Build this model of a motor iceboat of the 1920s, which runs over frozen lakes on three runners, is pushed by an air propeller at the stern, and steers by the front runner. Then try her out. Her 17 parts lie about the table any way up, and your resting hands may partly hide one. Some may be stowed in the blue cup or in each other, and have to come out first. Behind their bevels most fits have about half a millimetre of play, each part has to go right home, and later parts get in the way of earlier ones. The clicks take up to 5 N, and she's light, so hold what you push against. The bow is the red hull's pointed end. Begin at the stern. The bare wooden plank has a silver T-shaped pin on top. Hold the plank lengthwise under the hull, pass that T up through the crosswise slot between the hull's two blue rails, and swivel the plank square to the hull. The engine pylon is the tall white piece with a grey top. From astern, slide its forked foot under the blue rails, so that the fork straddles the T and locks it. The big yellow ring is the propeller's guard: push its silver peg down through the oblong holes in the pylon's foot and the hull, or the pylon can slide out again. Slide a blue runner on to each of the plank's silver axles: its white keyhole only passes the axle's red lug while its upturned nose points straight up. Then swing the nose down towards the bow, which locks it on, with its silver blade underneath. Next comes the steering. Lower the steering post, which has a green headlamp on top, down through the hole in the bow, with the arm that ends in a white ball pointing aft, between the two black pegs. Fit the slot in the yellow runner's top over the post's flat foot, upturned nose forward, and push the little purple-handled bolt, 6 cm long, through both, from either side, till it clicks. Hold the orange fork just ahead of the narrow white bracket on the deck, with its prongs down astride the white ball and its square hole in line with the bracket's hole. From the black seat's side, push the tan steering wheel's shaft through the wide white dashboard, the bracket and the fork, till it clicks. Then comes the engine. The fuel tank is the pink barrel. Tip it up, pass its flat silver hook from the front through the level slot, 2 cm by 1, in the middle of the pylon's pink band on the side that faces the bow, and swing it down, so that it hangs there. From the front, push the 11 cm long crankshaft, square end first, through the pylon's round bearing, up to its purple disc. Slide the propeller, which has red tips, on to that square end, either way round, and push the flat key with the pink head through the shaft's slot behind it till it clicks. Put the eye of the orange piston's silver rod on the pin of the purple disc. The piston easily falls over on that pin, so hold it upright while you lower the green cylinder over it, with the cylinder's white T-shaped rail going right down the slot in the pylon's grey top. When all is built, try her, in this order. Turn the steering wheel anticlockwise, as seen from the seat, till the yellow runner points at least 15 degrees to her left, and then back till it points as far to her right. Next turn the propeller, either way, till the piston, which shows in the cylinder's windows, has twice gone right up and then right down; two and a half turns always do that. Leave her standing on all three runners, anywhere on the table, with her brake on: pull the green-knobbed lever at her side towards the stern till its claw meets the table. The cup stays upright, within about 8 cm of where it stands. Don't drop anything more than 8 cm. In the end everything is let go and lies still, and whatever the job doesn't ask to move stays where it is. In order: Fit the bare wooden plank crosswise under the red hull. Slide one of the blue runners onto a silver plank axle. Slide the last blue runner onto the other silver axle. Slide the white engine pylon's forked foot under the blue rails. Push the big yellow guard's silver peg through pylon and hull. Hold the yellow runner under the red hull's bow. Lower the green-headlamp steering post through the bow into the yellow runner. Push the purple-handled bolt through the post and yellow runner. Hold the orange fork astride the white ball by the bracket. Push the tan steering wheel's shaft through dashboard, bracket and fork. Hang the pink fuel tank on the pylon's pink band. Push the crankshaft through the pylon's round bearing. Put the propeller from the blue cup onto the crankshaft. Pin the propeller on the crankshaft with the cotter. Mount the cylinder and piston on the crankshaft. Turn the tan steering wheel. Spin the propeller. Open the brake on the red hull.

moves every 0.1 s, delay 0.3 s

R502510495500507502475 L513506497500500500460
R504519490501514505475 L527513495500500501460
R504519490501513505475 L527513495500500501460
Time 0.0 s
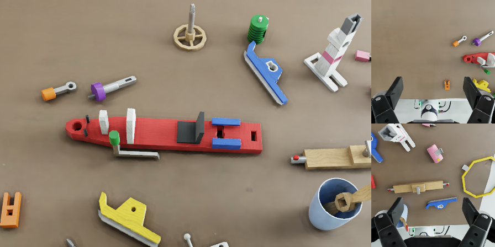C560 R617637383507600495600493497087e604578267 L408626392502600498600498497087e401579276

R504520488501514506493 L533517493500499501462
R502518486501514506500 L535519490501499502479
R501518484502516507500 L539521489501499502485
R499513486502513506500 L530517488
R500514485502513506500 L530517486501498503500
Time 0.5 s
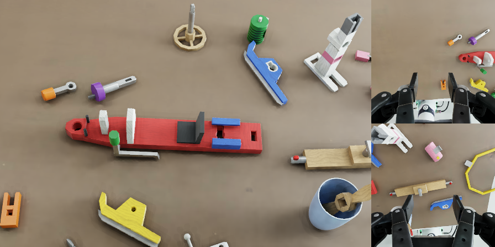C560 R619643382503600493599495485062e604578267 L416629392502600497600498496040e402579276

R499515485502514506500 L531517486502498503500
R500517484501515507500 L535518485502498503500
R500514486501513506500 L528515486502499503500
R500514486501513506500 L529516486502499503500
R500515486501514506500 L529517486502499504500
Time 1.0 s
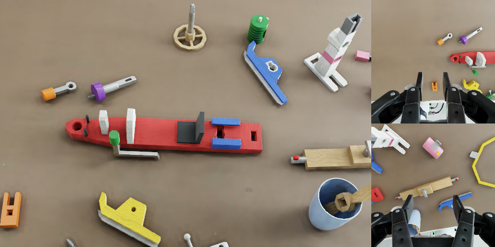C560 R621649379497600493595501469062e605577264 L431636389501600496600499496031e404579275

R500517485501516507500 L534519486502498504500
R499514487501513506500 L527516488502498504500
R500514487501513506500 L527517489503499504500
R500514486501514506500 L528518490503499504500
R500516486500516506500 L532520490503499504500
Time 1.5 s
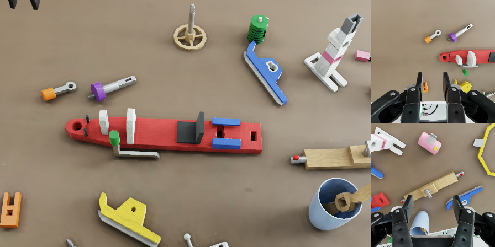C560 R622656375490599493589505454062e605577262 L445643385500600496600500496031e406579274

R499513487500513505500 L526517492502499504500
R499513487500513506500 L528518493502499505500
R499514487500514506500 L530520495502499504500
R500516486500516507500 L536523495502499504500
R500513488500513506500 L529520497502499504500
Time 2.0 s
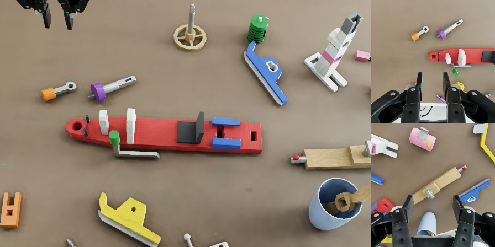C560 R623663372484599493580508441062e606577260 L457648380498600497600501497031e408579273

R500513488500514506500 L530521497502499504500
R500513488499514506500 L532521497502499504500
R500515487499516506500 L536522496502499504500
R499512489500513505500 L530518497502499503500
R499513489499513505500 L532518498502500503500
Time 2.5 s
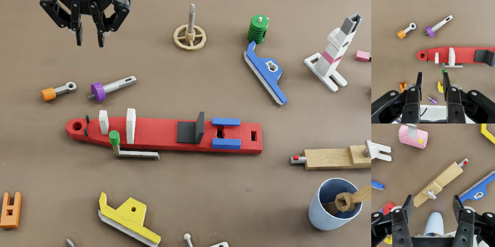C560 R625669368478597493570511429062e606577260 L470655377496600497600504497031e410580276

R499514488499514506500 L533518499502500503500
R499515488498516506500 L538520499502499503500
R500512490499513505500 L533516501501499503500
R500513490498513505500 L535517501
R499515491498514506500 L537518502
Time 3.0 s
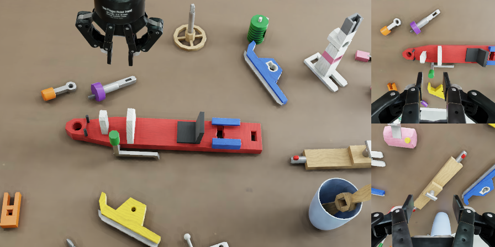C560 R626676365471596494557512419062e607577260 L482662373494600497600506497031e413581280

R499517490497516506500 L541520501502499503500
R500515492498513505500 L535516502502499503500
R500516493498513505500 L537518501502500502500
R500518494497514506500 L538518502
R500520493496516506500 L541521501502499502500
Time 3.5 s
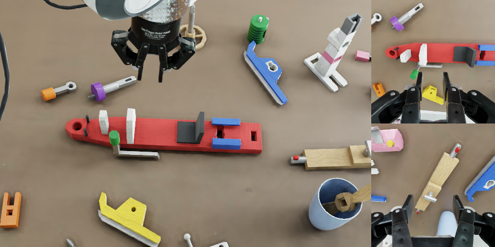C560 R627682361465594494543511411062e608577259 L495669369492600496600508497031e418584286

R500518495497513505500 L534517502502499502500
R499519496496513506500 L536519501502499502500
R498521496495514506500 L537521501
R498522496495515506500 L538522501502499502500
R499518498496512505500 L531517502
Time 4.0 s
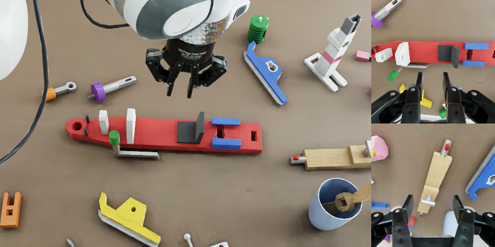C560 R627688357460591495529508405062e608577260 L508676366490599497599510497031e424589292

R495518499496512505500 L522520504
R492517501496512505500 L514521506501499502500
R490517502496512505500 L508521507
R491516502497511504500 L507520506
R493512502498508503500 L506514506503499501500
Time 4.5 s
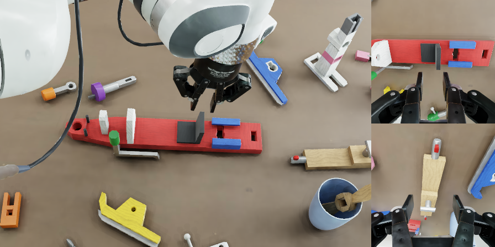C560 R626695355454589495516503401062e610578263 L518684364489599496599511496031e429594297

R494510502499506502500 L505512506503499501500
R493508503500504502500 L503510505503499501500
R493508503501503501500 L501510505503500501500
R492509503501503501500 L500511505503500502500
R491509503 L499512505503500502500
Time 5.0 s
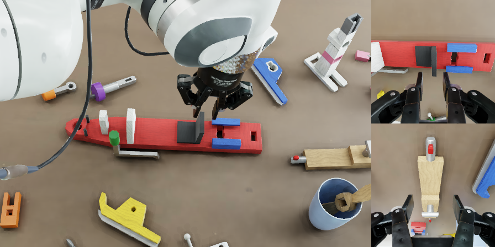C560 R624700355451587496507499400062e611578266 L520690364488599495599511497031e431597300

R490509503 L499513504503499502500
R491507504 L499510504504499501500
R492505504 L499507504504499501500
R494503504 L499504503504500501500
R494503504 L498503503503500502500
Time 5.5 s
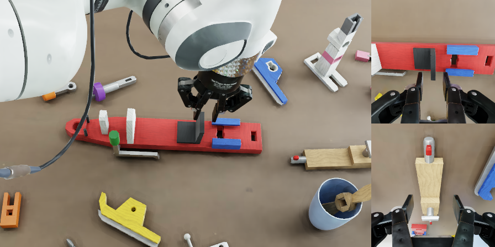C560 R623702354450587496506499400062e611578266 L520693364488599495599512497031e432598301

R494502504 L498503502503500502500
R494502504 L498503502503500502500
R494502504 L498503503503500502500
R494502504 L497503503503500502500
R494502504 L497503503503499502500
R495502503 L497503503503499502500
R497502502 L498503503503500502500
R499501502 L498502502503500502500
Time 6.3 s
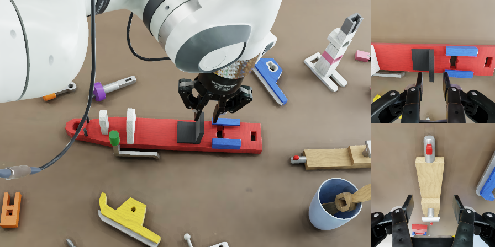C560 R623703355450587497505499400062e611579267 L520694365488599495599511497031e432598301

L498502502503500502500
L498502502503500502500
L497502503503500502500
L497502503503500502500
L498502502
L498502501
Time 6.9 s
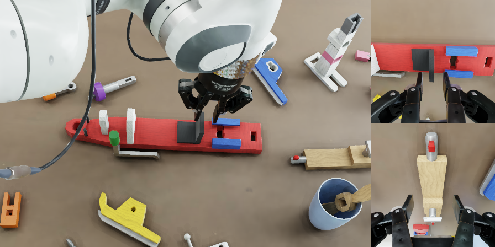C560 R621703355450586498504500400062e611579267 L520694365488599495599512497031e432598301

L498502501
L498502501
L498502502
L498502502
L498502501
L499502501
L499502501
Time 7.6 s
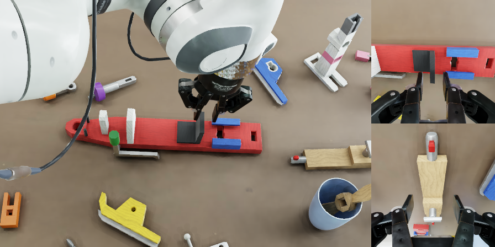C560 R621703355450586498504500400062e611579267 L520694365487599497599512496031e432598301

R496507500 L498510500
R493513500 L498517499
R492514499 L498518499
R491516497 L498519500
R491515496 L499517501
R491514495 L499515501
R492512495 L499513501
R494509495 L499510501
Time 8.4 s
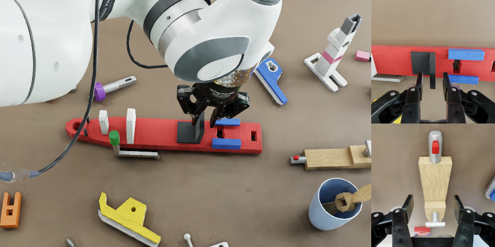C560 R620707356450586498503499400062e611579270 L519699364487599497599513497031e432598301

R494508495 L499509501
R494508495 L499509502
R494509495 L499511502
R495507495 L499509502
R496505495 L499507501
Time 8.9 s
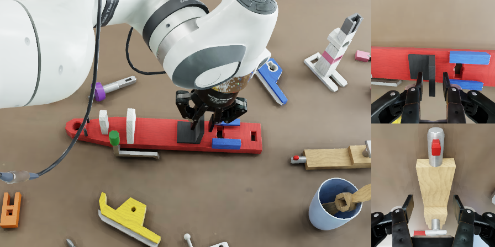C560 R618711356450586498503499400062e611580272 L519703364487599497599513497031e433599302

R497503496 L500504501
R498501496 L500502501
R498501496 L500501502
R498500497 L500501502
R498500497 L500501502
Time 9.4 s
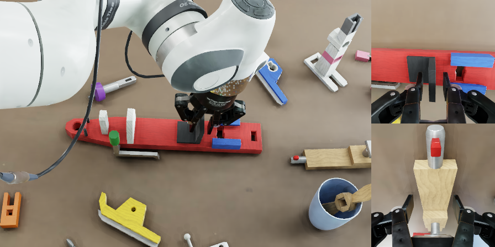C560 R617713356450586498503499400062e611580272 L518705364487599497599513497031e433600303

R498500497501499500460 L500501502502499500468
R498500497501499500460 L500501502502499500468
R499500497501499500460 L500502501502499500469
R499500496500499500460 L499502500501500500487
R499501495500499500460 L499501500501500500489
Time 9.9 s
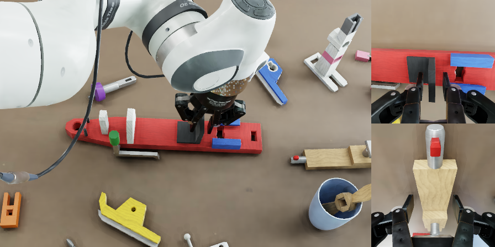C560 R617713356449586498504499400053e611580272 L519705365487599497599513497022e433600303

R499501495500499500460 L499501500501500500489
R499501495500499500460 L499501500501500500489
R499501495
R499501495
R499501495
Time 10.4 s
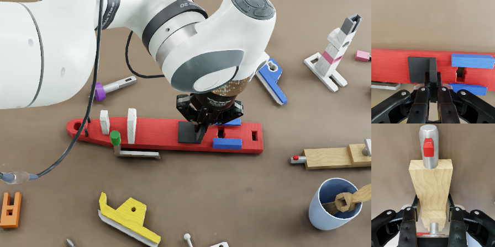C560 R617712356449586498504500400041e611580272 L519705365487599497599513497011e433600303

R499501495
R499501495
R499501495
R499501495
R499501495
R499501495
R499501495
R499501495
R499501495
R499486495
R499471495
R499470496
R501458492
R504450488
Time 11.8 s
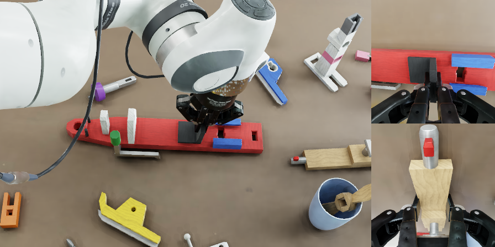C560 R616712356449586498504500400041e611580272 L519705365487599497599513497011e433600303

R506443483
R508453484498501498490
R510454479498501498490
R511455474497502497490
R512453469497502497490
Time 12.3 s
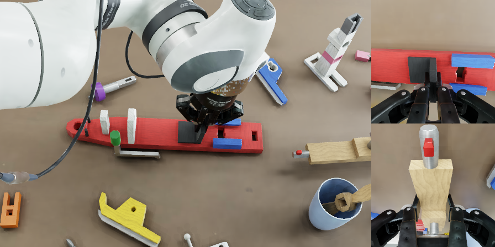C560 R615701355448585499506502400041e609578264 L519705365487599497599513497011e433600303

R512460473497502497490
R510458471498502497490
R509456469498502497490
R509453466497503497490
R509460471497503497490
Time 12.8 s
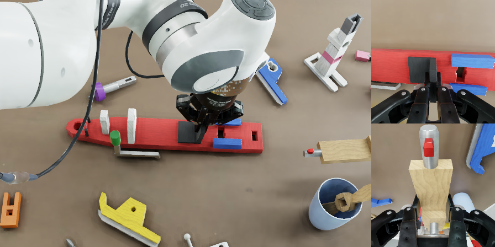C560 R616688349448585499506502400041e606576252 L519705365487599497599513497011e433600303

R495467474498503497490
R481473477498503497490
R471477477497502497490
R463486485497502497490
R457493493498503497490
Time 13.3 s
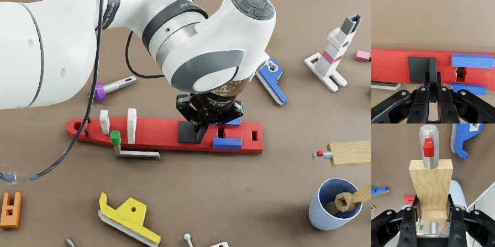C560 R614676341447585499506502400041e602576240 L519705365487599498599513497011e433600303

R454499499499503498490
R466500503500504498490
R467503506500504499490
R467505509500505499490
R462507512500505500490
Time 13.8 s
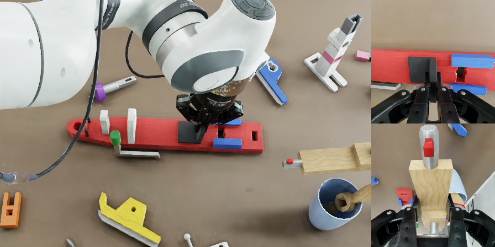C560 R600675338449586496507500400041e598577233 L519705365487599498599513497011e433600303

R469505511500504499490
R468507512499504499490
R466509515499504500490
R461512518499504500490
R468509516498503500490
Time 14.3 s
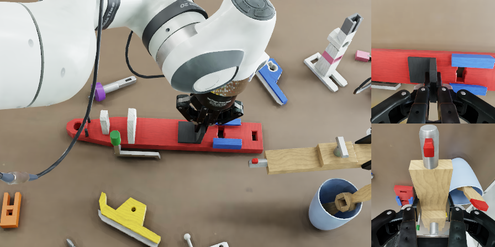C560 R587680340449586497506501400041e598577233 L519705365487599498599513497011e433600303

R467510517498503500490
R464510519499503500490
R459511522499504501490
R466507519499503501490
R464507520498503501490
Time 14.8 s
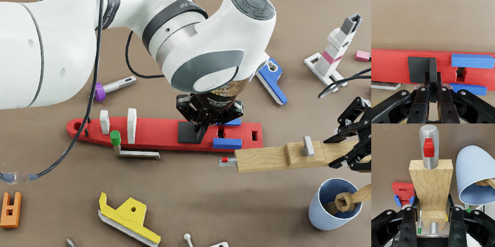C560 R575686343450586498506500400041e598577237 L519705365487599498599513497011e433600303

R462506523499503501490
R457507526499503501490
R463504523499503501490
R461504525498503501490
R459503527498503501490
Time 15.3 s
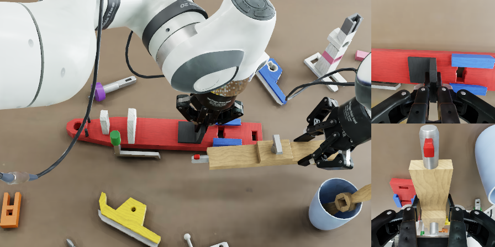C560 R563692347450587498505501400041e597576245 L519705365487599498599513497011e433600303

R453504530499503501490
R460502527499503502490
R458502528499503502490
R458501531499503502490
R456500534499503502490
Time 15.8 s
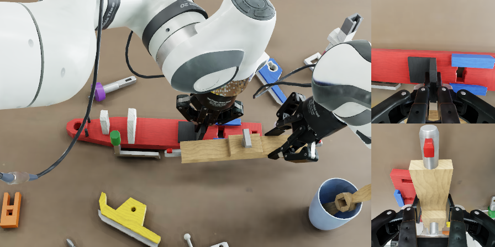C560 R550697353451587498505500400041e596576255 L519705365487599498599513497011e433600303

R461506530499503502490
R472504527499503502490 L500501499
R482499525500504501490 L500501496
R488493524501505501490 L501501495
R490489524501505501490 L501501495
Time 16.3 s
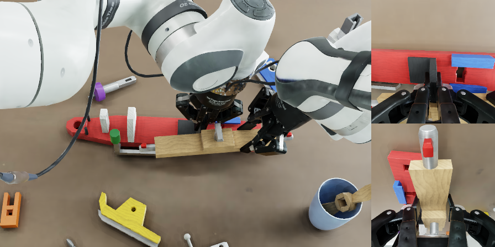C560 R538702357450587496506499400041e595578265 L518705366487599499599513497011e433600303

R491488524502505501490 L501501494
R491488523502505501490 L501501494
R491488523502505501490 L501501494
R491488523502505501490 L501501494
R492475516502505501490 L501501494
R494463509502505501490 L501501494
R495450502502505501490 L501501494
R497438495502505501490 L501501494
R499432488502505501490 L501501494
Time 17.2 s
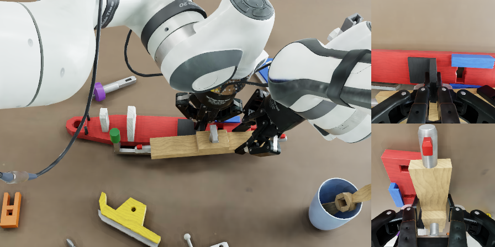C560 R537703358450586495507498400041e595579267 L518705366487599499599513497011e433599303

R501445488501504500490 L501501494
R505450482500504500490 L500501494
R503449480500503500490 L501501494
R504445479500503500490 L501501494
R505454483500503500490 L501501495
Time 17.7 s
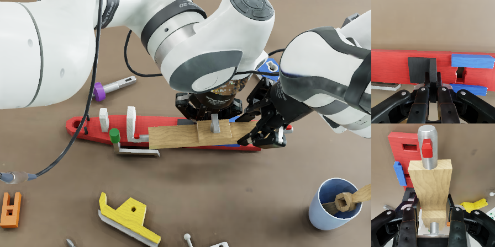C560 R537690355449586498504500400041e595577255 L518705366487599499599513497011e433599302

R513456481500503500490 L500501496
R519457480500503499490 L500501496
R521460481499504499490 L499501497
R521481494500504499490 L499501497
R521503505500504498490 L499501497
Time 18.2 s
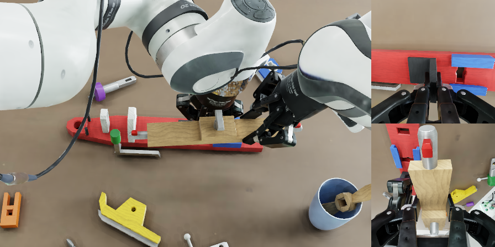C560 R537676349448585499503501400041e596576242 L519705366487599499599513497011e433599302

R521523515499503498490 L499501497
R517521517 L499501497
R512525523 L499501497
R508527529 L499501497
R506531533 L499501497
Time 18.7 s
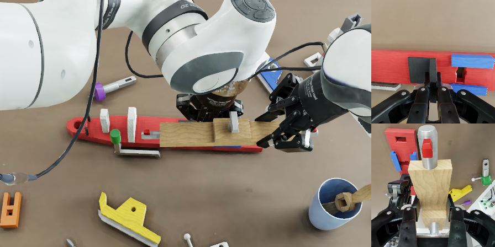C560 R543675347448585501500501400041e596577236 L519705366487599499599513497011e433599302

R504522529 L499501497
R495520533 L499501497
R486517538 L499501497
R480517543 L499501497
R468514543 L499501497
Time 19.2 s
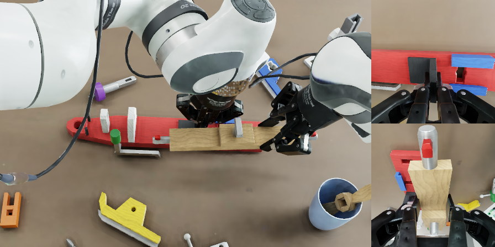C560 R546688352450586500499500400041e596576248 L519705366487599499599513497011e433599302

R471507534 L499501497
R478499529 L500501496
R485491528503503501490 L500501496
R489487527504503501490 L501501495
R490486527504504501490 L501501495
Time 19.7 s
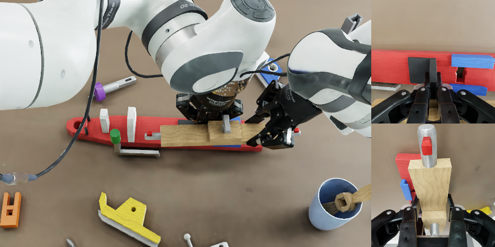C560 R542697359449586497501498400041e596577262 L518705366487599500599513498011e433599302

R490486526504504501490 L501501495
R490486526504504501490 L501501494
R490486526504504501490 L501501494
R490486526504504501490 L495493505
R490486526504504501490 L490485515
R491486526503504501490 L484476525
R492486523502503501490 L480466533
R494489518501503501490 L477459536
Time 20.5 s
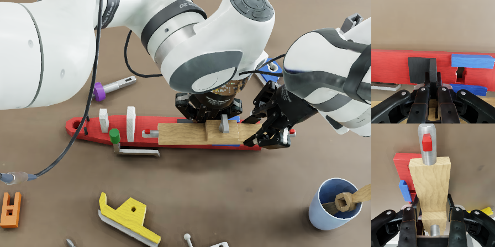C560 R541698360449586498502498400041e596578264 L518705367487599500599513498011e433599302

R503491505 L478448528
R512493494 L480440518
R520493486 L482434510
R529490478 L484432498
R536486470 L485433491498501499490
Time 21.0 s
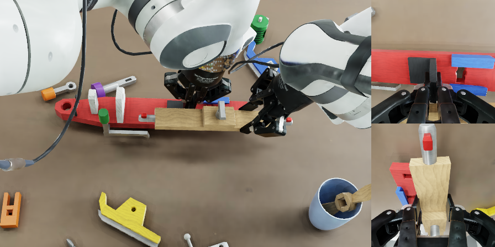C560 R539695365449586502500502400041e596578264 L512699375486599500599514499011e431599303

R541484463 L486434485
R532485468 L489447489
R526483471 L488451485
R521482473 L488453481497501499490
R521482473 L487450476497501499490
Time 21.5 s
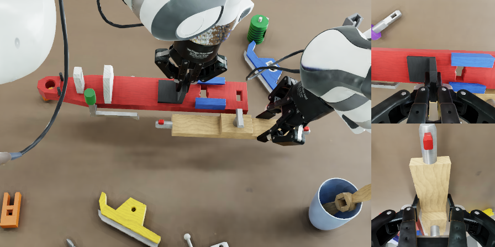C560 R549695360450587502498501400041e597577258 L508681374486599500599514500011e427593297

R517484478 L487458481
R500488492501498502490 L486455479
R484492505 L486454476
R470496515 L486450472
R472497515 L487458479
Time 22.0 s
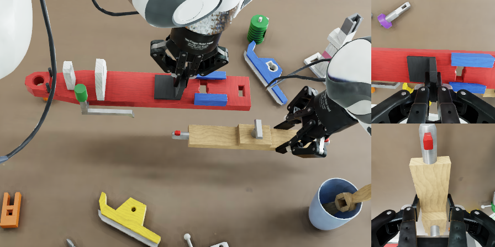C560 R555692353450587502498501400041e597576249 L507669367486599499599514501010e424589291

R468501522 L486457477498501499490
R465504527 L485457474
R460505531 L484454470
R468503525498501502490 L486461476
R467506526 L480474478
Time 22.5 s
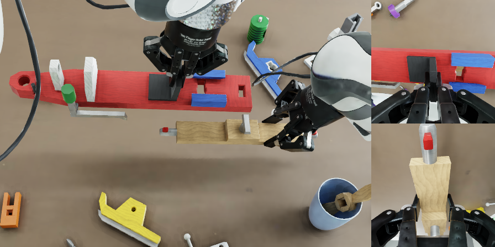C560 R548691357450586503500504400041e596576253 L505657359486599499599514501010e421584284

R467509527 L475488479499501499490
R468508527 L473496481
R474511521 L475509492
R483514515 L479519503499501498490
R490515511 L482527511
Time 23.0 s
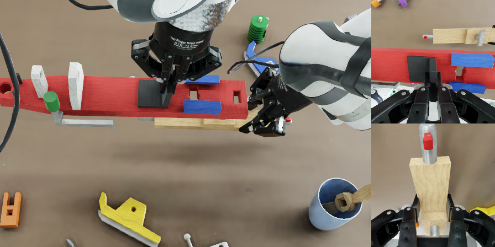C560 R537695366448586503500504400041e595578265 L500651351486599498599514502010e418581276

R494510507 L488518511499502497490
R495507506 L490519513499502497490
R495505505 L492520515499502497490
R495505505 L492525518499502497490
R495503504 L494517516499502498490
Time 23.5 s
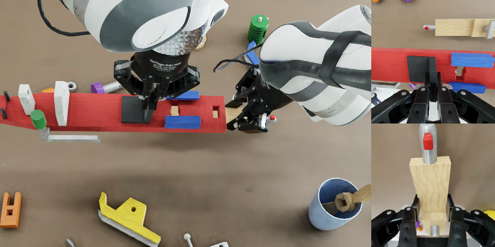C560 R533701370448585503499503400041e595581274 L494663351485599497599515504010e416580273

R495503504 L495518518499502498490
R496502504 L496515519500503498490
R496502504 L496514520500503498490
R496501503 L496511519501503499490
R496501503 L495508519501503499490
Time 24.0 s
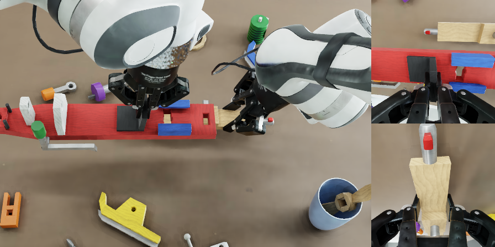C560 R532704371448586503498502400041e594581276 L491674354486599496599514505010e416580275

R496500503 L496505519501504499490
R496499503 L496502518501504500490
R496499503 L496499518502504500490
R496499503 L497498518502504500490
R496498503 L497499518502504500490
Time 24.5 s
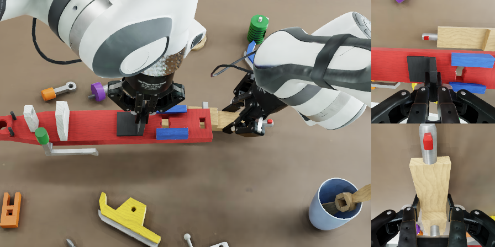C560 R532705371449586503498502400041e594582277 L490683356487599495599513506011e416581278

R496498503 L497499517502504500490
R496498502 L497497517501503500490
R496498502 L497495516501503500490
R496497502 L498494516501503500490
R496496502 L498493515501503500490
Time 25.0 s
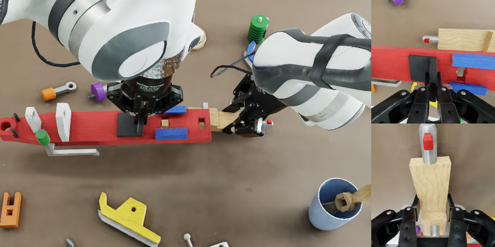C560 R532706371449586503498502400041e594582278 L489685357487599495599513505011e416582279

R496495501 L498492515502503500490
R496495501 L498492515502504500490
R496495501 L498492515502504500490
R496496501 L498492515501504500490
R496496501 L498492514501503500490
R497496500 L498492514501503500490
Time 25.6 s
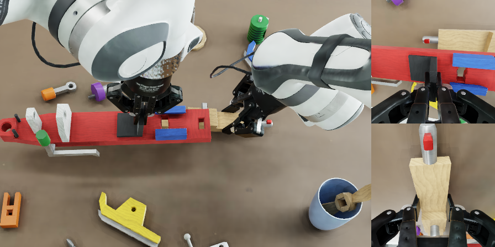C560 R532707371449586503499502400041e594582279 L489686358488599495599513505011e416582280

R497496500 L499492514501503500490
R497496500 L499492514501503500490
R497496500 L499492514501503500490
R497497500 L499492513501503500490
R497497500 L499492513501503500490
R498497499 L500492513501503500490
R498498499 L501492512501503500490
R498498499 L501492512501503500490
R498498499 L501492512
R499498499 L501492511
R499498499 L502492511
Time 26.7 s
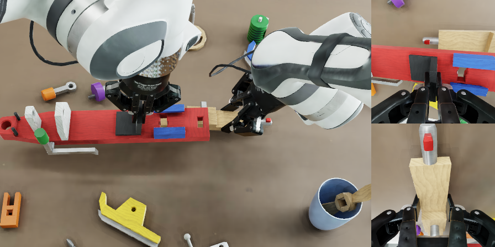C560 R532706372448586503499503400041e594582279 L488686359487599495599513504011e416582280

R499498499 L502492511
R499498499 L502492511
R499498499 L502492511
R499498499 L502492511
R500499498 L502493510
R502500498 L502494507
R503502498 L502496503
R504502498 L501498500
R504502499 L500499498
R504502499 L499498497
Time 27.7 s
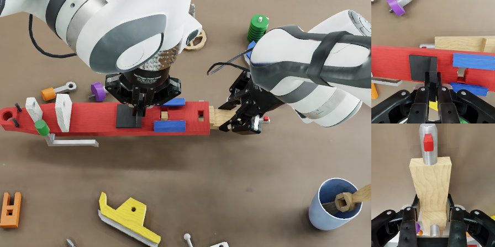C560 R530705372448585502500503400041e594582279 L489684362488599497599512503011e416582281

R504502499 L499498497
R504502498 L499498498
R504502498 L499498498
R504502498 L498498498
R504502498 L498498498
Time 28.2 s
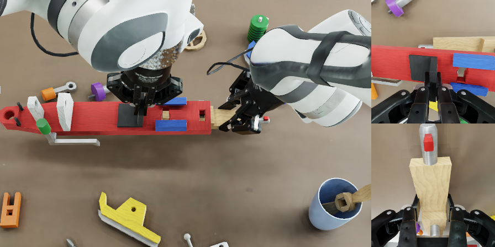C560 R530705372448585502500503400041e594582279 L489684362488599497599512502011e417582281

R504502499 L498499498
R507507495498500496490 L498499498
R511512492497499493490 L499499498
R512518491496499492490 L499499498
R512522491495500492490 L499499498
R509522494496501494490 L498498498
R507521496497502496490 L498498498
R505515498498502497490 L499498499
R505510500499502498490 L499499499
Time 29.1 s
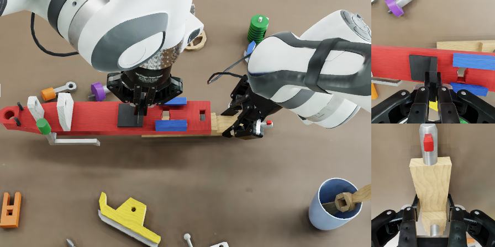C560 R532709369453588498503500400041e594583280 L489684362488599497599512502011e417582281

R504506502500502498490 L499499499
R504505502501502498490 L499499499
R504504502501502498514 L499499498
R504504502501502498513 L499499498
R514504503501502499513
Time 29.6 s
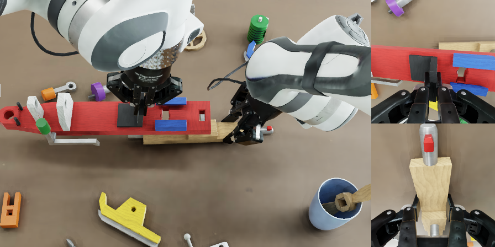C560 R533712368454588496503497400041e594584282 L489684362488599497599512502011e417582281

R523503503501501500508
R524503503
R526503501501501501500
R524502498501501502500
R522501496
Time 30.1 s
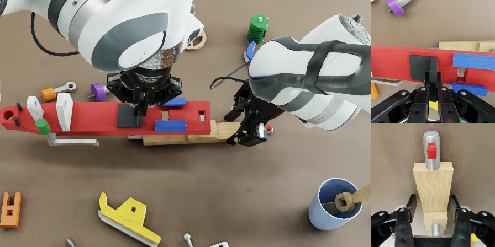C560 R535712369454589497502498400054e594584282 L489684361488599496599513502011e417582281

R520500495500501503500
R517500494
R516500493
R515500493
R516500493500501502500
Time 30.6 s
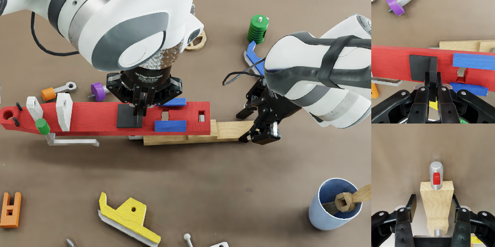C560 R541713371453588498503499400054e596584282 L489684361487599496599513502011e417582281

R516500493
R515500493
R512500493
R508500493
R507500493
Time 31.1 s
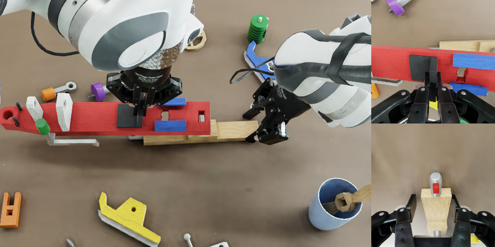C560 R545713371452587497503499400054e597583282 L489684361487599496599513502011e417582281

R506500493
R506500493500501502460
R506500493500501502460
R506500493500501501460
R506502492500501501460
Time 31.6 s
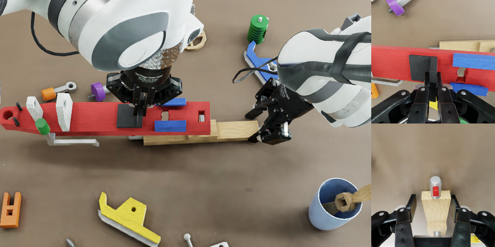C560 R546713371451587497503499400053e597583281 L489684361487599496599513502011e417582281

R506502492500501501460
R506502492500501501460
R506502492
R506502493
R506502493
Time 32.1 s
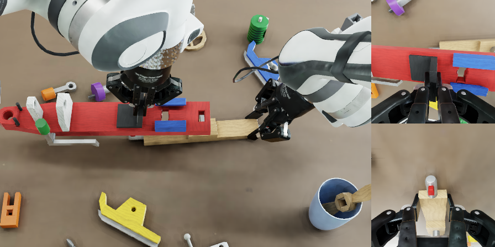C560 R546712371451587498503499400041e597583281 L489684361487599496599513502011e417582281

R505502494
R504502495
R504502496
R504502497
R503502497
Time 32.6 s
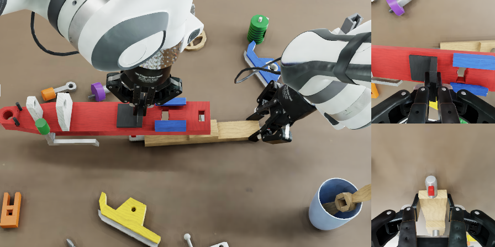C560 R546712370450587498503499400041e597583280 L489684361487599496599513502011e417582281

R503502498
R502502499
R502502499
R502502499
R502502499
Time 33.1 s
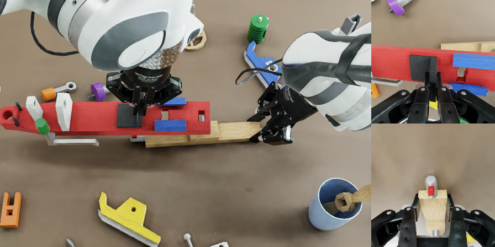C560 R547712369450587498503499400041e597582280 L489684361487599496599513502011e417582282

R502502499
R502502499
R502502500
R501502500 L514501502499498502490
R501502500 L528502504498497503490
R501502500 L541503508498496504490
R501502500 L548506513497497504490
R501502500 L548510515497497503490
R501502500 L537512515497498502490
R501502500 L530514514497499502490
R501502500 L525514513498499502490
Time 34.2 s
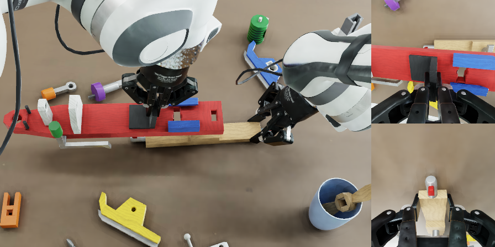C560 R547712369450587498503499400041e597582280 L496682360484599495598516506011e420585286

R501502500 L522513511498499503490
R501502500 L521512509
R501502500 L519512508
R501502500 L516513507
R501502500 L512515507
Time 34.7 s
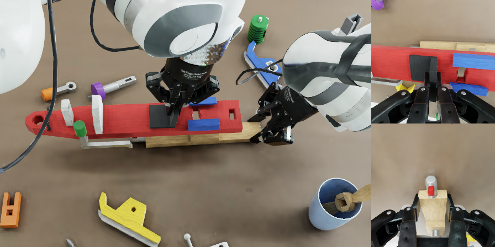C560 R547712369450587498503499400041e597582280 L505685362483598492598518508011e425590294

R501502500 L509516507
R501502500 L508517506
R501502500 L508514506
R501502500 L509512507
R501502500 L509510507
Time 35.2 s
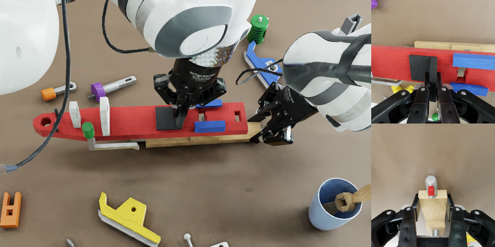C560 R547712369450587498503499400041e597582280 L507687362482598491598519508011e427592296

R501502500 L509509507
R501502500 L509509507
R501502500 L509509507
R501502500 L509509507
R501502500 L508509506
R501502500 L506507504
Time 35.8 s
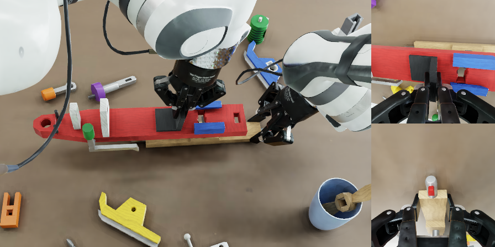C560 R547712369450587498503499400041e597582280 L507688362482598490598519508011e428593297

R501502500 L503504503
R501502500 L501500502
R501502500 L500498502
R501502500 L499498501
R501502500 L499499501
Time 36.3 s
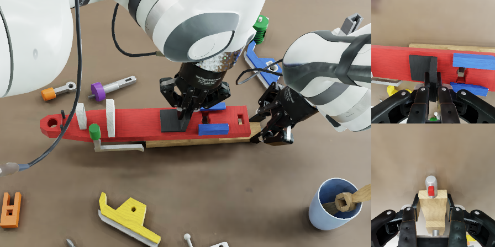C560 R547712369450587498503499400041e597582280 L509691363481598491598520508011e430595299

R501502500
R501502500
R501502500
R501502500
R501502500
R501502500 L499500500500499500490
R501502500
R501502500
R501502500
R501502500
R501502500
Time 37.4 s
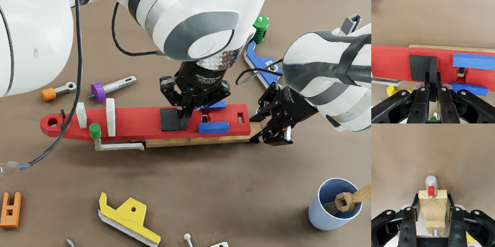C560 R547712369450587498503499400041e597582280 L509691364481598491598520509011e430595299

R501502500
R501502500
R501502500
R501502500
R501502500 L500500499500499501490
R501502500 L501501499
R501502500
R501502500
R501502500
R501502500
R501502500
R501502500
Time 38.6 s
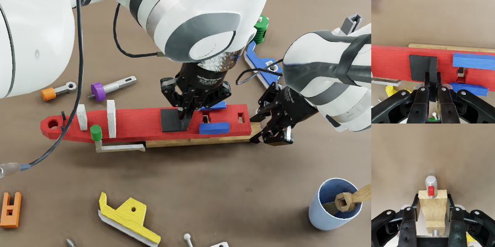C560 R547712369450587498503499400041e597582280 L510691364481598491597520510011e430595299

R501502500
R501502500
R501502500
R501502500
R501502500
R501502500
R501502500 L499502500
R501502500 L500504500
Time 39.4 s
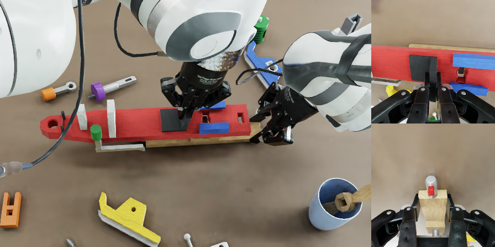C560 R547712369450587498503499400041e597582280 L510691364480598491597521510011e430596299

R501502500 L500506500
R501502500 L500507500
R501502500 L500509500
R501502500 L500510500
R501502500 L500512500
R501502500 L500514500
R501502500 L499517500
R501502500 L499517499
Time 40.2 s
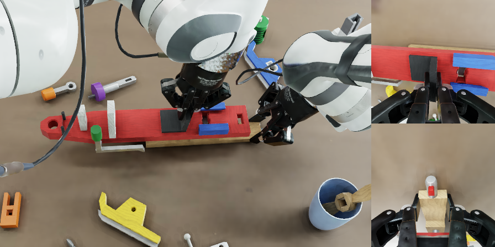C560 R547712369450587498503499400041e597582280 L510692364480598491597521510011e431596300

R501502500 L499517499
R501502500 L499516499
R501502500 L499516499
R501502500 L499515499
R501502500 L499515499
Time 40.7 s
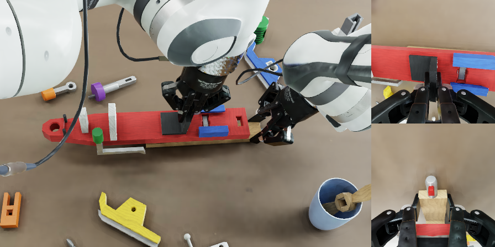C560 R547712369450587498503499400041e597582280 L510695364480597490597521509011e431597301

R501502500 L499515499
R501502500 L499515499
R501502500 L499514499
R500500500 L500500500500500500490
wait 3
L500503500
L499506500501500499490
L499508500
L499510500
L499512500
L499513500
L499514500
L499514500
L499514500
L499513500
L499512500
L499512500
L499512500
L499512500
L499512500
L499511500
L499511500
L499511500
L499511500
L498504499500500496490
L496497499500500493490
L496498499500500493490
L495498498499500494490
L495499498498501493490
L494499498497501491490
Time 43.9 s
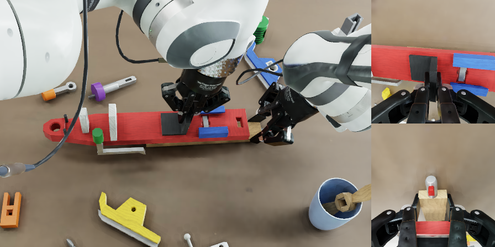C560 R547712369450587498502499400041e597582279 L510696365481598491597520510011e431597301

L495496498495501494490
L496492498494500497490
L497490497496501501490
L498490497497501503490
L498490496500501503490
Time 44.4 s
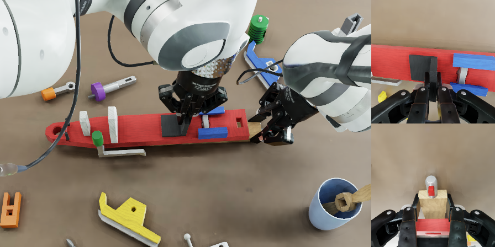C560 R547712369450587499501499400041e597582279 L510698365485598490598516509011e430597301

L498491496503500503490
L497492495504500501490
L496494494505500498490
L495495495503500495490
L494496496502500493490
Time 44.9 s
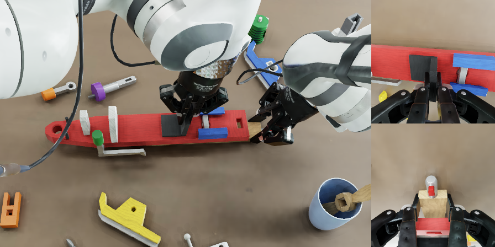C560 R547712369450587499501499400041e597582279 L510698365483598491598518509011e430597301

L494496497498500493490
L494497498494500494490
L495496498495500497490
L497495498497501500490
L497495497
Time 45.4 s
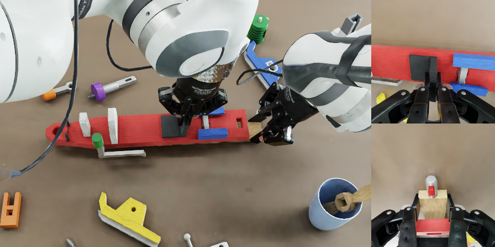C560 R547712369450587498502499400041e597582279 L510698365485599493598515510011e429595299

L497495497
L497495497
L497495497
L497495498
L497495498
L497495498
L498495499
L498495500
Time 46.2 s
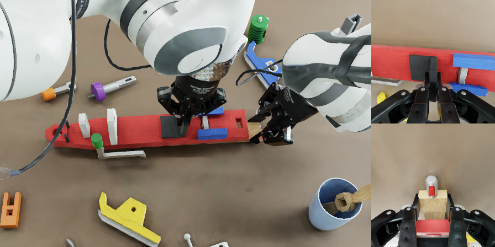C560 R547712369450587498503500400041e597582279 L509698364486599492598515510011e429595299

L498495500
L498495500
L498495500
L498495500
L498495500
R501500502 L499496500
R501500502 L499496500
R501500502 L499497500
R502500502 L499497500
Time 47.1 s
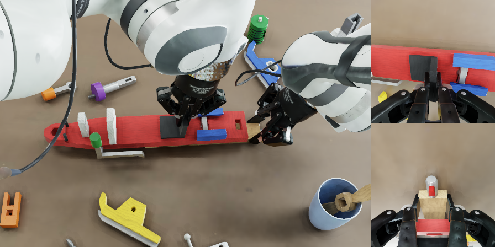C560 R547712368450587498503499400041e597582279 L509698364485598491598516509011e429595299

R502500502 L499497500
R502500502 L500498500500499501490
R502500502 L502498500
R502500503 L503498500500498503490
R502500503 L504499500501498504490
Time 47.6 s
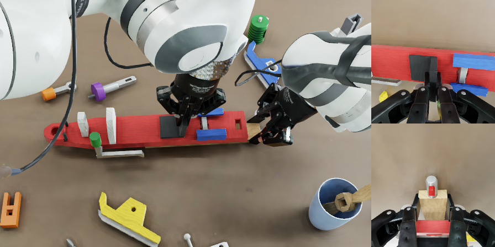C560 R547712368450587498503499400041e597582279 L509698364485598490598516508011e429595300

R502500503 L505499500501498504490
R502500503 L505500500502498504490
R501500506501498500490 L505500500503498503490
R501500509501494500490 L505501500503498503490
R500499511500491500490 L505502500504499503490
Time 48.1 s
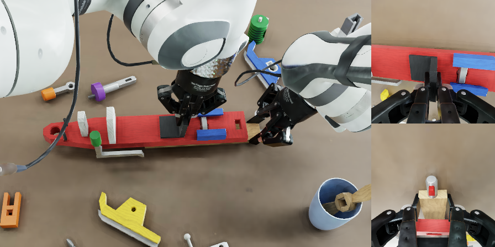C560 R546712368450587497503499400041e597582279 L509698364484598488598518508011e430596301

R500499513500490500490 L505502501504499503490
R499499514500489501490 L504502501504499502490
R498499514501488501490 L504502501503500502490
R497499514501487501490 L503503501503500503490
R497499514501487500490 L503503500503500503490
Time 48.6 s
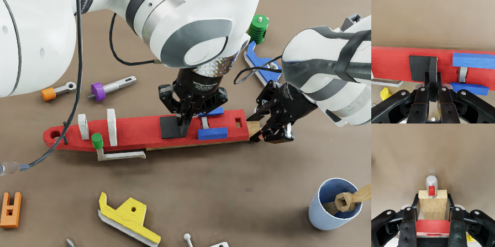C560 R547712370451587494509499400041e598583282 L509697364483598488598518510011e430597301

R497500513501489500490 L503504500503500503490
R496500513501488500490 L502505499503501503490
R495500513501488500490 L502505499503501503490
R495500514502486500490 L502505499503502503490
R494500515502486501490 L502505498502502503490
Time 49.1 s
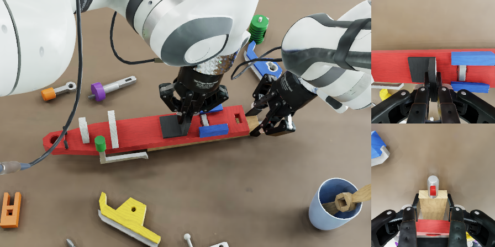C560 R546712373451586488520498402041e598586286 L510696364484598488598518511011e430597301

R494500514502488501490 L502506498502503503490
R494500514502487501490 L502506498502503503490
R500500500500500500490 L500500500500500500490
R500500500500500500490
hold
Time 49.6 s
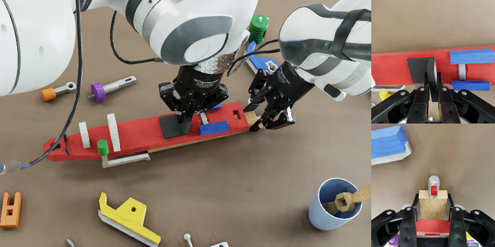C560 R545712375452586483530497405041e599588290 L510696365484598488598518512012e430597301

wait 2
L500501499501497501490
L500501498502493501490
L500501498503490502490
L500502498503488503490
L500502498503489503490
L500502498503491503490
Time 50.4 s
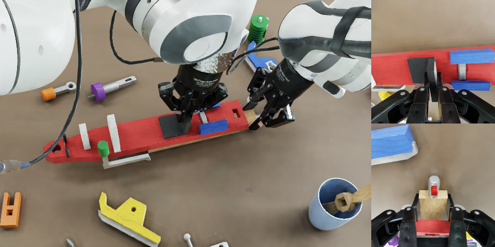C560 R545712376453586482531497405041e599588291 L510696365484598488597518515012e430597301

L500504498503493504490
L501506499502495504490
L500507499501496503490
L500509499500496501490
L500511499501497500490
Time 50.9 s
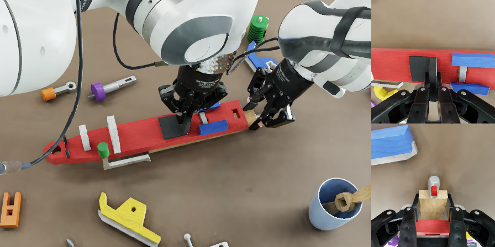C560 R545712376453586482531497405041e599588291 L509696365483598488595519524011e430597301

L500512499503497499490
L501513499504497500490
L501513499504497501490
L501513499503497501490
L501513499502497501490
L501513499502497501490
L501513499502498501490
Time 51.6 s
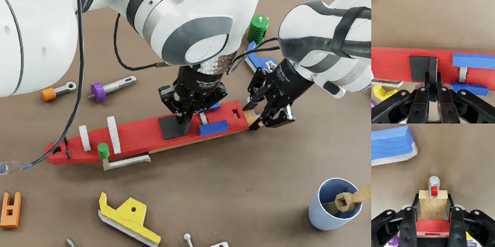C560 R545712376453586482531497405041e599588291 L509697365483598488595520525011e431597301

L501513499502498501490
L501513499502498501490
L501513499502498501490
L501513499502498501490
L501513499502498501490
L501513499
L500512499
L501509499
L501509499
L500510499503499500490
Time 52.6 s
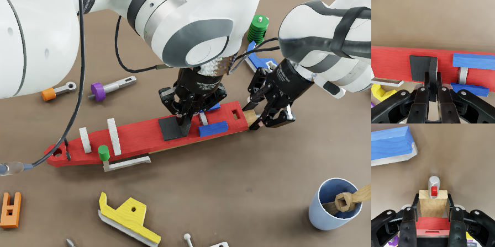C560 R545712376453586482531497405041e599588291 L509698365483598488594520526011e431597301

L500510499504499499490
L500510499505499498490
L500510498506499497490
L500510498505499498490
R499500498 L499509498504499498490
R499500499 L499509499503499499490
R499500499 L499509499503499499490
R499500499 L499509499503499499490
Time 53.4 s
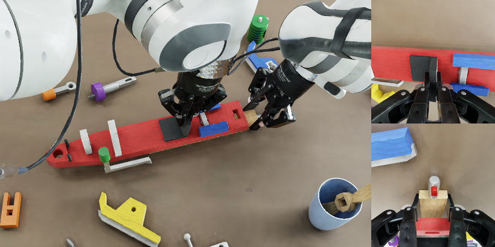C560 R546712376453586482531498405041e599588291 L510698364484598490595518527011e430596300

R499500499 L499509499503499499490
R499500499 L499509499503499499490
R499500499 L499509499503499499490
R499500499 L499509499
R499500499 L499509499
R499500499 L499509499
R499500499 L499509499
R499500499 L499509499
R499500499 L499509499
R499500499 L499509499
R499500499 L499509499
R499500499 L499509499
L499509499
R499500499 L499509499
R499500499 L499509500502501499490
L498509501502503499490
L498509502502506499490
L498509503502509499490
L497509504503513499490
L497509505503515499490
L497509506503516499490
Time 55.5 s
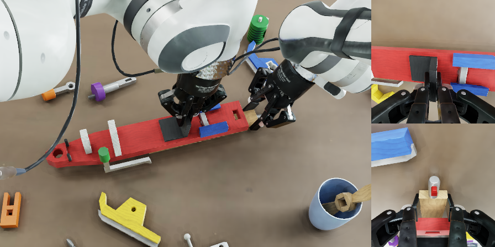C560 R546712376453586482531498405041e599588291 L510698364485598491595517526011e430596299

L498509506503516499490
L498509507503517499490
L498509507502517499490
L498509507502517499490
L499509507502517499490
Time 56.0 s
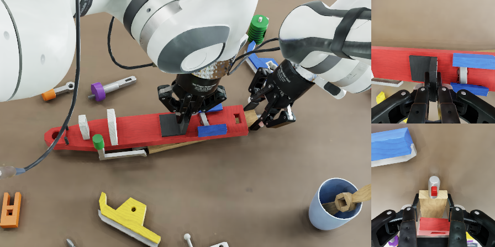C560 R546712376453586482531498405041e599588291 L509698366484598493598517512011e430596299

L499509506502514499490
L499509505502511499490
L499509504502508499490
L499509503502506500490
L499509503502505500490
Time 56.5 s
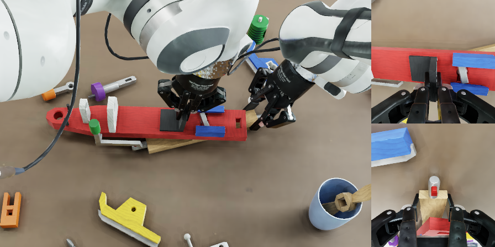C560 R546712376453586482531498405041e599588291 L509698368483599495599516497011e430596300

L499509503502505500490
L499509503502505500490
L499509503502504500490
L499509502502504500490
L499509502502504499490
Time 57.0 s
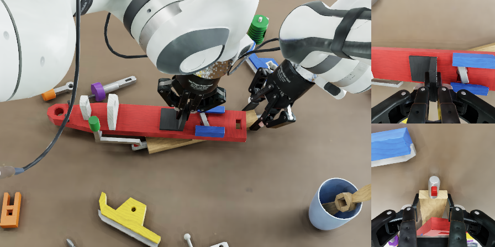C560 R546712376453586482531498405041e599588291 L509698368483599496598516494011e430596300

L499509502502504499490
L499509502502504500490
L499509502502504500490
L499509502502504500490
L499509502502503500490
L499509502502503500490
L499509502502503499490
L499509502502503499490
R498499500500498500490 L499508502502503499490
R498499501 L499507502502502499490
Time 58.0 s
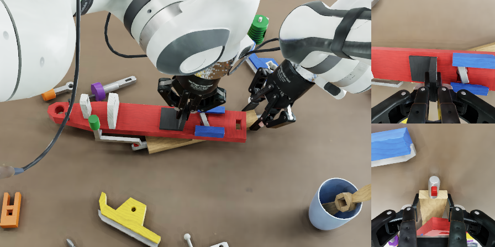C560 R546712376453586482531498405041e599588291 L509698368483599497598517493011e430596300

R497499503500494500490 L499506502
R496499506500492500490 L499504502
R495499508500489500490 L499502502
R494499510500486500490 L499500502
R494497510500487500490 L499497502
R495496510500488500490 L499494502
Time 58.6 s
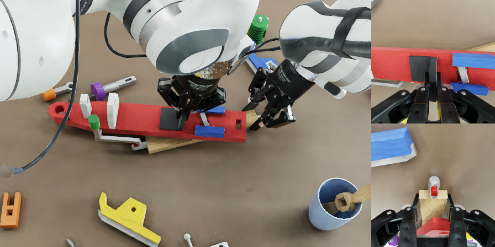C560 R546712376452586482532497405041e599588291 L509698368483599497598516492011e430596300

R496492508500491499490 L500490502
R497488507501493499490 L500486502
R497483506501494499490 L500481503
R498478507501496499490 L500476504
R499473507501496499490 L501471506502503499490
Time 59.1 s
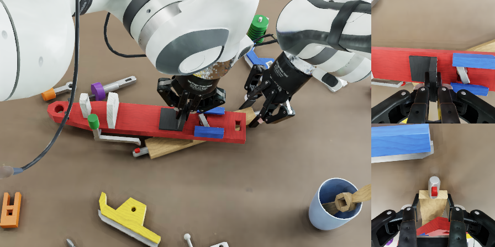C560 R545712377454586477540497408041e599590294 L509698368483598496598517492011e429596300

R500470507502497499490 L502468507502505499490
R501468507502498499490 L503466509502509498490
R502468507502498499490 L504466511502513498490
R503469507 L505468513502516498490
R503471507 L505470514503518498490
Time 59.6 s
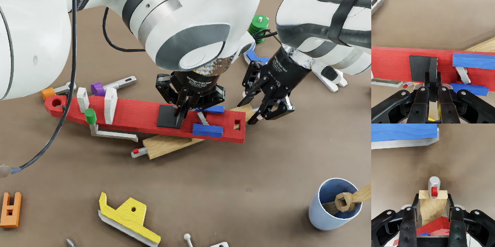C560 R543708377454585475543496410041e598590294 L508694368482598497598518488011e429594298

R503476507 L505474515503520498490
R503479507 L506478516503522498490
R503482507 L506481517503523498490
R503485508502500498490 L507483518503524498490
R503487508502500498490 L508485519503525498490
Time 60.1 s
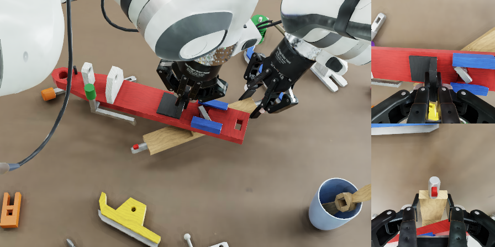C560 R543702377454585474544497410041e598588291 L508688369483598500594516469011e428593297

R503488509502501498490 L509486519503526498490
R504489509502501498490 L510487519503526498490
R505489510502501498490 L511488520504525498490
R505490510502501498490 L512489519504525498490
R505490510502501498490 L513489519504524498490
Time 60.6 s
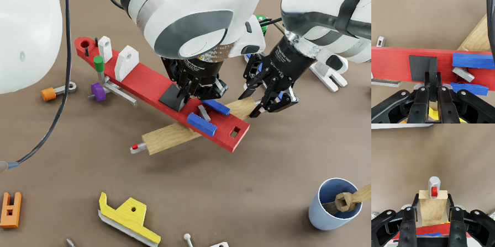C560 R543701377454585474545497411041e598588291 L510687372484599503580515442011e427593298

R505490510502501498490 L513489518503524497490
R505490510502501498490 L513489518503523497490
R505490510502501498490 L513489517503522497490
R505491509502501498490 L514489516503521497490
R505492507 L513490513503519498490
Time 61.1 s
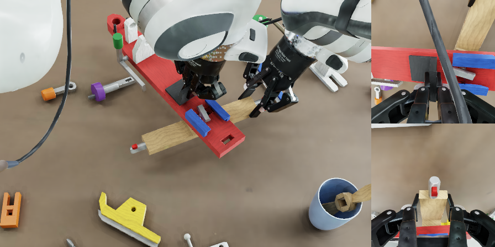C560 R543701377454585474545497411041e598588291 L512686375486599508559515421011e427594298

R504494505 L513491511503518498490
R503496505 L511493510503512498490
R503496504 L509493509502508498490
R503497504 L508493508502505498490
R503497504 L507493508502503498490
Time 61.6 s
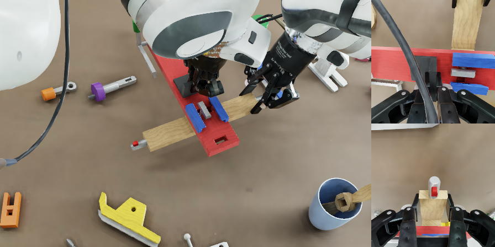C560 R543699378455586475544497410041e598588290 L514685377489599511540515409011e427594299

R503497504 L507493508503503498490
R503497504 L507493508503503498490
R503497504 L507493508503503498490
R502497504 L506493507502502498490
R501497503 L506494506502502499490
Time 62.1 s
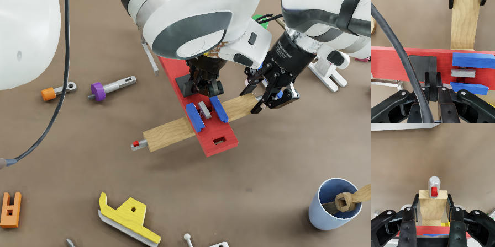C560 R543699378455586475544497410041e598588290 L515685377490599511537514408011e427594299

R500498502 L505494506
R500498502 L505494506
R500498502 L505494506
R500499502 L505494506
R500499502 L505494506
L505494505
L504495504
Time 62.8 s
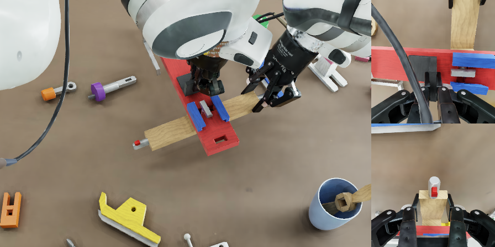C560 R544699379455586475544497410041e598588290 L515685378490599512536515408011e426594299

L503496503
R498501498 L502497502
R497502498 L502497501
R497502498 L502497501
R497502497 L502497501
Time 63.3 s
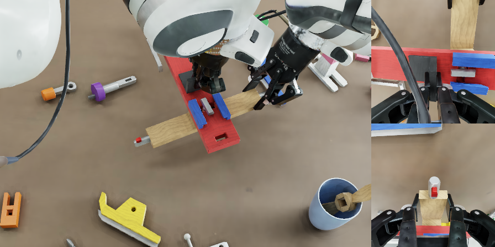C560 R545698380455586476544498410041e599588290 L516684379491599513535516408011e426594300

R497502497 L502497500
R497502497 L501498500
R497503497 L501498500
R497503497 L501498500
R497503497500499500516 L501498500
R497503497500499500516 L501498500
R497503497499499500516 L501498500
R498503497499500500510 L501498500
R499503498
R500504499
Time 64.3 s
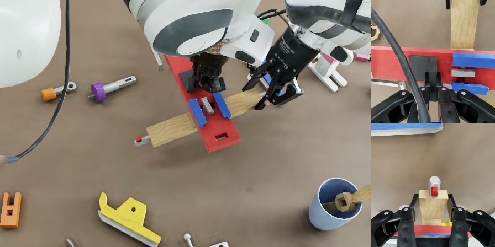C560 R544697380455586476544498410051e599588290 L516684379491599514535516408011e426594300

R501504499
R501504499
R501504499
R500504499
R500504499
R507491503
R513478507
R513478507
R520473507501500499525
R526472505501500499525
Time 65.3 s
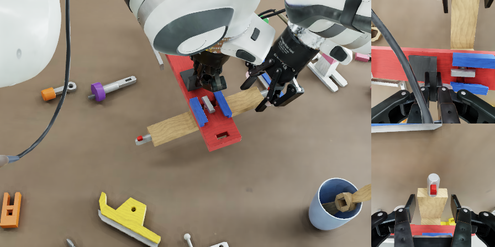C560 R544696379455586475544497410056e599587289 L517684379491599514535516408011e427594300

R529471504500500499524
R535480495500500499510
R539490487
R542499480
R535504480
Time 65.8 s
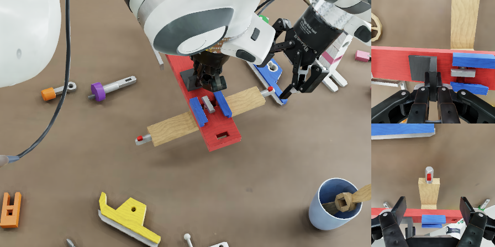C560 R552684381455586476543497410081e601585286 L517684379491599514535516408011e427594300

R535506476 L492495497500502500490
R536507474 L485490496500504500490
R540507471 L478486495500506501490
R534506475 L477485494500506501490
R535506474503500499500 L469479491500507501490
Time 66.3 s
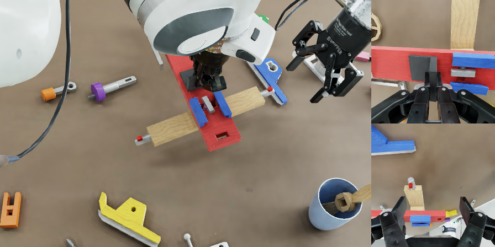C560 R566682376455586475542496410080e603582279 L516684379491599514535516408011e426594300

R536506473503501498500 L463476488499509500490
R540506471504502497500 L458472486499510500490
R533506476504502497500 L462476487500508500490
R534507476505503496500 L461476487501509501490
R536508476505503496500 L461476486501510500490
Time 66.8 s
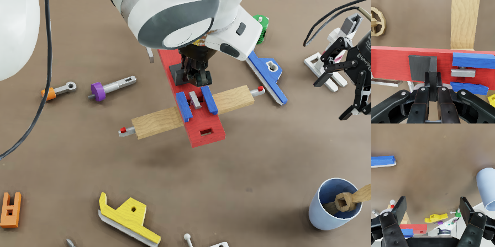C560 R579683367456587476541495409080e604579272 L509679379491599514528516405011e422590296

R540509474505504495500 L460475486500511500490
R533508478505503497500 L465478489501509499490
R534508478506503497500 L466478491501508499490
R536508477506503496500 L467479491501508499490
R540509475506503495500 L467479491501509499490
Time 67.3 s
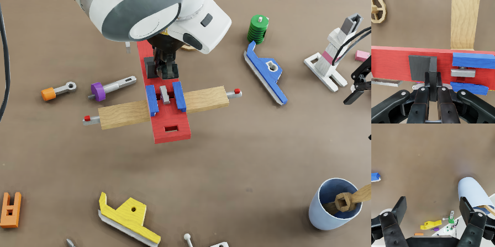C560 R592683358460589479535493407080e603577262 L496670377490599514517515403011e417584285

R533508479506503496500 L471482492501507499490
R533508478506503497500 L473482493502506499490
R535508477506503496500 L474483493502506499490
R539509474506503496500 L474482493501507499490
R532508479506503497500 L478485494501506499490
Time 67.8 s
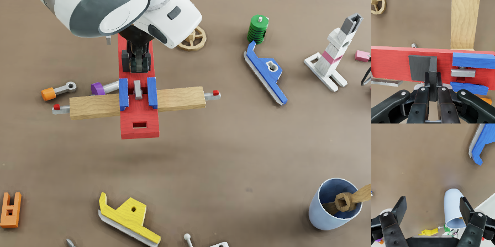C560 R604685349463592483529494404080e602576253 L486664375490598514508515401011e413580276

R532508478506503497500 L483488495501504498490
R534509477506503496500 L489492496
R538510475506503496500 L493494496
R532508479506502497500 L495495498
R532509479507503497500 L495495498
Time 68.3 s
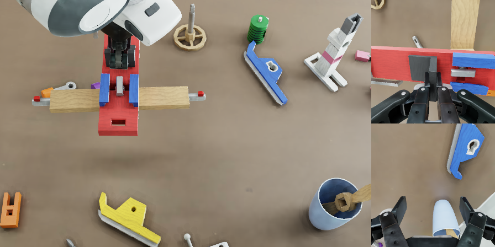C560 R617686341467594488522495403080e600576245 L480660374490598516502516401011e412579270

R533511478507503496500 L495494499
R534513477506503496500 L495494499
R526511481506502497500 L495494499
R516516487506501497500 L495494499
R508520492505501497500 L495494499
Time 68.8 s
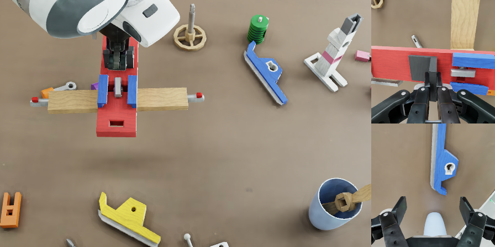C560 R630689332471595492515497401080e598576239 L480660373490598516502516401011e412578269

R504524493505501497500 L495494499
R503523494504501497500 L497496500
R502520496504500498500 L499498500
R501516498503500499500
R500514499503499499500 L502501502
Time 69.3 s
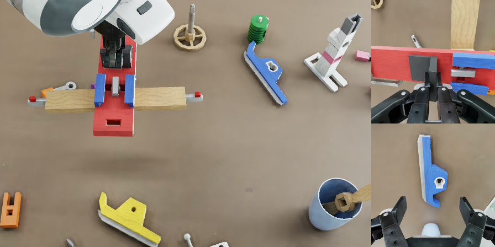C560 R635694328474596496511499401080e597577237 L478659373491598515501515401011e411578267

R500513501503499500500 L503501502
R499514502503499500500 L503501502
R498515502503499500500 L503501502
R498513503503499500500 L503501502
R498511503503498500500 L503501502
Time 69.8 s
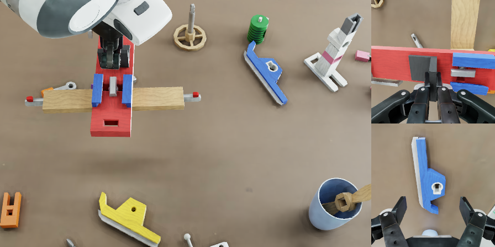C560 R635699326475597497510500400080e597577237 L478659373491598516501516401011e411578266

R498509504502498501500 L503501502
R498507505502498501500 L502500502
R498507505502498501500
R498507505502498501500
R498507505502498501500
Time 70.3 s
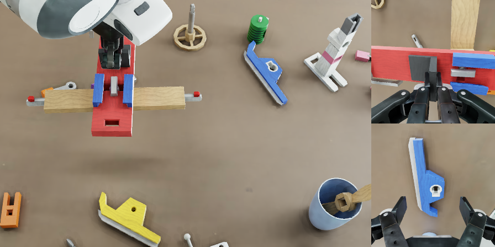C560 R635700325476597498509500400080e597577237 L478659373492598516501516401011e411578266

R498507505502498501500
R498507505
R497505504
R497503503
R498501503
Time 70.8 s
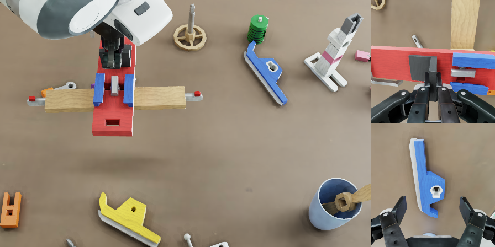C560 R635701326476597498510500401080e598577237 L478659373492598516501516401011e411578266

R498500503
R498499503
R498499503
R498499503
R498499503
R498499503
R498499503
R498499502
R498500501
hold
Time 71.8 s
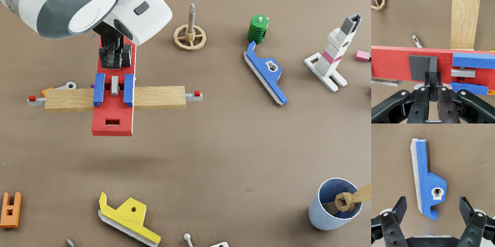C560 R635702326476597498511501401080e598577238 L478659373492598516501516401011e411578266

hold
R496509501
R494515501501500501500
R494516500
R495518499
R496516499
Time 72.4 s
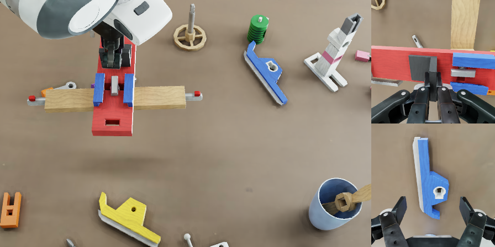C560 R634703327475597499511502401080e599577238 L478659373492598516501516401011e411578266

R496515500
R496513500
R497510500
R497509499
R497509499
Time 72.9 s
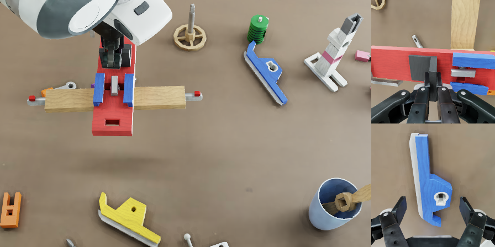C560 R632709327475597500511503401080e601576242 L478659373492598516501516401011e411578266

R497510499
R497508500
R498506500
R498503500
hold
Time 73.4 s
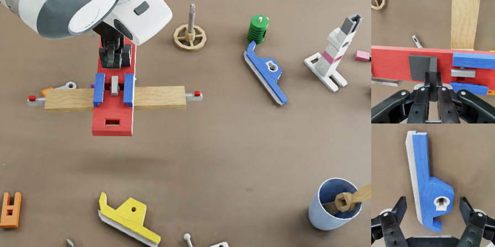C560 R631712327475597500511503401080e602576244 L478659373492598516501516401011e411578266

hold
hold
hold
R499501500501500500460
R499501500500500500460
R500500499500500500460
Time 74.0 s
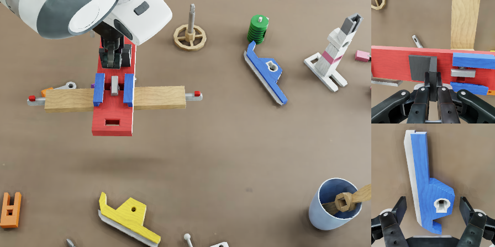C560 R631713327474597500511503401080e602576245 L478659373492598516501516401011e411578266

R500500500500500499460
R500500500500500499460
R500500500500500499460
R500500500500500499460
hold
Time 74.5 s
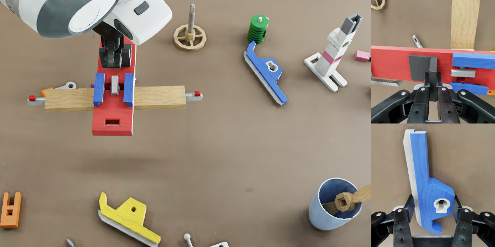C560 R631713327474597500511503401058e602576245 L478659373492598516501516401011e411578266

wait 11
R500485498
R500471498
R497449497499501506490
R494430495498501511490
R484421490498501517490
R474421485498502521490
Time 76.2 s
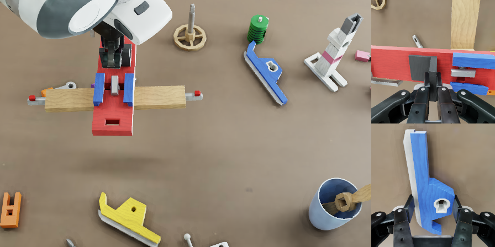C560 R630711328474597500512503401058e601576243 L478659373492598516501517401011e411578266

R462426481498503524490
R454431480498502525490
R449435482498502526490
R445437484497502526490
R447447492497501524490
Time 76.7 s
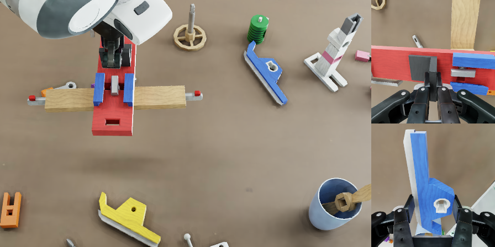C560 R621688324454589498510503401058e597578231 L478659373492598516501517401011e411578266

R450456499498501521490
R452463504498501519490
R466471503498500514490
R467476506498500514490
R464478511497500516490
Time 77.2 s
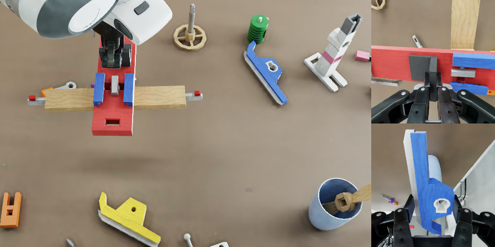C560 R602671321431572497508504400058e595580224 L478659373492598516501517401011e411578266

R458479515497500518490
R468485512496500515490
R468490515496499515490
R466491519496499516490
R461491524496499518490
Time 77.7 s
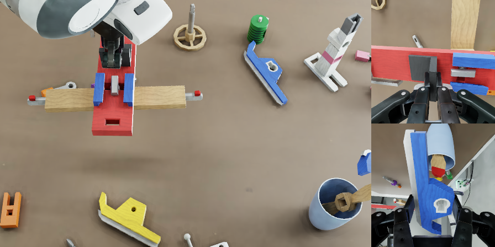C560 R588665326420560498506505400058e598579225 L478659373492598516501517401011e411578266

R471492520497498514490
R472495524498498514490
R471495529499498515490
R466496533500499517490
R474497527500498514490
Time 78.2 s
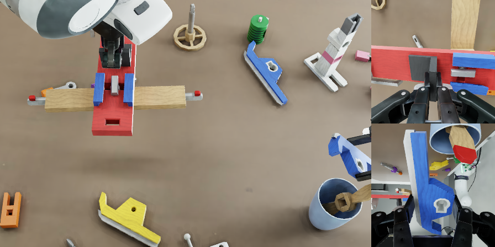C560 R575665331411546496505501400058e602577233 L478659373492598516501517401011e411578266

R473499529500498514490
R472499533500498515490
R467498536500498517490
R475497529501498514490
R473498530500497515490
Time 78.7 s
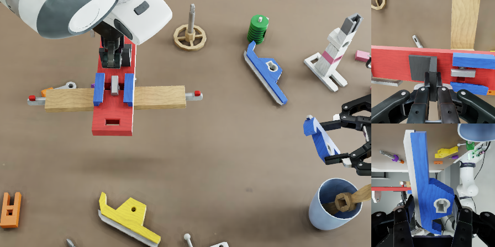C560 R564667340405532496504499400058e604576247 L478659373492598516501517401011e411578266

R472497532500498517490
R467496535500498519490
R475496529501498516490
R473498530501497516490
R471497532501498517490
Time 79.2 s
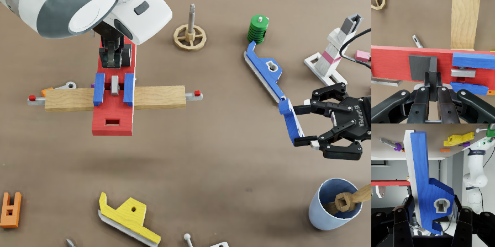C560 R553669349402517496503498400058e606577263 L478659373492598516501517401011e411578266

R466496535501498519490
R474496529502498516490
R473497529502498516490
R471497530501499517490
R469495531501499518490
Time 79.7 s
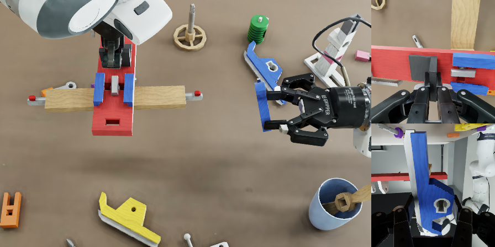C560 R541672358400501495505497400058e605582279 L478659373492598516501517401011e411578266

R469495524501499517490
R472494518502499515490
R478493513502499513490
R483490510503500512490
R490488510503500510490
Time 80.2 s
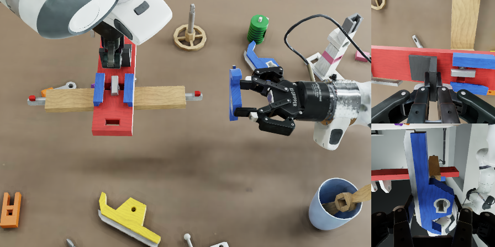C560 R530674365401486495506495400058e603590293 L478659373492598516501516401011e411578266

R492487509503500508490
R494488509503500506490
R493488508504501506490
R492488507504501505490
R491490507504501505490
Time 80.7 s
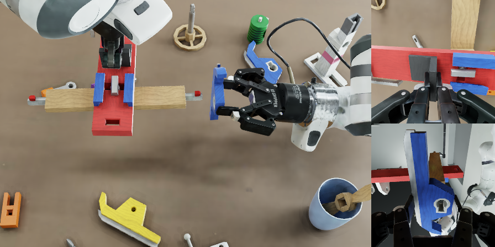C560 R523675366402479494507495400058e602593299 L478659373492598516501516401011e411578266

R492491507503501505490
R495492508503501504490
R498493509503501504490
R500493510503501504490
R501493510503501504490
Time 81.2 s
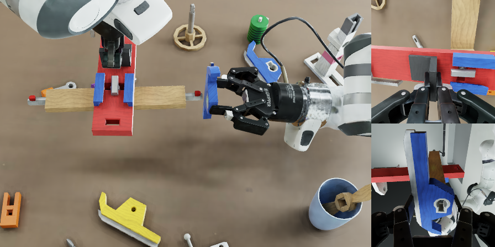C560 R520674366403477494507495400058e601594299 L478659373492598516501516401011e411578266

R501493510503501504490
R501493510503501504490
R501492510503501504490
R501492510503501504490
R501493508503501503490
R501494507503501503490
R501494506503501503490
R501494506502501503490
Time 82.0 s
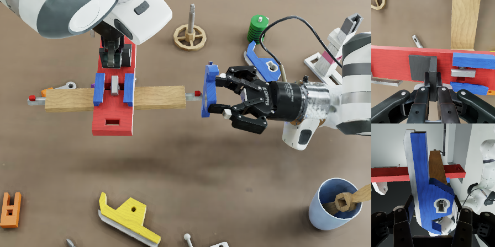C560 R519673367403477494507496400058e600594299 L478659373492598516501516401011e411578266

R501494506502501503490
R501494505502500503490
R501494505502500503490
R501494505502500503490
R501494505502500503490
R501494505502500503490
R501495504502500503490
R501497503
R501498502
R501499501
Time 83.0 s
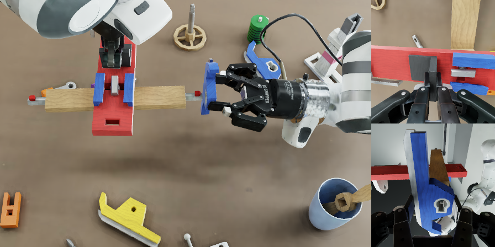C560 R519672368403476494507498400058e600594299 L478659373492598516501516401011e411578266

R502498500
R502498500
R502498500
R499498500
R496498499
R494498499
R493498499
R492499499
R491500499500501500490
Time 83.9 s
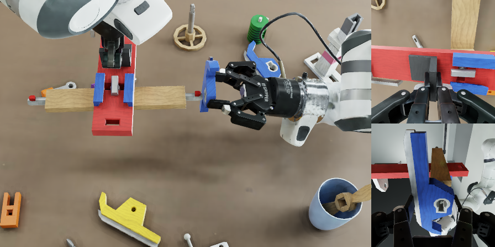C560 R519672368403475494507499400058e600595300 L478659373492598516501516401011e411578266

R491500499
R490501499501502499490
R489501499501503499490
R490501499501503498490
R490501498
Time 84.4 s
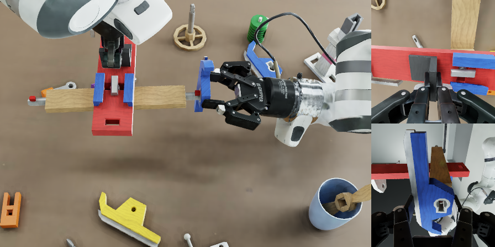C560 R516671368404474494507499400058e599595300 L478659373492598516501516401011e411578266

R491501497
R492501497
R491501497 L501501500
R491501497 L502501500
R492501497
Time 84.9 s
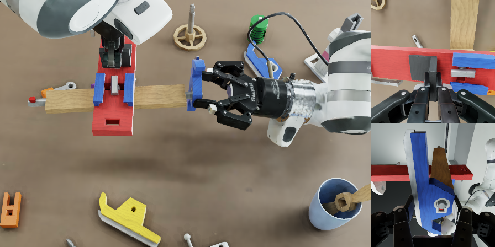C560 R512672368404474495505499400058e598595300 L479659373492598516501516401011e411578266

R495501498
R497500498
R498500499 L501500501
R499500499
hold
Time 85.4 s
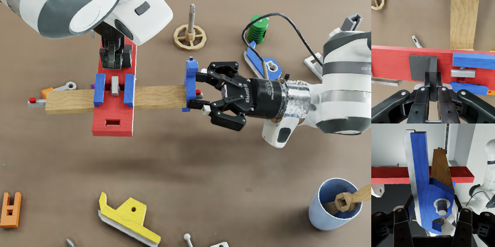C560 R510672368404474495505499400058e597595300 L479659373492598516501516401011e411578266

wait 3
R499500498
R499499497
R499498497
R499498497
R499498497
R498500499492499499490
R497503501484498498490
R497503501476498497490
R498503501473498497490
R499502500471499497490
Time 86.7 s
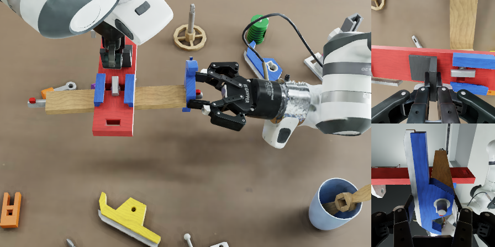C560 R510673368403474496504497400058e597595300 L479659373492598516501516401011e411578267

R500501499471499496490
R501500498471499496490
R502499498471500495490
R503499498470500495490
R503499498470500495490
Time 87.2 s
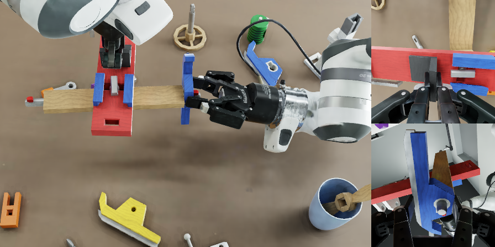C560 R509675369403476503506465406058e597594299 L479659373492598516501516401011e411578267

R503499498470500495490
R503500498470500496490
R503500497470500496490
R503500497471500496490
R503499497471500496490
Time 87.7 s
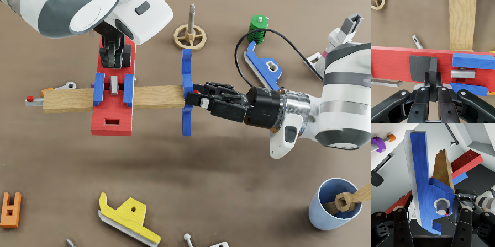C560 R509676369402482510505435424058e597591295 L479659373492598516501516401011e411578267

R503499497471500496490
R503499497470501495490
R503499497470501495490
R503499496470501495490
R503499496470500496490
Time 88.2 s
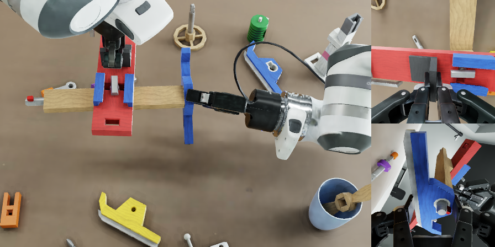C560 R509677368402489514502412452058e597588290 L479659373492598516501516401011e411578267

R503499496471500496490
R502499496471500496490
R502498497479500497490
R502498497487500498490
R502498497493499498490
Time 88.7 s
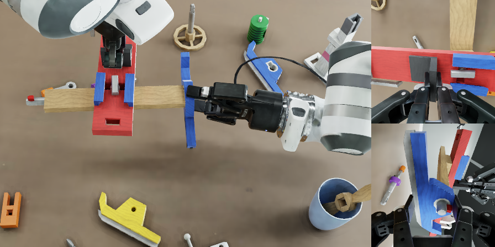C560 R510677367401499517499401486058e597585284 L479659373492598516501517401011e411578267

R501498498495499499490
R501497498496499499490
R501497498497499499490
R501497498497499499490
R501497498497499499490
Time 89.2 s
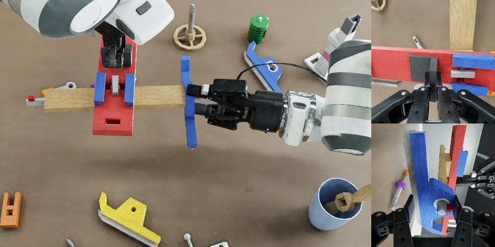C560 R510678366402502517498400498058e596584282 L479659373492598516501517401011e411578267

R501497498497499499490
R501497498497499499490
R501497498497499499490
R501497498
R501497498
R501498498
R501498498
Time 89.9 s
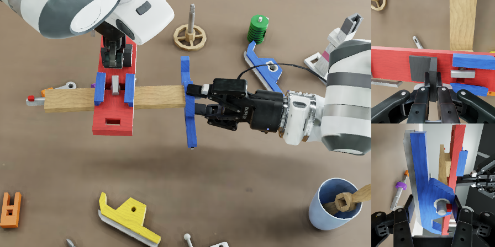C560 R510678366402502518498400500058e596584282 L479659373492598516501517401011e411578267

R501499498
R501499498
R500499498
R500499498
R500499498
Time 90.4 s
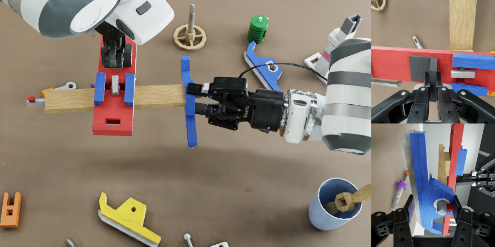C560 R510677366402503518497400501058e596583281 L479659373492598517501517401011e411578267

R500499498
R500499498
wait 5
R500499500500500501523
R500499500500500501523
R500499500500500501523
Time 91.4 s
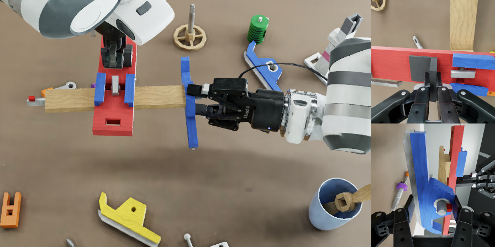C560 R510677366402504517496400501058e597583281 L479659373492598516501517401011e411578267

R501500501500500500516
R502502503 L498499500
R503503503 L498499500
R503503503 L498498500
R503503503 L499498500
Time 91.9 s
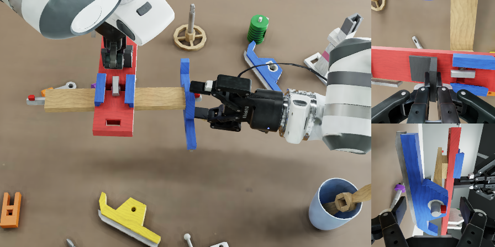C560 R509676365401502516498400501081e597583281 L479659373492598516501516401011e411578267

R502503502 L499498499
R502503502 L499498499
R502503502 L499498499
R502503502 L499498499
R517502500 L499498499
R531502498 L499498499
R530501498 L499498499
R533499496505501498500 L499498499
R531499493509500495500 L499498499
R527498492516499492500 L499498499
R523498492521499490500 L499498499
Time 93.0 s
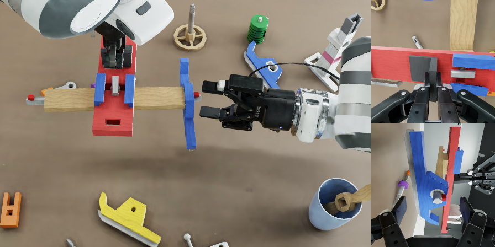C560 R516677366401504516496400501081e598583280 L479659373492598516501516401011e411578267

R519499494525499488500
R517502496526498486500
R516504499526497486500
R515504503526497486500
R515505507526496486500
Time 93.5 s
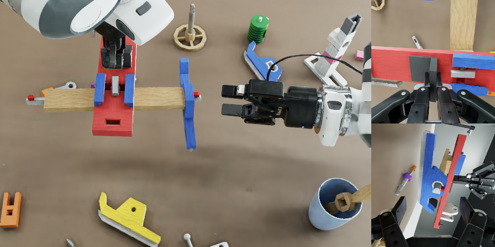C560 R525676365402511515486403481081e600581275 L479659373492598516501516401011e411578267

R514506509526495486500
R512505512526494486500
R511505514526494487500
R510505515525493487500 L499499499499491499490
R510505515525492487500 L499496497499483498490
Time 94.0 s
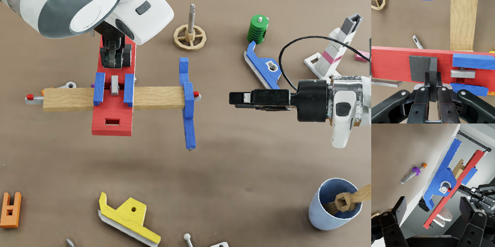C560 R530677366404525514471417453081e600579270 L479659373492598516501517401011e411578266

R509505515525491487500 L500493496499477498490
R509505515525490487500 L501490496499474497490
R508505515524489487500 L502488496499473497490
R507505515524489487500 L503489496499472497490
R506505515524488487500 L504489496499472498490
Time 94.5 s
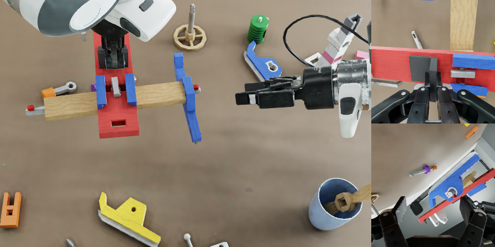C560 R534678371408537514465440429081e600579269 L478658372490599514517516403011e411578266

R505506515524487487500 L504490496499472498490
R504506515523486487500 L505491497499472498490
R503507516523486487500 L505492498499472498490
R502508516522485487500 L504492499498472498490
R501509517522484487500 L505493500498472498490
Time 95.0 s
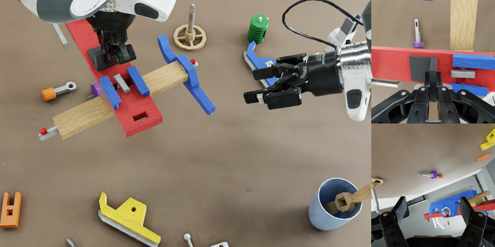C560 R539679375414550513468468411081e600579269 L477654369488599510550515415011e411578266

R498508513516488491500 L505496502498481499490
R498509513514489492500 L506498504498482499490
R498510513513489493500 L506499504498483499490
R498511514513488493500 L506499504498482499490
R498511514513488493500 L506499504498482499490
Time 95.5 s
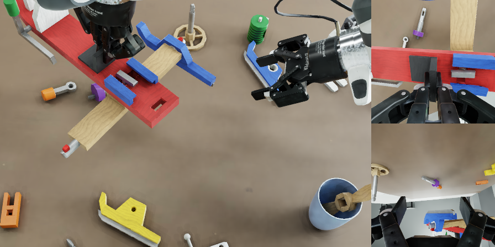C560 R542679379421560512480494402081e600579269 L476650366486599507575515435011e412578266

R498511515513488492500 L506498504498482499490
R497511515513488492500 L506498504498482499490
R496510513510490494500 L506499505498486499490
R494509510507493497500 L506501505498492499490
R494509508505495499500 L506503506498496499490
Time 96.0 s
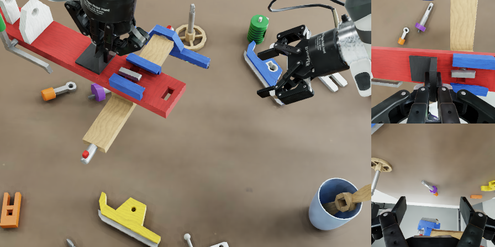C560 R544680382426566511493508401081e599579270 L476648365485599504587515453011e412578267

R494509506504497499500 L506504506497497499490
R494509506503497499500 L505505506497498499490
R494508505503498499500 L506504506497498499490
R493508505502498500500 L506504506
R493508505502498500500 L505504506
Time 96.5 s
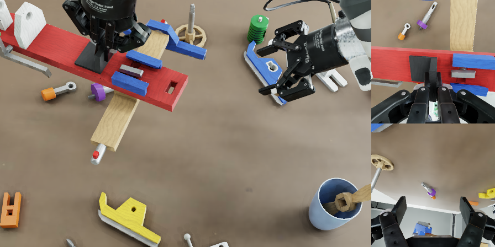C560 R544680383428568510499514401081e599579271 L476647365485599503591515461011e412578268

R493508505502498500500 L505504506
R493508505502498500500 L505504506
R493508505502498500500 L505504506
R494507505 L505504506
R496505504 L505504506
R498502503 L504503505
R500499502 L503501503
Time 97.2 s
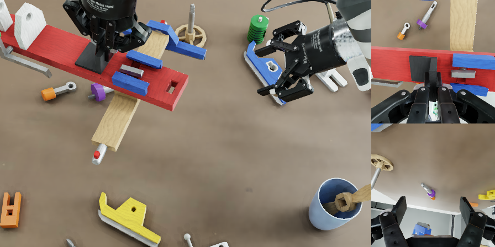C560 R544681384428569510500515401081e599580272 L476647365485599502591515461011e412579269

R501497501
R501497500 L499498499
R501497500 L498498498
R500497499 L497498497
R500497499 L497499497
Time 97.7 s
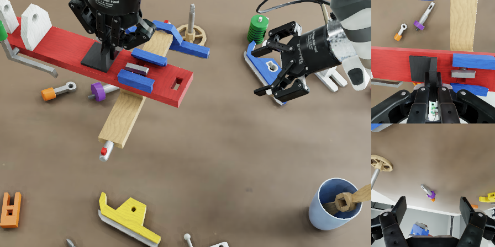C560 R543683385428569510502516401081e599580274 L478648367486599499592512462011e412579273

R500497499 L497499497
R500498499 L497499497
R500498498 L497499497
R500498498 L497499497
R499498498 L497499498
R499498498 L497499498
R502499502505495497500 L497496496502492502490
R504500506510489493500 L496493494502484502490
R507501510513485490500 L496490493502478503490
R509503513515482488500 L496488494502475503490
R509505515515481487500 L497488495502474503490
R510508516514480487500 L498489496502474503490
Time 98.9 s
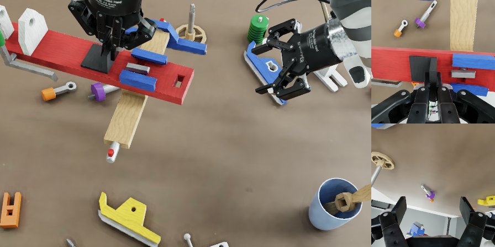C560 R543682386430570510508522403081e599580274 L478648366486599498595513471011e413579273

R510509516513480486500 L499493498501482502490
R510509517513479486500 L500497500500490501490
R510509517513479487500 L501500502500496501490
R509508517512479487500 L501502502
R510508517512478487500 L501502502
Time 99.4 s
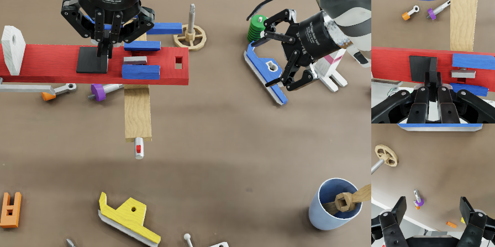C560 R546683390439579508535536413081e599581276 L477644363484599496599516502011e413579273

R510508517511478487500 L501501502
R510507517510477487500 L501501502
R510507517510477487500 L501501502
R510507517509477487500 L501501502
R511507516508477487500 L501501502
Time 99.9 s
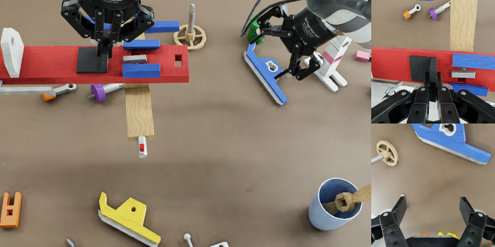C560 R549684395450587506562541433081e598583281 L477644363484599495599516504011e413579273

R511507515507476487500 L501501502
R511507514506476488500 L501501502
R512507514505476488500
R512507514504475487500
R512508515504475487500
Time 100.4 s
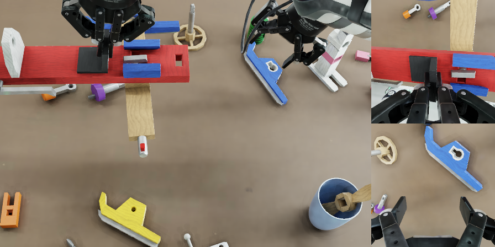C560 R552686400463593505584536460081e597585286 L477644363484599495599516504011e413580274

R511508515503475487500
R512509515503475488500 L498499500
R512509515502475487500
R512510513502475487500
R511511512501476487500
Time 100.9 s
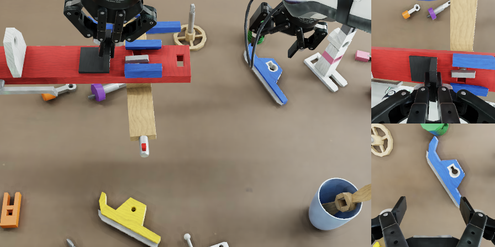C560 R554689405475597502596525492081e596588291 L477644364483598495599517504011e413580275

R509513509501476488500
R508514506500475488500
R508516504499475488500
R508516503499477488500
R507511503499484491500
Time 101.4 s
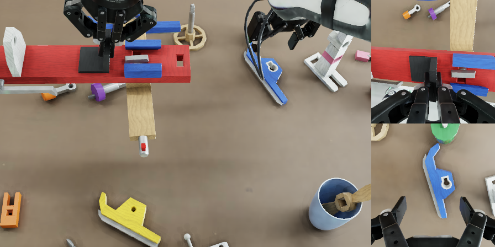C560 R556693408488599500596512524081e595592296 L477644364483598495598517504011e413580275

R506510502499491494500
R507508502499496495500
R508507502499498496500
R508508502500499496500
R508509502500499497500
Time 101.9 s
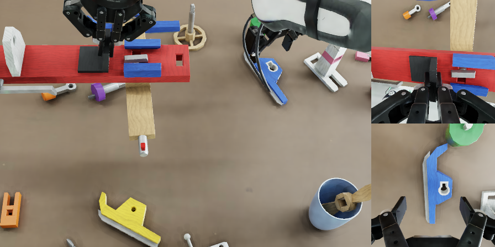C560 R556698409497600498589504546081e593595300 L477644364483598495598517504011e413580275

R507509503
R507507503
R507504504
R507502504
R507501504
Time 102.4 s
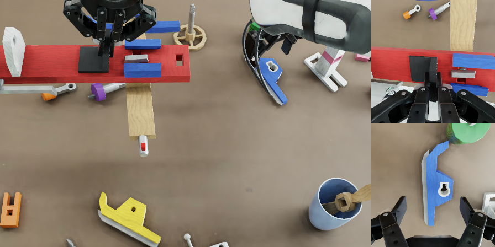C560 R557701408498600497588503547081e592596301 L477644364483598495598517504011e413580275

R507501504
R507501504
R506501503
R504501502
R503500502
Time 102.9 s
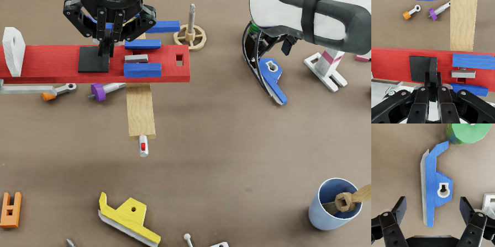C560 R557702408499600497588502547081e592596301 L477644364483598495598517504011e413580275

R502500501
R502500501
R502500501
R502500501
R502500501
R502500501
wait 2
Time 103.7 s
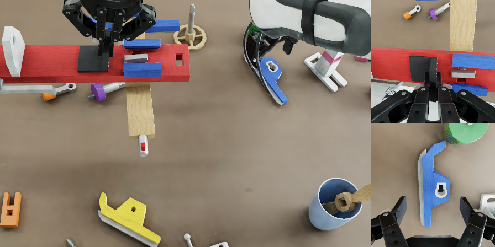C560 R558702409500600498588501548081e592597301 L477643364483598495598517504011e413580275

hold
R498500500
R498499500
hold
hold
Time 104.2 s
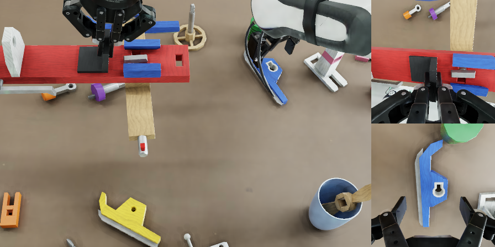C560 R559702409500600498588501547081e593597302 L477644364483598495598517504011e413580275

hold
R499509500
R499516501
R499517501
R499519500
R500517499
R500514498
R500512498
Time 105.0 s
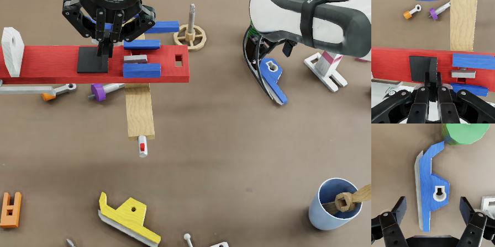C560 R558705409500600498588501547081e593598303 L477644363483598495598517504011e413580274

R501509497
R501508497
R501508496
R501509496
R501508496
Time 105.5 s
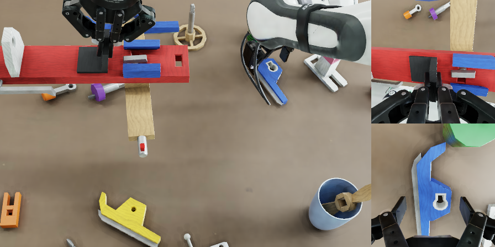C560 R558710410500600497588501547081e592600305 L477644363483598495598517504011e413580274

R501506496
R502504496
R502502496
R502501496
R502501496
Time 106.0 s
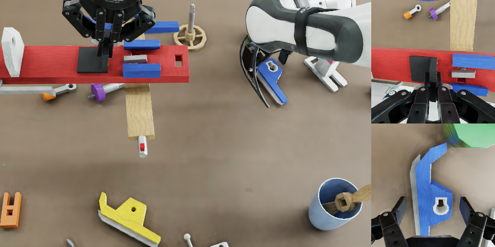C560 R558713410500600497588501547081e592601306 L477644363483598495598517504011e413580274

R502501496
R502500496500500500460
R502500496500500500460
R502498497500500500460
R502498497500500500460
R501498497500500500460
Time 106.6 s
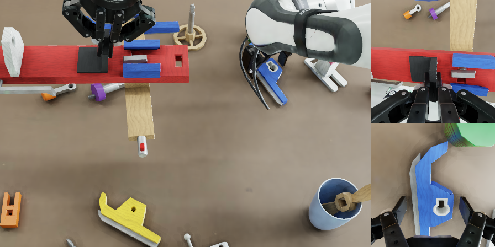C560 R558714410500600497588501547071e592601306 L477644363483598495598517504011e413580274

R500498497500500500460
R500498497500500500460
R500498497
R500498497
R500498497
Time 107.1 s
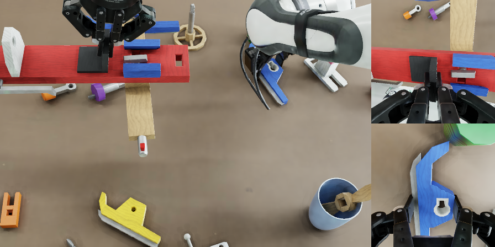C560 R558714410500600498588501547058e592601306 L477644364483598495598517504011e413580274

R500498497
R500498497
R500498497
R500498498
R500498499
R500498500
R500498501
R500498501
R500498501
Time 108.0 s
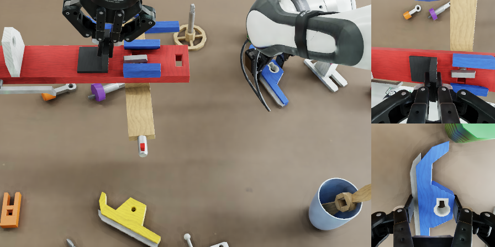C560 R558714409500600497588501547058e592600305 L477644364483598495598517504011e413580274

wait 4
R500484501
R500470500
R499449496501501499490
R499433490502502498490
R495431473506505495490
R492436457510508491490
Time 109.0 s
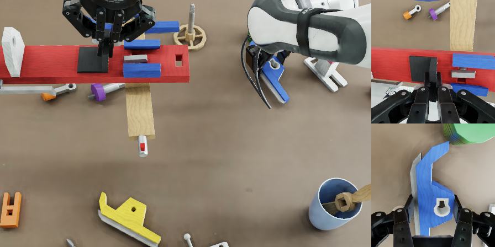C560 R559710409500600499588500547058e593598303 L477644364483598495598517504011e413580274

R492449441514510488490
R493458431516511486490
R495463430518511486490
R498464431519511486490
R498464434520511486490
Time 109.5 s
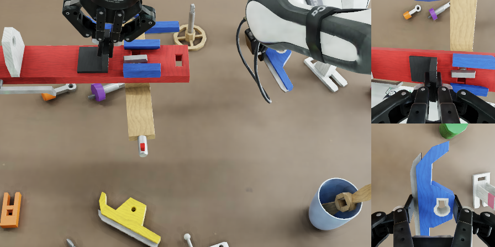C560 R555686400509599510592487538058e592587286 L477644364483598495598517504011e413580274

R498463436520511486490
R498466442518509487490
R498469449516508489490
R498471456516507491490
R500479472511505493490
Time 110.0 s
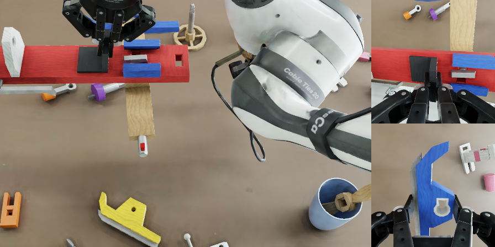C560 R550673376530591530591464517058e594577260 L477644364483598495598517504011e413580274

R497480473512504495490
R493480472513504495490
R489478466515504496490
R491481472512502496490
R488480471514500498490
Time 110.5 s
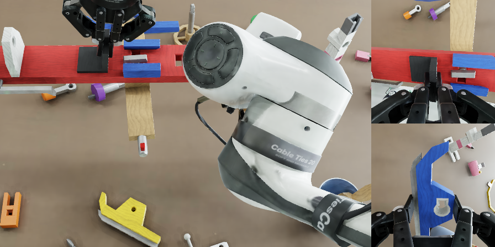C560 R547665360541581541589454503058e596576245 L477644364483598495598517504011e413580274

R485480471516500499490
R482480468518499500490
R477482465519498502490
R475482464520496504490
R478484471518496504490
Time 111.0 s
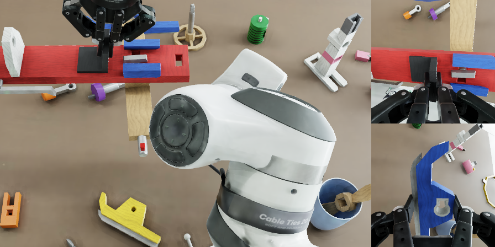C560 R541660349543573553588453493058e598577236 L477644364483598495598517504011e413580274

R475485473518494506490
R470487474519492507490
R474490481516493506490
R471492479516491508490
R467492478518490510490
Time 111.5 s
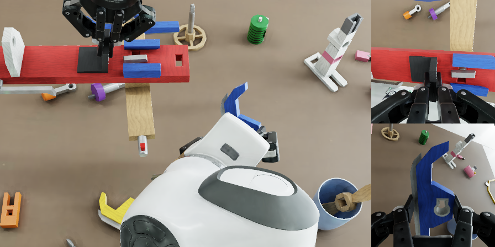C560 R531657337537561570591460487058e600579226 L477644364483598495598517504011e413580274

R474492484514492508490
R471492480515491508490
R467490479517489510490
R472490484514491508490
R470491481515490509490
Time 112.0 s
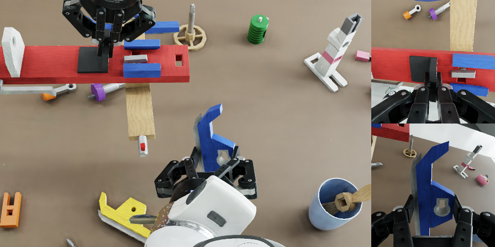C560 R520657329524549583595472489058e601581220 L477644364483598495598517504011e413580274

R466490480517490510490
R472490485514492508490
R469491483515491509490
R465490482517490510490
R471490486514492508490
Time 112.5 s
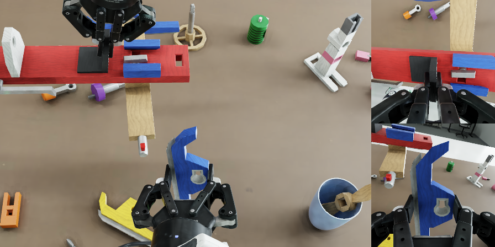C560 R509657321509535593599484496058e601583215 L477644364483598495598517504011e413580274

R467491488515491509490
R465490491516491510490
R469489494514492509490
R473490504510495506490
R477488511506497505490
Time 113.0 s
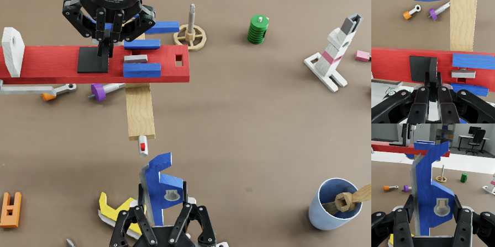C560 R499658315496518598600493506058e597584212 L477644364483598495598517504011e413580274

R478487516505498504490
R479488516503498504490
R480491512502498503490
R481494509500498503490
R481495508500498503490
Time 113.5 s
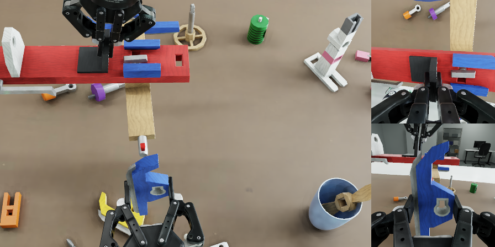C560 R495657318490506599599497511058e590586211 L477644364483598495598517504011e413580274

R482495508499498503490
R482495509
R483494509
R483495506
R483495503
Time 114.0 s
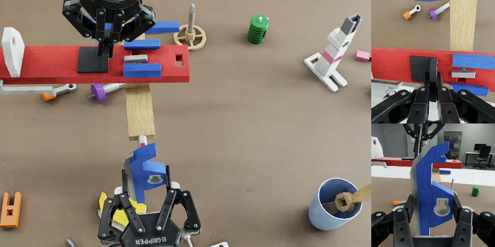C560 R494657322489504599599498511058e587586212 L477644364483598495598517504011e413580274

R483495501
R483494500
R483494500
R484494501
R484494501
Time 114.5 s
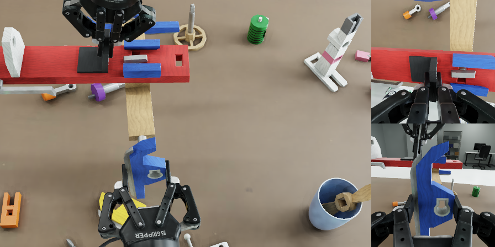C560 R494657323489505599599498511058e586585214 L477644364483598495598517504011e413580274

R484494501
R484494501
R484494501
R486496501
R491498501
R496500501
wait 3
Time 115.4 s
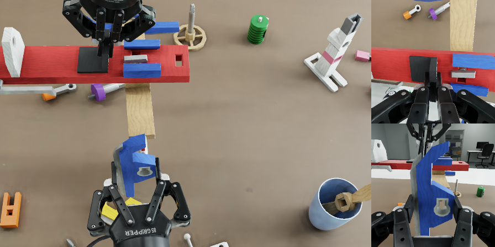C560 R490655324488505599599500513058e585584216 L477644364483598495598517504011e413580274

R500498499
R500498499
R500498499
hold
hold
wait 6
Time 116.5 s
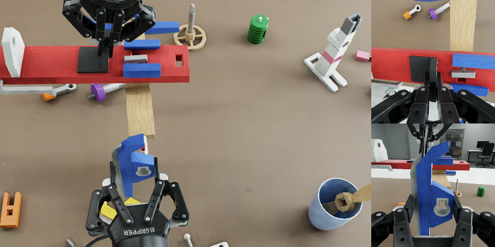C560 R489655324487506599599500513058e585584217 L477644364483598495598517504011e413580274

R501499502
R501499505
R501498507500499500490
R501499507
R502500506
R502501505
R502502504
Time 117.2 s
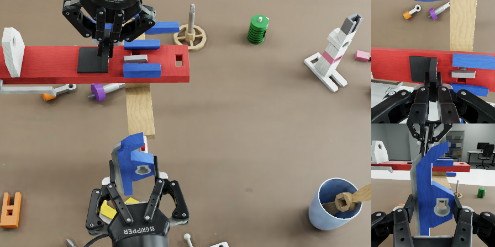C560 R489655324487504599599500513058e585584217 L477644364483598495598517504011e413580274

R502502503
R501502503
R501502503
R501502503
R501502503
R501502503
R501503503
R501503502
R501502501
R501502500
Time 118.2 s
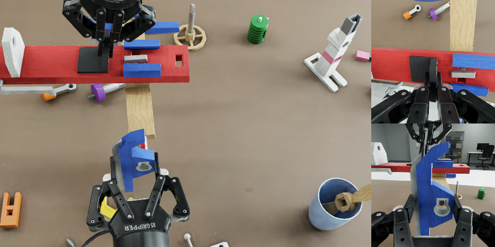C560 R489654325487504599599500513058e585584217 L477644364483598495598517504011e413580274

R501502500
R500502499
R500502499
R500502499
R500502499
R500502499
R501502499
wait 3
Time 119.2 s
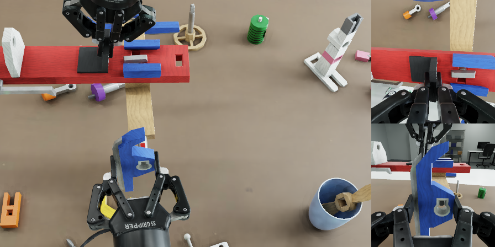C560 R489654326487505599599501513058e585584217 L477644364483598495598517504011e413580274

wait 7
R500499501
R499500504
R499500506
R499501507
R499501510
R498502512
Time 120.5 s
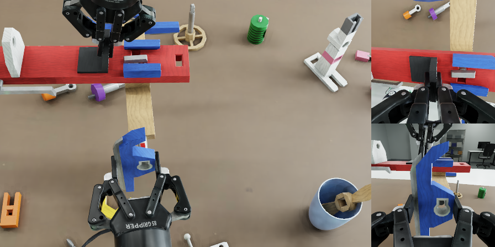C560 R490655326486505599599500514058e585584217 L477644364483598495598517504011e413580274

R498502513
R497503514
R497502515
R496501514
R495501514
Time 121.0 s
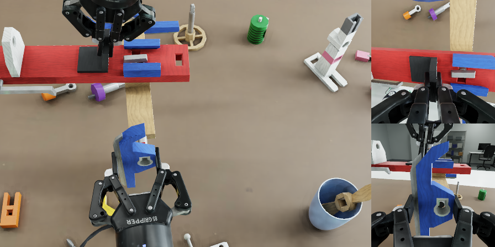C560 R490655328486505599599499514058e585584218 L477644364483598495598517504011e413580274

R494501513
R493501512
R493501511 L500500499
R493501511 L500500498
R494500510 L500500497
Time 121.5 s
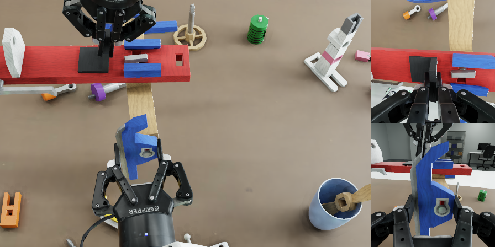C560 R490655331486505599599499514058e584583220 L477644364483598495598517504011e413580274

R495500508 L501500497
R495501506 L500500498
R495500505
R495500505
R495501505
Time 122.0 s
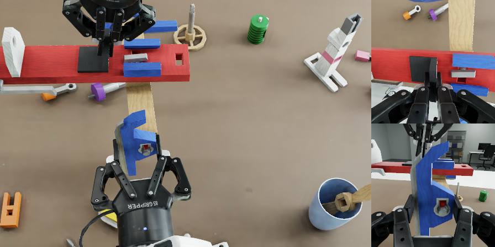C560 R490655333486505599599499514058e583583221 L477644364483598496598517504011e413580274

R495501505
R495501505
R495500504
R495500504
R496500504
R496501503
R496500502
R496500501
R497500501
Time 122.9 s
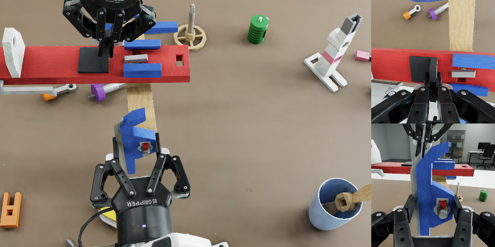C560 R489655334486505599599499514058e582583222 L477644364483598495598517504011e413580274

R497500501
R497500501
R497500501
R497500501
R497500501
R498500501
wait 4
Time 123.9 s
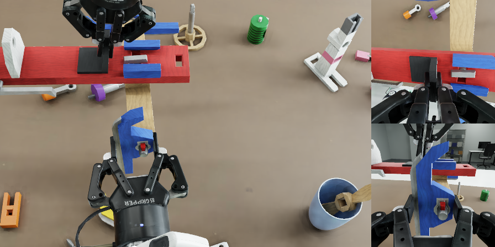C560 R489655334486505599599500514058e582583223 L477644363483598495598517504011e413580274

hold
R500501501502499492490
R499502501503499484490
R500503501504499476490
R501503501504499473490
R501503500504499471490
R501503500504500471490
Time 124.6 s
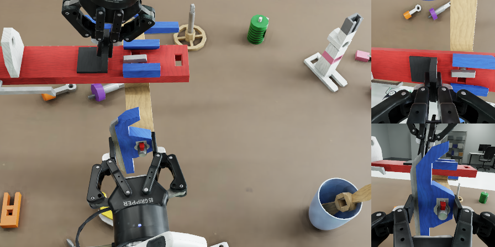C560 R488655334486505599599493514058e581583223 L477644363483598495598517504011e413580274

R501503500504500471490
R501503500504500471490
R501503500504500470490
R501503500504501470490
R501503500504502471490
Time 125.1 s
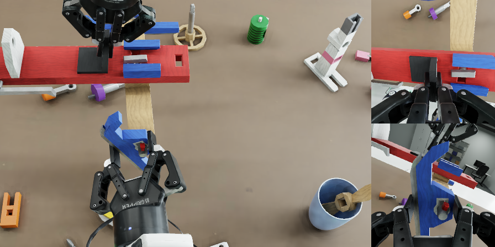C560 R488657334486505599590460515058e581583224 L477644363483598495598517504011e413580274

R501503500504502471490
R501503500503503471490
R501502500503504471490
R501502500503505471490
R501502500502505471490
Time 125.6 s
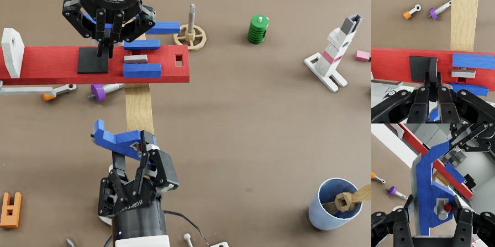C560 R488658334488505599570430512058e580582225 L477644363483598495598517504011e413580274

R502502500502505470490
R503502500502505470490
R504501500502505470490
R504501500502505470490
R505501500502504470490
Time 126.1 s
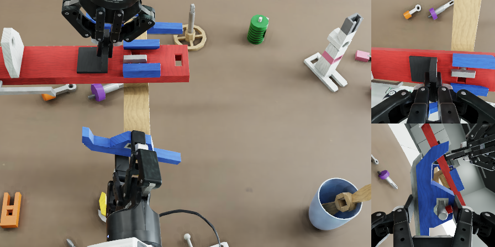C560 R487659334491505600542410508058e577583227 L477644363483598495598517504011e413580274

R505501500501504470490
R505500500501504478490
R505499500500504487490
R504499500500503493490
R504499500499503495490
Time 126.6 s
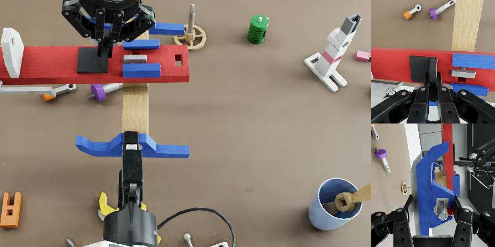C560 R487660334495504600509401505058e576583228 L477644363483598495598517504011e413580274

R504499500499503495490
R504499500499503496490
R504499500499503496490
R504499500499503496490
R504499500499503496490
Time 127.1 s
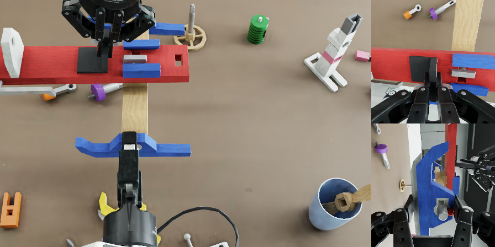C560 R487660334495504600503400504058e575583228 L477644363483598495598517504011e413580274

R504499500499503496490
R504499500499503496490
R504499500499503496490
R504499500500503497490
R503499500
R503499500
R503499500
R503499500
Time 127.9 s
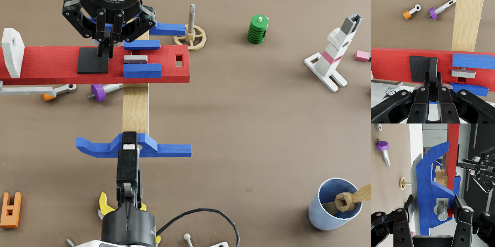C560 R487660334497506600501400506058e575583228 L477644363483598495598517504011e413580274

R503499500
R503499500
R503499500
R502499501
R502499501
R502499501
R502499501
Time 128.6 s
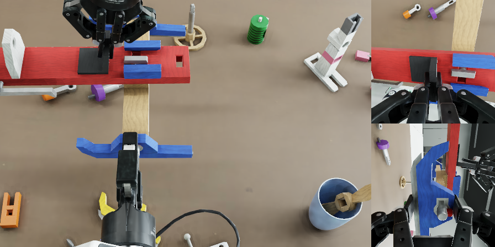C560 R488660334498506600500400506058e575583228 L477644363483598495598517504011e413580274

R502499501
R501499500501500500522
R501499499501500500522
R502498484501500500522
R502498469501500500516
R501498469 L500499502
R511496465498501500500 L500498502
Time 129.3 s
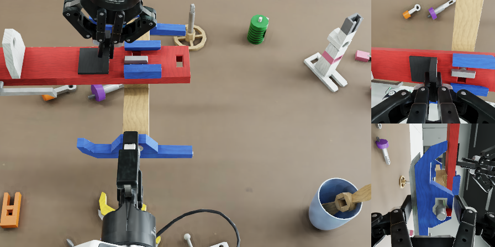C560 R488660334499506600500400506071e576583228 L477644363483598495598517504011e413580274

R523496466494504501500 L500498502
R524497472494504501500 L501498502
R531497483491506501469 L501498502
R539497495489509501469 L501498502
R539497502489509501471 L501498502
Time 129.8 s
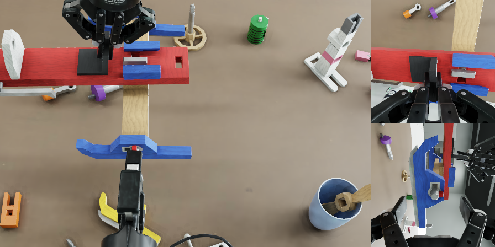C560 R491658324503508600502400508081e581582224 L477644363483598495598517504011e413580274

R540497504488509502488 L501498502
R542498503486509503500 L501498502
R538500502488507502500 L501498502
R540498502487508502500 L501498502
R543500502486509502500 L501498502
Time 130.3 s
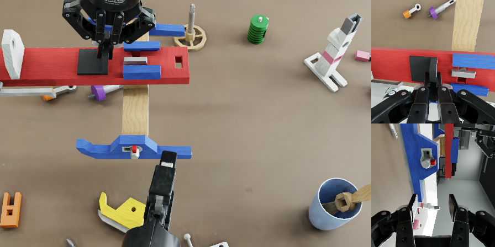C560 R504654323518523596507403522050e590582221 L477644363483598495598517504011e413580274

R538502502488507502500 L501498502
R540502504487508502500 L501498501
R543503505486509503500
R539504504487508502500
R542503507487509502500
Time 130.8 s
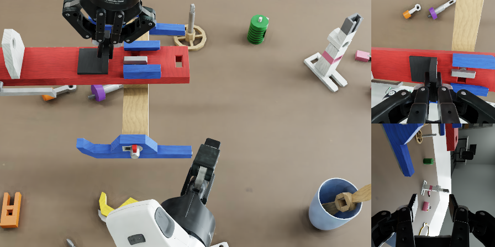C560 R518650325530539587516408535050e599583216 L477644363483598495598517504011e413580274

R544504508485510502500
R540506507487509501500
R540507511486509502500
R540508514485509502500
R535508513485508502500
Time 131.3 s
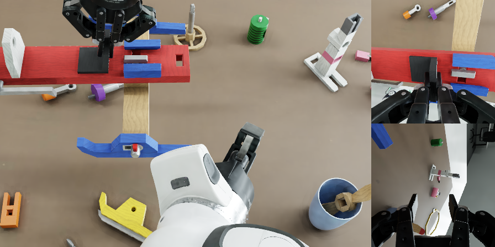C560 R533648328539554574528416546050e604583214 L477644363483598495598517504011e413580274

R535507519485509503500
R534508523485509503500
R532509525485509503500
R530512531484509503500
R527516535484509504500
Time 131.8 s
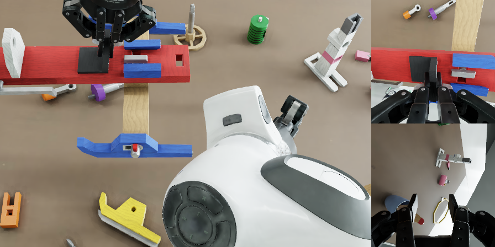C560 R547646334544567559539426555050e607583215 L477644363483598495598517504011e413580274

R525519539483509504500
R516519531486506502500
R513521534486506502500 L507506500500500499490
R512522536486505503500 L514512500
R514522541486506504500 L521517500501499497490
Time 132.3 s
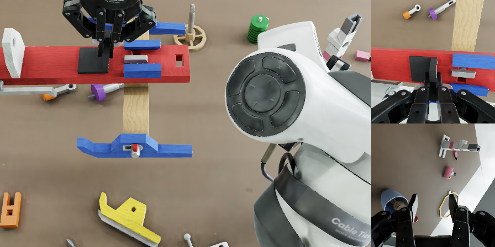C560 R560645344544578544551438559050e605581221 L477644363483598495598517504011e413580274

R512521535488505503500 L520516500501499497490
R512522538488505503500 L522520500501499497490
R511523540487505503500 L523522498501499497490
R513523544486505504500 L526525497502498496490
R511522537488504503500 L521521496501498497490
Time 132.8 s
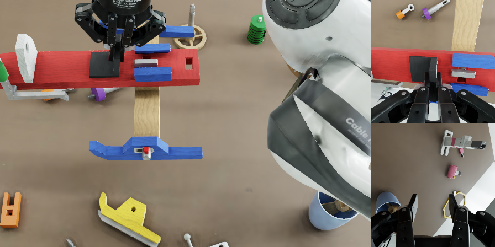C560 R567647356541586531560449562050e602577233 L482647364485599495599515504011e413580276

R511524539487505503500 L522522495501498497490
R511525539487505503500 L523523495501498497490
R513525543486506504500 L526525496502498497490
R511524537488504503500 L521521496502499497490
R512525539487504503500 L521522496502499497490
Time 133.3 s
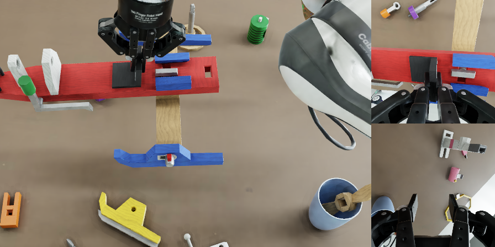C560 R572649369536591520567460562050e599576247 L490654364489599495599511505011e415581280

R512526541487505503500 L521523497502499497490
R514526544486506504500 L524524497502498497490
R511525538488505503500 L519521497502498498490
R512527540487505503500 L520522497502499498490
R512528542487505503500 L520524498503499498490
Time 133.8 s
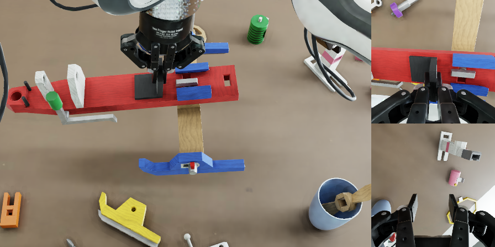C560 R578650382530595508574472562050e597578262 L499661363494600496600506506011e416583283

R514527546486505504500 L522526498503499498490
R512527539488504503500 L517522498503499499490
R513529541487504503500 L517526497503499499490
R512530542487505503500 L517529498503499499490
R512529542487505503500 L517531498503499499490
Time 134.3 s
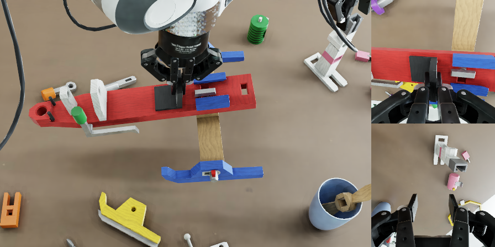C560 R584652395523597496579484559050e596583280 L507668362498600496600502507011e418585287

R509528535490504502500 L512525497503499499490
R507535527491503501500 L509524497
R505540518493502500500 L505522498503499500490
R505541512493502500500 L503521498503499500490
R505539508493501500500 L503520498
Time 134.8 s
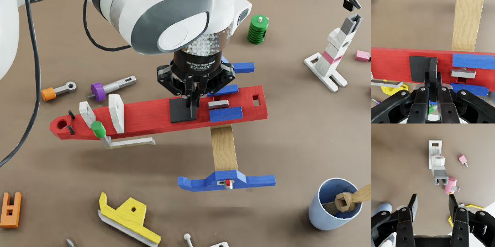C560 R590654407516598486583495556050e597593298 L513677362501600496600500507011e420587291

R505534505494501499500 L502516497
R505532503495501498500 L500513497
R503532500495501498500 L499512498503499501490
R502533499495500498500 L499511498503499501490
R503534498496500498500 L498512498503499501490
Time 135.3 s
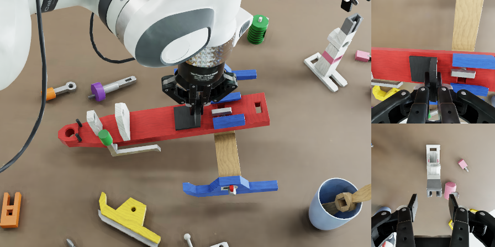C560 R591660412513598483584498554050e597599304 L515684362501600496600499508011e421589294

R503536498496500498500 L498512498
R503536498496500498500 L498511498
R503533498496500498500 L498508498
R503530499497500498500 L498506498
R503529499497500498500 L498504498503500501490
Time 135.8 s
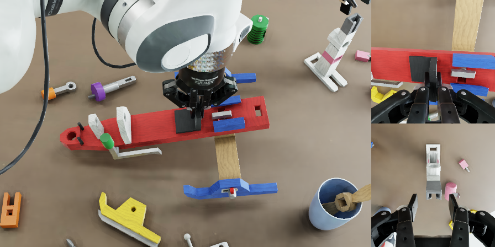C560 R592662411513597481584499554050e597599305 L516687362501600496600499508011e421589295

R503528500497500498500 L498504498503500501490
R503528499497500498500 L498503497
R503528499497500498500 L497502497
R503528499497500498500 L497501498
R502528499497500498500 L496501498
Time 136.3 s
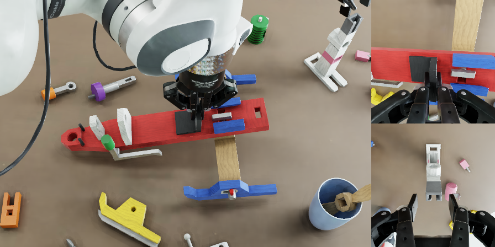C560 R592663411513597481584499554050e597599305 L516688362501600497600499508011e422589295

R502528499497500498500 L496500499
R502525500497500498500 L496499499
R502520500 L496499499
R502518501 L497499498
R501517501 L497499498
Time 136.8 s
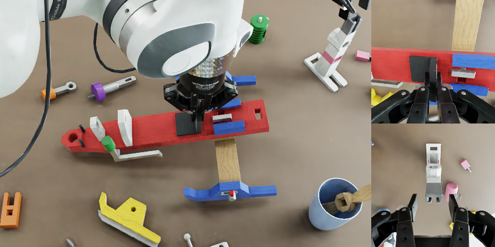C560 R592665411513597480584500554050e597599305 L516689362501600497600499508011e422590295

R501517501 L497499498
R501517501 L496498498
R501517501 L496498499
R501517501 L496498499
R501515501 L496497499
R501511501 L496497498
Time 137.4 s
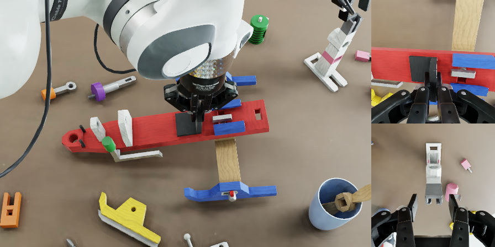C560 R592666411513597480584500554050e597600305 L516689362501600498600499508011e422590295

R500505500 L497497498
L497497498
R500497499 L496497498
R500496499 L496497498
R501496499 L496497499
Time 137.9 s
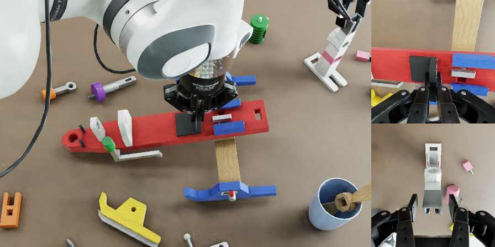C560 R592671411514597478584500554050e597601307 L516689362501600498600499508011e422590295

R501496499 L496497499
R501496499 L496497499
R500496499 L496497498
R500496499 L496497498
R500496499 L497497498
R501497499 L497498498
R502498499 L497498499
R502499499 L497498499
R502500499 L497498499
R502501499 L497498499
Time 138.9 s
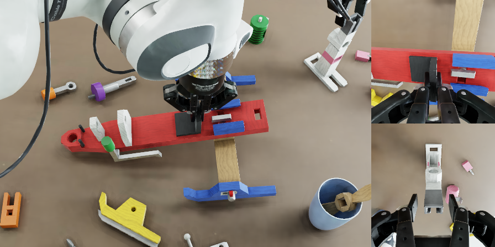C560 R592670411514597478584500554050e597601307 L516689362501600498600499508011e422589294

L498498499
R503510497 L498501499
R503517496 L499504499500500499490
R504518496499501499500 L499505499
R504519494 L499506499
R504516494 L500505499
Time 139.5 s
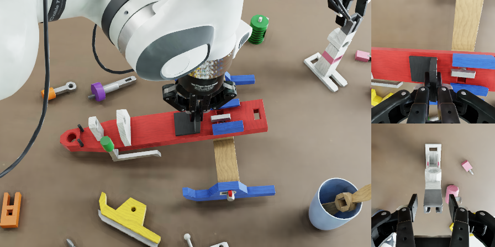C560 R592670411514597479584500554050e597601307 L515689362501600499600499508011e422589294

R504515494 L500504499
R504513494 L501504500
R503509494 L501503500
R503508494 L501504500
R503508495 L502505500
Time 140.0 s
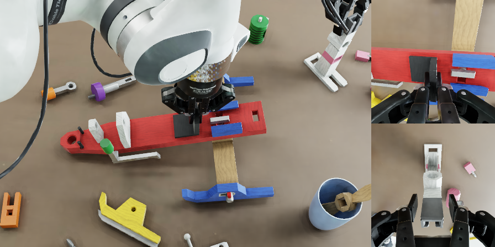C560 R593677411514596478584500554050e597601307 L515691362501600499600499508011e422589294

R503510495 L502507500
R503509495 L502506500
R503506495 L502505500
R503503496 L502504501
R502501496 L502504500
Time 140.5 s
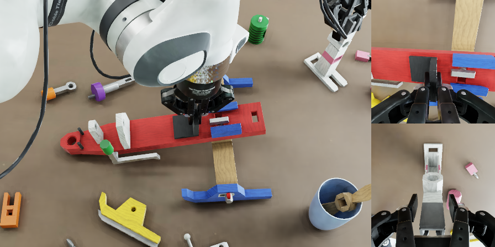C560 R593680410515596478584500555050e597600306 L515691362501600499600499508011e422589294

R502501497 L502504500
R502501497501502500460 L502504500
R502502497500502500460 L502504500
R502502497500502500460 L502504500
R502502497500502500468 L502504500
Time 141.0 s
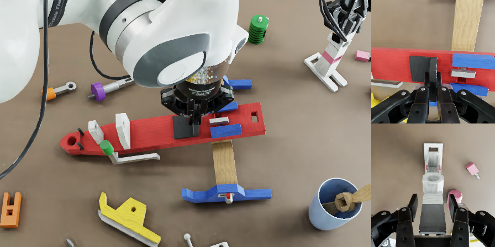C560 R593680409515596478584500555050e597600306 L515692362502600499600499508011e421589294

R502502497500502500468 L502504501
R502502497500502500468 L502503501
R502502497 L502503500
R502502497 L502503500
R502502497 L502503500
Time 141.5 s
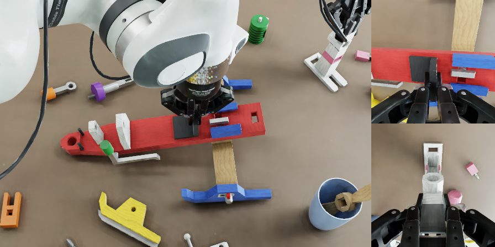C560 R593680409515596478584500555032e597600305 L515692362502600499600498508011e422589294

R501502497 L502503500
R500502498 L502503500
R499502499 L502503500
R498502500 L502503500
R498502500 L502503500
R498502500 L502503501
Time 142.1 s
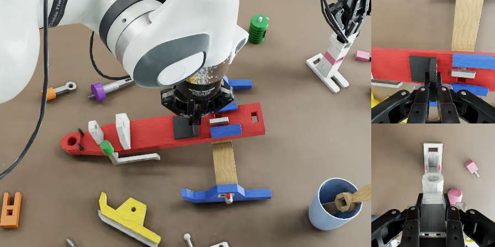C560 R594680409514596478585499553032e598599305 L515692362502600499600498508011e422589294

R498502500 L502503501
R498502500 L502503500
R498502500 L502503500
R498502500 L502503500
R498502500 L502503501
R498502500 L502503501
R499502500 L502503500
R500501500500500500518 L502503500
R500500500500500500518 L502503500
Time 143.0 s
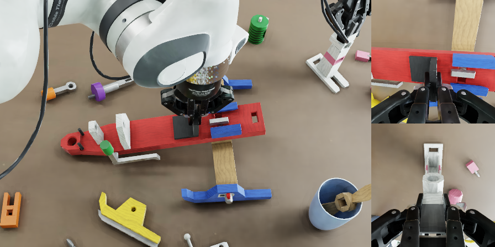C560 R594680409514597478585500553032e598599305 L515692362502600499600498508011e422589294

R500500500500500500518 L502503500
R501499500500500500511 L502503500
R500490503 L502503500
R499482506 L502503500
R498474508 L501502500
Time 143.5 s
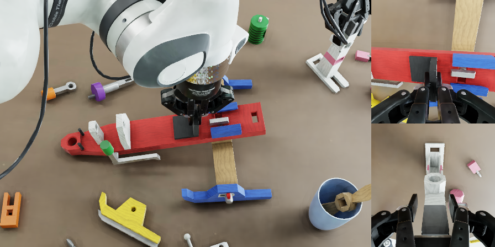C560 R594681408514596477585500553050e598599305 L515692362502600499600498508011e422589294

R498468509 L501502500
R499466508 L500502499
R499467508 L500502499
R499477507 L500502499
R500486507 L500502499
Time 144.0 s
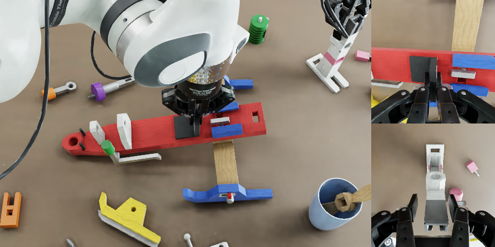C560 R593676409514597478585500553050e598599305 L515692362502600499600498508011e422589294

R500494506 L500502499
R500497506 L500502499
R500497505 L500502499
R500496505 L500502499
R500495505 L500502499
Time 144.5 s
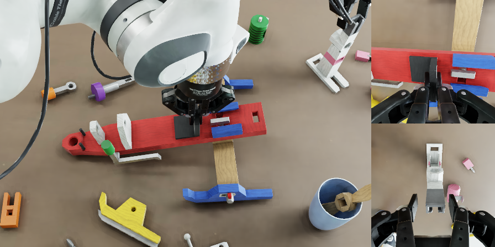C560 R593670410513597479585500553050e598599305 L515692362502600499600498508011e422589294

R500495505 L500502499
R500495505 L500502499
R500495505 L500502499
R500495505 L500502499
R500495506 L500502499
R500495506 L500502499
R500495505 L500502499
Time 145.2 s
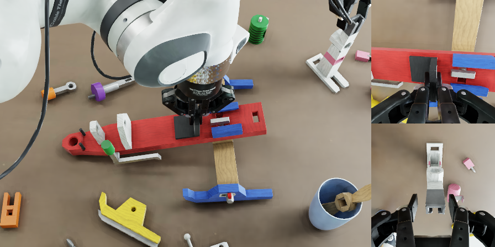C560 R593671410513597478585500552050e598600305 L515692362502600499600498508011e422589294

R500495504 L500502499
R500496503 L500502499
R500496503 L500502499
R500496503 L500502499
R500497503 L500502499
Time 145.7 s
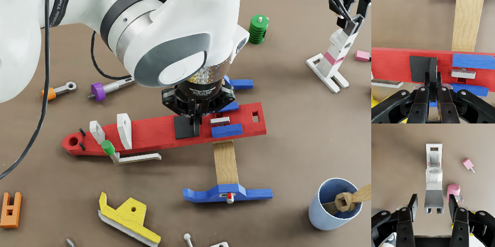C560 R593670410513597478585500552050e598601306 L515692362502600499600498508011e422589294

R500497503 L500502499
R500497503 L500502499
R500497503 L500502499
R500496503 L500502499
R500497502 L500502499
R500498502 L500502499
L500502499
L500502499
R503488497500499500492 L499500499499500499520
R507478493500498500492 L498499498499500499520
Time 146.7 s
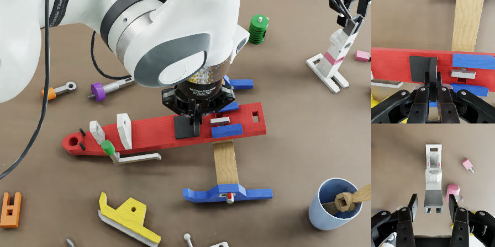C560 R593670411513597478585500552050e597601307 L515692362502600499600498508011e422589294

R507477492500490501493 L497485499499500499520
R507479492501483502500 L497471499499500499511
R507486493501478503500 L483465497500500498500
R507492493501477503500 L467463493500500496500
R506497494501480503500 L461468489499500497500
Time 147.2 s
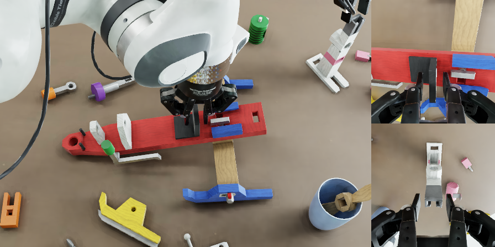C560 R593666411513597478583501556042e598601306 L516692362502600499600498508031e421589294

R506500494502481503500 L447478485500500496500
R506500495502481502500 L441489482501500496500
R506500494502481502500 L438497480502500495500
R505499494502480503500 L434501481503500494500
R505499494503478503500 L433502481503500494500
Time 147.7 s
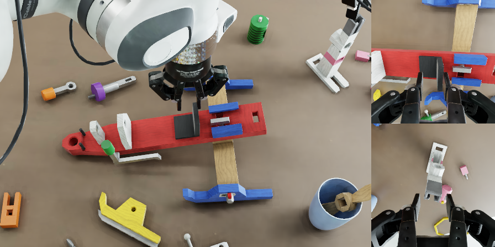C560 R593663410514597482567505574042e598598304 L510683364508600499599493509031e418585288

R505498494503481503500 L440500484503499495500
R506498493503479503500 L443500485504499496500
R505498493502477503500 L447500485504499495500
R505499493502474504500 L456505486503499496500
R505499493503473504500 L462510487503499496500
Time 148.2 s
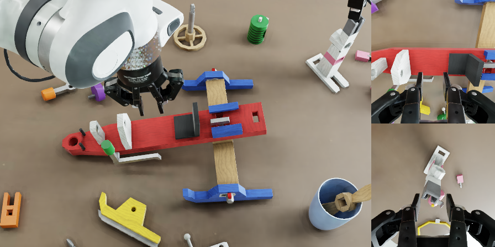C560 R593664411513598486547506588042e599595301 L493684362515599499599485508031e413580274

R504500493503472504500 L472507489503499498500
R504499492503472504500 L480503490502499498500
R503499491503472505500 L485498491
R502499491503473505500 L486497492
R502499491502473506500 L486497492
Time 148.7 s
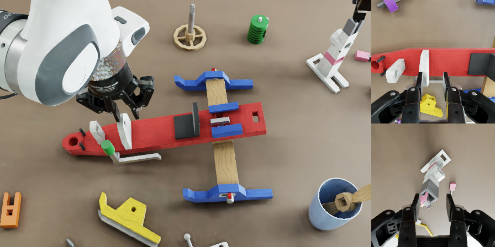C560 R594664411511599491516507598042e601593297 L483687361518598501598482507031e411578266

R500500491502473506500 L486497492
R499500492502473507500 L486497492
R497500492502473508500 L486497492
R497501491502473508500 L487497493
R497503491502473508500 L489497494
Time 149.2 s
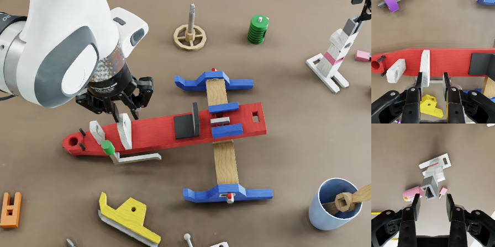C560 R595663411509599496481506598042e602590294 L483688361519598501598481508031e411578266

R498514491502481507500 L495495496
R498522491502489505500 L499495498
R498522492502495504500 L501495500
R497522491502497503500 L502496501
R497519492502498503500 L502496501
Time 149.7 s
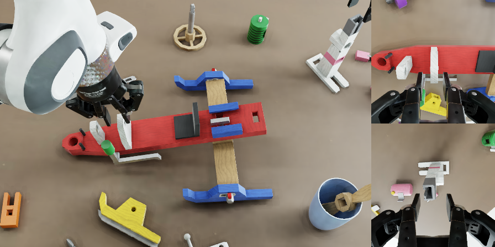C560 R595665411504600499451503587042e604589293 L479688359519598502598481508031e410578262

R498516493501499503500 L502496501
R498514493501499503500 L502496501
R499511494502500503500 L502496501
R499510496502500503500 L502496501
R499510496502500503500 L502496500
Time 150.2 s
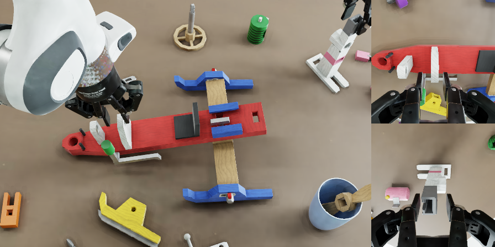C560 R595673410503600499449503586042e604589293 L479688359519598502598481508031e410578262

R499510496501500503500 L502497500
R499511496501500503500 L501498500
R499509497502500503500
R499507497502500503500
R499505497502500503500
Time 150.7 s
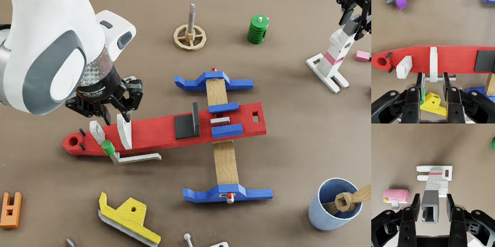C560 R595677410503600499449503586042e604589293 L479687359520598503598480508031e410578261

R499503497501500503500
R499502497501500503500
R499502497501500503460
R499502497501500503460
R498502497501500503460
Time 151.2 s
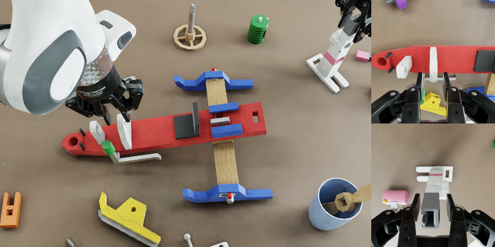C560 R595678410503600499449503586042e604589293 L479687359520598503598480508031e410577261

R498502497501499503476
R499502496501499502479
R499502496501499501479
R499502496501500501479
R498502496
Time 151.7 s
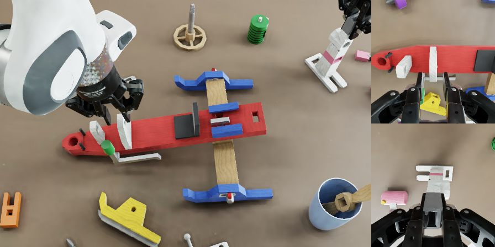C560 R595678410502600499449501586021e605589293 L479687359520598503598480508031e411578261

R498501496
R499502496
R499502496
R499502496
R499502496
R499502496
R499501496
R499501496
R499502497
R499502497
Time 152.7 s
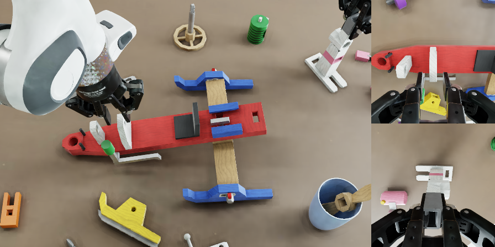C560 R595678410501600500449500586021e605589292 L479687359520598503598480508031e411578261

R499502497
R499502497
R499502497
R499502497
R499502497
R499502498
R500502498
R500501498
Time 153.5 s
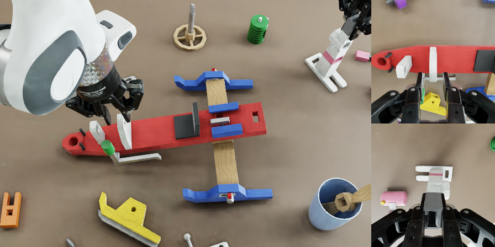C560 R595678409501600501449500586021e605588291 L479687359520598503598480508031e411578261

R500501498
R500486498 L503513501
R500472498 L505526501
R500458498499506499490 L507535502
R501447500500512498490 L508542503
R496447497501519498490 L506534504
R490453493501524497490 L504524505
R484462487501527497490 L503515505
R480468483501528496490 L502509505
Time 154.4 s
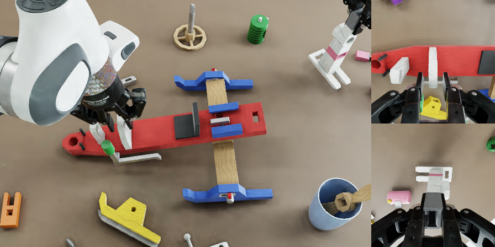C560 R594671408501600500453500588021e604587289 L481693358520598502598480508031e411578264

R478473480501529496490 L502507505
R478476477501529495490 L501507505
R480477475501529495490 L501507505
R481477474502529495490 L501507505
R483477474502529494490 L501507505
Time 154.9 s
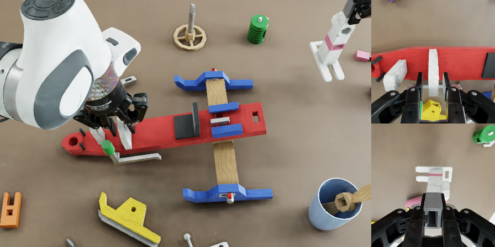C560 R587661403502600501483500599021e602584284 L481696358521598501597479508031e411578267

R483477474503529494490 L501507505
R483477474503529494490 L501508504
R484477474503528493490 L501507503
R484478475503528493490 L502505502
R485478476504528493490 L501503502
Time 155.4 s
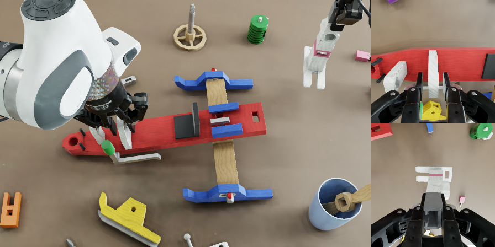C560 R577656395504600500518499598021e599581277 L481697359521598502598479507031e411578267

R486478477505529493490 L501501502
R486478477505529492490
R487478476505529492490
R487478477505528492490
R487478478506528492490 L502500501
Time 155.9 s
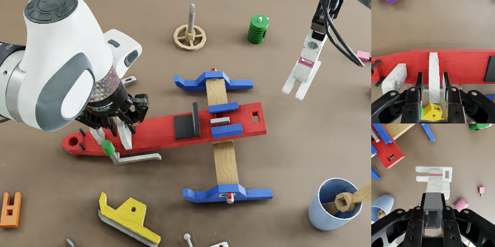C560 R567652385506600499551498586021e597579270 L481698359520598502598480507031e411578269

R487478478506528492490 L502500501
R486478478507529492490 L502500501
R486478478507529492490 L502500501
R486479479507528492490 L502500501
R486480479507528492490 L502500501
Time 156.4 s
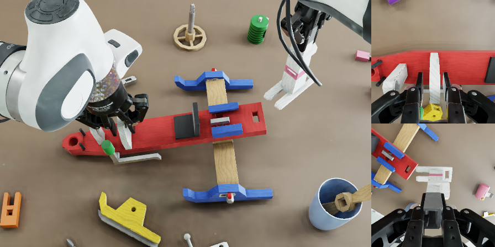C560 R557648376509600498577494564021e595578264 L481698359520598503598480508031e411578269

R487485481508528492490
R487489482508528492490
R494490489507521493490
R500496496507518493490
R504501502507516494490
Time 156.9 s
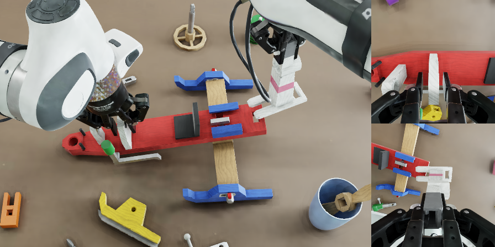C560 R548646366513599498593488534021e594577260 L482698359520598503598480508031e411578269

R506504505507515494490
R504502507507512495490
R503500509506508495490
R502498510506505496490
R501498511506503496490
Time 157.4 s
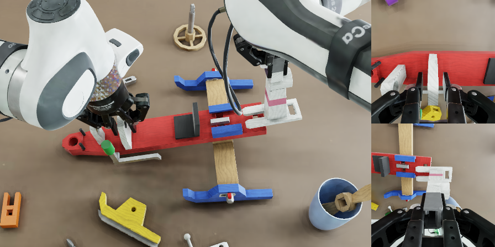C560 R545650362516599497598485514021e593577259 L482698359520598502598480508031e411579269

R500498511506502496490
R500499511506502496490
R500498511506502496490
R501495512506502496490
R501494512505502497490
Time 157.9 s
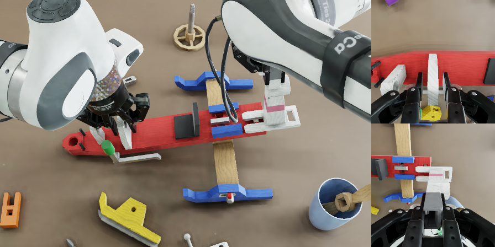C560 R545654362517599497598484510021e593577259 L482698359520598502598480508031e411579269

R501494512505502497490
R501494512505502497490
R501494512505502497490 L499499499500500500468
R501494512505502497490 L499499499500500500468
R501494512505502497490 L499499499500500500470
R501494510504502497490 L499499499500500500486
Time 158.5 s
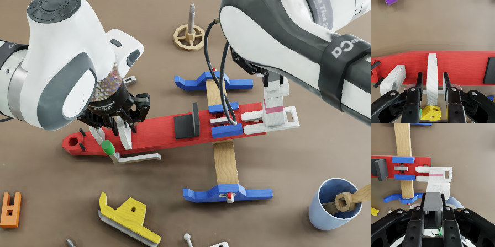C560 R545655362517599497598484510021e593577259 L482698359520598502598480508031e412579269

R500495507503501498490 L499499499500500500486
R499495505 L499499499500500500486
R500495505
R500496504
R500496504
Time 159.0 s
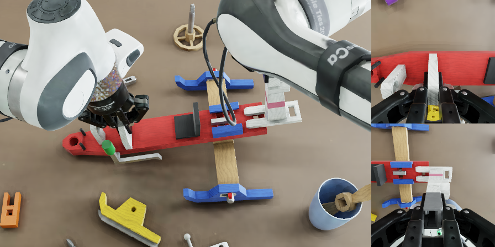C560 R545654363519598501598481508021e593577259 L482698359520598502598480508013e411579269

R500496504
R500496504
R500496504
R500496504
R499496503
R499497502
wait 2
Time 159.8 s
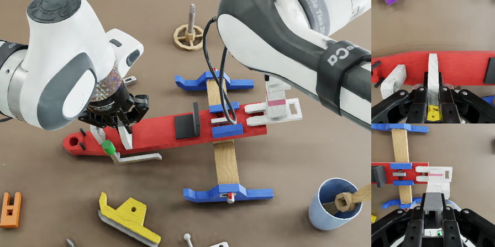C560 R545654364520598502598480507021e593577259 L482698359520598502598480508013e411579269

hold
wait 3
R500502497
R499505496499499500490
R498507496
R499506497
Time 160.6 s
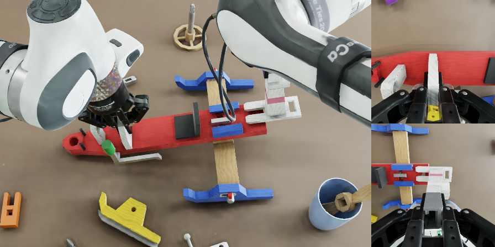C560 R545653365520598502598480507021e593577260 L482698359520598502598480508013e411578269

R500505497
R501504497
R501503498
R501503498
R501503498
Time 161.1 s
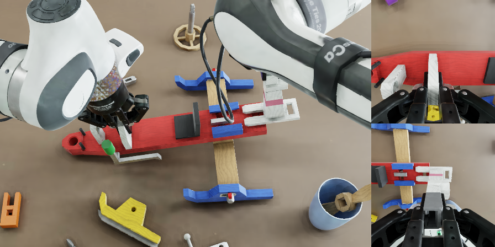C560 R544654364520598501598480508021e593577260 L482698359520598503598480508013e411578269

R501503498
R501502498
R501502498
R501502498
R500502498
R500501498
R500501498
R500501498
R500501498
R500501498
R500501498
R500501498
R500501498
R500501498
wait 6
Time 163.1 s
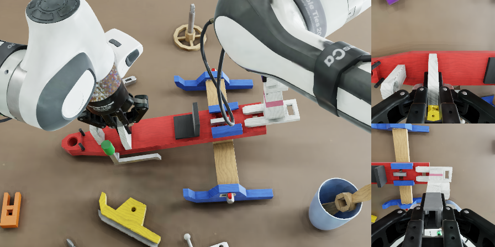C560 R544655364520598502598480508021e593577259 L482698359520598503598480508013e411578269

hold
R500502500499499501490
R499503500499498502490
R497504500
R495504499
R493505499
R492505499
R489506499
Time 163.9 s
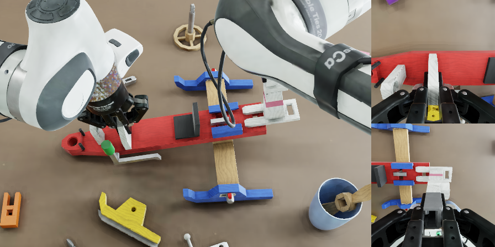C560 R544655364520598502598480509021e593577259 L482698359520598503598480508013e411578269

R486506498499500503490
R487506499498500503490
R486506499498500504490
R486506499498500505490
R483506499498501505490
R482505498498500505490
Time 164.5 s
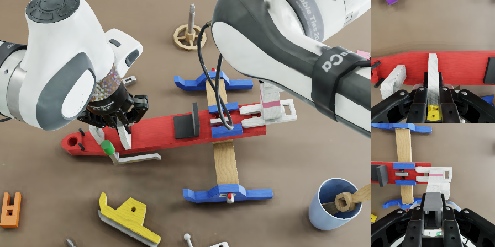C560 R543655364519598503598480510021e592577259 L482698359520598503598480508013e411578269

R484505498498500505490
R483505499498501504490
R482505499498501504490
R480505498498501504490
R477506498498501504490
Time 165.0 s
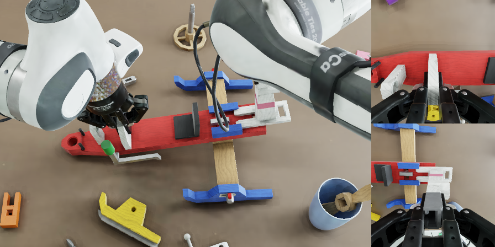C560 R541655363517598503598483510021e592577259 L482698359520598503598480508013e411578269

R475507498498501504490
R474507498498501504490
R471507498498501504490
R469508498498501504490
R467508498498501504490
R465509498498501504490
R463510498497501504490
R463510498497501504490 L502500501
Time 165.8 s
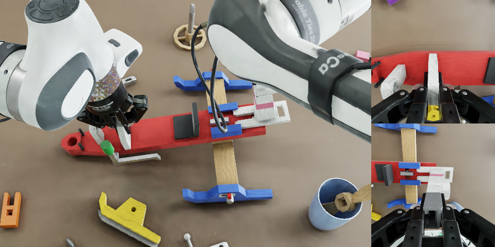C560 R540655363517598503598483510021e592577259 L481698359520598502598480508013e411578269

R462511498497500504490 L503500501
R500500500500500500490 L500500500
R500500500
hold
hold
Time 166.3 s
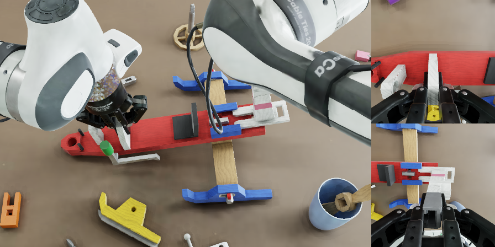C560 R538655363517598504598482510022e592577259 L481698359520598502598480508013e411578269

R498500500
R498500500
R499500500
R500500500499499502490
R501500500499499503490
R502500501499499504490
R502500500499500506490
R503500500498500506490
R500500499499500506490
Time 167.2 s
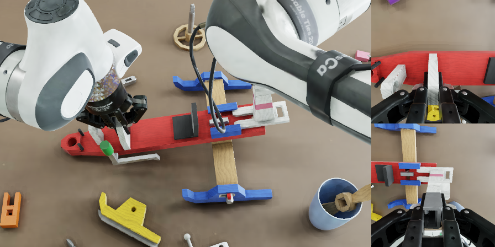C560 R540656363517598503598483510021e592577259 L481698359520598502598480508013e411578269

R497501497500500505490
R493501497500500504490
R491502498499500503490 L500502500
R488502498498500503490 L500502500
R486503499497500503490 L500502500
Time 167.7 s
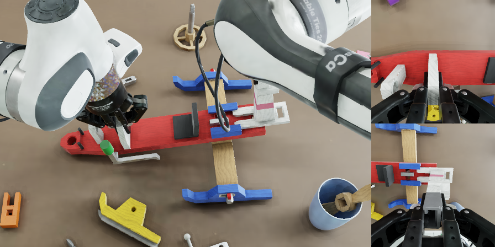C560 R541656363514599503598485510021e593577258 L481698359520598503598480508013e411578268

R484503499497500503490 L500502500
R481503499497500503490 L500502500
R479504498498500503490 L500502500
R478504498498500503490 L500502500
R476505496499500503490
R474505495499500503490
R473506495500500503490
R472506496499501503490
R471507496499501503490
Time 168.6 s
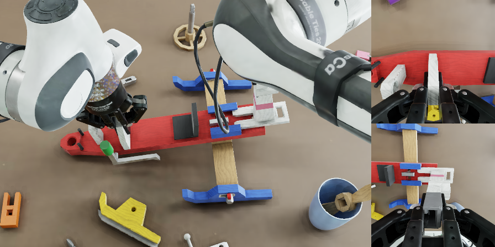C560 R540656363514599504598485510022e593577257 L481698359520598502598480508013e411578268

R471507497499501503490
R468508498498501503490 L502499501
R466508498497501503490 L502499502
R465508499496501504490 L502499501
R462509498496501504490 L502499501
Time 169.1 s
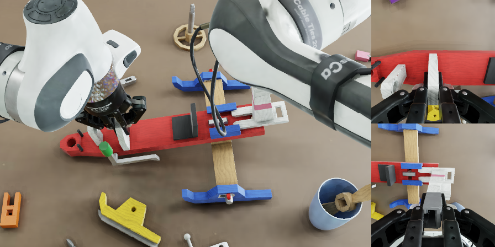C560 R539655362515599505598485511022e593577257 L481698359520598502598480508013e411578268

R460510498496501504490 L502499502
R459510497496501504490 L502499501
R500500500500500500490 L500500500
R500500500
hold
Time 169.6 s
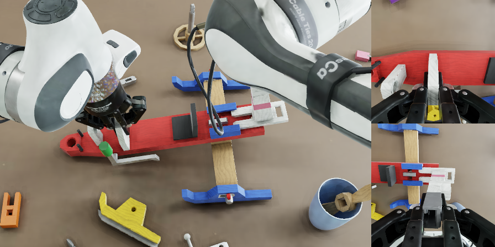C560 R538655363516599505598484510022e592577258 L481698359520598502598480508013e411578268

hold
R498500499
R498500499
R498499500500500500523
R499499500500500500523
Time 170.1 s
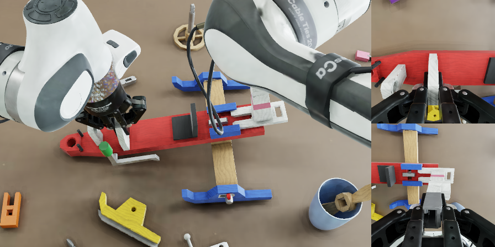C560 R538656363516599504598483510022e592577258 L481698359520598502598480508013e411578268

R496485499500500500523
R494470499500500500514
R503453501500500504500
R514440501499500508500
R530453503497500514500
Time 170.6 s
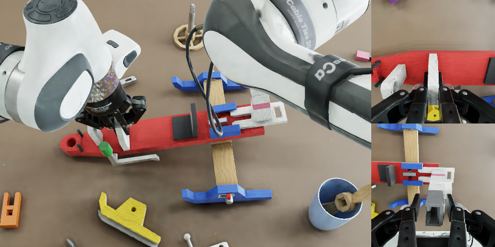C560 R538655362516599505598483511044e592577258 L481698359520598502598480508013e411578268

R543471504496501517500
R543487504496501516500
R538510503496501516500
R529525502497500517500
R523531501498500516500
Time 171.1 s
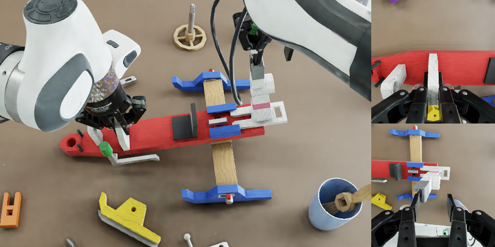C560 R544642364503600503599497511044e595576253 L481698359520598502598480508013e411578268

R522535501498501517460
R521535501498501517460
R521534501499501517460
R521535502499500517474
R521536502499500518491
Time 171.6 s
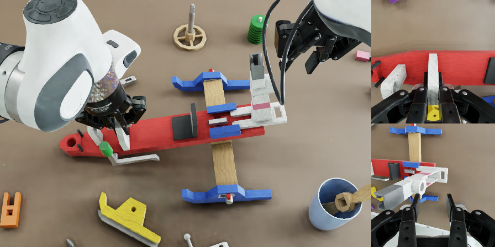C560 R554652365482598499598518510034e598576249 L481698359520598502598480508013e411578268

R519534503498500517500
R515535505499501514500
R509534507499500511500
R504532508499500509500
R500521508499500507500
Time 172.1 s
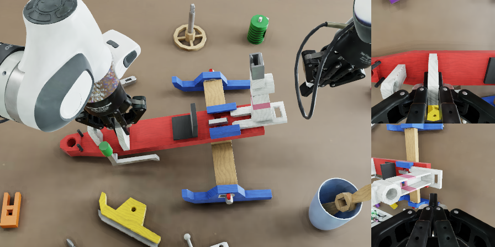C560 R562668364462592497592539509000e600576250 L481698359520598502598480508013e411578268

R498517508500500505500
R497513508500500503500
R496512508
R496511507
R495509507501499503500
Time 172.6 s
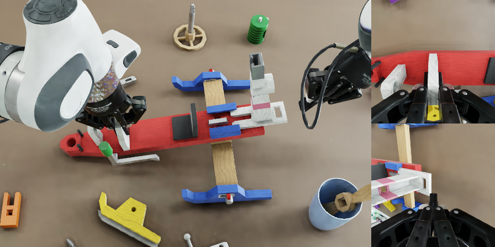C560 R564679364454589496589546507000e601576254 L481698359520598502598480508013e411578268

R493508507501499503500
R493507507
R493507507
R492507507
R493505507
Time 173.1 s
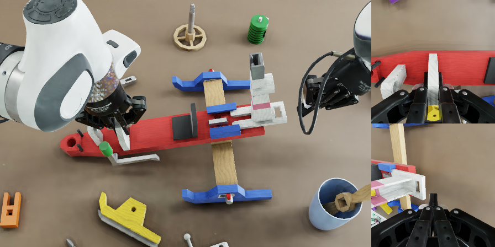C560 R564684364454589497588546507000e601576257 L481698359520598502598480508013e411578268

R493502508
R493499508
R494498508
R493498508
R494498508
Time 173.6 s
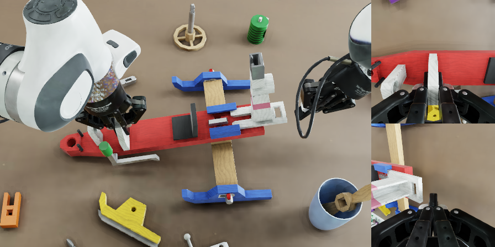C560 R564687364454589497588546507000e601576258 L481698359520598502598480508013e411578268

R494498508
R494498508
R494498508
R494498508
R494498507
R496498506
R497498505
R498498504
R499498503
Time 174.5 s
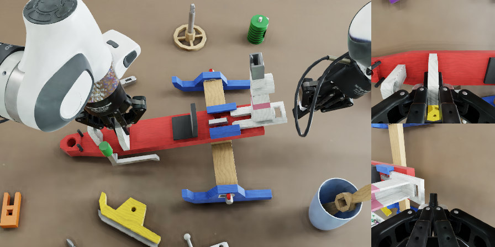C560 R563686365453588497588547508000e601577258 L481698359520598502598480508013e411578268

R499498503
R499498503
R499498503
R499498503
R499499502
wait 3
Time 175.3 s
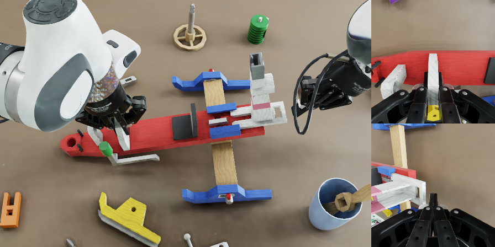C560 R563686366452588497588548508000e601577259 L481698359520598502598480508013e411578268

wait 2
R498500499 L500499500
R495502499 L500498500
R493502499 L500498500
R492503499 L500498500
R492503500 L500498500
R491503500 L500498500
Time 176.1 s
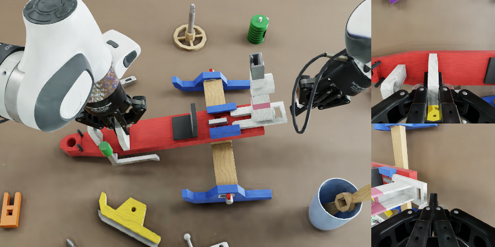C560 R562686366452588497587548508000e600577260 L481698359520598502598480508013e411578268

R493502501 L500498500
R493502501 L500498500
R492502500 L500498500
R492502500 L500498500
R491502500 L500498500
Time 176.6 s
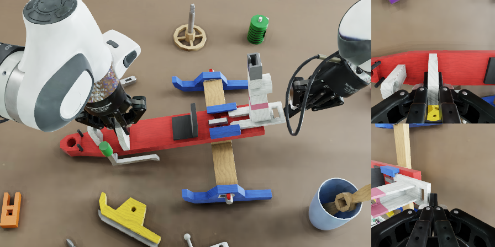C560 R559687366452588496587548509000e600577260 L481698359520598502598480508013e411578268

R491503500
R492503500
R492503500
R491503500499503499500
R492502500499503499500
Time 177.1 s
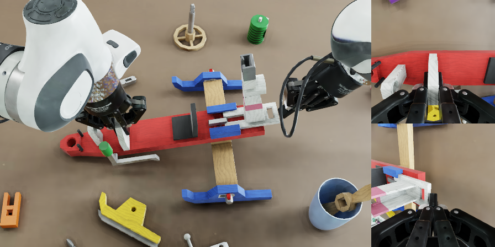C560 R556687366452587496587549510000e600577261 L481698359520598502598480508013e411578268

R491502500499503499500
R490502500499503499500
R491502500499503499500
R491502500499503499500
R491502500499503499500
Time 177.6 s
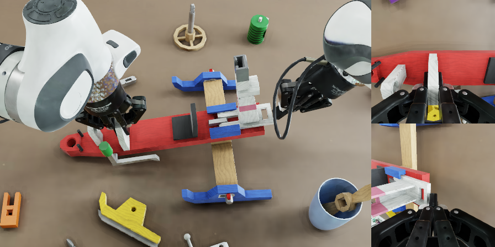C560 R553688365452587496587549511000e599577261 L481698359520598502598480508013e411578268

R492502500499503499500
R491502500499503499500
R490502501499503499500
R490502501499503499500
R490502501500503499500 L500500500
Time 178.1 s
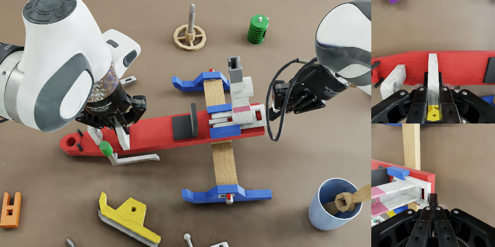C560 R551689365452587496587549510000e599577262 L481698359520598503598480508013e411578268

R491502501500503499500 L501500500
R492502500499503499500 L502500500
R490502499499503499500 L503499500
R490502499499503499500 L503499500
R490502499 L503500500
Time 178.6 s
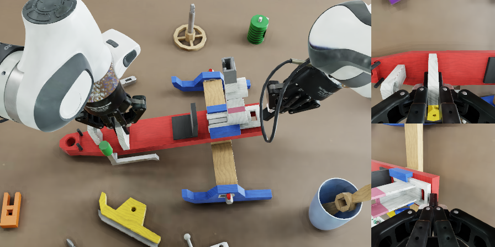C560 R548689365452587496587548510000e598577262 L481698359520598503598480508013e411578268

R494502499 L502500500
R497501499 L501500500
R497501499
R497501499
R497501499
R497501499
R497501499
R497501499
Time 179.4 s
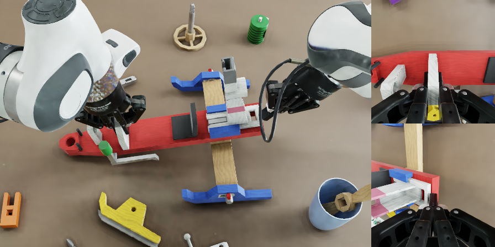C560 R548689365452588496587548510000e598577262 L481698359520598503598480508013e411578268

R497501499
R498501499 L502500499
R498501499 L502500499
R498501498 L502500499
R498501498 L502500499
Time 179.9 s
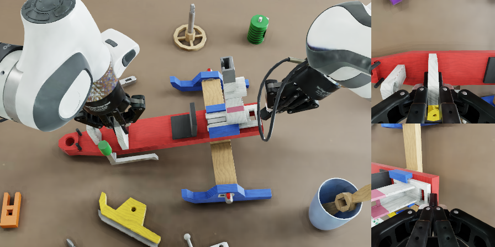C560 R548689365452588496587548508000e598577262 L480698359520598503598480508013e411578268

R498501498 L502500499
R498501498 L502500499
R498501498 L502500499
R498501498 L502500499
R498501498 L502500499
R498501498 L502500499
R498501498 L502500499
R498501498 L502500500
R498501498 L502500500
R498501498 L502500500
R498501498 L502500500
R498501498 L502500500
R513498500500499499532 L502500500
R527496502500499499532 L502500500
R541494503501499497531 L502500500
R550492500501497496517
R559491498501495494500
R549490496501495494500 L498501503
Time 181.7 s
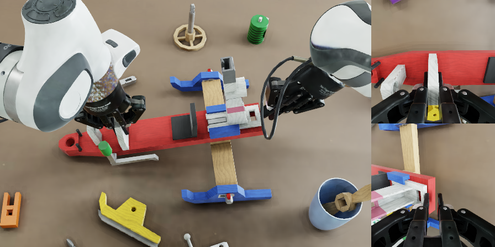C560 R550689366452588497587548506021e599577262 L481698358520598502598480508013e411578268

R550490493501495494500 L498501503
R552492491501495493500 L498501503
R559493489501494492500 L498501503
R551494488501495493500 L498501503
R552494487501495493500 L498501503
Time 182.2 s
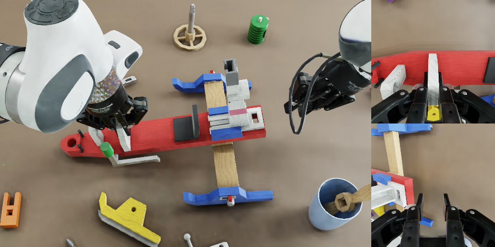C560 R564688368456590498589544506032e600577261 L481698358520598502598480507013e411578268

R554495485501495493500 L498501503
R560496483501495492500 L498501503
R551496483501495493500 L498501503
R552496482501495493500 L498501503
R554496482501495493500 L499501503
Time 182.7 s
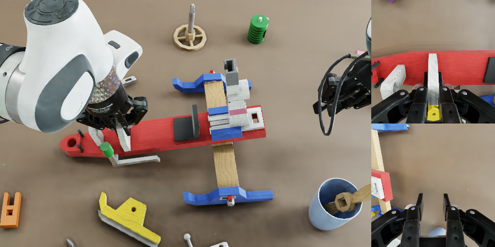C560 R579688368462592498592538509032e602577259 L481698358520598502598480507013e411578268

R559496481500495492500 L499501502
R551495482500495493500 L499501502
R551495481500495493500 L499501502
R553495481500495493500 L499501502
R558496480500495492500 L499501502
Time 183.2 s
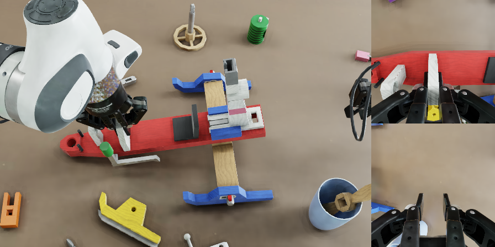C560 R594688366468595499594532510032e604576258 L481698358520598502598480508013e411578268

R549496481500495493500 L499501502
R550496480500495493500 L499501502
R552496480500495493500
R558496480500495492500
R549496481499495493500
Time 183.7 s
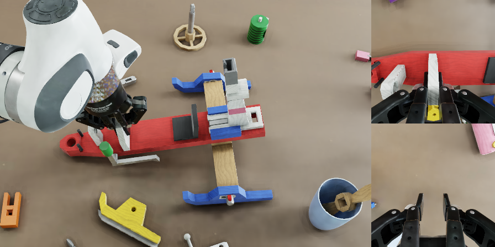C560 R609688365475597500596525512032e605576257 L481698358520598502598480508013e411578268

R550496482499495493500
R552496483500495492500
R557496483500495492500
R549495485500496493500
R551496486500496493500
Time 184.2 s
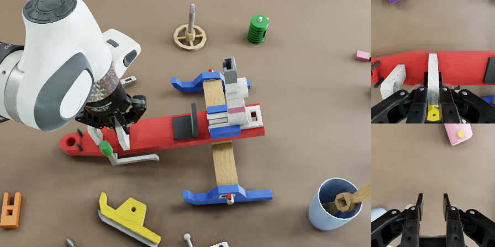C560 R624689362481598499597519515032e606576256 L481698359520598502598480508013e411578268

R553497487500495492500
R559499487500495491500
R550499488500496493500
R551502489499496493500
R553505490499495492500
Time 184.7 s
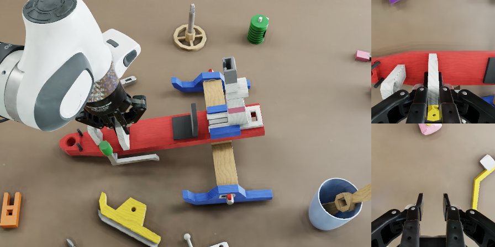C560 R638689360487599500598513516032e607576256 L481698359520598502598480508013e411578268

R556507490498495491500
R546506491498496493500
R536513491498496494500
R528517492498496494500
R523519491498496494500
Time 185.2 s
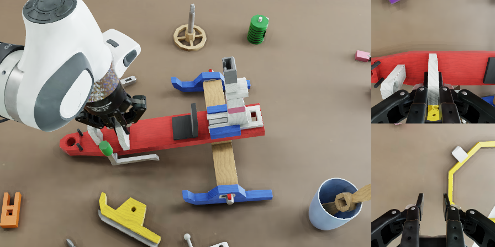C560 R653690358494600501598506518032e609577257 L481698359520598502598480508013e411578268

R521519490498496494500
R519514488498496495500
R517511487498496496500
R515509487498497497500
R515509487498497497500
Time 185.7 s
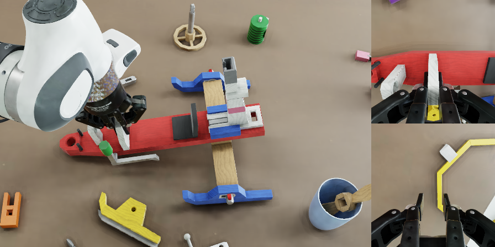C560 R658696358498600501598502519032e610577261 L481698359520598502598480508013e411578268

R515510487498497497500
R515511487499497497500
R515511487499497497500
R514507487498497497500
R514504487498497498500
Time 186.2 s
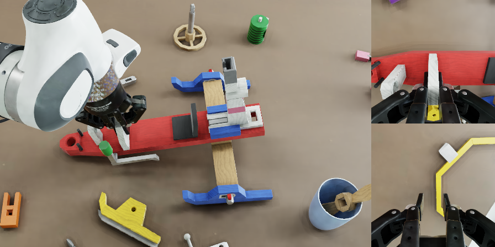C560 R658699358498600500598501519032e611578263 L481698359520598502598480508013e411578268

R514501488498497498500
R514500488499497498500
R514500488499497498500
R514500488499497498500
R514500488499497498500
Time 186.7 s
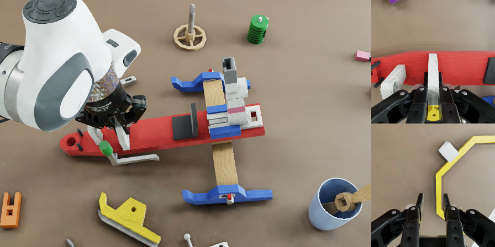C560 R658701358499600500598501519032e611578264 L481698359520598502598480508013e411578268

R513500488499496498500
R512500489499497498500
R507499492499498498500
R504499495
R502499495
R502499496
R502498496
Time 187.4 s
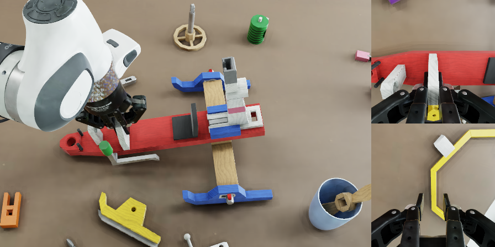C560 R661702356499600500598501521032e612578264 L481698359520598502598480508013e411578268

R502498496
R502498496
R502498496
R502498496
R501498496
R501498496
R500498497
R500498497
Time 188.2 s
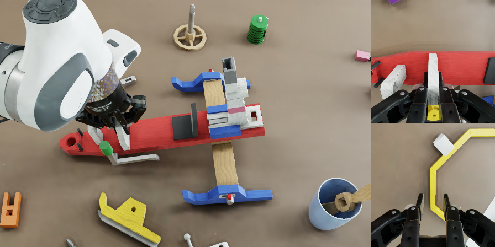C560 R661702356500600499598500522032e612578264 L481698359520598503598480508013e411578268

R500498497
R500498497
R500498498
R499498498
R499498499
R499498499
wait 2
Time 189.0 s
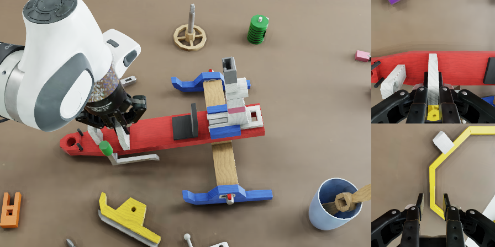C560 R662702355501600499598499522032e612578264 L481698359520598503598480508013e411578268

hold
R499508500
R499516500
R499517500
R499519501
R501520503
R501520504
R502519505
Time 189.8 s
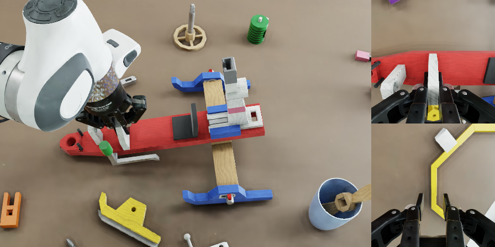C560 R661704354501600500598499522032e612578264 L481698359520598503598480508013e411578268

R502516506
R502515506
R501515506
R501516506
R501514505
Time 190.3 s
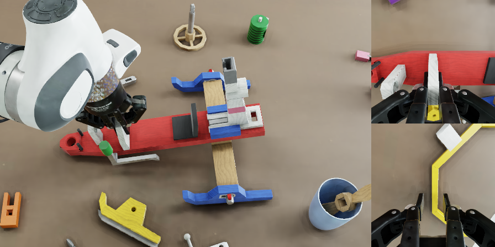C560 R661708353502600499598499522032e612578266 L481698359520598503598480508013e411578268

R500512505
R500509506
R500508506
R500507506
R500507506
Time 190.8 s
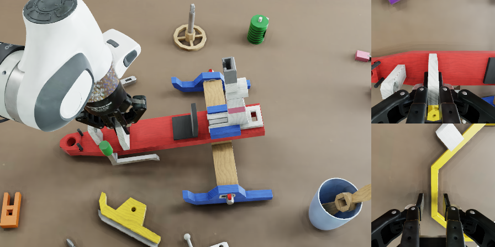C560 R661711353502600499597498522032e613579267 L481698359520598503598480508013e411578268

R500507506
R500507506500500502468
R500506506500500502468
R500505506500500502470
R500502506500501502486
R500502506501501502491
R499502506501501502491
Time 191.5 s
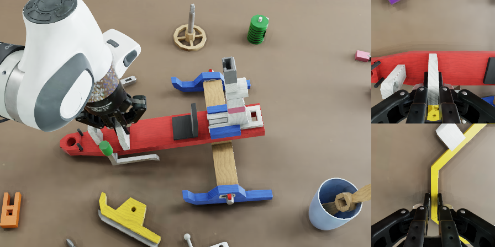C560 R661712353502600499597498522012e613579268 L481698359520598503598480508013e411578268

R499502506501501502491
R499502506
R499502506
R499502506
R500502505
R500502504
R500502503
R500502501
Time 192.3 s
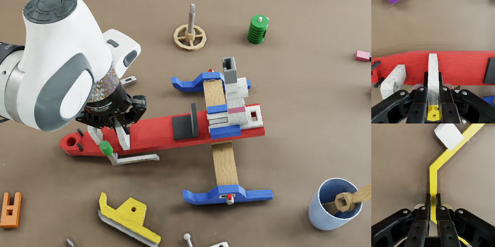C560 R661712354501600500598499522010e613579269 L481698359520598503598480508013e411578268

R500502501
R500502501
R500502501
R500502500
R499502500
R499502500
R499502500
R499502500
R499502500
R499502500
R499502500
R499487500
R499472499
R499454499499503502490
R499439498499507504490
R491434498498515507490
R484436497498521509490
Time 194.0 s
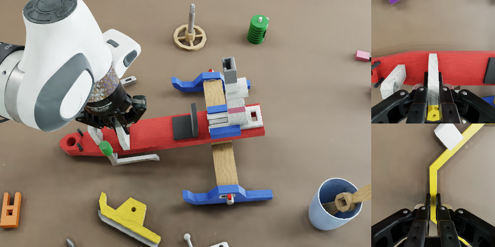C560 R661711356500600499598500522010e613579269 L481698359520598503598480508013e411578268

R475444497497524511490
R469451498496525511490
R466456499495525511490
R465458500494525511490
R464458500493525511490
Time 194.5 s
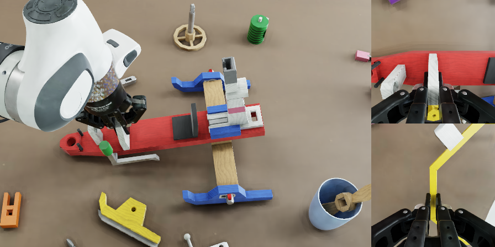C560 R657693358488599498599512504010e611578263 L481698359520598503598480508013e411578268

R464457499492525511490
R463457499491525511490
R463457499490525510490
R463458499489524510490
R462458498488524510490
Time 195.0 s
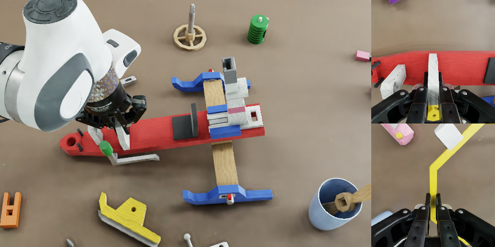C560 R644681361472596497593527474010e610577262 L481698359520598503598480508013e411578268

R462459498487523510490
R462460498486523510490
R462462499486523510490
R462464500485522510490
R461466500484522510490
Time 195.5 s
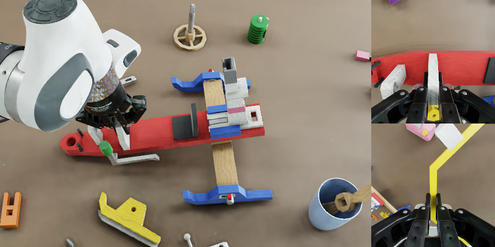C560 R631669364456590496576535445010e610577262 L481698359520598503598480508013e411578268

R460468500482521510490
R460471501481521509490
R459473502481520509490
R458477502480519509490
R458479502479518509490
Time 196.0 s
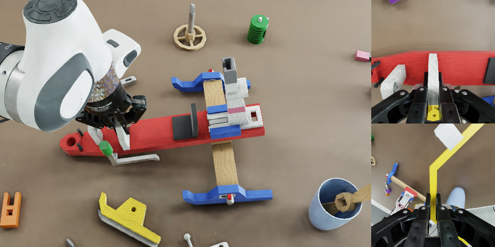C560 R616659367441580495553535422010e609577262 L481698359520598503598480508013e411578268

R457482502478518509490
R457484503478517509490
R457488503477516509490
R456490502477516509490
R456494502476515509490
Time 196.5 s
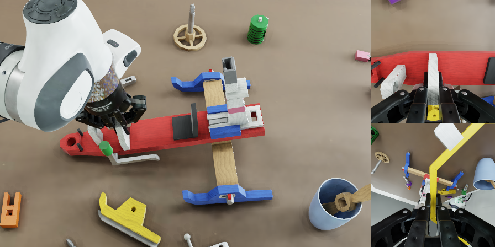C560 R599653371428570495528522407010e609578265 L481698359520598503598480508013e411578268

R456497502476514509490
R457502501475513509490
R457506500475513509490
R457508500474513509490
R457510500474512509490
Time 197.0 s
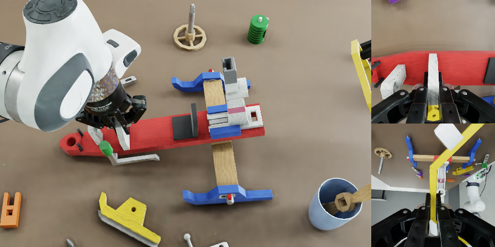C560 R582652377418556493508500400010e608579270 L481698359520598503598480508013e411578268

R458511501474512508490
R458511501474511507490
R458511501474510507490
R457511500473509507490
R458512500473508508490
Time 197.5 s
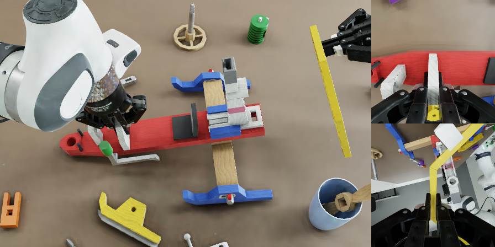C560 R566657380409540492496472404010e608582278 L481698359520598503598480508013e411578268

R460513499474507507490
R471509497480505505490
R476510494483503503490
R480508492485502502490
R482506491486502502490
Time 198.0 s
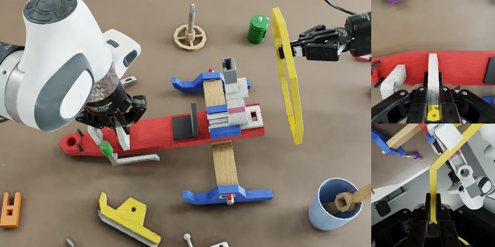C560 R551664384404525492492445417010e607585286 L481698359520598503598480508013e411578268

R483505491487502501490
R487502491490501500490
R489501491493501499490
R490500492494500498490
R490500491495500498490
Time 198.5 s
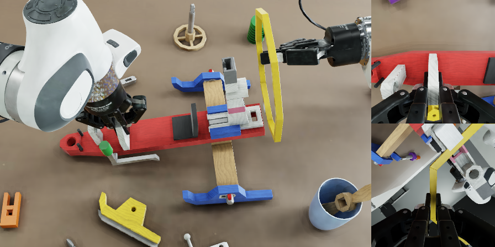C560 R544669384402518492494434425010e606588291 L481698359520598503598480508013e411578268

R489500491496500498490
R489501491496500498490
R489501491496500498490
R492499491496500498490
R494498491497500498490
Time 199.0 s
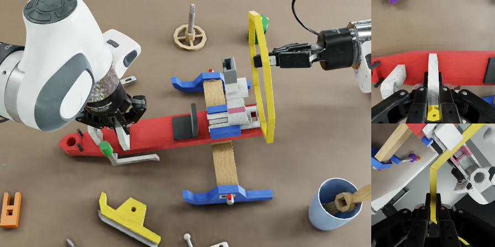C560 R542671384402518492494432427010e606589292 L481698359520598503598480508013e411578268

R496497492497500498490
R497496492497500498490
R497496492497499498490
R497496492497499498490
R497496492497499498490
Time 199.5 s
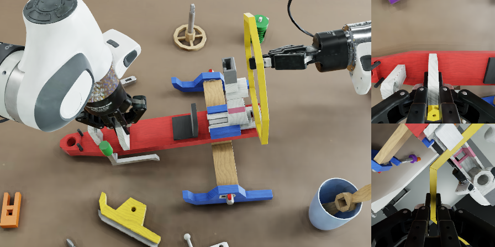C560 R540672384402518492494432427010e605589293 L481698359520598502598480508013e411578268

R497496492497499498490
R497496492497499498490
R497496492497500498490
R499496493
R501496494
R502496495
R503496495
R503496495
R502497496
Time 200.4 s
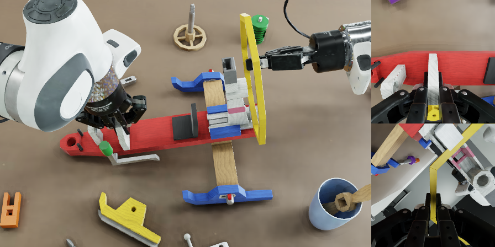C560 R539672383402518491494430429010e605589292 L481698359520598502598480508013e411578268

R501498497
hold
hold
R500503501
R500503501
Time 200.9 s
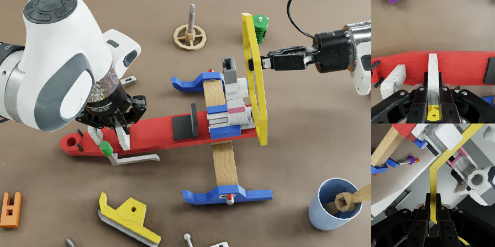C560 R539671382402519492492430429010e605588290 L481698359520598502598480508013e411578268

R500503501
R500503502
R500502502
R500502502
R500502502
R500502502
R499502502
R499502502
R499502502
R500502502
R500502502
R500502502
R500502502
R500502502
R499503504500499501490
R498505507500498501490
R498505508
R498504507
R499502505
R499501503
hold
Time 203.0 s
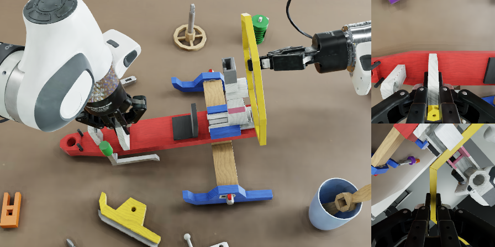C560 R539671382402519492492430429010e605588291 L481698359520598502598480508013e411578268

hold
hold
R500502500
R500504500
R501506499
R501506499
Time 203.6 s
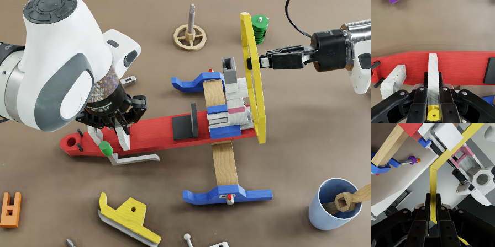C560 R539672383402519492492430429010e605589292 L481698359520598502598480508013e411578268

R502507499
R502508499
R503508499
R503510499
R503512498
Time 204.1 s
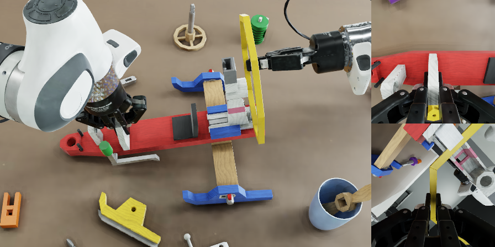C560 R539674384402519492492429430010e605590293 L481698359520598502598480508013e411578268

R503513498502497501490
R503514498502498501490
R503514499502498501490
R503511499502498501490
R503508499502498501490
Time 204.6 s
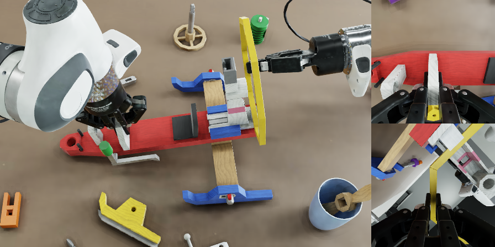C560 R540676384402518491493428431010e605591295 L481698359520598502598480508013e411578268

R503505498503498501490
R503504498503498500490
R503503498503498500490
R502502498503498500490
R502500498503498500490
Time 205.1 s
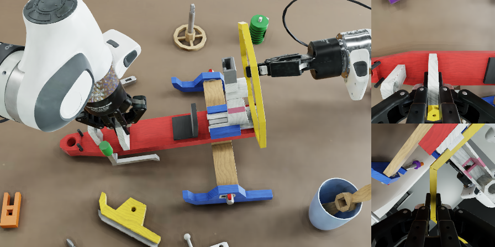C560 R540679384402518491493428431010e605592296 L481698359520598502598480508013e411578268

R502500498503498500490
R502500498503498500490
R502500498503498500490
R502500498503498501490
R502500499
R502501499
R502501499
R502501499
R502502499
R502502499
R502502500
R502502500
R502502500
R502502500
R502502500
R502502500
R502502500
R502502500
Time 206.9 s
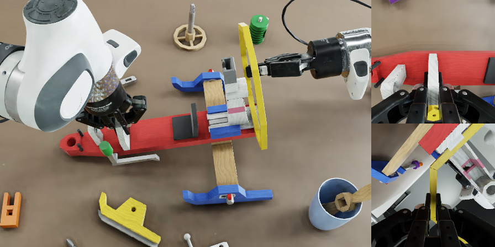C560 R540679384402518490494429429010e605592297 L481698359520598502598480508013e411578268

R502502500
R502502500
hold
hold
hold
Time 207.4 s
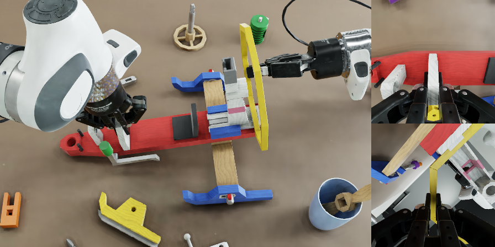C560 R540679383402517489495430429010e605592297 L481698359520598502598480508013e411578268

R500500500500501499523 L500499500500500500521
R500500499500501499523 L500499500500500500521
R514497501500501499523 L497485500500500500521
R527494503500501499512 L494470499500500500512
R525492503 L495470499
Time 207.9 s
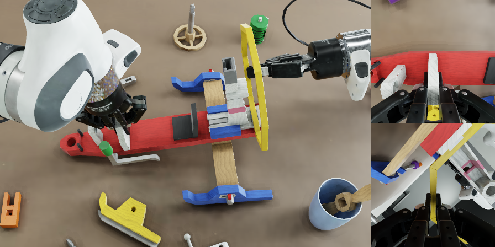C560 R540679383402517489495430429015e606592297 L481698359520598503598480508018e411578267

R530487503504499500513 L496467500500495498510
R533485503508498499513 L497468500499491496509
R527486502508498499512 L498476500499491495509
R525478501513497497500 L498479501498486494500
R524470499518495496500 L499482500497481492500
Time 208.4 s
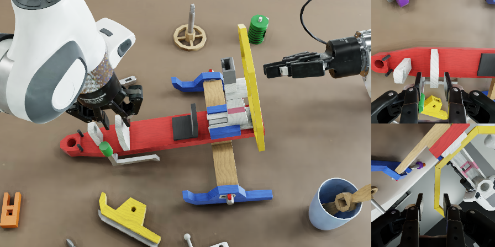C560 R551679385403520490493432427039e609592297 L479690358520598503597480511039e411578261

R521459498522493495500 L499483500496477491500
R520451497524493494500 L498483499496475490500
R518447495525493494500 L497483498495474490500
R516446494525492494500 L496483498495474489500
R514447491524491494500 L496483498495474489500
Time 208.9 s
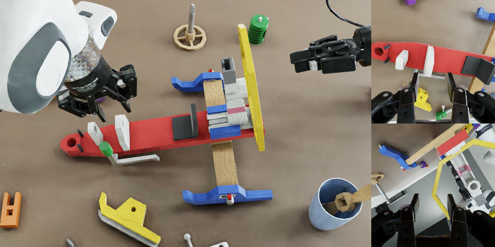C560 R562673387405528490494449414045e611590294 L479681359528596506591472530043e410577255

R512448490524491494500 L496483498494474489500
R506451483523490494500 L497483498494474489500
R500453477523489494500 L498483498493475489500
R491458467523488494500 L498483499492475489500
R484462461523488494500 L498483499492475488500
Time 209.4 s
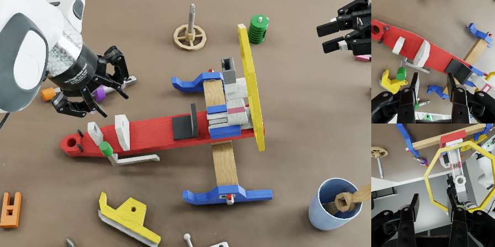C560 R570656387409541491500479402045e610584283 L479673359539591510572463559043e408578248

R476470454523488494500 L498483499491476488500
R471477450523488494500 L498484499490476488500
R469484448523488494500 L498483499489477487500
R468488448523488494500 L498483499489477487500
R468491448522487494500 L497483499489477487500
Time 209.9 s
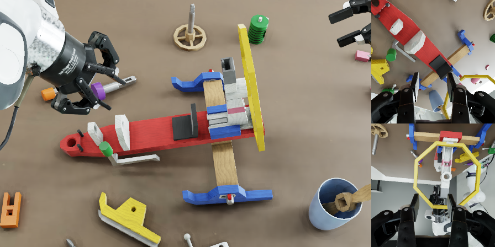C560 R569642378416553490516507402045e607579270 L480666359549586515544461581043e408579241

R468493449522487493500 L497484499488477487500
R468495449522486493500 L496484499487478487500
R468497450522486493500 L496484499487478486500
R468498449521485494500 L495483501487478486500
R469499450521485494500 L494484501486479486500
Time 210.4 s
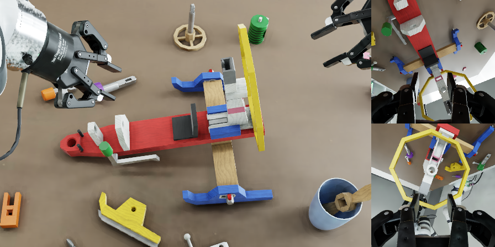C560 R559638363424564490537530412045e602576252 L480658359559579518514468594043e407580237

R470500450520484494500 L492484502486479486500
R470501451520484494500 L491484503485480485500
R470502451520483494500 L488486504485480485500
R470504452519483493500 L486487505484480485500
R471505452519482493500 L483491506484481485500
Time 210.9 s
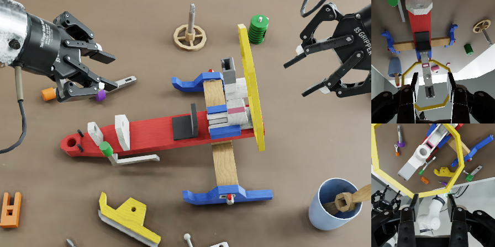C560 R547638349433574491559544432045e598577235 L480651359567571522484484598043e406581233

R471506453518482494500 L481493507483481484500
R471508454518482494500 L480498508483482484500
R471510455517481494500 L479501509482482484500
R472512456517481494500 L478503508482483484500
R472514457516480494500 L478503508482484484500
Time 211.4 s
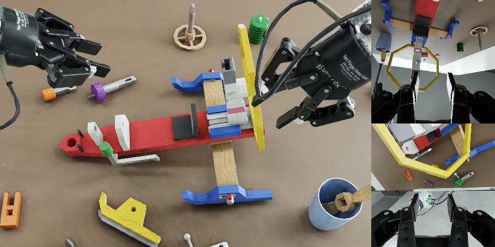C560 R535639335445583492578548460045e598580222 L476645361575561525462508592043e404581230

R472517460515480494500 L478504506481484484500
R472519462514479494500 L478505506481485483500
R473523465514479494500 L478506503481485483500
R473526468513479494500 L478507502480486483500
R474530472512479494500 L479510499480486483500
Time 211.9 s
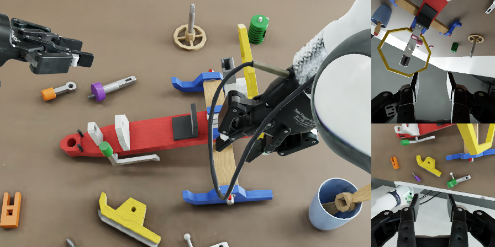C560 R523644322456590495590543493045e598583214 L470644364581552528450536578043e403581231

R475532475512478493500 L480511498480487483500
R476536481510478493500 L490512500480487482500
R475539486509477493500 L500511503479488482500
R476542491507477493500 L506510506480489484500
R476544493506477493500 L509510508482491486500
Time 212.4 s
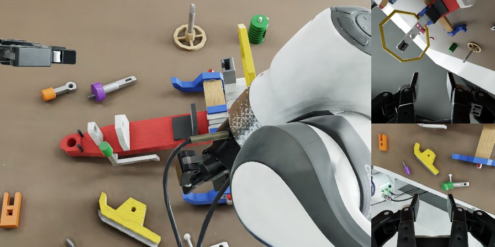C560 R513654313469595498592530526045e598584213 L464646364586541530449564558043e402581231

R476545494505477493500 L511511510485493489500
R475544494504476493500 L513513511487495491500
R474543493503476493500 L514514512489497493500
R474542493503476493500 L515515513491497495500
R474542494502476493500 L514514514493498497500
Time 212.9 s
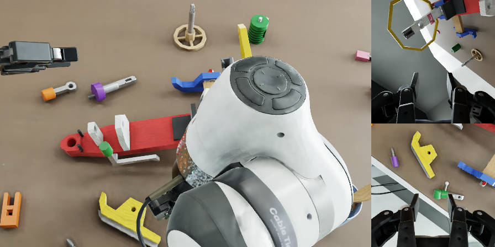C560 R505670311482598502582514556045e595581221 L466646364589531533458582539043e402581232

R477541495501478493500 L513513514494498498500
R482530497500484495500 L509511514495498499500
R486527498499487496500 L507510515496498500500
R490524499499489497500 L505509515496498501500
R493523499500490497500 L505509515496498501500
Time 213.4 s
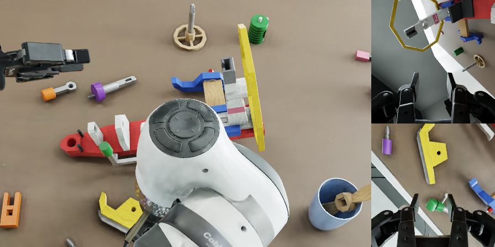C560 R498686310494600504561501579045e589578236 L470648364591527532462587533043e402580235

R494521497500491497500 L505509515496498501500
R495515497499494499500 L504509515497498501500
R495513496 L503509515497497501500
R497511497 L503509515497497501500
R498511497 L503509514497498501500
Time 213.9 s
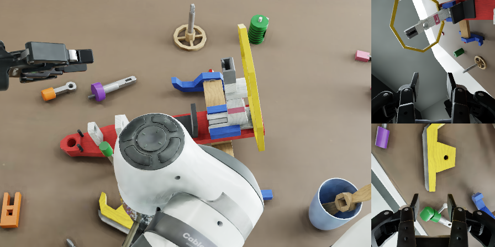C560 R496695310500600504548497588045e586577247 L471648364591527532463587532043e402579236

R498512497 L503509514497498501500
R499513497 L502509514497498501500
R499514496 L502509514497498501500
R500512496500503500500 L502509514497498501500
R500509495500504500500 L502509514497498501500
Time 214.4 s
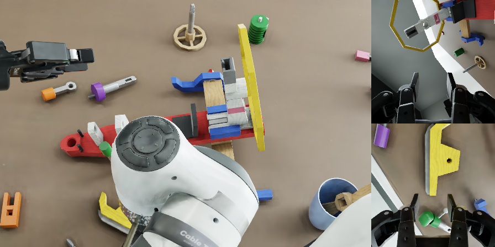C560 R495698311500600503544498590045e586578251 L471648364591527532463587532043e402579236

R500507495500504500500 L502509514497498501500
R500505495500504501500 L503509512497498501500
R500504495500504501500 L503507509
R500504495500504501500 L502504505
R501504495500504501500 L500501502
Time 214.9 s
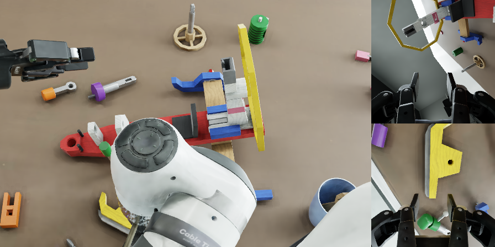C560 R495700311500600502543498590045e585578254 L471649366590528533462587531043e402579238

R501504495500504501500
R501504495500504500500
R501504494500504500500
R501504494500504500500
R501504495500504500500
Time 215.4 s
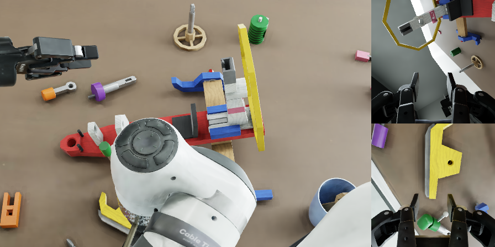C560 R495700311500600502543498590045e585578254 L472651368590529533461588529043e402578241

R501504495500504500500
R501504495500504500500
R501504495500504500500
R501504495500504500500
R501504495500504500500
R501504496
R501503498
R500502499
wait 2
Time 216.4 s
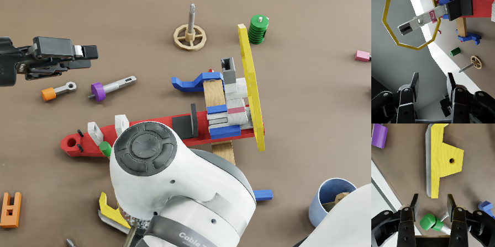C560 R495700310500600502546498589045e585578254 L472651368590529533461588528043e402578241

hold
hold
hold
hold
hold
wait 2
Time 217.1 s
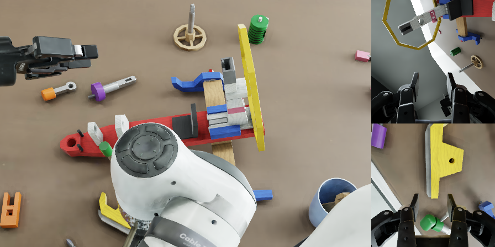C560 R495701310500600502547498588045e585578254 L472651368590529533461588529043e402578240

hold
R500509499
R500516499
R500517498
R499518498
R499516499
R499514500
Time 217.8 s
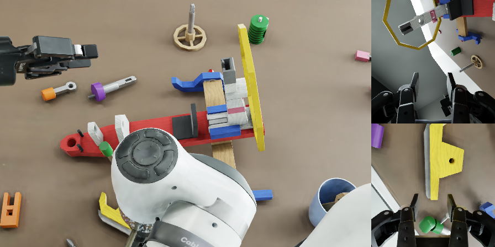C560 R496703310500600504547497588045e585578255 L472650368590529533461588529043e402578240

R499513500
R499509501
R500508501
R500508502
R501509503
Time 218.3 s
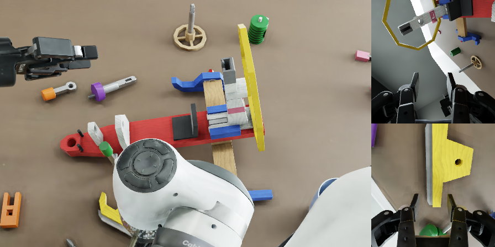C560 R495709309500600503546497589045e584579261 L472651368590529533461588528043e402578240

R501508503
R501505503
R501503503
R501500503
R501499503
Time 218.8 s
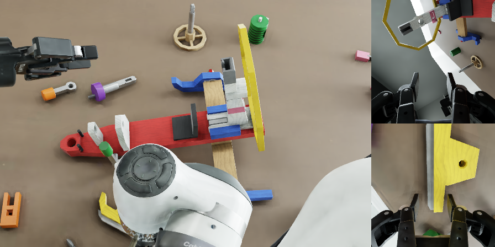C560 R495712309500600503546498589045e584580265 L472651368590529533461588529043e402578240

R501499503
R501499503
R501499503500500500460
R501499503500500500460
R501499503500500500460
R501499503500500500473
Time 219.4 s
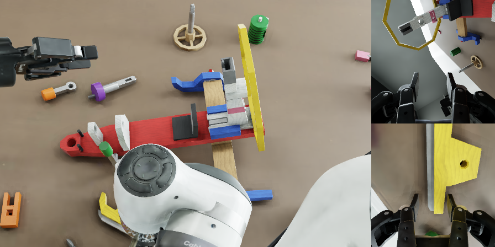C560 R495712309500600502546498589045e584580265 L472651368590529533461588529043e402578240

R501499503500500500477
R501499503500500500477
R500499502500500500477
hold
hold
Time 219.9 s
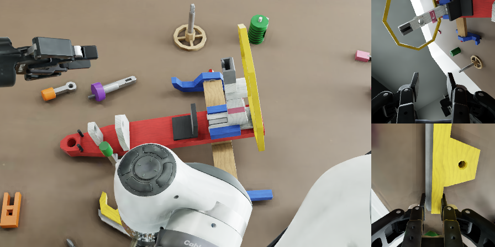C560 R495712309500600502547498588023e584580265 L472651368590529533461588529043e402578240

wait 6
R500484501 L496502499503507502500
R500469501 L493504498507513503500
R501469500 L492504498507513503500
R504459501506498498490 L489505501507515503500
R507454500511496497490 L489508504508517504500
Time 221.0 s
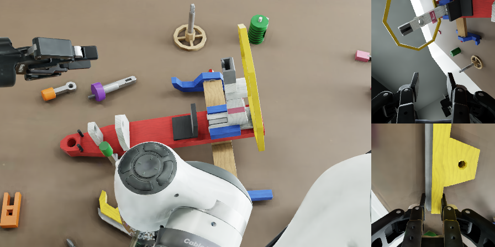C560 R495712310499600502547499588023e584580264 L472651367590529532461587530043e402578240

R508457497511496497490 L490509506507516504500
R509454501514495496490 L489510508508518503500
R510453508517493495490 L488512508509520503500
R510461509515494495490 L489511508508517503500
R511461515517493493490 L487512509508518502500
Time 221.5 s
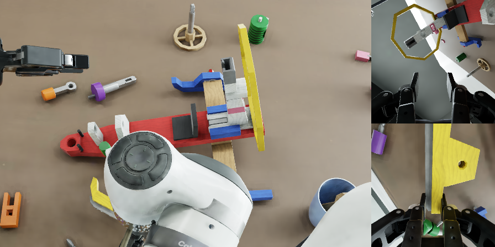C560 R493699312500600510543491590023e585578254 L469651363593530520464582545043e401578243

R512461520519492492490 L487512507508519502500
R511467519517494492490 L488511507507518502500
R511465521518494492490 L486512507508518501500
R511462525519493491490 L485513506509520501500
R511467523517495491490 L486513506507518500500
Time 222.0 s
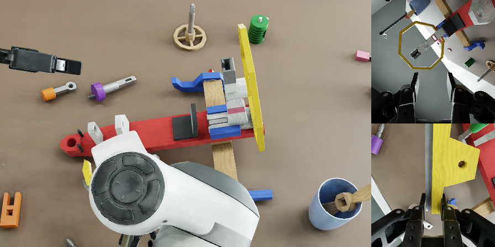C560 R493684317502596529534472590023e587578240 L467652363595531505472575560043e401577253

R512465527518495490490 L484513506507518500500
R512464531520494489490 L484514505508519499500
R511470528517495491490 L485514505507517499500
R512472532518496490490 L484515504508518499500
R512474538520495489490 L483516503508520499500
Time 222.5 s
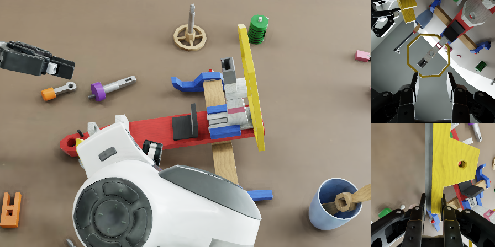C560 R494672324506587548523452585023e588579233 L464654362595531491485568572043e400577262

R510479534517496490490 L484515503507518499500
R509487536517497491490 L489514504506517498500
R507493535516497492490 L494514504505516498500
R506497533516498493490 L497514502505515498500
R506500528513499494490 L498514502504513499500
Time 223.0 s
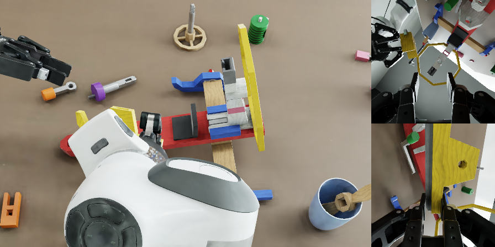C560 R496663336511575565510434575023e585580231 L462655360592531476501560580043e399578271

R505501523511499495490 L500514502502510500500
R504501520509499496490 L501514501501508500500
R503501517508500497490 L501514500500506500500
R502501515507500497490 L500514500500505501500
R502501514507500497490 L500513500500505501500
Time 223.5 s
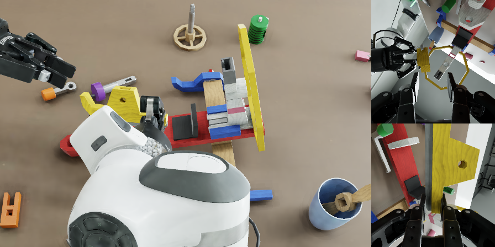C560 R498663346514564576500423564023e581580232 L463656360590529468511555583043e399579277

R502501513507500498490 L500514500500504501500
R502502514507500498490 L501514500500504501500
R502502512506500498490 L500514501500504501500
R502501509505501499490 L499514502500503501500
R502500507504501499490 L498514503
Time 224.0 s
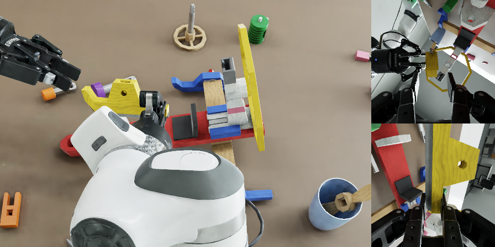C560 R498663350514558580496420559023e578581233 L465657359590529467513555583043e400579278

R502499505503501500490 L497514503
R502499504503501500490 L496514503
R503500504503501500490 L496514503
R503500504503501500490 L496514503
R503500504503501500490 L496514503
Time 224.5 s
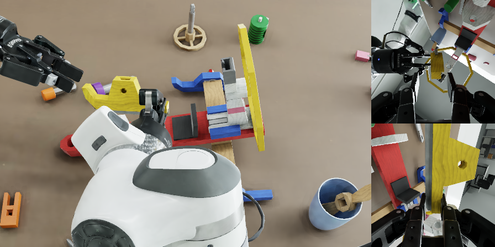C560 R498663352515557581495418558023e577581233 L465657358589529466514555583043e400579278

R503500504503501500490 L496514503
R503500504503501500490 L496514503
R503500504503501499490 L497510504
R503500503 L498505504
R502499501 L498501504
R502498500 L498499503
R501498500 L498499503
R501498500 L498500503
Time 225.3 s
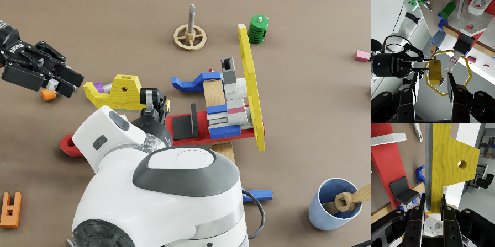C560 R499664353515556582495418557023e576582233 L465661358589529465515555582043e400580280

R501498500 L498500503
R502498501 L498500503
R502498501 L498500503
R502498500 L498500503
L498500503
L499500502
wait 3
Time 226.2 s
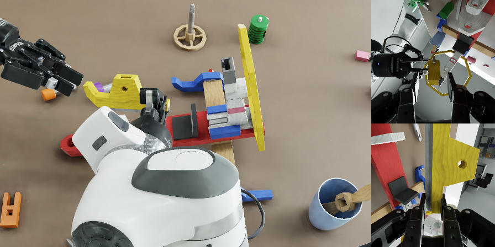C560 R499663353515555582495417556023e576582233 L465660359588530464515554583043e400580281

hold
hold
hold
hold
hold
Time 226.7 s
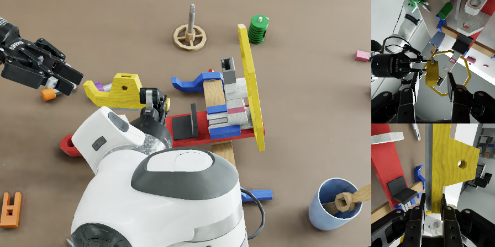C560 R499663353516554583495417555023e576582232 L465661359588530464515554583043e400580281

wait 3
L508500497499501500500
L514501495499502501500
L514502495
L515503496
L514504497
L513505498
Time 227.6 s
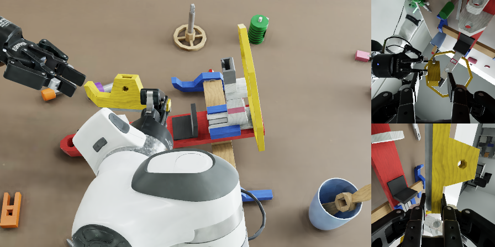C560 R499663353516554583495417555023e575582232 L466661358588530463516554582043e400580281

L513505498
L511504498
L511504498
L511504497
L512504497498497499500
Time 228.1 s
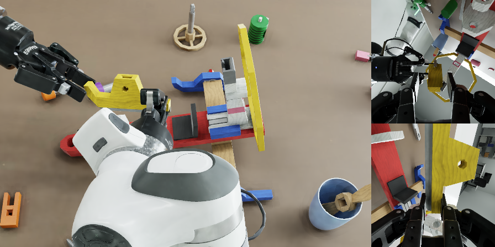C560 R499663353516554583495417555023e575582232 L470662357586531461518554582043e401580281

L511503498498497499500
L509502499499497499500
L508501501499496499500
L507501501499496499500
L506500501499496499500
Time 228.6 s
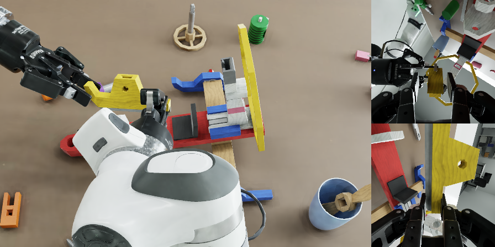C560 R499663353516554583495417555023e575582232 L472663355586532459519555582043e401580281

L506500501499496499460
L506500501499496499460
L506500501499496499460
L506500500499496499474
L506499500499496498477
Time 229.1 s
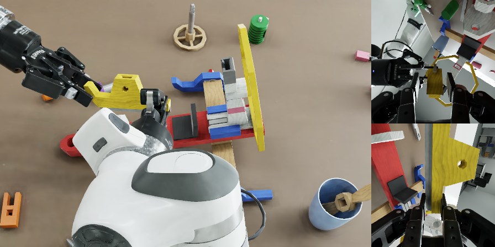C560 R499663353516554583495417555023e575582232 L472663355586532459518554582034e401580281

L506499500499496498477
L506499500499497498477
L505498501499497498490
L505498501499497498490
L505498501499497498490
L505498501499497498490
L505498501499497498490
L505498500499497499490
R498499500 L504498500
R497499499 L504498499
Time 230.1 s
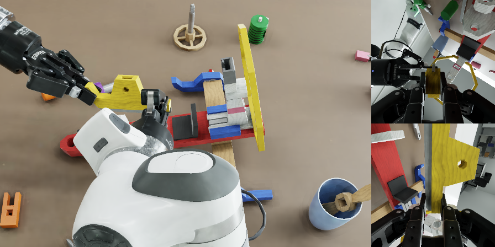C560 R499663353516554583495417555023e575582232 L473663356586532460518555582023e401580281

R497499499 L503498499
R497499499 L503498499
R497499499 L503498499
R497499499 L503498499
R497499499500500501522 L503497499
R498499499500500501522 L503497499
R496493490500500501522 L502497499
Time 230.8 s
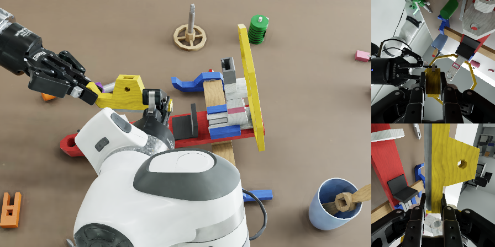C560 R500664353516554583495417555023e575582232 L473664356587531461517555582022e402580281

R496487481500500500514 L501497499
R498485477 L498497499
R502483477 L496497500
R506487484501501497500 L483499499504498501490
R508492492501501497500 L470502498508496502490
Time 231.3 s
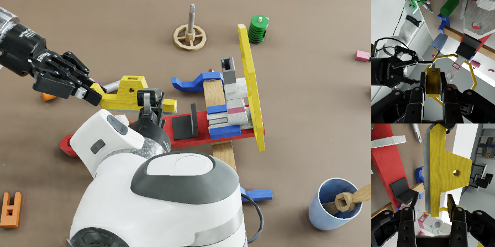C560 R497662351514555582496417556045e576582231 L475664356587531461517555582022e402580281

R510497497500501496500 L456505496512495502490
R512501500500502496500 L447506492516495503490
R512503500499502496500 L446507488516496504490
R509505501498506499490 L446510485516497505490
R506508502496510503490 L447512485517498506490
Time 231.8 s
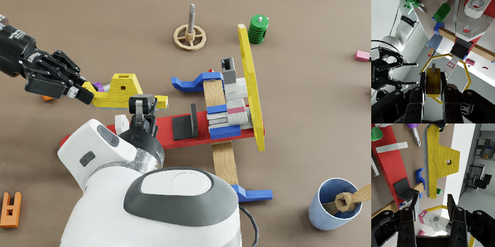C560 R495658346513554583497416555045e578582227 L469666358589533467513551585022e401580279

R502510503496513505490 L448514485517498506490
R497511504495515508500 L449518486516498506490
R494513505494515509500 L449521485516498505490
R494513505493515510500 L451522486515499505490
R493513505492515510500 L453524486515499505490
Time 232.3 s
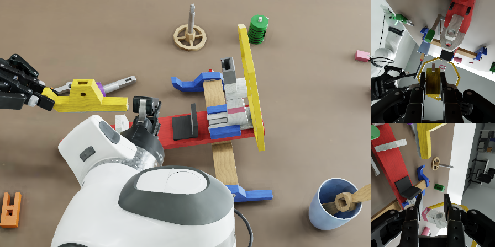C560 R496658346517555581504417556035e577583228 L452671357590540481504536593022e398578271

R493513505492516510500 L455526486514499505490
R493512504492516510500 L457526487513499505490
R493510504492516511500 L459529487513500505490
R494509504493516511500 L460531487512500505490
R495507503494515510500 L464530488511501505490
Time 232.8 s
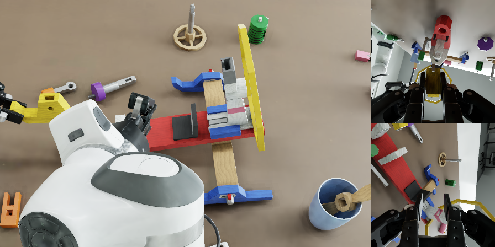C560 R493663347524562575524421557035e571583234 L437681356589545494496521598022e397577268

R494507503494518511500 L465532489510501504490
R493508504494520512500 L465535491510501504490
R492508506495522513500 L467535493509502503490
R491508508495523512500 L470532495509502502490
R491509508496523512500 L479521497506502501490
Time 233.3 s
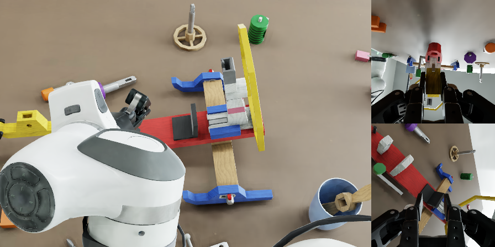C560 R489667348526572564546432557035e566585238 L425692354587549504490508599022e395578268

R490509508496523512500 L486512499505502501490
R489509508496523512500 L491504501504502500490
R489508508495523512500 L493499502504502500490
R488508508495523512500 L494498502503502500490
R488507508495523512500 L494498502503502500490
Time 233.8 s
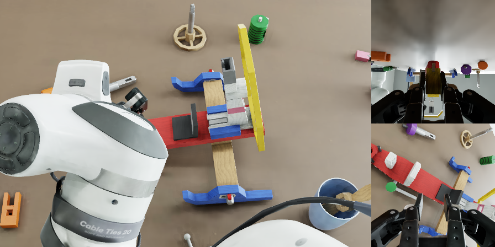C560 R485672350526582551572449546035e559589241 L418702353586551508490502599022e393579274

R488509508494523512500 L494498502503502500490
R488510508494523513500 L494498502503502500490
R490512509495520511500 L494498502503502500490
R492513509496517509500 L494498502503502500490
R494513507496514507500 L495498502
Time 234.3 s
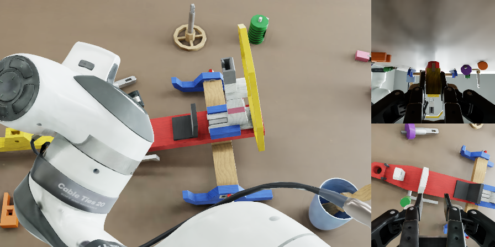C560 R481676352522590538590467527035e552593245 L418702353586551508490502599022e393579274

R494510506497511505500 L497499501
R496508506498507504500 L498499500
R496506506499505502500
R497505505499503502500
R497506506500503502500
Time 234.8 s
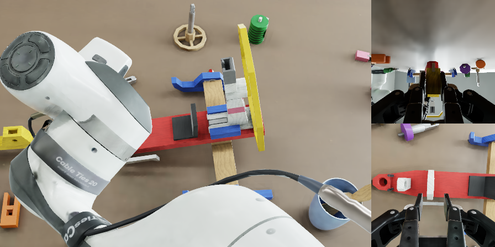C560 R479682355518594530597478511035e548596248 L417702353586551509490499600022e392579274

R497506506500503502500
R497505506
R497502504
R497500504
R497498503 L500501498
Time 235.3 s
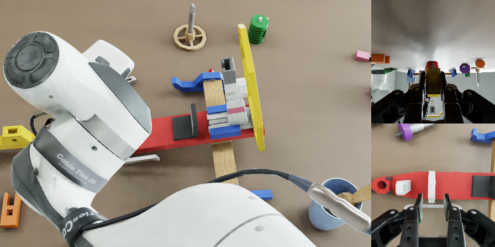C560 R479685356518594529597479509035e547598249 L416702354586551509490498600022e392579274

R497498503 L500501498
R497498503 L499501498
R497498503 L499500498
R497498503 L499500498
R497498503
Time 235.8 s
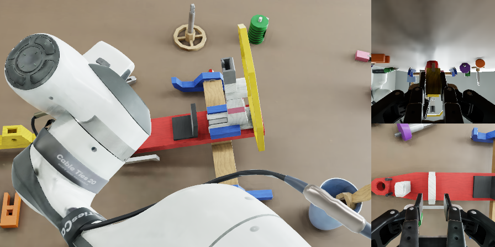C560 R479686356518594529597479508035e546598249 L416702354586550508491499600022e392579274

R498498503
R498498502
R498498501
R498499500
hold
hold
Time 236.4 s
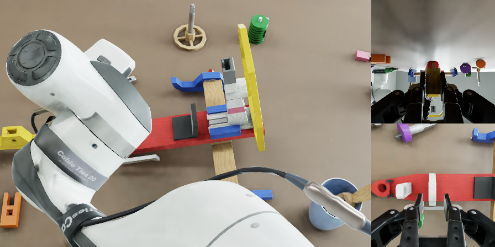C560 R479686357517594529598480507035e546598250 L416702353586550508492499600022e392579275

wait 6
R502508502
R503515504
R504516505
R504517506
R503516506
R503514505
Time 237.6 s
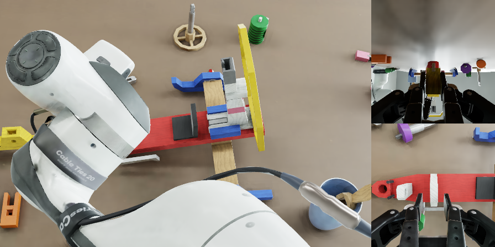C560 R478688357517594528598480506035e545599250 L416702353586550508492499600022e392579275

R503513504
R503510503
R503509502
R503509502499497500500
R503510502499497500500
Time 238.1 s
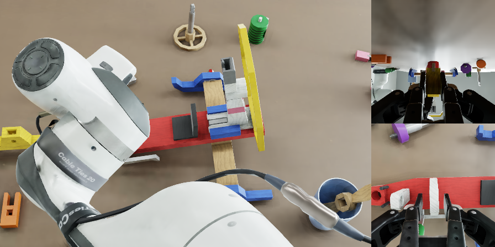C560 R479693359518594528598480505035e543602251 L416702353586550508492499600022e392579275

R503508502499497500500
R502506502500496501500
R501503501500496501500
R501501500500496501500
R501501499500496500500
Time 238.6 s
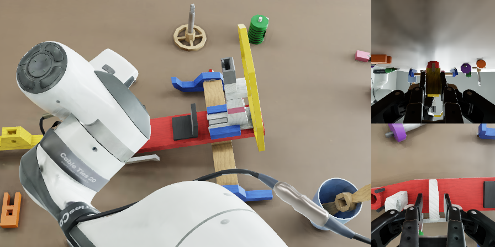C560 R480696360519594528598479504035e542603252 L416702353586550508492499600022e392579275

R501501499500496500465
R501501499500496500465
R502501499500497500466
R502501499500497501483
R502501499500497501487
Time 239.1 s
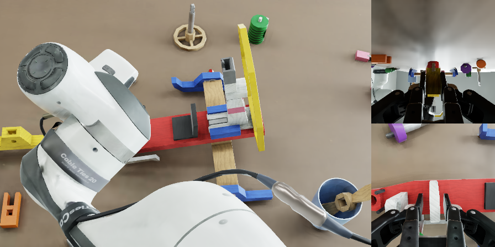C560 R480696360519594528598479504025e542603252 L416702353586550508492499600022e392579275

R502501499500497501487
R502501499500497501487
R502501499
R502501499
R502501499
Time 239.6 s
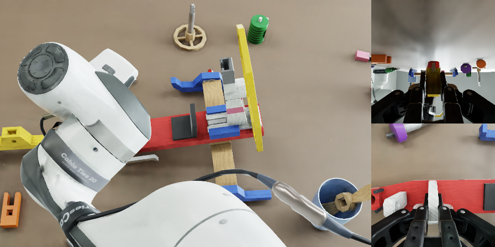C560 R480696360518594528598479506013e542603252 L416702353586550508492499600022e392579275

R502501499
R502501499
R502501499
R502501499
R502501499
R502501499
R502501499
R502501499
R502501499
R503492499499498506490
R504483499499498510490
R507474498498498515490
R510466495497497518490
R512465492496497518490
R513467489495497517490
R510477488496497512490
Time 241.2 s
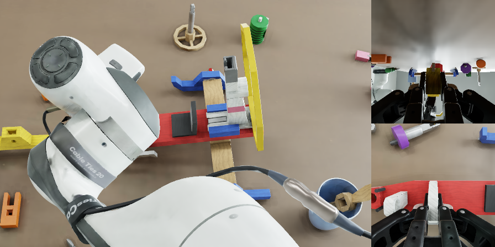C560 R480694362512595529599486505013e544601252 L416702353586551508492499600022e392579274

R507486488497496507490
R504492489498496503490
R503495491499496501490
R502496491499497501490
R502496492499497501490
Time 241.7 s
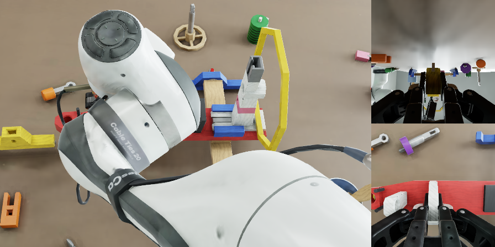C560 R482685362497596527600502505013e554592252 L416702353586551508492499600022e392579274

R503496492499497501490
R503496492499497501490
R503496492499497501490
R503496492499497501490
R503496492499497501490
R503496492499497501490
R502496494
R502496497
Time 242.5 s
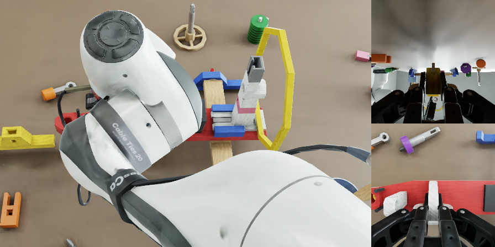C560 R482685362496596527600502506013e555591252 L416702353586551508492499600022e392579274

R501497498
R501497499
R501498499
R501498499
R501498499 L512507501499500499490
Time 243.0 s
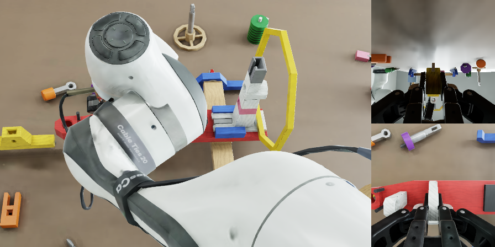C560 R483685360495596526600503507013e556590251 L416702353586551508492499600022e392579274

R501498499 L524514503499501498490
R501498499 L537517505499501497490
R500498499 L544520509
R500498500 L542521511
L537519511
L531516510
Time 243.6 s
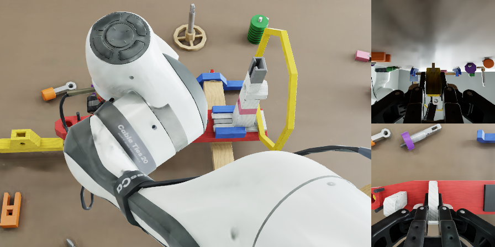C560 R483685360495596526600504507013e557590251 L422702352587549505494500600022e393579275

L525513510
L521511509
L516511508
L514510507
L513510507
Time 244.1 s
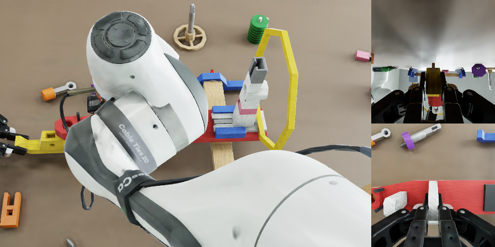C560 R483685360494596526600504508013e557590252 L435705353588548504495501600022e395579277

L513510507
L514510507
L514510507
L513509507
L510509507
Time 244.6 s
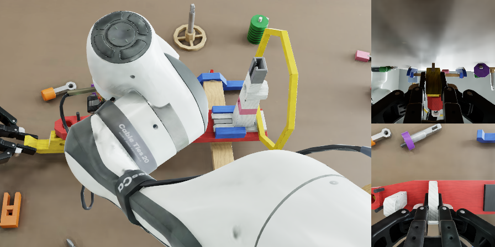C560 R483685360494596526600504508013e557590252 L439705354588548504495501600022e396579278

L507509506
L505509506
L504509506
L504509506
L504509506
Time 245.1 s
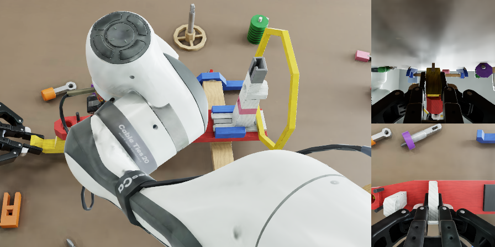C560 R483684360494596526600504508013e557590252 L441705354588548504496501600022e397579278

L504509504
L503507503
L501505502
L499503503
L498502503
L498501503
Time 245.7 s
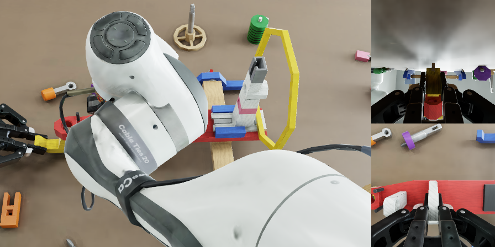C560 R483684360494596526600503508013e557590252 L443707355587549506493501600022e397580279

L498501503
L498501503
L498501503
L498501503
L499501503
L499501502
L500501502
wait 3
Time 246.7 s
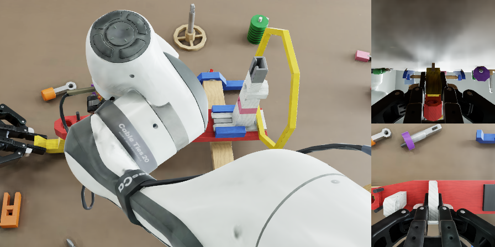C560 R483684360495596526600503508013e557590252 L442707355587549506492501600022e397580279

L501501501
L501502501
L501503500501500499490
L500503500
R499503500500500499490 L500503500
R499505500500500497490 L500503499
R498508500501500496490 L499503499
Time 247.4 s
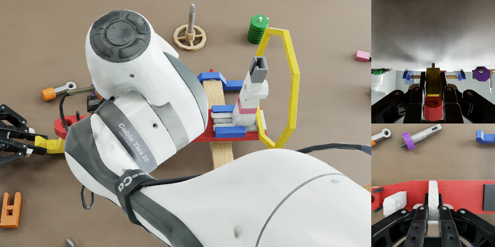C560 R483684360495596526600503508013e557590252 L442708355587548507492500600023e397580280

R498510501501501495490 L499502499
R497512501502501495490 L499502499
R497513502502501494490 L499502499
R498511502502501495490 L499502499
R499509503501501496490 L499502499
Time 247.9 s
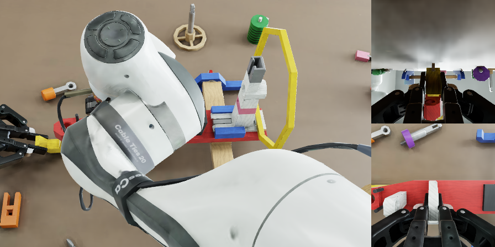C560 R482685359496597526600501508013e556590252 L442708355588548507492499600023e397580280

R500507503 L499502499
R500505503 L499502499
R501505502 L499502499
R501505502 L499502499
R501505502 L499502499
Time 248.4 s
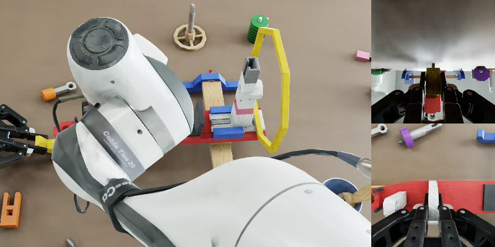C560 R482687359500596526600498508013e554592251 L442708355588548507492499600022e397580280

R501506502 L499502499
R501506502 L499502499
R501506502 L500502499
R501506502501500499521 L500502499
R501507502501500499521 L500502499
R502495499501500499521 L500502499
R502483495500500499512 L500502499
R503471486 L500502499
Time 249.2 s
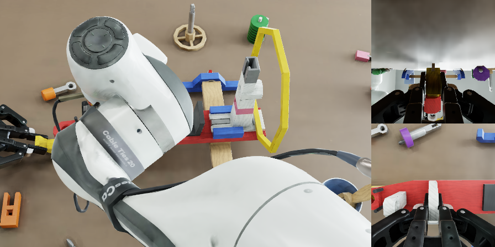C560 R482687360500596526600498508018e554592251 L442708355588547507492500600022e397580280

R503462476 L500502499
R503464467499501501516 L500502499
R503469461498501502516 L500502499
R504485468497501502515 L500502499
R505499476496500502500 L500502499
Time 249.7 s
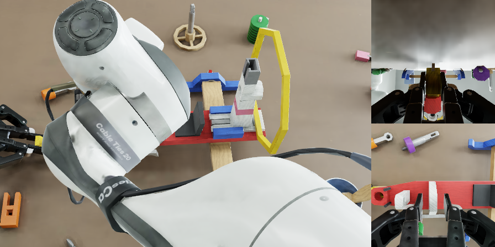C560 R481676359503596529600495508035e555591249 L442708355588547507492499600022e397580280

R507510485496500502500 L500502499
R508514489496500501500 L500502499
R507515489496500501500 L500502499
R505514489496500501500 L500502499
R504513489496500502500 L500502499
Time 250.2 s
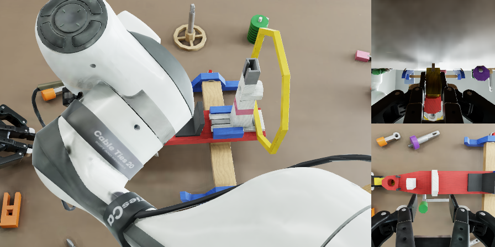C560 R480666353502595530600495508051e561587246 L442708355588547507492499600022e397580280

R504513489497500502500 L500502499
R504513489497500502500 L500502499
R504513489497500502500 L500502499
R504513489497500502500 L500502499
R504513489497500502500 L500502499
R503511490497500502500 L500502499
R501508493498500502500 L500502499
R500504496 L500502499
R499501499 L500502499
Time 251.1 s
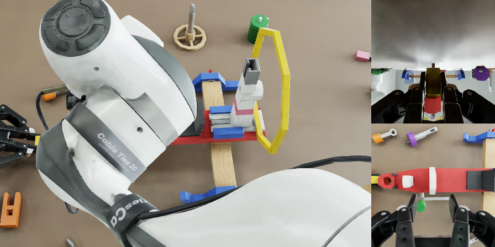C560 R482668352503596528600495507051e561587246 L442708355588547507492499600022e397580280

L500502499
L500502499
L500502499
L500502499
L500502499
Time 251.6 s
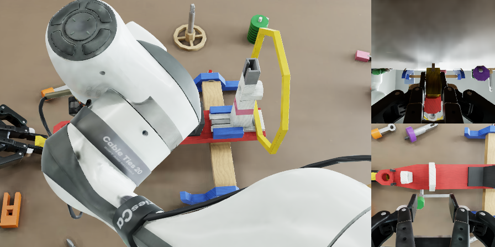C560 R482670350502596527600496507051e562586246 L442708355588547507492499600022e397580280

Re501499500 L500502499
R500499498500498500500e502499499 L500502499
R502497497501496499500e504498496 L500502499
R504495495502493498500e506497492 L500502499
R506493493502489497500e509496489 L500502499
R508492491503485496500e511495487 L500502499
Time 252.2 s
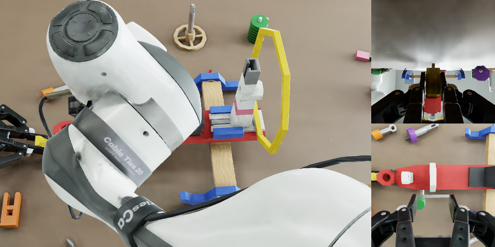C560 R482670350501596527600496507051e563586245 L442708355588547507492499600022e397580280

R510490490503483495500e514494486 L500502499
R511489489504481495500e517493485 L500502499
R512488487504479494500e520493484 L500502499
R513488486504477494500e523492485 L500502499
R513489484504476494500e525492485 L500502499
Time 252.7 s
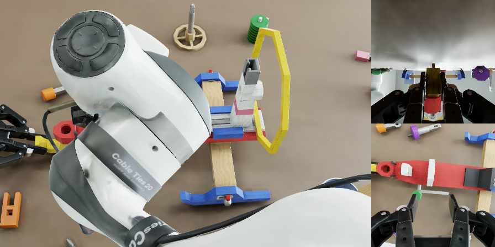C560 R484667347501595531598492519051e566585241 L442708355588547507492499600022e397580280

R514490484503475494500e528492487 L500502499
R515492483503473493500e530492489 L500502499
R515494483502472493500e532492491 L500502499
R515496482502471493500e533492494 L500502499
R515499481501471493500e534492497 L500502499
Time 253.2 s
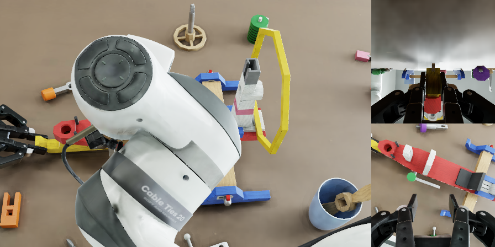C560 R489663340499594535588484544051e575582235 L442708355588547507492499600022e397580280

R515503480500470493500e535493500 L500502499
R514506479500470494500e534493503 L500502499
R513510479499469494500e534494505 L500502499
R513513479499469494500e532495508 L500502499
R513516478499469494500e531496510 L500502499
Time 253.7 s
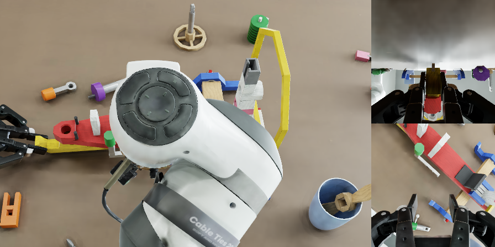C560 R496665332496594533566478572051e587579233 L442708355588547507492499600022e397580280

R512518477498469494500e529497512 L500502499
R512520476497470495500e527497514 L500502499
R511521476497470495500e525498515 L500502499
R511521476497471496500e523499516 L500502499
R510521476497472496500e520499516 L500502499
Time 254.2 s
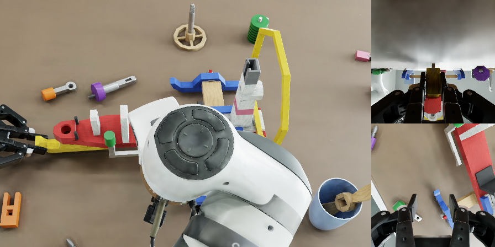C560 R502676321494597525532478592051e599577238 L442708355588547507492499600022e397580280

R510520476497474497500e518500515 L500502499
R509518478497475497500e516500515 L500502499
R508516480497477498500e514500514 L500502499
R506512483497480499500e512501513 L500502499
R505509487497482499500e511501511 L500502499
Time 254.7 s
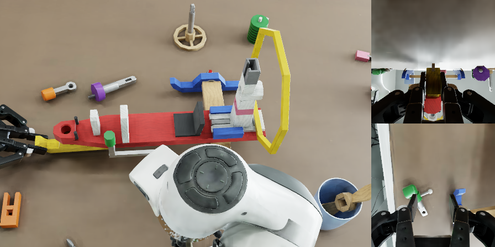C560 R507690308495599516497484599051e605576245 L442708355588547507492499600022e397580280

R503505491498485500500e509501509 L500502499
R500500495499488501500e508501506 L500502499
R497495500500492502500e508501503 L500502499
R495490504501495503500e507501501 L500502499
R494487508501496503500 L500502499
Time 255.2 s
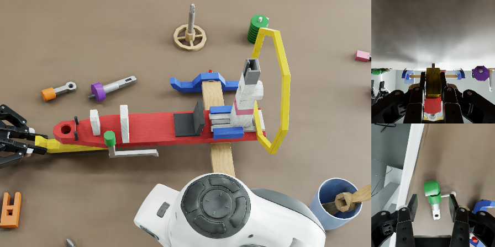C560 R512700299498600509474491596051e607576250 L442708355588547507492499600022e397580280

R493485509501497503500 L500502499
R493485510501498503500 L500502499
R493485509501498503500 L500502499
R493485509501498503500 L500502499
R493485509501498503500 L500502499
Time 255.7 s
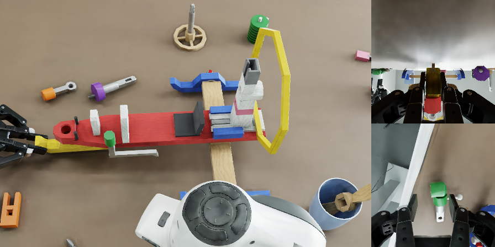C560 R513702297499600508470492595051e607576251 L442708355588547507492499600022e397580280

R493485509501498503500 L500502499
R493485509501499503500 L500502499
R493485509501499503500 L500502499
R495487507 L500502499
R497489505 L500502499
R498491504 L500502499
R498491503 L500502499
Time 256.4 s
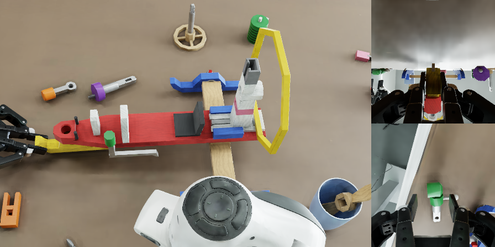C560 R512701298497600508469491595051e607576251 L442708355588547507492499600022e397580280

R499492503 L500502499
R500492502 L500502499
R500493502 L500502499
R500493502 L500502499
R500493502 L500502499
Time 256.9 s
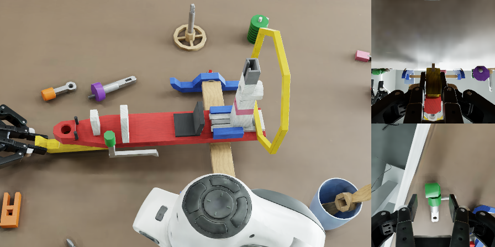C560 R511700299497600508468491594051e608576251 L442708355588547507492499600022e397580280

R500493502 L500502499
R500493502 L500502499
R500493502 L500502499
R501495501 L500502499
R502497501 L500502499
R503499501 L500502499
R503500501 L500502499
R503500500 L500502499
R503509501 L499501498500501500490
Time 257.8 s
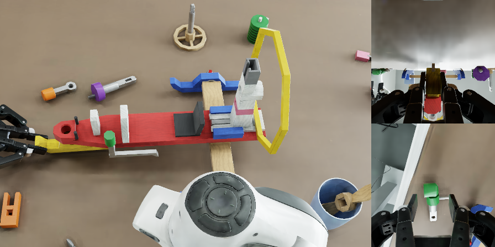C560 R510698299495599509468490594051e609576251 L442708355588547507492499600022e397580280

R502516502 L499500497
R502518502 L498500497
R500522503 L498500496
R499523503 L497500496
R498523503 L497500495
R498522503 L497500495
R499518503 L497500495
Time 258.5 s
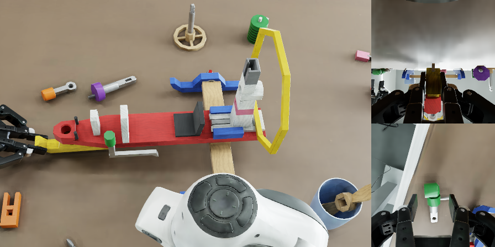C560 R511701299495600508468490594051e608576251 L442708355588547507492499600022e397580280

R499517503 L497500495
R499517503 L497500495
R499517503 L497500495
R499516503 L497500495
R499514503 L497500495
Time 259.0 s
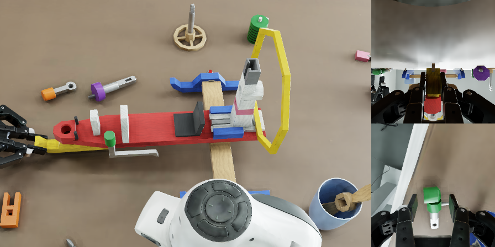C560 R511705299495600508468491594051e604576253 L442708355588547507492499600022e397580280

R499511503 L497500495
R499509503 L498500496
R499508503 L498500496
R499508503500501499460 L498500496
R499508503500501499460 L498500497
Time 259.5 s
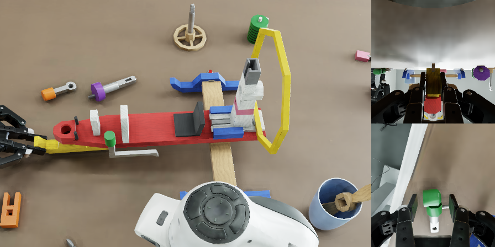C560 R511708300495600508468491594051e602576253 L442708355588547507493499600022e397580280

R499508502500501499460 L498500497
R498506502500500499468 L498500497
R498506502500500499472 L499500497
R498506502500500499472 L499500497
R498506502500501499472 L499500497
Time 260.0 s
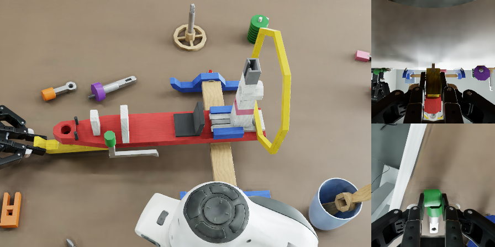C560 R511708300496600508468491594028e601576254 L442708355588547507493499600022e397580280

R498506502 L499500497
R498506502 L499500497
R498506502 L499500497
R498506502 L499500497
R499506502 L499500497
R499506501 L499500497
R499506501 L499500497
R499506501 L499500497
R499506501 L499500497
R499506501 L499500497
R499506501 L499500497
R499506501 L499500497
R499491501 L499500497
R499476501 L499500497
R499460501503506500490 L499500497
R500447500506510502490 L499500497
R497441503510516504490 L499500497
R496441505513520505490 L499500497
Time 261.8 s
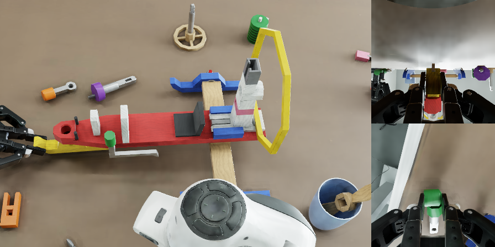C560 R510707301496600509469491595028e602576253 L442708355588547507493499600022e397580280

R493445510514523506490 L499500497
R490449513514524506490 L499500497
R487453516514524507490 L499500497
R485454518514523508490 L499500497
R484455519514523509490 L499500497
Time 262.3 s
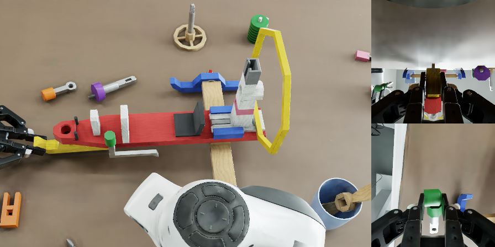C560 R506689304494597522488478597028e610576248 L442708355588547507493499600022e397580280

R484455519514523509490 L499500497
R483454519514523510490 L499500497
R482454519514523511490 L499500497
R480456520514522512490 L499500497
R479458521514522513490 L499500497
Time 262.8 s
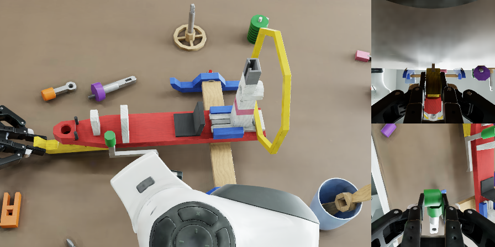C560 R499674311493591540517462591028e609576244 L442708355588547507493499600022e397580280

R476461522514522514490 L499500497
R474463523513521514490 L499500497
R471465525513521515490 L499500497
R469467526513520516490 L499500497
R467470528513519517490 L499500497
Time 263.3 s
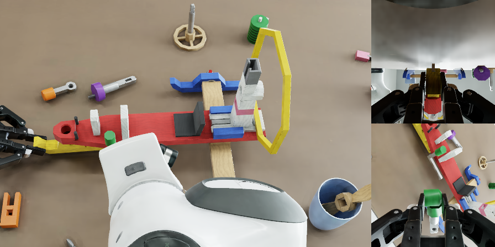C560 R492659319491581557546452575028e606576242 L442708355588547507493499600022e397580280

R465473528513519518490 L499500497
R464479530513518519490 L499500497
R462483530513517519490 L499500497
R461490531512516520490 L499500497
R459495531512516521490 L499500497
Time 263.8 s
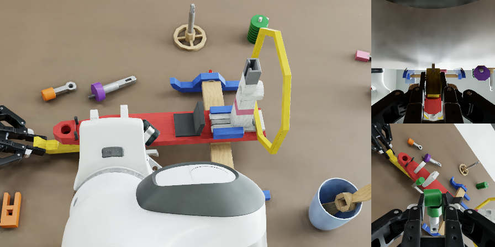C560 R482649330491568572570453554028e598576245 L442708355588547507493499600022e397580280

R459501531512515522490 L499500497
R459504530513514522490 L499500497
R459507529513513523490 L499500497
R460509528513512524490 L499500497
R461511526513511525490 L499500497
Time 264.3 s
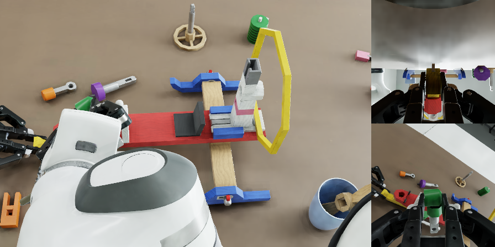C560 R470648343491553584588464532028e585578254 L442708355588547507493499600022e397580280

R463512523512510524490 L499500497
R470507514509508518490 L499500497
R478508506508506516490 L499500497
R484506501508505515490 L499500497
R489505499509504515490 L499500497
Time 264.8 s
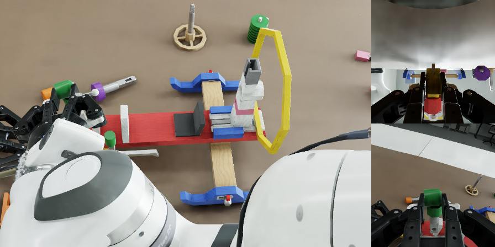C560 R460656355491537592598484516028e571584265 L442708355588547507493499600022e397580280

R492505498508504513490 L499500497
R494500498506503510490 L499500497
R495498497505502507490 L499500497
R495496497504501506490 L499500497
R495495497504501505490 L499500497
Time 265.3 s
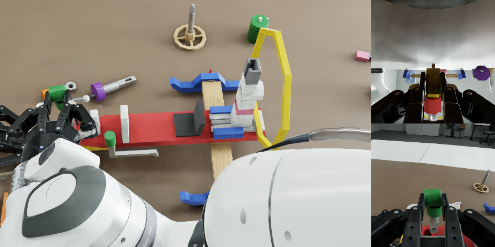C560 R456664357492530595599497510028e564589270 L442708355588547507493499600022e397580280

R495497497504501504490 L499500497
R495498496504501504490 L499500497
R495498496503501504490 L499500497
R495496496503500504490 L499500497
R495492497504500504490 L499500497
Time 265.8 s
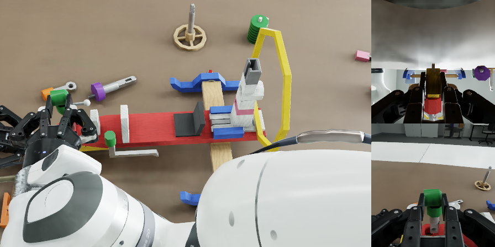C560 R456667357492528596600498509028e562590271 L442708355588547507493499600022e397580280

R495492497503500504490 L499500497
R496492496503501504490 L499500497
R496492496503501504490 L499500497
R496492496503501504490 L499500497
R496492496503501504490 L499500497
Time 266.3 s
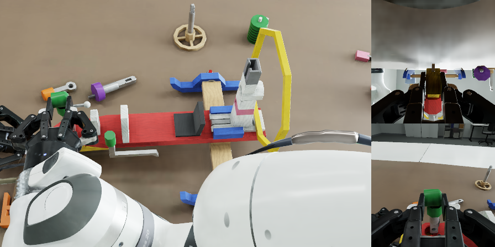C560 R455668357492528596600498509028e562591271 L442708355588547507493499600022e397580280

R496492496503501504490 L499500497
R496492496503501504490 L499500497
R496492496503500504490 L499500497
R496494498502500502490 L499500497
R498496500 L499500497
R499497501 L499500497
R499498502 L499500497
R499498501 L499500497
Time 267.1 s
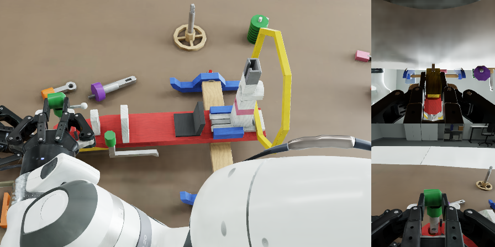C560 R455667356491526596600501509028e561591270 L442708355588547507493499600022e397580280

R499498501 L499500497
R499498501 L499500497
R499498501 L499500498
R499498501 L499500498
L499500498
L499500498
L499500498
L499500498
R500500497504502502490 L499499497499501500490
R500500494508505504490 L499498497499502500490
R499502493507505505490 L499498497
R497504494504503504490 L500498496
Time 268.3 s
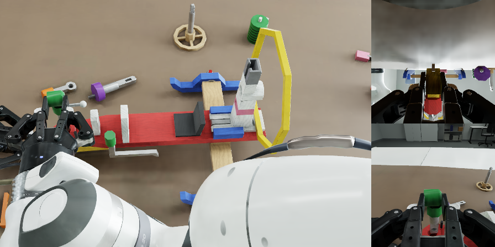C560 R454666356492525597600501508028e561591270 L442708355588547506493499600022e397580280

R498503498502502502490 L500498496
R500500502 L500498496
R501499503 L500498496
R501499502 L500498497
L501498497
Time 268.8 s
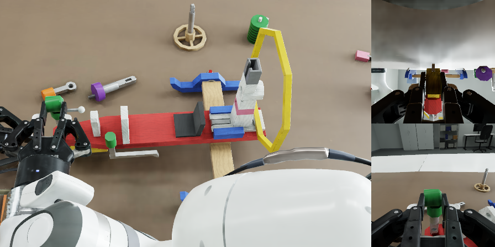C560 R454667354495518598600504504028e557593270 L441708354588547505494500600022e397580280

L501498497
L501498498
L501498498
L501498498
L501498498
L501498498
L501498498
L501498498
L501498498
L501498498
R501500498502499500490 L501498498
R502501496504498501490 L501498498
R502501496503498501490 L501498498
R503502496 L501498498
R502501497 L501498498
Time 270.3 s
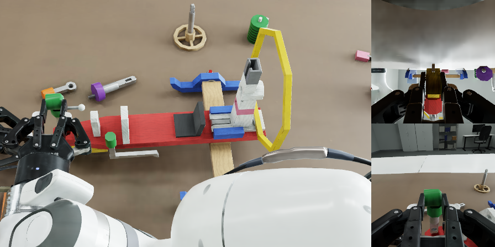C560 R454666355495516599600505504028e557593270 L441708354588547505494500600022e397580280

R502499498 L501498498
R502499498 L501498498
R502499498 L501498498
R502499498 L501498498
R502499498 L501498498
R503499498 L501498498
R503499498 L501498498
R502499499 L501498498
R502498499 L501498498
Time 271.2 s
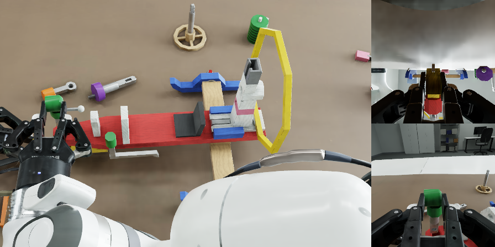C560 R454667354494514599600506505028e557593270 L441708354588547505495500600022e397580280

R502498500 L501498498
R502498500 L501498498
R502498500 L501498498
R502498499 L501498498
R502498499 L501498498
R502498499 L501498498
R502497499 L501498498
R501497499 L501498499
R501497499 L501498499
R501497499 L501497499
R502498499 L501497499
R502498499 L501497499
R502498499 L501497499
R501498500 L501497499
R501501500 L501497499
R501504500 L501497499
R501508499 L501497499
R500510499 L501497499
R499510500 L501497499
R499511501 L501498500
R498512501 L501498500
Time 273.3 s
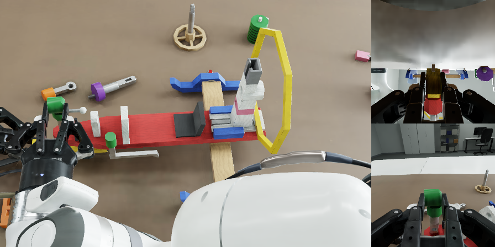C560 R455668353494514599600506505028e557593269 L441708353588547505495500600022e397580280

R497512501 L501498500
R496514501 L501498500
R497516501 L501498500
R497517502 L501498500
R497518502 L501498501
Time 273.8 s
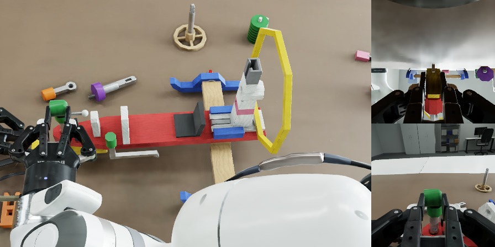C560 R455669353493514599600506506028e557593269 L441708353588547504495500600022e397580280

R497518502 L501498501
R497516502 L501498502
R497516502 L501498502
R497516502 L501498502
R497516502 L501498503
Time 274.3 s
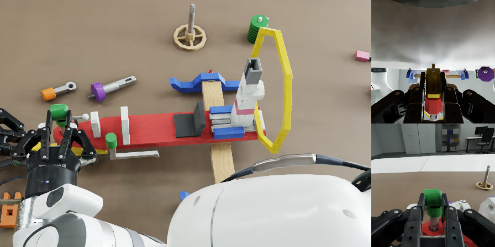C560 R455673353493514599600506506028e556594270 L441708353588547504495501600022e397580280

R497516503 L501498503
R497517503 L501498503
R497518503 L500498503
R497520503 L500498503
R497522503 L500498503
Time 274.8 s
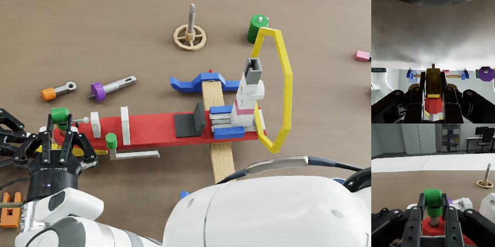C560 R455675353493514599600506507028e554595270 L441708353588547504495501600022e397580280

R497524503 L500498503
R497525504 L500498503
R497527504 L500498503
R497527504 L500499503
R497527503498502500490 L500500502
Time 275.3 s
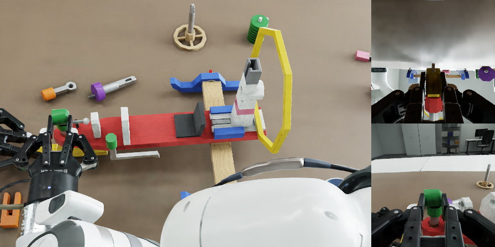C560 R455676353493512599600506507028e554596270 L441708353588547504495501600022e397580280

R500500500500500500490 L500500500
hold
hold
hold
R499498501497500501490
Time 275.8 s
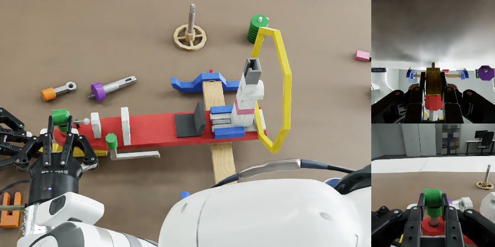C560 R455676353493511599600505507028e553596270 L441707353588547504495500600022e397580279

R499496501495501501490
R499496501495501501490
R499497500495501501490
R499500499495501500490
R499502499495501500490
R499503499495501500490
R499504499495501500490
R499504499495501500490
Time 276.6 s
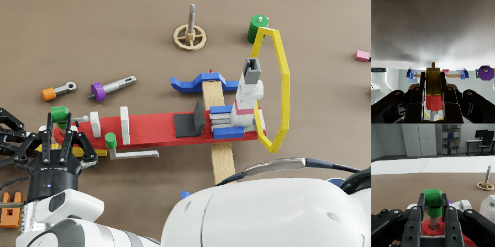C560 R455675353492511599600506507028e554596270 L441707353588547504495500600022e397580279

R500504499495501500490
R499504499495501500490
R499504499495501500490
R499504499495501500490
R499504499495501500490
R500504499495501500490
R499504500496501499490
R499503500497501499490
R499503500
R499503500
R499503500
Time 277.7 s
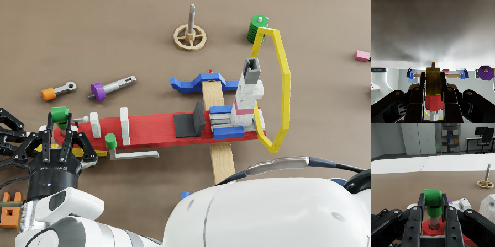C560 R455674353493513599600507506028e554595270 L441707353588547504495500600022e397580279

R499503500
R499503500
R499503500
R499503500
R499503500
R499503499
R499503499
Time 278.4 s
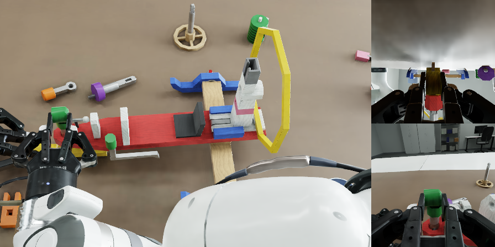C560 R455675353493514599600507506028e555595270 L441707353588547504495500600022e397580279

R499503499
R499504499
R498505499
R498505499
R498505499
R498505499
R498505499
R498505499
R498504500
R499501501
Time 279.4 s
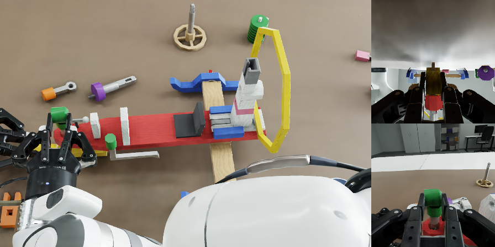C560 R455675353493515599600506506028e555595270 L441707353588547505495500600022e397580279

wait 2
R499503501500499501490
R499506501
R499508501
R499508501
R499511501
R499514501
R499516501
R498518501
R498521501
R500500500500500500490
hold
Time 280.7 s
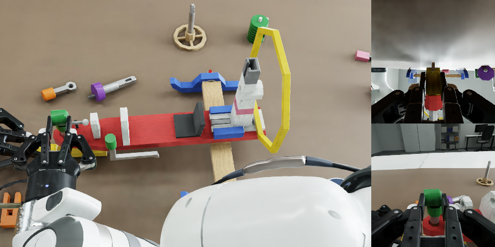C560 R454676353493516599600506506028e554596270 L441707353588547505495500600022e397580279

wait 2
R500499500 L500500500500500500514
R499498499 L500500500500500500507
R499498499500498501490 L500500500500500500507
R498498498
R498499499
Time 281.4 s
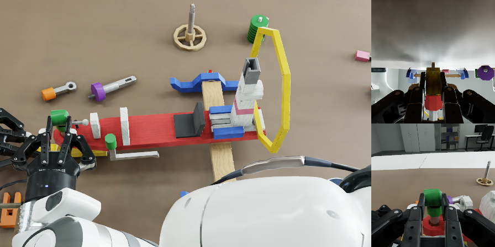C560 R454676353494516599600506505028e554596270 L441707353588547505495500600025e397580279

R498500499
R497501498
R497502498
R497503498
R498503497
R498504497
R499504497
R499505498
R500505499
R499505500
R499506500
R498506500
R497507500
R498509500
R499511500
R499513500
R499515500
R499514500
R499517500
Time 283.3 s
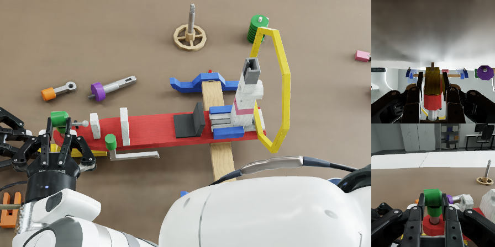C560 R454677352494516598600506506028e553596271 L441707353588547505494500600029e397580279

R499520500
R499520500
R499522500
R499524500
R499526500
R499527500
R499527500
R500500500500500500490 L500500500
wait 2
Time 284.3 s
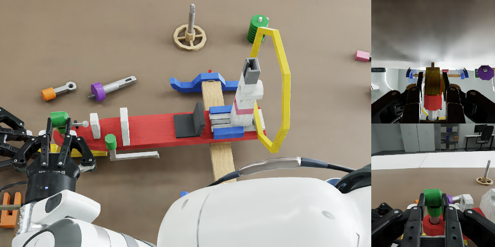C560 R454677352494515599600506505028e553596271 L441707353588547505494500600029e397580279

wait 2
R500500500499499500490
R500500500498498501490
R500500500498494501490
R500500500497490501490
R501501499497488501490
R501501497499486501490
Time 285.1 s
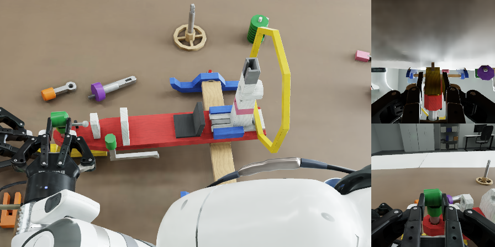C560 R454677353494516599600506505028e553596270 L442707353588547505495500600029e397580279

R502499497501493501490
R503500496501500502490
R503500496501507502490
R503501496501513502490
R502501497502514501490
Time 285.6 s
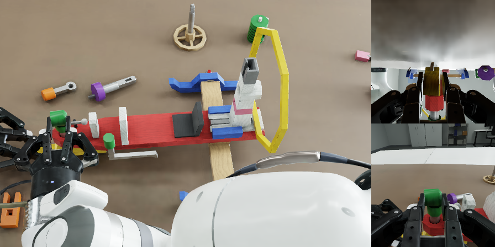C560 R454678353487520597599506512028e556594270 L442707353588547505495500600029e397580279

R501502498502513501490
R501503500502504500490
R501503500501495500490
R502503500501488500490
R502504500501482500490
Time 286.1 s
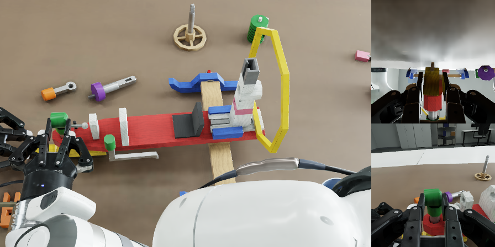C560 R454678352497519598600507501028e552597270 L442707353588547505495500600029e397580279

R502504499500486501490
R504503499500494502490
R504498498502503502490
R504498498502509502490
R504499498502507502490
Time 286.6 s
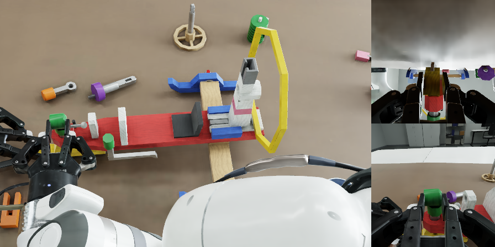C560 R453680353489520597599505510028e554596270 L442707353588547505495500600029e397580279

R503499499502503501490
R503499500
R503499500502498501490
R503499500
R503499500
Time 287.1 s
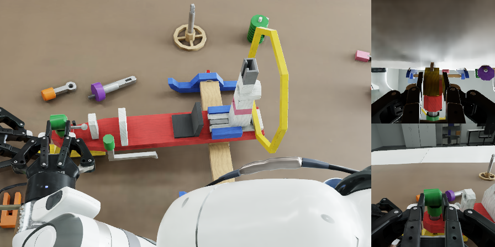C560 R453680352492520598600506507028e553596270 L442707353588547505495500600029e397580279

R503499500
R503499500
R503499500
R504499500
R504499500
R504499501
R504499501
R504499501
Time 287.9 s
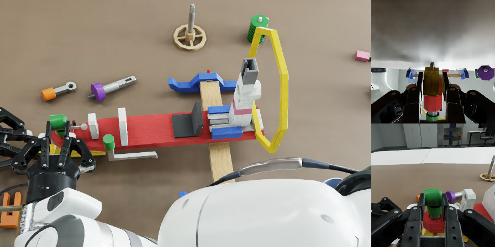C560 R453680352491519598600506508028e553596270 L442707353588547505495500600029e397580279

R504499501
R503499501
R503499501
R503499501
R503499501
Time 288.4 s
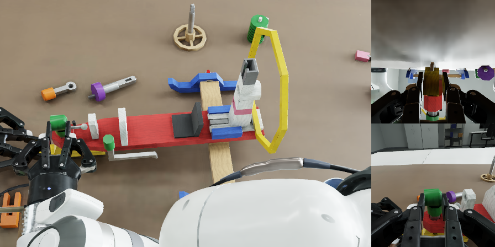C560 R453680352490518598599506509028e553596270 L442707353588547505495500600029e397580279

R503499501
R503499501
R503499501
R503501501500502500490
R503503501500503500490
R503505501500501500490
R503507501500499500490
R503509501500501500490
R503511501499504500490
R503512501499503500490
R503513501499502500490
R503515501
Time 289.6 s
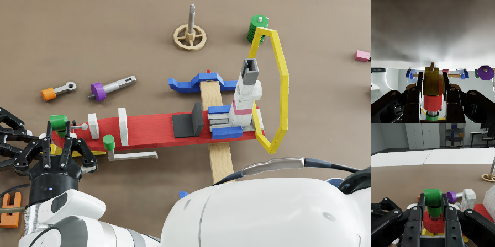C560 R453680352489518598599507510028e554596270 L441707353588547505495500600029e397580279

R503516501
R503516501
R503516501
R503514501
R503512501
R503512501
R503512501
R503512501
R503512501
R503512501
R503512501
R503512501
R503512501
R502511500500500499490
R501509500500499499490
R501508500500494500490
R500506499500490500490
R500507499500495500490
R500508499498502500490
R499509498498510500490
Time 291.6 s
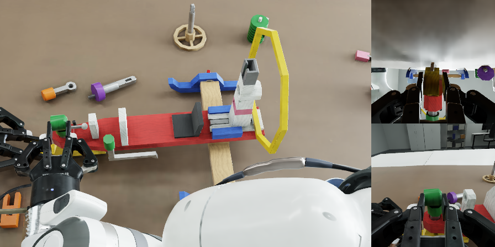C560 R453680352487516598599507512028e554596270 L441707353588547505495500600029e397580279

R499510498498515500490
R498511498499515500490
R496512498499513499490
R495514498499504498490
R496515498498497498490
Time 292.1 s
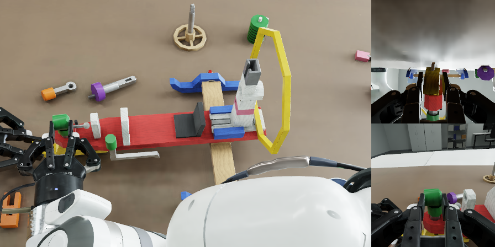C560 R454680353488516598599508511028e554595270 L441707353588547505495500600029e397580279

R496515497497492498490
R496516497497488498490
R496517497497493498490
R496517496496499499490
R496518496496505499490
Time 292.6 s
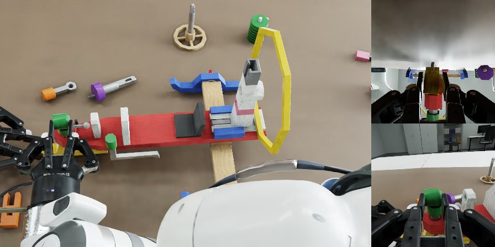C560 R454680353489514599599508510028e552597270 L441707353588547505494500600029e397580279

R496518496497508499490
R496518496497506499490
R496518496497503498490
R496516496497502498490
R496514496497502498490
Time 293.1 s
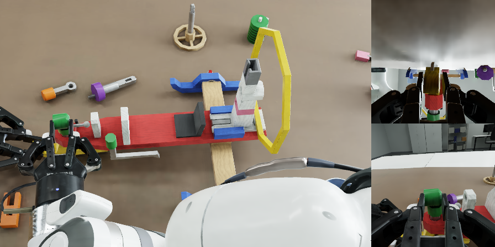C560 R454680353487514598599508512028e554596270 L441707353588547505495500600029e397580279

R496514496497502498490
R496514496497502498490
R496514496497502498490
R496514496497502498490
R496514496497502498490
R496514496497502498490
R496514496497502498490
R496514496497502498490
R497510497498501499490
R498506499
R499503499499500500490
R500500500500500500490
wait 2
R500501500500500500514
R500501500500500500512
R500501500500500500512
R499500500500500499506
R496495499
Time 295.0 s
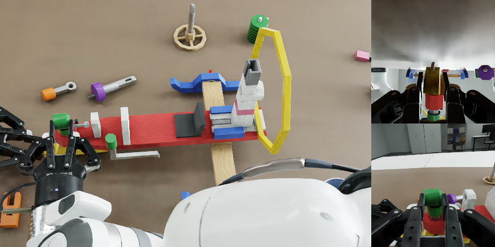C560 R454681353487514598599508512031e554596270 L441707353588547505495500600029e397580279

R495494499
R495494499
R495494499
R495494499
R495494499
R495494499
R496495499
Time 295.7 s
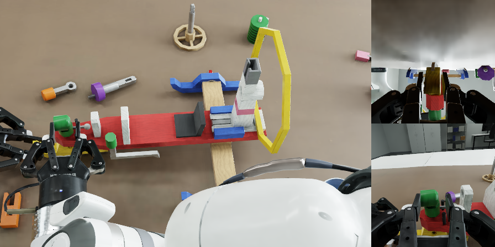C560 R456682353487514598599509512040e554596270 L442707353588547505495500600029e397580279

R496496500
R498498501
R499500502
R499501502
hold
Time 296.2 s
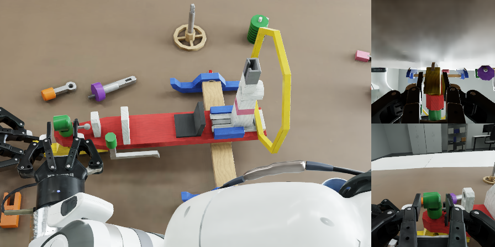C560 R455681353487513598599509512040e554596269 L442707353588547505495500600029e397580279

hold
hold
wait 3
R500502500
R500503500
R500503500
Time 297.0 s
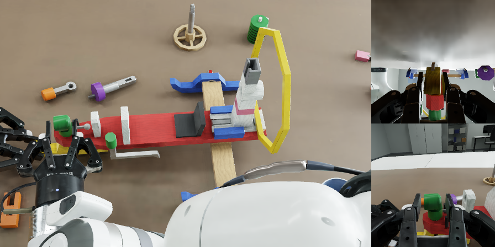C560 R454680353486513598599508513040e554596269 L442707353588547505495500600029e397580279

R500503500
R500503500
R500503500
R500502500
R499502500
hold
R499502500
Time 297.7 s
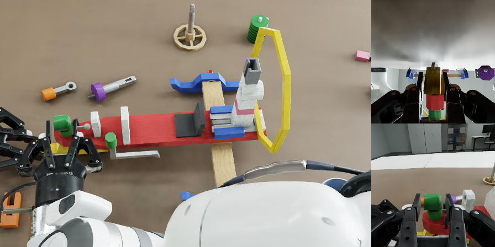C560 R455680353487514598599508512040e554596269 L442707353588547505495500600029e397580279

R499502500
R499502500
hold
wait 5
R503497485 L503501501500498500500
R506496470 L506501502500497501500
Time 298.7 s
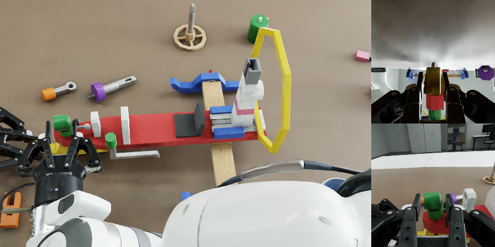C560 R454681353487514598599508512040e553596269 L442707353588547505495500600029e397580279

R506495471 L506501502
R511492464497498497500 L509501501500497501500
R516490461493496495500 L510500502500497501500
R518488466493496495500 L509499501500497501500
R521489463489494493500 L507498500
R525493460486492491500 L505497500
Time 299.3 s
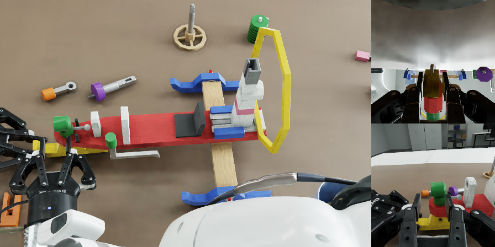C560 R453682344487517598599507512040e553595267 L443708354588547507492501600029e397580279

R524496468488493492500 L503496500
R527497466487492492500 L503496500
R529501464486491491500 L503496500
R526502471488492492500 L503496500
R528502469488491492500 L503496500501499500470
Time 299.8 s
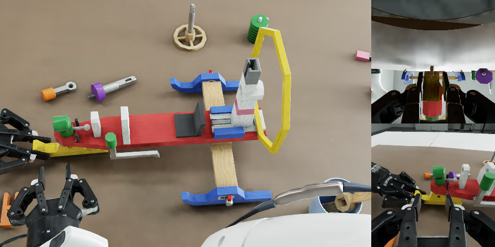C560 R455682330482534592598501518040e562588262 L444709354587548508490501600029e398580279

R530504466486491491500 L503496500501499500470
R527503472488492493500 L503496499501499500471
R528502470488491493500 L502496499501500500477
R530504466486490492500 L502496500501500500477
R528504473489492493500 L502496500501500500477
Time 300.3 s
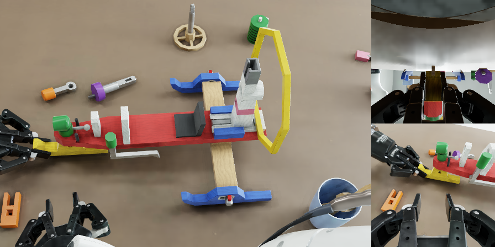C560 R459684317477553581596496529040e571583258 L444709354587548509490501599023e398580279

R529505471488491493500 L502496500
R531507467487490493500 L502496500
R528507473489491494500 L502496500
R529509472489490494500 L502496500
R529511472488490494500 L502496500
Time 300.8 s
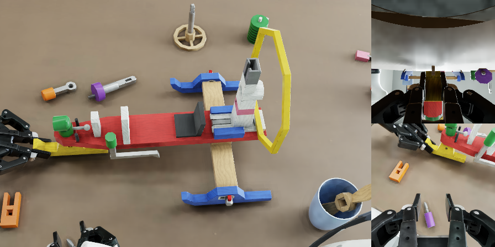C560 R463687304474569567591494541040e579579254 L444709354587548509489501599023e398580279

R526511476489491495500 L502496500
R521515489490491496500 L502497500
R515518499491492496500 L502498500
R512520505492493496500 L502499500
R509520506492494496500
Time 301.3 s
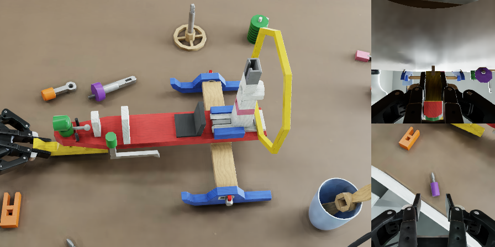C560 R467691292472582550584496553040e584578252 L444708354587548510489500599023e398579278

R508517504495496497500
R506516504497498498500
R506515504
R504514505
R503514507
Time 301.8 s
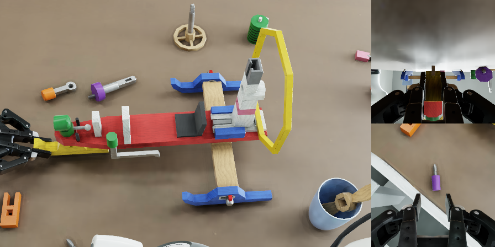C560 R469696292471587541580499560040e584578253 L445708354587548510489500599023e398579277

R502513508
R501513509
R501510508
R501507507
R502505506
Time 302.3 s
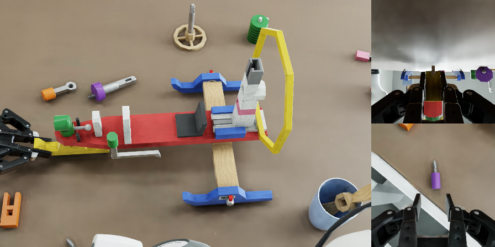C560 R469700293472588539580499560040e582579255 L445708354587548510489500599023e398579277

R502504506
R503503506
R503503505
R503503505
R503504505
R503504505
R503504505
R503504505
R503504505
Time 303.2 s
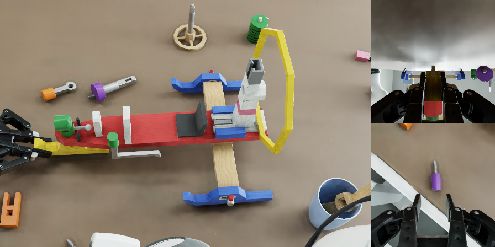C560 R468701293472588538580499560040e580579256 L445708354587548509489500599023e398579277

R503504505
R503503503
R503502501
R503500499
R503499498
R503499498
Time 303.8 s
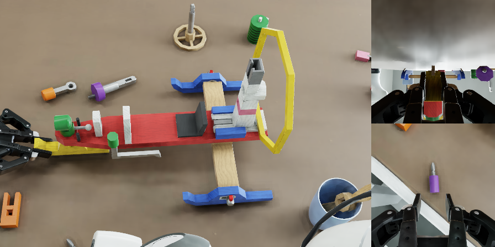C560 R468702295472587539580499560040e580580256 L445708354587548509489500599023e398579277

R503499498
R503499498
R503499498
R503499498
R503499499
R503499499
R502498499
R502498499
R502498499
R499505503 L499501500
R498511506502500500500 L500501500
R497513507 L500501500
R495515508 L500502501
R492514508 L500502501
R490512508 L500502501
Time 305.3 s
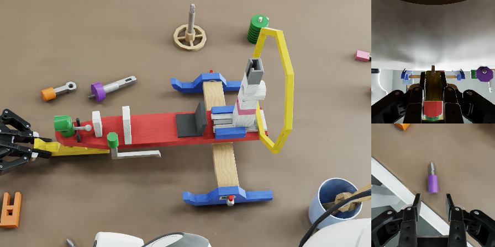C560 R469703295471587540580498561040e579580257 L445708354587548509489500599023e398579278

R490511508 L500502501
R490508506
R491507506 L500502500
R491507506 L500502500
R491507507 L500503500
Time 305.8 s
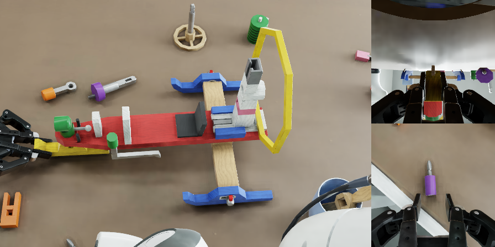C560 R469708297472587541580497560040e576581259 L445709354587548509489501599023e398579278

R492506506 L500503500
R492504505 L500503500
R493501504 L500503500
R493500503 L500502500
R494499503 L500502500
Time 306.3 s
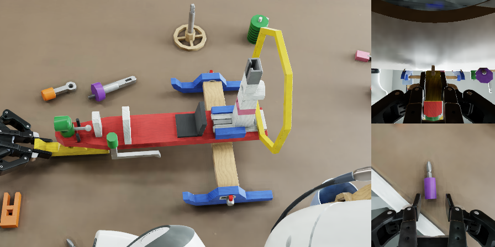C560 R468711298472587541580498560040e573582261 L445709354588548509489501599023e398580279

R494499503 L500502500
R494499503 L500502500
R495499503501500500460 L500502500
R495500502501500500460 L500502500
R495500502501500500461
R495500502500500500479
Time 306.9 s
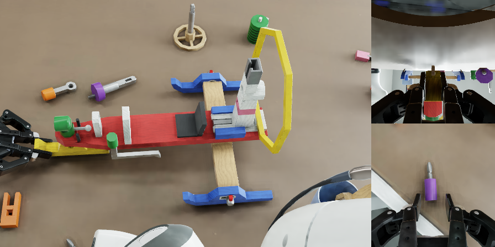C560 R467711299472587540580498560039e573583261 L445709354588547509489501599023e398580279

R495500502500500500482
R495500502500500500482
R495500502500500500482
R495500502
R495500502
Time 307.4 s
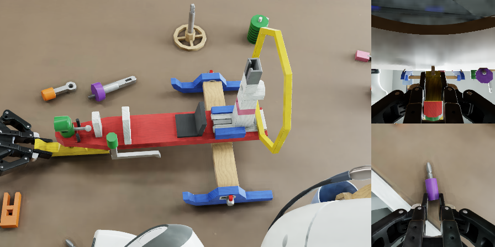C560 R467711299472587541580498561018e572583261 L445709354588547509489500599023e398580279

R495500502
R496500502
R498500501
hold
hold
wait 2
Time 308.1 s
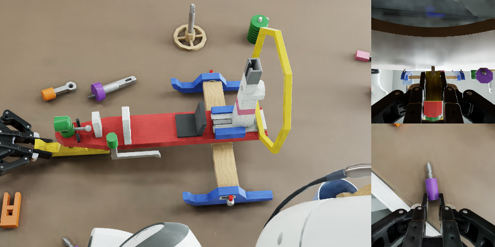C560 R466711299471587541580498560018e572583262 L445709354588547509489500599023e398580279

R501500500500500500514
R501500500500500500514
R501500500500500500514
R501500499500500500507
hold
hold
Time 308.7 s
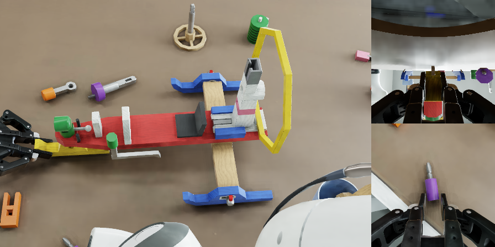C560 R466711300472587541580498560029e572583262 L445709354588547509489500599023e398580279

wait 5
R499500501
R497501503499499501500
R496501504
R495502506
R493502507499498501500
R492502507
R493501506
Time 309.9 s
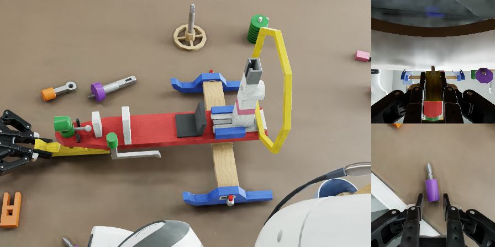C560 R466711300471587540580499560032e571583262 L445709354588547509489500599023e398580279

R495501505
R496500504
R496500504
R496499504
R496499504
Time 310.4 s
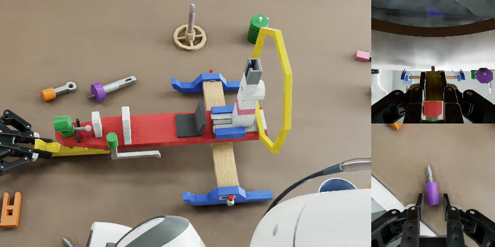C560 R465712301470587539580501560032e571584263 L445709354588547509489500599023e398580279

R497499504501498500468
R497500504501498500468
R497500504501498500469
R497500504501498499482
R497500504501498500482
R497500504501498500482
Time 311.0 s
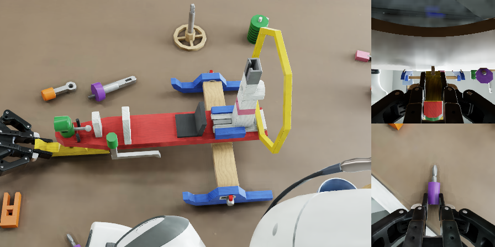C560 R465712301470587539579501561018e571584263 L445709354588547509489500599023e398580279

R497500504
R497500504
R497500504
R497500504
R498500503
R499500502
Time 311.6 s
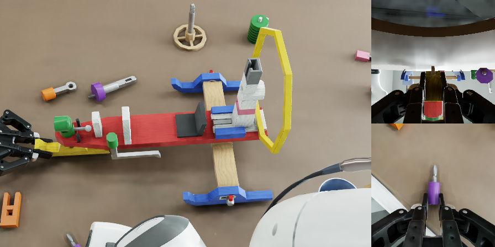C560 R464712301469587539579501561018e571584263 L445709354588547509489500599023e398580279

hold
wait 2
R500487505500501499490
R499475510500502498490
R497471518502509494490
R497469524504515491490
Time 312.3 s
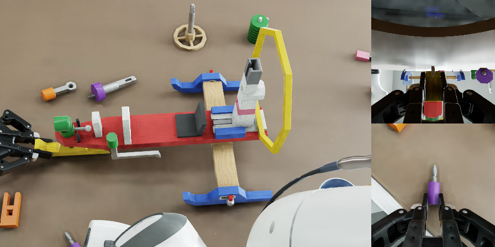C560 R464712302469587539578500562018e570584263 L445709354588547509489500599023e398580279

R497476523506519488490
R496485520505520487490
R494494518505520486490
R492502517504521486490
R490506517503521486490
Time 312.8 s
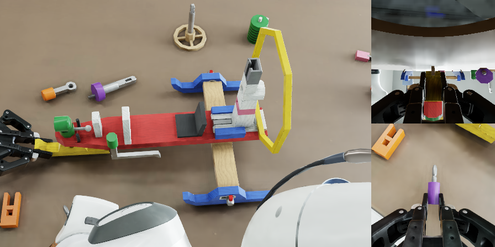C560 R462703312481586547585491552018e570584263 L445709354588547509489500599023e398580279

R489507517503522486490
R488506518503523486490
R488504518503523487490
R490504510502518491490
R492504507501514494490
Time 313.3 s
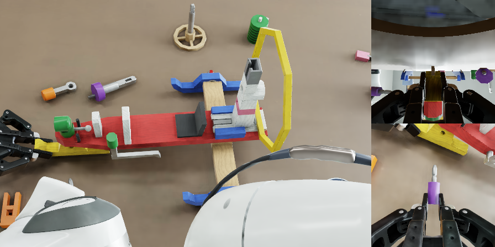C560 R461701323508583555591471530018e559591266 L445709354588547509489500599023e398580279

R495503504500511496490
R499500503500510497490
R500499501499509497490
R501498497499508497490
R501499495498506498490
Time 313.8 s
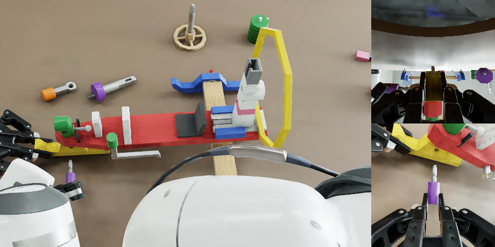C560 R457703333525579556591461514018e548601270 L445709354588547509489500599023e398580279

R501500494498505498490
R502500494498504498490
R503499494497504498490
R503499492497503498490
R503498490497503498490
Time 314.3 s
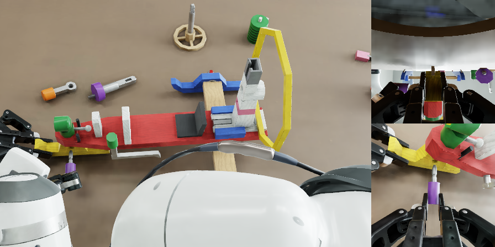C560 R456704337528578556591460509018e545605271 L445709354588547509489500599023e398580279

R503498488497503498490
R503498487497503498490
R504499487497503498490
R504499486497503498490
R504499486497503497490
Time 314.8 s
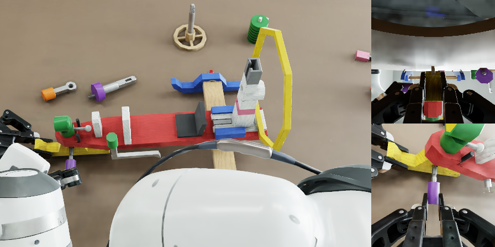C560 R456704339528577557592461508018e544605272 L445709354588547509489500599023e398580279

R504499486497502498490
R504498486497502498490
R504498486497502498490
R504498486497502498490
R504498486497502498490
R504498486497502498490
R504497488497502498490
R503497492
R502497497
R502498499
R503498500
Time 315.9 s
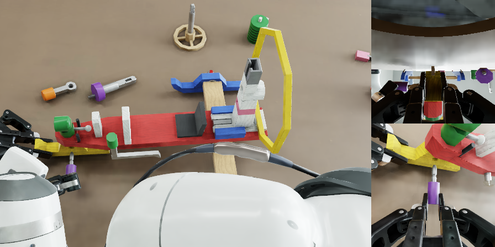C560 R456704336530578554591460508018e544606271 L445709354588547509489500599023e398580279

R502499500
R502499499
R502499499
R502499499
R502499499
R502499499
R502498499
R501498499
R501498500
hold
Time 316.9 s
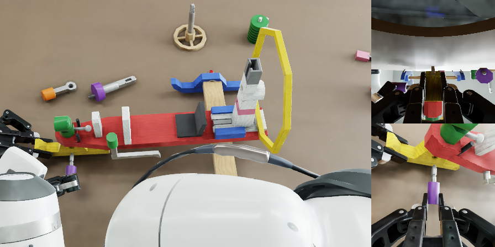C560 R457704336531579554591459508018e544606271 L445709354588547509489500599023e398580279

hold
R500499501501500499490
R499499502502499498490
R498499503
R498500504
R497501506
R497502508
R497502508
R496503508
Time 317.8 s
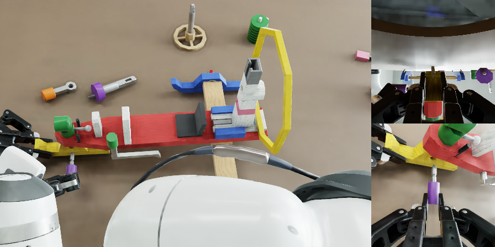C560 R457703336532578554590458508018e543606270 L445709354588547509489500599023e398580279

R496503508
R496504509
R496504509
R496504510
R495504510
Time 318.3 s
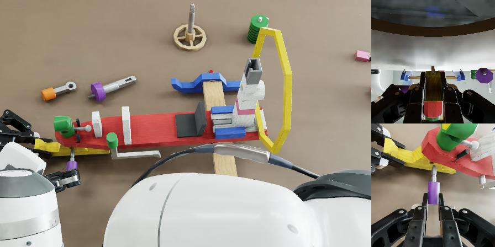C560 R457702338532578554590458507018e543606271 L445709354588547509489500599023e398580279

R495504510
R495504511
R495504512
R495504513
R495504513
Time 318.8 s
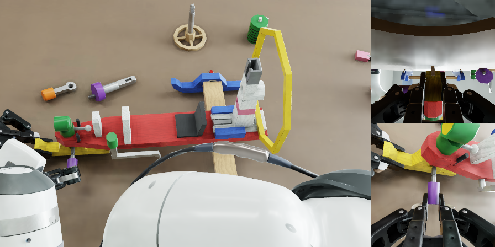C560 R457702339532577554590457507018e543606271 L445709354587548510489500599023e398580279

R495504513
R495504513
R500500500500500500490
hold
hold
hold
R500501499
R499502498
R498503498
R497504499499500501490
R497505499
R496505499
R496505499
R496505500
R496505500
R496505500
R496505500
R497504500
R497503500
R498502500
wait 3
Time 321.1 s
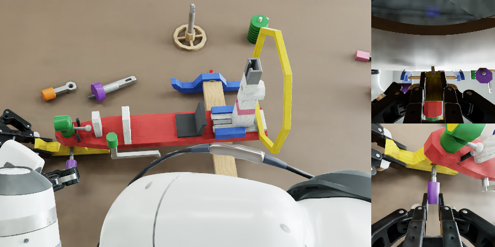C560 R457703339533578554590457507018e542607271 L445709354587548510489500599023e398580279

R498500501498501501490
R497501502
R497501504
R498501505
R499501505
R500501505
R500501507
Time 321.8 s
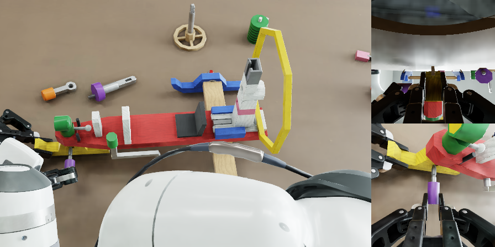C560 R456703339532579553591458507018e542608271 L445709354587548510489500599023e398580279

R500501509
R500500510
R500500512
R500500512
R500500513
R500500513
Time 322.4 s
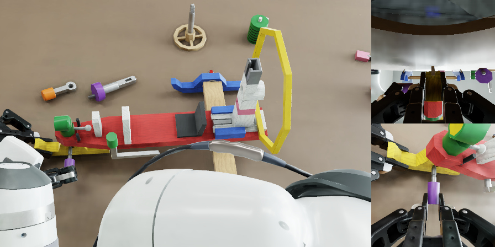C560 R456703339532579552591458507018e542608272 L445709354587548510489500599023e398580279

R500500513
R500500512
R500500512
R500500512
R500500512
R500500512
R500500512
R500499509
R501498506
R501497506
R501497505
R502497504
R502497503
R502497503
R502497504
R501498505
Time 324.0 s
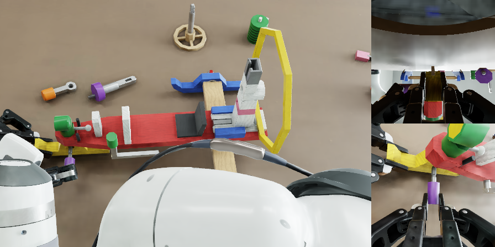C560 R456703340532579552591459507018e542608272 L445709354587548510489500599023e398580279

R501498506
R500498507
R500498508
R499499509
R499499509
R499499508
R499499508
R498499507
R499499506
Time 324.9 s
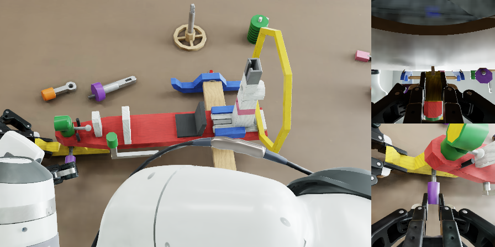C560 R456703341532579551591459507018e542608272 L445709354587548510489500599023e398580279

R499499503
R499499502
R499499502
R499499502
R499499502
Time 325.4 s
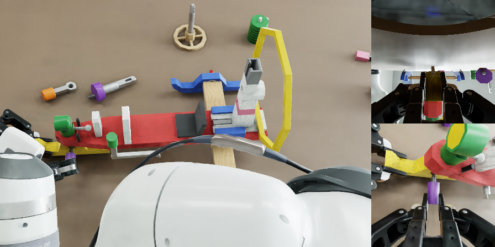C560 R456703342533579551591458507018e542609273 L445709354587548510489500599023e398580279

R499499503 L500500498
R498499505 L500500497
R498499506499499499490 L500500497499501500490
R498498508498499499490 L500500497
R497498509498501499490 L500500496499502500490
R496499509499503500490 L500500496
R497500507502503501490 L500500496
R497501506504502501490 L500500495499503500490
R498501506504499501490 L500500495499503500490
R498501508504497501490 L500500495499503500490
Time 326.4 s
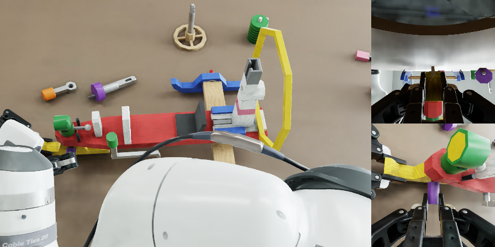C560 R456703345534579551590457508018e541610274 L445709354587548510489500599023e398580279

R498500510502497501490 L500500495499503500490
R498500512501496501490 L500500495499503500490
R498499513500497501490 L500500495499503500490
R497499513498500501490 L500500495499503500490
R496499511500502501490 L500500495499503500490
R496500512501503502490 L500500495499503500490
R496500512502501502490 L500500495499503500490
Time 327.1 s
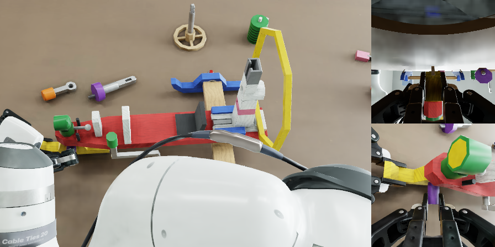C560 R456703346534579551590456509018e541611274 L445709354587548510489500599023e398580279

R498500511503500502490 L501501494499503500490
R498500508502499502490 L501501495
R498500506502499502490 L501501495499502500490
R499500503502499502490 L501501496
R499500501502499502490 L501501497499500500490
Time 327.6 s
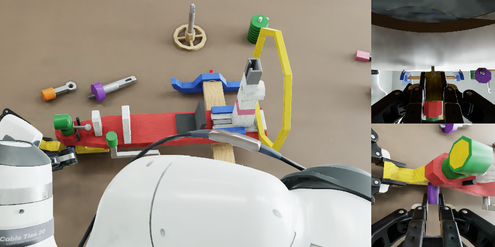C560 R455703347534580550590457508018e540612275 L444709355587548510489499599023e398580279

R499500501502499502490 L501501497
R499500501502499502490 L501501497
R499500501502499502490 L501501497
R499500501502499502490 L501501497
R499500501502499502490 L501501497
R499500501502499502490 L501501497
R499500501502499502490 L501501497
R499500501502499502490 L501501497
R502499499502499502516 L500498498499500500514
R505497497502499502516 L500495499499500500513
R501485489502499502516 L489489497499500500513
R498473481502500501507 L479482496499500500507
R501473481 L479479499
R494474475499502504500 L475468506
R488478471495504507500 L473458510
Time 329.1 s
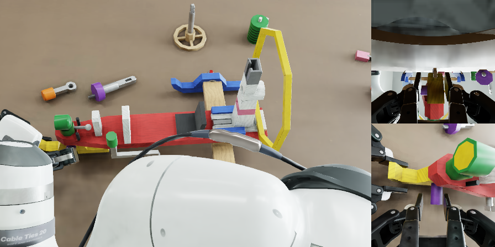C560 R454703346532580550590458509034e540611274 L444710353587549509490500599036e398580279

R486483471493505509500 L473456512501500497500
R482489471491506511513 L476455524501499497540
R480495472489506513513 L481457534500499497540
R479499474489506514512 L486461539500499497540
R479501475488506514500 L490467545499499497537
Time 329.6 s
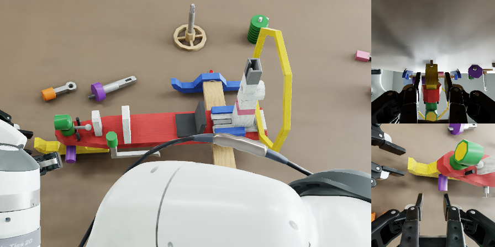C560 R447695339526584548593465511033e541609272 L435704355586550510489500599036e396579274

R479501475488507515500 L492473548499499497523
R479501475488507514500 L494479549498499497510
R480503476488507514500 L496484552498500498500
R481506476488506513500 L498487555498500498500
R483509478489506512500 L499488554498500497500
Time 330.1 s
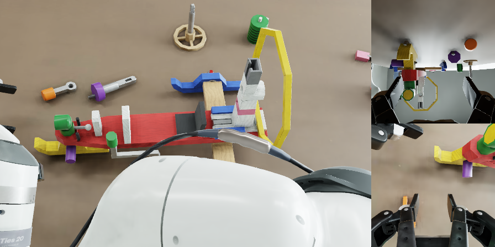C560 R437695332511592537598483511046e542609273 L432693368585550514485498599087e396578274

R490514484491505508500 L499488553498499497500
R496517488493504505500 L500488550499499497500
R500518491495504503500 L500488545499499497500
R502515491496504502500 L500488539499499497500
R503510491496504501500 L500489534499498497500
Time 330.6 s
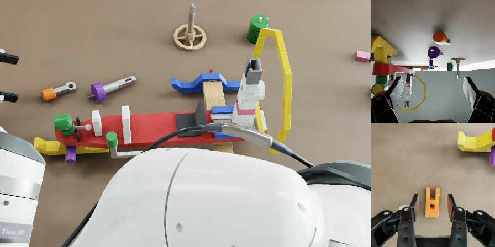C560 R429697328498596528600499509046e542609275 L431690384585551515483499599087e396581282

R504506490496503501500 L500489530499499497500
R504502491497503501500 L500490527499499497500
R504501491497503501500 L500490525500499497500
R505502490497503500500 L500490523500499497500
R505502490497503500500 L500491522500499497500
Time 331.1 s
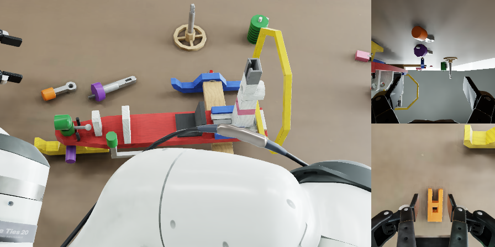C560 R428701328497596527600501508046e542610276 L432689393584551516482499598087e395583289

R505502490497503500500 L500490522499498497500
R505502490497503500500 L500491521499498497500
R505502490497503500500 L500491518499499497500
R505501492497503500500 L500492516
R505500495498502500500 L500492514
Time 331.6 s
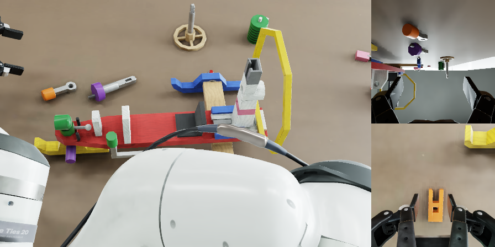C560 R427701328497596526600501508046e542610276 L432688397584551516481499598087e395584291

R505498498 L500492513
R505498499 L500492512
R504497498 L500492512
R504497498 L500493510
R504497498 L500494507
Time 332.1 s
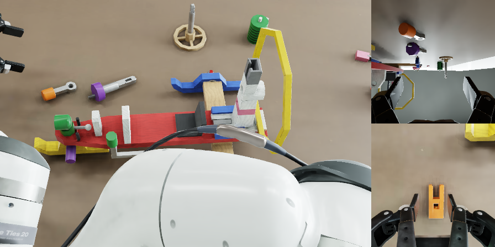C560 R428702326497597525600502506046e542610276 L432688399584551516481500598087e395585292

R504497498 L500496503
R504497498 L499497501
R504497499 L499497499
R504497499 L499497498
R503498500 L498497498
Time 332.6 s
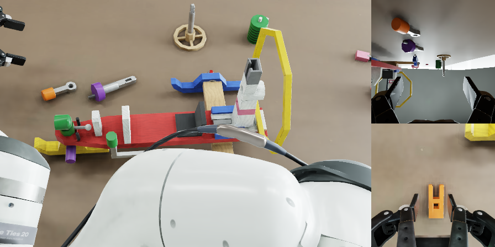C560 R428702326497597524600502506046e542610276 L432687402585550516481501598087e395585294

R502499500 L498497498
L498497498
L498497498
L498497498
L499497499
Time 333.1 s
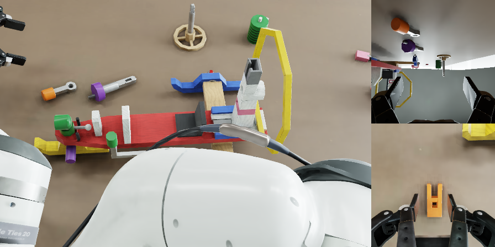C560 R428702326497597524600502506046e542610276 L432687402585550516481501598087e395586294

L499498499
L500498499
L501499499
L501499499
R500508502 L501499499
R500515504
R500516505
R497518506
R495519507
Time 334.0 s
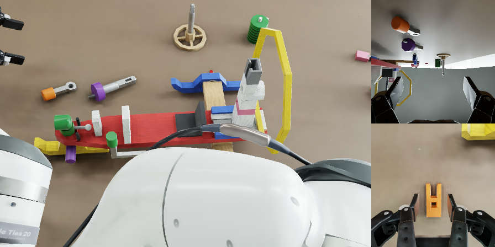C560 R429702326497597524600501506046e543609276 L432686402585549516481501598087e395586294

R493519507
R493518507
R493515507
R493513507
R493513507
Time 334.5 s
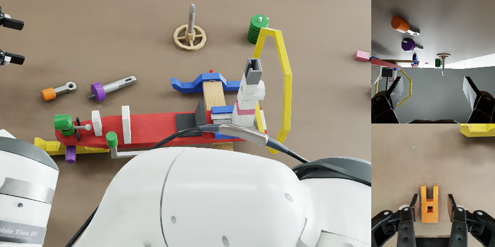C560 R430707327498597523600501505046e542610277 L432686402586549516481501598087e395586294

R493513508
R493512508
R493510507
R493508507
R493506506
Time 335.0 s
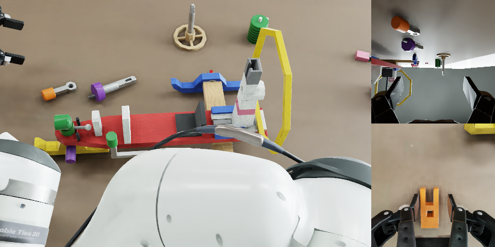C560 R430710327498597523600501505046e542612277 L432686402586549516481501598087e395586294

R493505506
R493505505
R493504505
R493503504502499500460
R493503504502499500460
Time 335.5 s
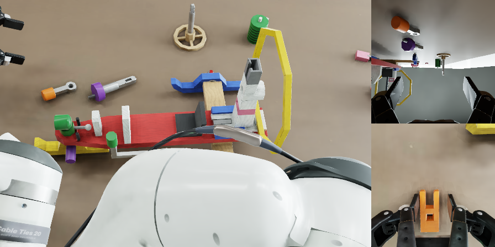C560 R430711328497597523600501505046e541612278 L432686402586549516481501598087e395586294

R493503504502499500460
R493503504502499500472
R493503504502499500472
R494503504502499500472
R495503504
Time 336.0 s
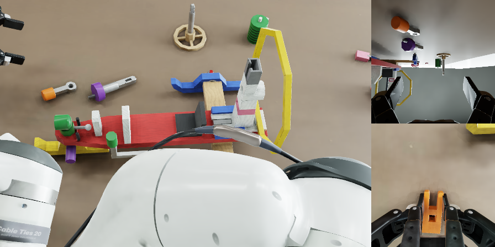C560 R430711328497597523600502505029e541612278 L432686402586549516481501598087e395586294

R496503503
R498503502
R498503502
R499503502
R499503502
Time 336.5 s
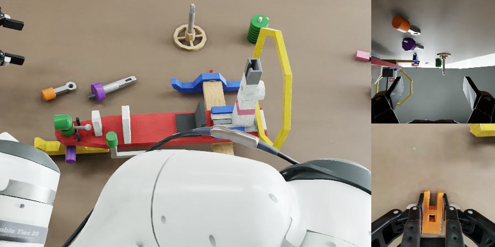C560 R429711328497597523600502505029e540613278 L432686401586549516481501598087e395585293

R499503502
R499503502
R499503502
R499503501
R499503501
R500503501
R500503501
R500503501
R500503501
R500503501
R500503501
R502489500 L513503506
R505474499 L527506512
R505474499 L526507512
R516466495499503501490 L533511515
R528461491498505502490 L536514519
R538457487497508503490 L541516524
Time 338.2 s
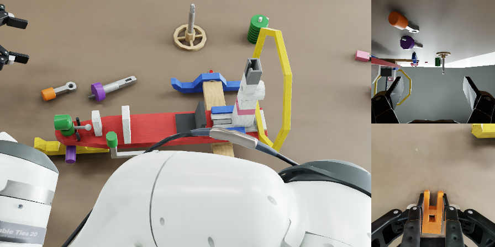C560 R428710329496597524600502505028e541613277 L435686402586549517480500598087e395585294

R537464486496508503490 L532514522
R543473483495510505490 L534514525
R548482481494513507490 L535513528
R554489479494515508490 L541514531
R547491482495512506490 L533512526
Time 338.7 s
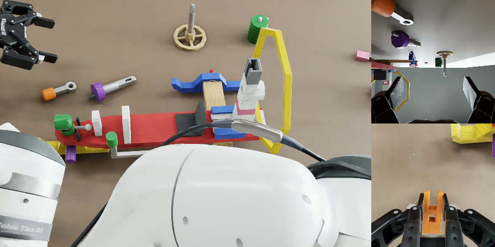C560 R432700328495597525600505501028e546605275 L448688405586549517481499598087e398587296

R549490481495513507490 L536513527
R550489479494514508490 L538513528
R553489478494516509490 L543514531
R546489482495512507490 L535512527
R548489481495513507490 L537513528
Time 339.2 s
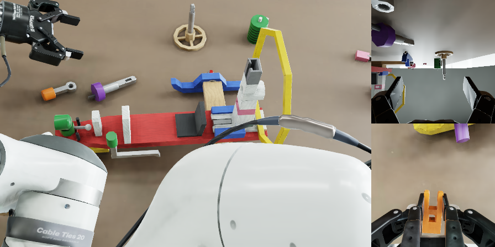C560 R443698323490597522598513487028e556595271 L460691410586549517481499598087e401590301

R550489480494514508490 L538514529
R553490478494516509490 L543514531
R546490482495512507490 L536513526
R547489482496513507490 L538514527498499501500
R547489481495514508490 L540514528
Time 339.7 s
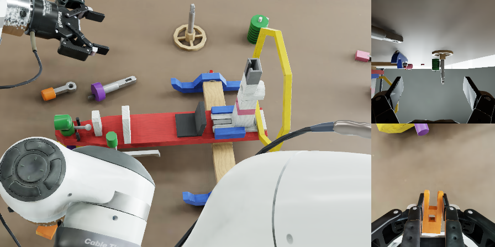C560 R455697318484597520594521472028e566587267 L473694416585549517481499598087e405594307

R550490480495515509490 L545514531
R543491484496512507490 L537512526
R543491484496511506490 L538516526
R541491485496511506490 L538518525
R539492485496511507490 L539519525
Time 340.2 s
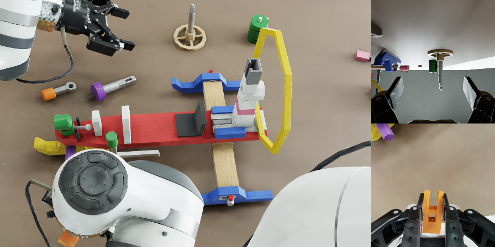C560 R466696314479596518587527458028e576581261 L486696421585550517481499598087e410599312

R532493488497509505490 L538519523
R526493491498507504490 L534519521
R519493493499505502490 L529517519
R515494495499504502490 L524515517
R513495495499503502490 L519512515
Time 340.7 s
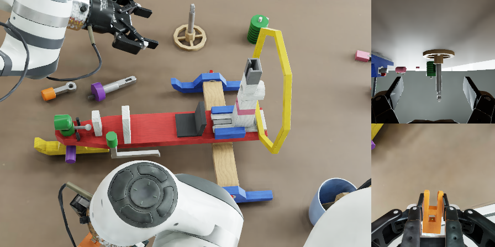C560 R475696310475595518580531449028e584578257 L498700425585550517481499598087e414606317

R513495496499503502490 L517511514
R513495496499503501490 L516511512
R513495496499503501490 L516511511
R513495496499503501490 L516512511
R513495496 L517512511
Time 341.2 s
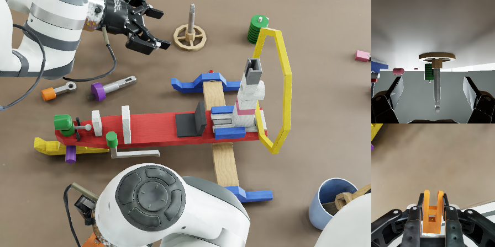C560 R476695309475595518579531448028e586578256 L503703428585550517481499598087e417610320

R513495496 L515511510
R513495496 L512510510
R512495495 L510509509
R509496495 L508508508
R505497496 L508507508
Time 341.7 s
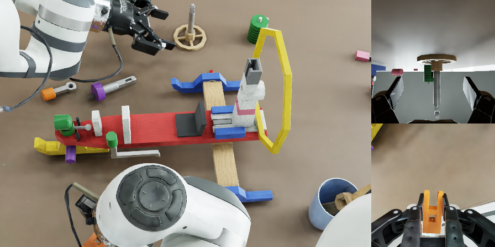C560 R477695310475595518579531447028e586578256 L506705429585549517481499598087e418612321

R502499497 L508507508
R500500497 L508507508
R499500498 L508507507
R499500498 L508508507
R499500498 L508508507
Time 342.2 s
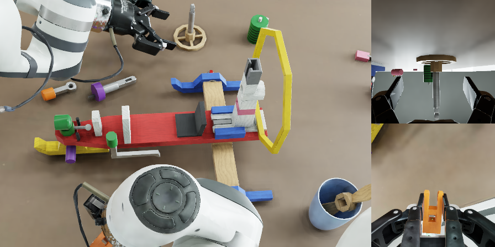C560 R480694309474595518578531446028e589577254 L506705429585549517481499598087e419613322

R499500498 L508508507
R499500498 L508507507
R499500498 L508507507
L507507507
L506506506
L505506505
L505505505
L504505505
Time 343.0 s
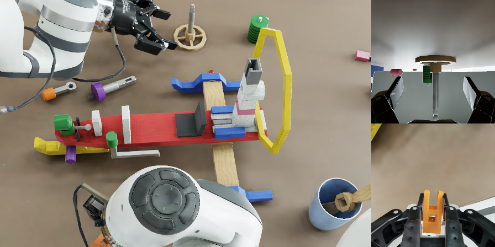C560 R479694308474595518578531446028e589577254 L507706429585549517481500598087e419613322

L504505505
L504505504
L504505504
L504505504
L504505504
L504505504
L504505504
L503505503
L501504502
L499502501
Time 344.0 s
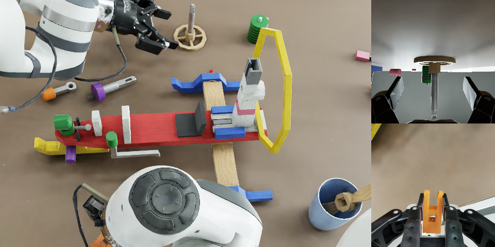C560 R479694308474595518578531446028e589577254 L508706430585549517480500598087e419614323

L498501500
hold
hold
L499501499
L506507501
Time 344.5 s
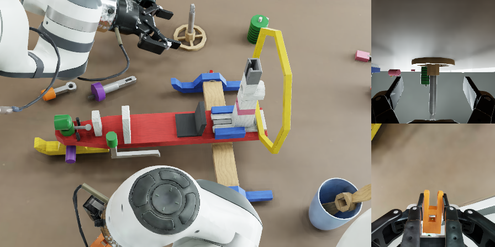C560 R479694308474595518578531446028e589577254 L509707431585549517480500598087e420615323

L512512503
L513512503
L514513504
L513511505
L511509505
L510507505
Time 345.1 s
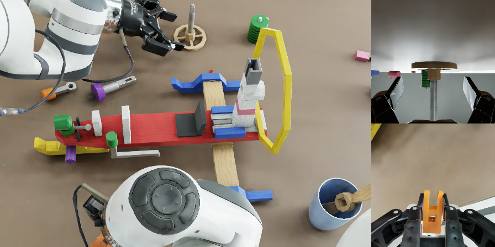C560 R479694308474595518578531446028e589577254 L512709431585550517480501598087e421617324

L507505504
L507504504
L506504504
L507505503
L507505503
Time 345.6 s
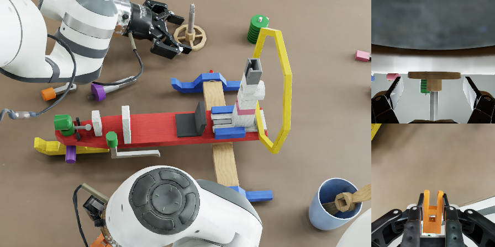C560 R479694308474595518578531446028e589577254 L516712432585550517480501598087e424621325

L505503502
L502502502
hold
hold
hold
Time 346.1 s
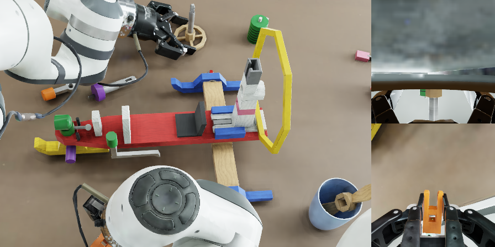C560 R479694308474595518578531446028e589577254 L518714432585550517480500598087e425624326

hold
hold
hold
L500500500500500501460
L500500500500500501460
L500500500500500501460
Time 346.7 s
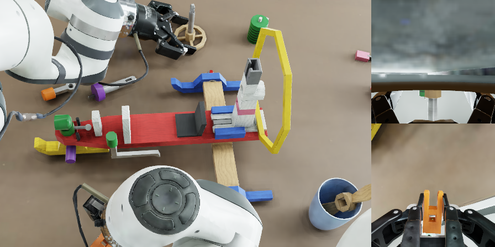C560 R479694308474595518578531445028e589577254 L518714433585550517481500598087e425624326

L499503498500500501460
L500502498500500500460
L500502498500500500460
L500502498
L500502498
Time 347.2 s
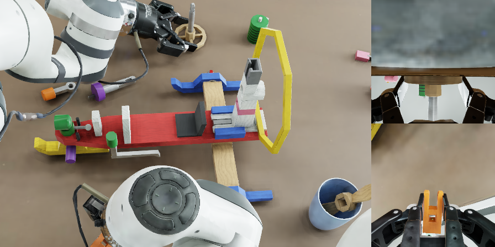C560 R479694308474595518578531445028e589577254 L518713433585551517480500598076e425624326

L500502498
L500502498
L500502498
L500502498
L500502498
L500502498
L500502498
L500502498
L500502498
L500502498
L500487498
L500471498
L500460498504504502490
L500449497508508504490
L498448493513513506490
L497452488516517507490
L496460480518520508490
L494468474518521508490
L494472469518521508490
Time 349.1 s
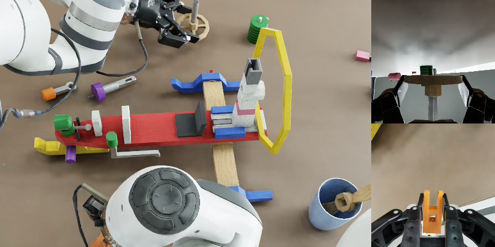C560 R479694308474595518578531445028e589577254 L519704434584552516487491599076e425620324

L494473466518521508490
L493473465518521508490
L493472464518522508490
L493472464518522507490
L493472464518522506490
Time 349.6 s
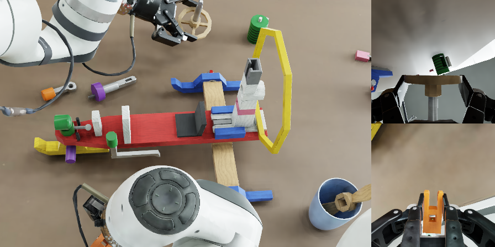C560 R479694308474595518578531445028e589577254 L520696427583556509511467594076e424613320

L493474463518522506490
L493474463518522506490
L493475462518523505490
L493474463518523505490
L492475463518523504490
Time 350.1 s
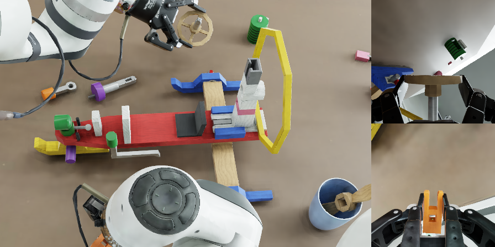C560 R479694308474595518578531445028e589577254 L519691417580560503536448578076e423606315

L492475463517523504490
L492475463517523504490
L491475463517523504490
L491475464517524503490
L490475464517524503490
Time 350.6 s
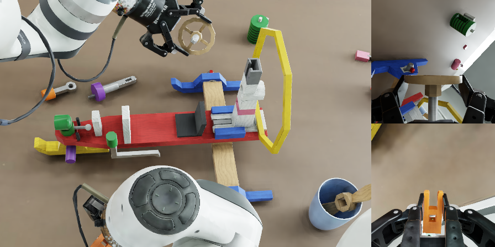C560 R479694308474595518578531445028e589577254 L519687407577563496556435552076e421600310

L490476464517524502490
L489476464516524502490
L489477464516524501490
L488477464516524501490
L488477465516524501490
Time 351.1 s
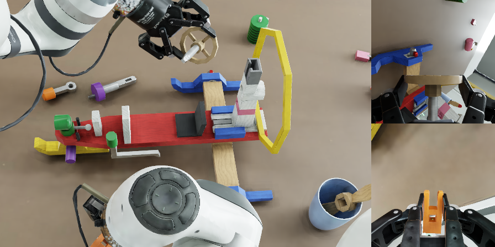C560 R479694308474595518578531445028e589577254 L520682397574567489567429519076e420595304

L488477465516524501490
L488477465516524500490
L488477465516524500490
L487478465516524500490
L487479465515524500490
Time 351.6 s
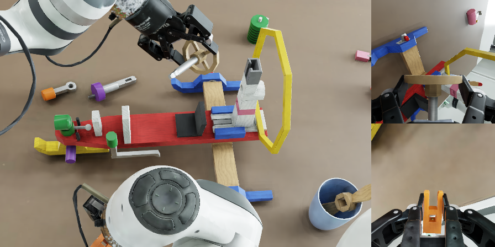C560 R479694308474595518578531445028e589577254 L519677386570569482567428485076e418591299

L487479465515525499490
L487479465515525499490
L486480465515525499490
L486481466515525498490
L486482465515524498490
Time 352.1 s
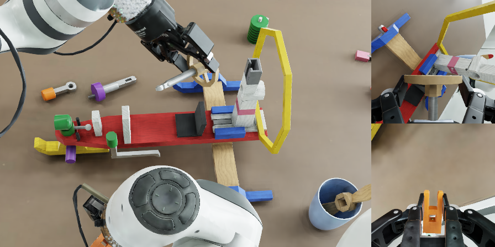C560 R479694308474595518578531445028e589577254 L519673376566571475556432453076e417587294

L486483465515524498490
L486490468514525498490
L486495470514525497490
L486505480513523497490
L485513487512522497490
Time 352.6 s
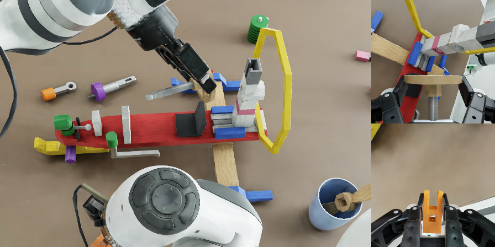C560 R479694308474595518578531445028e589577254 L519670365562572469534440427076e415585289

L486518493508515499490
L489520497505510500490
L492515499503505500490
L493513502502503500490
L494510503502502500490
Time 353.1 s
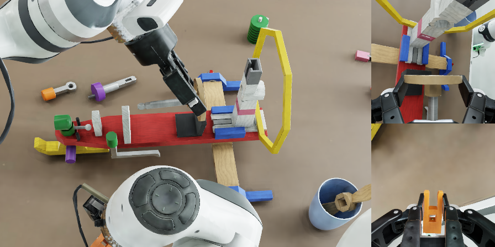C560 R479694308474595518578531445028e589577254 L516675359557574464512450414076e415584288

L494508503
L495504503
L495503503
L495503503
L495503503
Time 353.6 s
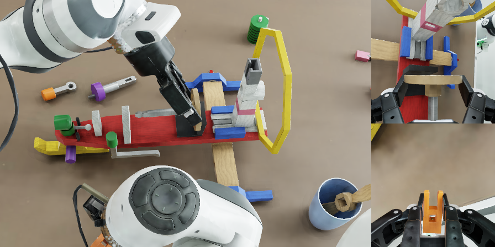C560 R479694308474595518578531445028e589577254 L515681358556574463510450414076e416585290

L496501503
L496501503
L497501503
L497500504
L497498503
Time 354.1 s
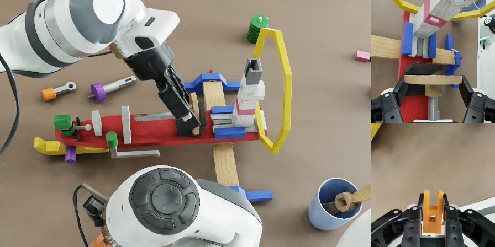C560 R479694308474595518578531445028e589577254 L515684358556575463510450414076e416586291

L497496503
L497495503
L497494503
L497494503
L497495503
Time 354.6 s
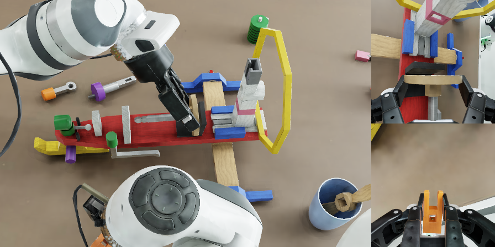C560 R479694308474595518578531445028e589577254 L515686358555575463510450414076e416586291

L497495502
L498496501
L499496500
L499496500
L499496500
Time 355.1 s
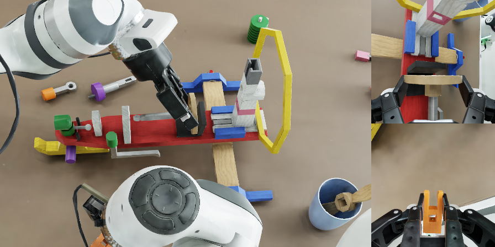C560 R479694308474595518578531445028e589577254 L514685359556574464509451413076e416586291

L499496500
L499496500
L499496500
L499498500
hold
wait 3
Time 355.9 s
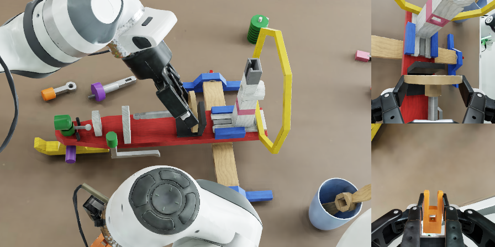C560 R479694308474595518578531445028e589577254 L514684359556575464509452413076e416586291

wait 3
L499502499
L498502498499500501490
L497503498
L496503498499501502490
L496503497
L496503497
L496502497
L494503497498499502490
L493503497
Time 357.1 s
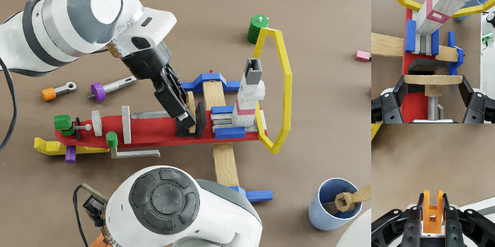C560 R479694308474595518578531445028e589577254 L513685359555576464508453412076e416586291

L493503497
L493502496
L493502496
L494501496
L495501496
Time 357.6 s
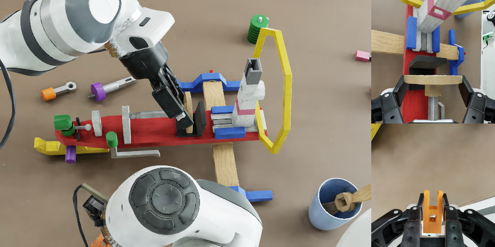C560 R479694308474595518578531445028e589577254 L512685359554576464508452412076e415586291

L496500495
L496500495
L496500496
L496499497
L496499497
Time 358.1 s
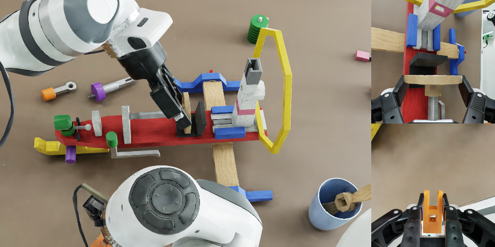C560 R479694308474595518578531445028e589577254 L511686359554576464509452413076e415586291

L497499497
L497499498
L498499498
L498499498
L499500498
L499500498
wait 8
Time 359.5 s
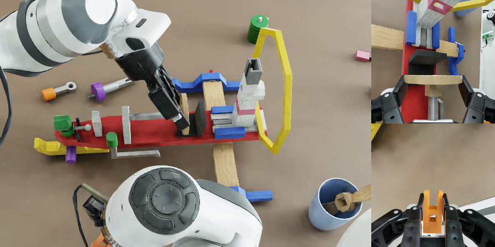C560 R479694308474595518578531445028e589577254 L510686359554576463509452413076e415585290

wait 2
L498500500503500501490
L495501500505500501490
L492501500511500502490
L490501502517500503490
L488501501521501503490
L488501500523502503490
L487500500523502502490
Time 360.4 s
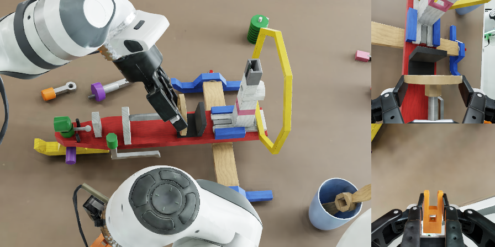C560 R479694308474595518578531445028e589577254 L509686358553578467511455411076e414584287

L486501500524502503490
L486501500522502503490
L486500500521502502490
L487500500518502502490
L487500500516502501490
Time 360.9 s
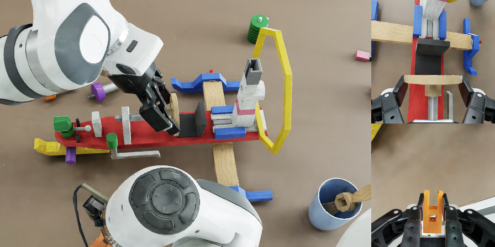C560 R479694308474595518578531445028e589577254 L505686359551585488512479403076e413580276

L490500500512501501490
L492499500509501500490
L494499500506501499490
L495499500505502499490
L496499500503501498490
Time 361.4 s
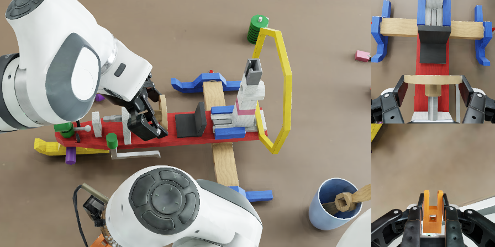C560 R479694308474595518578531445028e589577254 L500686359548588503512497401076e411578268

L496499500503501498490
L495499500502501498490
L495499500502501498490
L495499500502501498490
L494499500502501498490
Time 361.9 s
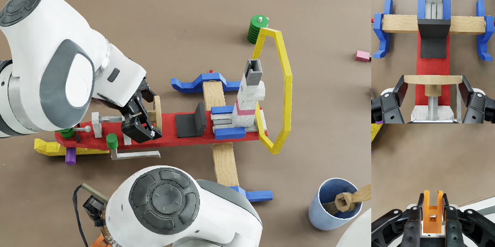C560 R479694308474595518578531445028e589577254 L497686359547588505512500401076e410578265

L495499501
L495499501
L496500501
L496500502
L496500502
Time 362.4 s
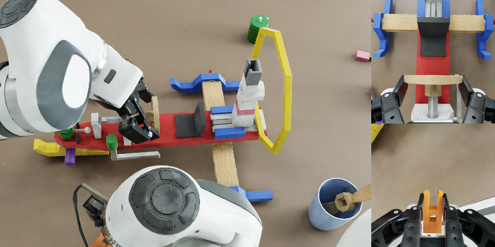C560 R479694308474595518578531445028e589577254 L497686358547588506512500401076e409578264

L496500502
L496500502
L496500502
L497500501
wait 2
L502500502
L502500502
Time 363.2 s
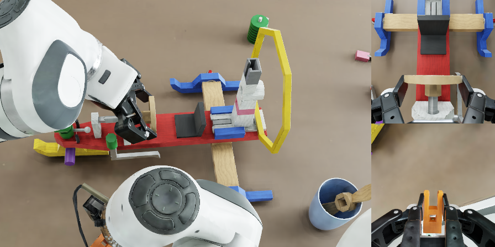C560 R479694308474595518578531445028e589577254 L495686359549587506511501401076e409577264

L502500502
L502500502
L502500502
L502500502
L502500502
L502500502
L503500501
L503500501
L503500501
L502500501
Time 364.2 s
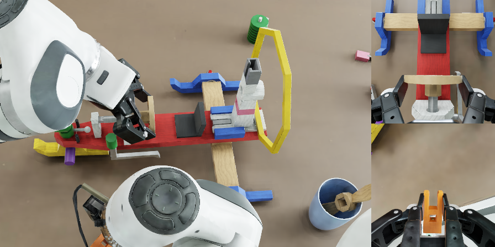C560 R479694308474595518578531445028e589577254 L495686359549587506511501401076e409577263

L502500501
L502500501
L502500501500500500514
L502500501500500500511
L502500501500500500511
L502500501500500500508
L501500502
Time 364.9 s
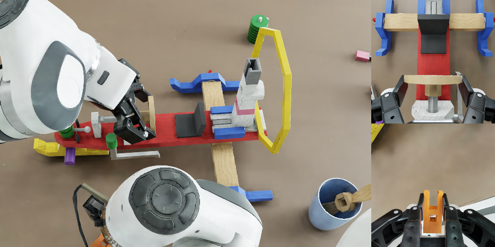C560 R479694308474595518578531446028e589577254 L495686359549587507511502401077e409577263

L501500502
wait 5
R499488508497504504490 L498487501
R499476515493509507490 L495474500
R498463524490514511490 L484459498499501496500
R500454529488517512490 L473448494498502492500
R500454529487518513490 L461451491497503486460
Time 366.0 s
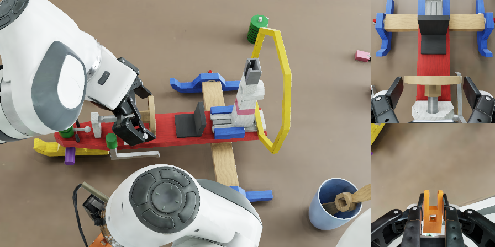C560 R479693309473595517576532444028e590577254 L495685359549587507511502401087e409577262

R499457526486518513490 L455458488498504481460
R499470517489513509490 L463475486498504485460
R497476517488512509490 L463483484498504484477
R494478518487513510490 L464483482497504482493
R495483516489511509490 L472485484498504485500
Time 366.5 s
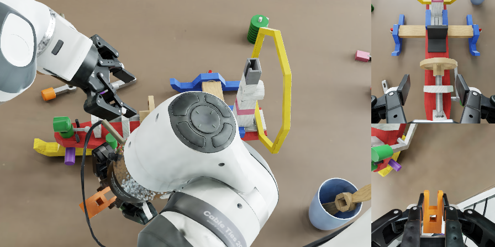C560 R478678320462592511558534426028e594576253 L486671361561579505509499400061e404577255

R493484519488511510490 L467482485498504483500
R490485521487513511490 L466479484498504481500
R491489517489510509490 L473482485498504484500
R488491521488511509490 L468481485498504482500
R484492523486512510490 L467479484498504480500
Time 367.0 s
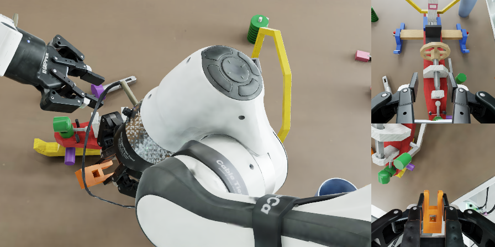C560 R477670327452587506542529414028e595576254 L473666359575566500505494400045e399577251

R485495520488510508490 L473482485499504483500
R483496524487511509490 L471482487499503483500
R481497526485512511490 L472482488498504482500
R478497530484514513490 L474483489498504483500
R478498534483515514490 L474487491498503484500
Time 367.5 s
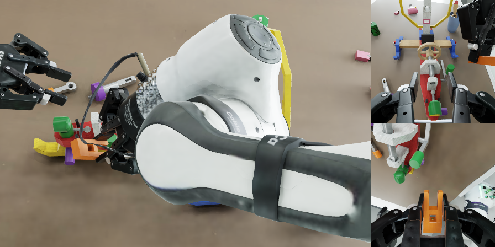C560 R474665334442581502526521406028e594577257 L460660357587549495500491400045e395577251

R483500526488511510490 L484493495498503489500
R484501525488510509490 L493496497498502493500
R485501522489509508490 L499498498498502495500
R485500522489509508490 L501497499499502496500
R489501519492507507490 L501497498499502497500
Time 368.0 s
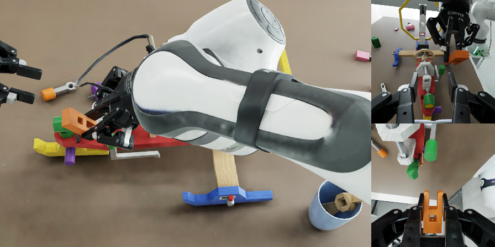C560 R469663342430572499509507401028e588578261 L451655355594534493496490401045e393577252

R490501518493506506490 L500498499499502497500
R491502516493506505490 L500498498499502497500
R492501515493506505490 L500498498499502497500
R492502515493506505490 L500498498499502497500
R493502515493506505490 L500498499499502497500
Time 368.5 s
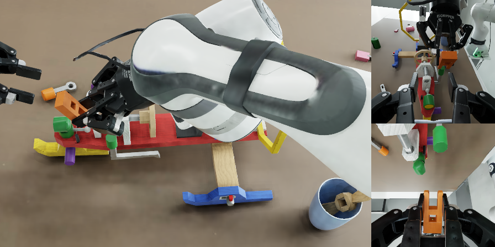C560 R465662348424565498500497400028e584580265 L451655355594533493496490401045e393577253

R493502515493506505490 L500498499499502497500
R494503513495505504490
R495503510496504503490
R497503508497503502490 L499498500
R498503507498502502490
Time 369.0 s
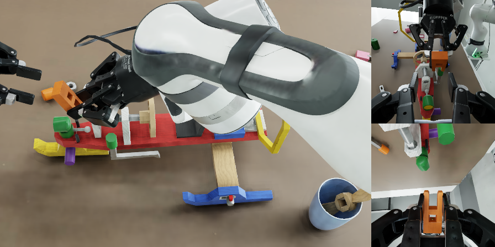C560 R463662351421561498495490401028e582581266 L451655354594532492495490401045e393577253

R498503506498502502490
R498503506498502502490
R499504506498502502490
R499504506
R499504506
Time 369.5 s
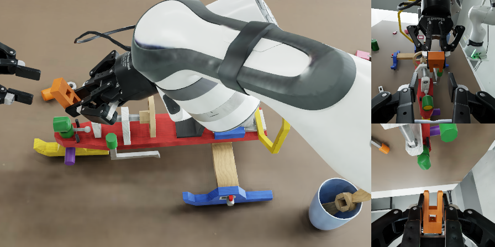C560 R462662352420561498494489401028e582581267 L450655354595531491494490401045e393577254

R499504506
R499504506
R499504505
R499503504
R499501502
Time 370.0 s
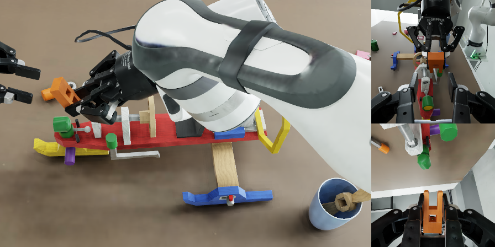C560 R462662352420560499493488401028e582581267 L450655354595530491494489401045e393577255

hold
hold
hold
hold
hold
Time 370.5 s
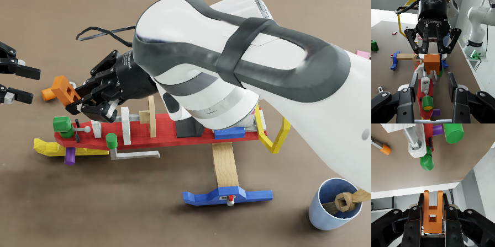C560 R462663353419559499492487401028e581581268 L450655354595530491494489401045e393577255

hold
L509502501498502504500
L516503501496503507500
L516504502496503508500
L516507502496502508500
L513509501497501507500
L511510500497500506500
L509510500497499505500
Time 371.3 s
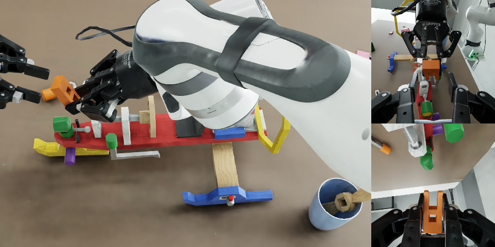C560 R462663353419559499492488401028e581581268 L455654354594532488491488401045e393577256

L507508500497499505500
L507507500498499504500
L508507500498498503500
L509507501498498503500
L508507501498498503500
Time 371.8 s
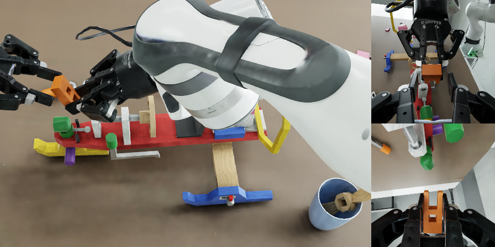C560 R462663353419559499492488401028e581581268 L459656354593535485489487401045e394577257

L507506501498498502500
L505505501498497502500
L503504502498497502500
L502503502498497502500
L502503501498497502500
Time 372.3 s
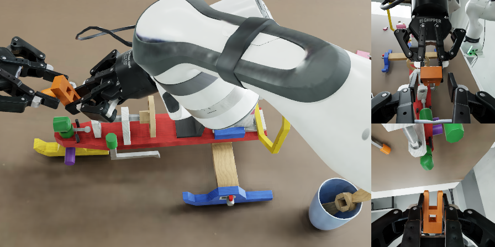C560 R462663353419559499492488401028e581581268 L461657353592536484488487402045e395577257

L502503501498497502500
L502503501498497502500
L502503501498497502500
L502503501498497502460
L502502500498497501460
L501501499499498501460
R499500498 L500500499500498500471
R498499498 L499500499500499500472
R498499498 L499500499500499500472
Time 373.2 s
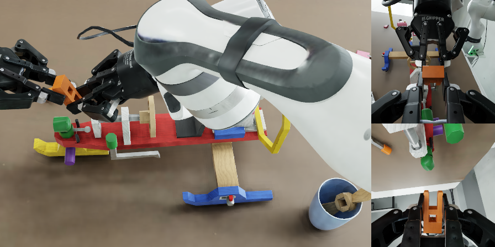C560 R463663354419559499492488401028e581581268 L462658354592537485490485402028e395577257

R498499498
R498499498
R498499498
R498499498
R498499499
R498499499
R498499499
R498498499
R498498499
R498498499
R498498500
R498498500
R499498501
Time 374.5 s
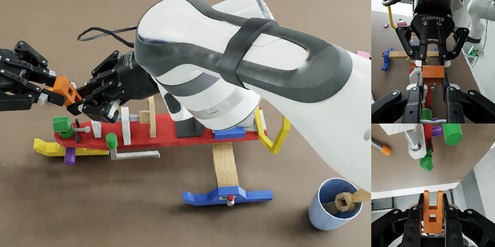C560 R463663353419559499492487401028e581581268 L461658353592537485490485402028e395577257

R499498501
R499499501
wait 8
R499499501500500500516
R499500502500500500516
R510492502500500500516
R521485503500500500509
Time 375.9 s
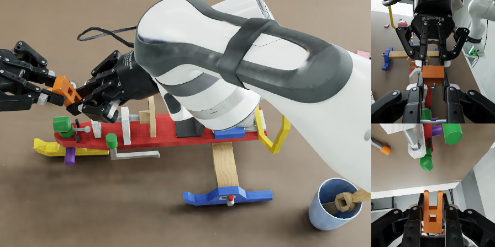C560 R463663353419559499492488401028e581581268 L461658353592537486491485402028e395577256

R537487506501499494500 L501499496
R551492508502497488500 L501499496
R555504509503496481540 L501506497501499506490
R552514509504495478540 L502512498503496513490
R547523510504495476540 L502518498505494519490
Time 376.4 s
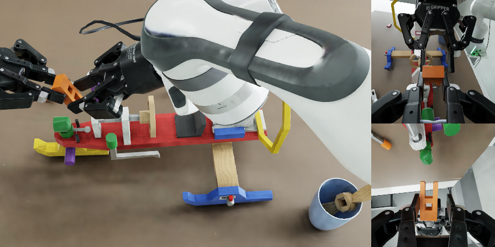C560 R465658353420560498494489401044e583580266 L461658355592537488492486401028e395577256

R543528511504495475529 L501521494507494522490
R541529513505495475516 L499524490508494523490
R539526516505496476500 L498526490508494523490
R530519516504498482500 L496521489505496517490
R527517517503499483500 L496521490504497514490
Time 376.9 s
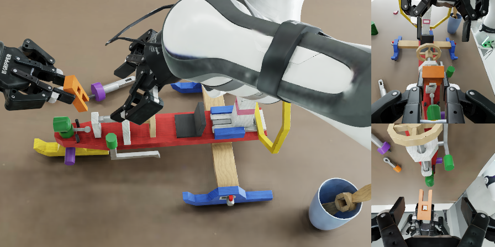C560 R480661354437578495502495400086e589579264 L464663357585552496502490401028e396577252

R526517517503499484500 L496521492503498512490
R525517518503499484500 L496522494503499511490
R523517519503500485500 L498519493502500509490
R520516519503500487500 L498515493502501507490
R518516519503500488500 L498512494501501505490
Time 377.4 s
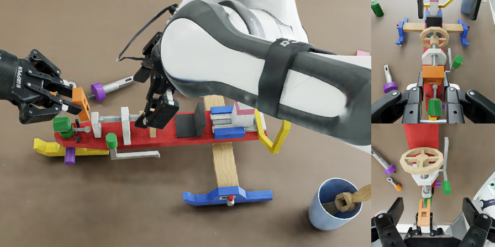C560 R489665354454589495508499400088e589579265 L465671357575566506511497401028e397578245

R518515518503501488500 L499511495501502504490
R518514518503501488500 L500510495501502504490
R518514518503501488500 L501511495501502504490
R515512517502501490500 L501510496501502503490
R512511517502502492500 L501508496501502503490
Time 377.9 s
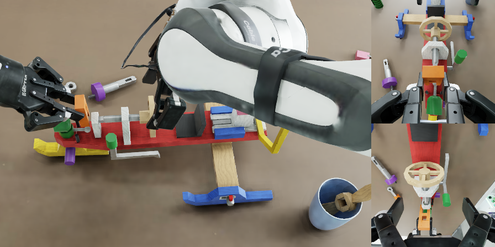C560 R493668355463593496511500401088e588579265 L464675356571570508512499401028e398578245

R511510517502503493500 L501507497501502502490
R510509516502503494500 L501505497501503502490
R510509516501503494500 L502505497500503502490
R510509516501503494500 L502505497500503502490
R510509516501503494500 L502505497500503502490
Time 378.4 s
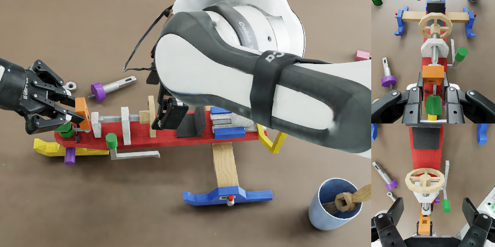C560 R495669355468595496513500401088e588579266 L464676356570571509513500401028e398578244

R509509516502503494500 L502505497500503502490
R509509515502503494500 L502505497500503502490
R509508515502503495500 L501505498
R509508515502503495500 L499505499
R509508515502503495500 L497504500
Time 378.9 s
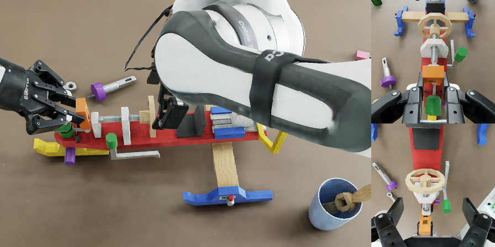C560 R495669355468595496513500401088e587579266 L465676356570571508512500401027e398578245

R509508515502503495500 L497503501
R509508515502503495500 L497502501
R509508515502503495500 L497502501
R507507513501502496500 L497502501
R504506510501502497500 L497502501
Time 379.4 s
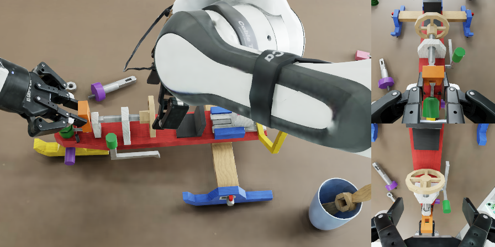C560 R495669356469595496513500401088e587579266 L465677355570571507511500401027e398578245

R502504506 L497502501
R501502503 L498502502
L498502501
L499501501
hold
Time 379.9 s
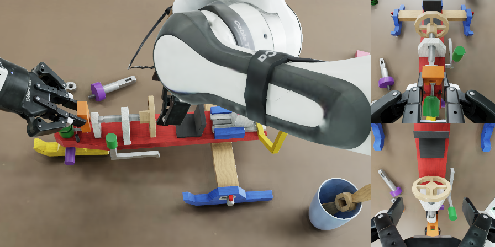C560 R497671359472596498510501401088e586580267 L465677355569572507510500401027e398578245

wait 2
R497512500 L500502501
R493523500499500500500 L500503502
R493523500 L500503501
R490527500 L501504501
R488526499 L501505501
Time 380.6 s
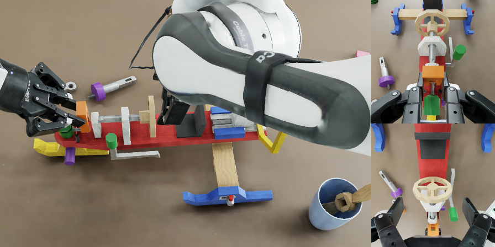C560 R498672359473596498510501401088e585580268 L464678355569572507510500401027e398577245

R488523498 L501505501
R489517496499499503500 L501504501
R490514495499499504500 L501504501
R490511495499499504500 L501504501
R489510495499499505500 L501504501
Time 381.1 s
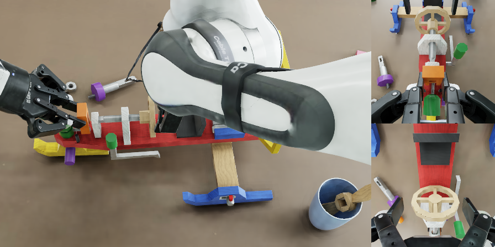C560 R496681360476597498510500400088e581582270 L464679355569572507511499401027e398577246

R490509494499499505500 L501504501
R491507494499499505500 L502505501
R492504494499499505500 L502506501
R493502494500499505500 L503507501
R493501494500499505500 L503506501501500497490
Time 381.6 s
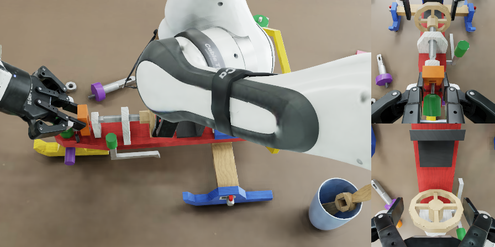C560 R495685360477597498510500400088e579583272 L464681355568573506510499401027e398577248

R493501494499499505500 L503505501501499497490
R493501494499499505500 L504503502501499496490
R493501494499499505500 L504501502502499496490
R494501494499499505500 L504499502502499497490
R494501494499499505460 L504498502502499497490
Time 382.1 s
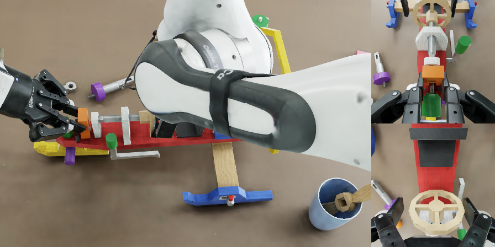C560 R495686361477597498509500400088e579583272 L464684355567574506510499400027e399577249

R494501494499499505460 L504498501502499497490
R494501494499499505460 L504498501501499497490
R494501495500499505460 L504498500501500496490
R494501496500499504460 L504498500501500496490
R495501496500499503460 L504498500501500496490
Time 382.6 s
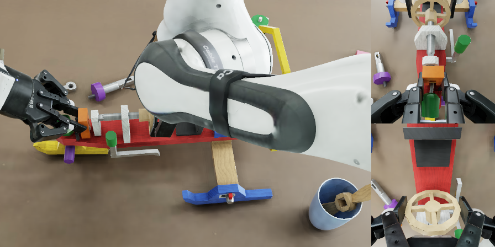C560 R495686360477597497509500400078e579583272 L464684355567574506510499401027e399577250

R495501496500499503490 L504498500501500497490
R495501496500499503490 L505498500501500497490
R495501496500499503490 L504498500501500497490
R495501496500499503490 L504498500501500497490
R495501496500499503490 L503498500501500497490
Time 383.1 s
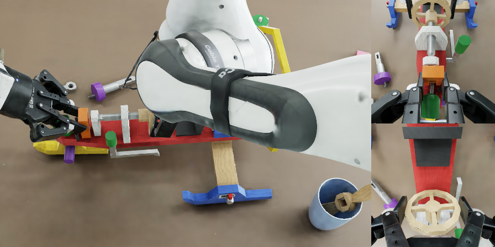C560 R495686360475597497509500400078e579583272 L464684355568573506510499401027e399577250

R495501496500499503490 L503498500
R495501496500499503490 L503498500
R495501496 L503498500
R495501496 L503498500
R495501496 L502499499
R495501496
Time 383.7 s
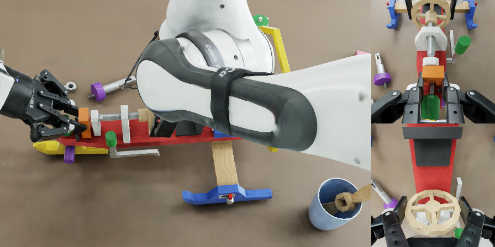C560 R495686360475597497509499400078e579583272 L464684356568573506510500400027e399577250

R495501496
R495501496
R495501496
R496500497504499502490 L501499500
R498500498507499502490 L500499501
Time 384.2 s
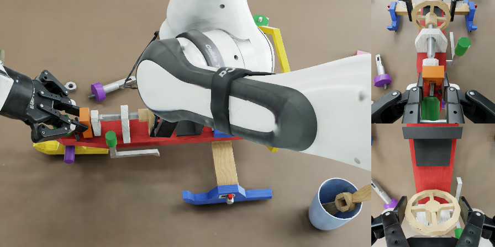C560 R495686360475597497509499400078e579583272 L465684356569572507510500401027e399577250

R499500499510499502490 L500500502499500499490
R500499500512499501490 L500500503
R501499500512499500490 L500500502
R502499500510500499490 L500499502
R503499498507500499490 L501499502
R503499498505500499490 L501499502
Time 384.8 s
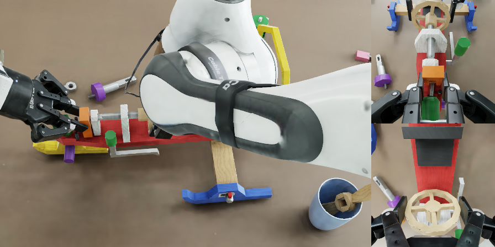C560 R494686361473596504510507401078e580582270 L465684356570571507511500401027e399577250

R503499498503500498490 L501499502
R503499498503500498490 L501499502
R503499498 L501499502
R503499498 L501498502
R503499498 L501498502
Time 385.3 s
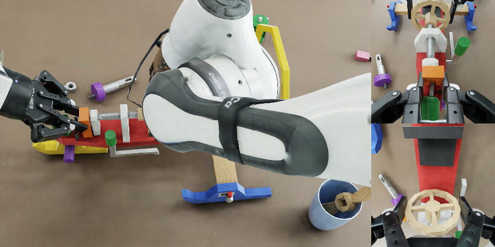C560 R494686361472596509510512401078e582581269 L465684356570571507511500401027e399577250

R503499498 L501498502
R503499498 L501498502
R503499498 L501498502
R503500498 L501498502
R503500498 L500499502
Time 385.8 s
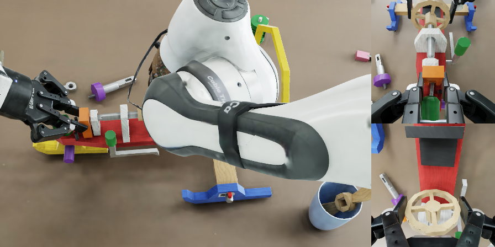C560 R494685361474596511510514402078e582581269 L465684356570571507511499401027e399577250

R502500498
R502500498
R502499498
R502499498
R502499498
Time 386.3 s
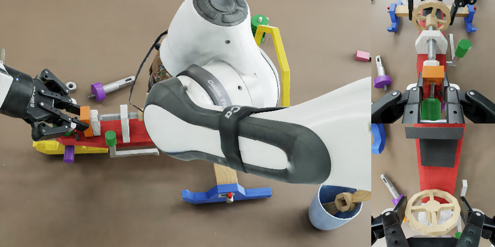C560 R495685361474596512510515402078e582581268 L465684356570571506510499401027e399577251

R502500498
R502499498
R502500498
R502500499
R501500499
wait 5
R500499498498500500490 L500500500
R499500498497500500490 L501500501
R498500498495500499490
R496500498494500499490
R495500499497500500490 L501499501
R492500500501500501490
R491500500499500501490
R490500500497500501490 L501500502
R490500500498500501490 L501499502
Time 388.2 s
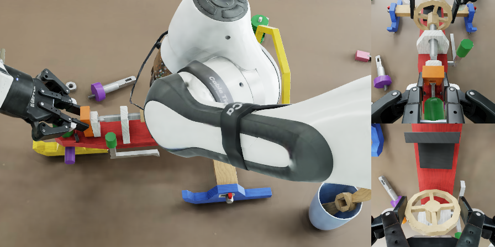C560 R495685360475596510510513401078e582581268 L465684356570571506510499401027e399577251

R489500500499500501490 L501499502
R489500500 L501499502
R489500500 L501499502
R489500500 L501499502
R489500500 L501500502
R489500500 L500499502
R490500500 L500500501
R493500500 L501500501
R495500499
R496500499
R497500499
R497500499
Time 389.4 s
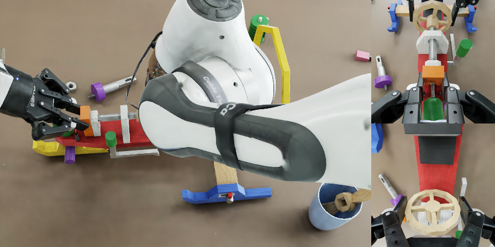C560 R494685361475596510510513401078e581581269 L465684356570571506510499401027e399577251

R495500499501500502490
R494500499503500502490 L503500501
R492500499504500502490 L504500501
R491500499505500502490 L505500501
R489500498502500502490 L505500501
R488500497499499501490 L506500501
R487500496497499501490 L507500500
R485500496495499500490 L507500500
R484500496497499501490 L507500501
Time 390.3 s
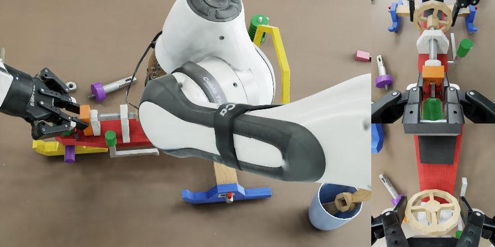C560 R493685361475596511509513401078e581582269 L465684357570571507510499401027e399577251

R482500497501499502490 L507500501
R481500497505499503490 L507500500
R479500497508499504490 L507500500
R478500496506499503490 L508500500
R478500494503499503490 L509500499
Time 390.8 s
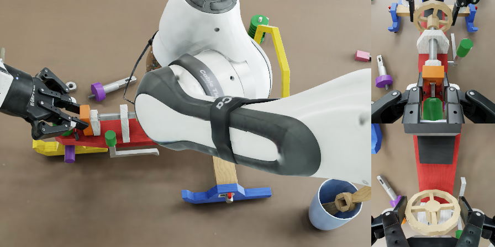C560 R493685361477597508509511401078e580582269 L465684357570571507510499401027e399577251

R479500493500499502490 L510500497
R478500493498498502490 L510500497
R478500493500498502490 L510500497
R478500493502498503490 L510500497
R481500494502498503490 L509500497
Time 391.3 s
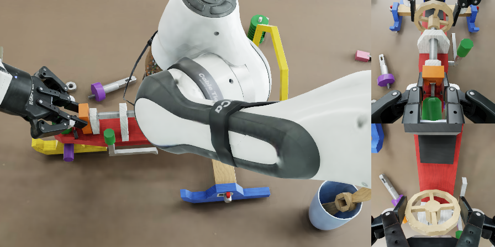C560 R493685361476597510509512401078e580582269 L464683357570571508511500401027e399577251

R483500494502498503490 L507500497
R485500494502498503490 L506500497
R487500494502498503490 L504500496
R487500494502498503490 L504500496
R487500494502498503490 L504500496
R487500494502498503490 L504500496
R487500494502498503490 L504500496
R487500494502498503490 L504500496
R487500494502498503490 L504500496
R487500494502498503490 L504500496
R487500494502498503490 L504500496
R491500496499499501490 L503500498498502498490
R494500498495500500490 L502500500497502498490
R496500497492500499490 L501500500497502498490
R498500499489500499490 L500500501498502498490
R498500500488499499490
R498500500488498500490
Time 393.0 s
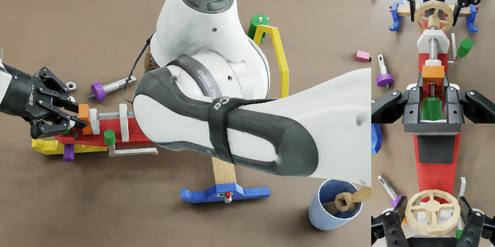C560 R493685361477597508508510401078e579582270 L465684357570571507511499401027e399577251

R498500500489498500490 L500500500
R497500500491498501490 L500500500
R495500500496498502490 L501501500
R494500501500498502490
R494500501503498503490 L502501500
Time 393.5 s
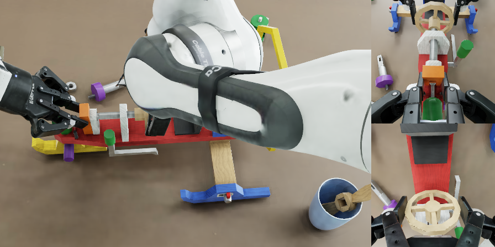C560 R493685360480598495507496400078e576584273 L465683357571570506510498401027e399577252

R493499501505498503490 L503500499
R491500500503498502490 L503500500
R492500499500498502490 L504501499
R492500499497498501490 L504501499
R490500498495498501490 L504501499
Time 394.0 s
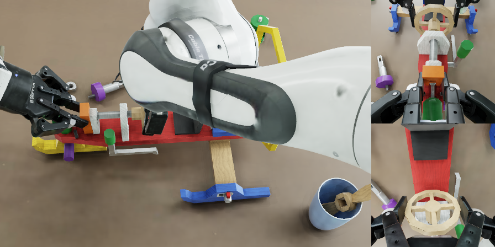C560 R491685360479598494507495400078e575585274 L465683358571570506510498401027e399577253

R488500498498499501490 L504501499
R486500498501499502490 L504501499
R485500498503499503490 L504501499
R487500498504499503490 L503501499
R489500498502499503490 L503501499
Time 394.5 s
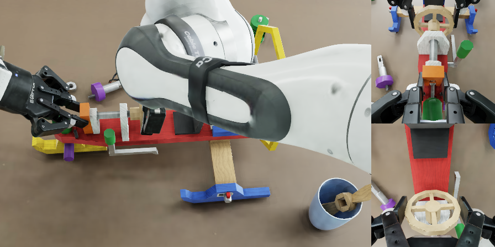C560 R491685360480598492508494401078e574586275 L465683358571570506510498401027e399577253

R490500498500500502490 L504501499
R492500498 L502501499
R494500499 L501501499
R496500499 L500501499
R497500499 L499501499
R497500499 L499501499
R497500499 L499501499
R497500499 L499501499
R497500499 L499501499
R497500499 L499501499
R497500499 L499501499
R497500499 L499501499
R497500499 L499501499
R499500499500500502514 L497501498500501500514
R501500500500500502510 L496501497500501500514
R504486501500500502510 L487492496500501500514
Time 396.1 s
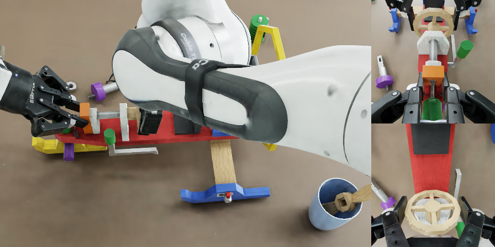C560 R490685360480598493508495401078e573586275 L465683358571570506510498401027e399577253

R508472502500500502507 L478483495500501500509
R515452509501499502500 L471473495498501501500
R522436516 L467464494
R529428526501498500460 L472457496496500503540
R535428534502496498460 L477453498494499505540
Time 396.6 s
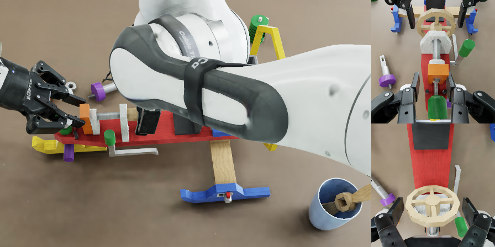C560 R488682360479598493509495401087e574586274 L463682359571570505509498400041e399577252

R544439544503495496460 L483453500493499507540
R550450552504494495469 L486454503492499508530
R551468553504494495485 L488462502493499507517
R549481553503494495492 L489471500494499506505
R546491551503494495500 L490478499495499505500
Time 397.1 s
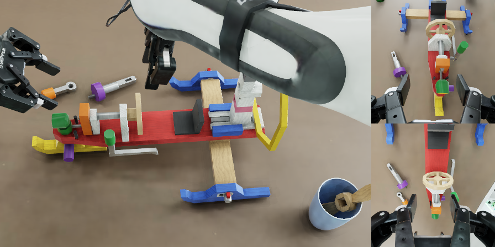C560 R495656367478597492512495401050e578584274 L455667363567574501508494401076e398577249

R535498540503495495500 L491488497495499504500
R535498539503496496500 L493495495496499503500
R538496538503495496500 L494501494496499502500
R545493541502495496500 L495503493497500502500
R540494535502496496500 L495503493497500502500
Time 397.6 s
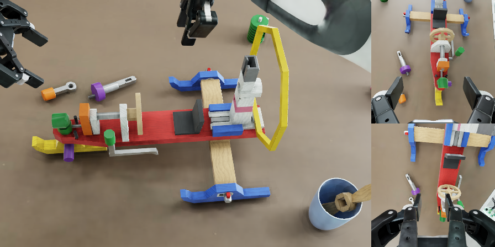C560 R509647380481598493518496402038e579586279 L453656366563577499509491401086e398577249

R543496535502496497500 L495502493497500502500
R544498535502495497500 L495502493497500502500
R550499536502495497500 L495502493497499502500
R543499530502496497500 L495502493497499502500
R545501528502496497500 L495502492498499502500
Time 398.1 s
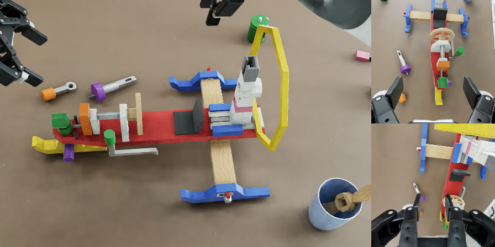C560 R519645389483598493522497402038e578588284 L453656366563577498509490401086e398577250

R548503526502495497500 L495502492498499502500
R554504526502495496500 L495502492498499502500
R548504522502496497500 L495502492498499502500
R551506520502496496500 L495502492498499502500
R554508517502495496500 L495502492498499502500
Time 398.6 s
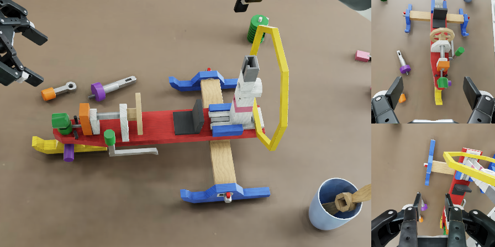C560 R531645396485599494527498404038e580590288 L453656366563577498509490401086e398577250

R560511516502494495500 L495501493
R552511512501496496500 L497500493
R554513510501496496500 L498499494
R556514508502495496500 L499499495
R562516507503494496500 L499499495
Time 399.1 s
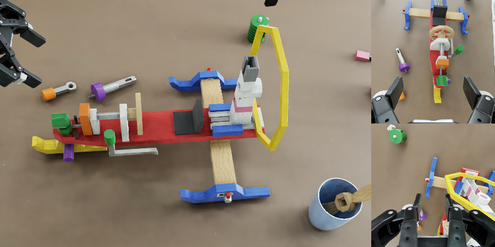C560 R545646401487599495531499405038e582590289 L452656365562578497510489401086e398577250

R553512505503496497500 L499499495
R554512502503496498500 L499499495
R556512501503495498500 L499499495
R561513501503494497500 L499499495
R552511500502495498500 L499499495
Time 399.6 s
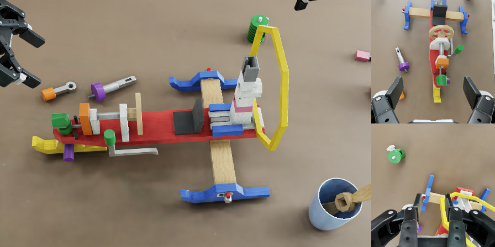C560 R559651404491599494535498406038e585590290 L452657365562578497510488401086e398577250

R553512499502496498500 L499499496
R555514499503495497500 L500499496
R560517499503495497500 L500500497
R551514498503495498500 L500501497
R552515496503496498500 L499502497
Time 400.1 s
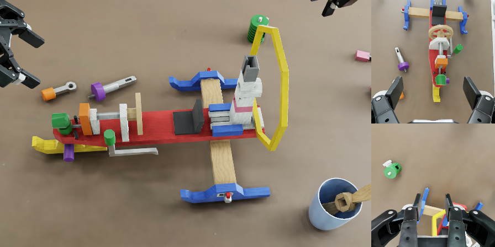C560 R573655405493600495539498408038e588588288 L451656365562579497510488401086e398577249

R553516495503495497500 L499502497
R558519494503495497500 L499502497
R549515493502496498500 L500501497
R549517492502496498500 L500501497
R551519491502496498500 L500501498
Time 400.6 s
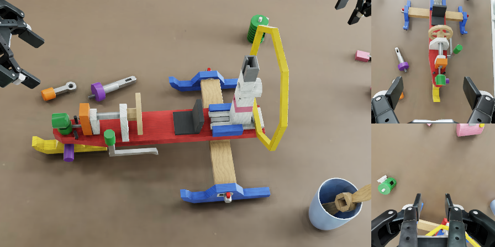C560 R587661405495600496543499410038e591587287 L451656365562579497510488401086e398577249

R555522491502495498500
R547518491502496498500
R548520489502496498500
R548521488502496498500
R552524487502496498500
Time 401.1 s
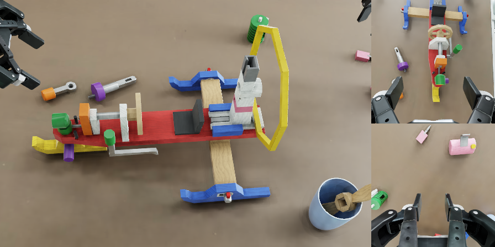C560 R600668404496600496546499411038e594586287 L451656364562579497510488401086e398577249

R545519488502496498500
R546520487502496498500
R547522487502496498500
R549523487502496498500
R540517488502497498500
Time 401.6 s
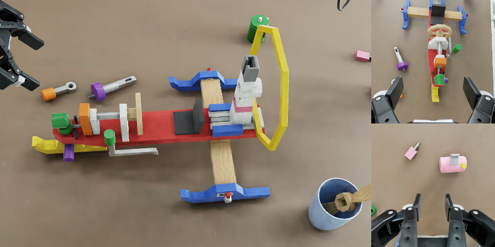C560 R613676402497600497548498412038e596586287 L451656364562579497510488401086e398577249

R535518489502497498500
R529519491502497498500
R527520491502497499500
R527519492501497499500
R524516493
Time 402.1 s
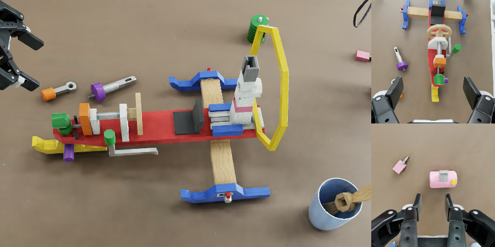C560 R623682400498600498550499413038e598586287 L451656364562579497510488401086e398577248

R521514495
R518514496
R517515497
R516516497
R516516497
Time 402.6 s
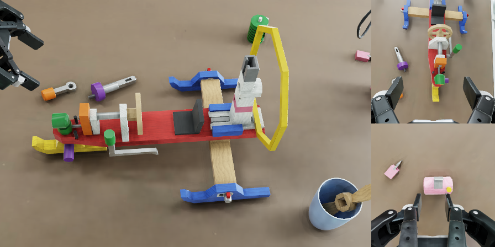C560 R626687398499600498551499414038e598586287 L451656364562579497510488401086e398577248

R516515498
R515512498
R514509498
R513507498
R513506498
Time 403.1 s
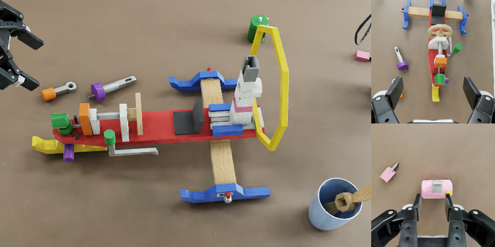C560 R627690398500600497551498414038e598587288 L451656364562579497510488401086e398577248

R513506498
R511505498
R506503498
hold
R497500500
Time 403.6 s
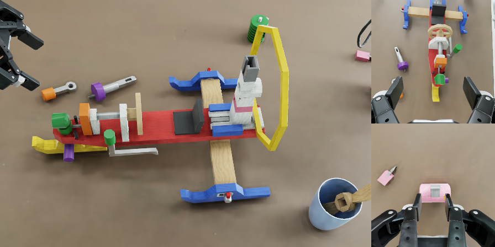C560 R629692398500600498552498414038e598587289 L451656364562579497510488401086e398577248

R496499500
R496499500
R497499500
R497499500
R497499500
R497499500
R497499500
R497499500
R498499500
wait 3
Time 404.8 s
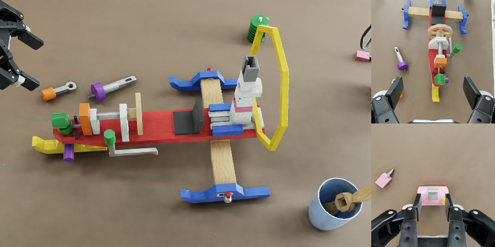C560 R631693397500600498552499415038e599587289 L451656364562579497510488401086e398577248

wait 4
R500508499
R500515498501499499500
R500517498
R500519498
R500517499
R501516501
R502515502
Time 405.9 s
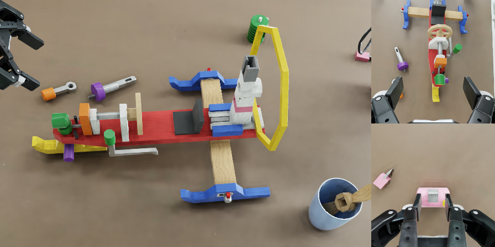C560 R630696397500600500552500415038e599587289 L451656364562579497510489401087e398577248

R502513503
R503513503
R502514504
R502515503
R503513503
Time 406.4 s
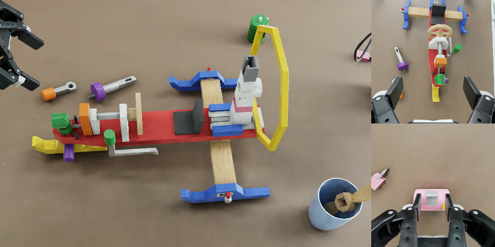C560 R630700396499600500553500415038e598587290 L451656364562579497510489401087e398577248

R503510503
R503507503
R502505504
R502505504
R502505504
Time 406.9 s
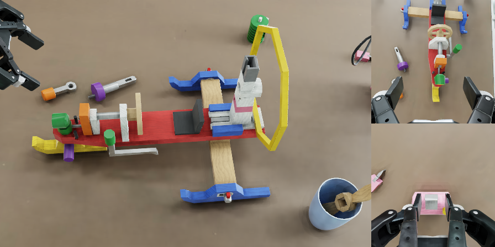C560 R630702396499600500552500415038e598588291 L451656364562579497510489401087e398577248

R502504503
R502503503499500499462
R501502503499500499462
R501501504499500500463
R501501504499500500479
R501501504499500500480
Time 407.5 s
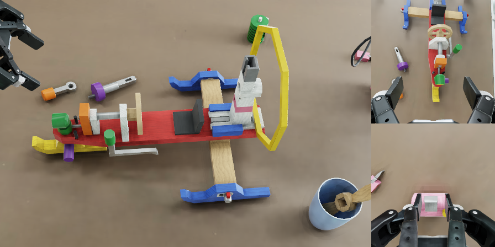C560 R630703396500600499553500415029e598589291 L451656364562579497510489401087e398577248

R501501504499500499480
R501501504
R501501503
R501501502
hold
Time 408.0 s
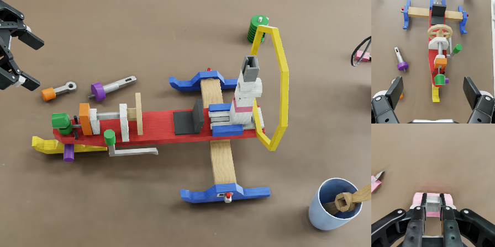C560 R630703396499600500553500415021e598589292 L451656364562579497510489401087e398577248

hold
hold
hold
hold
hold
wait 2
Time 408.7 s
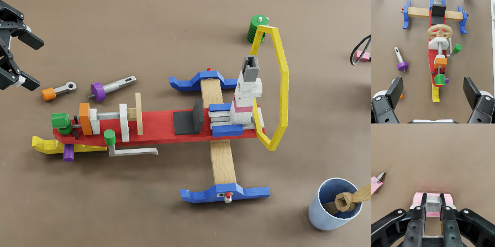C560 R630703397500600499553500415021e598589292 L451656364562579497510489401087e398577248

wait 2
R501487499
R501472499
R495459500500501501490
R489448501500502502490
R483443500500502502490
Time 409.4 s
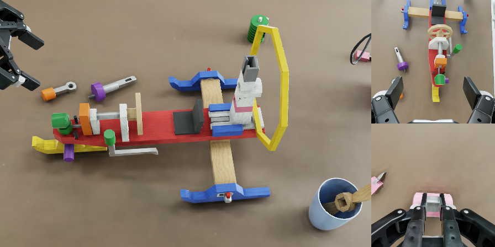C560 R630703397500600499553499415021e597589292 L451656364562579497510489401087e398577248

R474445499499503503490
R467451499499504504490
R463456500499504505490
R471468499499503504490
R468470500499504505490
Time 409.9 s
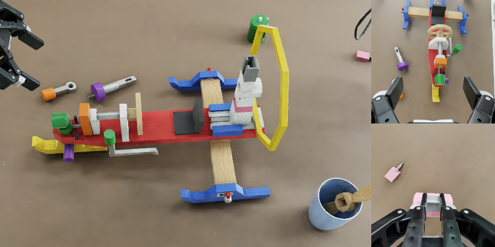C560 R625689400496600498551500414021e598588290 L451656364562579497510489401087e398577248

R464469502499505507490
R459466504499505508490
R467471503500504506490
R466471504500504506490
R464471504499505507490
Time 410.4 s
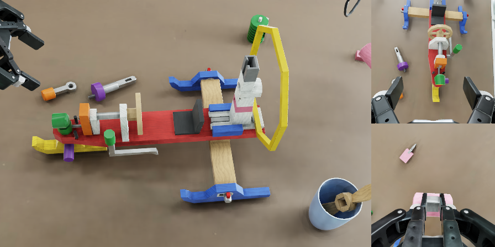C560 R614680402490599495548500412021e597587289 L451656364562579497510489401087e398577248

R459468505498506508490
R469473505499505505490
R468473506499504505490
R465472507499505506490
R459469507498505507490
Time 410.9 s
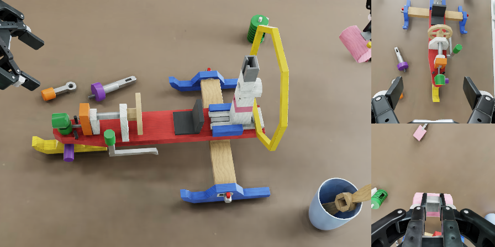C560 R601671404482598494544503410021e596588290 L451656364562579497510489401087e398577248

R468474506499504505490
R467474505499505505490
R464474505499505506490
R459471504498506507490
R468475503499504506490
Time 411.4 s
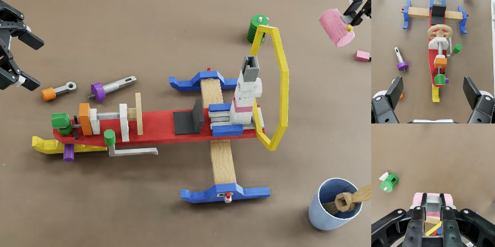C560 R589664407476597493541504409021e594589292 L451656364562579497510489401087e398577248

R466475503499505506490 L507497505
R463475502499505506490 L514495510502500500500
R457473502498506507490 L520493515503499501500
R466476501499504505490 L517494514
R465477500499504506490 L520494515
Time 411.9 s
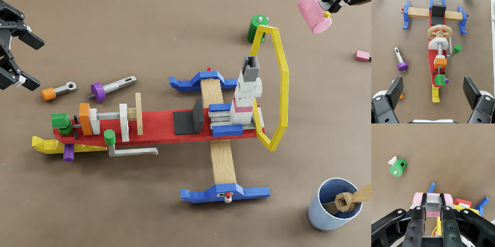C560 R576658409469595493536505407021e592591294 L452656364562578498510489401087e398577249

R462478500498505506490 L522493517501498501500
R456476499498506508490 L525492520501497501500
R466479498498505506490 L520494516501497501500
R464480497499505506490 L521494516501497501500
R462481496498505506490 L522493517501497501500
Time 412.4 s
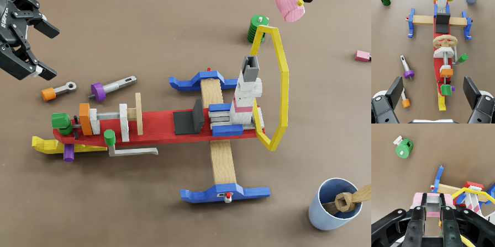C560 R562653411461592493532506405021e590592295 L459654369562579501509494401087e399577251

R455480495498505507490 L525491519501496501500
R465482496499505505490 L521493516501497501500
R464484495499505505490 L522493517501497501500
R461485494500505506490 L522492518501497501500
R455486493500506507490 L525491520501497501500
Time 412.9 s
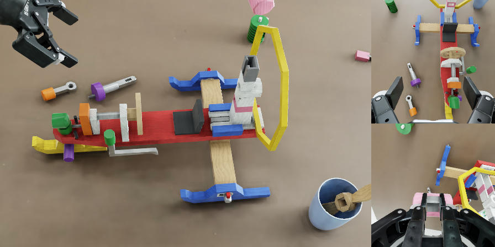C560 R548650410454589492528505404021e588593296 L466651374561579505511498401087e401577254

R465487494500505506490 L520493516501497501500
R464491489500505505490 L521493517501497501500
R464493485500505505490 L522493518501497501500
R458495480500505506490 L525492519502497501500
R468493481500505505490 L520493516501497502500
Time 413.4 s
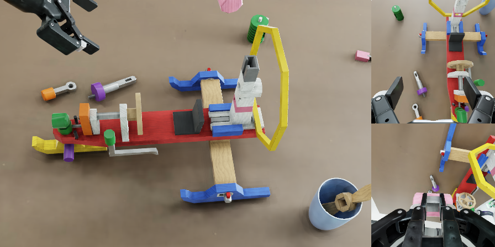C560 R534649408450586491525505403021e585593295 L474649379561579508512501401087e402577258

R469493476500505505490 L521496516501497502500
R469493472500505506490 L521499517501497502500
R467494468500504506490 L523501518501497503500
R476492472500504505490 L517502514500498503500
R478492473500504505490 L514505511500498503500
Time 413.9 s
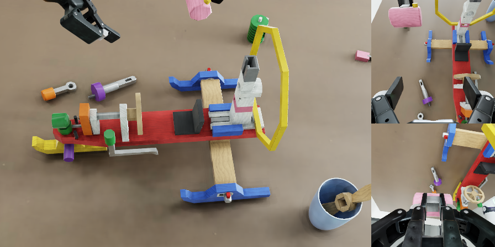C560 R520652406447584492522505403021e581593293 L482646384561578512514504401087e404577263

R481492475500504505490 L510507510500498503500
R482492476500504505490 L508508508500498503500
R483492477500503504490 L508508507500498503500
R488490480500503504490 L506505505500498503500
R490489482500503504490 L504502504499498503500
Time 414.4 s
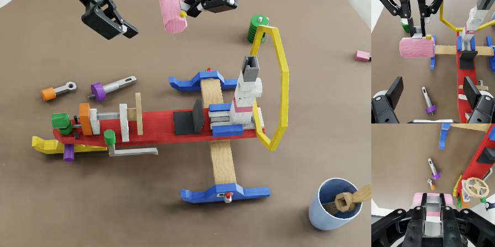C560 R510655399444583493520505402021e580591289 L489648387562578514515506401087e406578267

R492488484500503504490 L502500504499499503500
R493488485501503503490 L500499503499499503500
R492488485501504503490 L500499503499499503500
R492488485501504503490 L499500502499499503500
R492488484500503503490 L499500502499499503500
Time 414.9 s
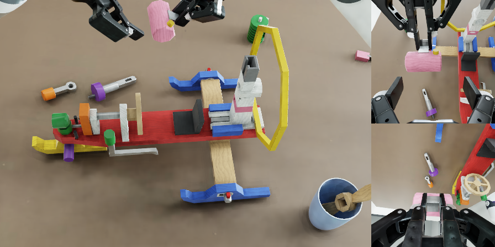C560 R505656396443582492520505402021e580590287 L490650388561578514515506401087e407578269

R494487485500503503490 L499500502499499503500
R496486487501503503490 L499500502499499503500
R498486489501503503490 L499500502499499503500
R499485489501503503490 L500500502499499503500
R500485490501503503490
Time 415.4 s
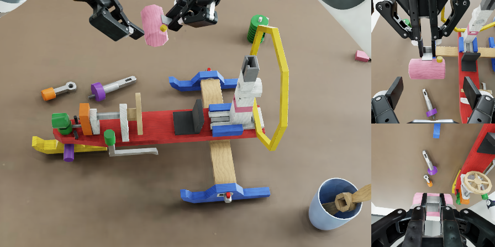C560 R502657394443582493519504402021e579589286 L490650388561578514515506401087e407578269

R500485490501503503490
R499485490500502503490
R499486490500502503490 L498501500
R499486490500502503490 L498500499
R499486490500502503490 L498500499
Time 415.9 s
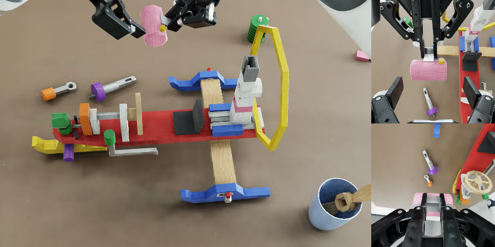C560 R502657394443582493519505402021e579589286 L491649389559579514516506401087e407578269

R499486490500502503490
R499486490500502503490 L498500499
R500487491501502502490 L498500499
R501490493
R501495495
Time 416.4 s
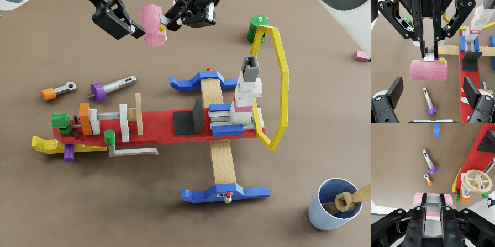C560 R502657393442581493518505402021e580589285 L491650389559579514516506401087e407578270

R501499498
hold
R500502501
hold
hold
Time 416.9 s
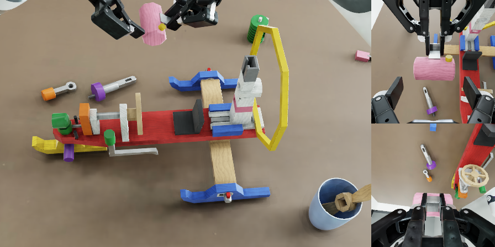C560 R502653391440580494517505402021e582587282 L490650389559580514516506401087e407578270

hold
R500500502
hold
hold
hold
L505506501499501499500
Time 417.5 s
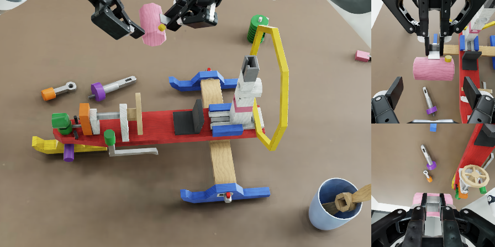C560 R502654391441580494517506402021e581587282 L490650389559580514516505401087e407578270

L509512501498501498500
L510513502497501498500
L512515504498501498500
L514515505498501497500
L514513506499501497500
L514511507500500497500
L513508508500500497500
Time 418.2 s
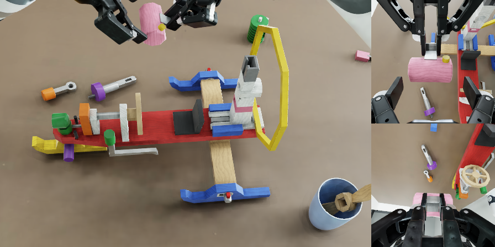C560 R502654391440580495517506402021e581587282 L492653388559580512515503401087e407578271

L513507508501500497500
L513507509501499497500
L514508509502499497500
L513508509502499497500
L512506508502499497500
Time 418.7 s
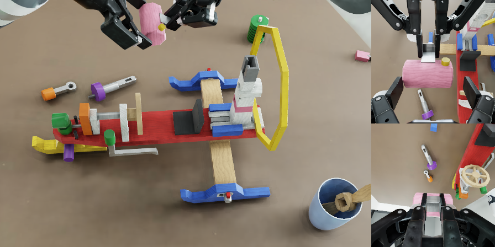C560 R502654391440580495517506402020e581587282 L494656388559581509514501401087e408579274

L510505507501499497500
L509503507501499497500
L509502507501499497500
L509502507502499497500
L509502507502499497500
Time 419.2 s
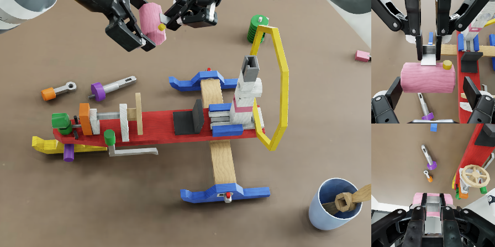C560 R502654391440580495517506402020e581587282 L495658388558581509514501401087e409579275

L509502507501499497460
L509502506501499497460
L509502506501499497460
R499498502 L510503503500500497460
R499498501 L510503503500500497460
R499498501 L510503503500500497460
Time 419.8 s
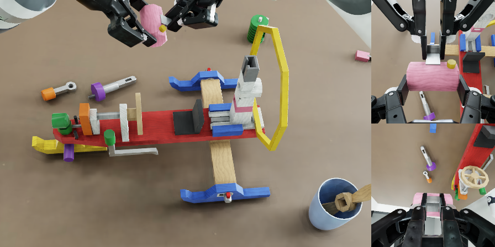C560 R502654391441581494517506402020e582586282 L495658389558580511515502401068e409579275

R499498501 L510503503500500497460
R499498501 L510503503500500497490
R499498501 L510503502500500497490
R498498501 L509503502501500497490
R497498500 L508502501
R495497500 L507502501
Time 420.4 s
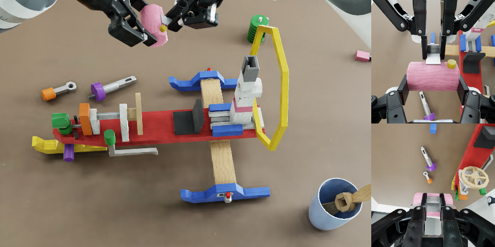C560 R502654391441581495517506402020e582586282 L495658389559580511515502401068e409579275

R495497499 L506501501
R495497499 L506501501
R495497499 L506501501
R495497499 L506501501
R495497499 L506501500
R495497499 L506501500
R494497499 L505501500
R494497498 L505501500
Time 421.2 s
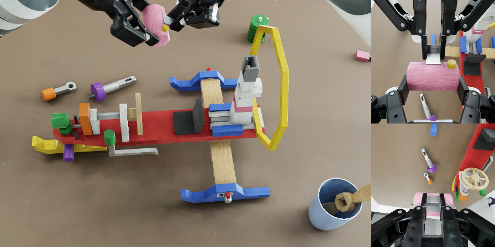C560 R503655392442581495517506402020e582586282 L496658390560579511515502401068e409579276

R496498499 L503501500
R499499500 L500500500
R499499500499500502520
R499499500499500502520
R499499500499500502520
R499499500499500502512
L497499502
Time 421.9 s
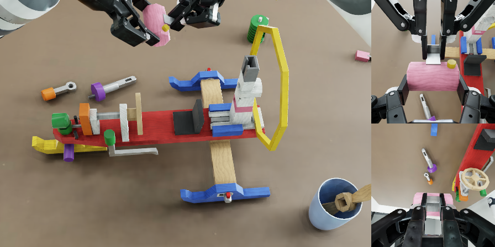C560 R503655392442581495516506402025e582586282 L496658390560579511515502401068e409580276

L495498502
L496498501
L497498500
L498498500
R501502500 L498498500
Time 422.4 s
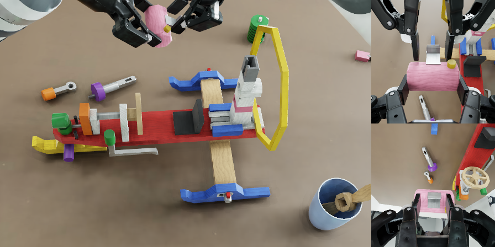C560 R503654392441581495516506401040e582586282 L497659390561579510515502401068e409580276

R501502500 L498499500
R510491500 L498499500
R518479501 L498499499
R529472503499498502500 L498499499
R538467504499498504500 L498499499
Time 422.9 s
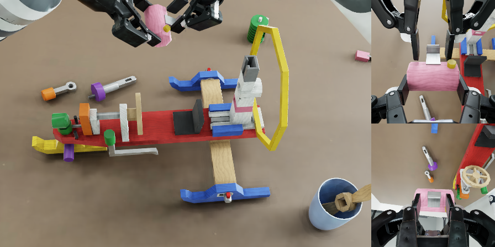C560 R503654392440580495515506401040e582586282 L497659390561579511515502401068e409580276

R543468505499498505500 L498499499
R545474505499498507510 L498499499
R544479506499498509510 L498499499
R544482506498499510509 L498499499
R532489503499498507500 L498499499
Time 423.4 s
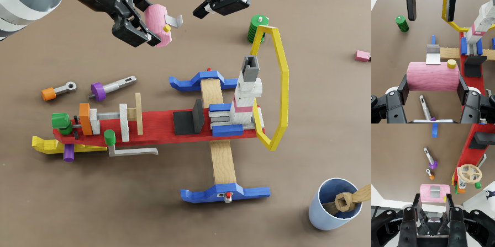C560 R514644394437577495514505401041e586585282 L497659390561579511515502401068e409580276

R533491499499498508500 L504501492499500502490
R535491495498498509500 L510503486499500505490
R541491493498498511500 L515504480498500507490
R534493492498499509500 L511505483499500507490
R536495487498499510500 L510505482499499508490
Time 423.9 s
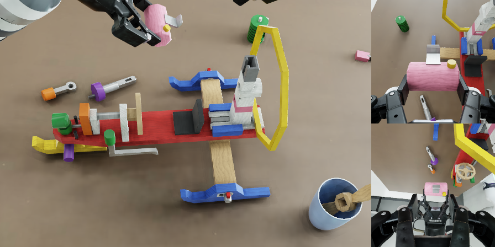C560 R529639397429570493513504401050e592584282 L497659390561579511514502401068e409580276

R536497482498499512500 L508507481499499510490
R540498478498499514500 L509508478498498511490
R532499481498499511500 L506506482499498509490
R533500478498499511500 L507505481499498509490
R533500474498499512500 L507506481499498510490
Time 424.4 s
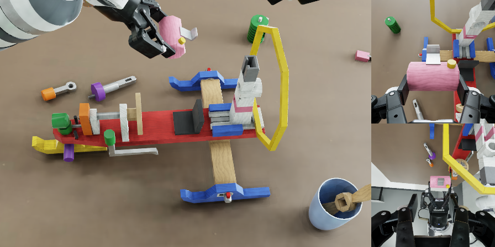C560 R543636395420560492512503401050e596583281 L504660384557582508512502401068e411580276

R536502471498499514500 L509507478499498511490
R529502475498499511500 L506505482499498509490
R527506471498500513500 L507506481499498510490
R524509467497500515500 L508508480499498511490
R522511465497500516500 L509508479499498511490
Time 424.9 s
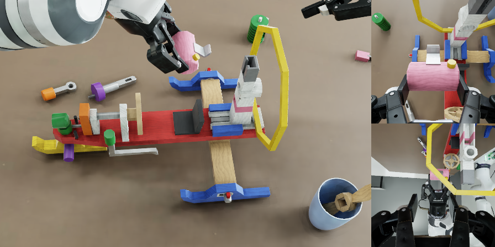C560 R556637388412547490512502401050e601582278 L509662377550586507511501401068e412580275

R508517464497500515500 L511513478498498512490
R493521465498500513500 L510517480498499512490
R481522467498500511500 L508520483498499512490
R476520470499500509500 L507524488498499511490
R477517475500500507500 L505525492498498510490
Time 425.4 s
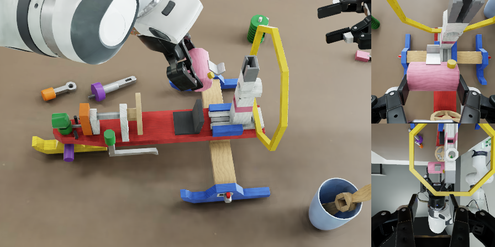C560 R564642379406531490511500401050e605581276 L515664369542591506511502401068e413580274

R479514480500500505500 L503524495498498510490
R483511484501501504500 L502520497498498509490
R487508489 L501515500499498507490
R489507490501501502500 L501511501499498506490
R490506491 L501509503500498506490
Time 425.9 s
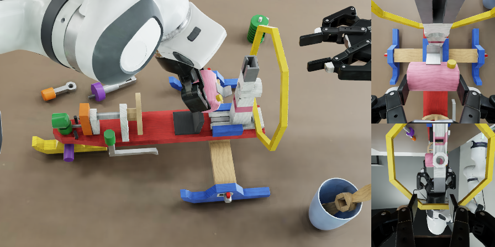C560 R557649371403520489511499401050e605580274 L518672363534594505510501400068e416580276

R490506491 L501509503500498506490
R490506491501500501500 L501509503500498506490
R490506491 L502509503499498505490
R491506491501501502500 L502508504500498505490
R493504493 L501506505500498505490
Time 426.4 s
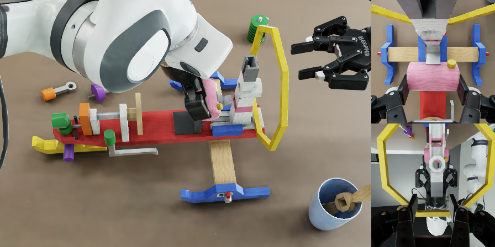C560 R554652369402518489511498401050e604580274 L518675362530595504510501400068e417581277

R494503494 L501504505500498504490
R495502496 L501502506500498504490
R496501496 L500502506500498504490
R496501496 L500501506500498504490
R496501496 L500502505500498504490
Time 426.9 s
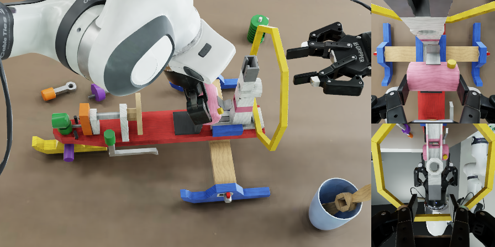C560 R552653368402516489511498401050e604580274 L519677361529596503509501400068e417582278

R496501496 L500502505500498504490
R496501496 L500502505500498504490
R496501496 L500502505500498504490
R498500497 L500502505500498504490
L500501504500498503490
L500501504
L499500503
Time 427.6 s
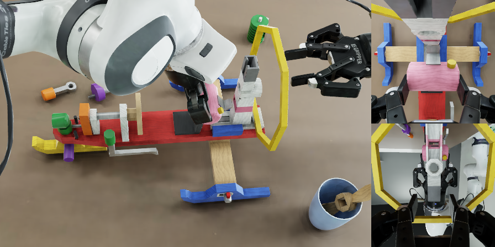C560 R551654367402516490510499401050e604580273 L519678362528596504510501400068e418582279

L497500502
L497500501
L496500501
L496500501
L496499501
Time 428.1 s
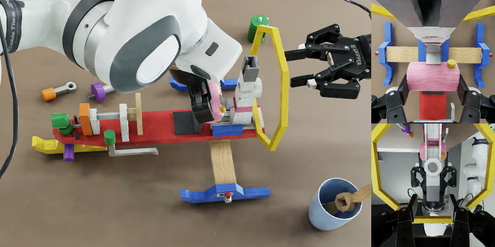C560 R551653367402516490510499401050e604580272 L520678363526596504511501401068e418582280

L496500501
L496500501
L496500501
L496500501
L496500501
L497499501
L497499501
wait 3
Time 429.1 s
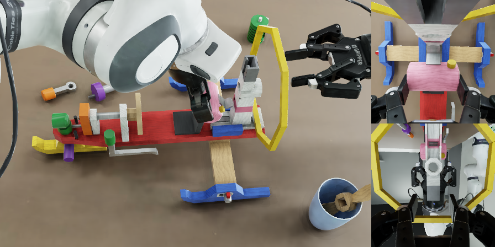C560 R552653367402516490510499400050e604580272 L519678363526597504511501401068e418582280

hold
L500499499499500503490
L501499499498500506490
L503498500497500508490
L506499501497500509490
L508501502497500508490
L509502501498500506490
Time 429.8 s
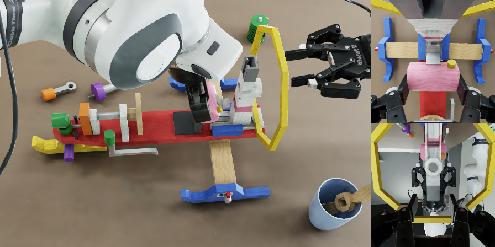C560 R551653367402516490510499401050e604580272 L518678362521598504511501401068e419583281

L509503500498500503490
L508503499
L506502499
L505502498
L504501498
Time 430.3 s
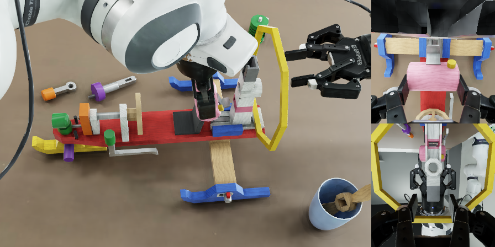C560 R551653367402516490510499401050e604580272 L518677363513599501512500401068e421584284

L504501498
L504501498
L504502498
L504502498
L504502498
L504502499
L503501499
L502501499
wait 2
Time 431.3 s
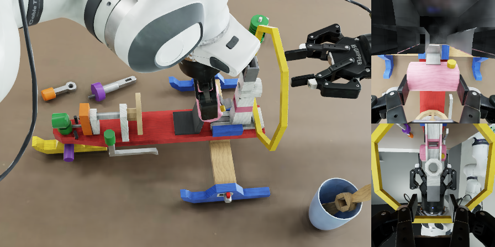C560 R551653367402516490510499401050e604580273 L519677363512599501512499401068e421585285

hold
L502500501
L504500501
L505499501
L506499501
L507498501
L508498502
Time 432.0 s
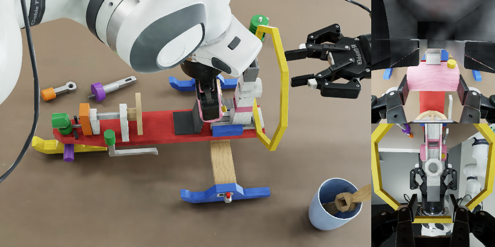C560 R551653367402516490510499401050e604580273 L520677363512599501512499401068e422585285

L508498502
L509498502
L508498502
L507498501
L505499501
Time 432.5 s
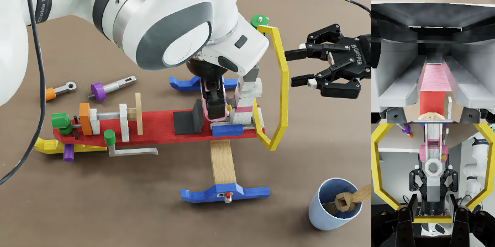C560 R551653367402516490510499401050e604580273 L522676363512599501512499401068e423586286

L503499501
hold
hold
hold
L501501501500501496490
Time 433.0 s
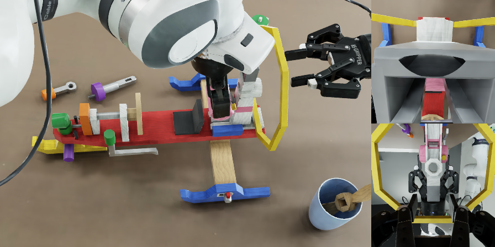C560 R551653367402516490510499401050e604580273 L524676363512599501512499401068e424586287

L500502501501501493490
L500504501501501487490
L499507499502501482490
L496507499503501477490
L493506496504500475490
L491506494505500475490
L490506494506500476490
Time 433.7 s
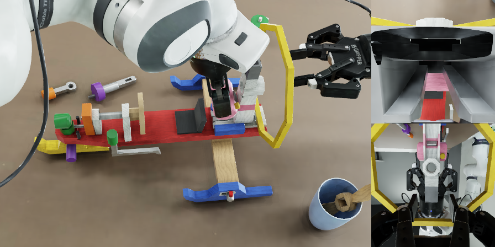C560 R551653367402516490510499401050e604580273 L526677364522598500511498401068e423586287

L490506494507499477490
L490506494507498477490
L490505494507498477490
L489505495507498478490
L489504495506498481490
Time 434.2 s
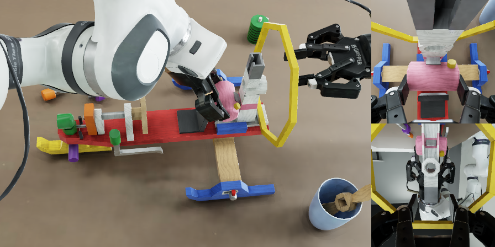C560 R551653367402516490510499401050e604580273 L528680365552585501509495401068e419583283

L488503496506498484490
L488503497505498487490
L488503497505498489490
L489503497503498493490
L489502497502499496490
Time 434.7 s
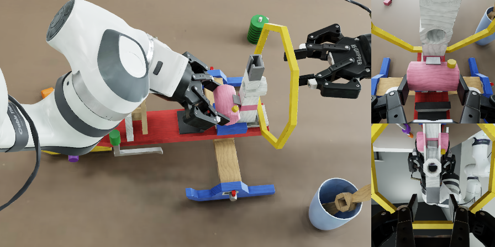C560 R551653367402516490510499401050e604580273 L529682364574567504509496400068e418583283

L489502497
L489502497
L489502497
L489502497
L490502496
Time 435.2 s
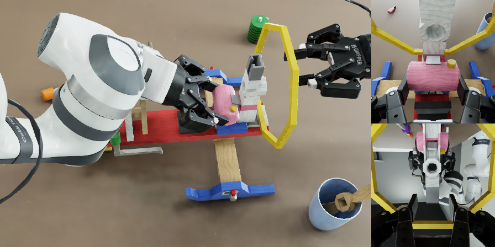C560 R551653367402516490510499401050e604580273 L529682364579562505509497400068e417583283

L491501496
L493499496
L494499497
L494499497
L494499497
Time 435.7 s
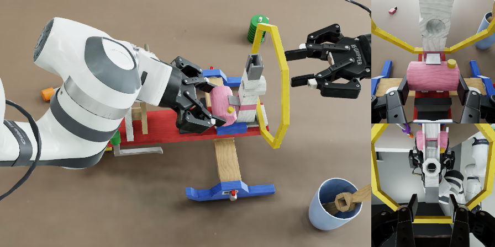C560 R551653367402516490510499401050e604580273 L528683364580560506509497400068e417583283

L494499497
L494499497
L495499498
L495499499
L496499499
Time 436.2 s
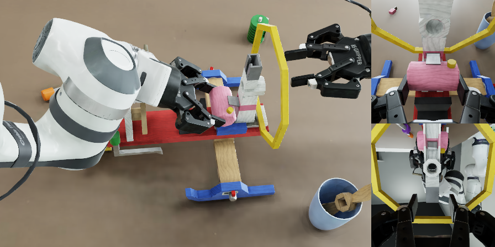C560 R551653367402516490510499401050e604580273 L528683364580560506509498400068e417583282

L496499499
L496499499
L496499499
L496499499
L497500500501499501519
L499500501501499501519
L499500502501499501519
L500500502501499501514
L492489501
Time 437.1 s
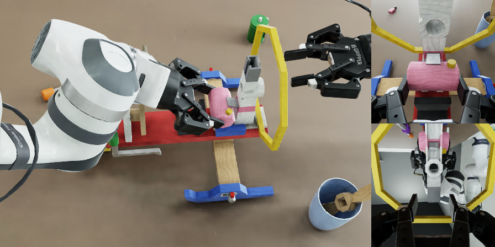C560 R551653367402516490510499401050e604580273 L527683363579560506509498400070e416582281

L485477500
L475469502500498501500
L467465502499497502500
L462466503498497503500
L471477501498498503500
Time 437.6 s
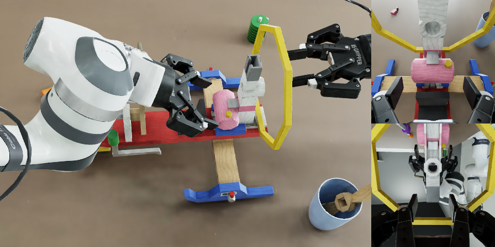C560 R551653367402516490510499401050e604580273 L524680364579560508510500401086e415581278

R496501499 L470482504497496504473
R491501499500499499500 L468486507497495505473
R487502498 L463485511497494505474
R487502499 L470487510497495504491
R485503499 L467491511497494505500
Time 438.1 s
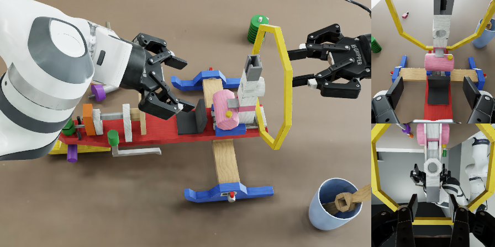C560 R551653367402516490510499401050e604580273 L512668366579561512514500401077e411578265

R484504500 L464496512497493505500
R483504501 L459498514497492506500
R485504502 L468499511497494505500
R485504502500502499500 L467504511497493505500
R484504502 L466509511497493505500
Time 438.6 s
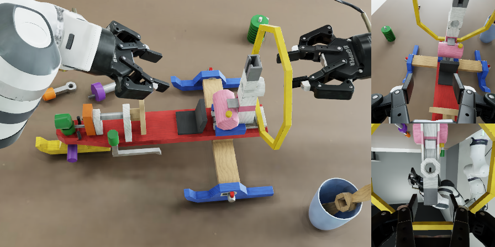C560 R548654366402516487513499401050e603580273 L499665370575564517522500402060e409577259

R482504501 L461514513497492506500
R484503501 L468512512497493505500
R484504500 L468514513498492505500
R484504500 L467516515498492506500
R483504500 L462519516499491507500
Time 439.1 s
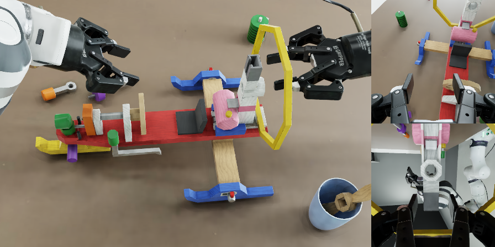C560 R544655365402518486514500401050e603580273 L485668375571567522530499405060e408577257

R485503500 L469515514499493506500
R485503500 L471520514499493506500
R486503500 L471525515499493506500
R485503500 L468531516499493506500
R487502500 L476527515500495505500
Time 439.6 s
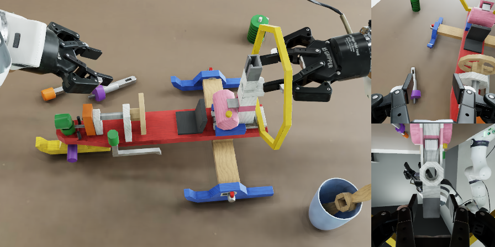C560 R540656365403518486514500401050e602580273 L473674378566570528539499408060e407577257

R490502500 L480533516500496504500
R493501501 L484538516500496503500
R495501501 L485543517500496503500
R495501501500503500500 L490535516499497503500
R495501501 L495533517499497502500
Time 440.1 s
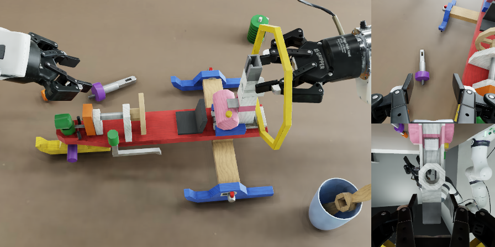C560 R537656365403518486514500401050e601580273 L462682380561573532546501411060e407577259

R495501501 L498529518500497502500
R495501501 L500527518
R495501501 L502526518
R496500500 L504521517
R497499499 L507518519
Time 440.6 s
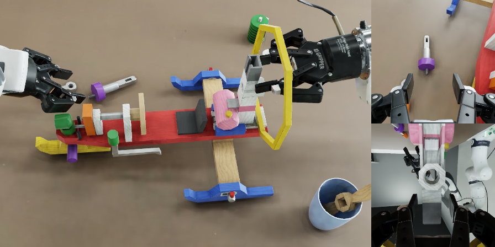C560 R537656365402518487514499401050e601580273 L457693380558574534549501413060e407577266

R499497498 L510516520
R500497498 L512515521
R500497499 L513515521
R500498499 L514516521
L514515520
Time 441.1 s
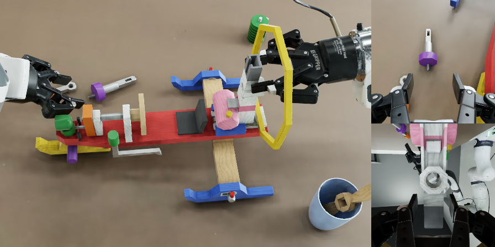C560 R535657365402518488512499401050e601580272 L456698381558574534550501413060e407578270

L513513519
L512511518
L511509517
L510508516
L510508515
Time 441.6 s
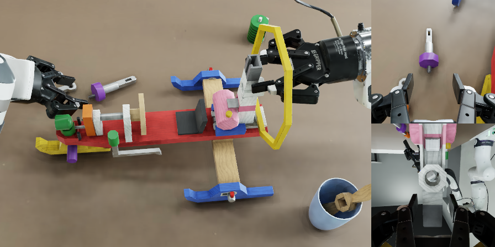C560 R535656365402518489511500401050e601579272 L457701382558574534550501413060e407579274

L510508515
L510508515
L510508515
L510508515
L509508514
L506508511
L502507507
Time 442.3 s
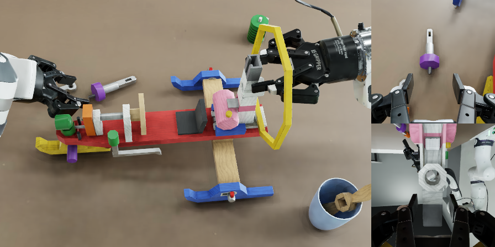C560 R535656365402518489511500401050e601579271 L458701383557574535550502413060e407579275

L499505504
L498503501
L497502501
L497501500
L498501500
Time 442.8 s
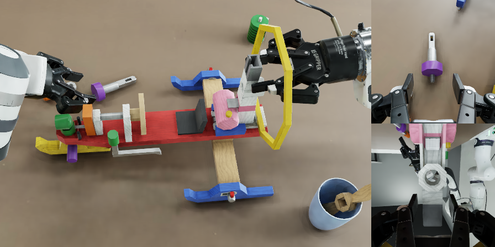C560 R535656365402518489511499401050e601579271 L461703386557575535550502413060e407580279

L498501500
L498501500
L498501500
L498501500
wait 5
R500500501 L506508503
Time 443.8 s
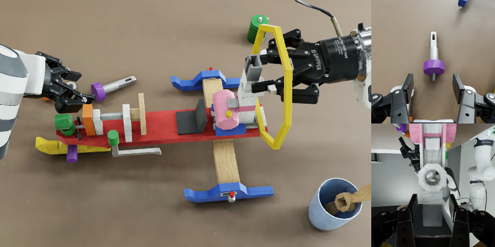C560 R535656365402518489511499401050e601579271 L460703387557575535550502414060e407580279

L509513506
L510513507
L510514509
L510512510
L509511510
L508509509
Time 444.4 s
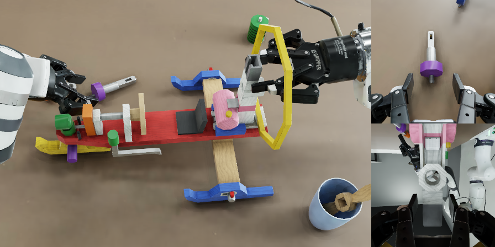C560 R535656365402518489511499401050e601579271 L462706387557575534549502413060e408581282

L507506507
L506505506
L506504506
L507505506
L506504506
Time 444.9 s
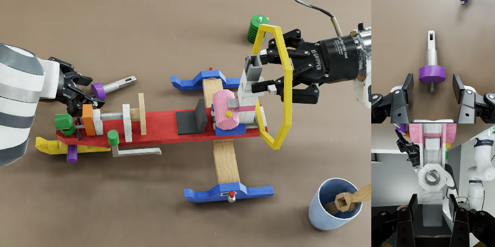C560 R535656365402518489511499401050e601579271 L464710389557575533549501413060e409583288

L505503505
L504501504
L503499503
L503498502
L502498502
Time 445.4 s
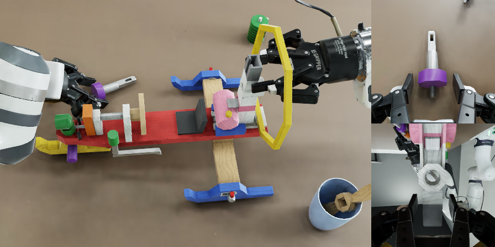C560 R535656365402518489511499401050e601579271 L466712390557575533549501413060e409584290

L502498502
L502498502
L502498502
L502498502
L502498502
L501499501
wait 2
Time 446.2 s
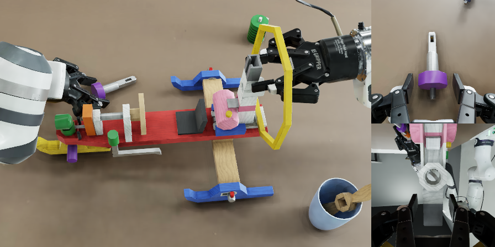C560 R535656365402518489511500401050e601579271 L466712390557575534550502413060e409584290

L498500501
hold
hold
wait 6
R500501501500500500460 L501500500500499500460
R500501501500500500460 L501500500500500500460
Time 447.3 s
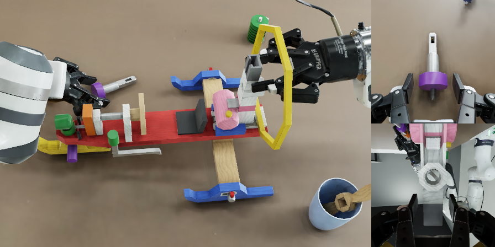C560 R535656365402518489511500401050e601579271 L466712390557575535550502414060e409584290

R500501501500500500460 L501500500500500500460
R500501501500500500468 L500500500500500500460
R500501501500500500471 L500500500500500500461
R500501501500500500471 L500500500500500500461
R500501501500500500471 L500500500500500500461
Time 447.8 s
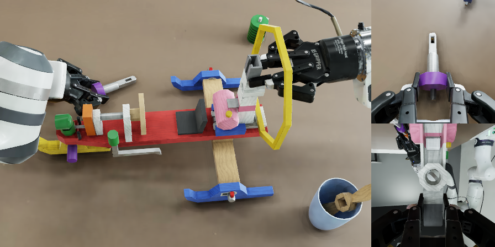C560 R535656365402518489511499401029e601579272 L466712390557575535550502414039e409585290

R500501500
R500501500
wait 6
L500486500
L500471500
L505451497500502500490
L509433492500503499490
L520423482500507497490
L528421473499510496490
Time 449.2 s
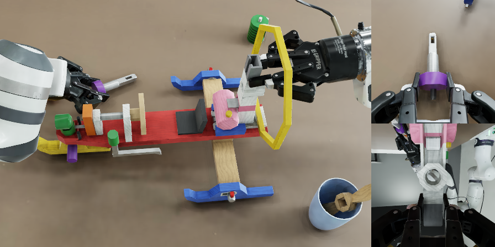C560 R535656365402518489511499401029e601579272 L467710392556575535550502413039e409584289

L532428464499513497490
L533435459498514497490
L536445453498515498490
L539451449498516498490
L538466448498514499490
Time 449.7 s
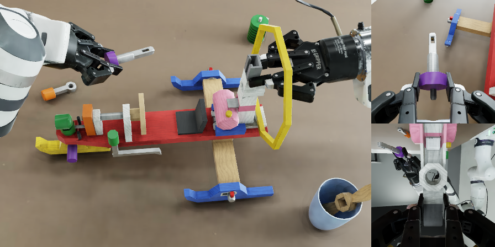C560 R535656365402518489511499401029e601579272 L478684390564571530540502409039e408579275

L535478449498512499490
L531487451497511500490
L530495452497510500490
L527498455497508500490
L524499459498507500490
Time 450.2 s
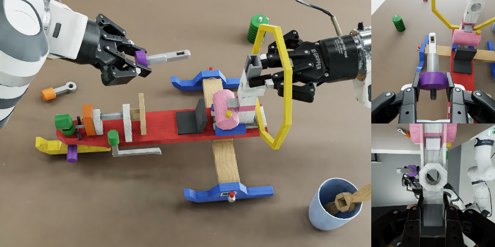C560 R535656365402518489511499401029e601579272 L494668377573566518522502403039e408577264

L521499467498505500490
L518498475499503499490
L514498482
L512499487
L509499491
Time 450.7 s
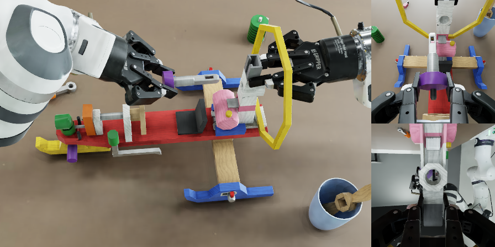C560 R535656365402518489511499401029e601579272 L505668366575566509512501401039e409577263

L509500494
L509500495
L511500497
L512500498
L512500499
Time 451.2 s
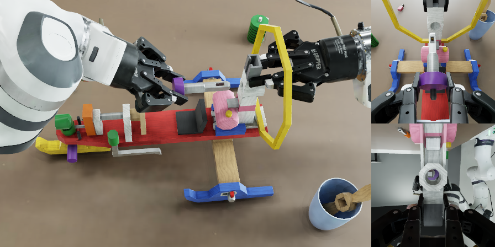C560 R535656365402518489511499401029e601579272 L509668363575566508511501401039e410577262

L509500499
L506500498
L504500498
L504499497
L503499497
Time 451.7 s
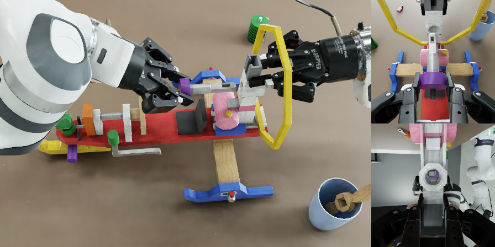C560 R535656365402518489511499401029e601579272 L512668363575566508510501401039e410578263

L504499497
L503499497
L503499497
L503499497
L503499497
L503499497
L503499497
L502499498
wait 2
L498499501
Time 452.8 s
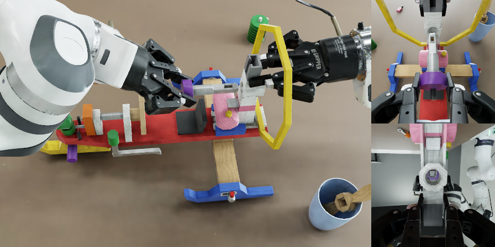C560 R535656365402518489511499401029e601579272 L513668362575566508511501401039e410578264

hold
hold
hold
hold
L501500499
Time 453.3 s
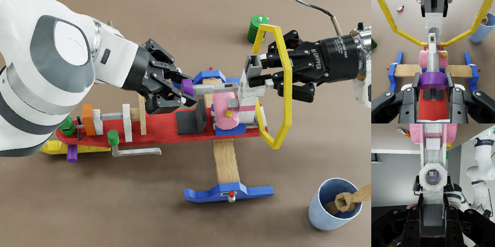C560 R535656365402517489511499401029e601579272 L513668362575565509512500401039e410578264

L502500500501502499490
L503501500
L503501500501503498490
L503501501501502498490
L503501501501502498490
L502501501502503499490
L502501501502503499490
L502501501502503499490
L501501500502503499490
L501501500502502499490
hold
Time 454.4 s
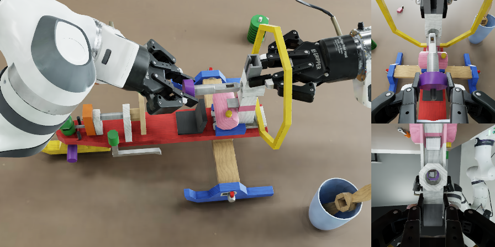C560 R535656365402517489511499401029e601579272 L514668362576565509512500401039e410578264

hold
hold
hold
hold
hold
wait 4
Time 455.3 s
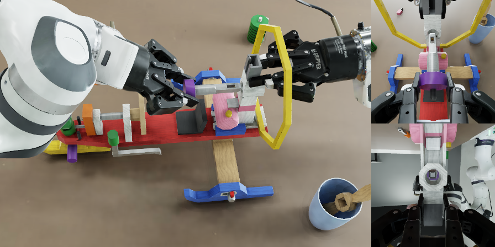C560 R535656365402517489511499401029e601579272 L514668362576564509510501401039e411578264

hold
L502500500499501500490
L504500501
L506500501
L508500501
L510500501
L511500501
L511500502
L511500503
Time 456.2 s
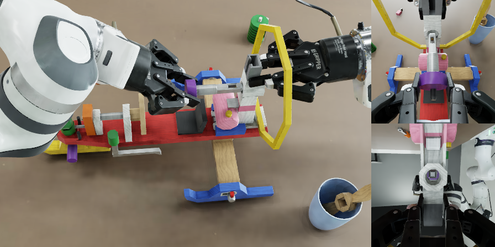C560 R535656365402517489511499401029e601579272 L515669362576564508510501400039e411578265

L512501503
L511501502
L512501502
L512501503
L512501502
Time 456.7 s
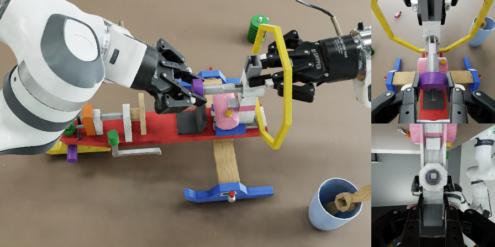C560 R535656365402517489511499401029e601579272 L518668363577563507508500400039e411578267

L512501502
L512501502
L512501502
L512501502
L512501502
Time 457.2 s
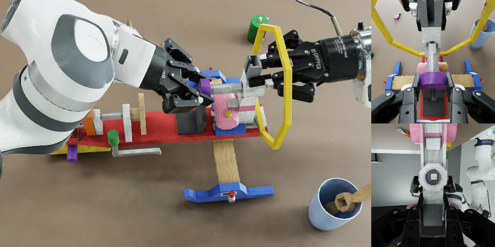C560 R535656365402517489511499401029e601579272 L521668363577563507508501400039e412579269

L511501502
L512501502
L512500503
L512500502
L512501503
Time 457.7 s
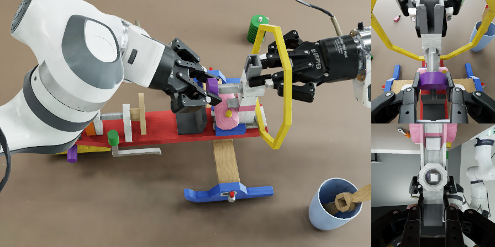C560 R535656365402517489511499401029e601579272 L524668363578563507508501400039e413579271

L512501503
L511501502
L512501502
L512501502
L511501502
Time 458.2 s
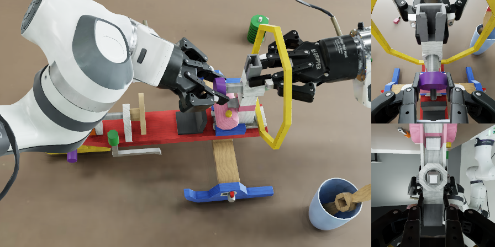C560 R535656365402517489511499401029e601579272 L528668364578562507508501400039e414580274

L511501502
L512501502
L511501502
L512501502
L512501502
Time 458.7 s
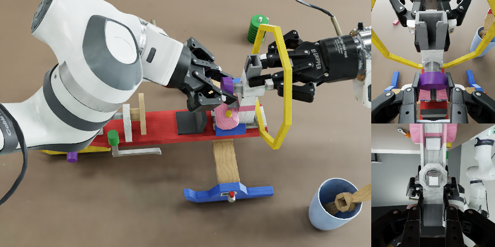C560 R535656365402517489511499401029e601579272 L531668364578562507508501400039e415580276

L512501502
R499501500 L511501502
R499501500 L510501502
R499501500 L507501501
L505500501
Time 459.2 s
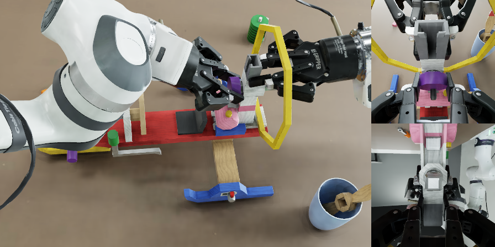C560 R535656365402517489511499401029e601579272 L534668364578562507508501400039e416581277

L503500501
R500501500 L501500500
L501500500
L501500500
L501500500
L501500500
L501500500
L502500500
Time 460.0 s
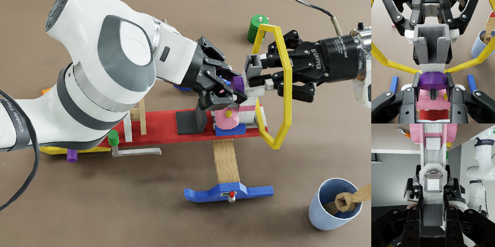C560 R535656365402517489511499401029e601579272 L535669365578563507508501400039e417581278

hold
hold
hold
R500500499501500500517 L501500500
R501500498501500500517 L500500500
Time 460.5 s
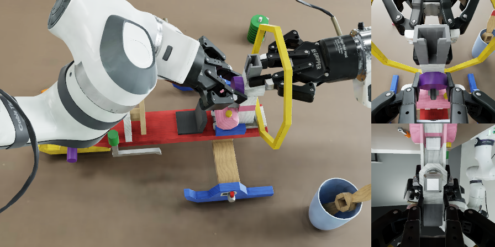C560 R535656366402517489511499401029e601579272 L535669365576564507509501400039e417581278

R515497500501500500517
R529494502501500500511
R543489502
R553485499
R556484496
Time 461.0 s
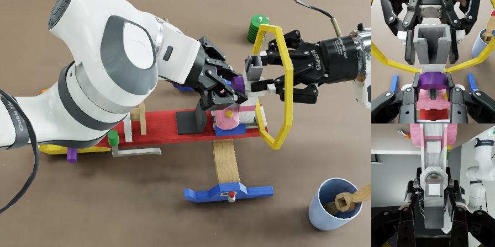C560 R536657366402518490510499401046e601580272 L535669365576564507509501400039e417581278

R541487494501497500500
R538491488
R539495481500498500500
R545496477
R538495478
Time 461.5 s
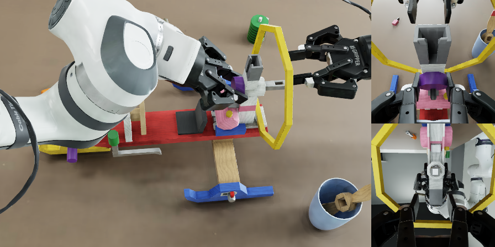C560 R552655368402516493507499400046e604580273 L535669365576564507509501400039e417581278

R539494476500499502500
R540494473
R545494470500499502500
R537494473
R537495471500500502500
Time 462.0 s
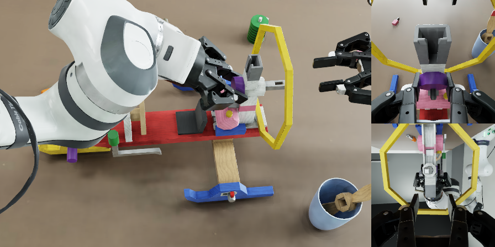C560 R565655365401516494506498400046e607580272 L535669365576564507509500400039e417581278

R537497468500500502500
R541498465500500503500
R533496469
R533500467500501503500
R532504464500501503500
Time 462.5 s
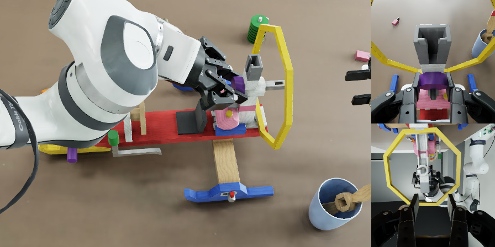C560 R579657359401514496503497400046e610580271 L535669365576564507509500400039e417581278

R535508460499501503500
R527505465499500503500
R526508465499501504500
R525512463499501504500
R527517459499501504500
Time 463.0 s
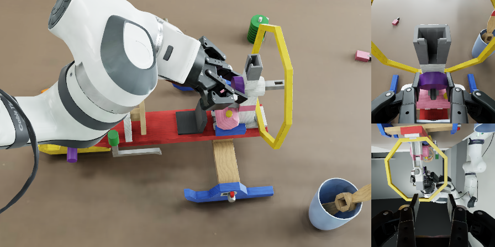C560 R592660351401511501499496400046e613580270 L535669365576564507509500400039e417581278

R522513465499500503500
R522514464499500504500
R522515462499500504500
R525518459499501505500
R520514465499501504500
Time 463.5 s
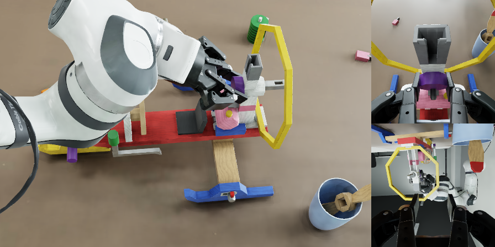C560 R601666342400507506494494400046e615580272 L535669365576564507509500400039e417581278

R508517464498502505500
R497519463498501505500
R491519463498501505500
R485515468499500504500
R482511474500500503500
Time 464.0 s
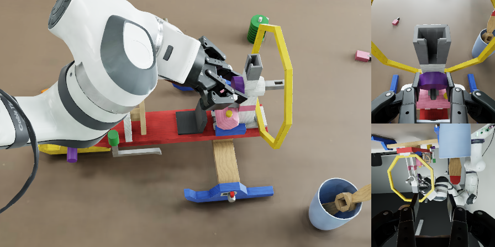C560 R608674333401504511489492401046e617582277 L535669365576564507509500400039e417581278

R481507479
R482504483501499502500
R483501487
R484500489
R484500491
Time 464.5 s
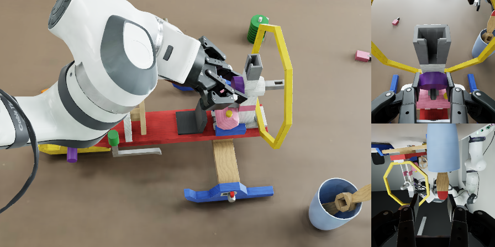C560 R604681326401500514486489402046e617584279 L535669365576564507509500400039e417581278

R484500491501499501500
R484500492
R483499492
R485498494
R488496496
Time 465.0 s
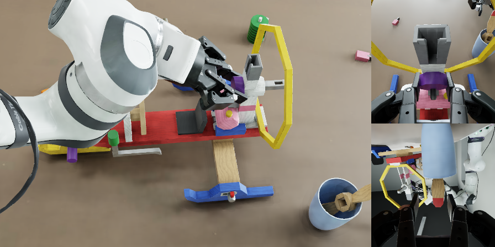C560 R600684324401500513487488402046e617584280 L535669365576564507509500400039e417581278

R490494497
R492494497
R492493498
R492493498
R492493498
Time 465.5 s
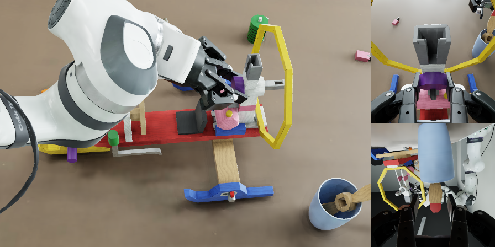C560 R598685323401500513487488402046e616584280 L535669365576564507509500400039e417581278

R492493497
R492493497
R492493498
R493493498
R493493498
R493493498
R494493498
R494493499
R494493499
R494493499
R494493498
R494493498
R494494498
R495494499
R495495499
R496495499
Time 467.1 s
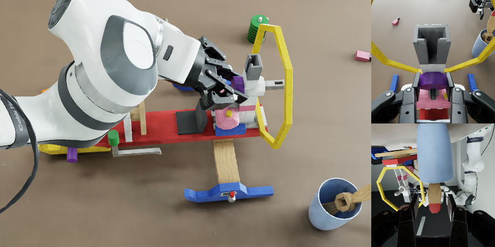C560 R598685323401499513487488401046e616583279 L535669365576564507509500400039e417581278

R496495499
R496495499
R496495499
R496495499
R496496499
R497497499
R499498499
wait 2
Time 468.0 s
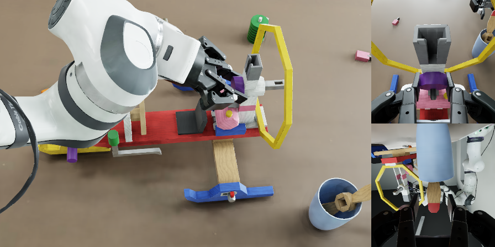C560 R597684323401499513487490401046e616583278 L535669365576564507509500400039e417581278

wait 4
R492500501
R486500501
R484499502
R483498502
R484497503
R486497503
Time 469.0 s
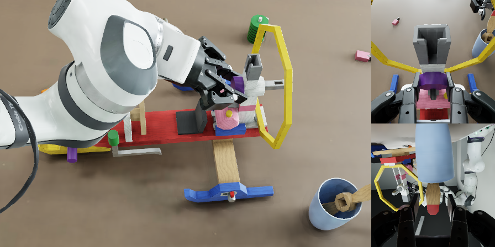C560 R595684323401499513487490401046e616582276 L535669365576564507509500400039e417581278

R487497503
R491497502
R491497502
R491498503
R490498503
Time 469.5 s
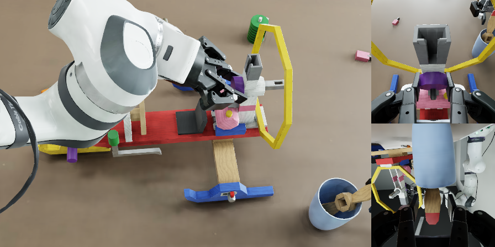C560 R589684323401499513488490401046e615581274 L535669365576564507509500400039e417581278

R492498503
R495498503
R497498503
R498498503
R499498503
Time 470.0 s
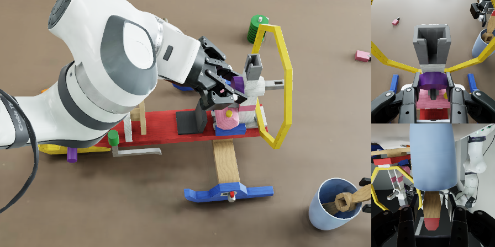C560 R587684323401499513488490401046e615581272 L535669365576564507509500400039e417581278

R499498502
R499498502
R499498502
R499498502
R499498502
R499499502
R499499502
hold
R499500501499501500460
R499501500499501500460
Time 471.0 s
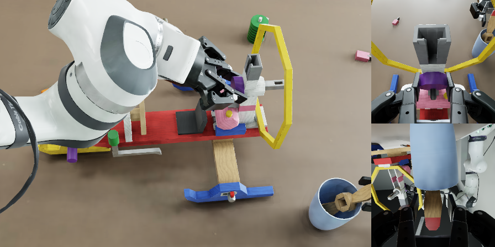C560 R586683324401499513487490401046e615580271 L535669365576564507509500400039e417581278

R499500500500501500460
R499500500500500500472
R500500500500500500472
R500500500500500501472
hold
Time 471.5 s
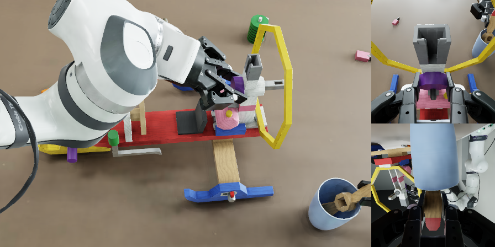C560 R586683324401499514487489402028e615580271 L535669365576564507509500400039e417581278

hold
hold
hold
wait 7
R501502500
R501502500
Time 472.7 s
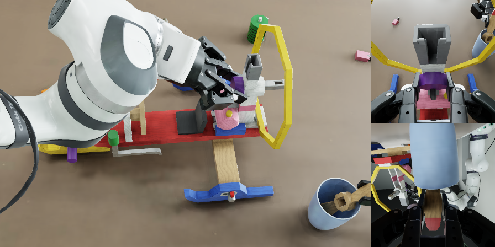C560 R586683324401498514486489402028e615580271 L535669365576564507509500400039e417581278

R501502501
R501501501
R501501501
R501501501
R501501501
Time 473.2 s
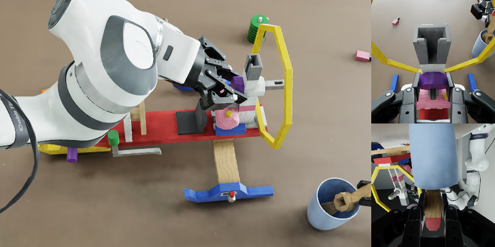C560 R586683324401497514486488402028e615580271 L535669365576564507509500400039e417581278

R497493500501501494490
R493484500501503490490
R487469499500506483490
R483456497501508478490
R481443494503510475490e501526294
R481433491504511474490e482546298
R486429491505512475490
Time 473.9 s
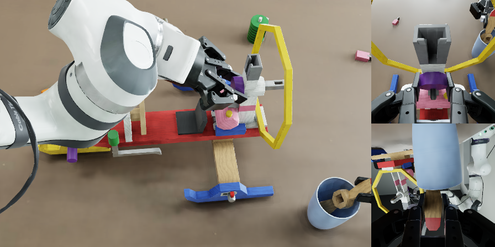C560 R584682326401506515484487402028e615579258 L535669365576564507509500400039e417581278

R490433492505512475490
R494442503504511479490
R497450514503509483490
R498472529501507488490
R499488541500505492490
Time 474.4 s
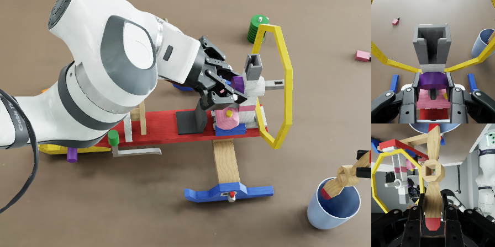C560 R576657327408531523473493404028e610587207 L535669365576564507509500400039e417581278

R498498545499503495490
R495505551498502498490
R495508555
R496508554
R496508555501502497490
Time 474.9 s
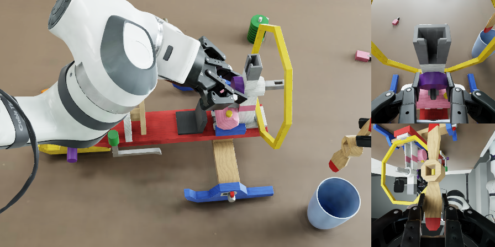C560 R573647335413541529468498405028e608591202 L535669365576564507509500400039e417581278

R496507556502502497490
R497504552502502498490
R494504551502502498490
R493504548502502498490
R492503544503502498490
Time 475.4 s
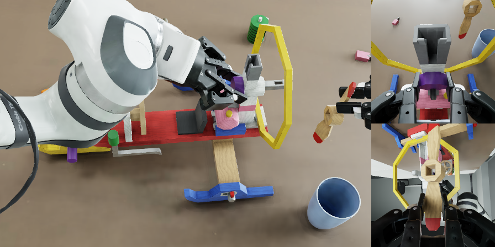C560 R569651352413541528468496405028e611581222 L535669365576564507509500400039e417581278

R489503534503502498490
R489501525503502498490
R490499517503503498490
R492497513503503498490
R496495511503503498490
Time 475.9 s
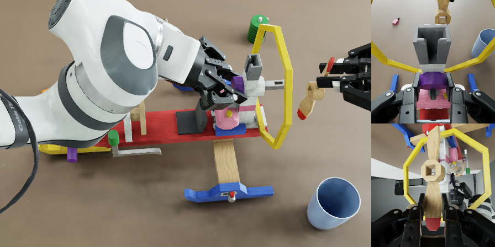C560 R564654365413541527469495405028e610577239 L535669365576564507509500400039e417581278

R498494509503503499490
R499494508503503499490
R498495508503503499490
R497496507503503498490
R498496507503503498490
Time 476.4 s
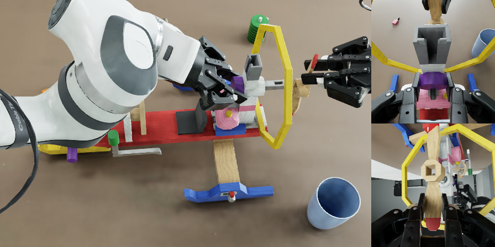C560 R559656367413542526469495405028e609576242 L535669365576564507509500400039e417581278

R501496507503503498490
R504495507503504499490
R506495507503504499490
R507495507503504499490
R507495506503503499490
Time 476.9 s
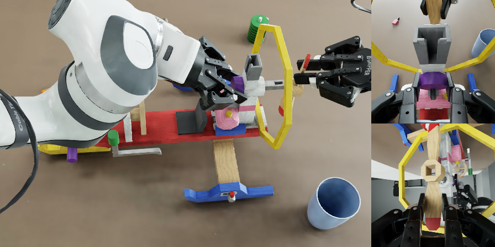C560 R556656368413542526469495405028e609576243 L535669365576564507509500400039e417581278

R507495506503503499490
R506495506503503499490
R506495506503503499490
R507495505503503499490
R507495505503503498490
R507495505503503498490
R507495505503503498490
R506495505503503499490
R506495505503503499490
R505494504503502499490
R505494503503502499490
R505494503503502499490
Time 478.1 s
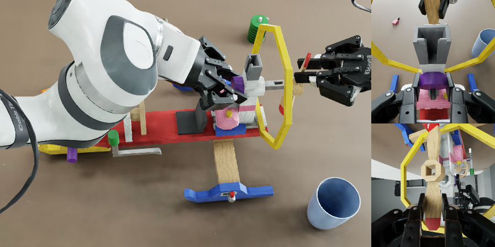C560 R557656368413542527468496405028e609576243 L535669365576564507509500400039e417581278

R505494503502502499490
R504494503502502499490
R504494503502502499490
R504494503502502499490
R504494503502502499490
R504494503502502499490
R503494502
R502494500
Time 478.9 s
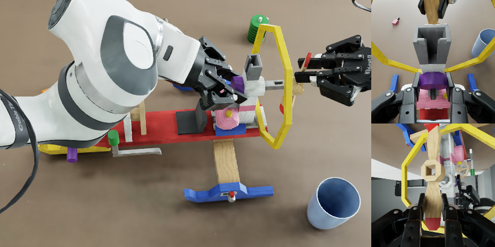C560 R557656369414542528468496405028e609576243 L535669365576564507509500400039e417581278

R501495499
R501496498
R501498498
R500499497
R500499497
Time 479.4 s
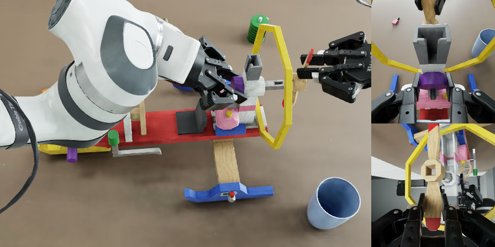C560 R558655370415543529467498406028e609576242 L535669365576564507509500400039e417581278

R500499497
R501499497
R501499498
R501500498
R501500498
R501500497
R498500497
R496500496500498499490
R495500496
R494500496499498498490
R497500497
R499500498
R501501498
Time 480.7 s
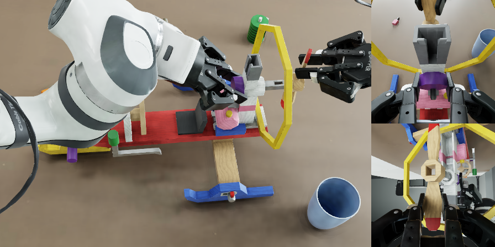C560 R557655369414543529468499405028e609576242 L535669365576564507509500400039e417581278

R501501498
R501501498
R501501498
R501501498
R501501498
R501501498
R502501498
R502501498
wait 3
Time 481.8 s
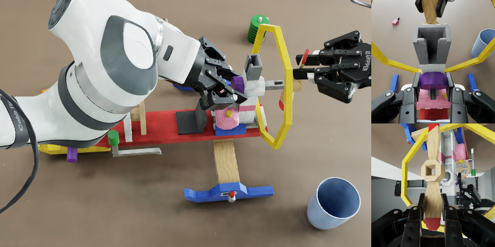C560 R556655369414544528468499405028e609576242 L535669365576564507509500400039e417581278

hold
hold
hold
hold
hold
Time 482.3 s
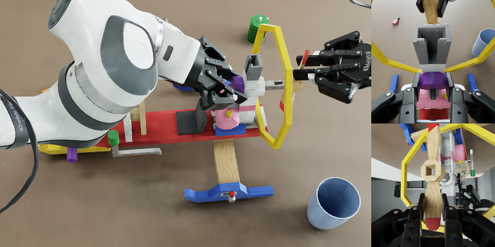C560 R556655369415544527469498405028e609576242 L535669365576564507509500400039e417581278

R499500500501499500490
R497500500
R495500500
R493500499
R492500499
R491500499
R490500499
R489500500
R491500500
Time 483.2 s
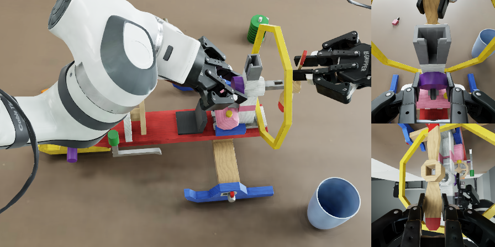C560 R555655368415545527469499405028e609576242 L535669365576564507509500400039e417581278

R492499500
R494499500
R495499500
R495499500
R495499500
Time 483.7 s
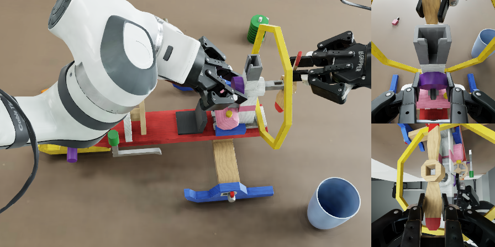C560 R553655368415546526470499405028e609576242 L535669365576564507509500400039e417581278

R496499500
R496499501
R498499501
hold
hold
R497500500
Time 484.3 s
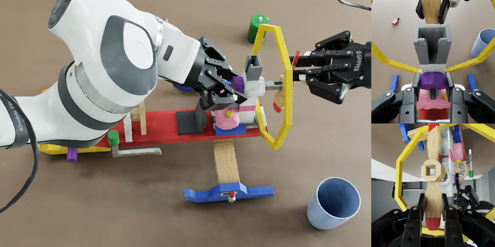C560 R552655368415546526470499405028e608576242 L535669365576564507509500400039e417581278

R496500500498501502490
R493500499
R490500499
R487500498
R485500498
R486500498
R487500498
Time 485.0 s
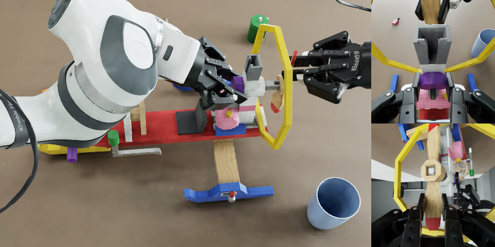C560 R551655368415545526469498405028e608576242 L535669365576564507509500400039e417581278

R491500499
R492500499 L501500500
R493500499
R492500499
R492500499
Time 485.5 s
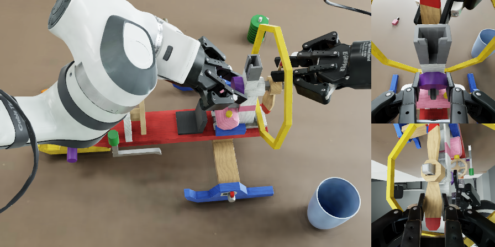C560 R546655368415546526470498405028e608576242 L535669365576564507509500400039e417581278

R493500499
R495500499
R498500500
hold
hold
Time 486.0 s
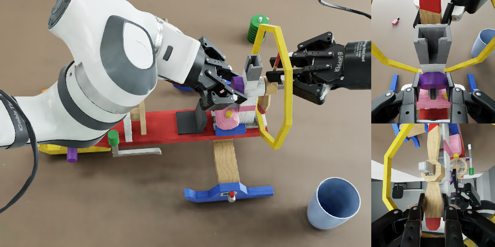C560 R544655367415546526470498405028e608576242 L535669365576564507509500400039e417581278

hold
hold
hold
hold
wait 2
R500500500501500500514
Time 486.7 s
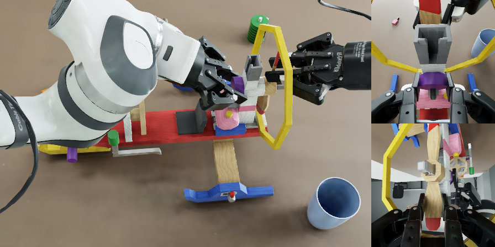C560 R544655367415545526469497405028e608576242 L535669365576564507509500400039e417581278

R500500500501500500510
R500500500501500500510
hold
hold
hold
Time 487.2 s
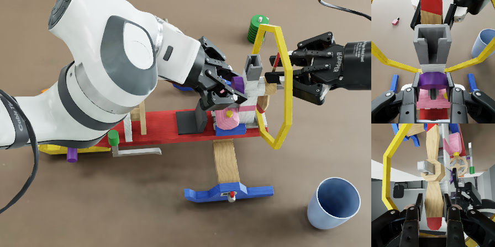C560 R544655367415545527469497405036e608576242 L535669365576564507509501400039e417581278

hold
hold
hold
hold
hold
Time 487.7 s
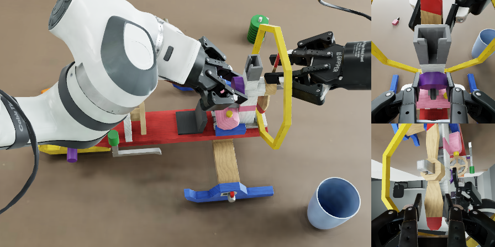C560 R544655367414544527469497405038e608576242 L535669365576564507509501400039e417581278

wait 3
R513493496
R526486492
R540483494499499497500
R549482495498498495500
R550484497496499494500
R546490508494499490500
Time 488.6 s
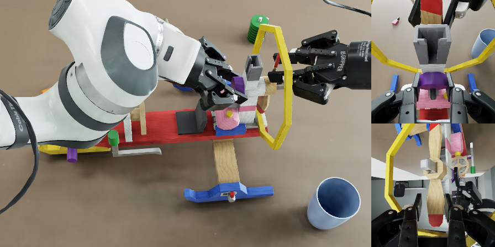C560 R547653368415544528468499405038e608576240 L535669365576564507509501400039e417581278

R543498518493498486500
R539503526492498483500
R539508532491498482500
R540513537490498481500
R541517539489498481500
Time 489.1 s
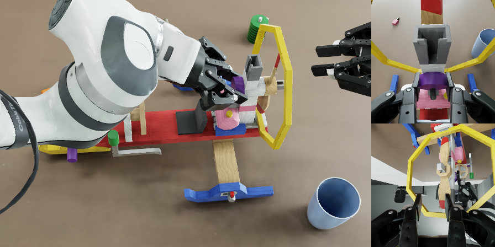C560 R563648368420553528468502405038e609577237 L535669365576564507509501400039e417581278

R541520540489499481500
R542522541489499481500
R542524540489499481500
R532519530491500486500
R532522529491500486500
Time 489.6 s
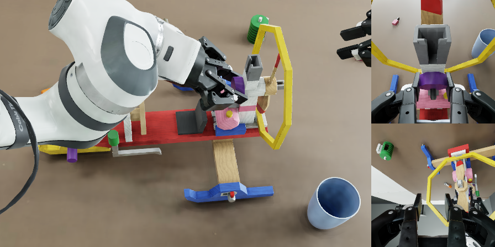C560 R576650379433570524470504405038e607576247 L535669365576564507509501400039e417581278

R534525529491500485500
R538527532490500483500
R532523527491501486500
R532526529491501486500
R533530529491501485500
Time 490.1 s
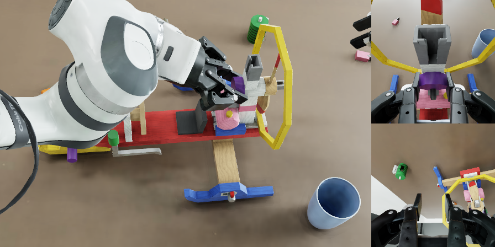C560 R586656389446582519472504404038e606577260 L535669365576564507509501400039e417581278

R536534532491501483500
R531528526492501486500
R532530528492501486500
R534532530492502485500
R537535533491502483500
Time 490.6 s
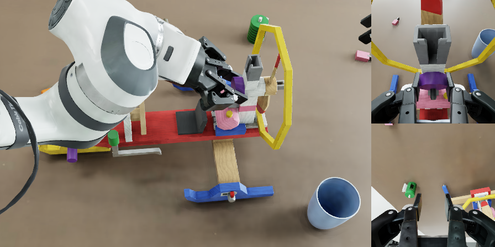C560 R594664398458590515473503404038e605580272 L535669365576564507509501400039e417581278

R532529527492502486500
R532531529492502485500
R534532529492502484500
R537534531492502482500
R531529526493502485500
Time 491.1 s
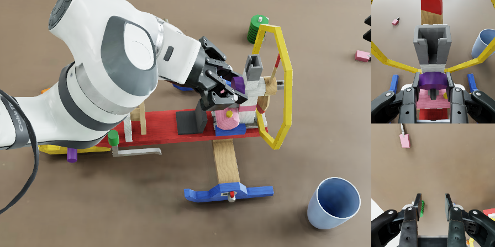C560 R602673407471595510474502403038e603585284 L535669365576564507509501400039e417581278

R529533525493502486500
R529536524493502486500
R529537522493503485500
R524529517494503488500
R520528513494503490500
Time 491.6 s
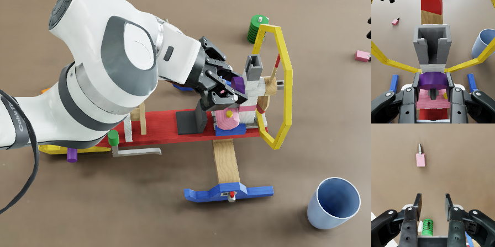C560 R609683416483598507475502403038e602591295 L535669365576564507509500400039e417581278

R518526509495503491500
R518525507496503491500e491518518
R517524506496503491500
R516520506497502492500
R513519506497502494500
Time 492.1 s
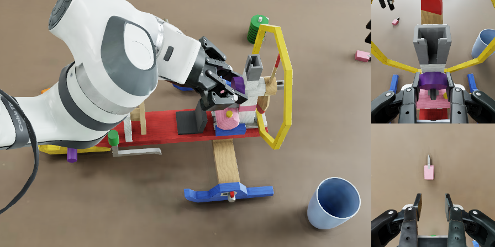C560 R613692421490599503475500403038e601597303 L535669365576564507509500400039e417581278

R512518505498502494500
R513517505498503495500
R512518504498503495500
R512518504498502495500
R511517503498502495500
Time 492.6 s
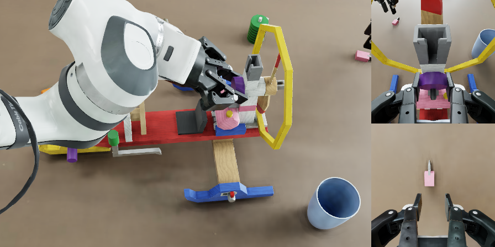C560 R614697421493600502475500403038e600599305 L535669365576564507509500400039e417581278

R511514503498502495500
R511512502498502496500
R511510502498502496500
R511509502498502496500
R511509502498502496500
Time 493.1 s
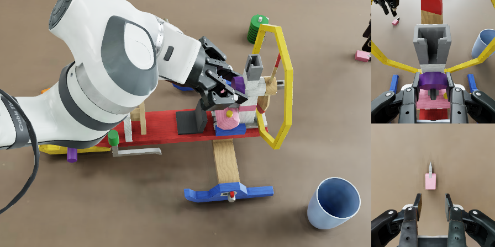C560 R614699421493600501475500403038e600601306 L535669365576564507509500400039e417581278

R511509502498502496500
R511509502498502496500
R511509502498502496500
R510508502498502496500
R507506503499502496500
R504503502499501497500
R503500501
R503498501
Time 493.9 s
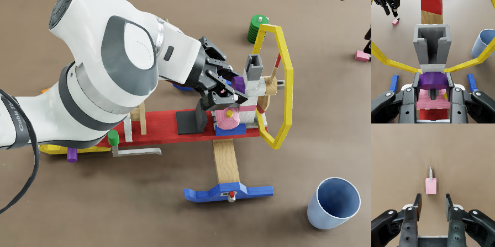C560 R616701422494600501474499403038e600602307 L535669365576564507509500400039e417581278

R503498500
R503499500
R503499499
R503499499
R503499499
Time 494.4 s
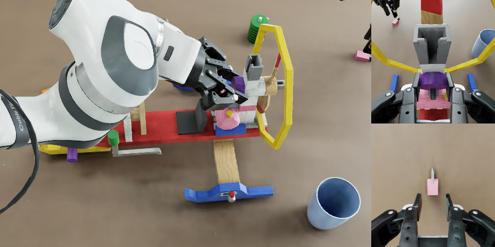C560 R616702422495600501474499403038e599602308 L535669365576564507509500400039e417581278

R503499499
R503499499
R502500499
hold
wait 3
R499508499498500493500
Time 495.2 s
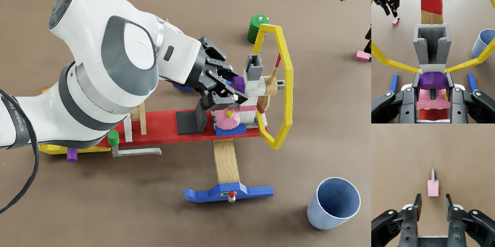C560 R617702422496600500473499404038e599603308 L535669365576564507509500400039e417581278

R498515500496500487500
R496515500497500487500
R495517502498500491500
R499516502499500495500
R504514501
R506512502
R505509502
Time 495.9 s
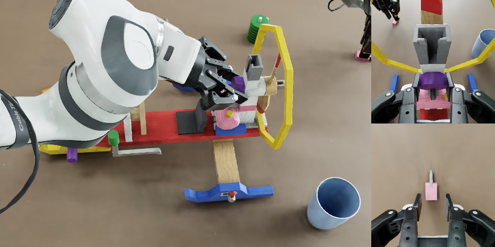C560 R615706422509600496473499404038e595605310 L535669365576564507509500400039e417581278

R503508503
R502509502
R502510502
R502510502
R502508501
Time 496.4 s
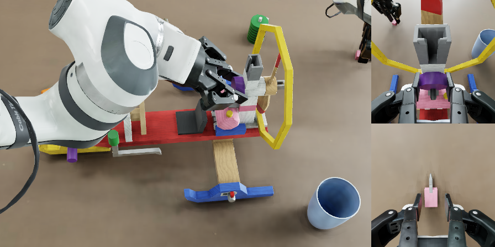C560 R617710421511599495473498404038e594607312 L535669365576564507509500400039e417581278

R501505501
R501503501
R501502501
R501502501
R501502501
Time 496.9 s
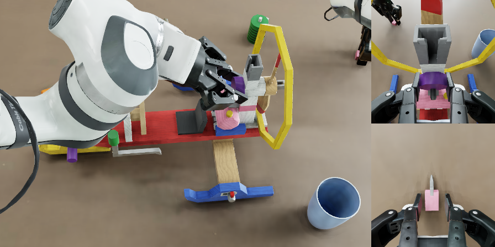C560 R617713422511599495473498404038e594608312 L535669365576564507509500400039e417581278

hold
R500502499
R499501498
R498500498
R498500498500500501462
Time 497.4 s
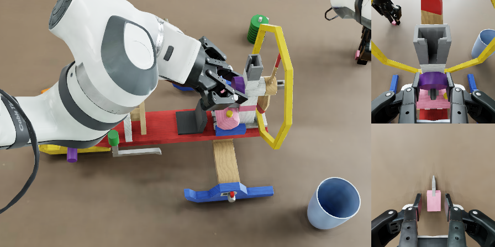C560 R617713422511599496473499404038e594608312 L535669365576564507509500400039e417581278

R498500498500500501462
R498500498500500501463
R497502497499500501480
R497502497499500501481
R498501497499500501481
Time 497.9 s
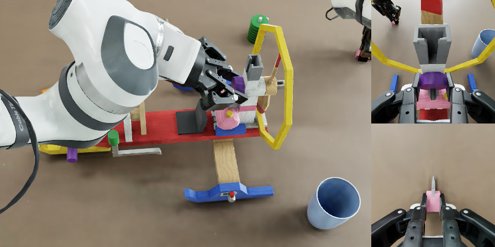C560 R618713423512599497473500404020e594608312 L535669365576564507509500400039e417581278

R497502497
R497501497
R497502497
R498502497
R497501497
R497501497
R497501497
R497502497
R498502497
R498501497
R498501497
R498501497
R498501497
R497501497
R498501497
R498501497
R498501497
R498501497
R498501497
R498501497
R498501497
R498501497
R498501497
R497486496
R497471496
R493450490500498507490
R489431486501497513490
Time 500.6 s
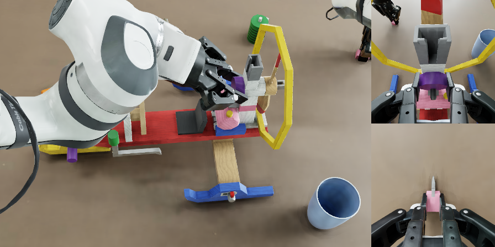C560 R618713423511599497473500404020e595607312 L535669365576564507509500400039e417581278

R483430479501496520490
R479437472502495526490
R477449468502494528490
R476458465502494529490
R474462465502494529490
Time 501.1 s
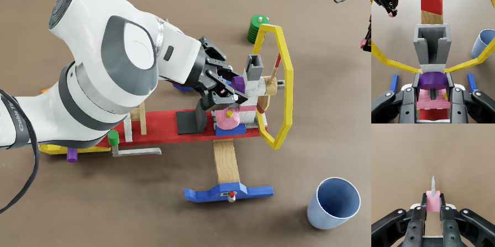C560 R614697419500600496474496403020e598601306 L535669365576564507509500400039e417581278

R474462466503494529490
R474461467503494529490
R474460467503495529490
R474461467504495529490
R473462468504495529490
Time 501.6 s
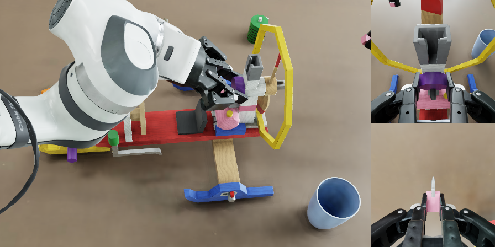C560 R606683407466594496483490402020e604591295 L535669365576564507509500400039e417581278

R472463468504495529490
R471464468504495529490
R470466468504496529490
R469467468505496529490
R468469468505496529490
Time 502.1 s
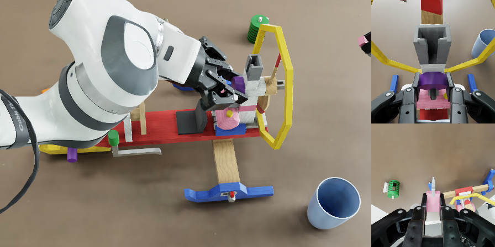C560 R596671395435576495493487401020e608586288 L535669365576564507509500400039e417581278

R468470468505497529490
R477477478505498521490
R477478478505499521490
R474477476505498523490
R479479481504499519490
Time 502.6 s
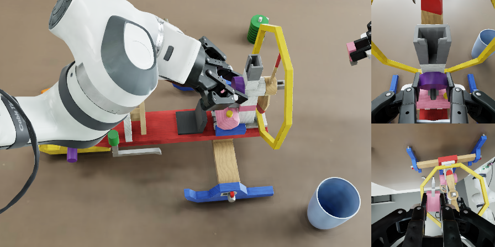C560 R584662383414550491503488401020e610584283 L535669365576564507509500400039e417581278

R477480480504500520490
R474479480505500520490
R476479482505500519490
R476483485505501515490
R478485490504502512490
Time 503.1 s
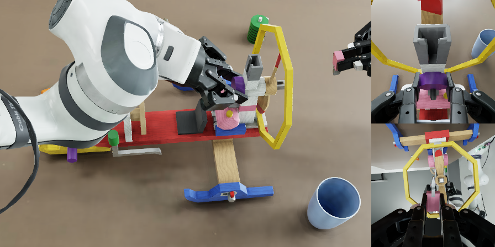C560 R575658375405529488510490401020e610583281 L535669365576564507509500400039e417581278

R480486493504502509490
R482486495504502508490
R487487497504502507490
R488488499504502506490
R490489501504503504490
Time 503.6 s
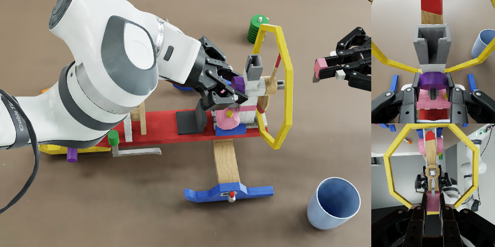C560 R565656369402515486513492401020e609583280 L535669365576564507509500400039e417581278

R489490502504503504490
R489490502504503503490
R488491503504503503490
R490492504504503503490
R493493505505504502490
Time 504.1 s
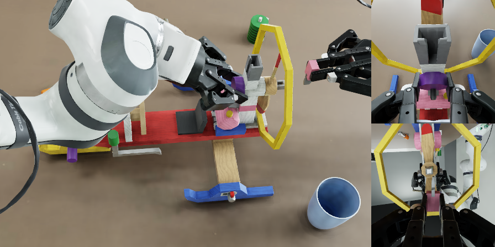C560 R561655367402512485514493401020e609582279 L535669365576564507509500400039e417581278

R495493506505504502490
R497493507505504502490
R497493507504504502490
R498493507504504502490
R498493507504504502490
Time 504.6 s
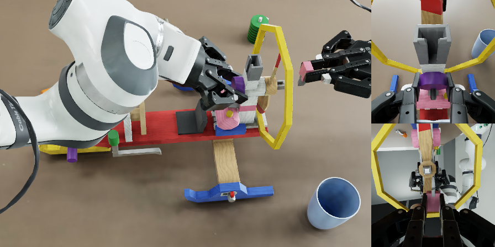C560 R559655367402511484515493401020e608582279 L535669365576564507509500400039e417581278

R498493507504504502490
R498493507504504502490
R498493507504504502490
R498495505504504501490
R499496503503503500490
R500498501
R501498501
hold
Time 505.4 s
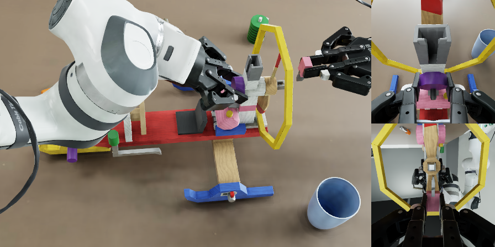C560 R558654368401510487512496401020e608582278 L535669365576564507509500400039e417581278

R501500502
hold
hold
hold
hold
hold
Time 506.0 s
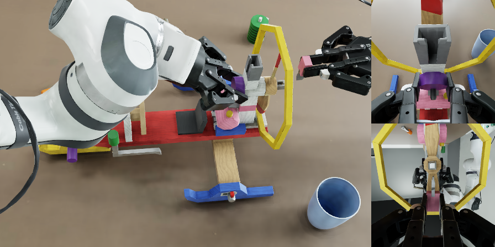C560 R558653368401511488511497401020e608581277 L535669365576564507509500400039e417581278

hold
R494500499
R488501498
R488501497
R487500496501499499490
R487499496
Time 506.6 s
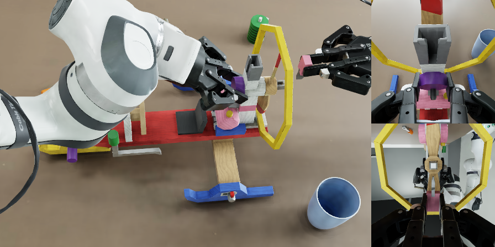C560 R558653368401511489511497401020e607581277 L535669365576564507509500400039e417581278

R488498497
R489498497
R490500497
R490502497
R490503497
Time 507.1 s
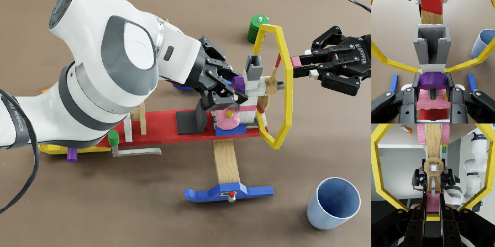C560 R553654368401511488511498401020e606581276 L535669365576564507509500400039e417581278

R492502497500500499490
R494501498
R496499498
R498498498
R498498498
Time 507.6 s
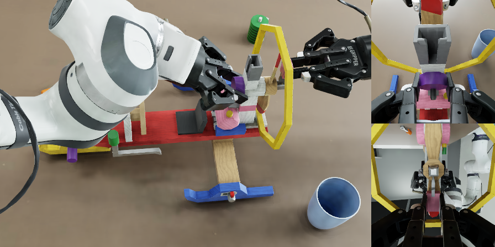C560 R551655368401512488511498401020e606581276 L535669365576564507509500400039e417581278

R498498499
R498498499
R498499499
R498499499
R498499499
R498498499
R498498499
R498498499
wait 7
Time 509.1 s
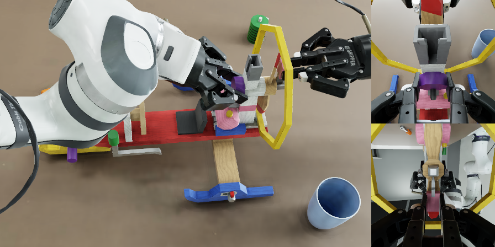C560 R549654367401512488512498401020e605581275 L535669365576564507509500400039e417581278

hold
hold
hold
hold
hold
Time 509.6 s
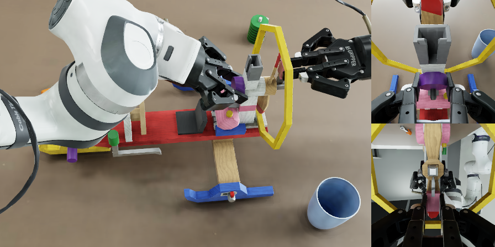C560 R550654367401512489511498401020e606581275 L535669365576564507509500400039e417581278

R500501500
R500503500
R500505500
R500507500
R500509500
R501511501
R501510502
R501510502
R500509502
R500509502
R500509502
R500509501
R500509501
R500509501
R500507501
R500505500
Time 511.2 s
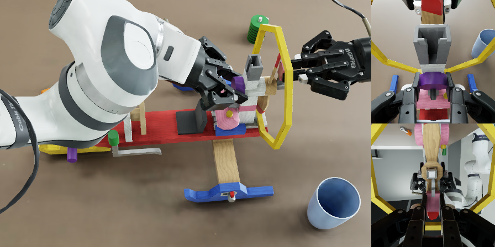C560 R550655367401512489511497401020e606581275 L535669365576564507509500400039e417581278

R500503500
R500503500
R500503500
R500503500
R500502500
hold
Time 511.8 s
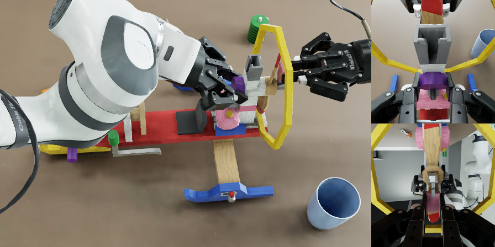C560 R550657367401512489510497401020e606581276 L535669365576564507509500400039e417581278

hold
hold
hold
hold
hold
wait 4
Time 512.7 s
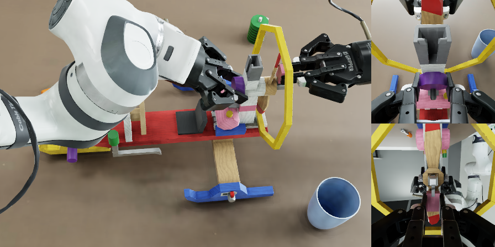C560 R550658367401512489511498401020e606581277 L535669365576564507509500400039e417581278

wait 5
R501504499
R501506499
R501509499
R501510499
R501511499
R501511500
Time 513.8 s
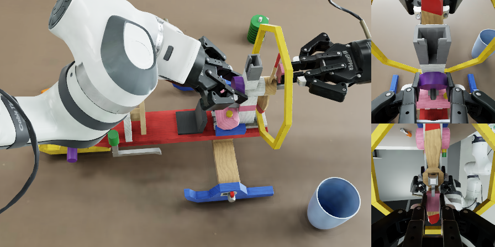C560 R550658367401512488511498401020e606581277 L535669365576564507509500400039e417581278

R500511499
R500511499501500498490
R501510499
R501510499502501499490
R501509500501501500490
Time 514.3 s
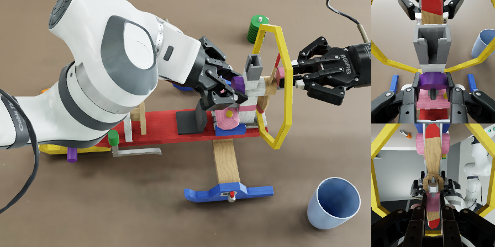C560 R550660367401512488512498401020e606582279 L535669365576564507509500400039e417581278

R501509500499501500490
R501509500
R500509500499501499490
R500506500
R500503500
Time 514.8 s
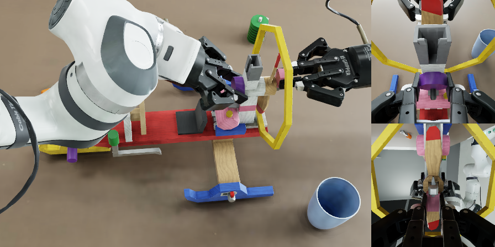C560 R550661367401512488512499401020e606582279 L535669365576564507509500400039e417581278

R500502500
R500501500
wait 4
R500501500499501499519 L500500500500500499517
R500500500499501499519 L500500500500500499517
R500500500499501499519 L500500500500500499517
R500500500499501499510 L500500500500500499512
R514498502 L489491498
R528496504 L478482497
R536495512500500495500 L465476498500499502500
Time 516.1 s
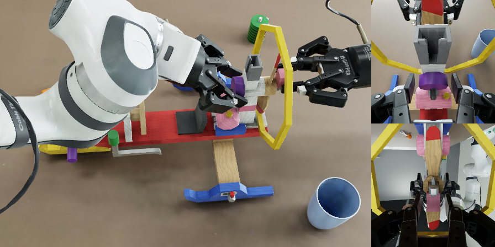C560 R550661367401511488512499401039e606582279 L535669365576564507509500400056e417581278

R537493520501498493500 L453473497498498505500
R533493524502497491500 L447474495497497507500
R523495530503495489524 L443481496495495511480
R515499533503494487524 L441487498494494515480
R510501534503494486523 L443492500494493516481
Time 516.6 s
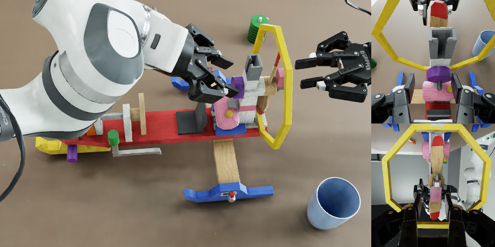C560 R560660370402518490511500401038e607582280 L529663367576564509511501401056e415580274

R507504537503495485510 L443496502493492517500
R504506539504495484500 L442499503493492517500
R502506538504495484500 L444500503493492517500
R500508538505495484500 L444503505493491516500
R498510537505495484500 L444505506493491516500
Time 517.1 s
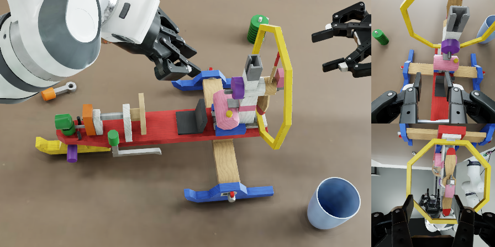C560 R567659381407535486516503401062e608585284 L512658371564576510518499402036e411578266

R498511537505496484500 L444506508493491516500
R495513536504496484500 L445510509494491516500
R494514536504496484500 L447512510494491516500
R493515536504496484500 L448515511494492516500
R493511527503497488500 L462510507495494512500
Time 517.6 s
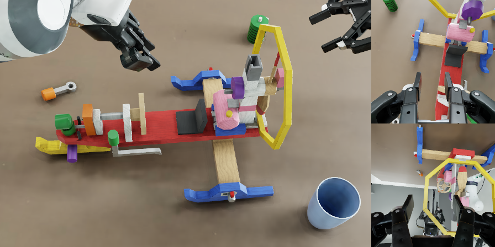C560 R569661393418554484523505403062e606588291 L494661375548587511527497404036e409578264

R492512527503497488500 L464513509495494511500
R491515528504497487500 L462516512494493512500
R490517531505497485500 L457521515493492514500
R490513524503498489500 L466516513494493511500
R488514525503497489500 L465517514494493510500
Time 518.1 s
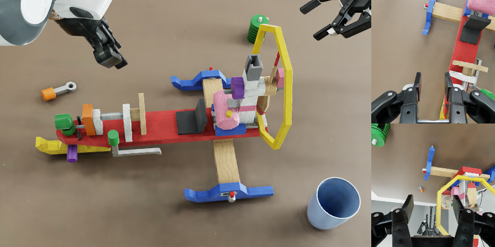C560 R568666403429569483528505404062e603593298 L479666379533594510535498406036e409578265

R488517526504497488500 L462519515495493511500
R488520531505497485500 L456522516494492513500
R488516524503498489500 L465516513495494511500
R487516525503498488500 L467519512495494510500
R488518527504498487500 L467524512495494511500
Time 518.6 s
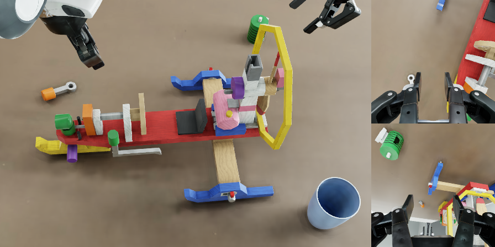C560 R565671411442580484533505406062e599598304 L467674384521597508541499409036e408578270

R488520531505497485500 L462530512495493512500
R485524535506497483500 L463536511495493511500
R484526536506497483500 L466538510496493510500
R485526535506497484500 L471536509497494509500
R487525531505497486500 L477532509498495507500
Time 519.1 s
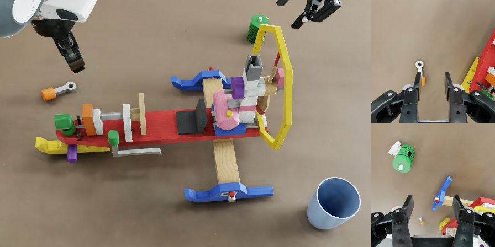C560 R562677419457589485538503408062e594605310 L456683387509599505546500411036e407580277

R490522527505498488500 L481527508499496506500
R493519523504499491500 L483522507500496505500
R495515519503499492500 L484517506500496505500
R497510515503500494500 L485512505501497505500
R498508511502500495500 L486510504501497504500
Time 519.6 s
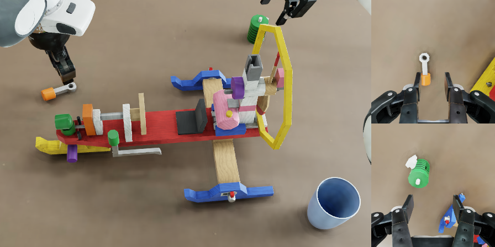C560 R557687429474596489543501410062e588616317 L449695389502600501549500413036e407582285

R498507508501500496500 L486510504501497504500
R497507507501501496500 L486510503501497504500
R497508507501501496500 L486512503501497505500
R497509506501500495500 L486512503501497505500
R498507505501500496500 L487510502501497504500
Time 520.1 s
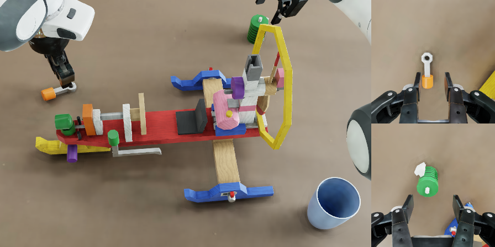C560 R556691433480598491545501410062e586623320 L447699390500600500550500414036e406583288

R498505504500501497500 L488507502501497503500
R499502502 L489505502501498503500
L489503501501498503500
L490503501501498503500
L490503501501498503500
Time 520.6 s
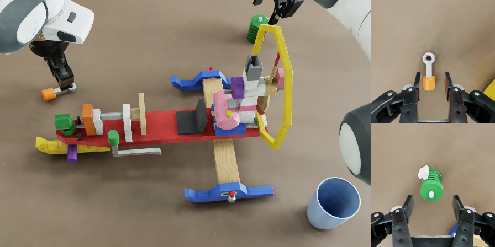C560 R555693435483598492545501411062e585626321 L446702390499600500551500414036e406584289

L490503501501498503500
L490503501501498503500
L490503501501498503500
L491503501501498503500
L494502501
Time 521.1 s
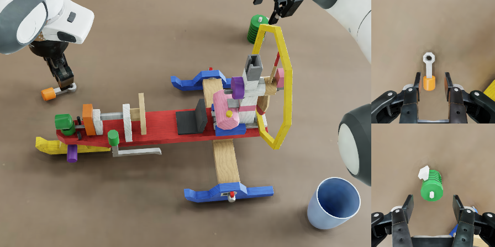C560 R555693435484598492544500410062e585627322 L446702390499600500551500414036e406584289

L496501501
L498500501
L498500501
L498500501
L498500501
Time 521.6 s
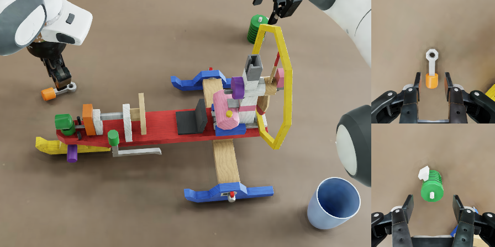C560 R555693435484598492544500410062e585628322 L444703390497600500552502415036e406584289

hold
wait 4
R499507499 L500509500
R498513499 L500515500
R498514499 L500516499
R497516499 L500517499
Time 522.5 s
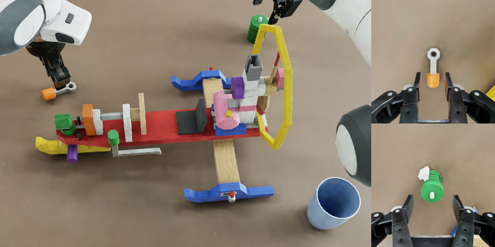C560 R555693435484598492544500410062e585628322 L443703391496600501553503415036e406584290

R497516501 L500514500
R497515501 L499512501
R497513501 L499511501
R498510502 L499508501
R498509502 L499507500
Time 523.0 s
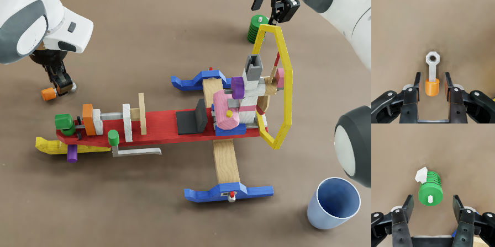C560 R555697434485598491544498410062e584628322 L443708391496600501553502415036e406585292

R498509502 L499507500
R498511502 L499508500
R498510502 L499507500
R498508502 L499505500
R498506502 L499502500
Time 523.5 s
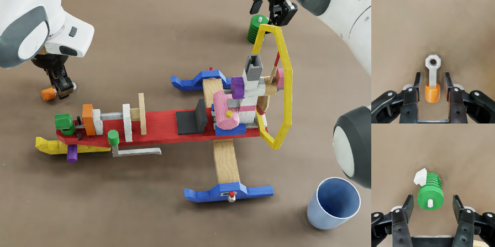C560 R554700434485598491544498410062e584628322 L443712391496600501553502415036e406586294

R498504502
R498503501
R499502500
hold
hold
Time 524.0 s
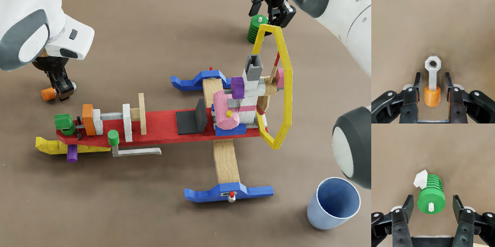C560 R554702434485598491543498410062e583628322 L443713391497600500553502415036e406586295

hold
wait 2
R499499499
R499497498
R499497499
R499497499
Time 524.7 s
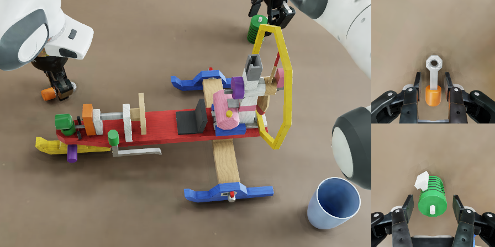C560 R554703435485599492543499410062e583628322 L443713391496600501553502415036e406586295

R499498499
hold
hold
R499499499500499501460 L500499500500499500464
R499499499500499501460 L500499500500499500464
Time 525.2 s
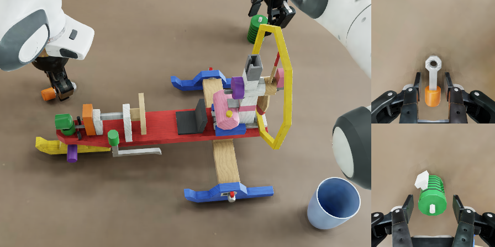C560 R554702435485599492544500410062e583627321 L443713391496600501553502415036e406586295

R499499499500499501460 L500499500500499500465
R499499499500500501460 L500499500500500500481
R499500499500500501460 L500499500500500500489
R499499499500500501460 L500499500500500500489
R499499499500500501460 L500499500500500500489
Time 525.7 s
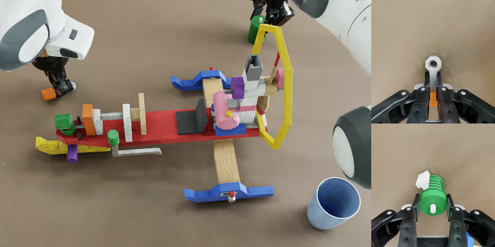C560 R554702435485599492544500410041e583627321 L443713391496600501553502415011e406586295

hold
hold
hold
hold
hold
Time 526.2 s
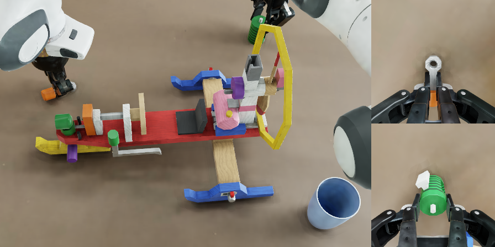C560 R554702434485599492544500410041e583626321 L443713391496600501553502415011e406586295

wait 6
R499489498 L501484499
R498478496500501500490 L502469499499499500490
R494469491499503500490 L510452497495493498490
R491464485499505500490 L519441494490487496490
R487464479498507499490 L529440492486482493490
R485466476497509499490 L535446492483480492490
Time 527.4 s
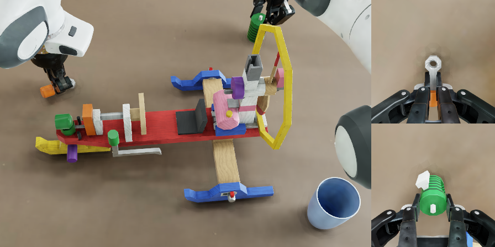C560 R553699435484598493545501411041e583625320 L443710391496600501554503416011e406586294

R485468474497510499490 L536456492482480490490
R487470474497510498490 L536465492481479490490
R488471475498511498490 L536473493481479489490
R489471476498511497490 L537478494480479489490
R490470477498511497490 L538480495480479488490
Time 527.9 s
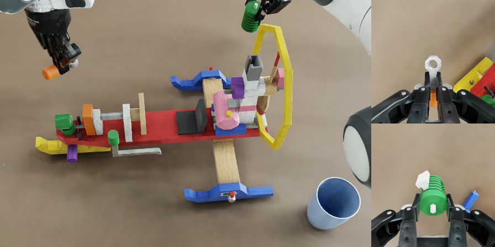C560 R547686430482598495539502408041e582616315 L450687388501599486572490431010e407584290

R491470478498511497490 L538481495480479488490
R492471478498511497490 L537480495481479488490
R493471478498511496490 L535479494481479488490
R493471477498511496490 L533478493481479488490
R493470477499511496490 L531477493480479488490
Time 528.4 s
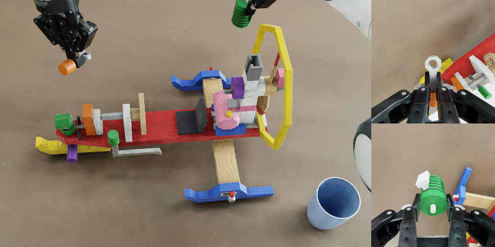C560 R540674423480598496529502404041e580607308 L460678383516594469586472458010e407586294

R495470477499511496490 L530477494480479488490
R496470476499511495490 L530476494481479488490
R498471475499511495490 L530476494481479488490
R498471475499512495490 L530475493481479488490
R499472474499512496490 L529475493481479488490
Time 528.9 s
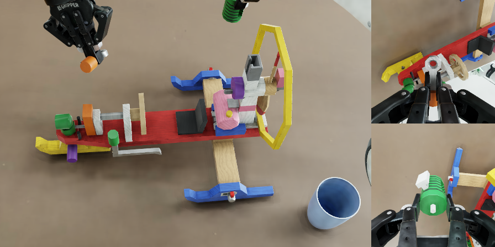C560 R533662415479598498519502402041e580600301 L470670379534584458591459490010e406587297

R500472474498512496490 L527476492481479488490
R501472473498513496490 L526479490481479488490
R501472473499513495490 L525481488482479488490
R502472473499513495490 L524483486482479488490
R502472472499513496490 L524484487483478489490
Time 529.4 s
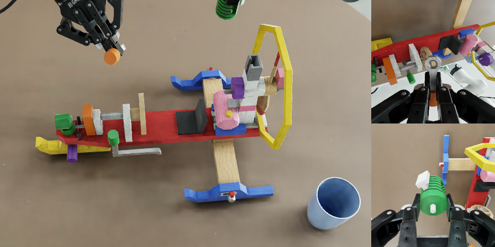C560 R529651407478598499508501400041e580594294 L481662376553571454585453525010e405587297

R503472471499513496490 L523486488484477490490
R504472471499513496490 L523488488485476490490
R505472471499514496490 L522491488485476490490
R504473472500514496490 L522493488484476491490
R504473472500514496490 L521496488484476491490
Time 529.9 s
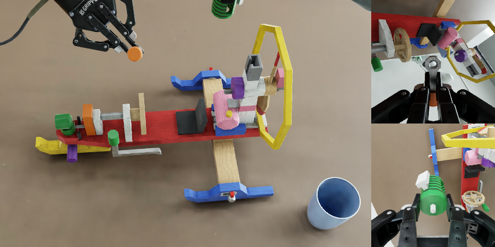C560 R525640397479598501495500400041e583588285 L491657372571555456570454555010e405586293

R505474471500514496490 L522497489484476491490
R507478468499514496490 L523499490484476491490
R509483466499514497490 L522501490484476492490
R512491464499514497490 L522503490484476492490
R515498462500514497490 L522504491484476492490
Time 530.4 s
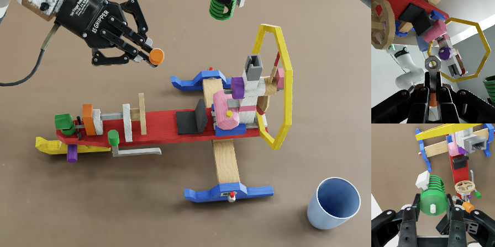C560 R523630386480598503481500402041e586583276 L499656369586540468547464581010e406582285

R517504463501513497490 L522504491484476493490
R517509464501512498490 L522504491484476493490
R516510469501511498490 L523503491484476493490
R515509475502510498490 L524504491485476493490
R512505486502508498490 L524503494488480494490
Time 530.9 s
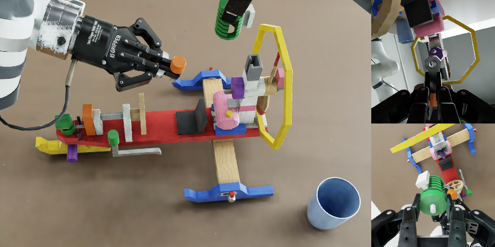C560 R525628373481598504469498405041e593579266 L508658366595528487519480596010e408580278

R508501495502506498490 L522503496491485495490
R506498502502505498490 L518500500493489496490
R504497506502505498490 L515499503494491496490
R503497507503505498490 L512498505496493496490
R503496508503504498490 L511498505497495497490
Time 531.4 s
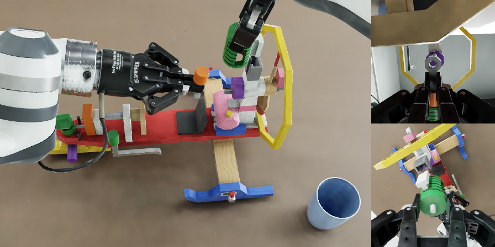C560 R528631363482598504463497407041e600576258 L518661362597523505496496600010e410579271

R503496507502504498490 L511499505498496497490
R503495506502504498490 L512500506498496497490
R504495506502504498490 L514500507499497497490
R504495506502504498490 L515500508499497497490
R504495506502504498490 L513499509499497496490
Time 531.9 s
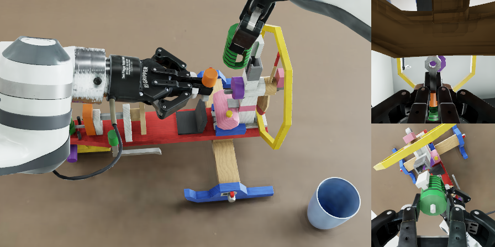C560 R528631363481598504463497407041e601576257 L521662361597522509491499600010e411579271

R504495506502504498490 L512498511499497496490
R503495506502504498490 L510498511499498496490
R502495506502504498490 L509498512500498497490
R501495505501502499490 L509498511500498497490
R501496504 L509498511500498497490
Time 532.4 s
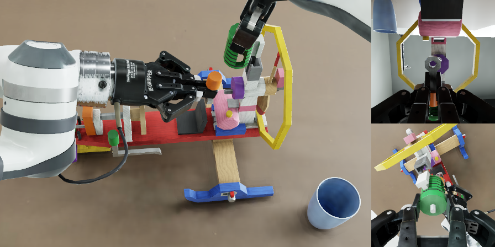C560 R528631364482598505462498408041e601576257 L523663360597523509490500600010e411579271

R500496504 L509498511500498497490
R500496504 L509498510500498497490
R500496504 L509498510500498497490
R500496504 L509498510500498497490
R500496504 L509498510500498497490
R501497504 L509498510500498496490
R500498503 L508498509500498497490
R500499503 L505500508
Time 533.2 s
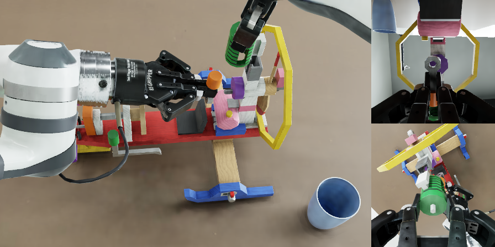C560 R529631364483598506461499408041e601576257 L523662361597523510490500600010e411579271

R500500502 L503500506
R501500502 L502499505
R501501502 L502499504
R501501502 L502498504
R500501502 L502499504
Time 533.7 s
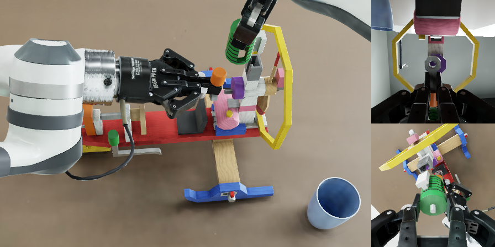C560 R529630364483598507460499408041e601576257 L524662362597521510489502599010e412579273

L501499503
R500501502 L501500503
R500501502 L501500503
R500501502 L501499503
L501499503
L501499503
L501500503
L501500503
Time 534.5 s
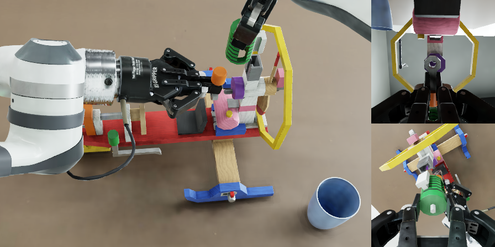C560 R529630364483598507460499408041e601576257 L525662363597521511489501599010e412579274

L500500502
L500500502
L500499502
L500499502
L500499502
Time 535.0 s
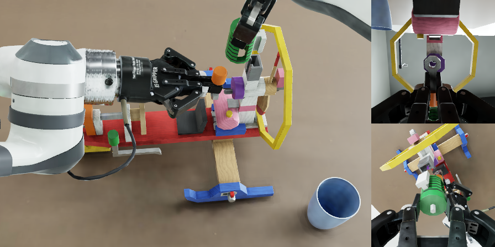C560 R529630365483598507460500408041e600576257 L525662363597521511489501599010e412579274

L500499502
L500500502
R501505499500501500490 L502500502500499498490
R501509499501502500490 L503500502
R500510499 L503501501
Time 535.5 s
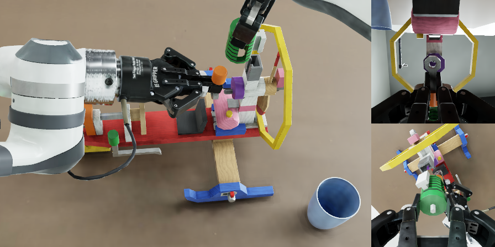C560 R529630365484598507460499408041e600577258 L525662363597520511489501599010e412579274

R500512499 L503501501500500498490
R499512499501502501490 L503500501
R498513500 L503500501501500497490
R498511500 L503499501
R498511500 L503499500
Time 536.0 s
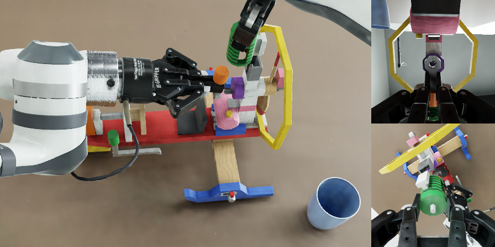C560 R529632365485599506458499409041e600577258 L526662363597519512488501599010e412580275

R498512500502502501490 L504498500500500497490
R498510500 L503498499
R498508500 L502498499
R498505499 L502498498
R498504499 L501498499
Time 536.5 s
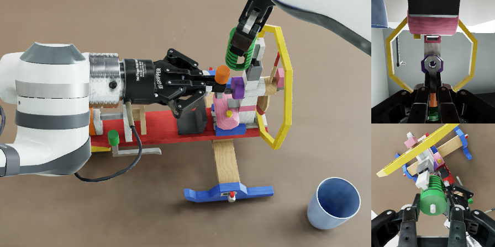C560 R529635365485599506457499410041e600577258 L527663364598517513486501599010e412580276

R499503498 L501498498
R500502498 L501498499
R500501498 L501498499
R500501498 L501498498
R500501498 L501498498
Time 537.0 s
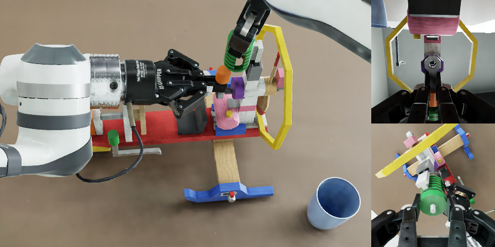C560 R529636365485599507456499410041e600577258 L527663364598517513486501599010e412580276

R500501498 L501498498
R500501498 L501498498
R500501497 L501498498
R501500497 L501498498
R502499497
R502498498
R502498499
R502499499
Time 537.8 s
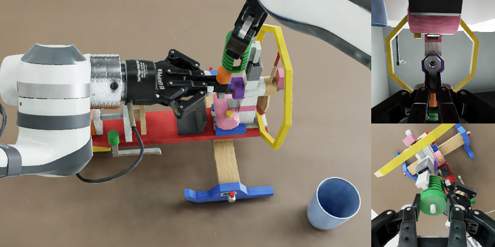C560 R528637365484598508456500410041e600576258 L527662363598516513487501599010e412580276

R502499500
R502499500
R502499500
R502499500
R502499500
R502499500
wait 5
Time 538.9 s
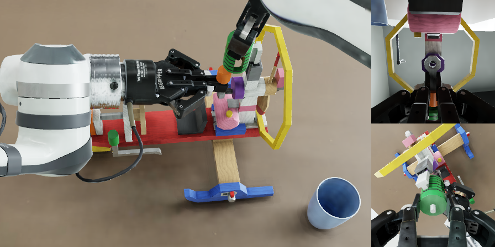C560 R528636365484598508456500410041e601576257 L527662364598515513487501599010e412580276

hold
L501500500500500501490
L503500500501500502490
L505500500
L507500501
L509500501
L511500502
L512500504
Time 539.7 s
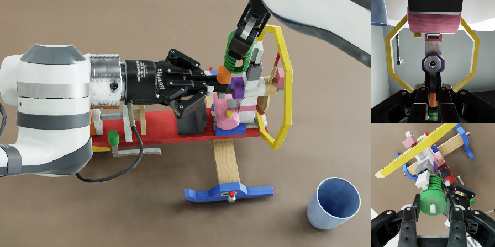C560 R529636365484598508456500410041e601576257 L527662363598515513487501599010e412580276

L513501505
L512501504
L512501504
L511500504
L511499503
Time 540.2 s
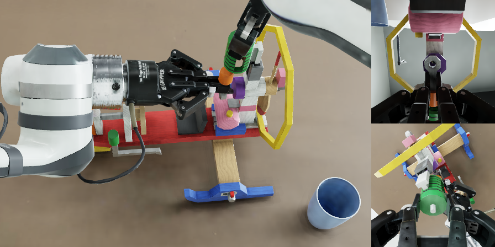C560 R529636365484598508456500410041e601576257 L528662363598516512487500599010e412580276

L510499503
L509499503
L508499503
L508499503
L507499502
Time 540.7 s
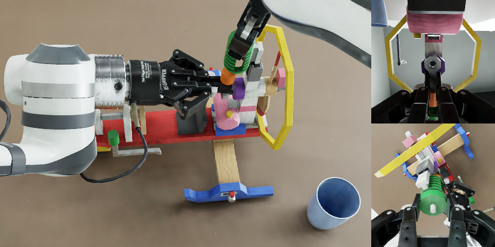C560 R529636365484598508456500410041e601576257 L529662363598516512488500599010e412580277

L505499502
L502499501
L501500501
L501500500
R501500501 L501500500
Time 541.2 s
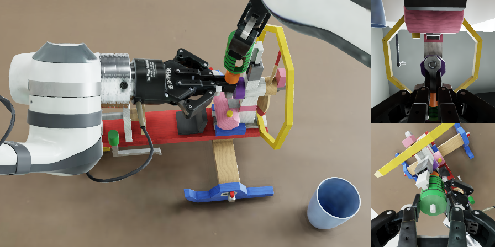C560 R529636365484598508456500410041e601576257 L531662364598517513487500599010e413581278

R502501501500499500490 L501500500
R501502501 L501500500
R501502500 L501500500
R501504500 L501500500
R501505500 L501500500
R500507500 L501500500
R500507501 L501500500
R500507501 L501499500
R500507501 L501500500
R500505500 L501500500
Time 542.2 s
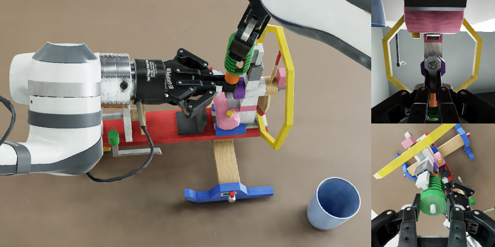C560 R529638365484598508455500410041e601576257 L531662364598517513487500599010e413581278

R501504500
R501503500
R500503499
R500503499
R500503499
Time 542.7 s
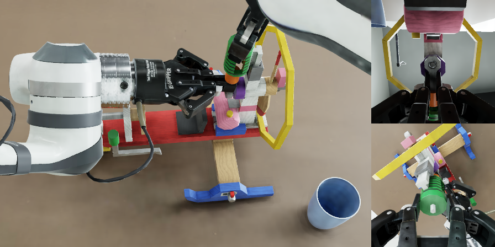C560 R529639365484598508455500411041e601576257 L531662364598517513487500599010e413581278

R500503499
R500503499
R500503499
R500503499
R500503499
R500502499
R500502499
R500502499
hold
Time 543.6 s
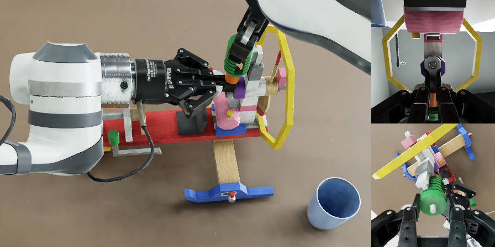C560 R529639365484598508457500410041e601576257 L531662364598517513487500599010e413581278

hold
hold
hold
hold
hold
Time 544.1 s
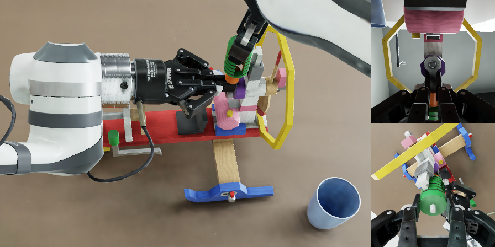C560 R529640365484598508457500410041e601576257 L531662364598517513487500599010e413581278

hold
R500498500
R500497500
R500497500
R500497500 L500499500499500500514
R500497500 L500499500499500500506
R500497500 L500499500499500500506
R500497500
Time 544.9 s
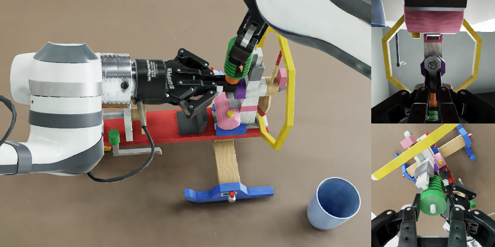C560 R529640365484598508457500410041e601576257 L531662364598517513487500599010e413581278

R499497500
R499498499
R499498499
R499498499
R499498499
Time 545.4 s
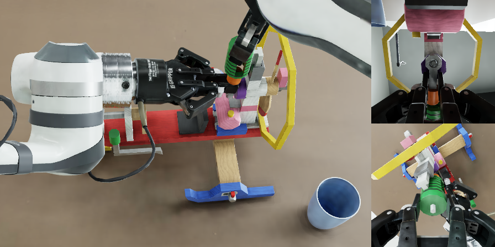C560 R529640365484598508456500410041e601576256 L532662364598517513487500599016e413581278

R499499500
R499499500
R499499500
R499499500 L497500500
L496500500
L495500500
L494500500
L494500500
L494500500
L494500500
L495500500
L495500499
L496500498
L496500498
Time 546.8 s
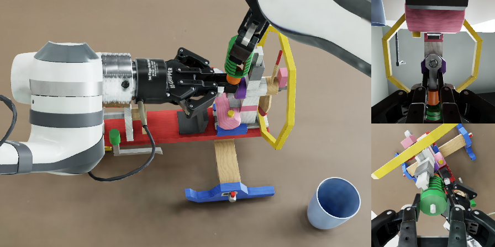C560 R529640365484598508457500410041e601576256 L531662364598517513487501599016e413581278

L496500498
L496500498
L496500498
L497500497
L497500497
L497500496
L497500496
L497500496
L497500496
L497500496
L498500496
L498500497
L498499498
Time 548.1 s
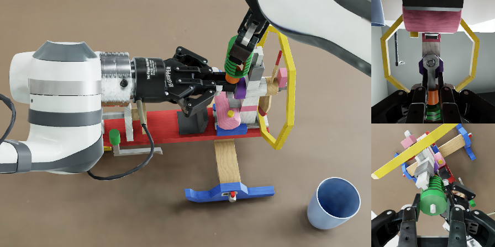C560 R529640365484598508457500410041e601576256 L531662365598517513486501599016e413581278

L498499498
L498499498
L499499498
L499498498
L499498498
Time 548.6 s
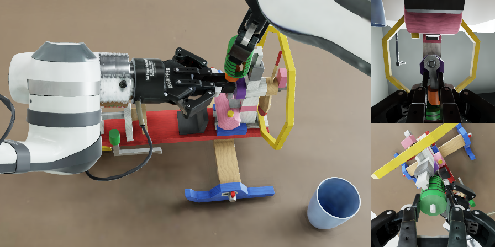C560 R529640365484598508457500410041e601576256 L530662364598517513487501599016e413581278

L499499498
L499499498
L499499498
L499499498
L499499498501501500483
L499499498501501500483
L499499499501500500484
L499500500501500500490
L499500499501500500490
L499500500501500500490
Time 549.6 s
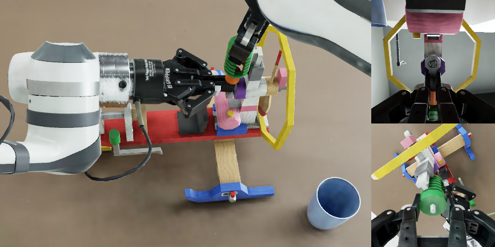C560 R529640365484598508456500410041e601576257 L530662364598517512487501599010e413581278

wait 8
L502500500
R500500499 L503499500
L504499500
L505499500
L505499500
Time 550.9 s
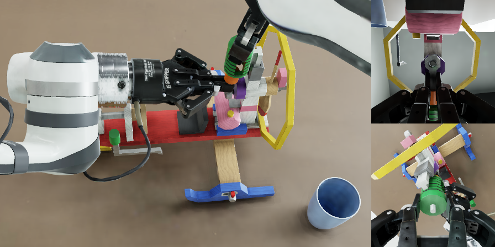C560 R529640365484598508456500410041e601576257 L530662364598517512487500599010e413581278

L505499500
L505499500
L505499500
L505499500
L505499501
L504499501
L504500501
L503500502
L503500502
L503500502
L503500502
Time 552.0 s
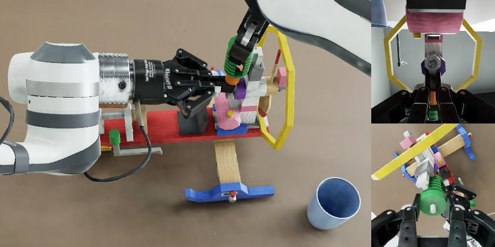C560 R529640365484598508456500410041e601576257 L530662363598517512488500599010e413581278

L503500502
L503500502
L503500502
L503500502
L503500502
L503500502
L502500502
L502500502
L501500502
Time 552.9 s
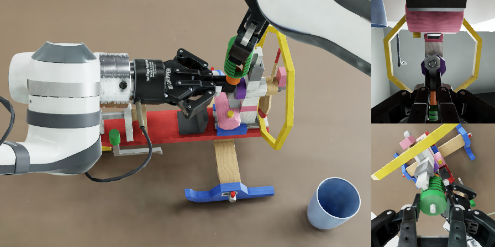C560 R529640365484598508456500410041e601576257 L531662363598517512488500599010e413581278

L501500502
L501500502
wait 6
L500500501498500499490
R501500499501501500490 L499500501497500499490
L499500501497500499490
R501501500
R500502500
R500503500
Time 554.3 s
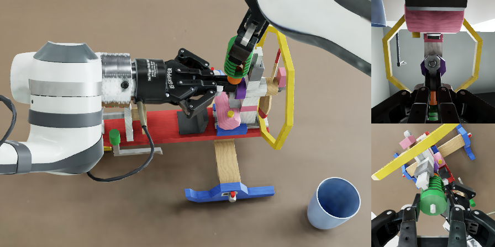C560 R529640365484598508456500410041e601576257 L531662364598517512487501599010e413581278

R500505500
R500507500
R500508500
R500510500
R501510500
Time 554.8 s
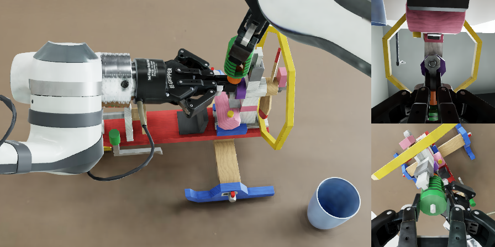C560 R529640365484598508456500410041e601576256 L531662364598517512487502599010e413581278

R501510499
R501510499
R501509499
R501509499
R501509499
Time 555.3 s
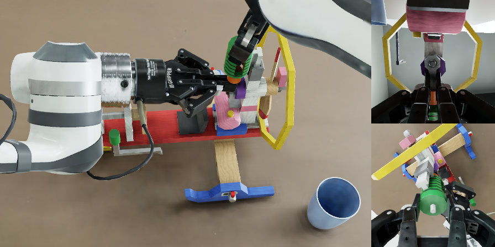C560 R529640365483598509456500410041e602576256 L531662364598516512487503599010e413581279

R500509499
R501509499
R501508499
R501508499
R501508499
R501507499
R501507499
R501507499
R501506499
R501506499
R501505499
R501505499
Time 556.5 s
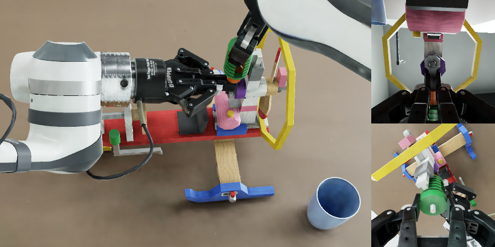C560 R529641365483598509456500410041e602576256 L531662364598516512487503599010e413581279

R501504499
R501504500
R501503500
R501503500
R501503500
R501503500
R501502500
R501500500
R501497500 L500500500501500499490
R501497500
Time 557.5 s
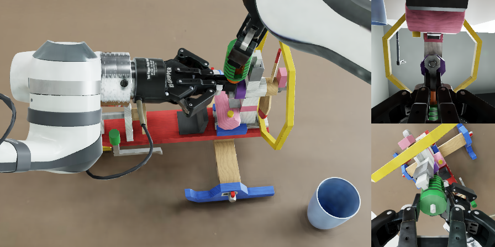C560 R529642365483598509456501410041e602576256 L531662364598516512488503599010e413581279

R501497500 L500500499502500499490
R501498500
R501499500 L500500499503500498490
L500500500502499498490
R501500500 L499501500501499498490
L500501500501499499490
R501501500 L500501500501499500490
hold
L500501500502499501490
R501502500
R501503500 L500501500502499500490
R501503500
R501503500
R501503500
R501503500
R501503500
R501503500
R501503500
R501503500
R501503500
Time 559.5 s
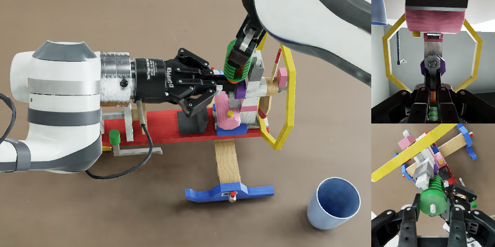C560 R529642365484598509456501410041e602576256 L531662364598516512488502599010e413581279

R501503500
R501503500
R501503500
R501503500
R501500501500501501490
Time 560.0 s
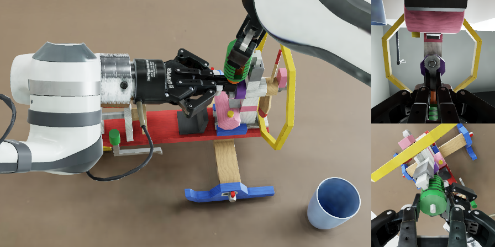C560 R529642365484598509456501410041e602576256 L531662364598515512487501599010e413581279

R500498502 L500500500499500501490
R500498502
R500498502500502502490
R500499502
R500500501500500502490
R500501501500501502490
R500502502
R500504501
R500505500500499501490
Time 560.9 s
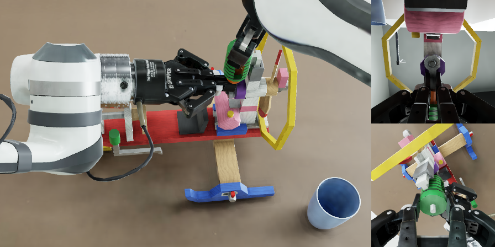C560 R529642365484598509455501411041e602576256 L531662364598515513487501599010e413581279

R500506500499500501490
R500507501499501501490
R500508501
R500509500499500501490
R500509500
R500510500
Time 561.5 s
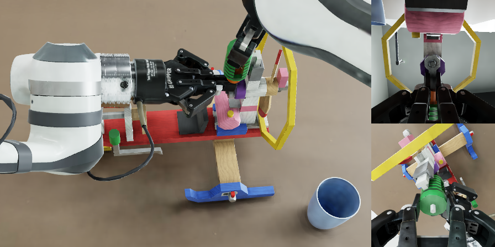C560 R529642365484598509455501411041e602576256 L531662364598516513487502599010e413581279

R500510500
R500509500
R500509500
R500509500
R500509500
R500509500
R500509500
R500509500
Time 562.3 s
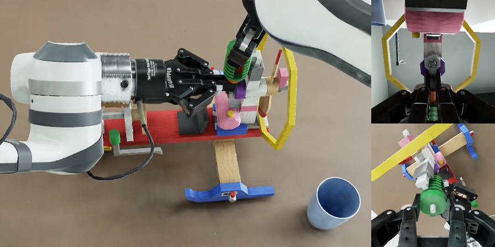C560 R529642365483598510455501411041e602576256 L531662364598516513487502599010e413581279

R501504500500498501490
R501498500500497501490
R501498500500497501490
R501498500500497501490
R501498500500497501490
R501498500500497501490
R501498500
R501497500
R501497501
R500496501
R500496501
R500496501
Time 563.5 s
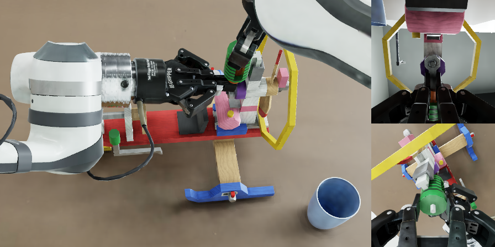C560 R529643365484598509457501410041e602576256 L531662364598517512487502599010e413581279

R500496501
R500496501
R500496501
R500496501
R500496501
R500497501
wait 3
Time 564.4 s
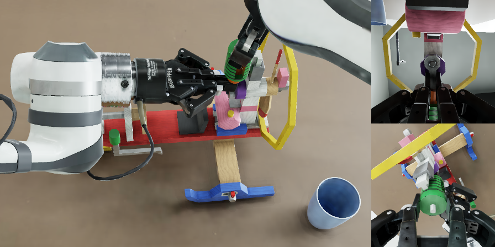C560 R529642365482598509458501409041e602576255 L531662364598516512487502599010e413581279

hold
R500500501
R500501501500499501490
R500502501
R500503501 L500500500498500500490
R500504501 L500501500499500501490
R500504501500501500490 L500500500501500502490
R500505501 L500500500503500501490
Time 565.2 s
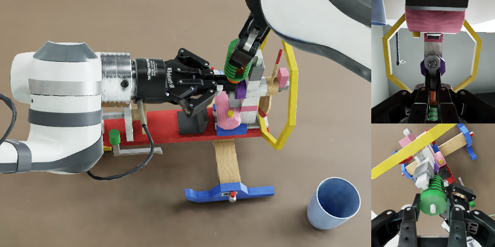C560 R529642365482598509458500409041e602576255 L531662364598516512487502599010e413581279

R500505501500500500490 L500500499504500501490
R500506500 L500500500503500500490
R500506500500499500490 L500500500502500499490
R500506501 L500500500500500500490
R500506501
R500506501500501500490 L500501500500500501490
R500506501 L500501500501500502490
R500506501 L500501500502500502490
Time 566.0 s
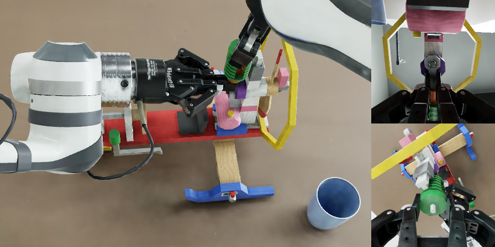C560 R529642365481598509459500409041e602576255 L531662364598516512487503599010e413581279

R500507501 L500501499504500501490
R499507501 L500501500502500501490
R500506501
R500505501
R500504501
R499504501
R499504501
R499504501
R499504501
R499503501
R500503501
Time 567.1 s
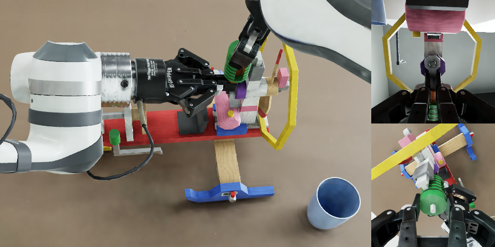C560 R529643365481598509459500409041e602576255 L531662364598516512487502599010e413581279

R500502501
hold
hold
hold
hold
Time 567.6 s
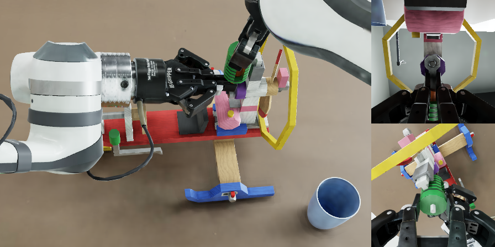C560 R529643365481598509459500409041e602576255 L531662364598516512487501599010e413581279

L500500500499500500514
L500500500499500500510
L500500500499500500510
hold
hold
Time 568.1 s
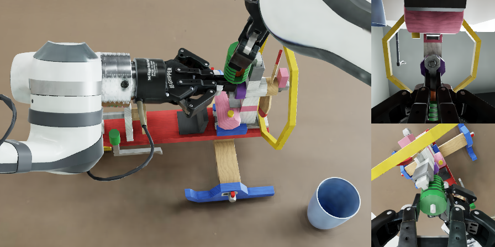C560 R529643365481598509459500409041e602576255 L531662364598517512487501599014e413581279

hold
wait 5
L490500498
L479500497
R500501501500499500490 L465500495499500507540
R500501501 L454500492498501514540
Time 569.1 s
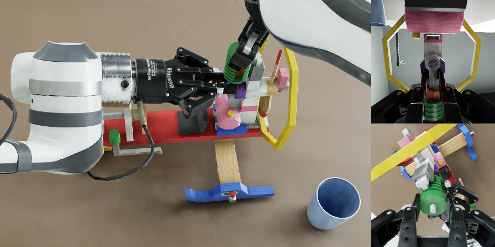C560 R529643365481598509458500409041e602576255 L531662364598517512487502599020e413581278

R500502501 L453498490496501519540
R500503501500501500490 L457496489496500523540
R500504501500499500490 L463498489496500524539
R500504500 L466500489496500524526
R500504500 L468505490496500524512
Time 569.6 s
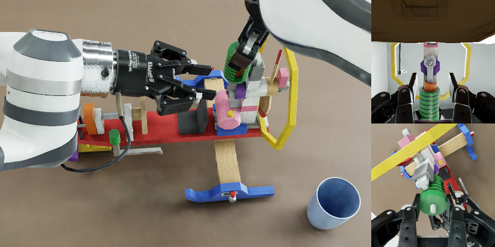C560 R529644365481598509458500409041e602576255 L521663364594531510489502599054e411579271

R500505500500500500490 L468509492496501524500
R500505500500499500490 L470512493495501525500
R500505500500498499490 L471513494495501525500
R500505500500499499490 L474513495495501524500
R500504501500500500490 L477512496495502523500
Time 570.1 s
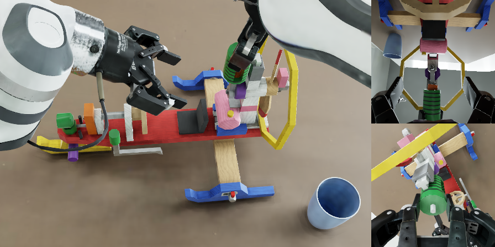C560 R529644365481598509458500409041e602576255 L509662362579561508489502599087e410577259

R500504500500499500490 L477514495494502523500
R500504500500498500490 L477514495493502524500
R500504500 L479515495492502522500
R500504500500499500490 L482514496492503519500
R500504500500500500490 L486514497493503516500
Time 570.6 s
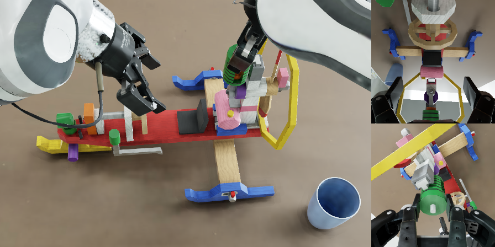C560 R529645365481598509458500409041e602576255 L499667361553584506487501599087e411578256

R500503501 L492513499493503510500
R500503500 L494513500493502508500
R500502500 L494513500493502508500
R500502500500499500490 L493514500493502509500
R500502500 L494513499493503509500
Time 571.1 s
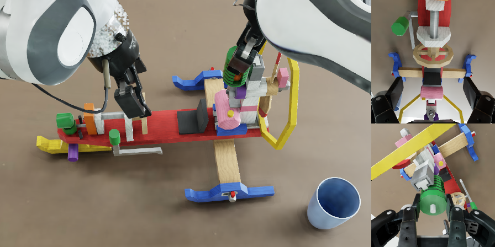C560 R529646365481598509458500409041e602576255 L493669360532595504487500599087e413578257

R500503500500498500490 L494513499492503509500
R500502500 L496511499493503506500
R500502500500500500490 L499509500493502503500
R500502500 L500508500494502501500
R500502500500499500490 L499507499494502500500
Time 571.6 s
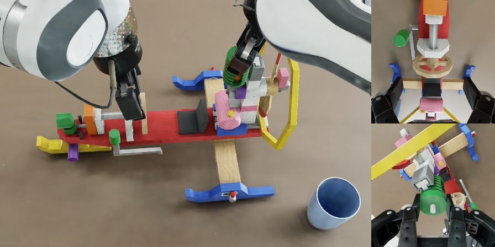C560 R529646365481598509458500409041e602576255 L489672360520598502487500599087e413578261

L499507499495502500500
L499507499495502500500
L500507498495502500500
L500507498495502500500
L500507498495502500500
L500507498495502500500
L500507498495502500500
L500506499495502500500
L501504501497502500500
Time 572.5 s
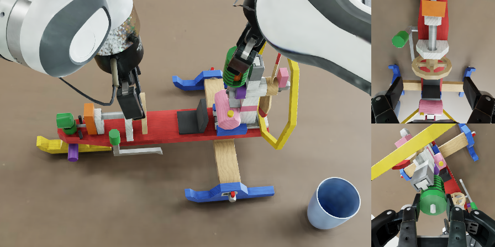C560 R529646365481598509458500409041e602576255 L489672360519598501487501599087e413578263

L501502502
hold
hold
hold
hold
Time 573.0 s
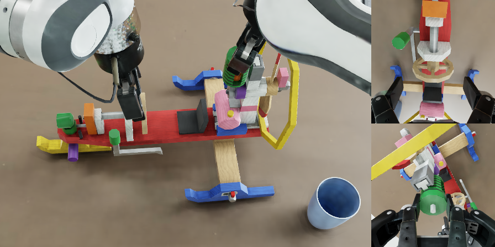C560 R529646365481598509458500409041e602576255 L489674360519598498488505599087e413578265

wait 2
R500502500 L501507500
R500503500500499500490 L503515500499501499500
R500504500 L505522499
R500505500500501500490 L505526500
R500505500 L504522501
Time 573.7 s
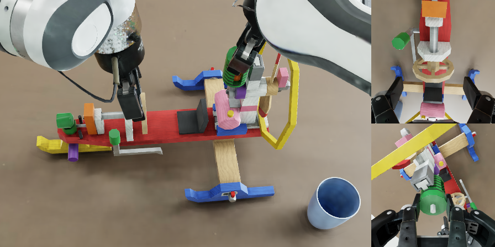C560 R529646365481598509459500409041e602576255 L489674360518598497489505599087e413578266

R500505500 L503521501
R500506500500500500490 L503519501
R501506500 L502518500
R501506499 L502516500
R501506499 L502516499
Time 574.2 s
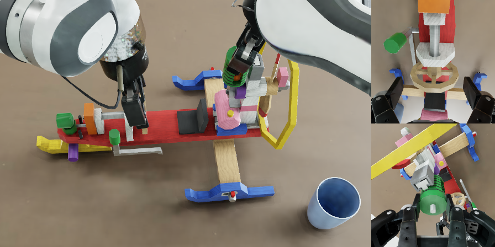C560 R529646365481598509459501409041e602576255 L491680360519598494490508599087e412579271

R501507499 L502515499503498500500
R501507499499501500490 L502515499502498500500
R501507499 L501514499502498500500
R501507499 L501511500502498500500
R501507499499500500490 L501509500502497500500
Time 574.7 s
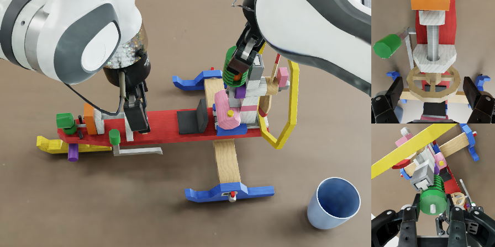C560 R529646365481598509459501409041e602576255 L492684360519598494491508599087e412579273

R501507499 L501507500502497500500
R501507499 L501506499503497500500
R501507499 L501506499503497500500
R501507499 L501506499503497501500
R501507499 L500506499502497501500
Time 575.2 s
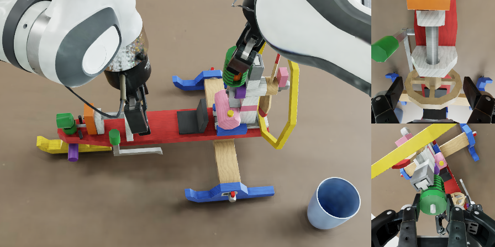C560 R529646365481598509459501409041e602576255 L492686360519598494492508599087e412579274

R501507499 L500506499502497500500
R501507499 L500505499502497500500
R501507499 L501505499502497500500
R501507499 L501505499502497500500
R501507499 L501505499502497500500
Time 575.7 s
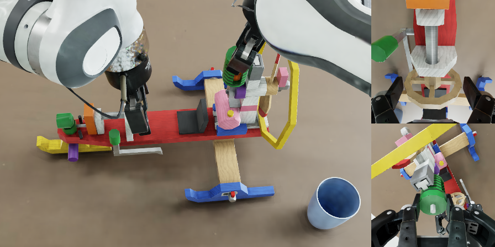C560 R529646365481598509459501409041e602576255 L492686360518598494492507599087e412579274

R501507499 L501505499502497500500
R501507499 L501505499502497500500
R501507499 L500505498
R501507499 L500504498
R501507499 L499502498
R501507499
R501507499
R501507499
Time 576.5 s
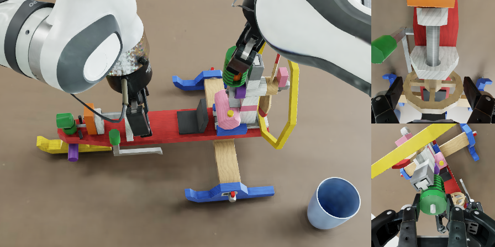C560 R529646365481598509459501409041e602576255 L492688360519598495490507599087e412579274

R501507499
R501507499
R501507499
R501507499 L498498500
R501507499 L498498500
R501507499 L498498500
R501507499 L498498500
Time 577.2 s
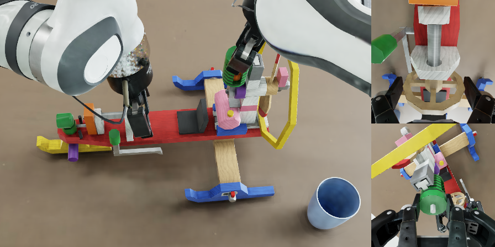C560 R529646365481598509459501409041e602576255 L493688359519598496490506599087e412579274

R501507499 L498498500
R501507499 L498498500
R501507499 L498498499
R501507499 L499499499
R501507499
R501507499
R501507499
R501507499
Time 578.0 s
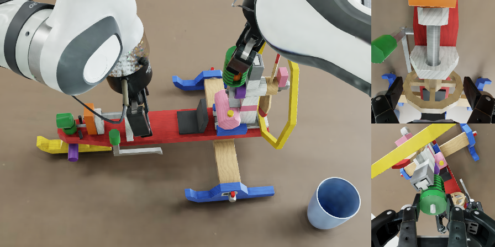C560 R529646365481598509459501409041e602576255 L492687360519598496489506599087e412579273

R501504500 L499500499500500500460
R500500500 L499500500500500500460
R500500500499501499518 L499500500500500500460
R500500500499501499518 L500500500500500500460
R500500500499501499518 L500500500500500500460
R500500500499501499512 L500500500500500500460
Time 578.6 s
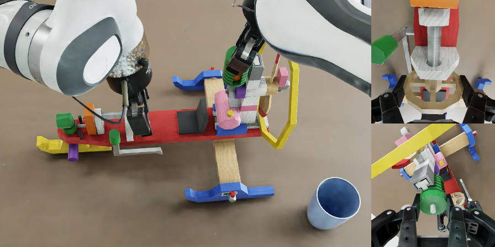C560 R529646365481598509459501409041e602576255 L492687360519598496489506599076e412579273

R500497501
R499495500
R499494500
R499494500
R499494500
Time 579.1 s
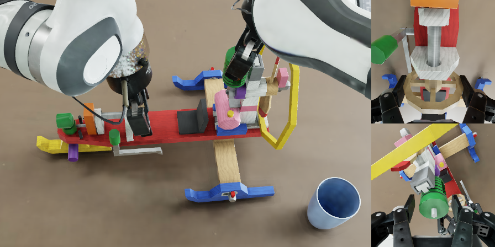C560 R529648365482598508459500409058e602576256 L492687360519598496489506599076e412579273

R499494500
R499494500
R500483499
R500473499
R509464499497501506460
R518460499495501511460
R517471498495501511460
R525478496494500515460 L499500500502500500490
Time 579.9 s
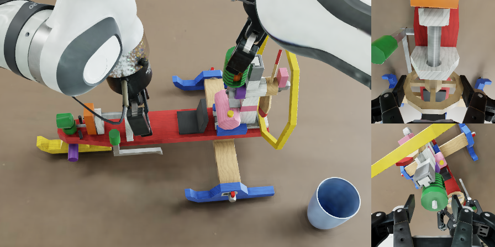C560 R529643365481598508459500409058e602576256 L492687360519598496489506599076e412579273

R528484494493499518477 L499500500504500501490
R532488492491499522483 L499500501507500501490
R536491491490499523500 L499500501510500502490
R536496489490499524500 L499500501512500502490
R534500488491500525500 L499500501514501502490
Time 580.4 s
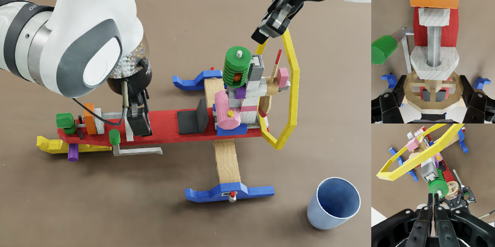C560 R537633366466594502458487410002e606576254 L492687360519598498489504599076e413579272

R532505487491500525500 L498499501516501502490
R531509486491500525500 L498499501517500503490
R530512485490500525500 L498499501517500503490
R529514486490500525500 L498499501517500503490
R526517487490500525500 L498499501517500503490
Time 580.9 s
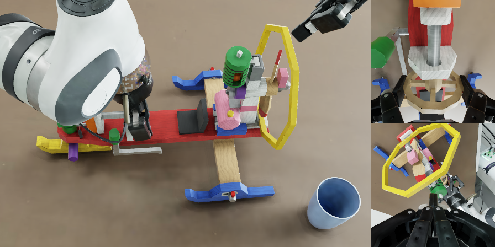C560 R551631365440579492464464414000e611577253 L492687361517598514489488599076e414578265

R522521489491501525500 L498499501517500503490
R514529490490501525500 L498499501516500503490
R507535490490501524500 L498499501515500503490
R502530493493501517500 L498499500511500502490
R496529495495501514500 L498499500509500502490
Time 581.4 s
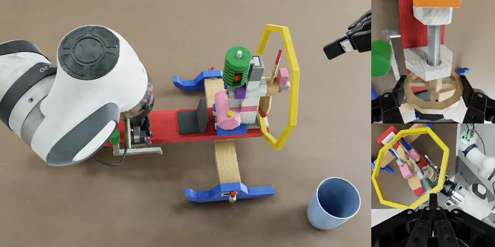C560 R562636361418555484478445420000e615577254 L492687362515592535490466594076e415578257

R492524495496501511500 L498499501507500502490
R491521494496500511500 L498500502507500502490
R493519494497500510500 L498500502506500502490
R495515496498501508500 L498500501505500502490
R496513497498501507500 L498500501504500502490e513505486
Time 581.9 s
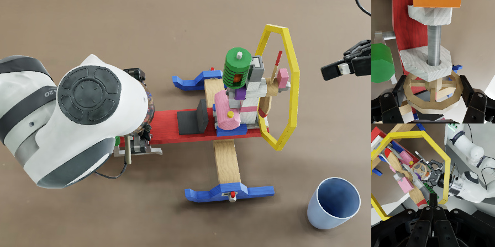C560 R562646358409537481489435425000e612577261 L492687362514587547490454588076e417579252

R496511496498501506500 L498500501504500502490e514505486
R497511496498501506500 L498500501503499502490
R497512496498502506500 L498499500503499501490
R497513496498502506500 L498499500503499501490
R497512496499501506500
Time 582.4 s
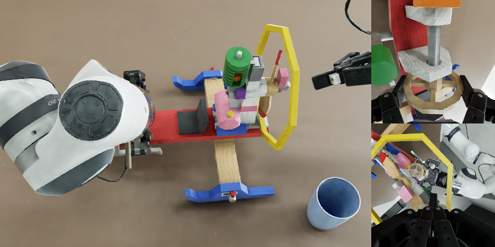C560 R560650357407530480494432427000e609578265 L492687362514585551491450586076e420580249

R498509497499501505500
R499506498500501504500
R500504499500501503500
R501503499500502503500
R501503499500502503500
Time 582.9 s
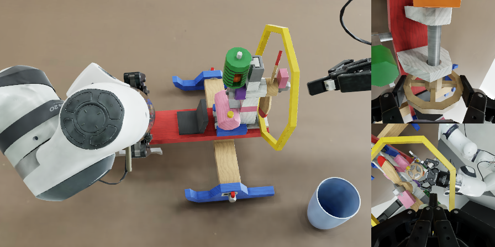C560 R559653356406526479497431428000e608578267 L492687362513584553491447585076e421580247

R501503498500502503500
R500503498500501503500
R500503498
R500503498
R500503498
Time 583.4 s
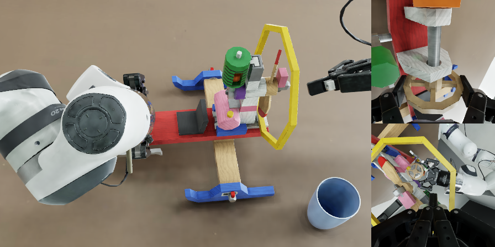C560 R559653357406526479497431428000e608578267 L492687362512583554490447584076e423581245

R500503499
R500503499
R500503499
R500503499
R500503499
R500504498
R500504498
R499502499
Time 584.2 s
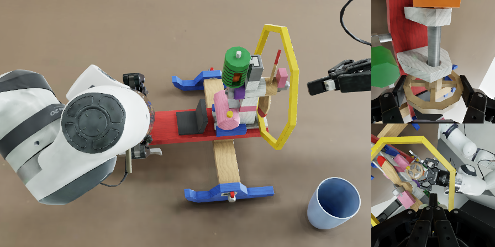C560 R559653356405525480497431428000e608578267 L492687362512583554491447584076e423581245

hold
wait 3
L501500500498500499490
L501500500496500499490
L502501499493500499490
L504501497490500498490
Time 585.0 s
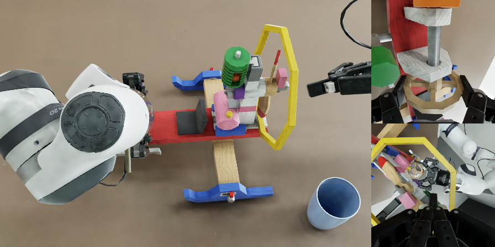C560 R559654356405523480498431428000e607578268 L491687362512583554491447584076e423581245

L507501496486500497490
L509502496484500496490
L510502496483500496490
L512502496482500496490
L512502496481500496490
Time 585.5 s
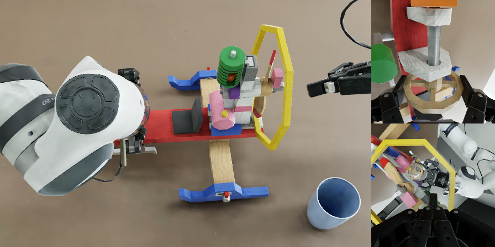C560 R559654356405523480498431428000e607578268 L489687362512587548491453588076e420580248

L512502496480500495490
L512502496479500495490
L512502496479500495490
L512502496478500495490
L512502496478500495490
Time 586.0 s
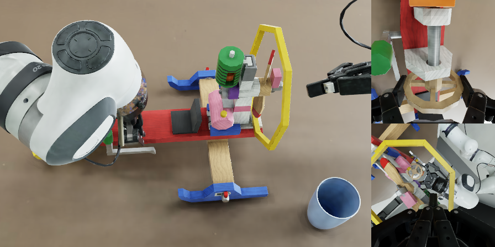C560 R559654356405523480498431428000e607578268 L489687361513595530490471595076e416578256

L512502496477500495490
L512501496477500495490
L512501496477500495490
L512501497477500495490
L512501497478499495490
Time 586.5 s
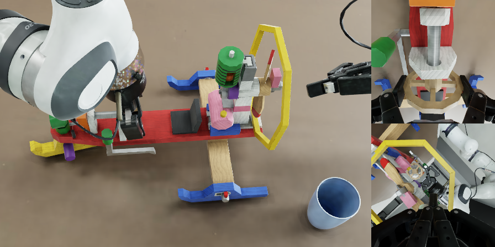C560 R559654356405523480498431428000e607578268 L489687360516599506490495599076e414579266

L512501497478499495490
L512501497478499495490
L512501497479499495490
L512501497480499495490
L512501497481499495490
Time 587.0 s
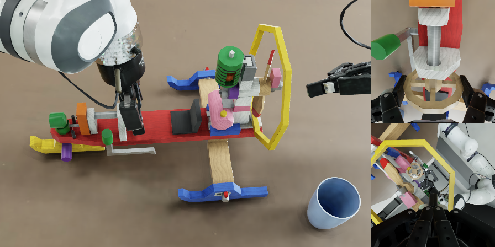C560 R559654356405523480498431428000e607578268 L489687359518597483490519598076e411581279

L512501497482499496490
L512501497483499496490
L512501497485498497490
L512501497486498497490
L512501497489498498490
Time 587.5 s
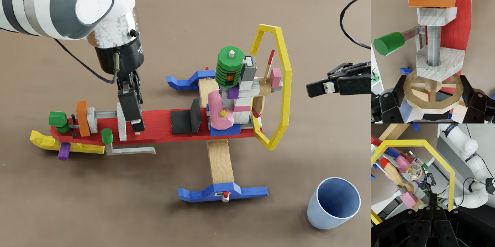C560 R559654356405523480498431428000e607578268 L489687358520591465491537592076e409584290

L512501497492498498490
L511502498494498499490
L511502498495498499490
L511502498495498499490
L511502498495498499490
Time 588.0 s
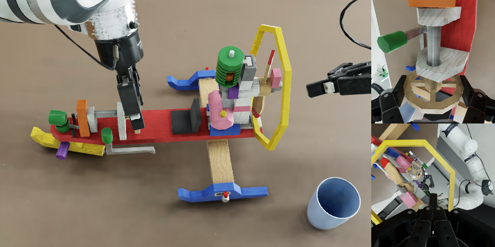C560 R559654356405523480498431428000e607578268 L489687358521587457492546588076e407587297

L511502498495498499490
L511502498495498499490
L511502498495498499490
L511502498496498499490
L511502498497498499490
L510502498
L509502498
L508502497
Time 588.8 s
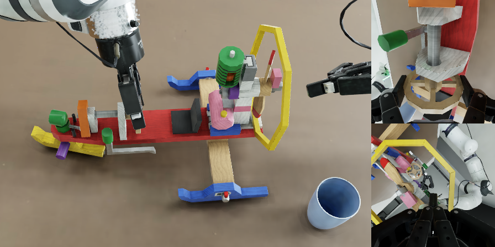C560 R559654356405523480498431428000e607578268 L490687358522586454491549587076e407588298

L508502497
L507502497
L507502497
L507502497
L507502497
L507502497
L507502498
R491503496 L504501499498499500490
R482505493 L502500499496499499490
R475510488 L502500499494499499490
R471512483 L501500499493499499490
R473515481 L501500499492499499490
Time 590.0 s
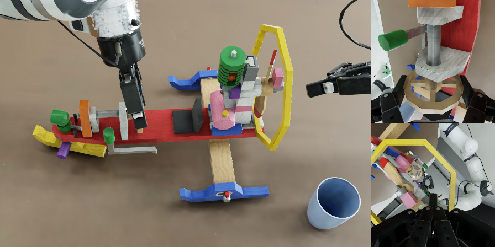C560 R558654356405524480498431428000e607578268 L490687358522585453491550586076e407589300

R477517481 L501500500493499499490
R482521484 L501500500495499499490
R486524488 L501500500497499499490
R490528494
R492531501
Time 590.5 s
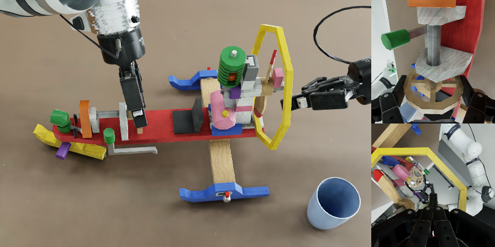C560 R549662352405524480498431428000e606578268 L490686357523581446491557582076e406592304

R494534509
R495536515
R495534521
R495529526
R495523532
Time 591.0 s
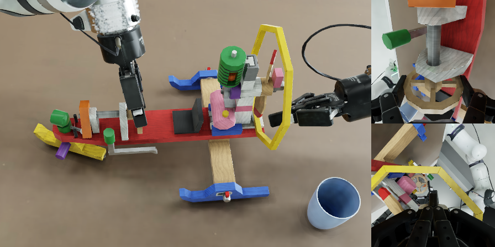C560 R546671351404523482497431427000e602580272 L490686357523580445492558581076e406593305

R496519535
R497512537
R498507537
R498500537
R497495536498498501500
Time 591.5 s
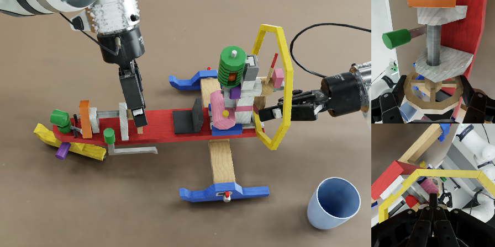C560 R544680361405525483496432427000e593585283 L490686357524580444491559580076e406593305

R497488534497498501500
R497482532497498501500
R498476528496498501500
R498473525496498501500
R499469519496499501500
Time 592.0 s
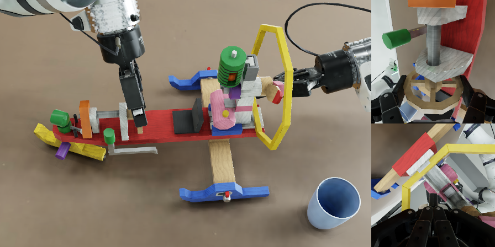C560 R543680373405525483496433426000e589590292 L490686357524580444491559580076e406593305

R500467515496499501500
R500465507496499502500
R501462501496499502500
R503459494496499502500
R504459488496499501500
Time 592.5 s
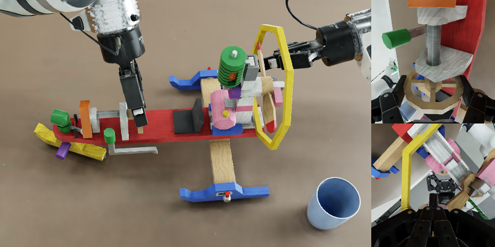C560 R542670382405526482496433426000e589591293 L491686357524580445491559580076e406593305

R505468487497499501500
R506474481497498500500
R506482477497498499500
R506486475496497498500
R505489476496498498500
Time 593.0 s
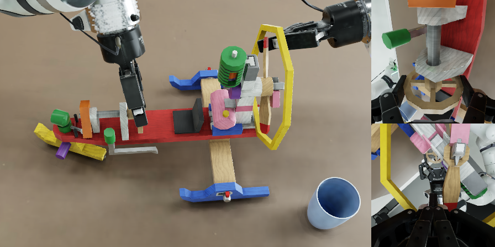C560 R542658383404523483497433426000e592588289 L491686357524580445491559580076e406593305

R504491477496498498500
R504493478497498497500
R504495479497498497500
R504496480497498497500
R504496480497499497500
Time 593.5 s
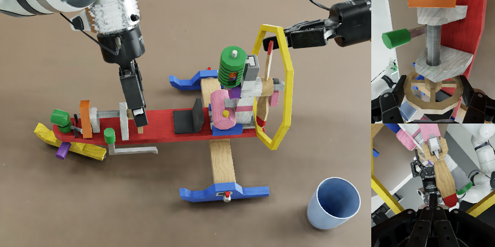C560 R543653378404521482499433426000e594585285 L491686357524580445491559580076e406593305

R504496481497499496500
R504497483497499496500
R504498485498498496500
R504499487498498497500
R504501489498498497500
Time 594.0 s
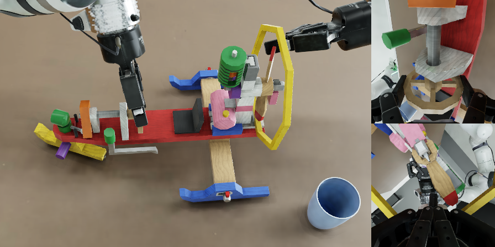C560 R543651375404521482499432426000e596583282 L491686357524580445491559580076e406593305

R503502490497498497500
R503502490497498497500
R503501490498498497500
R503501490498498497500
R503501490498498497500
R503501490498498497500
R503501490498498497500
R503500491498499497500
R502499493
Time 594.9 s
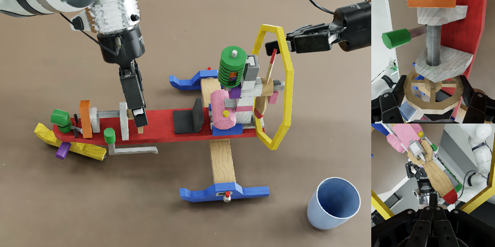C560 R543650374404521482499432426000e597583280 L491686357524580445491559580076e406593305

R501499496
R500499498
hold
hold
hold
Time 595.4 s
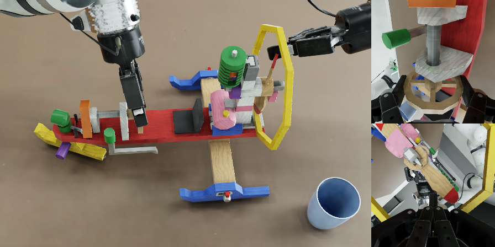C560 R544650372405523481498431427000e598582279 L491686357524580445491559580076e406593305

R502499488
R504497477
R505498465
R506500457
R506508455
R505515455
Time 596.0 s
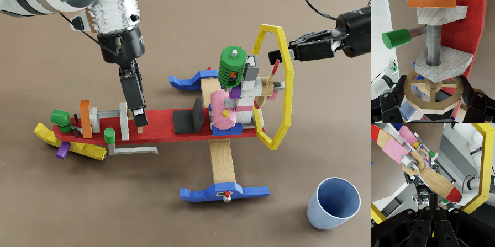C560 R544651369405525480497431428000e599581276 L491686357524580445491559580076e406593305

R503525462
R502533469
R501540481
R500544490
R500545504
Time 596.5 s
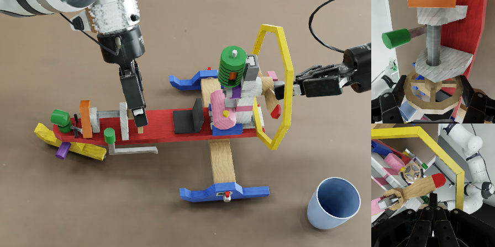C560 R546656354405524481497430429000e606578266 L491686357524580445491559580076e406593305

R499547516
R498545530
R496541541
R495532550501500503500
R494525556501500503500
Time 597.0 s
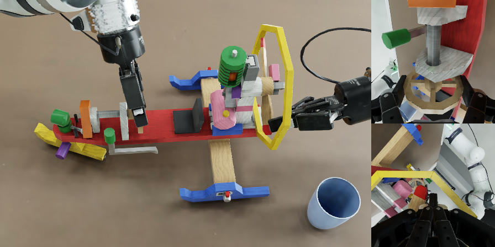C560 R546671348405525480497430429000e604579269 L491686357524580445491559580076e406593305

R494515560501500503500
R494507561502500504500
R495495558501499504500
R495485555501500504500
R496475549500500504500
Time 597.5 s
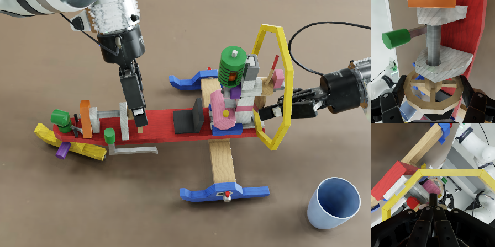C560 R544680362406527481495430428000e594585284 L491686357524580445491559580076e406593305

R496467544499500504500
R497461534499500504500
R498457526499501504500
R499456514499501505500
R500453503499501505500
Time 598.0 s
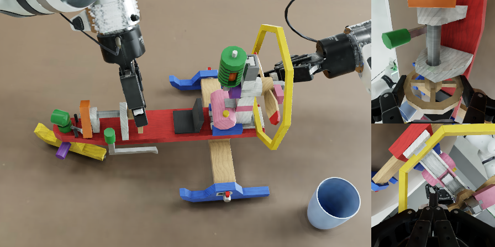C560 R543673377406528480495432427000e591589291 L491686357524580445491559580076e406593305

R502453490499501505500
R504455479499500504500
R506464467499500503500
R506473458
R506485453
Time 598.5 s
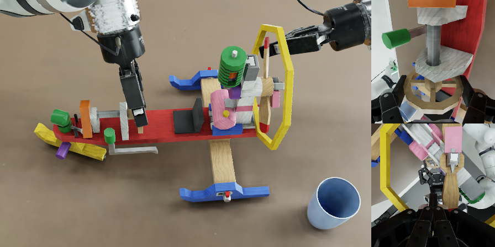C560 R543658380405526481496432427000e594587287 L491686357524580445491559580076e406593305

R505493451
R505504451
R505512453
R504522459
R504529464
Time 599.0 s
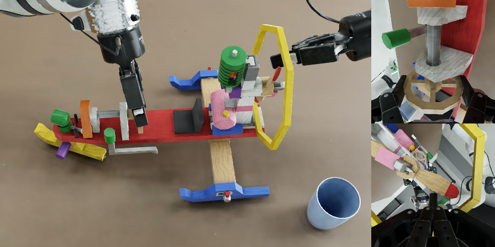C560 R545650366405525480497431428000e601580274 L491686357524580445491559580076e406593305

R502537474
R501542482
R501544495
R500546505
R499546520
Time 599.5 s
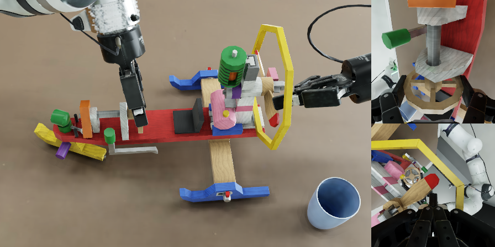C560 R546660351405524481497429429000e607578265 L491686357524580445491559580076e406593305

R498546531
R496539544 L500501500500500501514
R495532552501500503500 L500501500500500501511
R494521557501500504500e460532561 L498493505500500501511
R493513560501499504500e465533557 L495486510500501501508
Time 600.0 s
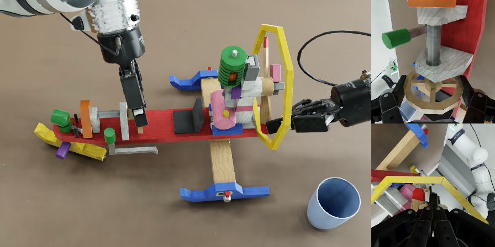C560 R546675350405526480496430429000e602580273 L491686357524580445491559580076e406593305

R494504559502499504500 L487472514501501502500
R495496557502499503500 L480461518502501503500
R497493545501500503500 L478464513502502503500
R499483541500501504500 L470464503508502506460
R499475539499501504500 L464465492514503509460
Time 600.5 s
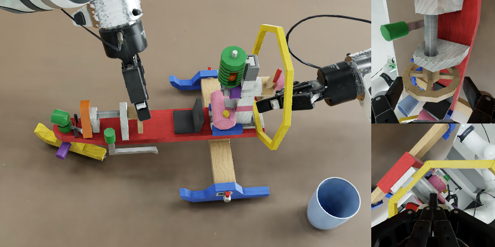C560 R544680366406526480496431428000e593587288 L492684360526581447491557582087e406592305

R499466535499501504500 L459468479519504511460
R499460532499501504500 L455474470523505513460
R499457522499501504500 L452486462525504514460
R500454512499501505500 L450497456525503514460
R502452499499501505500 L448506455524503513468
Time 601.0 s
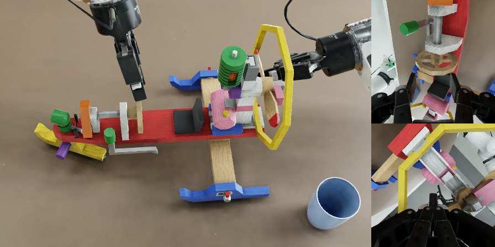C560 R543673377406527480496431427000e591590292 L489672363525587457491546588049e407588296

R504453490499501504500 L448511457523502512484
R504465488499500504500 L454509468517501510494
R504475480 L460506475513501509500e514504428
R504484477 L468503481510502507500
R503489476 L475502484507503505500
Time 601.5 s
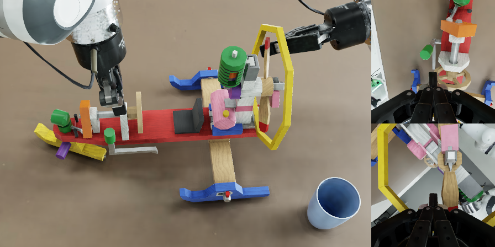C560 R543657380405525481496431427000e593587288 L481671351515597482490519598000e413578263

R503491479 L480501486506503503500
R503493483 L483499488504503503500
R503495486 L485498490503502502500
R503497488 L486496492502502502500
R502498489 L487496493501503502500
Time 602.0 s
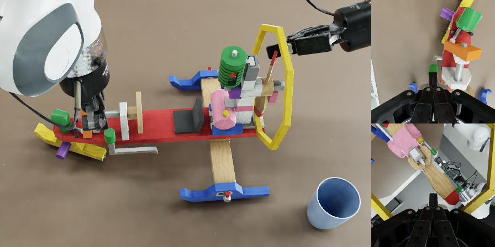C560 R544651373405523480498431428000e597583281 L474674347510599494489507599000e416579246

R502498489 L488495493500503502500
R502498489 L488495493500503502500
R502498492 L488496492500503502500
R502498495 L489496492500503502500
R502499498 L489496492500503502500
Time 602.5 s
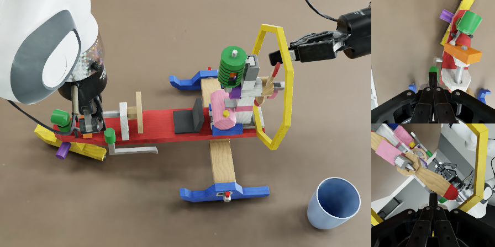C560 R544650368405523480499431428000e600581276 L473674346510599495488506599000e416579244

R502500499 L489496492500503502500
L489496492500503502500
L489496492500503502500
L489496492500502502500
L491496492
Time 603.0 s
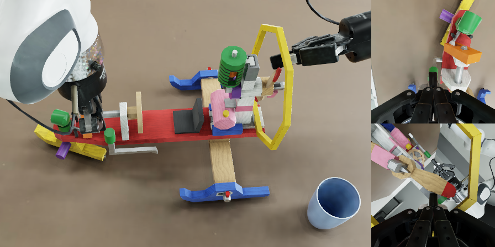C560 R544649367405523480498431428000e601580274 L473674346510599495489506599000e416579244

L494497494
L497498496
L498499496
L499499498
L499499498
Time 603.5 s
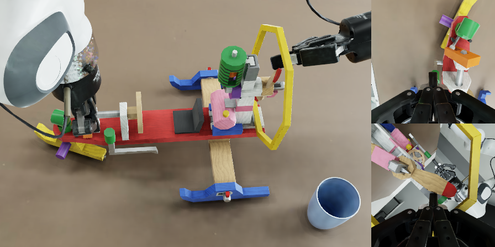C560 R544650367405523480498431428000e601580274 L471673345509600496490505599000e416580242

L499499498
L499499498
L499499498
hold
hold
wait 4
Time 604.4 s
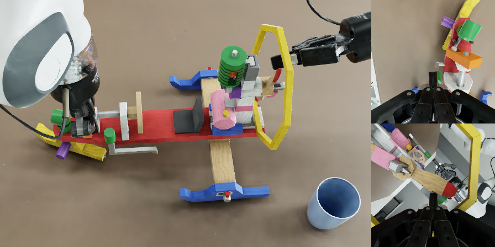C560 R544650367405523480498431428000e601580274 L470673345508600495490505599000e416580241

R512500502 L500506501
R524500504 L501513501
R537497506500500500540 L501518501
R546493506501500501540 L502522502
R542492507501499501540 L504521504
R542491508501499501540 L510518505
R542491508501498501540 L516515507
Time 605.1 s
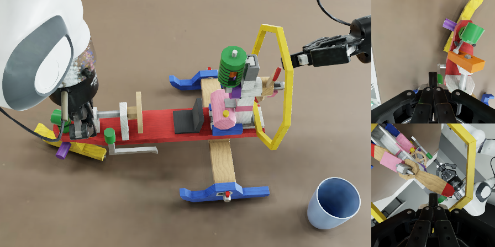C560 R551650367405524481496430428008e602580274 L469675344507600495490506599000e416580241

R532495507501497500540 L516512507
R530497508501497500532 L520510508
R528499509500497500519 L522509509
R521502508500497500506 L526509510
R514504507500497500500 L528508511
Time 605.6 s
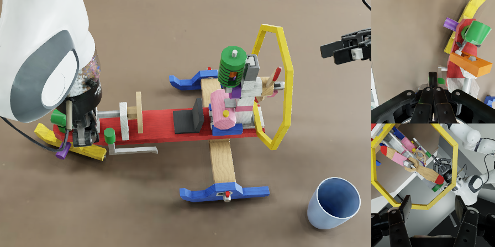C560 R566644368404524483496431428075e605580274 L470678343507600496492505600000e417580241

R508506505501497500500 L529508513
R504506504501497500500 L529508514
R503505503501497501500 L523507514
R503505503501497501500 L520508515
R503505503501497501500 L517508516
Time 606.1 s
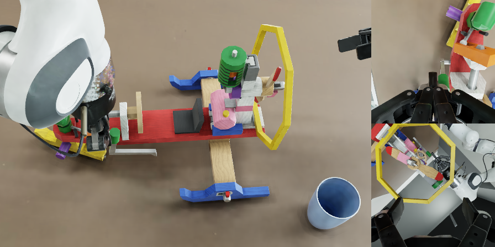C560 R571643369404524483495430428087e605581276 L476680342507600496492505600000e417580244

R503505503501497501500 L516508516
R503505503501497501500 L514507516
R503505503501497501500 L514508516
R503505504 L513508517
R503504504 L514509517
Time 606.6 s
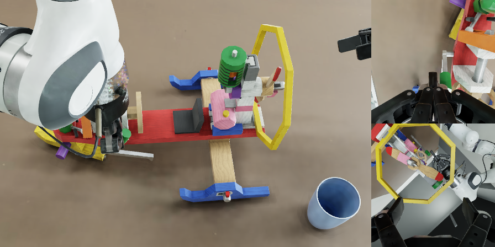C560 R571643369404524483496430428087e605581277 L481682342508599495492506599000e417579247

R501502503 L513508516
R499499502 L511506516
R498496501 L509504516
R498495500 L508503516
R498495500 L507503515
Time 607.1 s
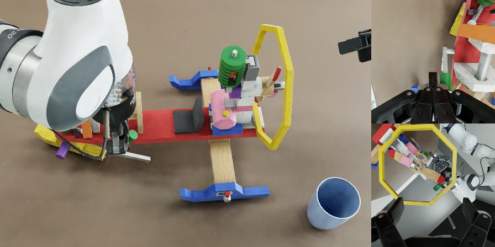C560 R572646369405524480497431428087e604583280 L483684342508600494492506599000e417579250

R498495500 L507503513
R498496500 L506503511
R498496500 L505503510
R498496500 L505503509
R498496500 L504503509
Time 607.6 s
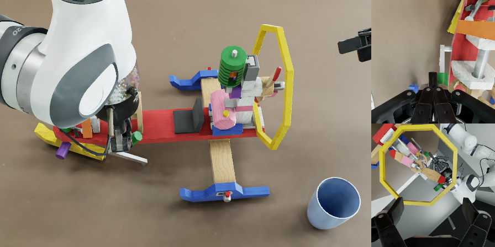C560 R572646369405524480497431428087e603583281 L484684344508600495491506599000e417579252

R498496500 L504503509
R498496500 L504503508
R499496500 L503503507
R499496500 L503503506
R499496500 L503503504
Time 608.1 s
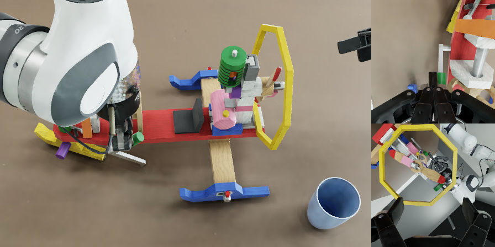C560 R572646369405524480498431428087e603583281 L485684344508600495491506599000e417579253

R499496500 L503502502
R499496500 L502502501
R499496500 L502502501
R499496500 L502502501
R499497499 L502502501
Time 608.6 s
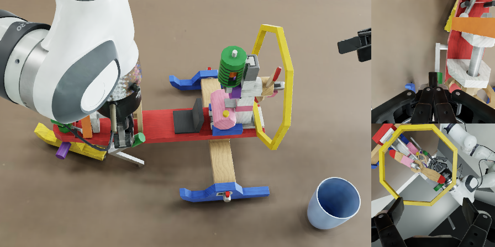C560 R572645369405524480498431428087e603583281 L485684346508600495491505599000e417579255

L502502501
L502502501
L501501501
R499502499 L501501500
R499502499 L501502500
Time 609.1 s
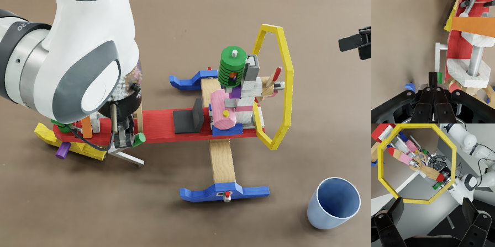C560 R572644370405524480498431427087e604582280 L485684346508600496491505599000e417579255

L501502499
L501502499
L501502499
L501502499
L501502499
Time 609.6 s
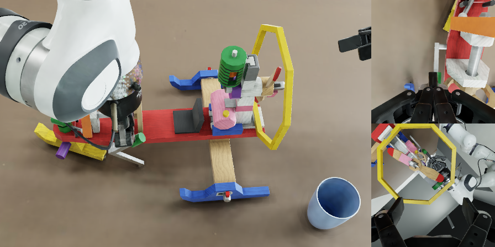C560 R572644369405523480498431428087e604582280 L485684346508600496490505599000e417579255

L501502499
L501501499
L502502499
L502503499
L503503499
L503504499
L503504499
L503504499
L502504499
L502504499
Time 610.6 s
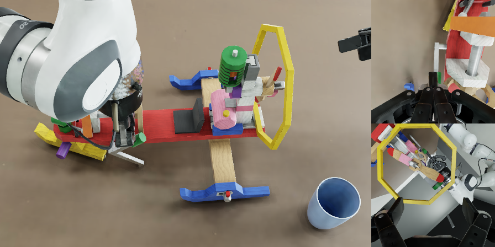C560 R572645369405523481498431428087e604582280 L485684346508600496490505599000e417579255

L502504499
L502504499
L502504499
L501504499
L501504499
L501504499
L496496498
L490489497
L477475495
L464462493
L451452489500501500540
L444447483502502499540
L446453479502502499540
L449462476503502498540
L455472474502502497540
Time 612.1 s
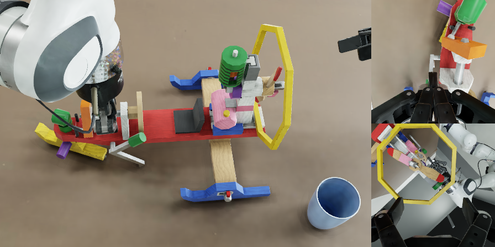C560 R572645369405523481498431428087e604582280 L475678349506600493489507599007e416579252

L460480474502502497540
L466483475501502496533
L472485477501502496520
L478486478501502496507
L486489479501502496500
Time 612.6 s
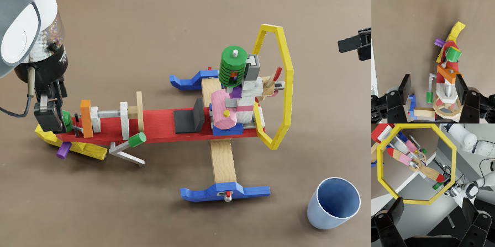C560 R572645369405523481498431428087e604582280 L457666348504600495489506599073e416580240

L489490480501503496500
L490490480501503496500
L490490481501503496500
L490490481502503497500
L490490481502503497500
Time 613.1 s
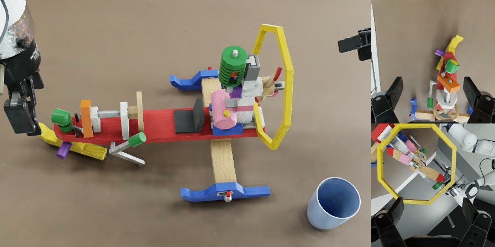C560 R572645369405523481498431428087e604582280 L449664347505600494488506599087e415581236

L490490480502503497500
L490491481502503497500
L492492481501503497500
L495493482501503497500
L497493482501503497500
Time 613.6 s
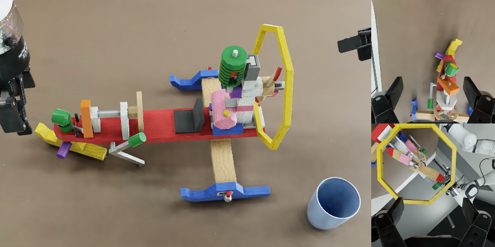C560 R572645369405523481498431428087e604582280 L446663346506600495488506599087e415581234

L498493483501503498500
L498493483502503498500
L498493483502503498500
L498493483502503498500
L498493483502503498500
L498494483501503498500
L499493485502502497500
L501493489502501497500
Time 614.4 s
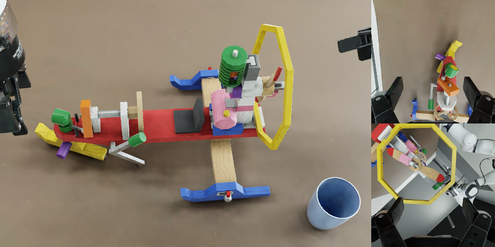C560 R572645369405523481498431428087e604582280 L445662346506600494488506599087e415582233

L503493492502501497500
L505493494502501497500
L505493495502501497500
L505493495502501497500
L505493495502501497500
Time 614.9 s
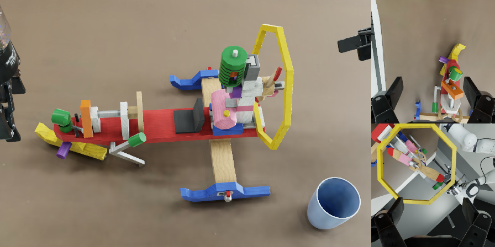C560 R572645369405523481498431428087e604582280 L443663343505600494490506599087e415583230

L505493495502501497500
L505493495502501497500
L504494495502500497500
L503496496
L501498497
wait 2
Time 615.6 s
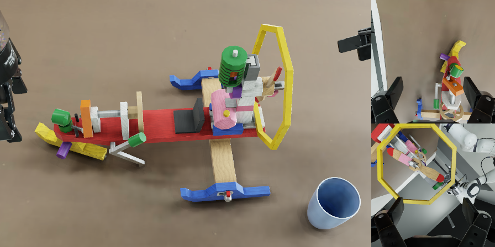C560 R572645369405523481498431428087e604582280 L444661342507600495491505599087e415583229

hold
hold
hold
hold
hold
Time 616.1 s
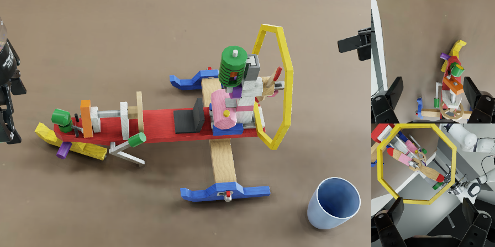C560 R572645369405523481498431428087e604582280 L444661342508600496490505599087e415584227

hold
hold
hold
hold
hold
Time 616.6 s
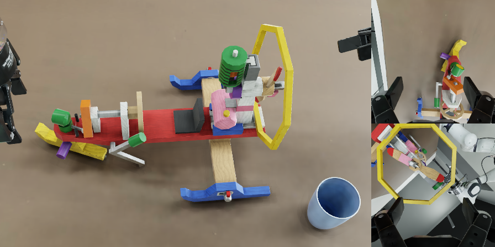C560 R572645369405523481498431428087e604582280 L444661342508600496490505599087e415584227

hold
hold
hold
hold
hold
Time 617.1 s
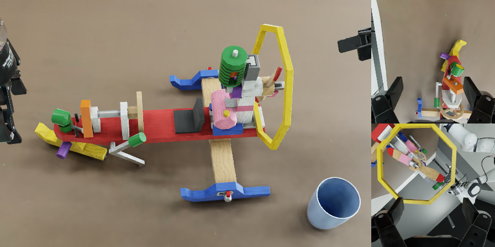C560 R572645369405523481498431428087e604582280 L444661342508600496490505599087e415584227

done
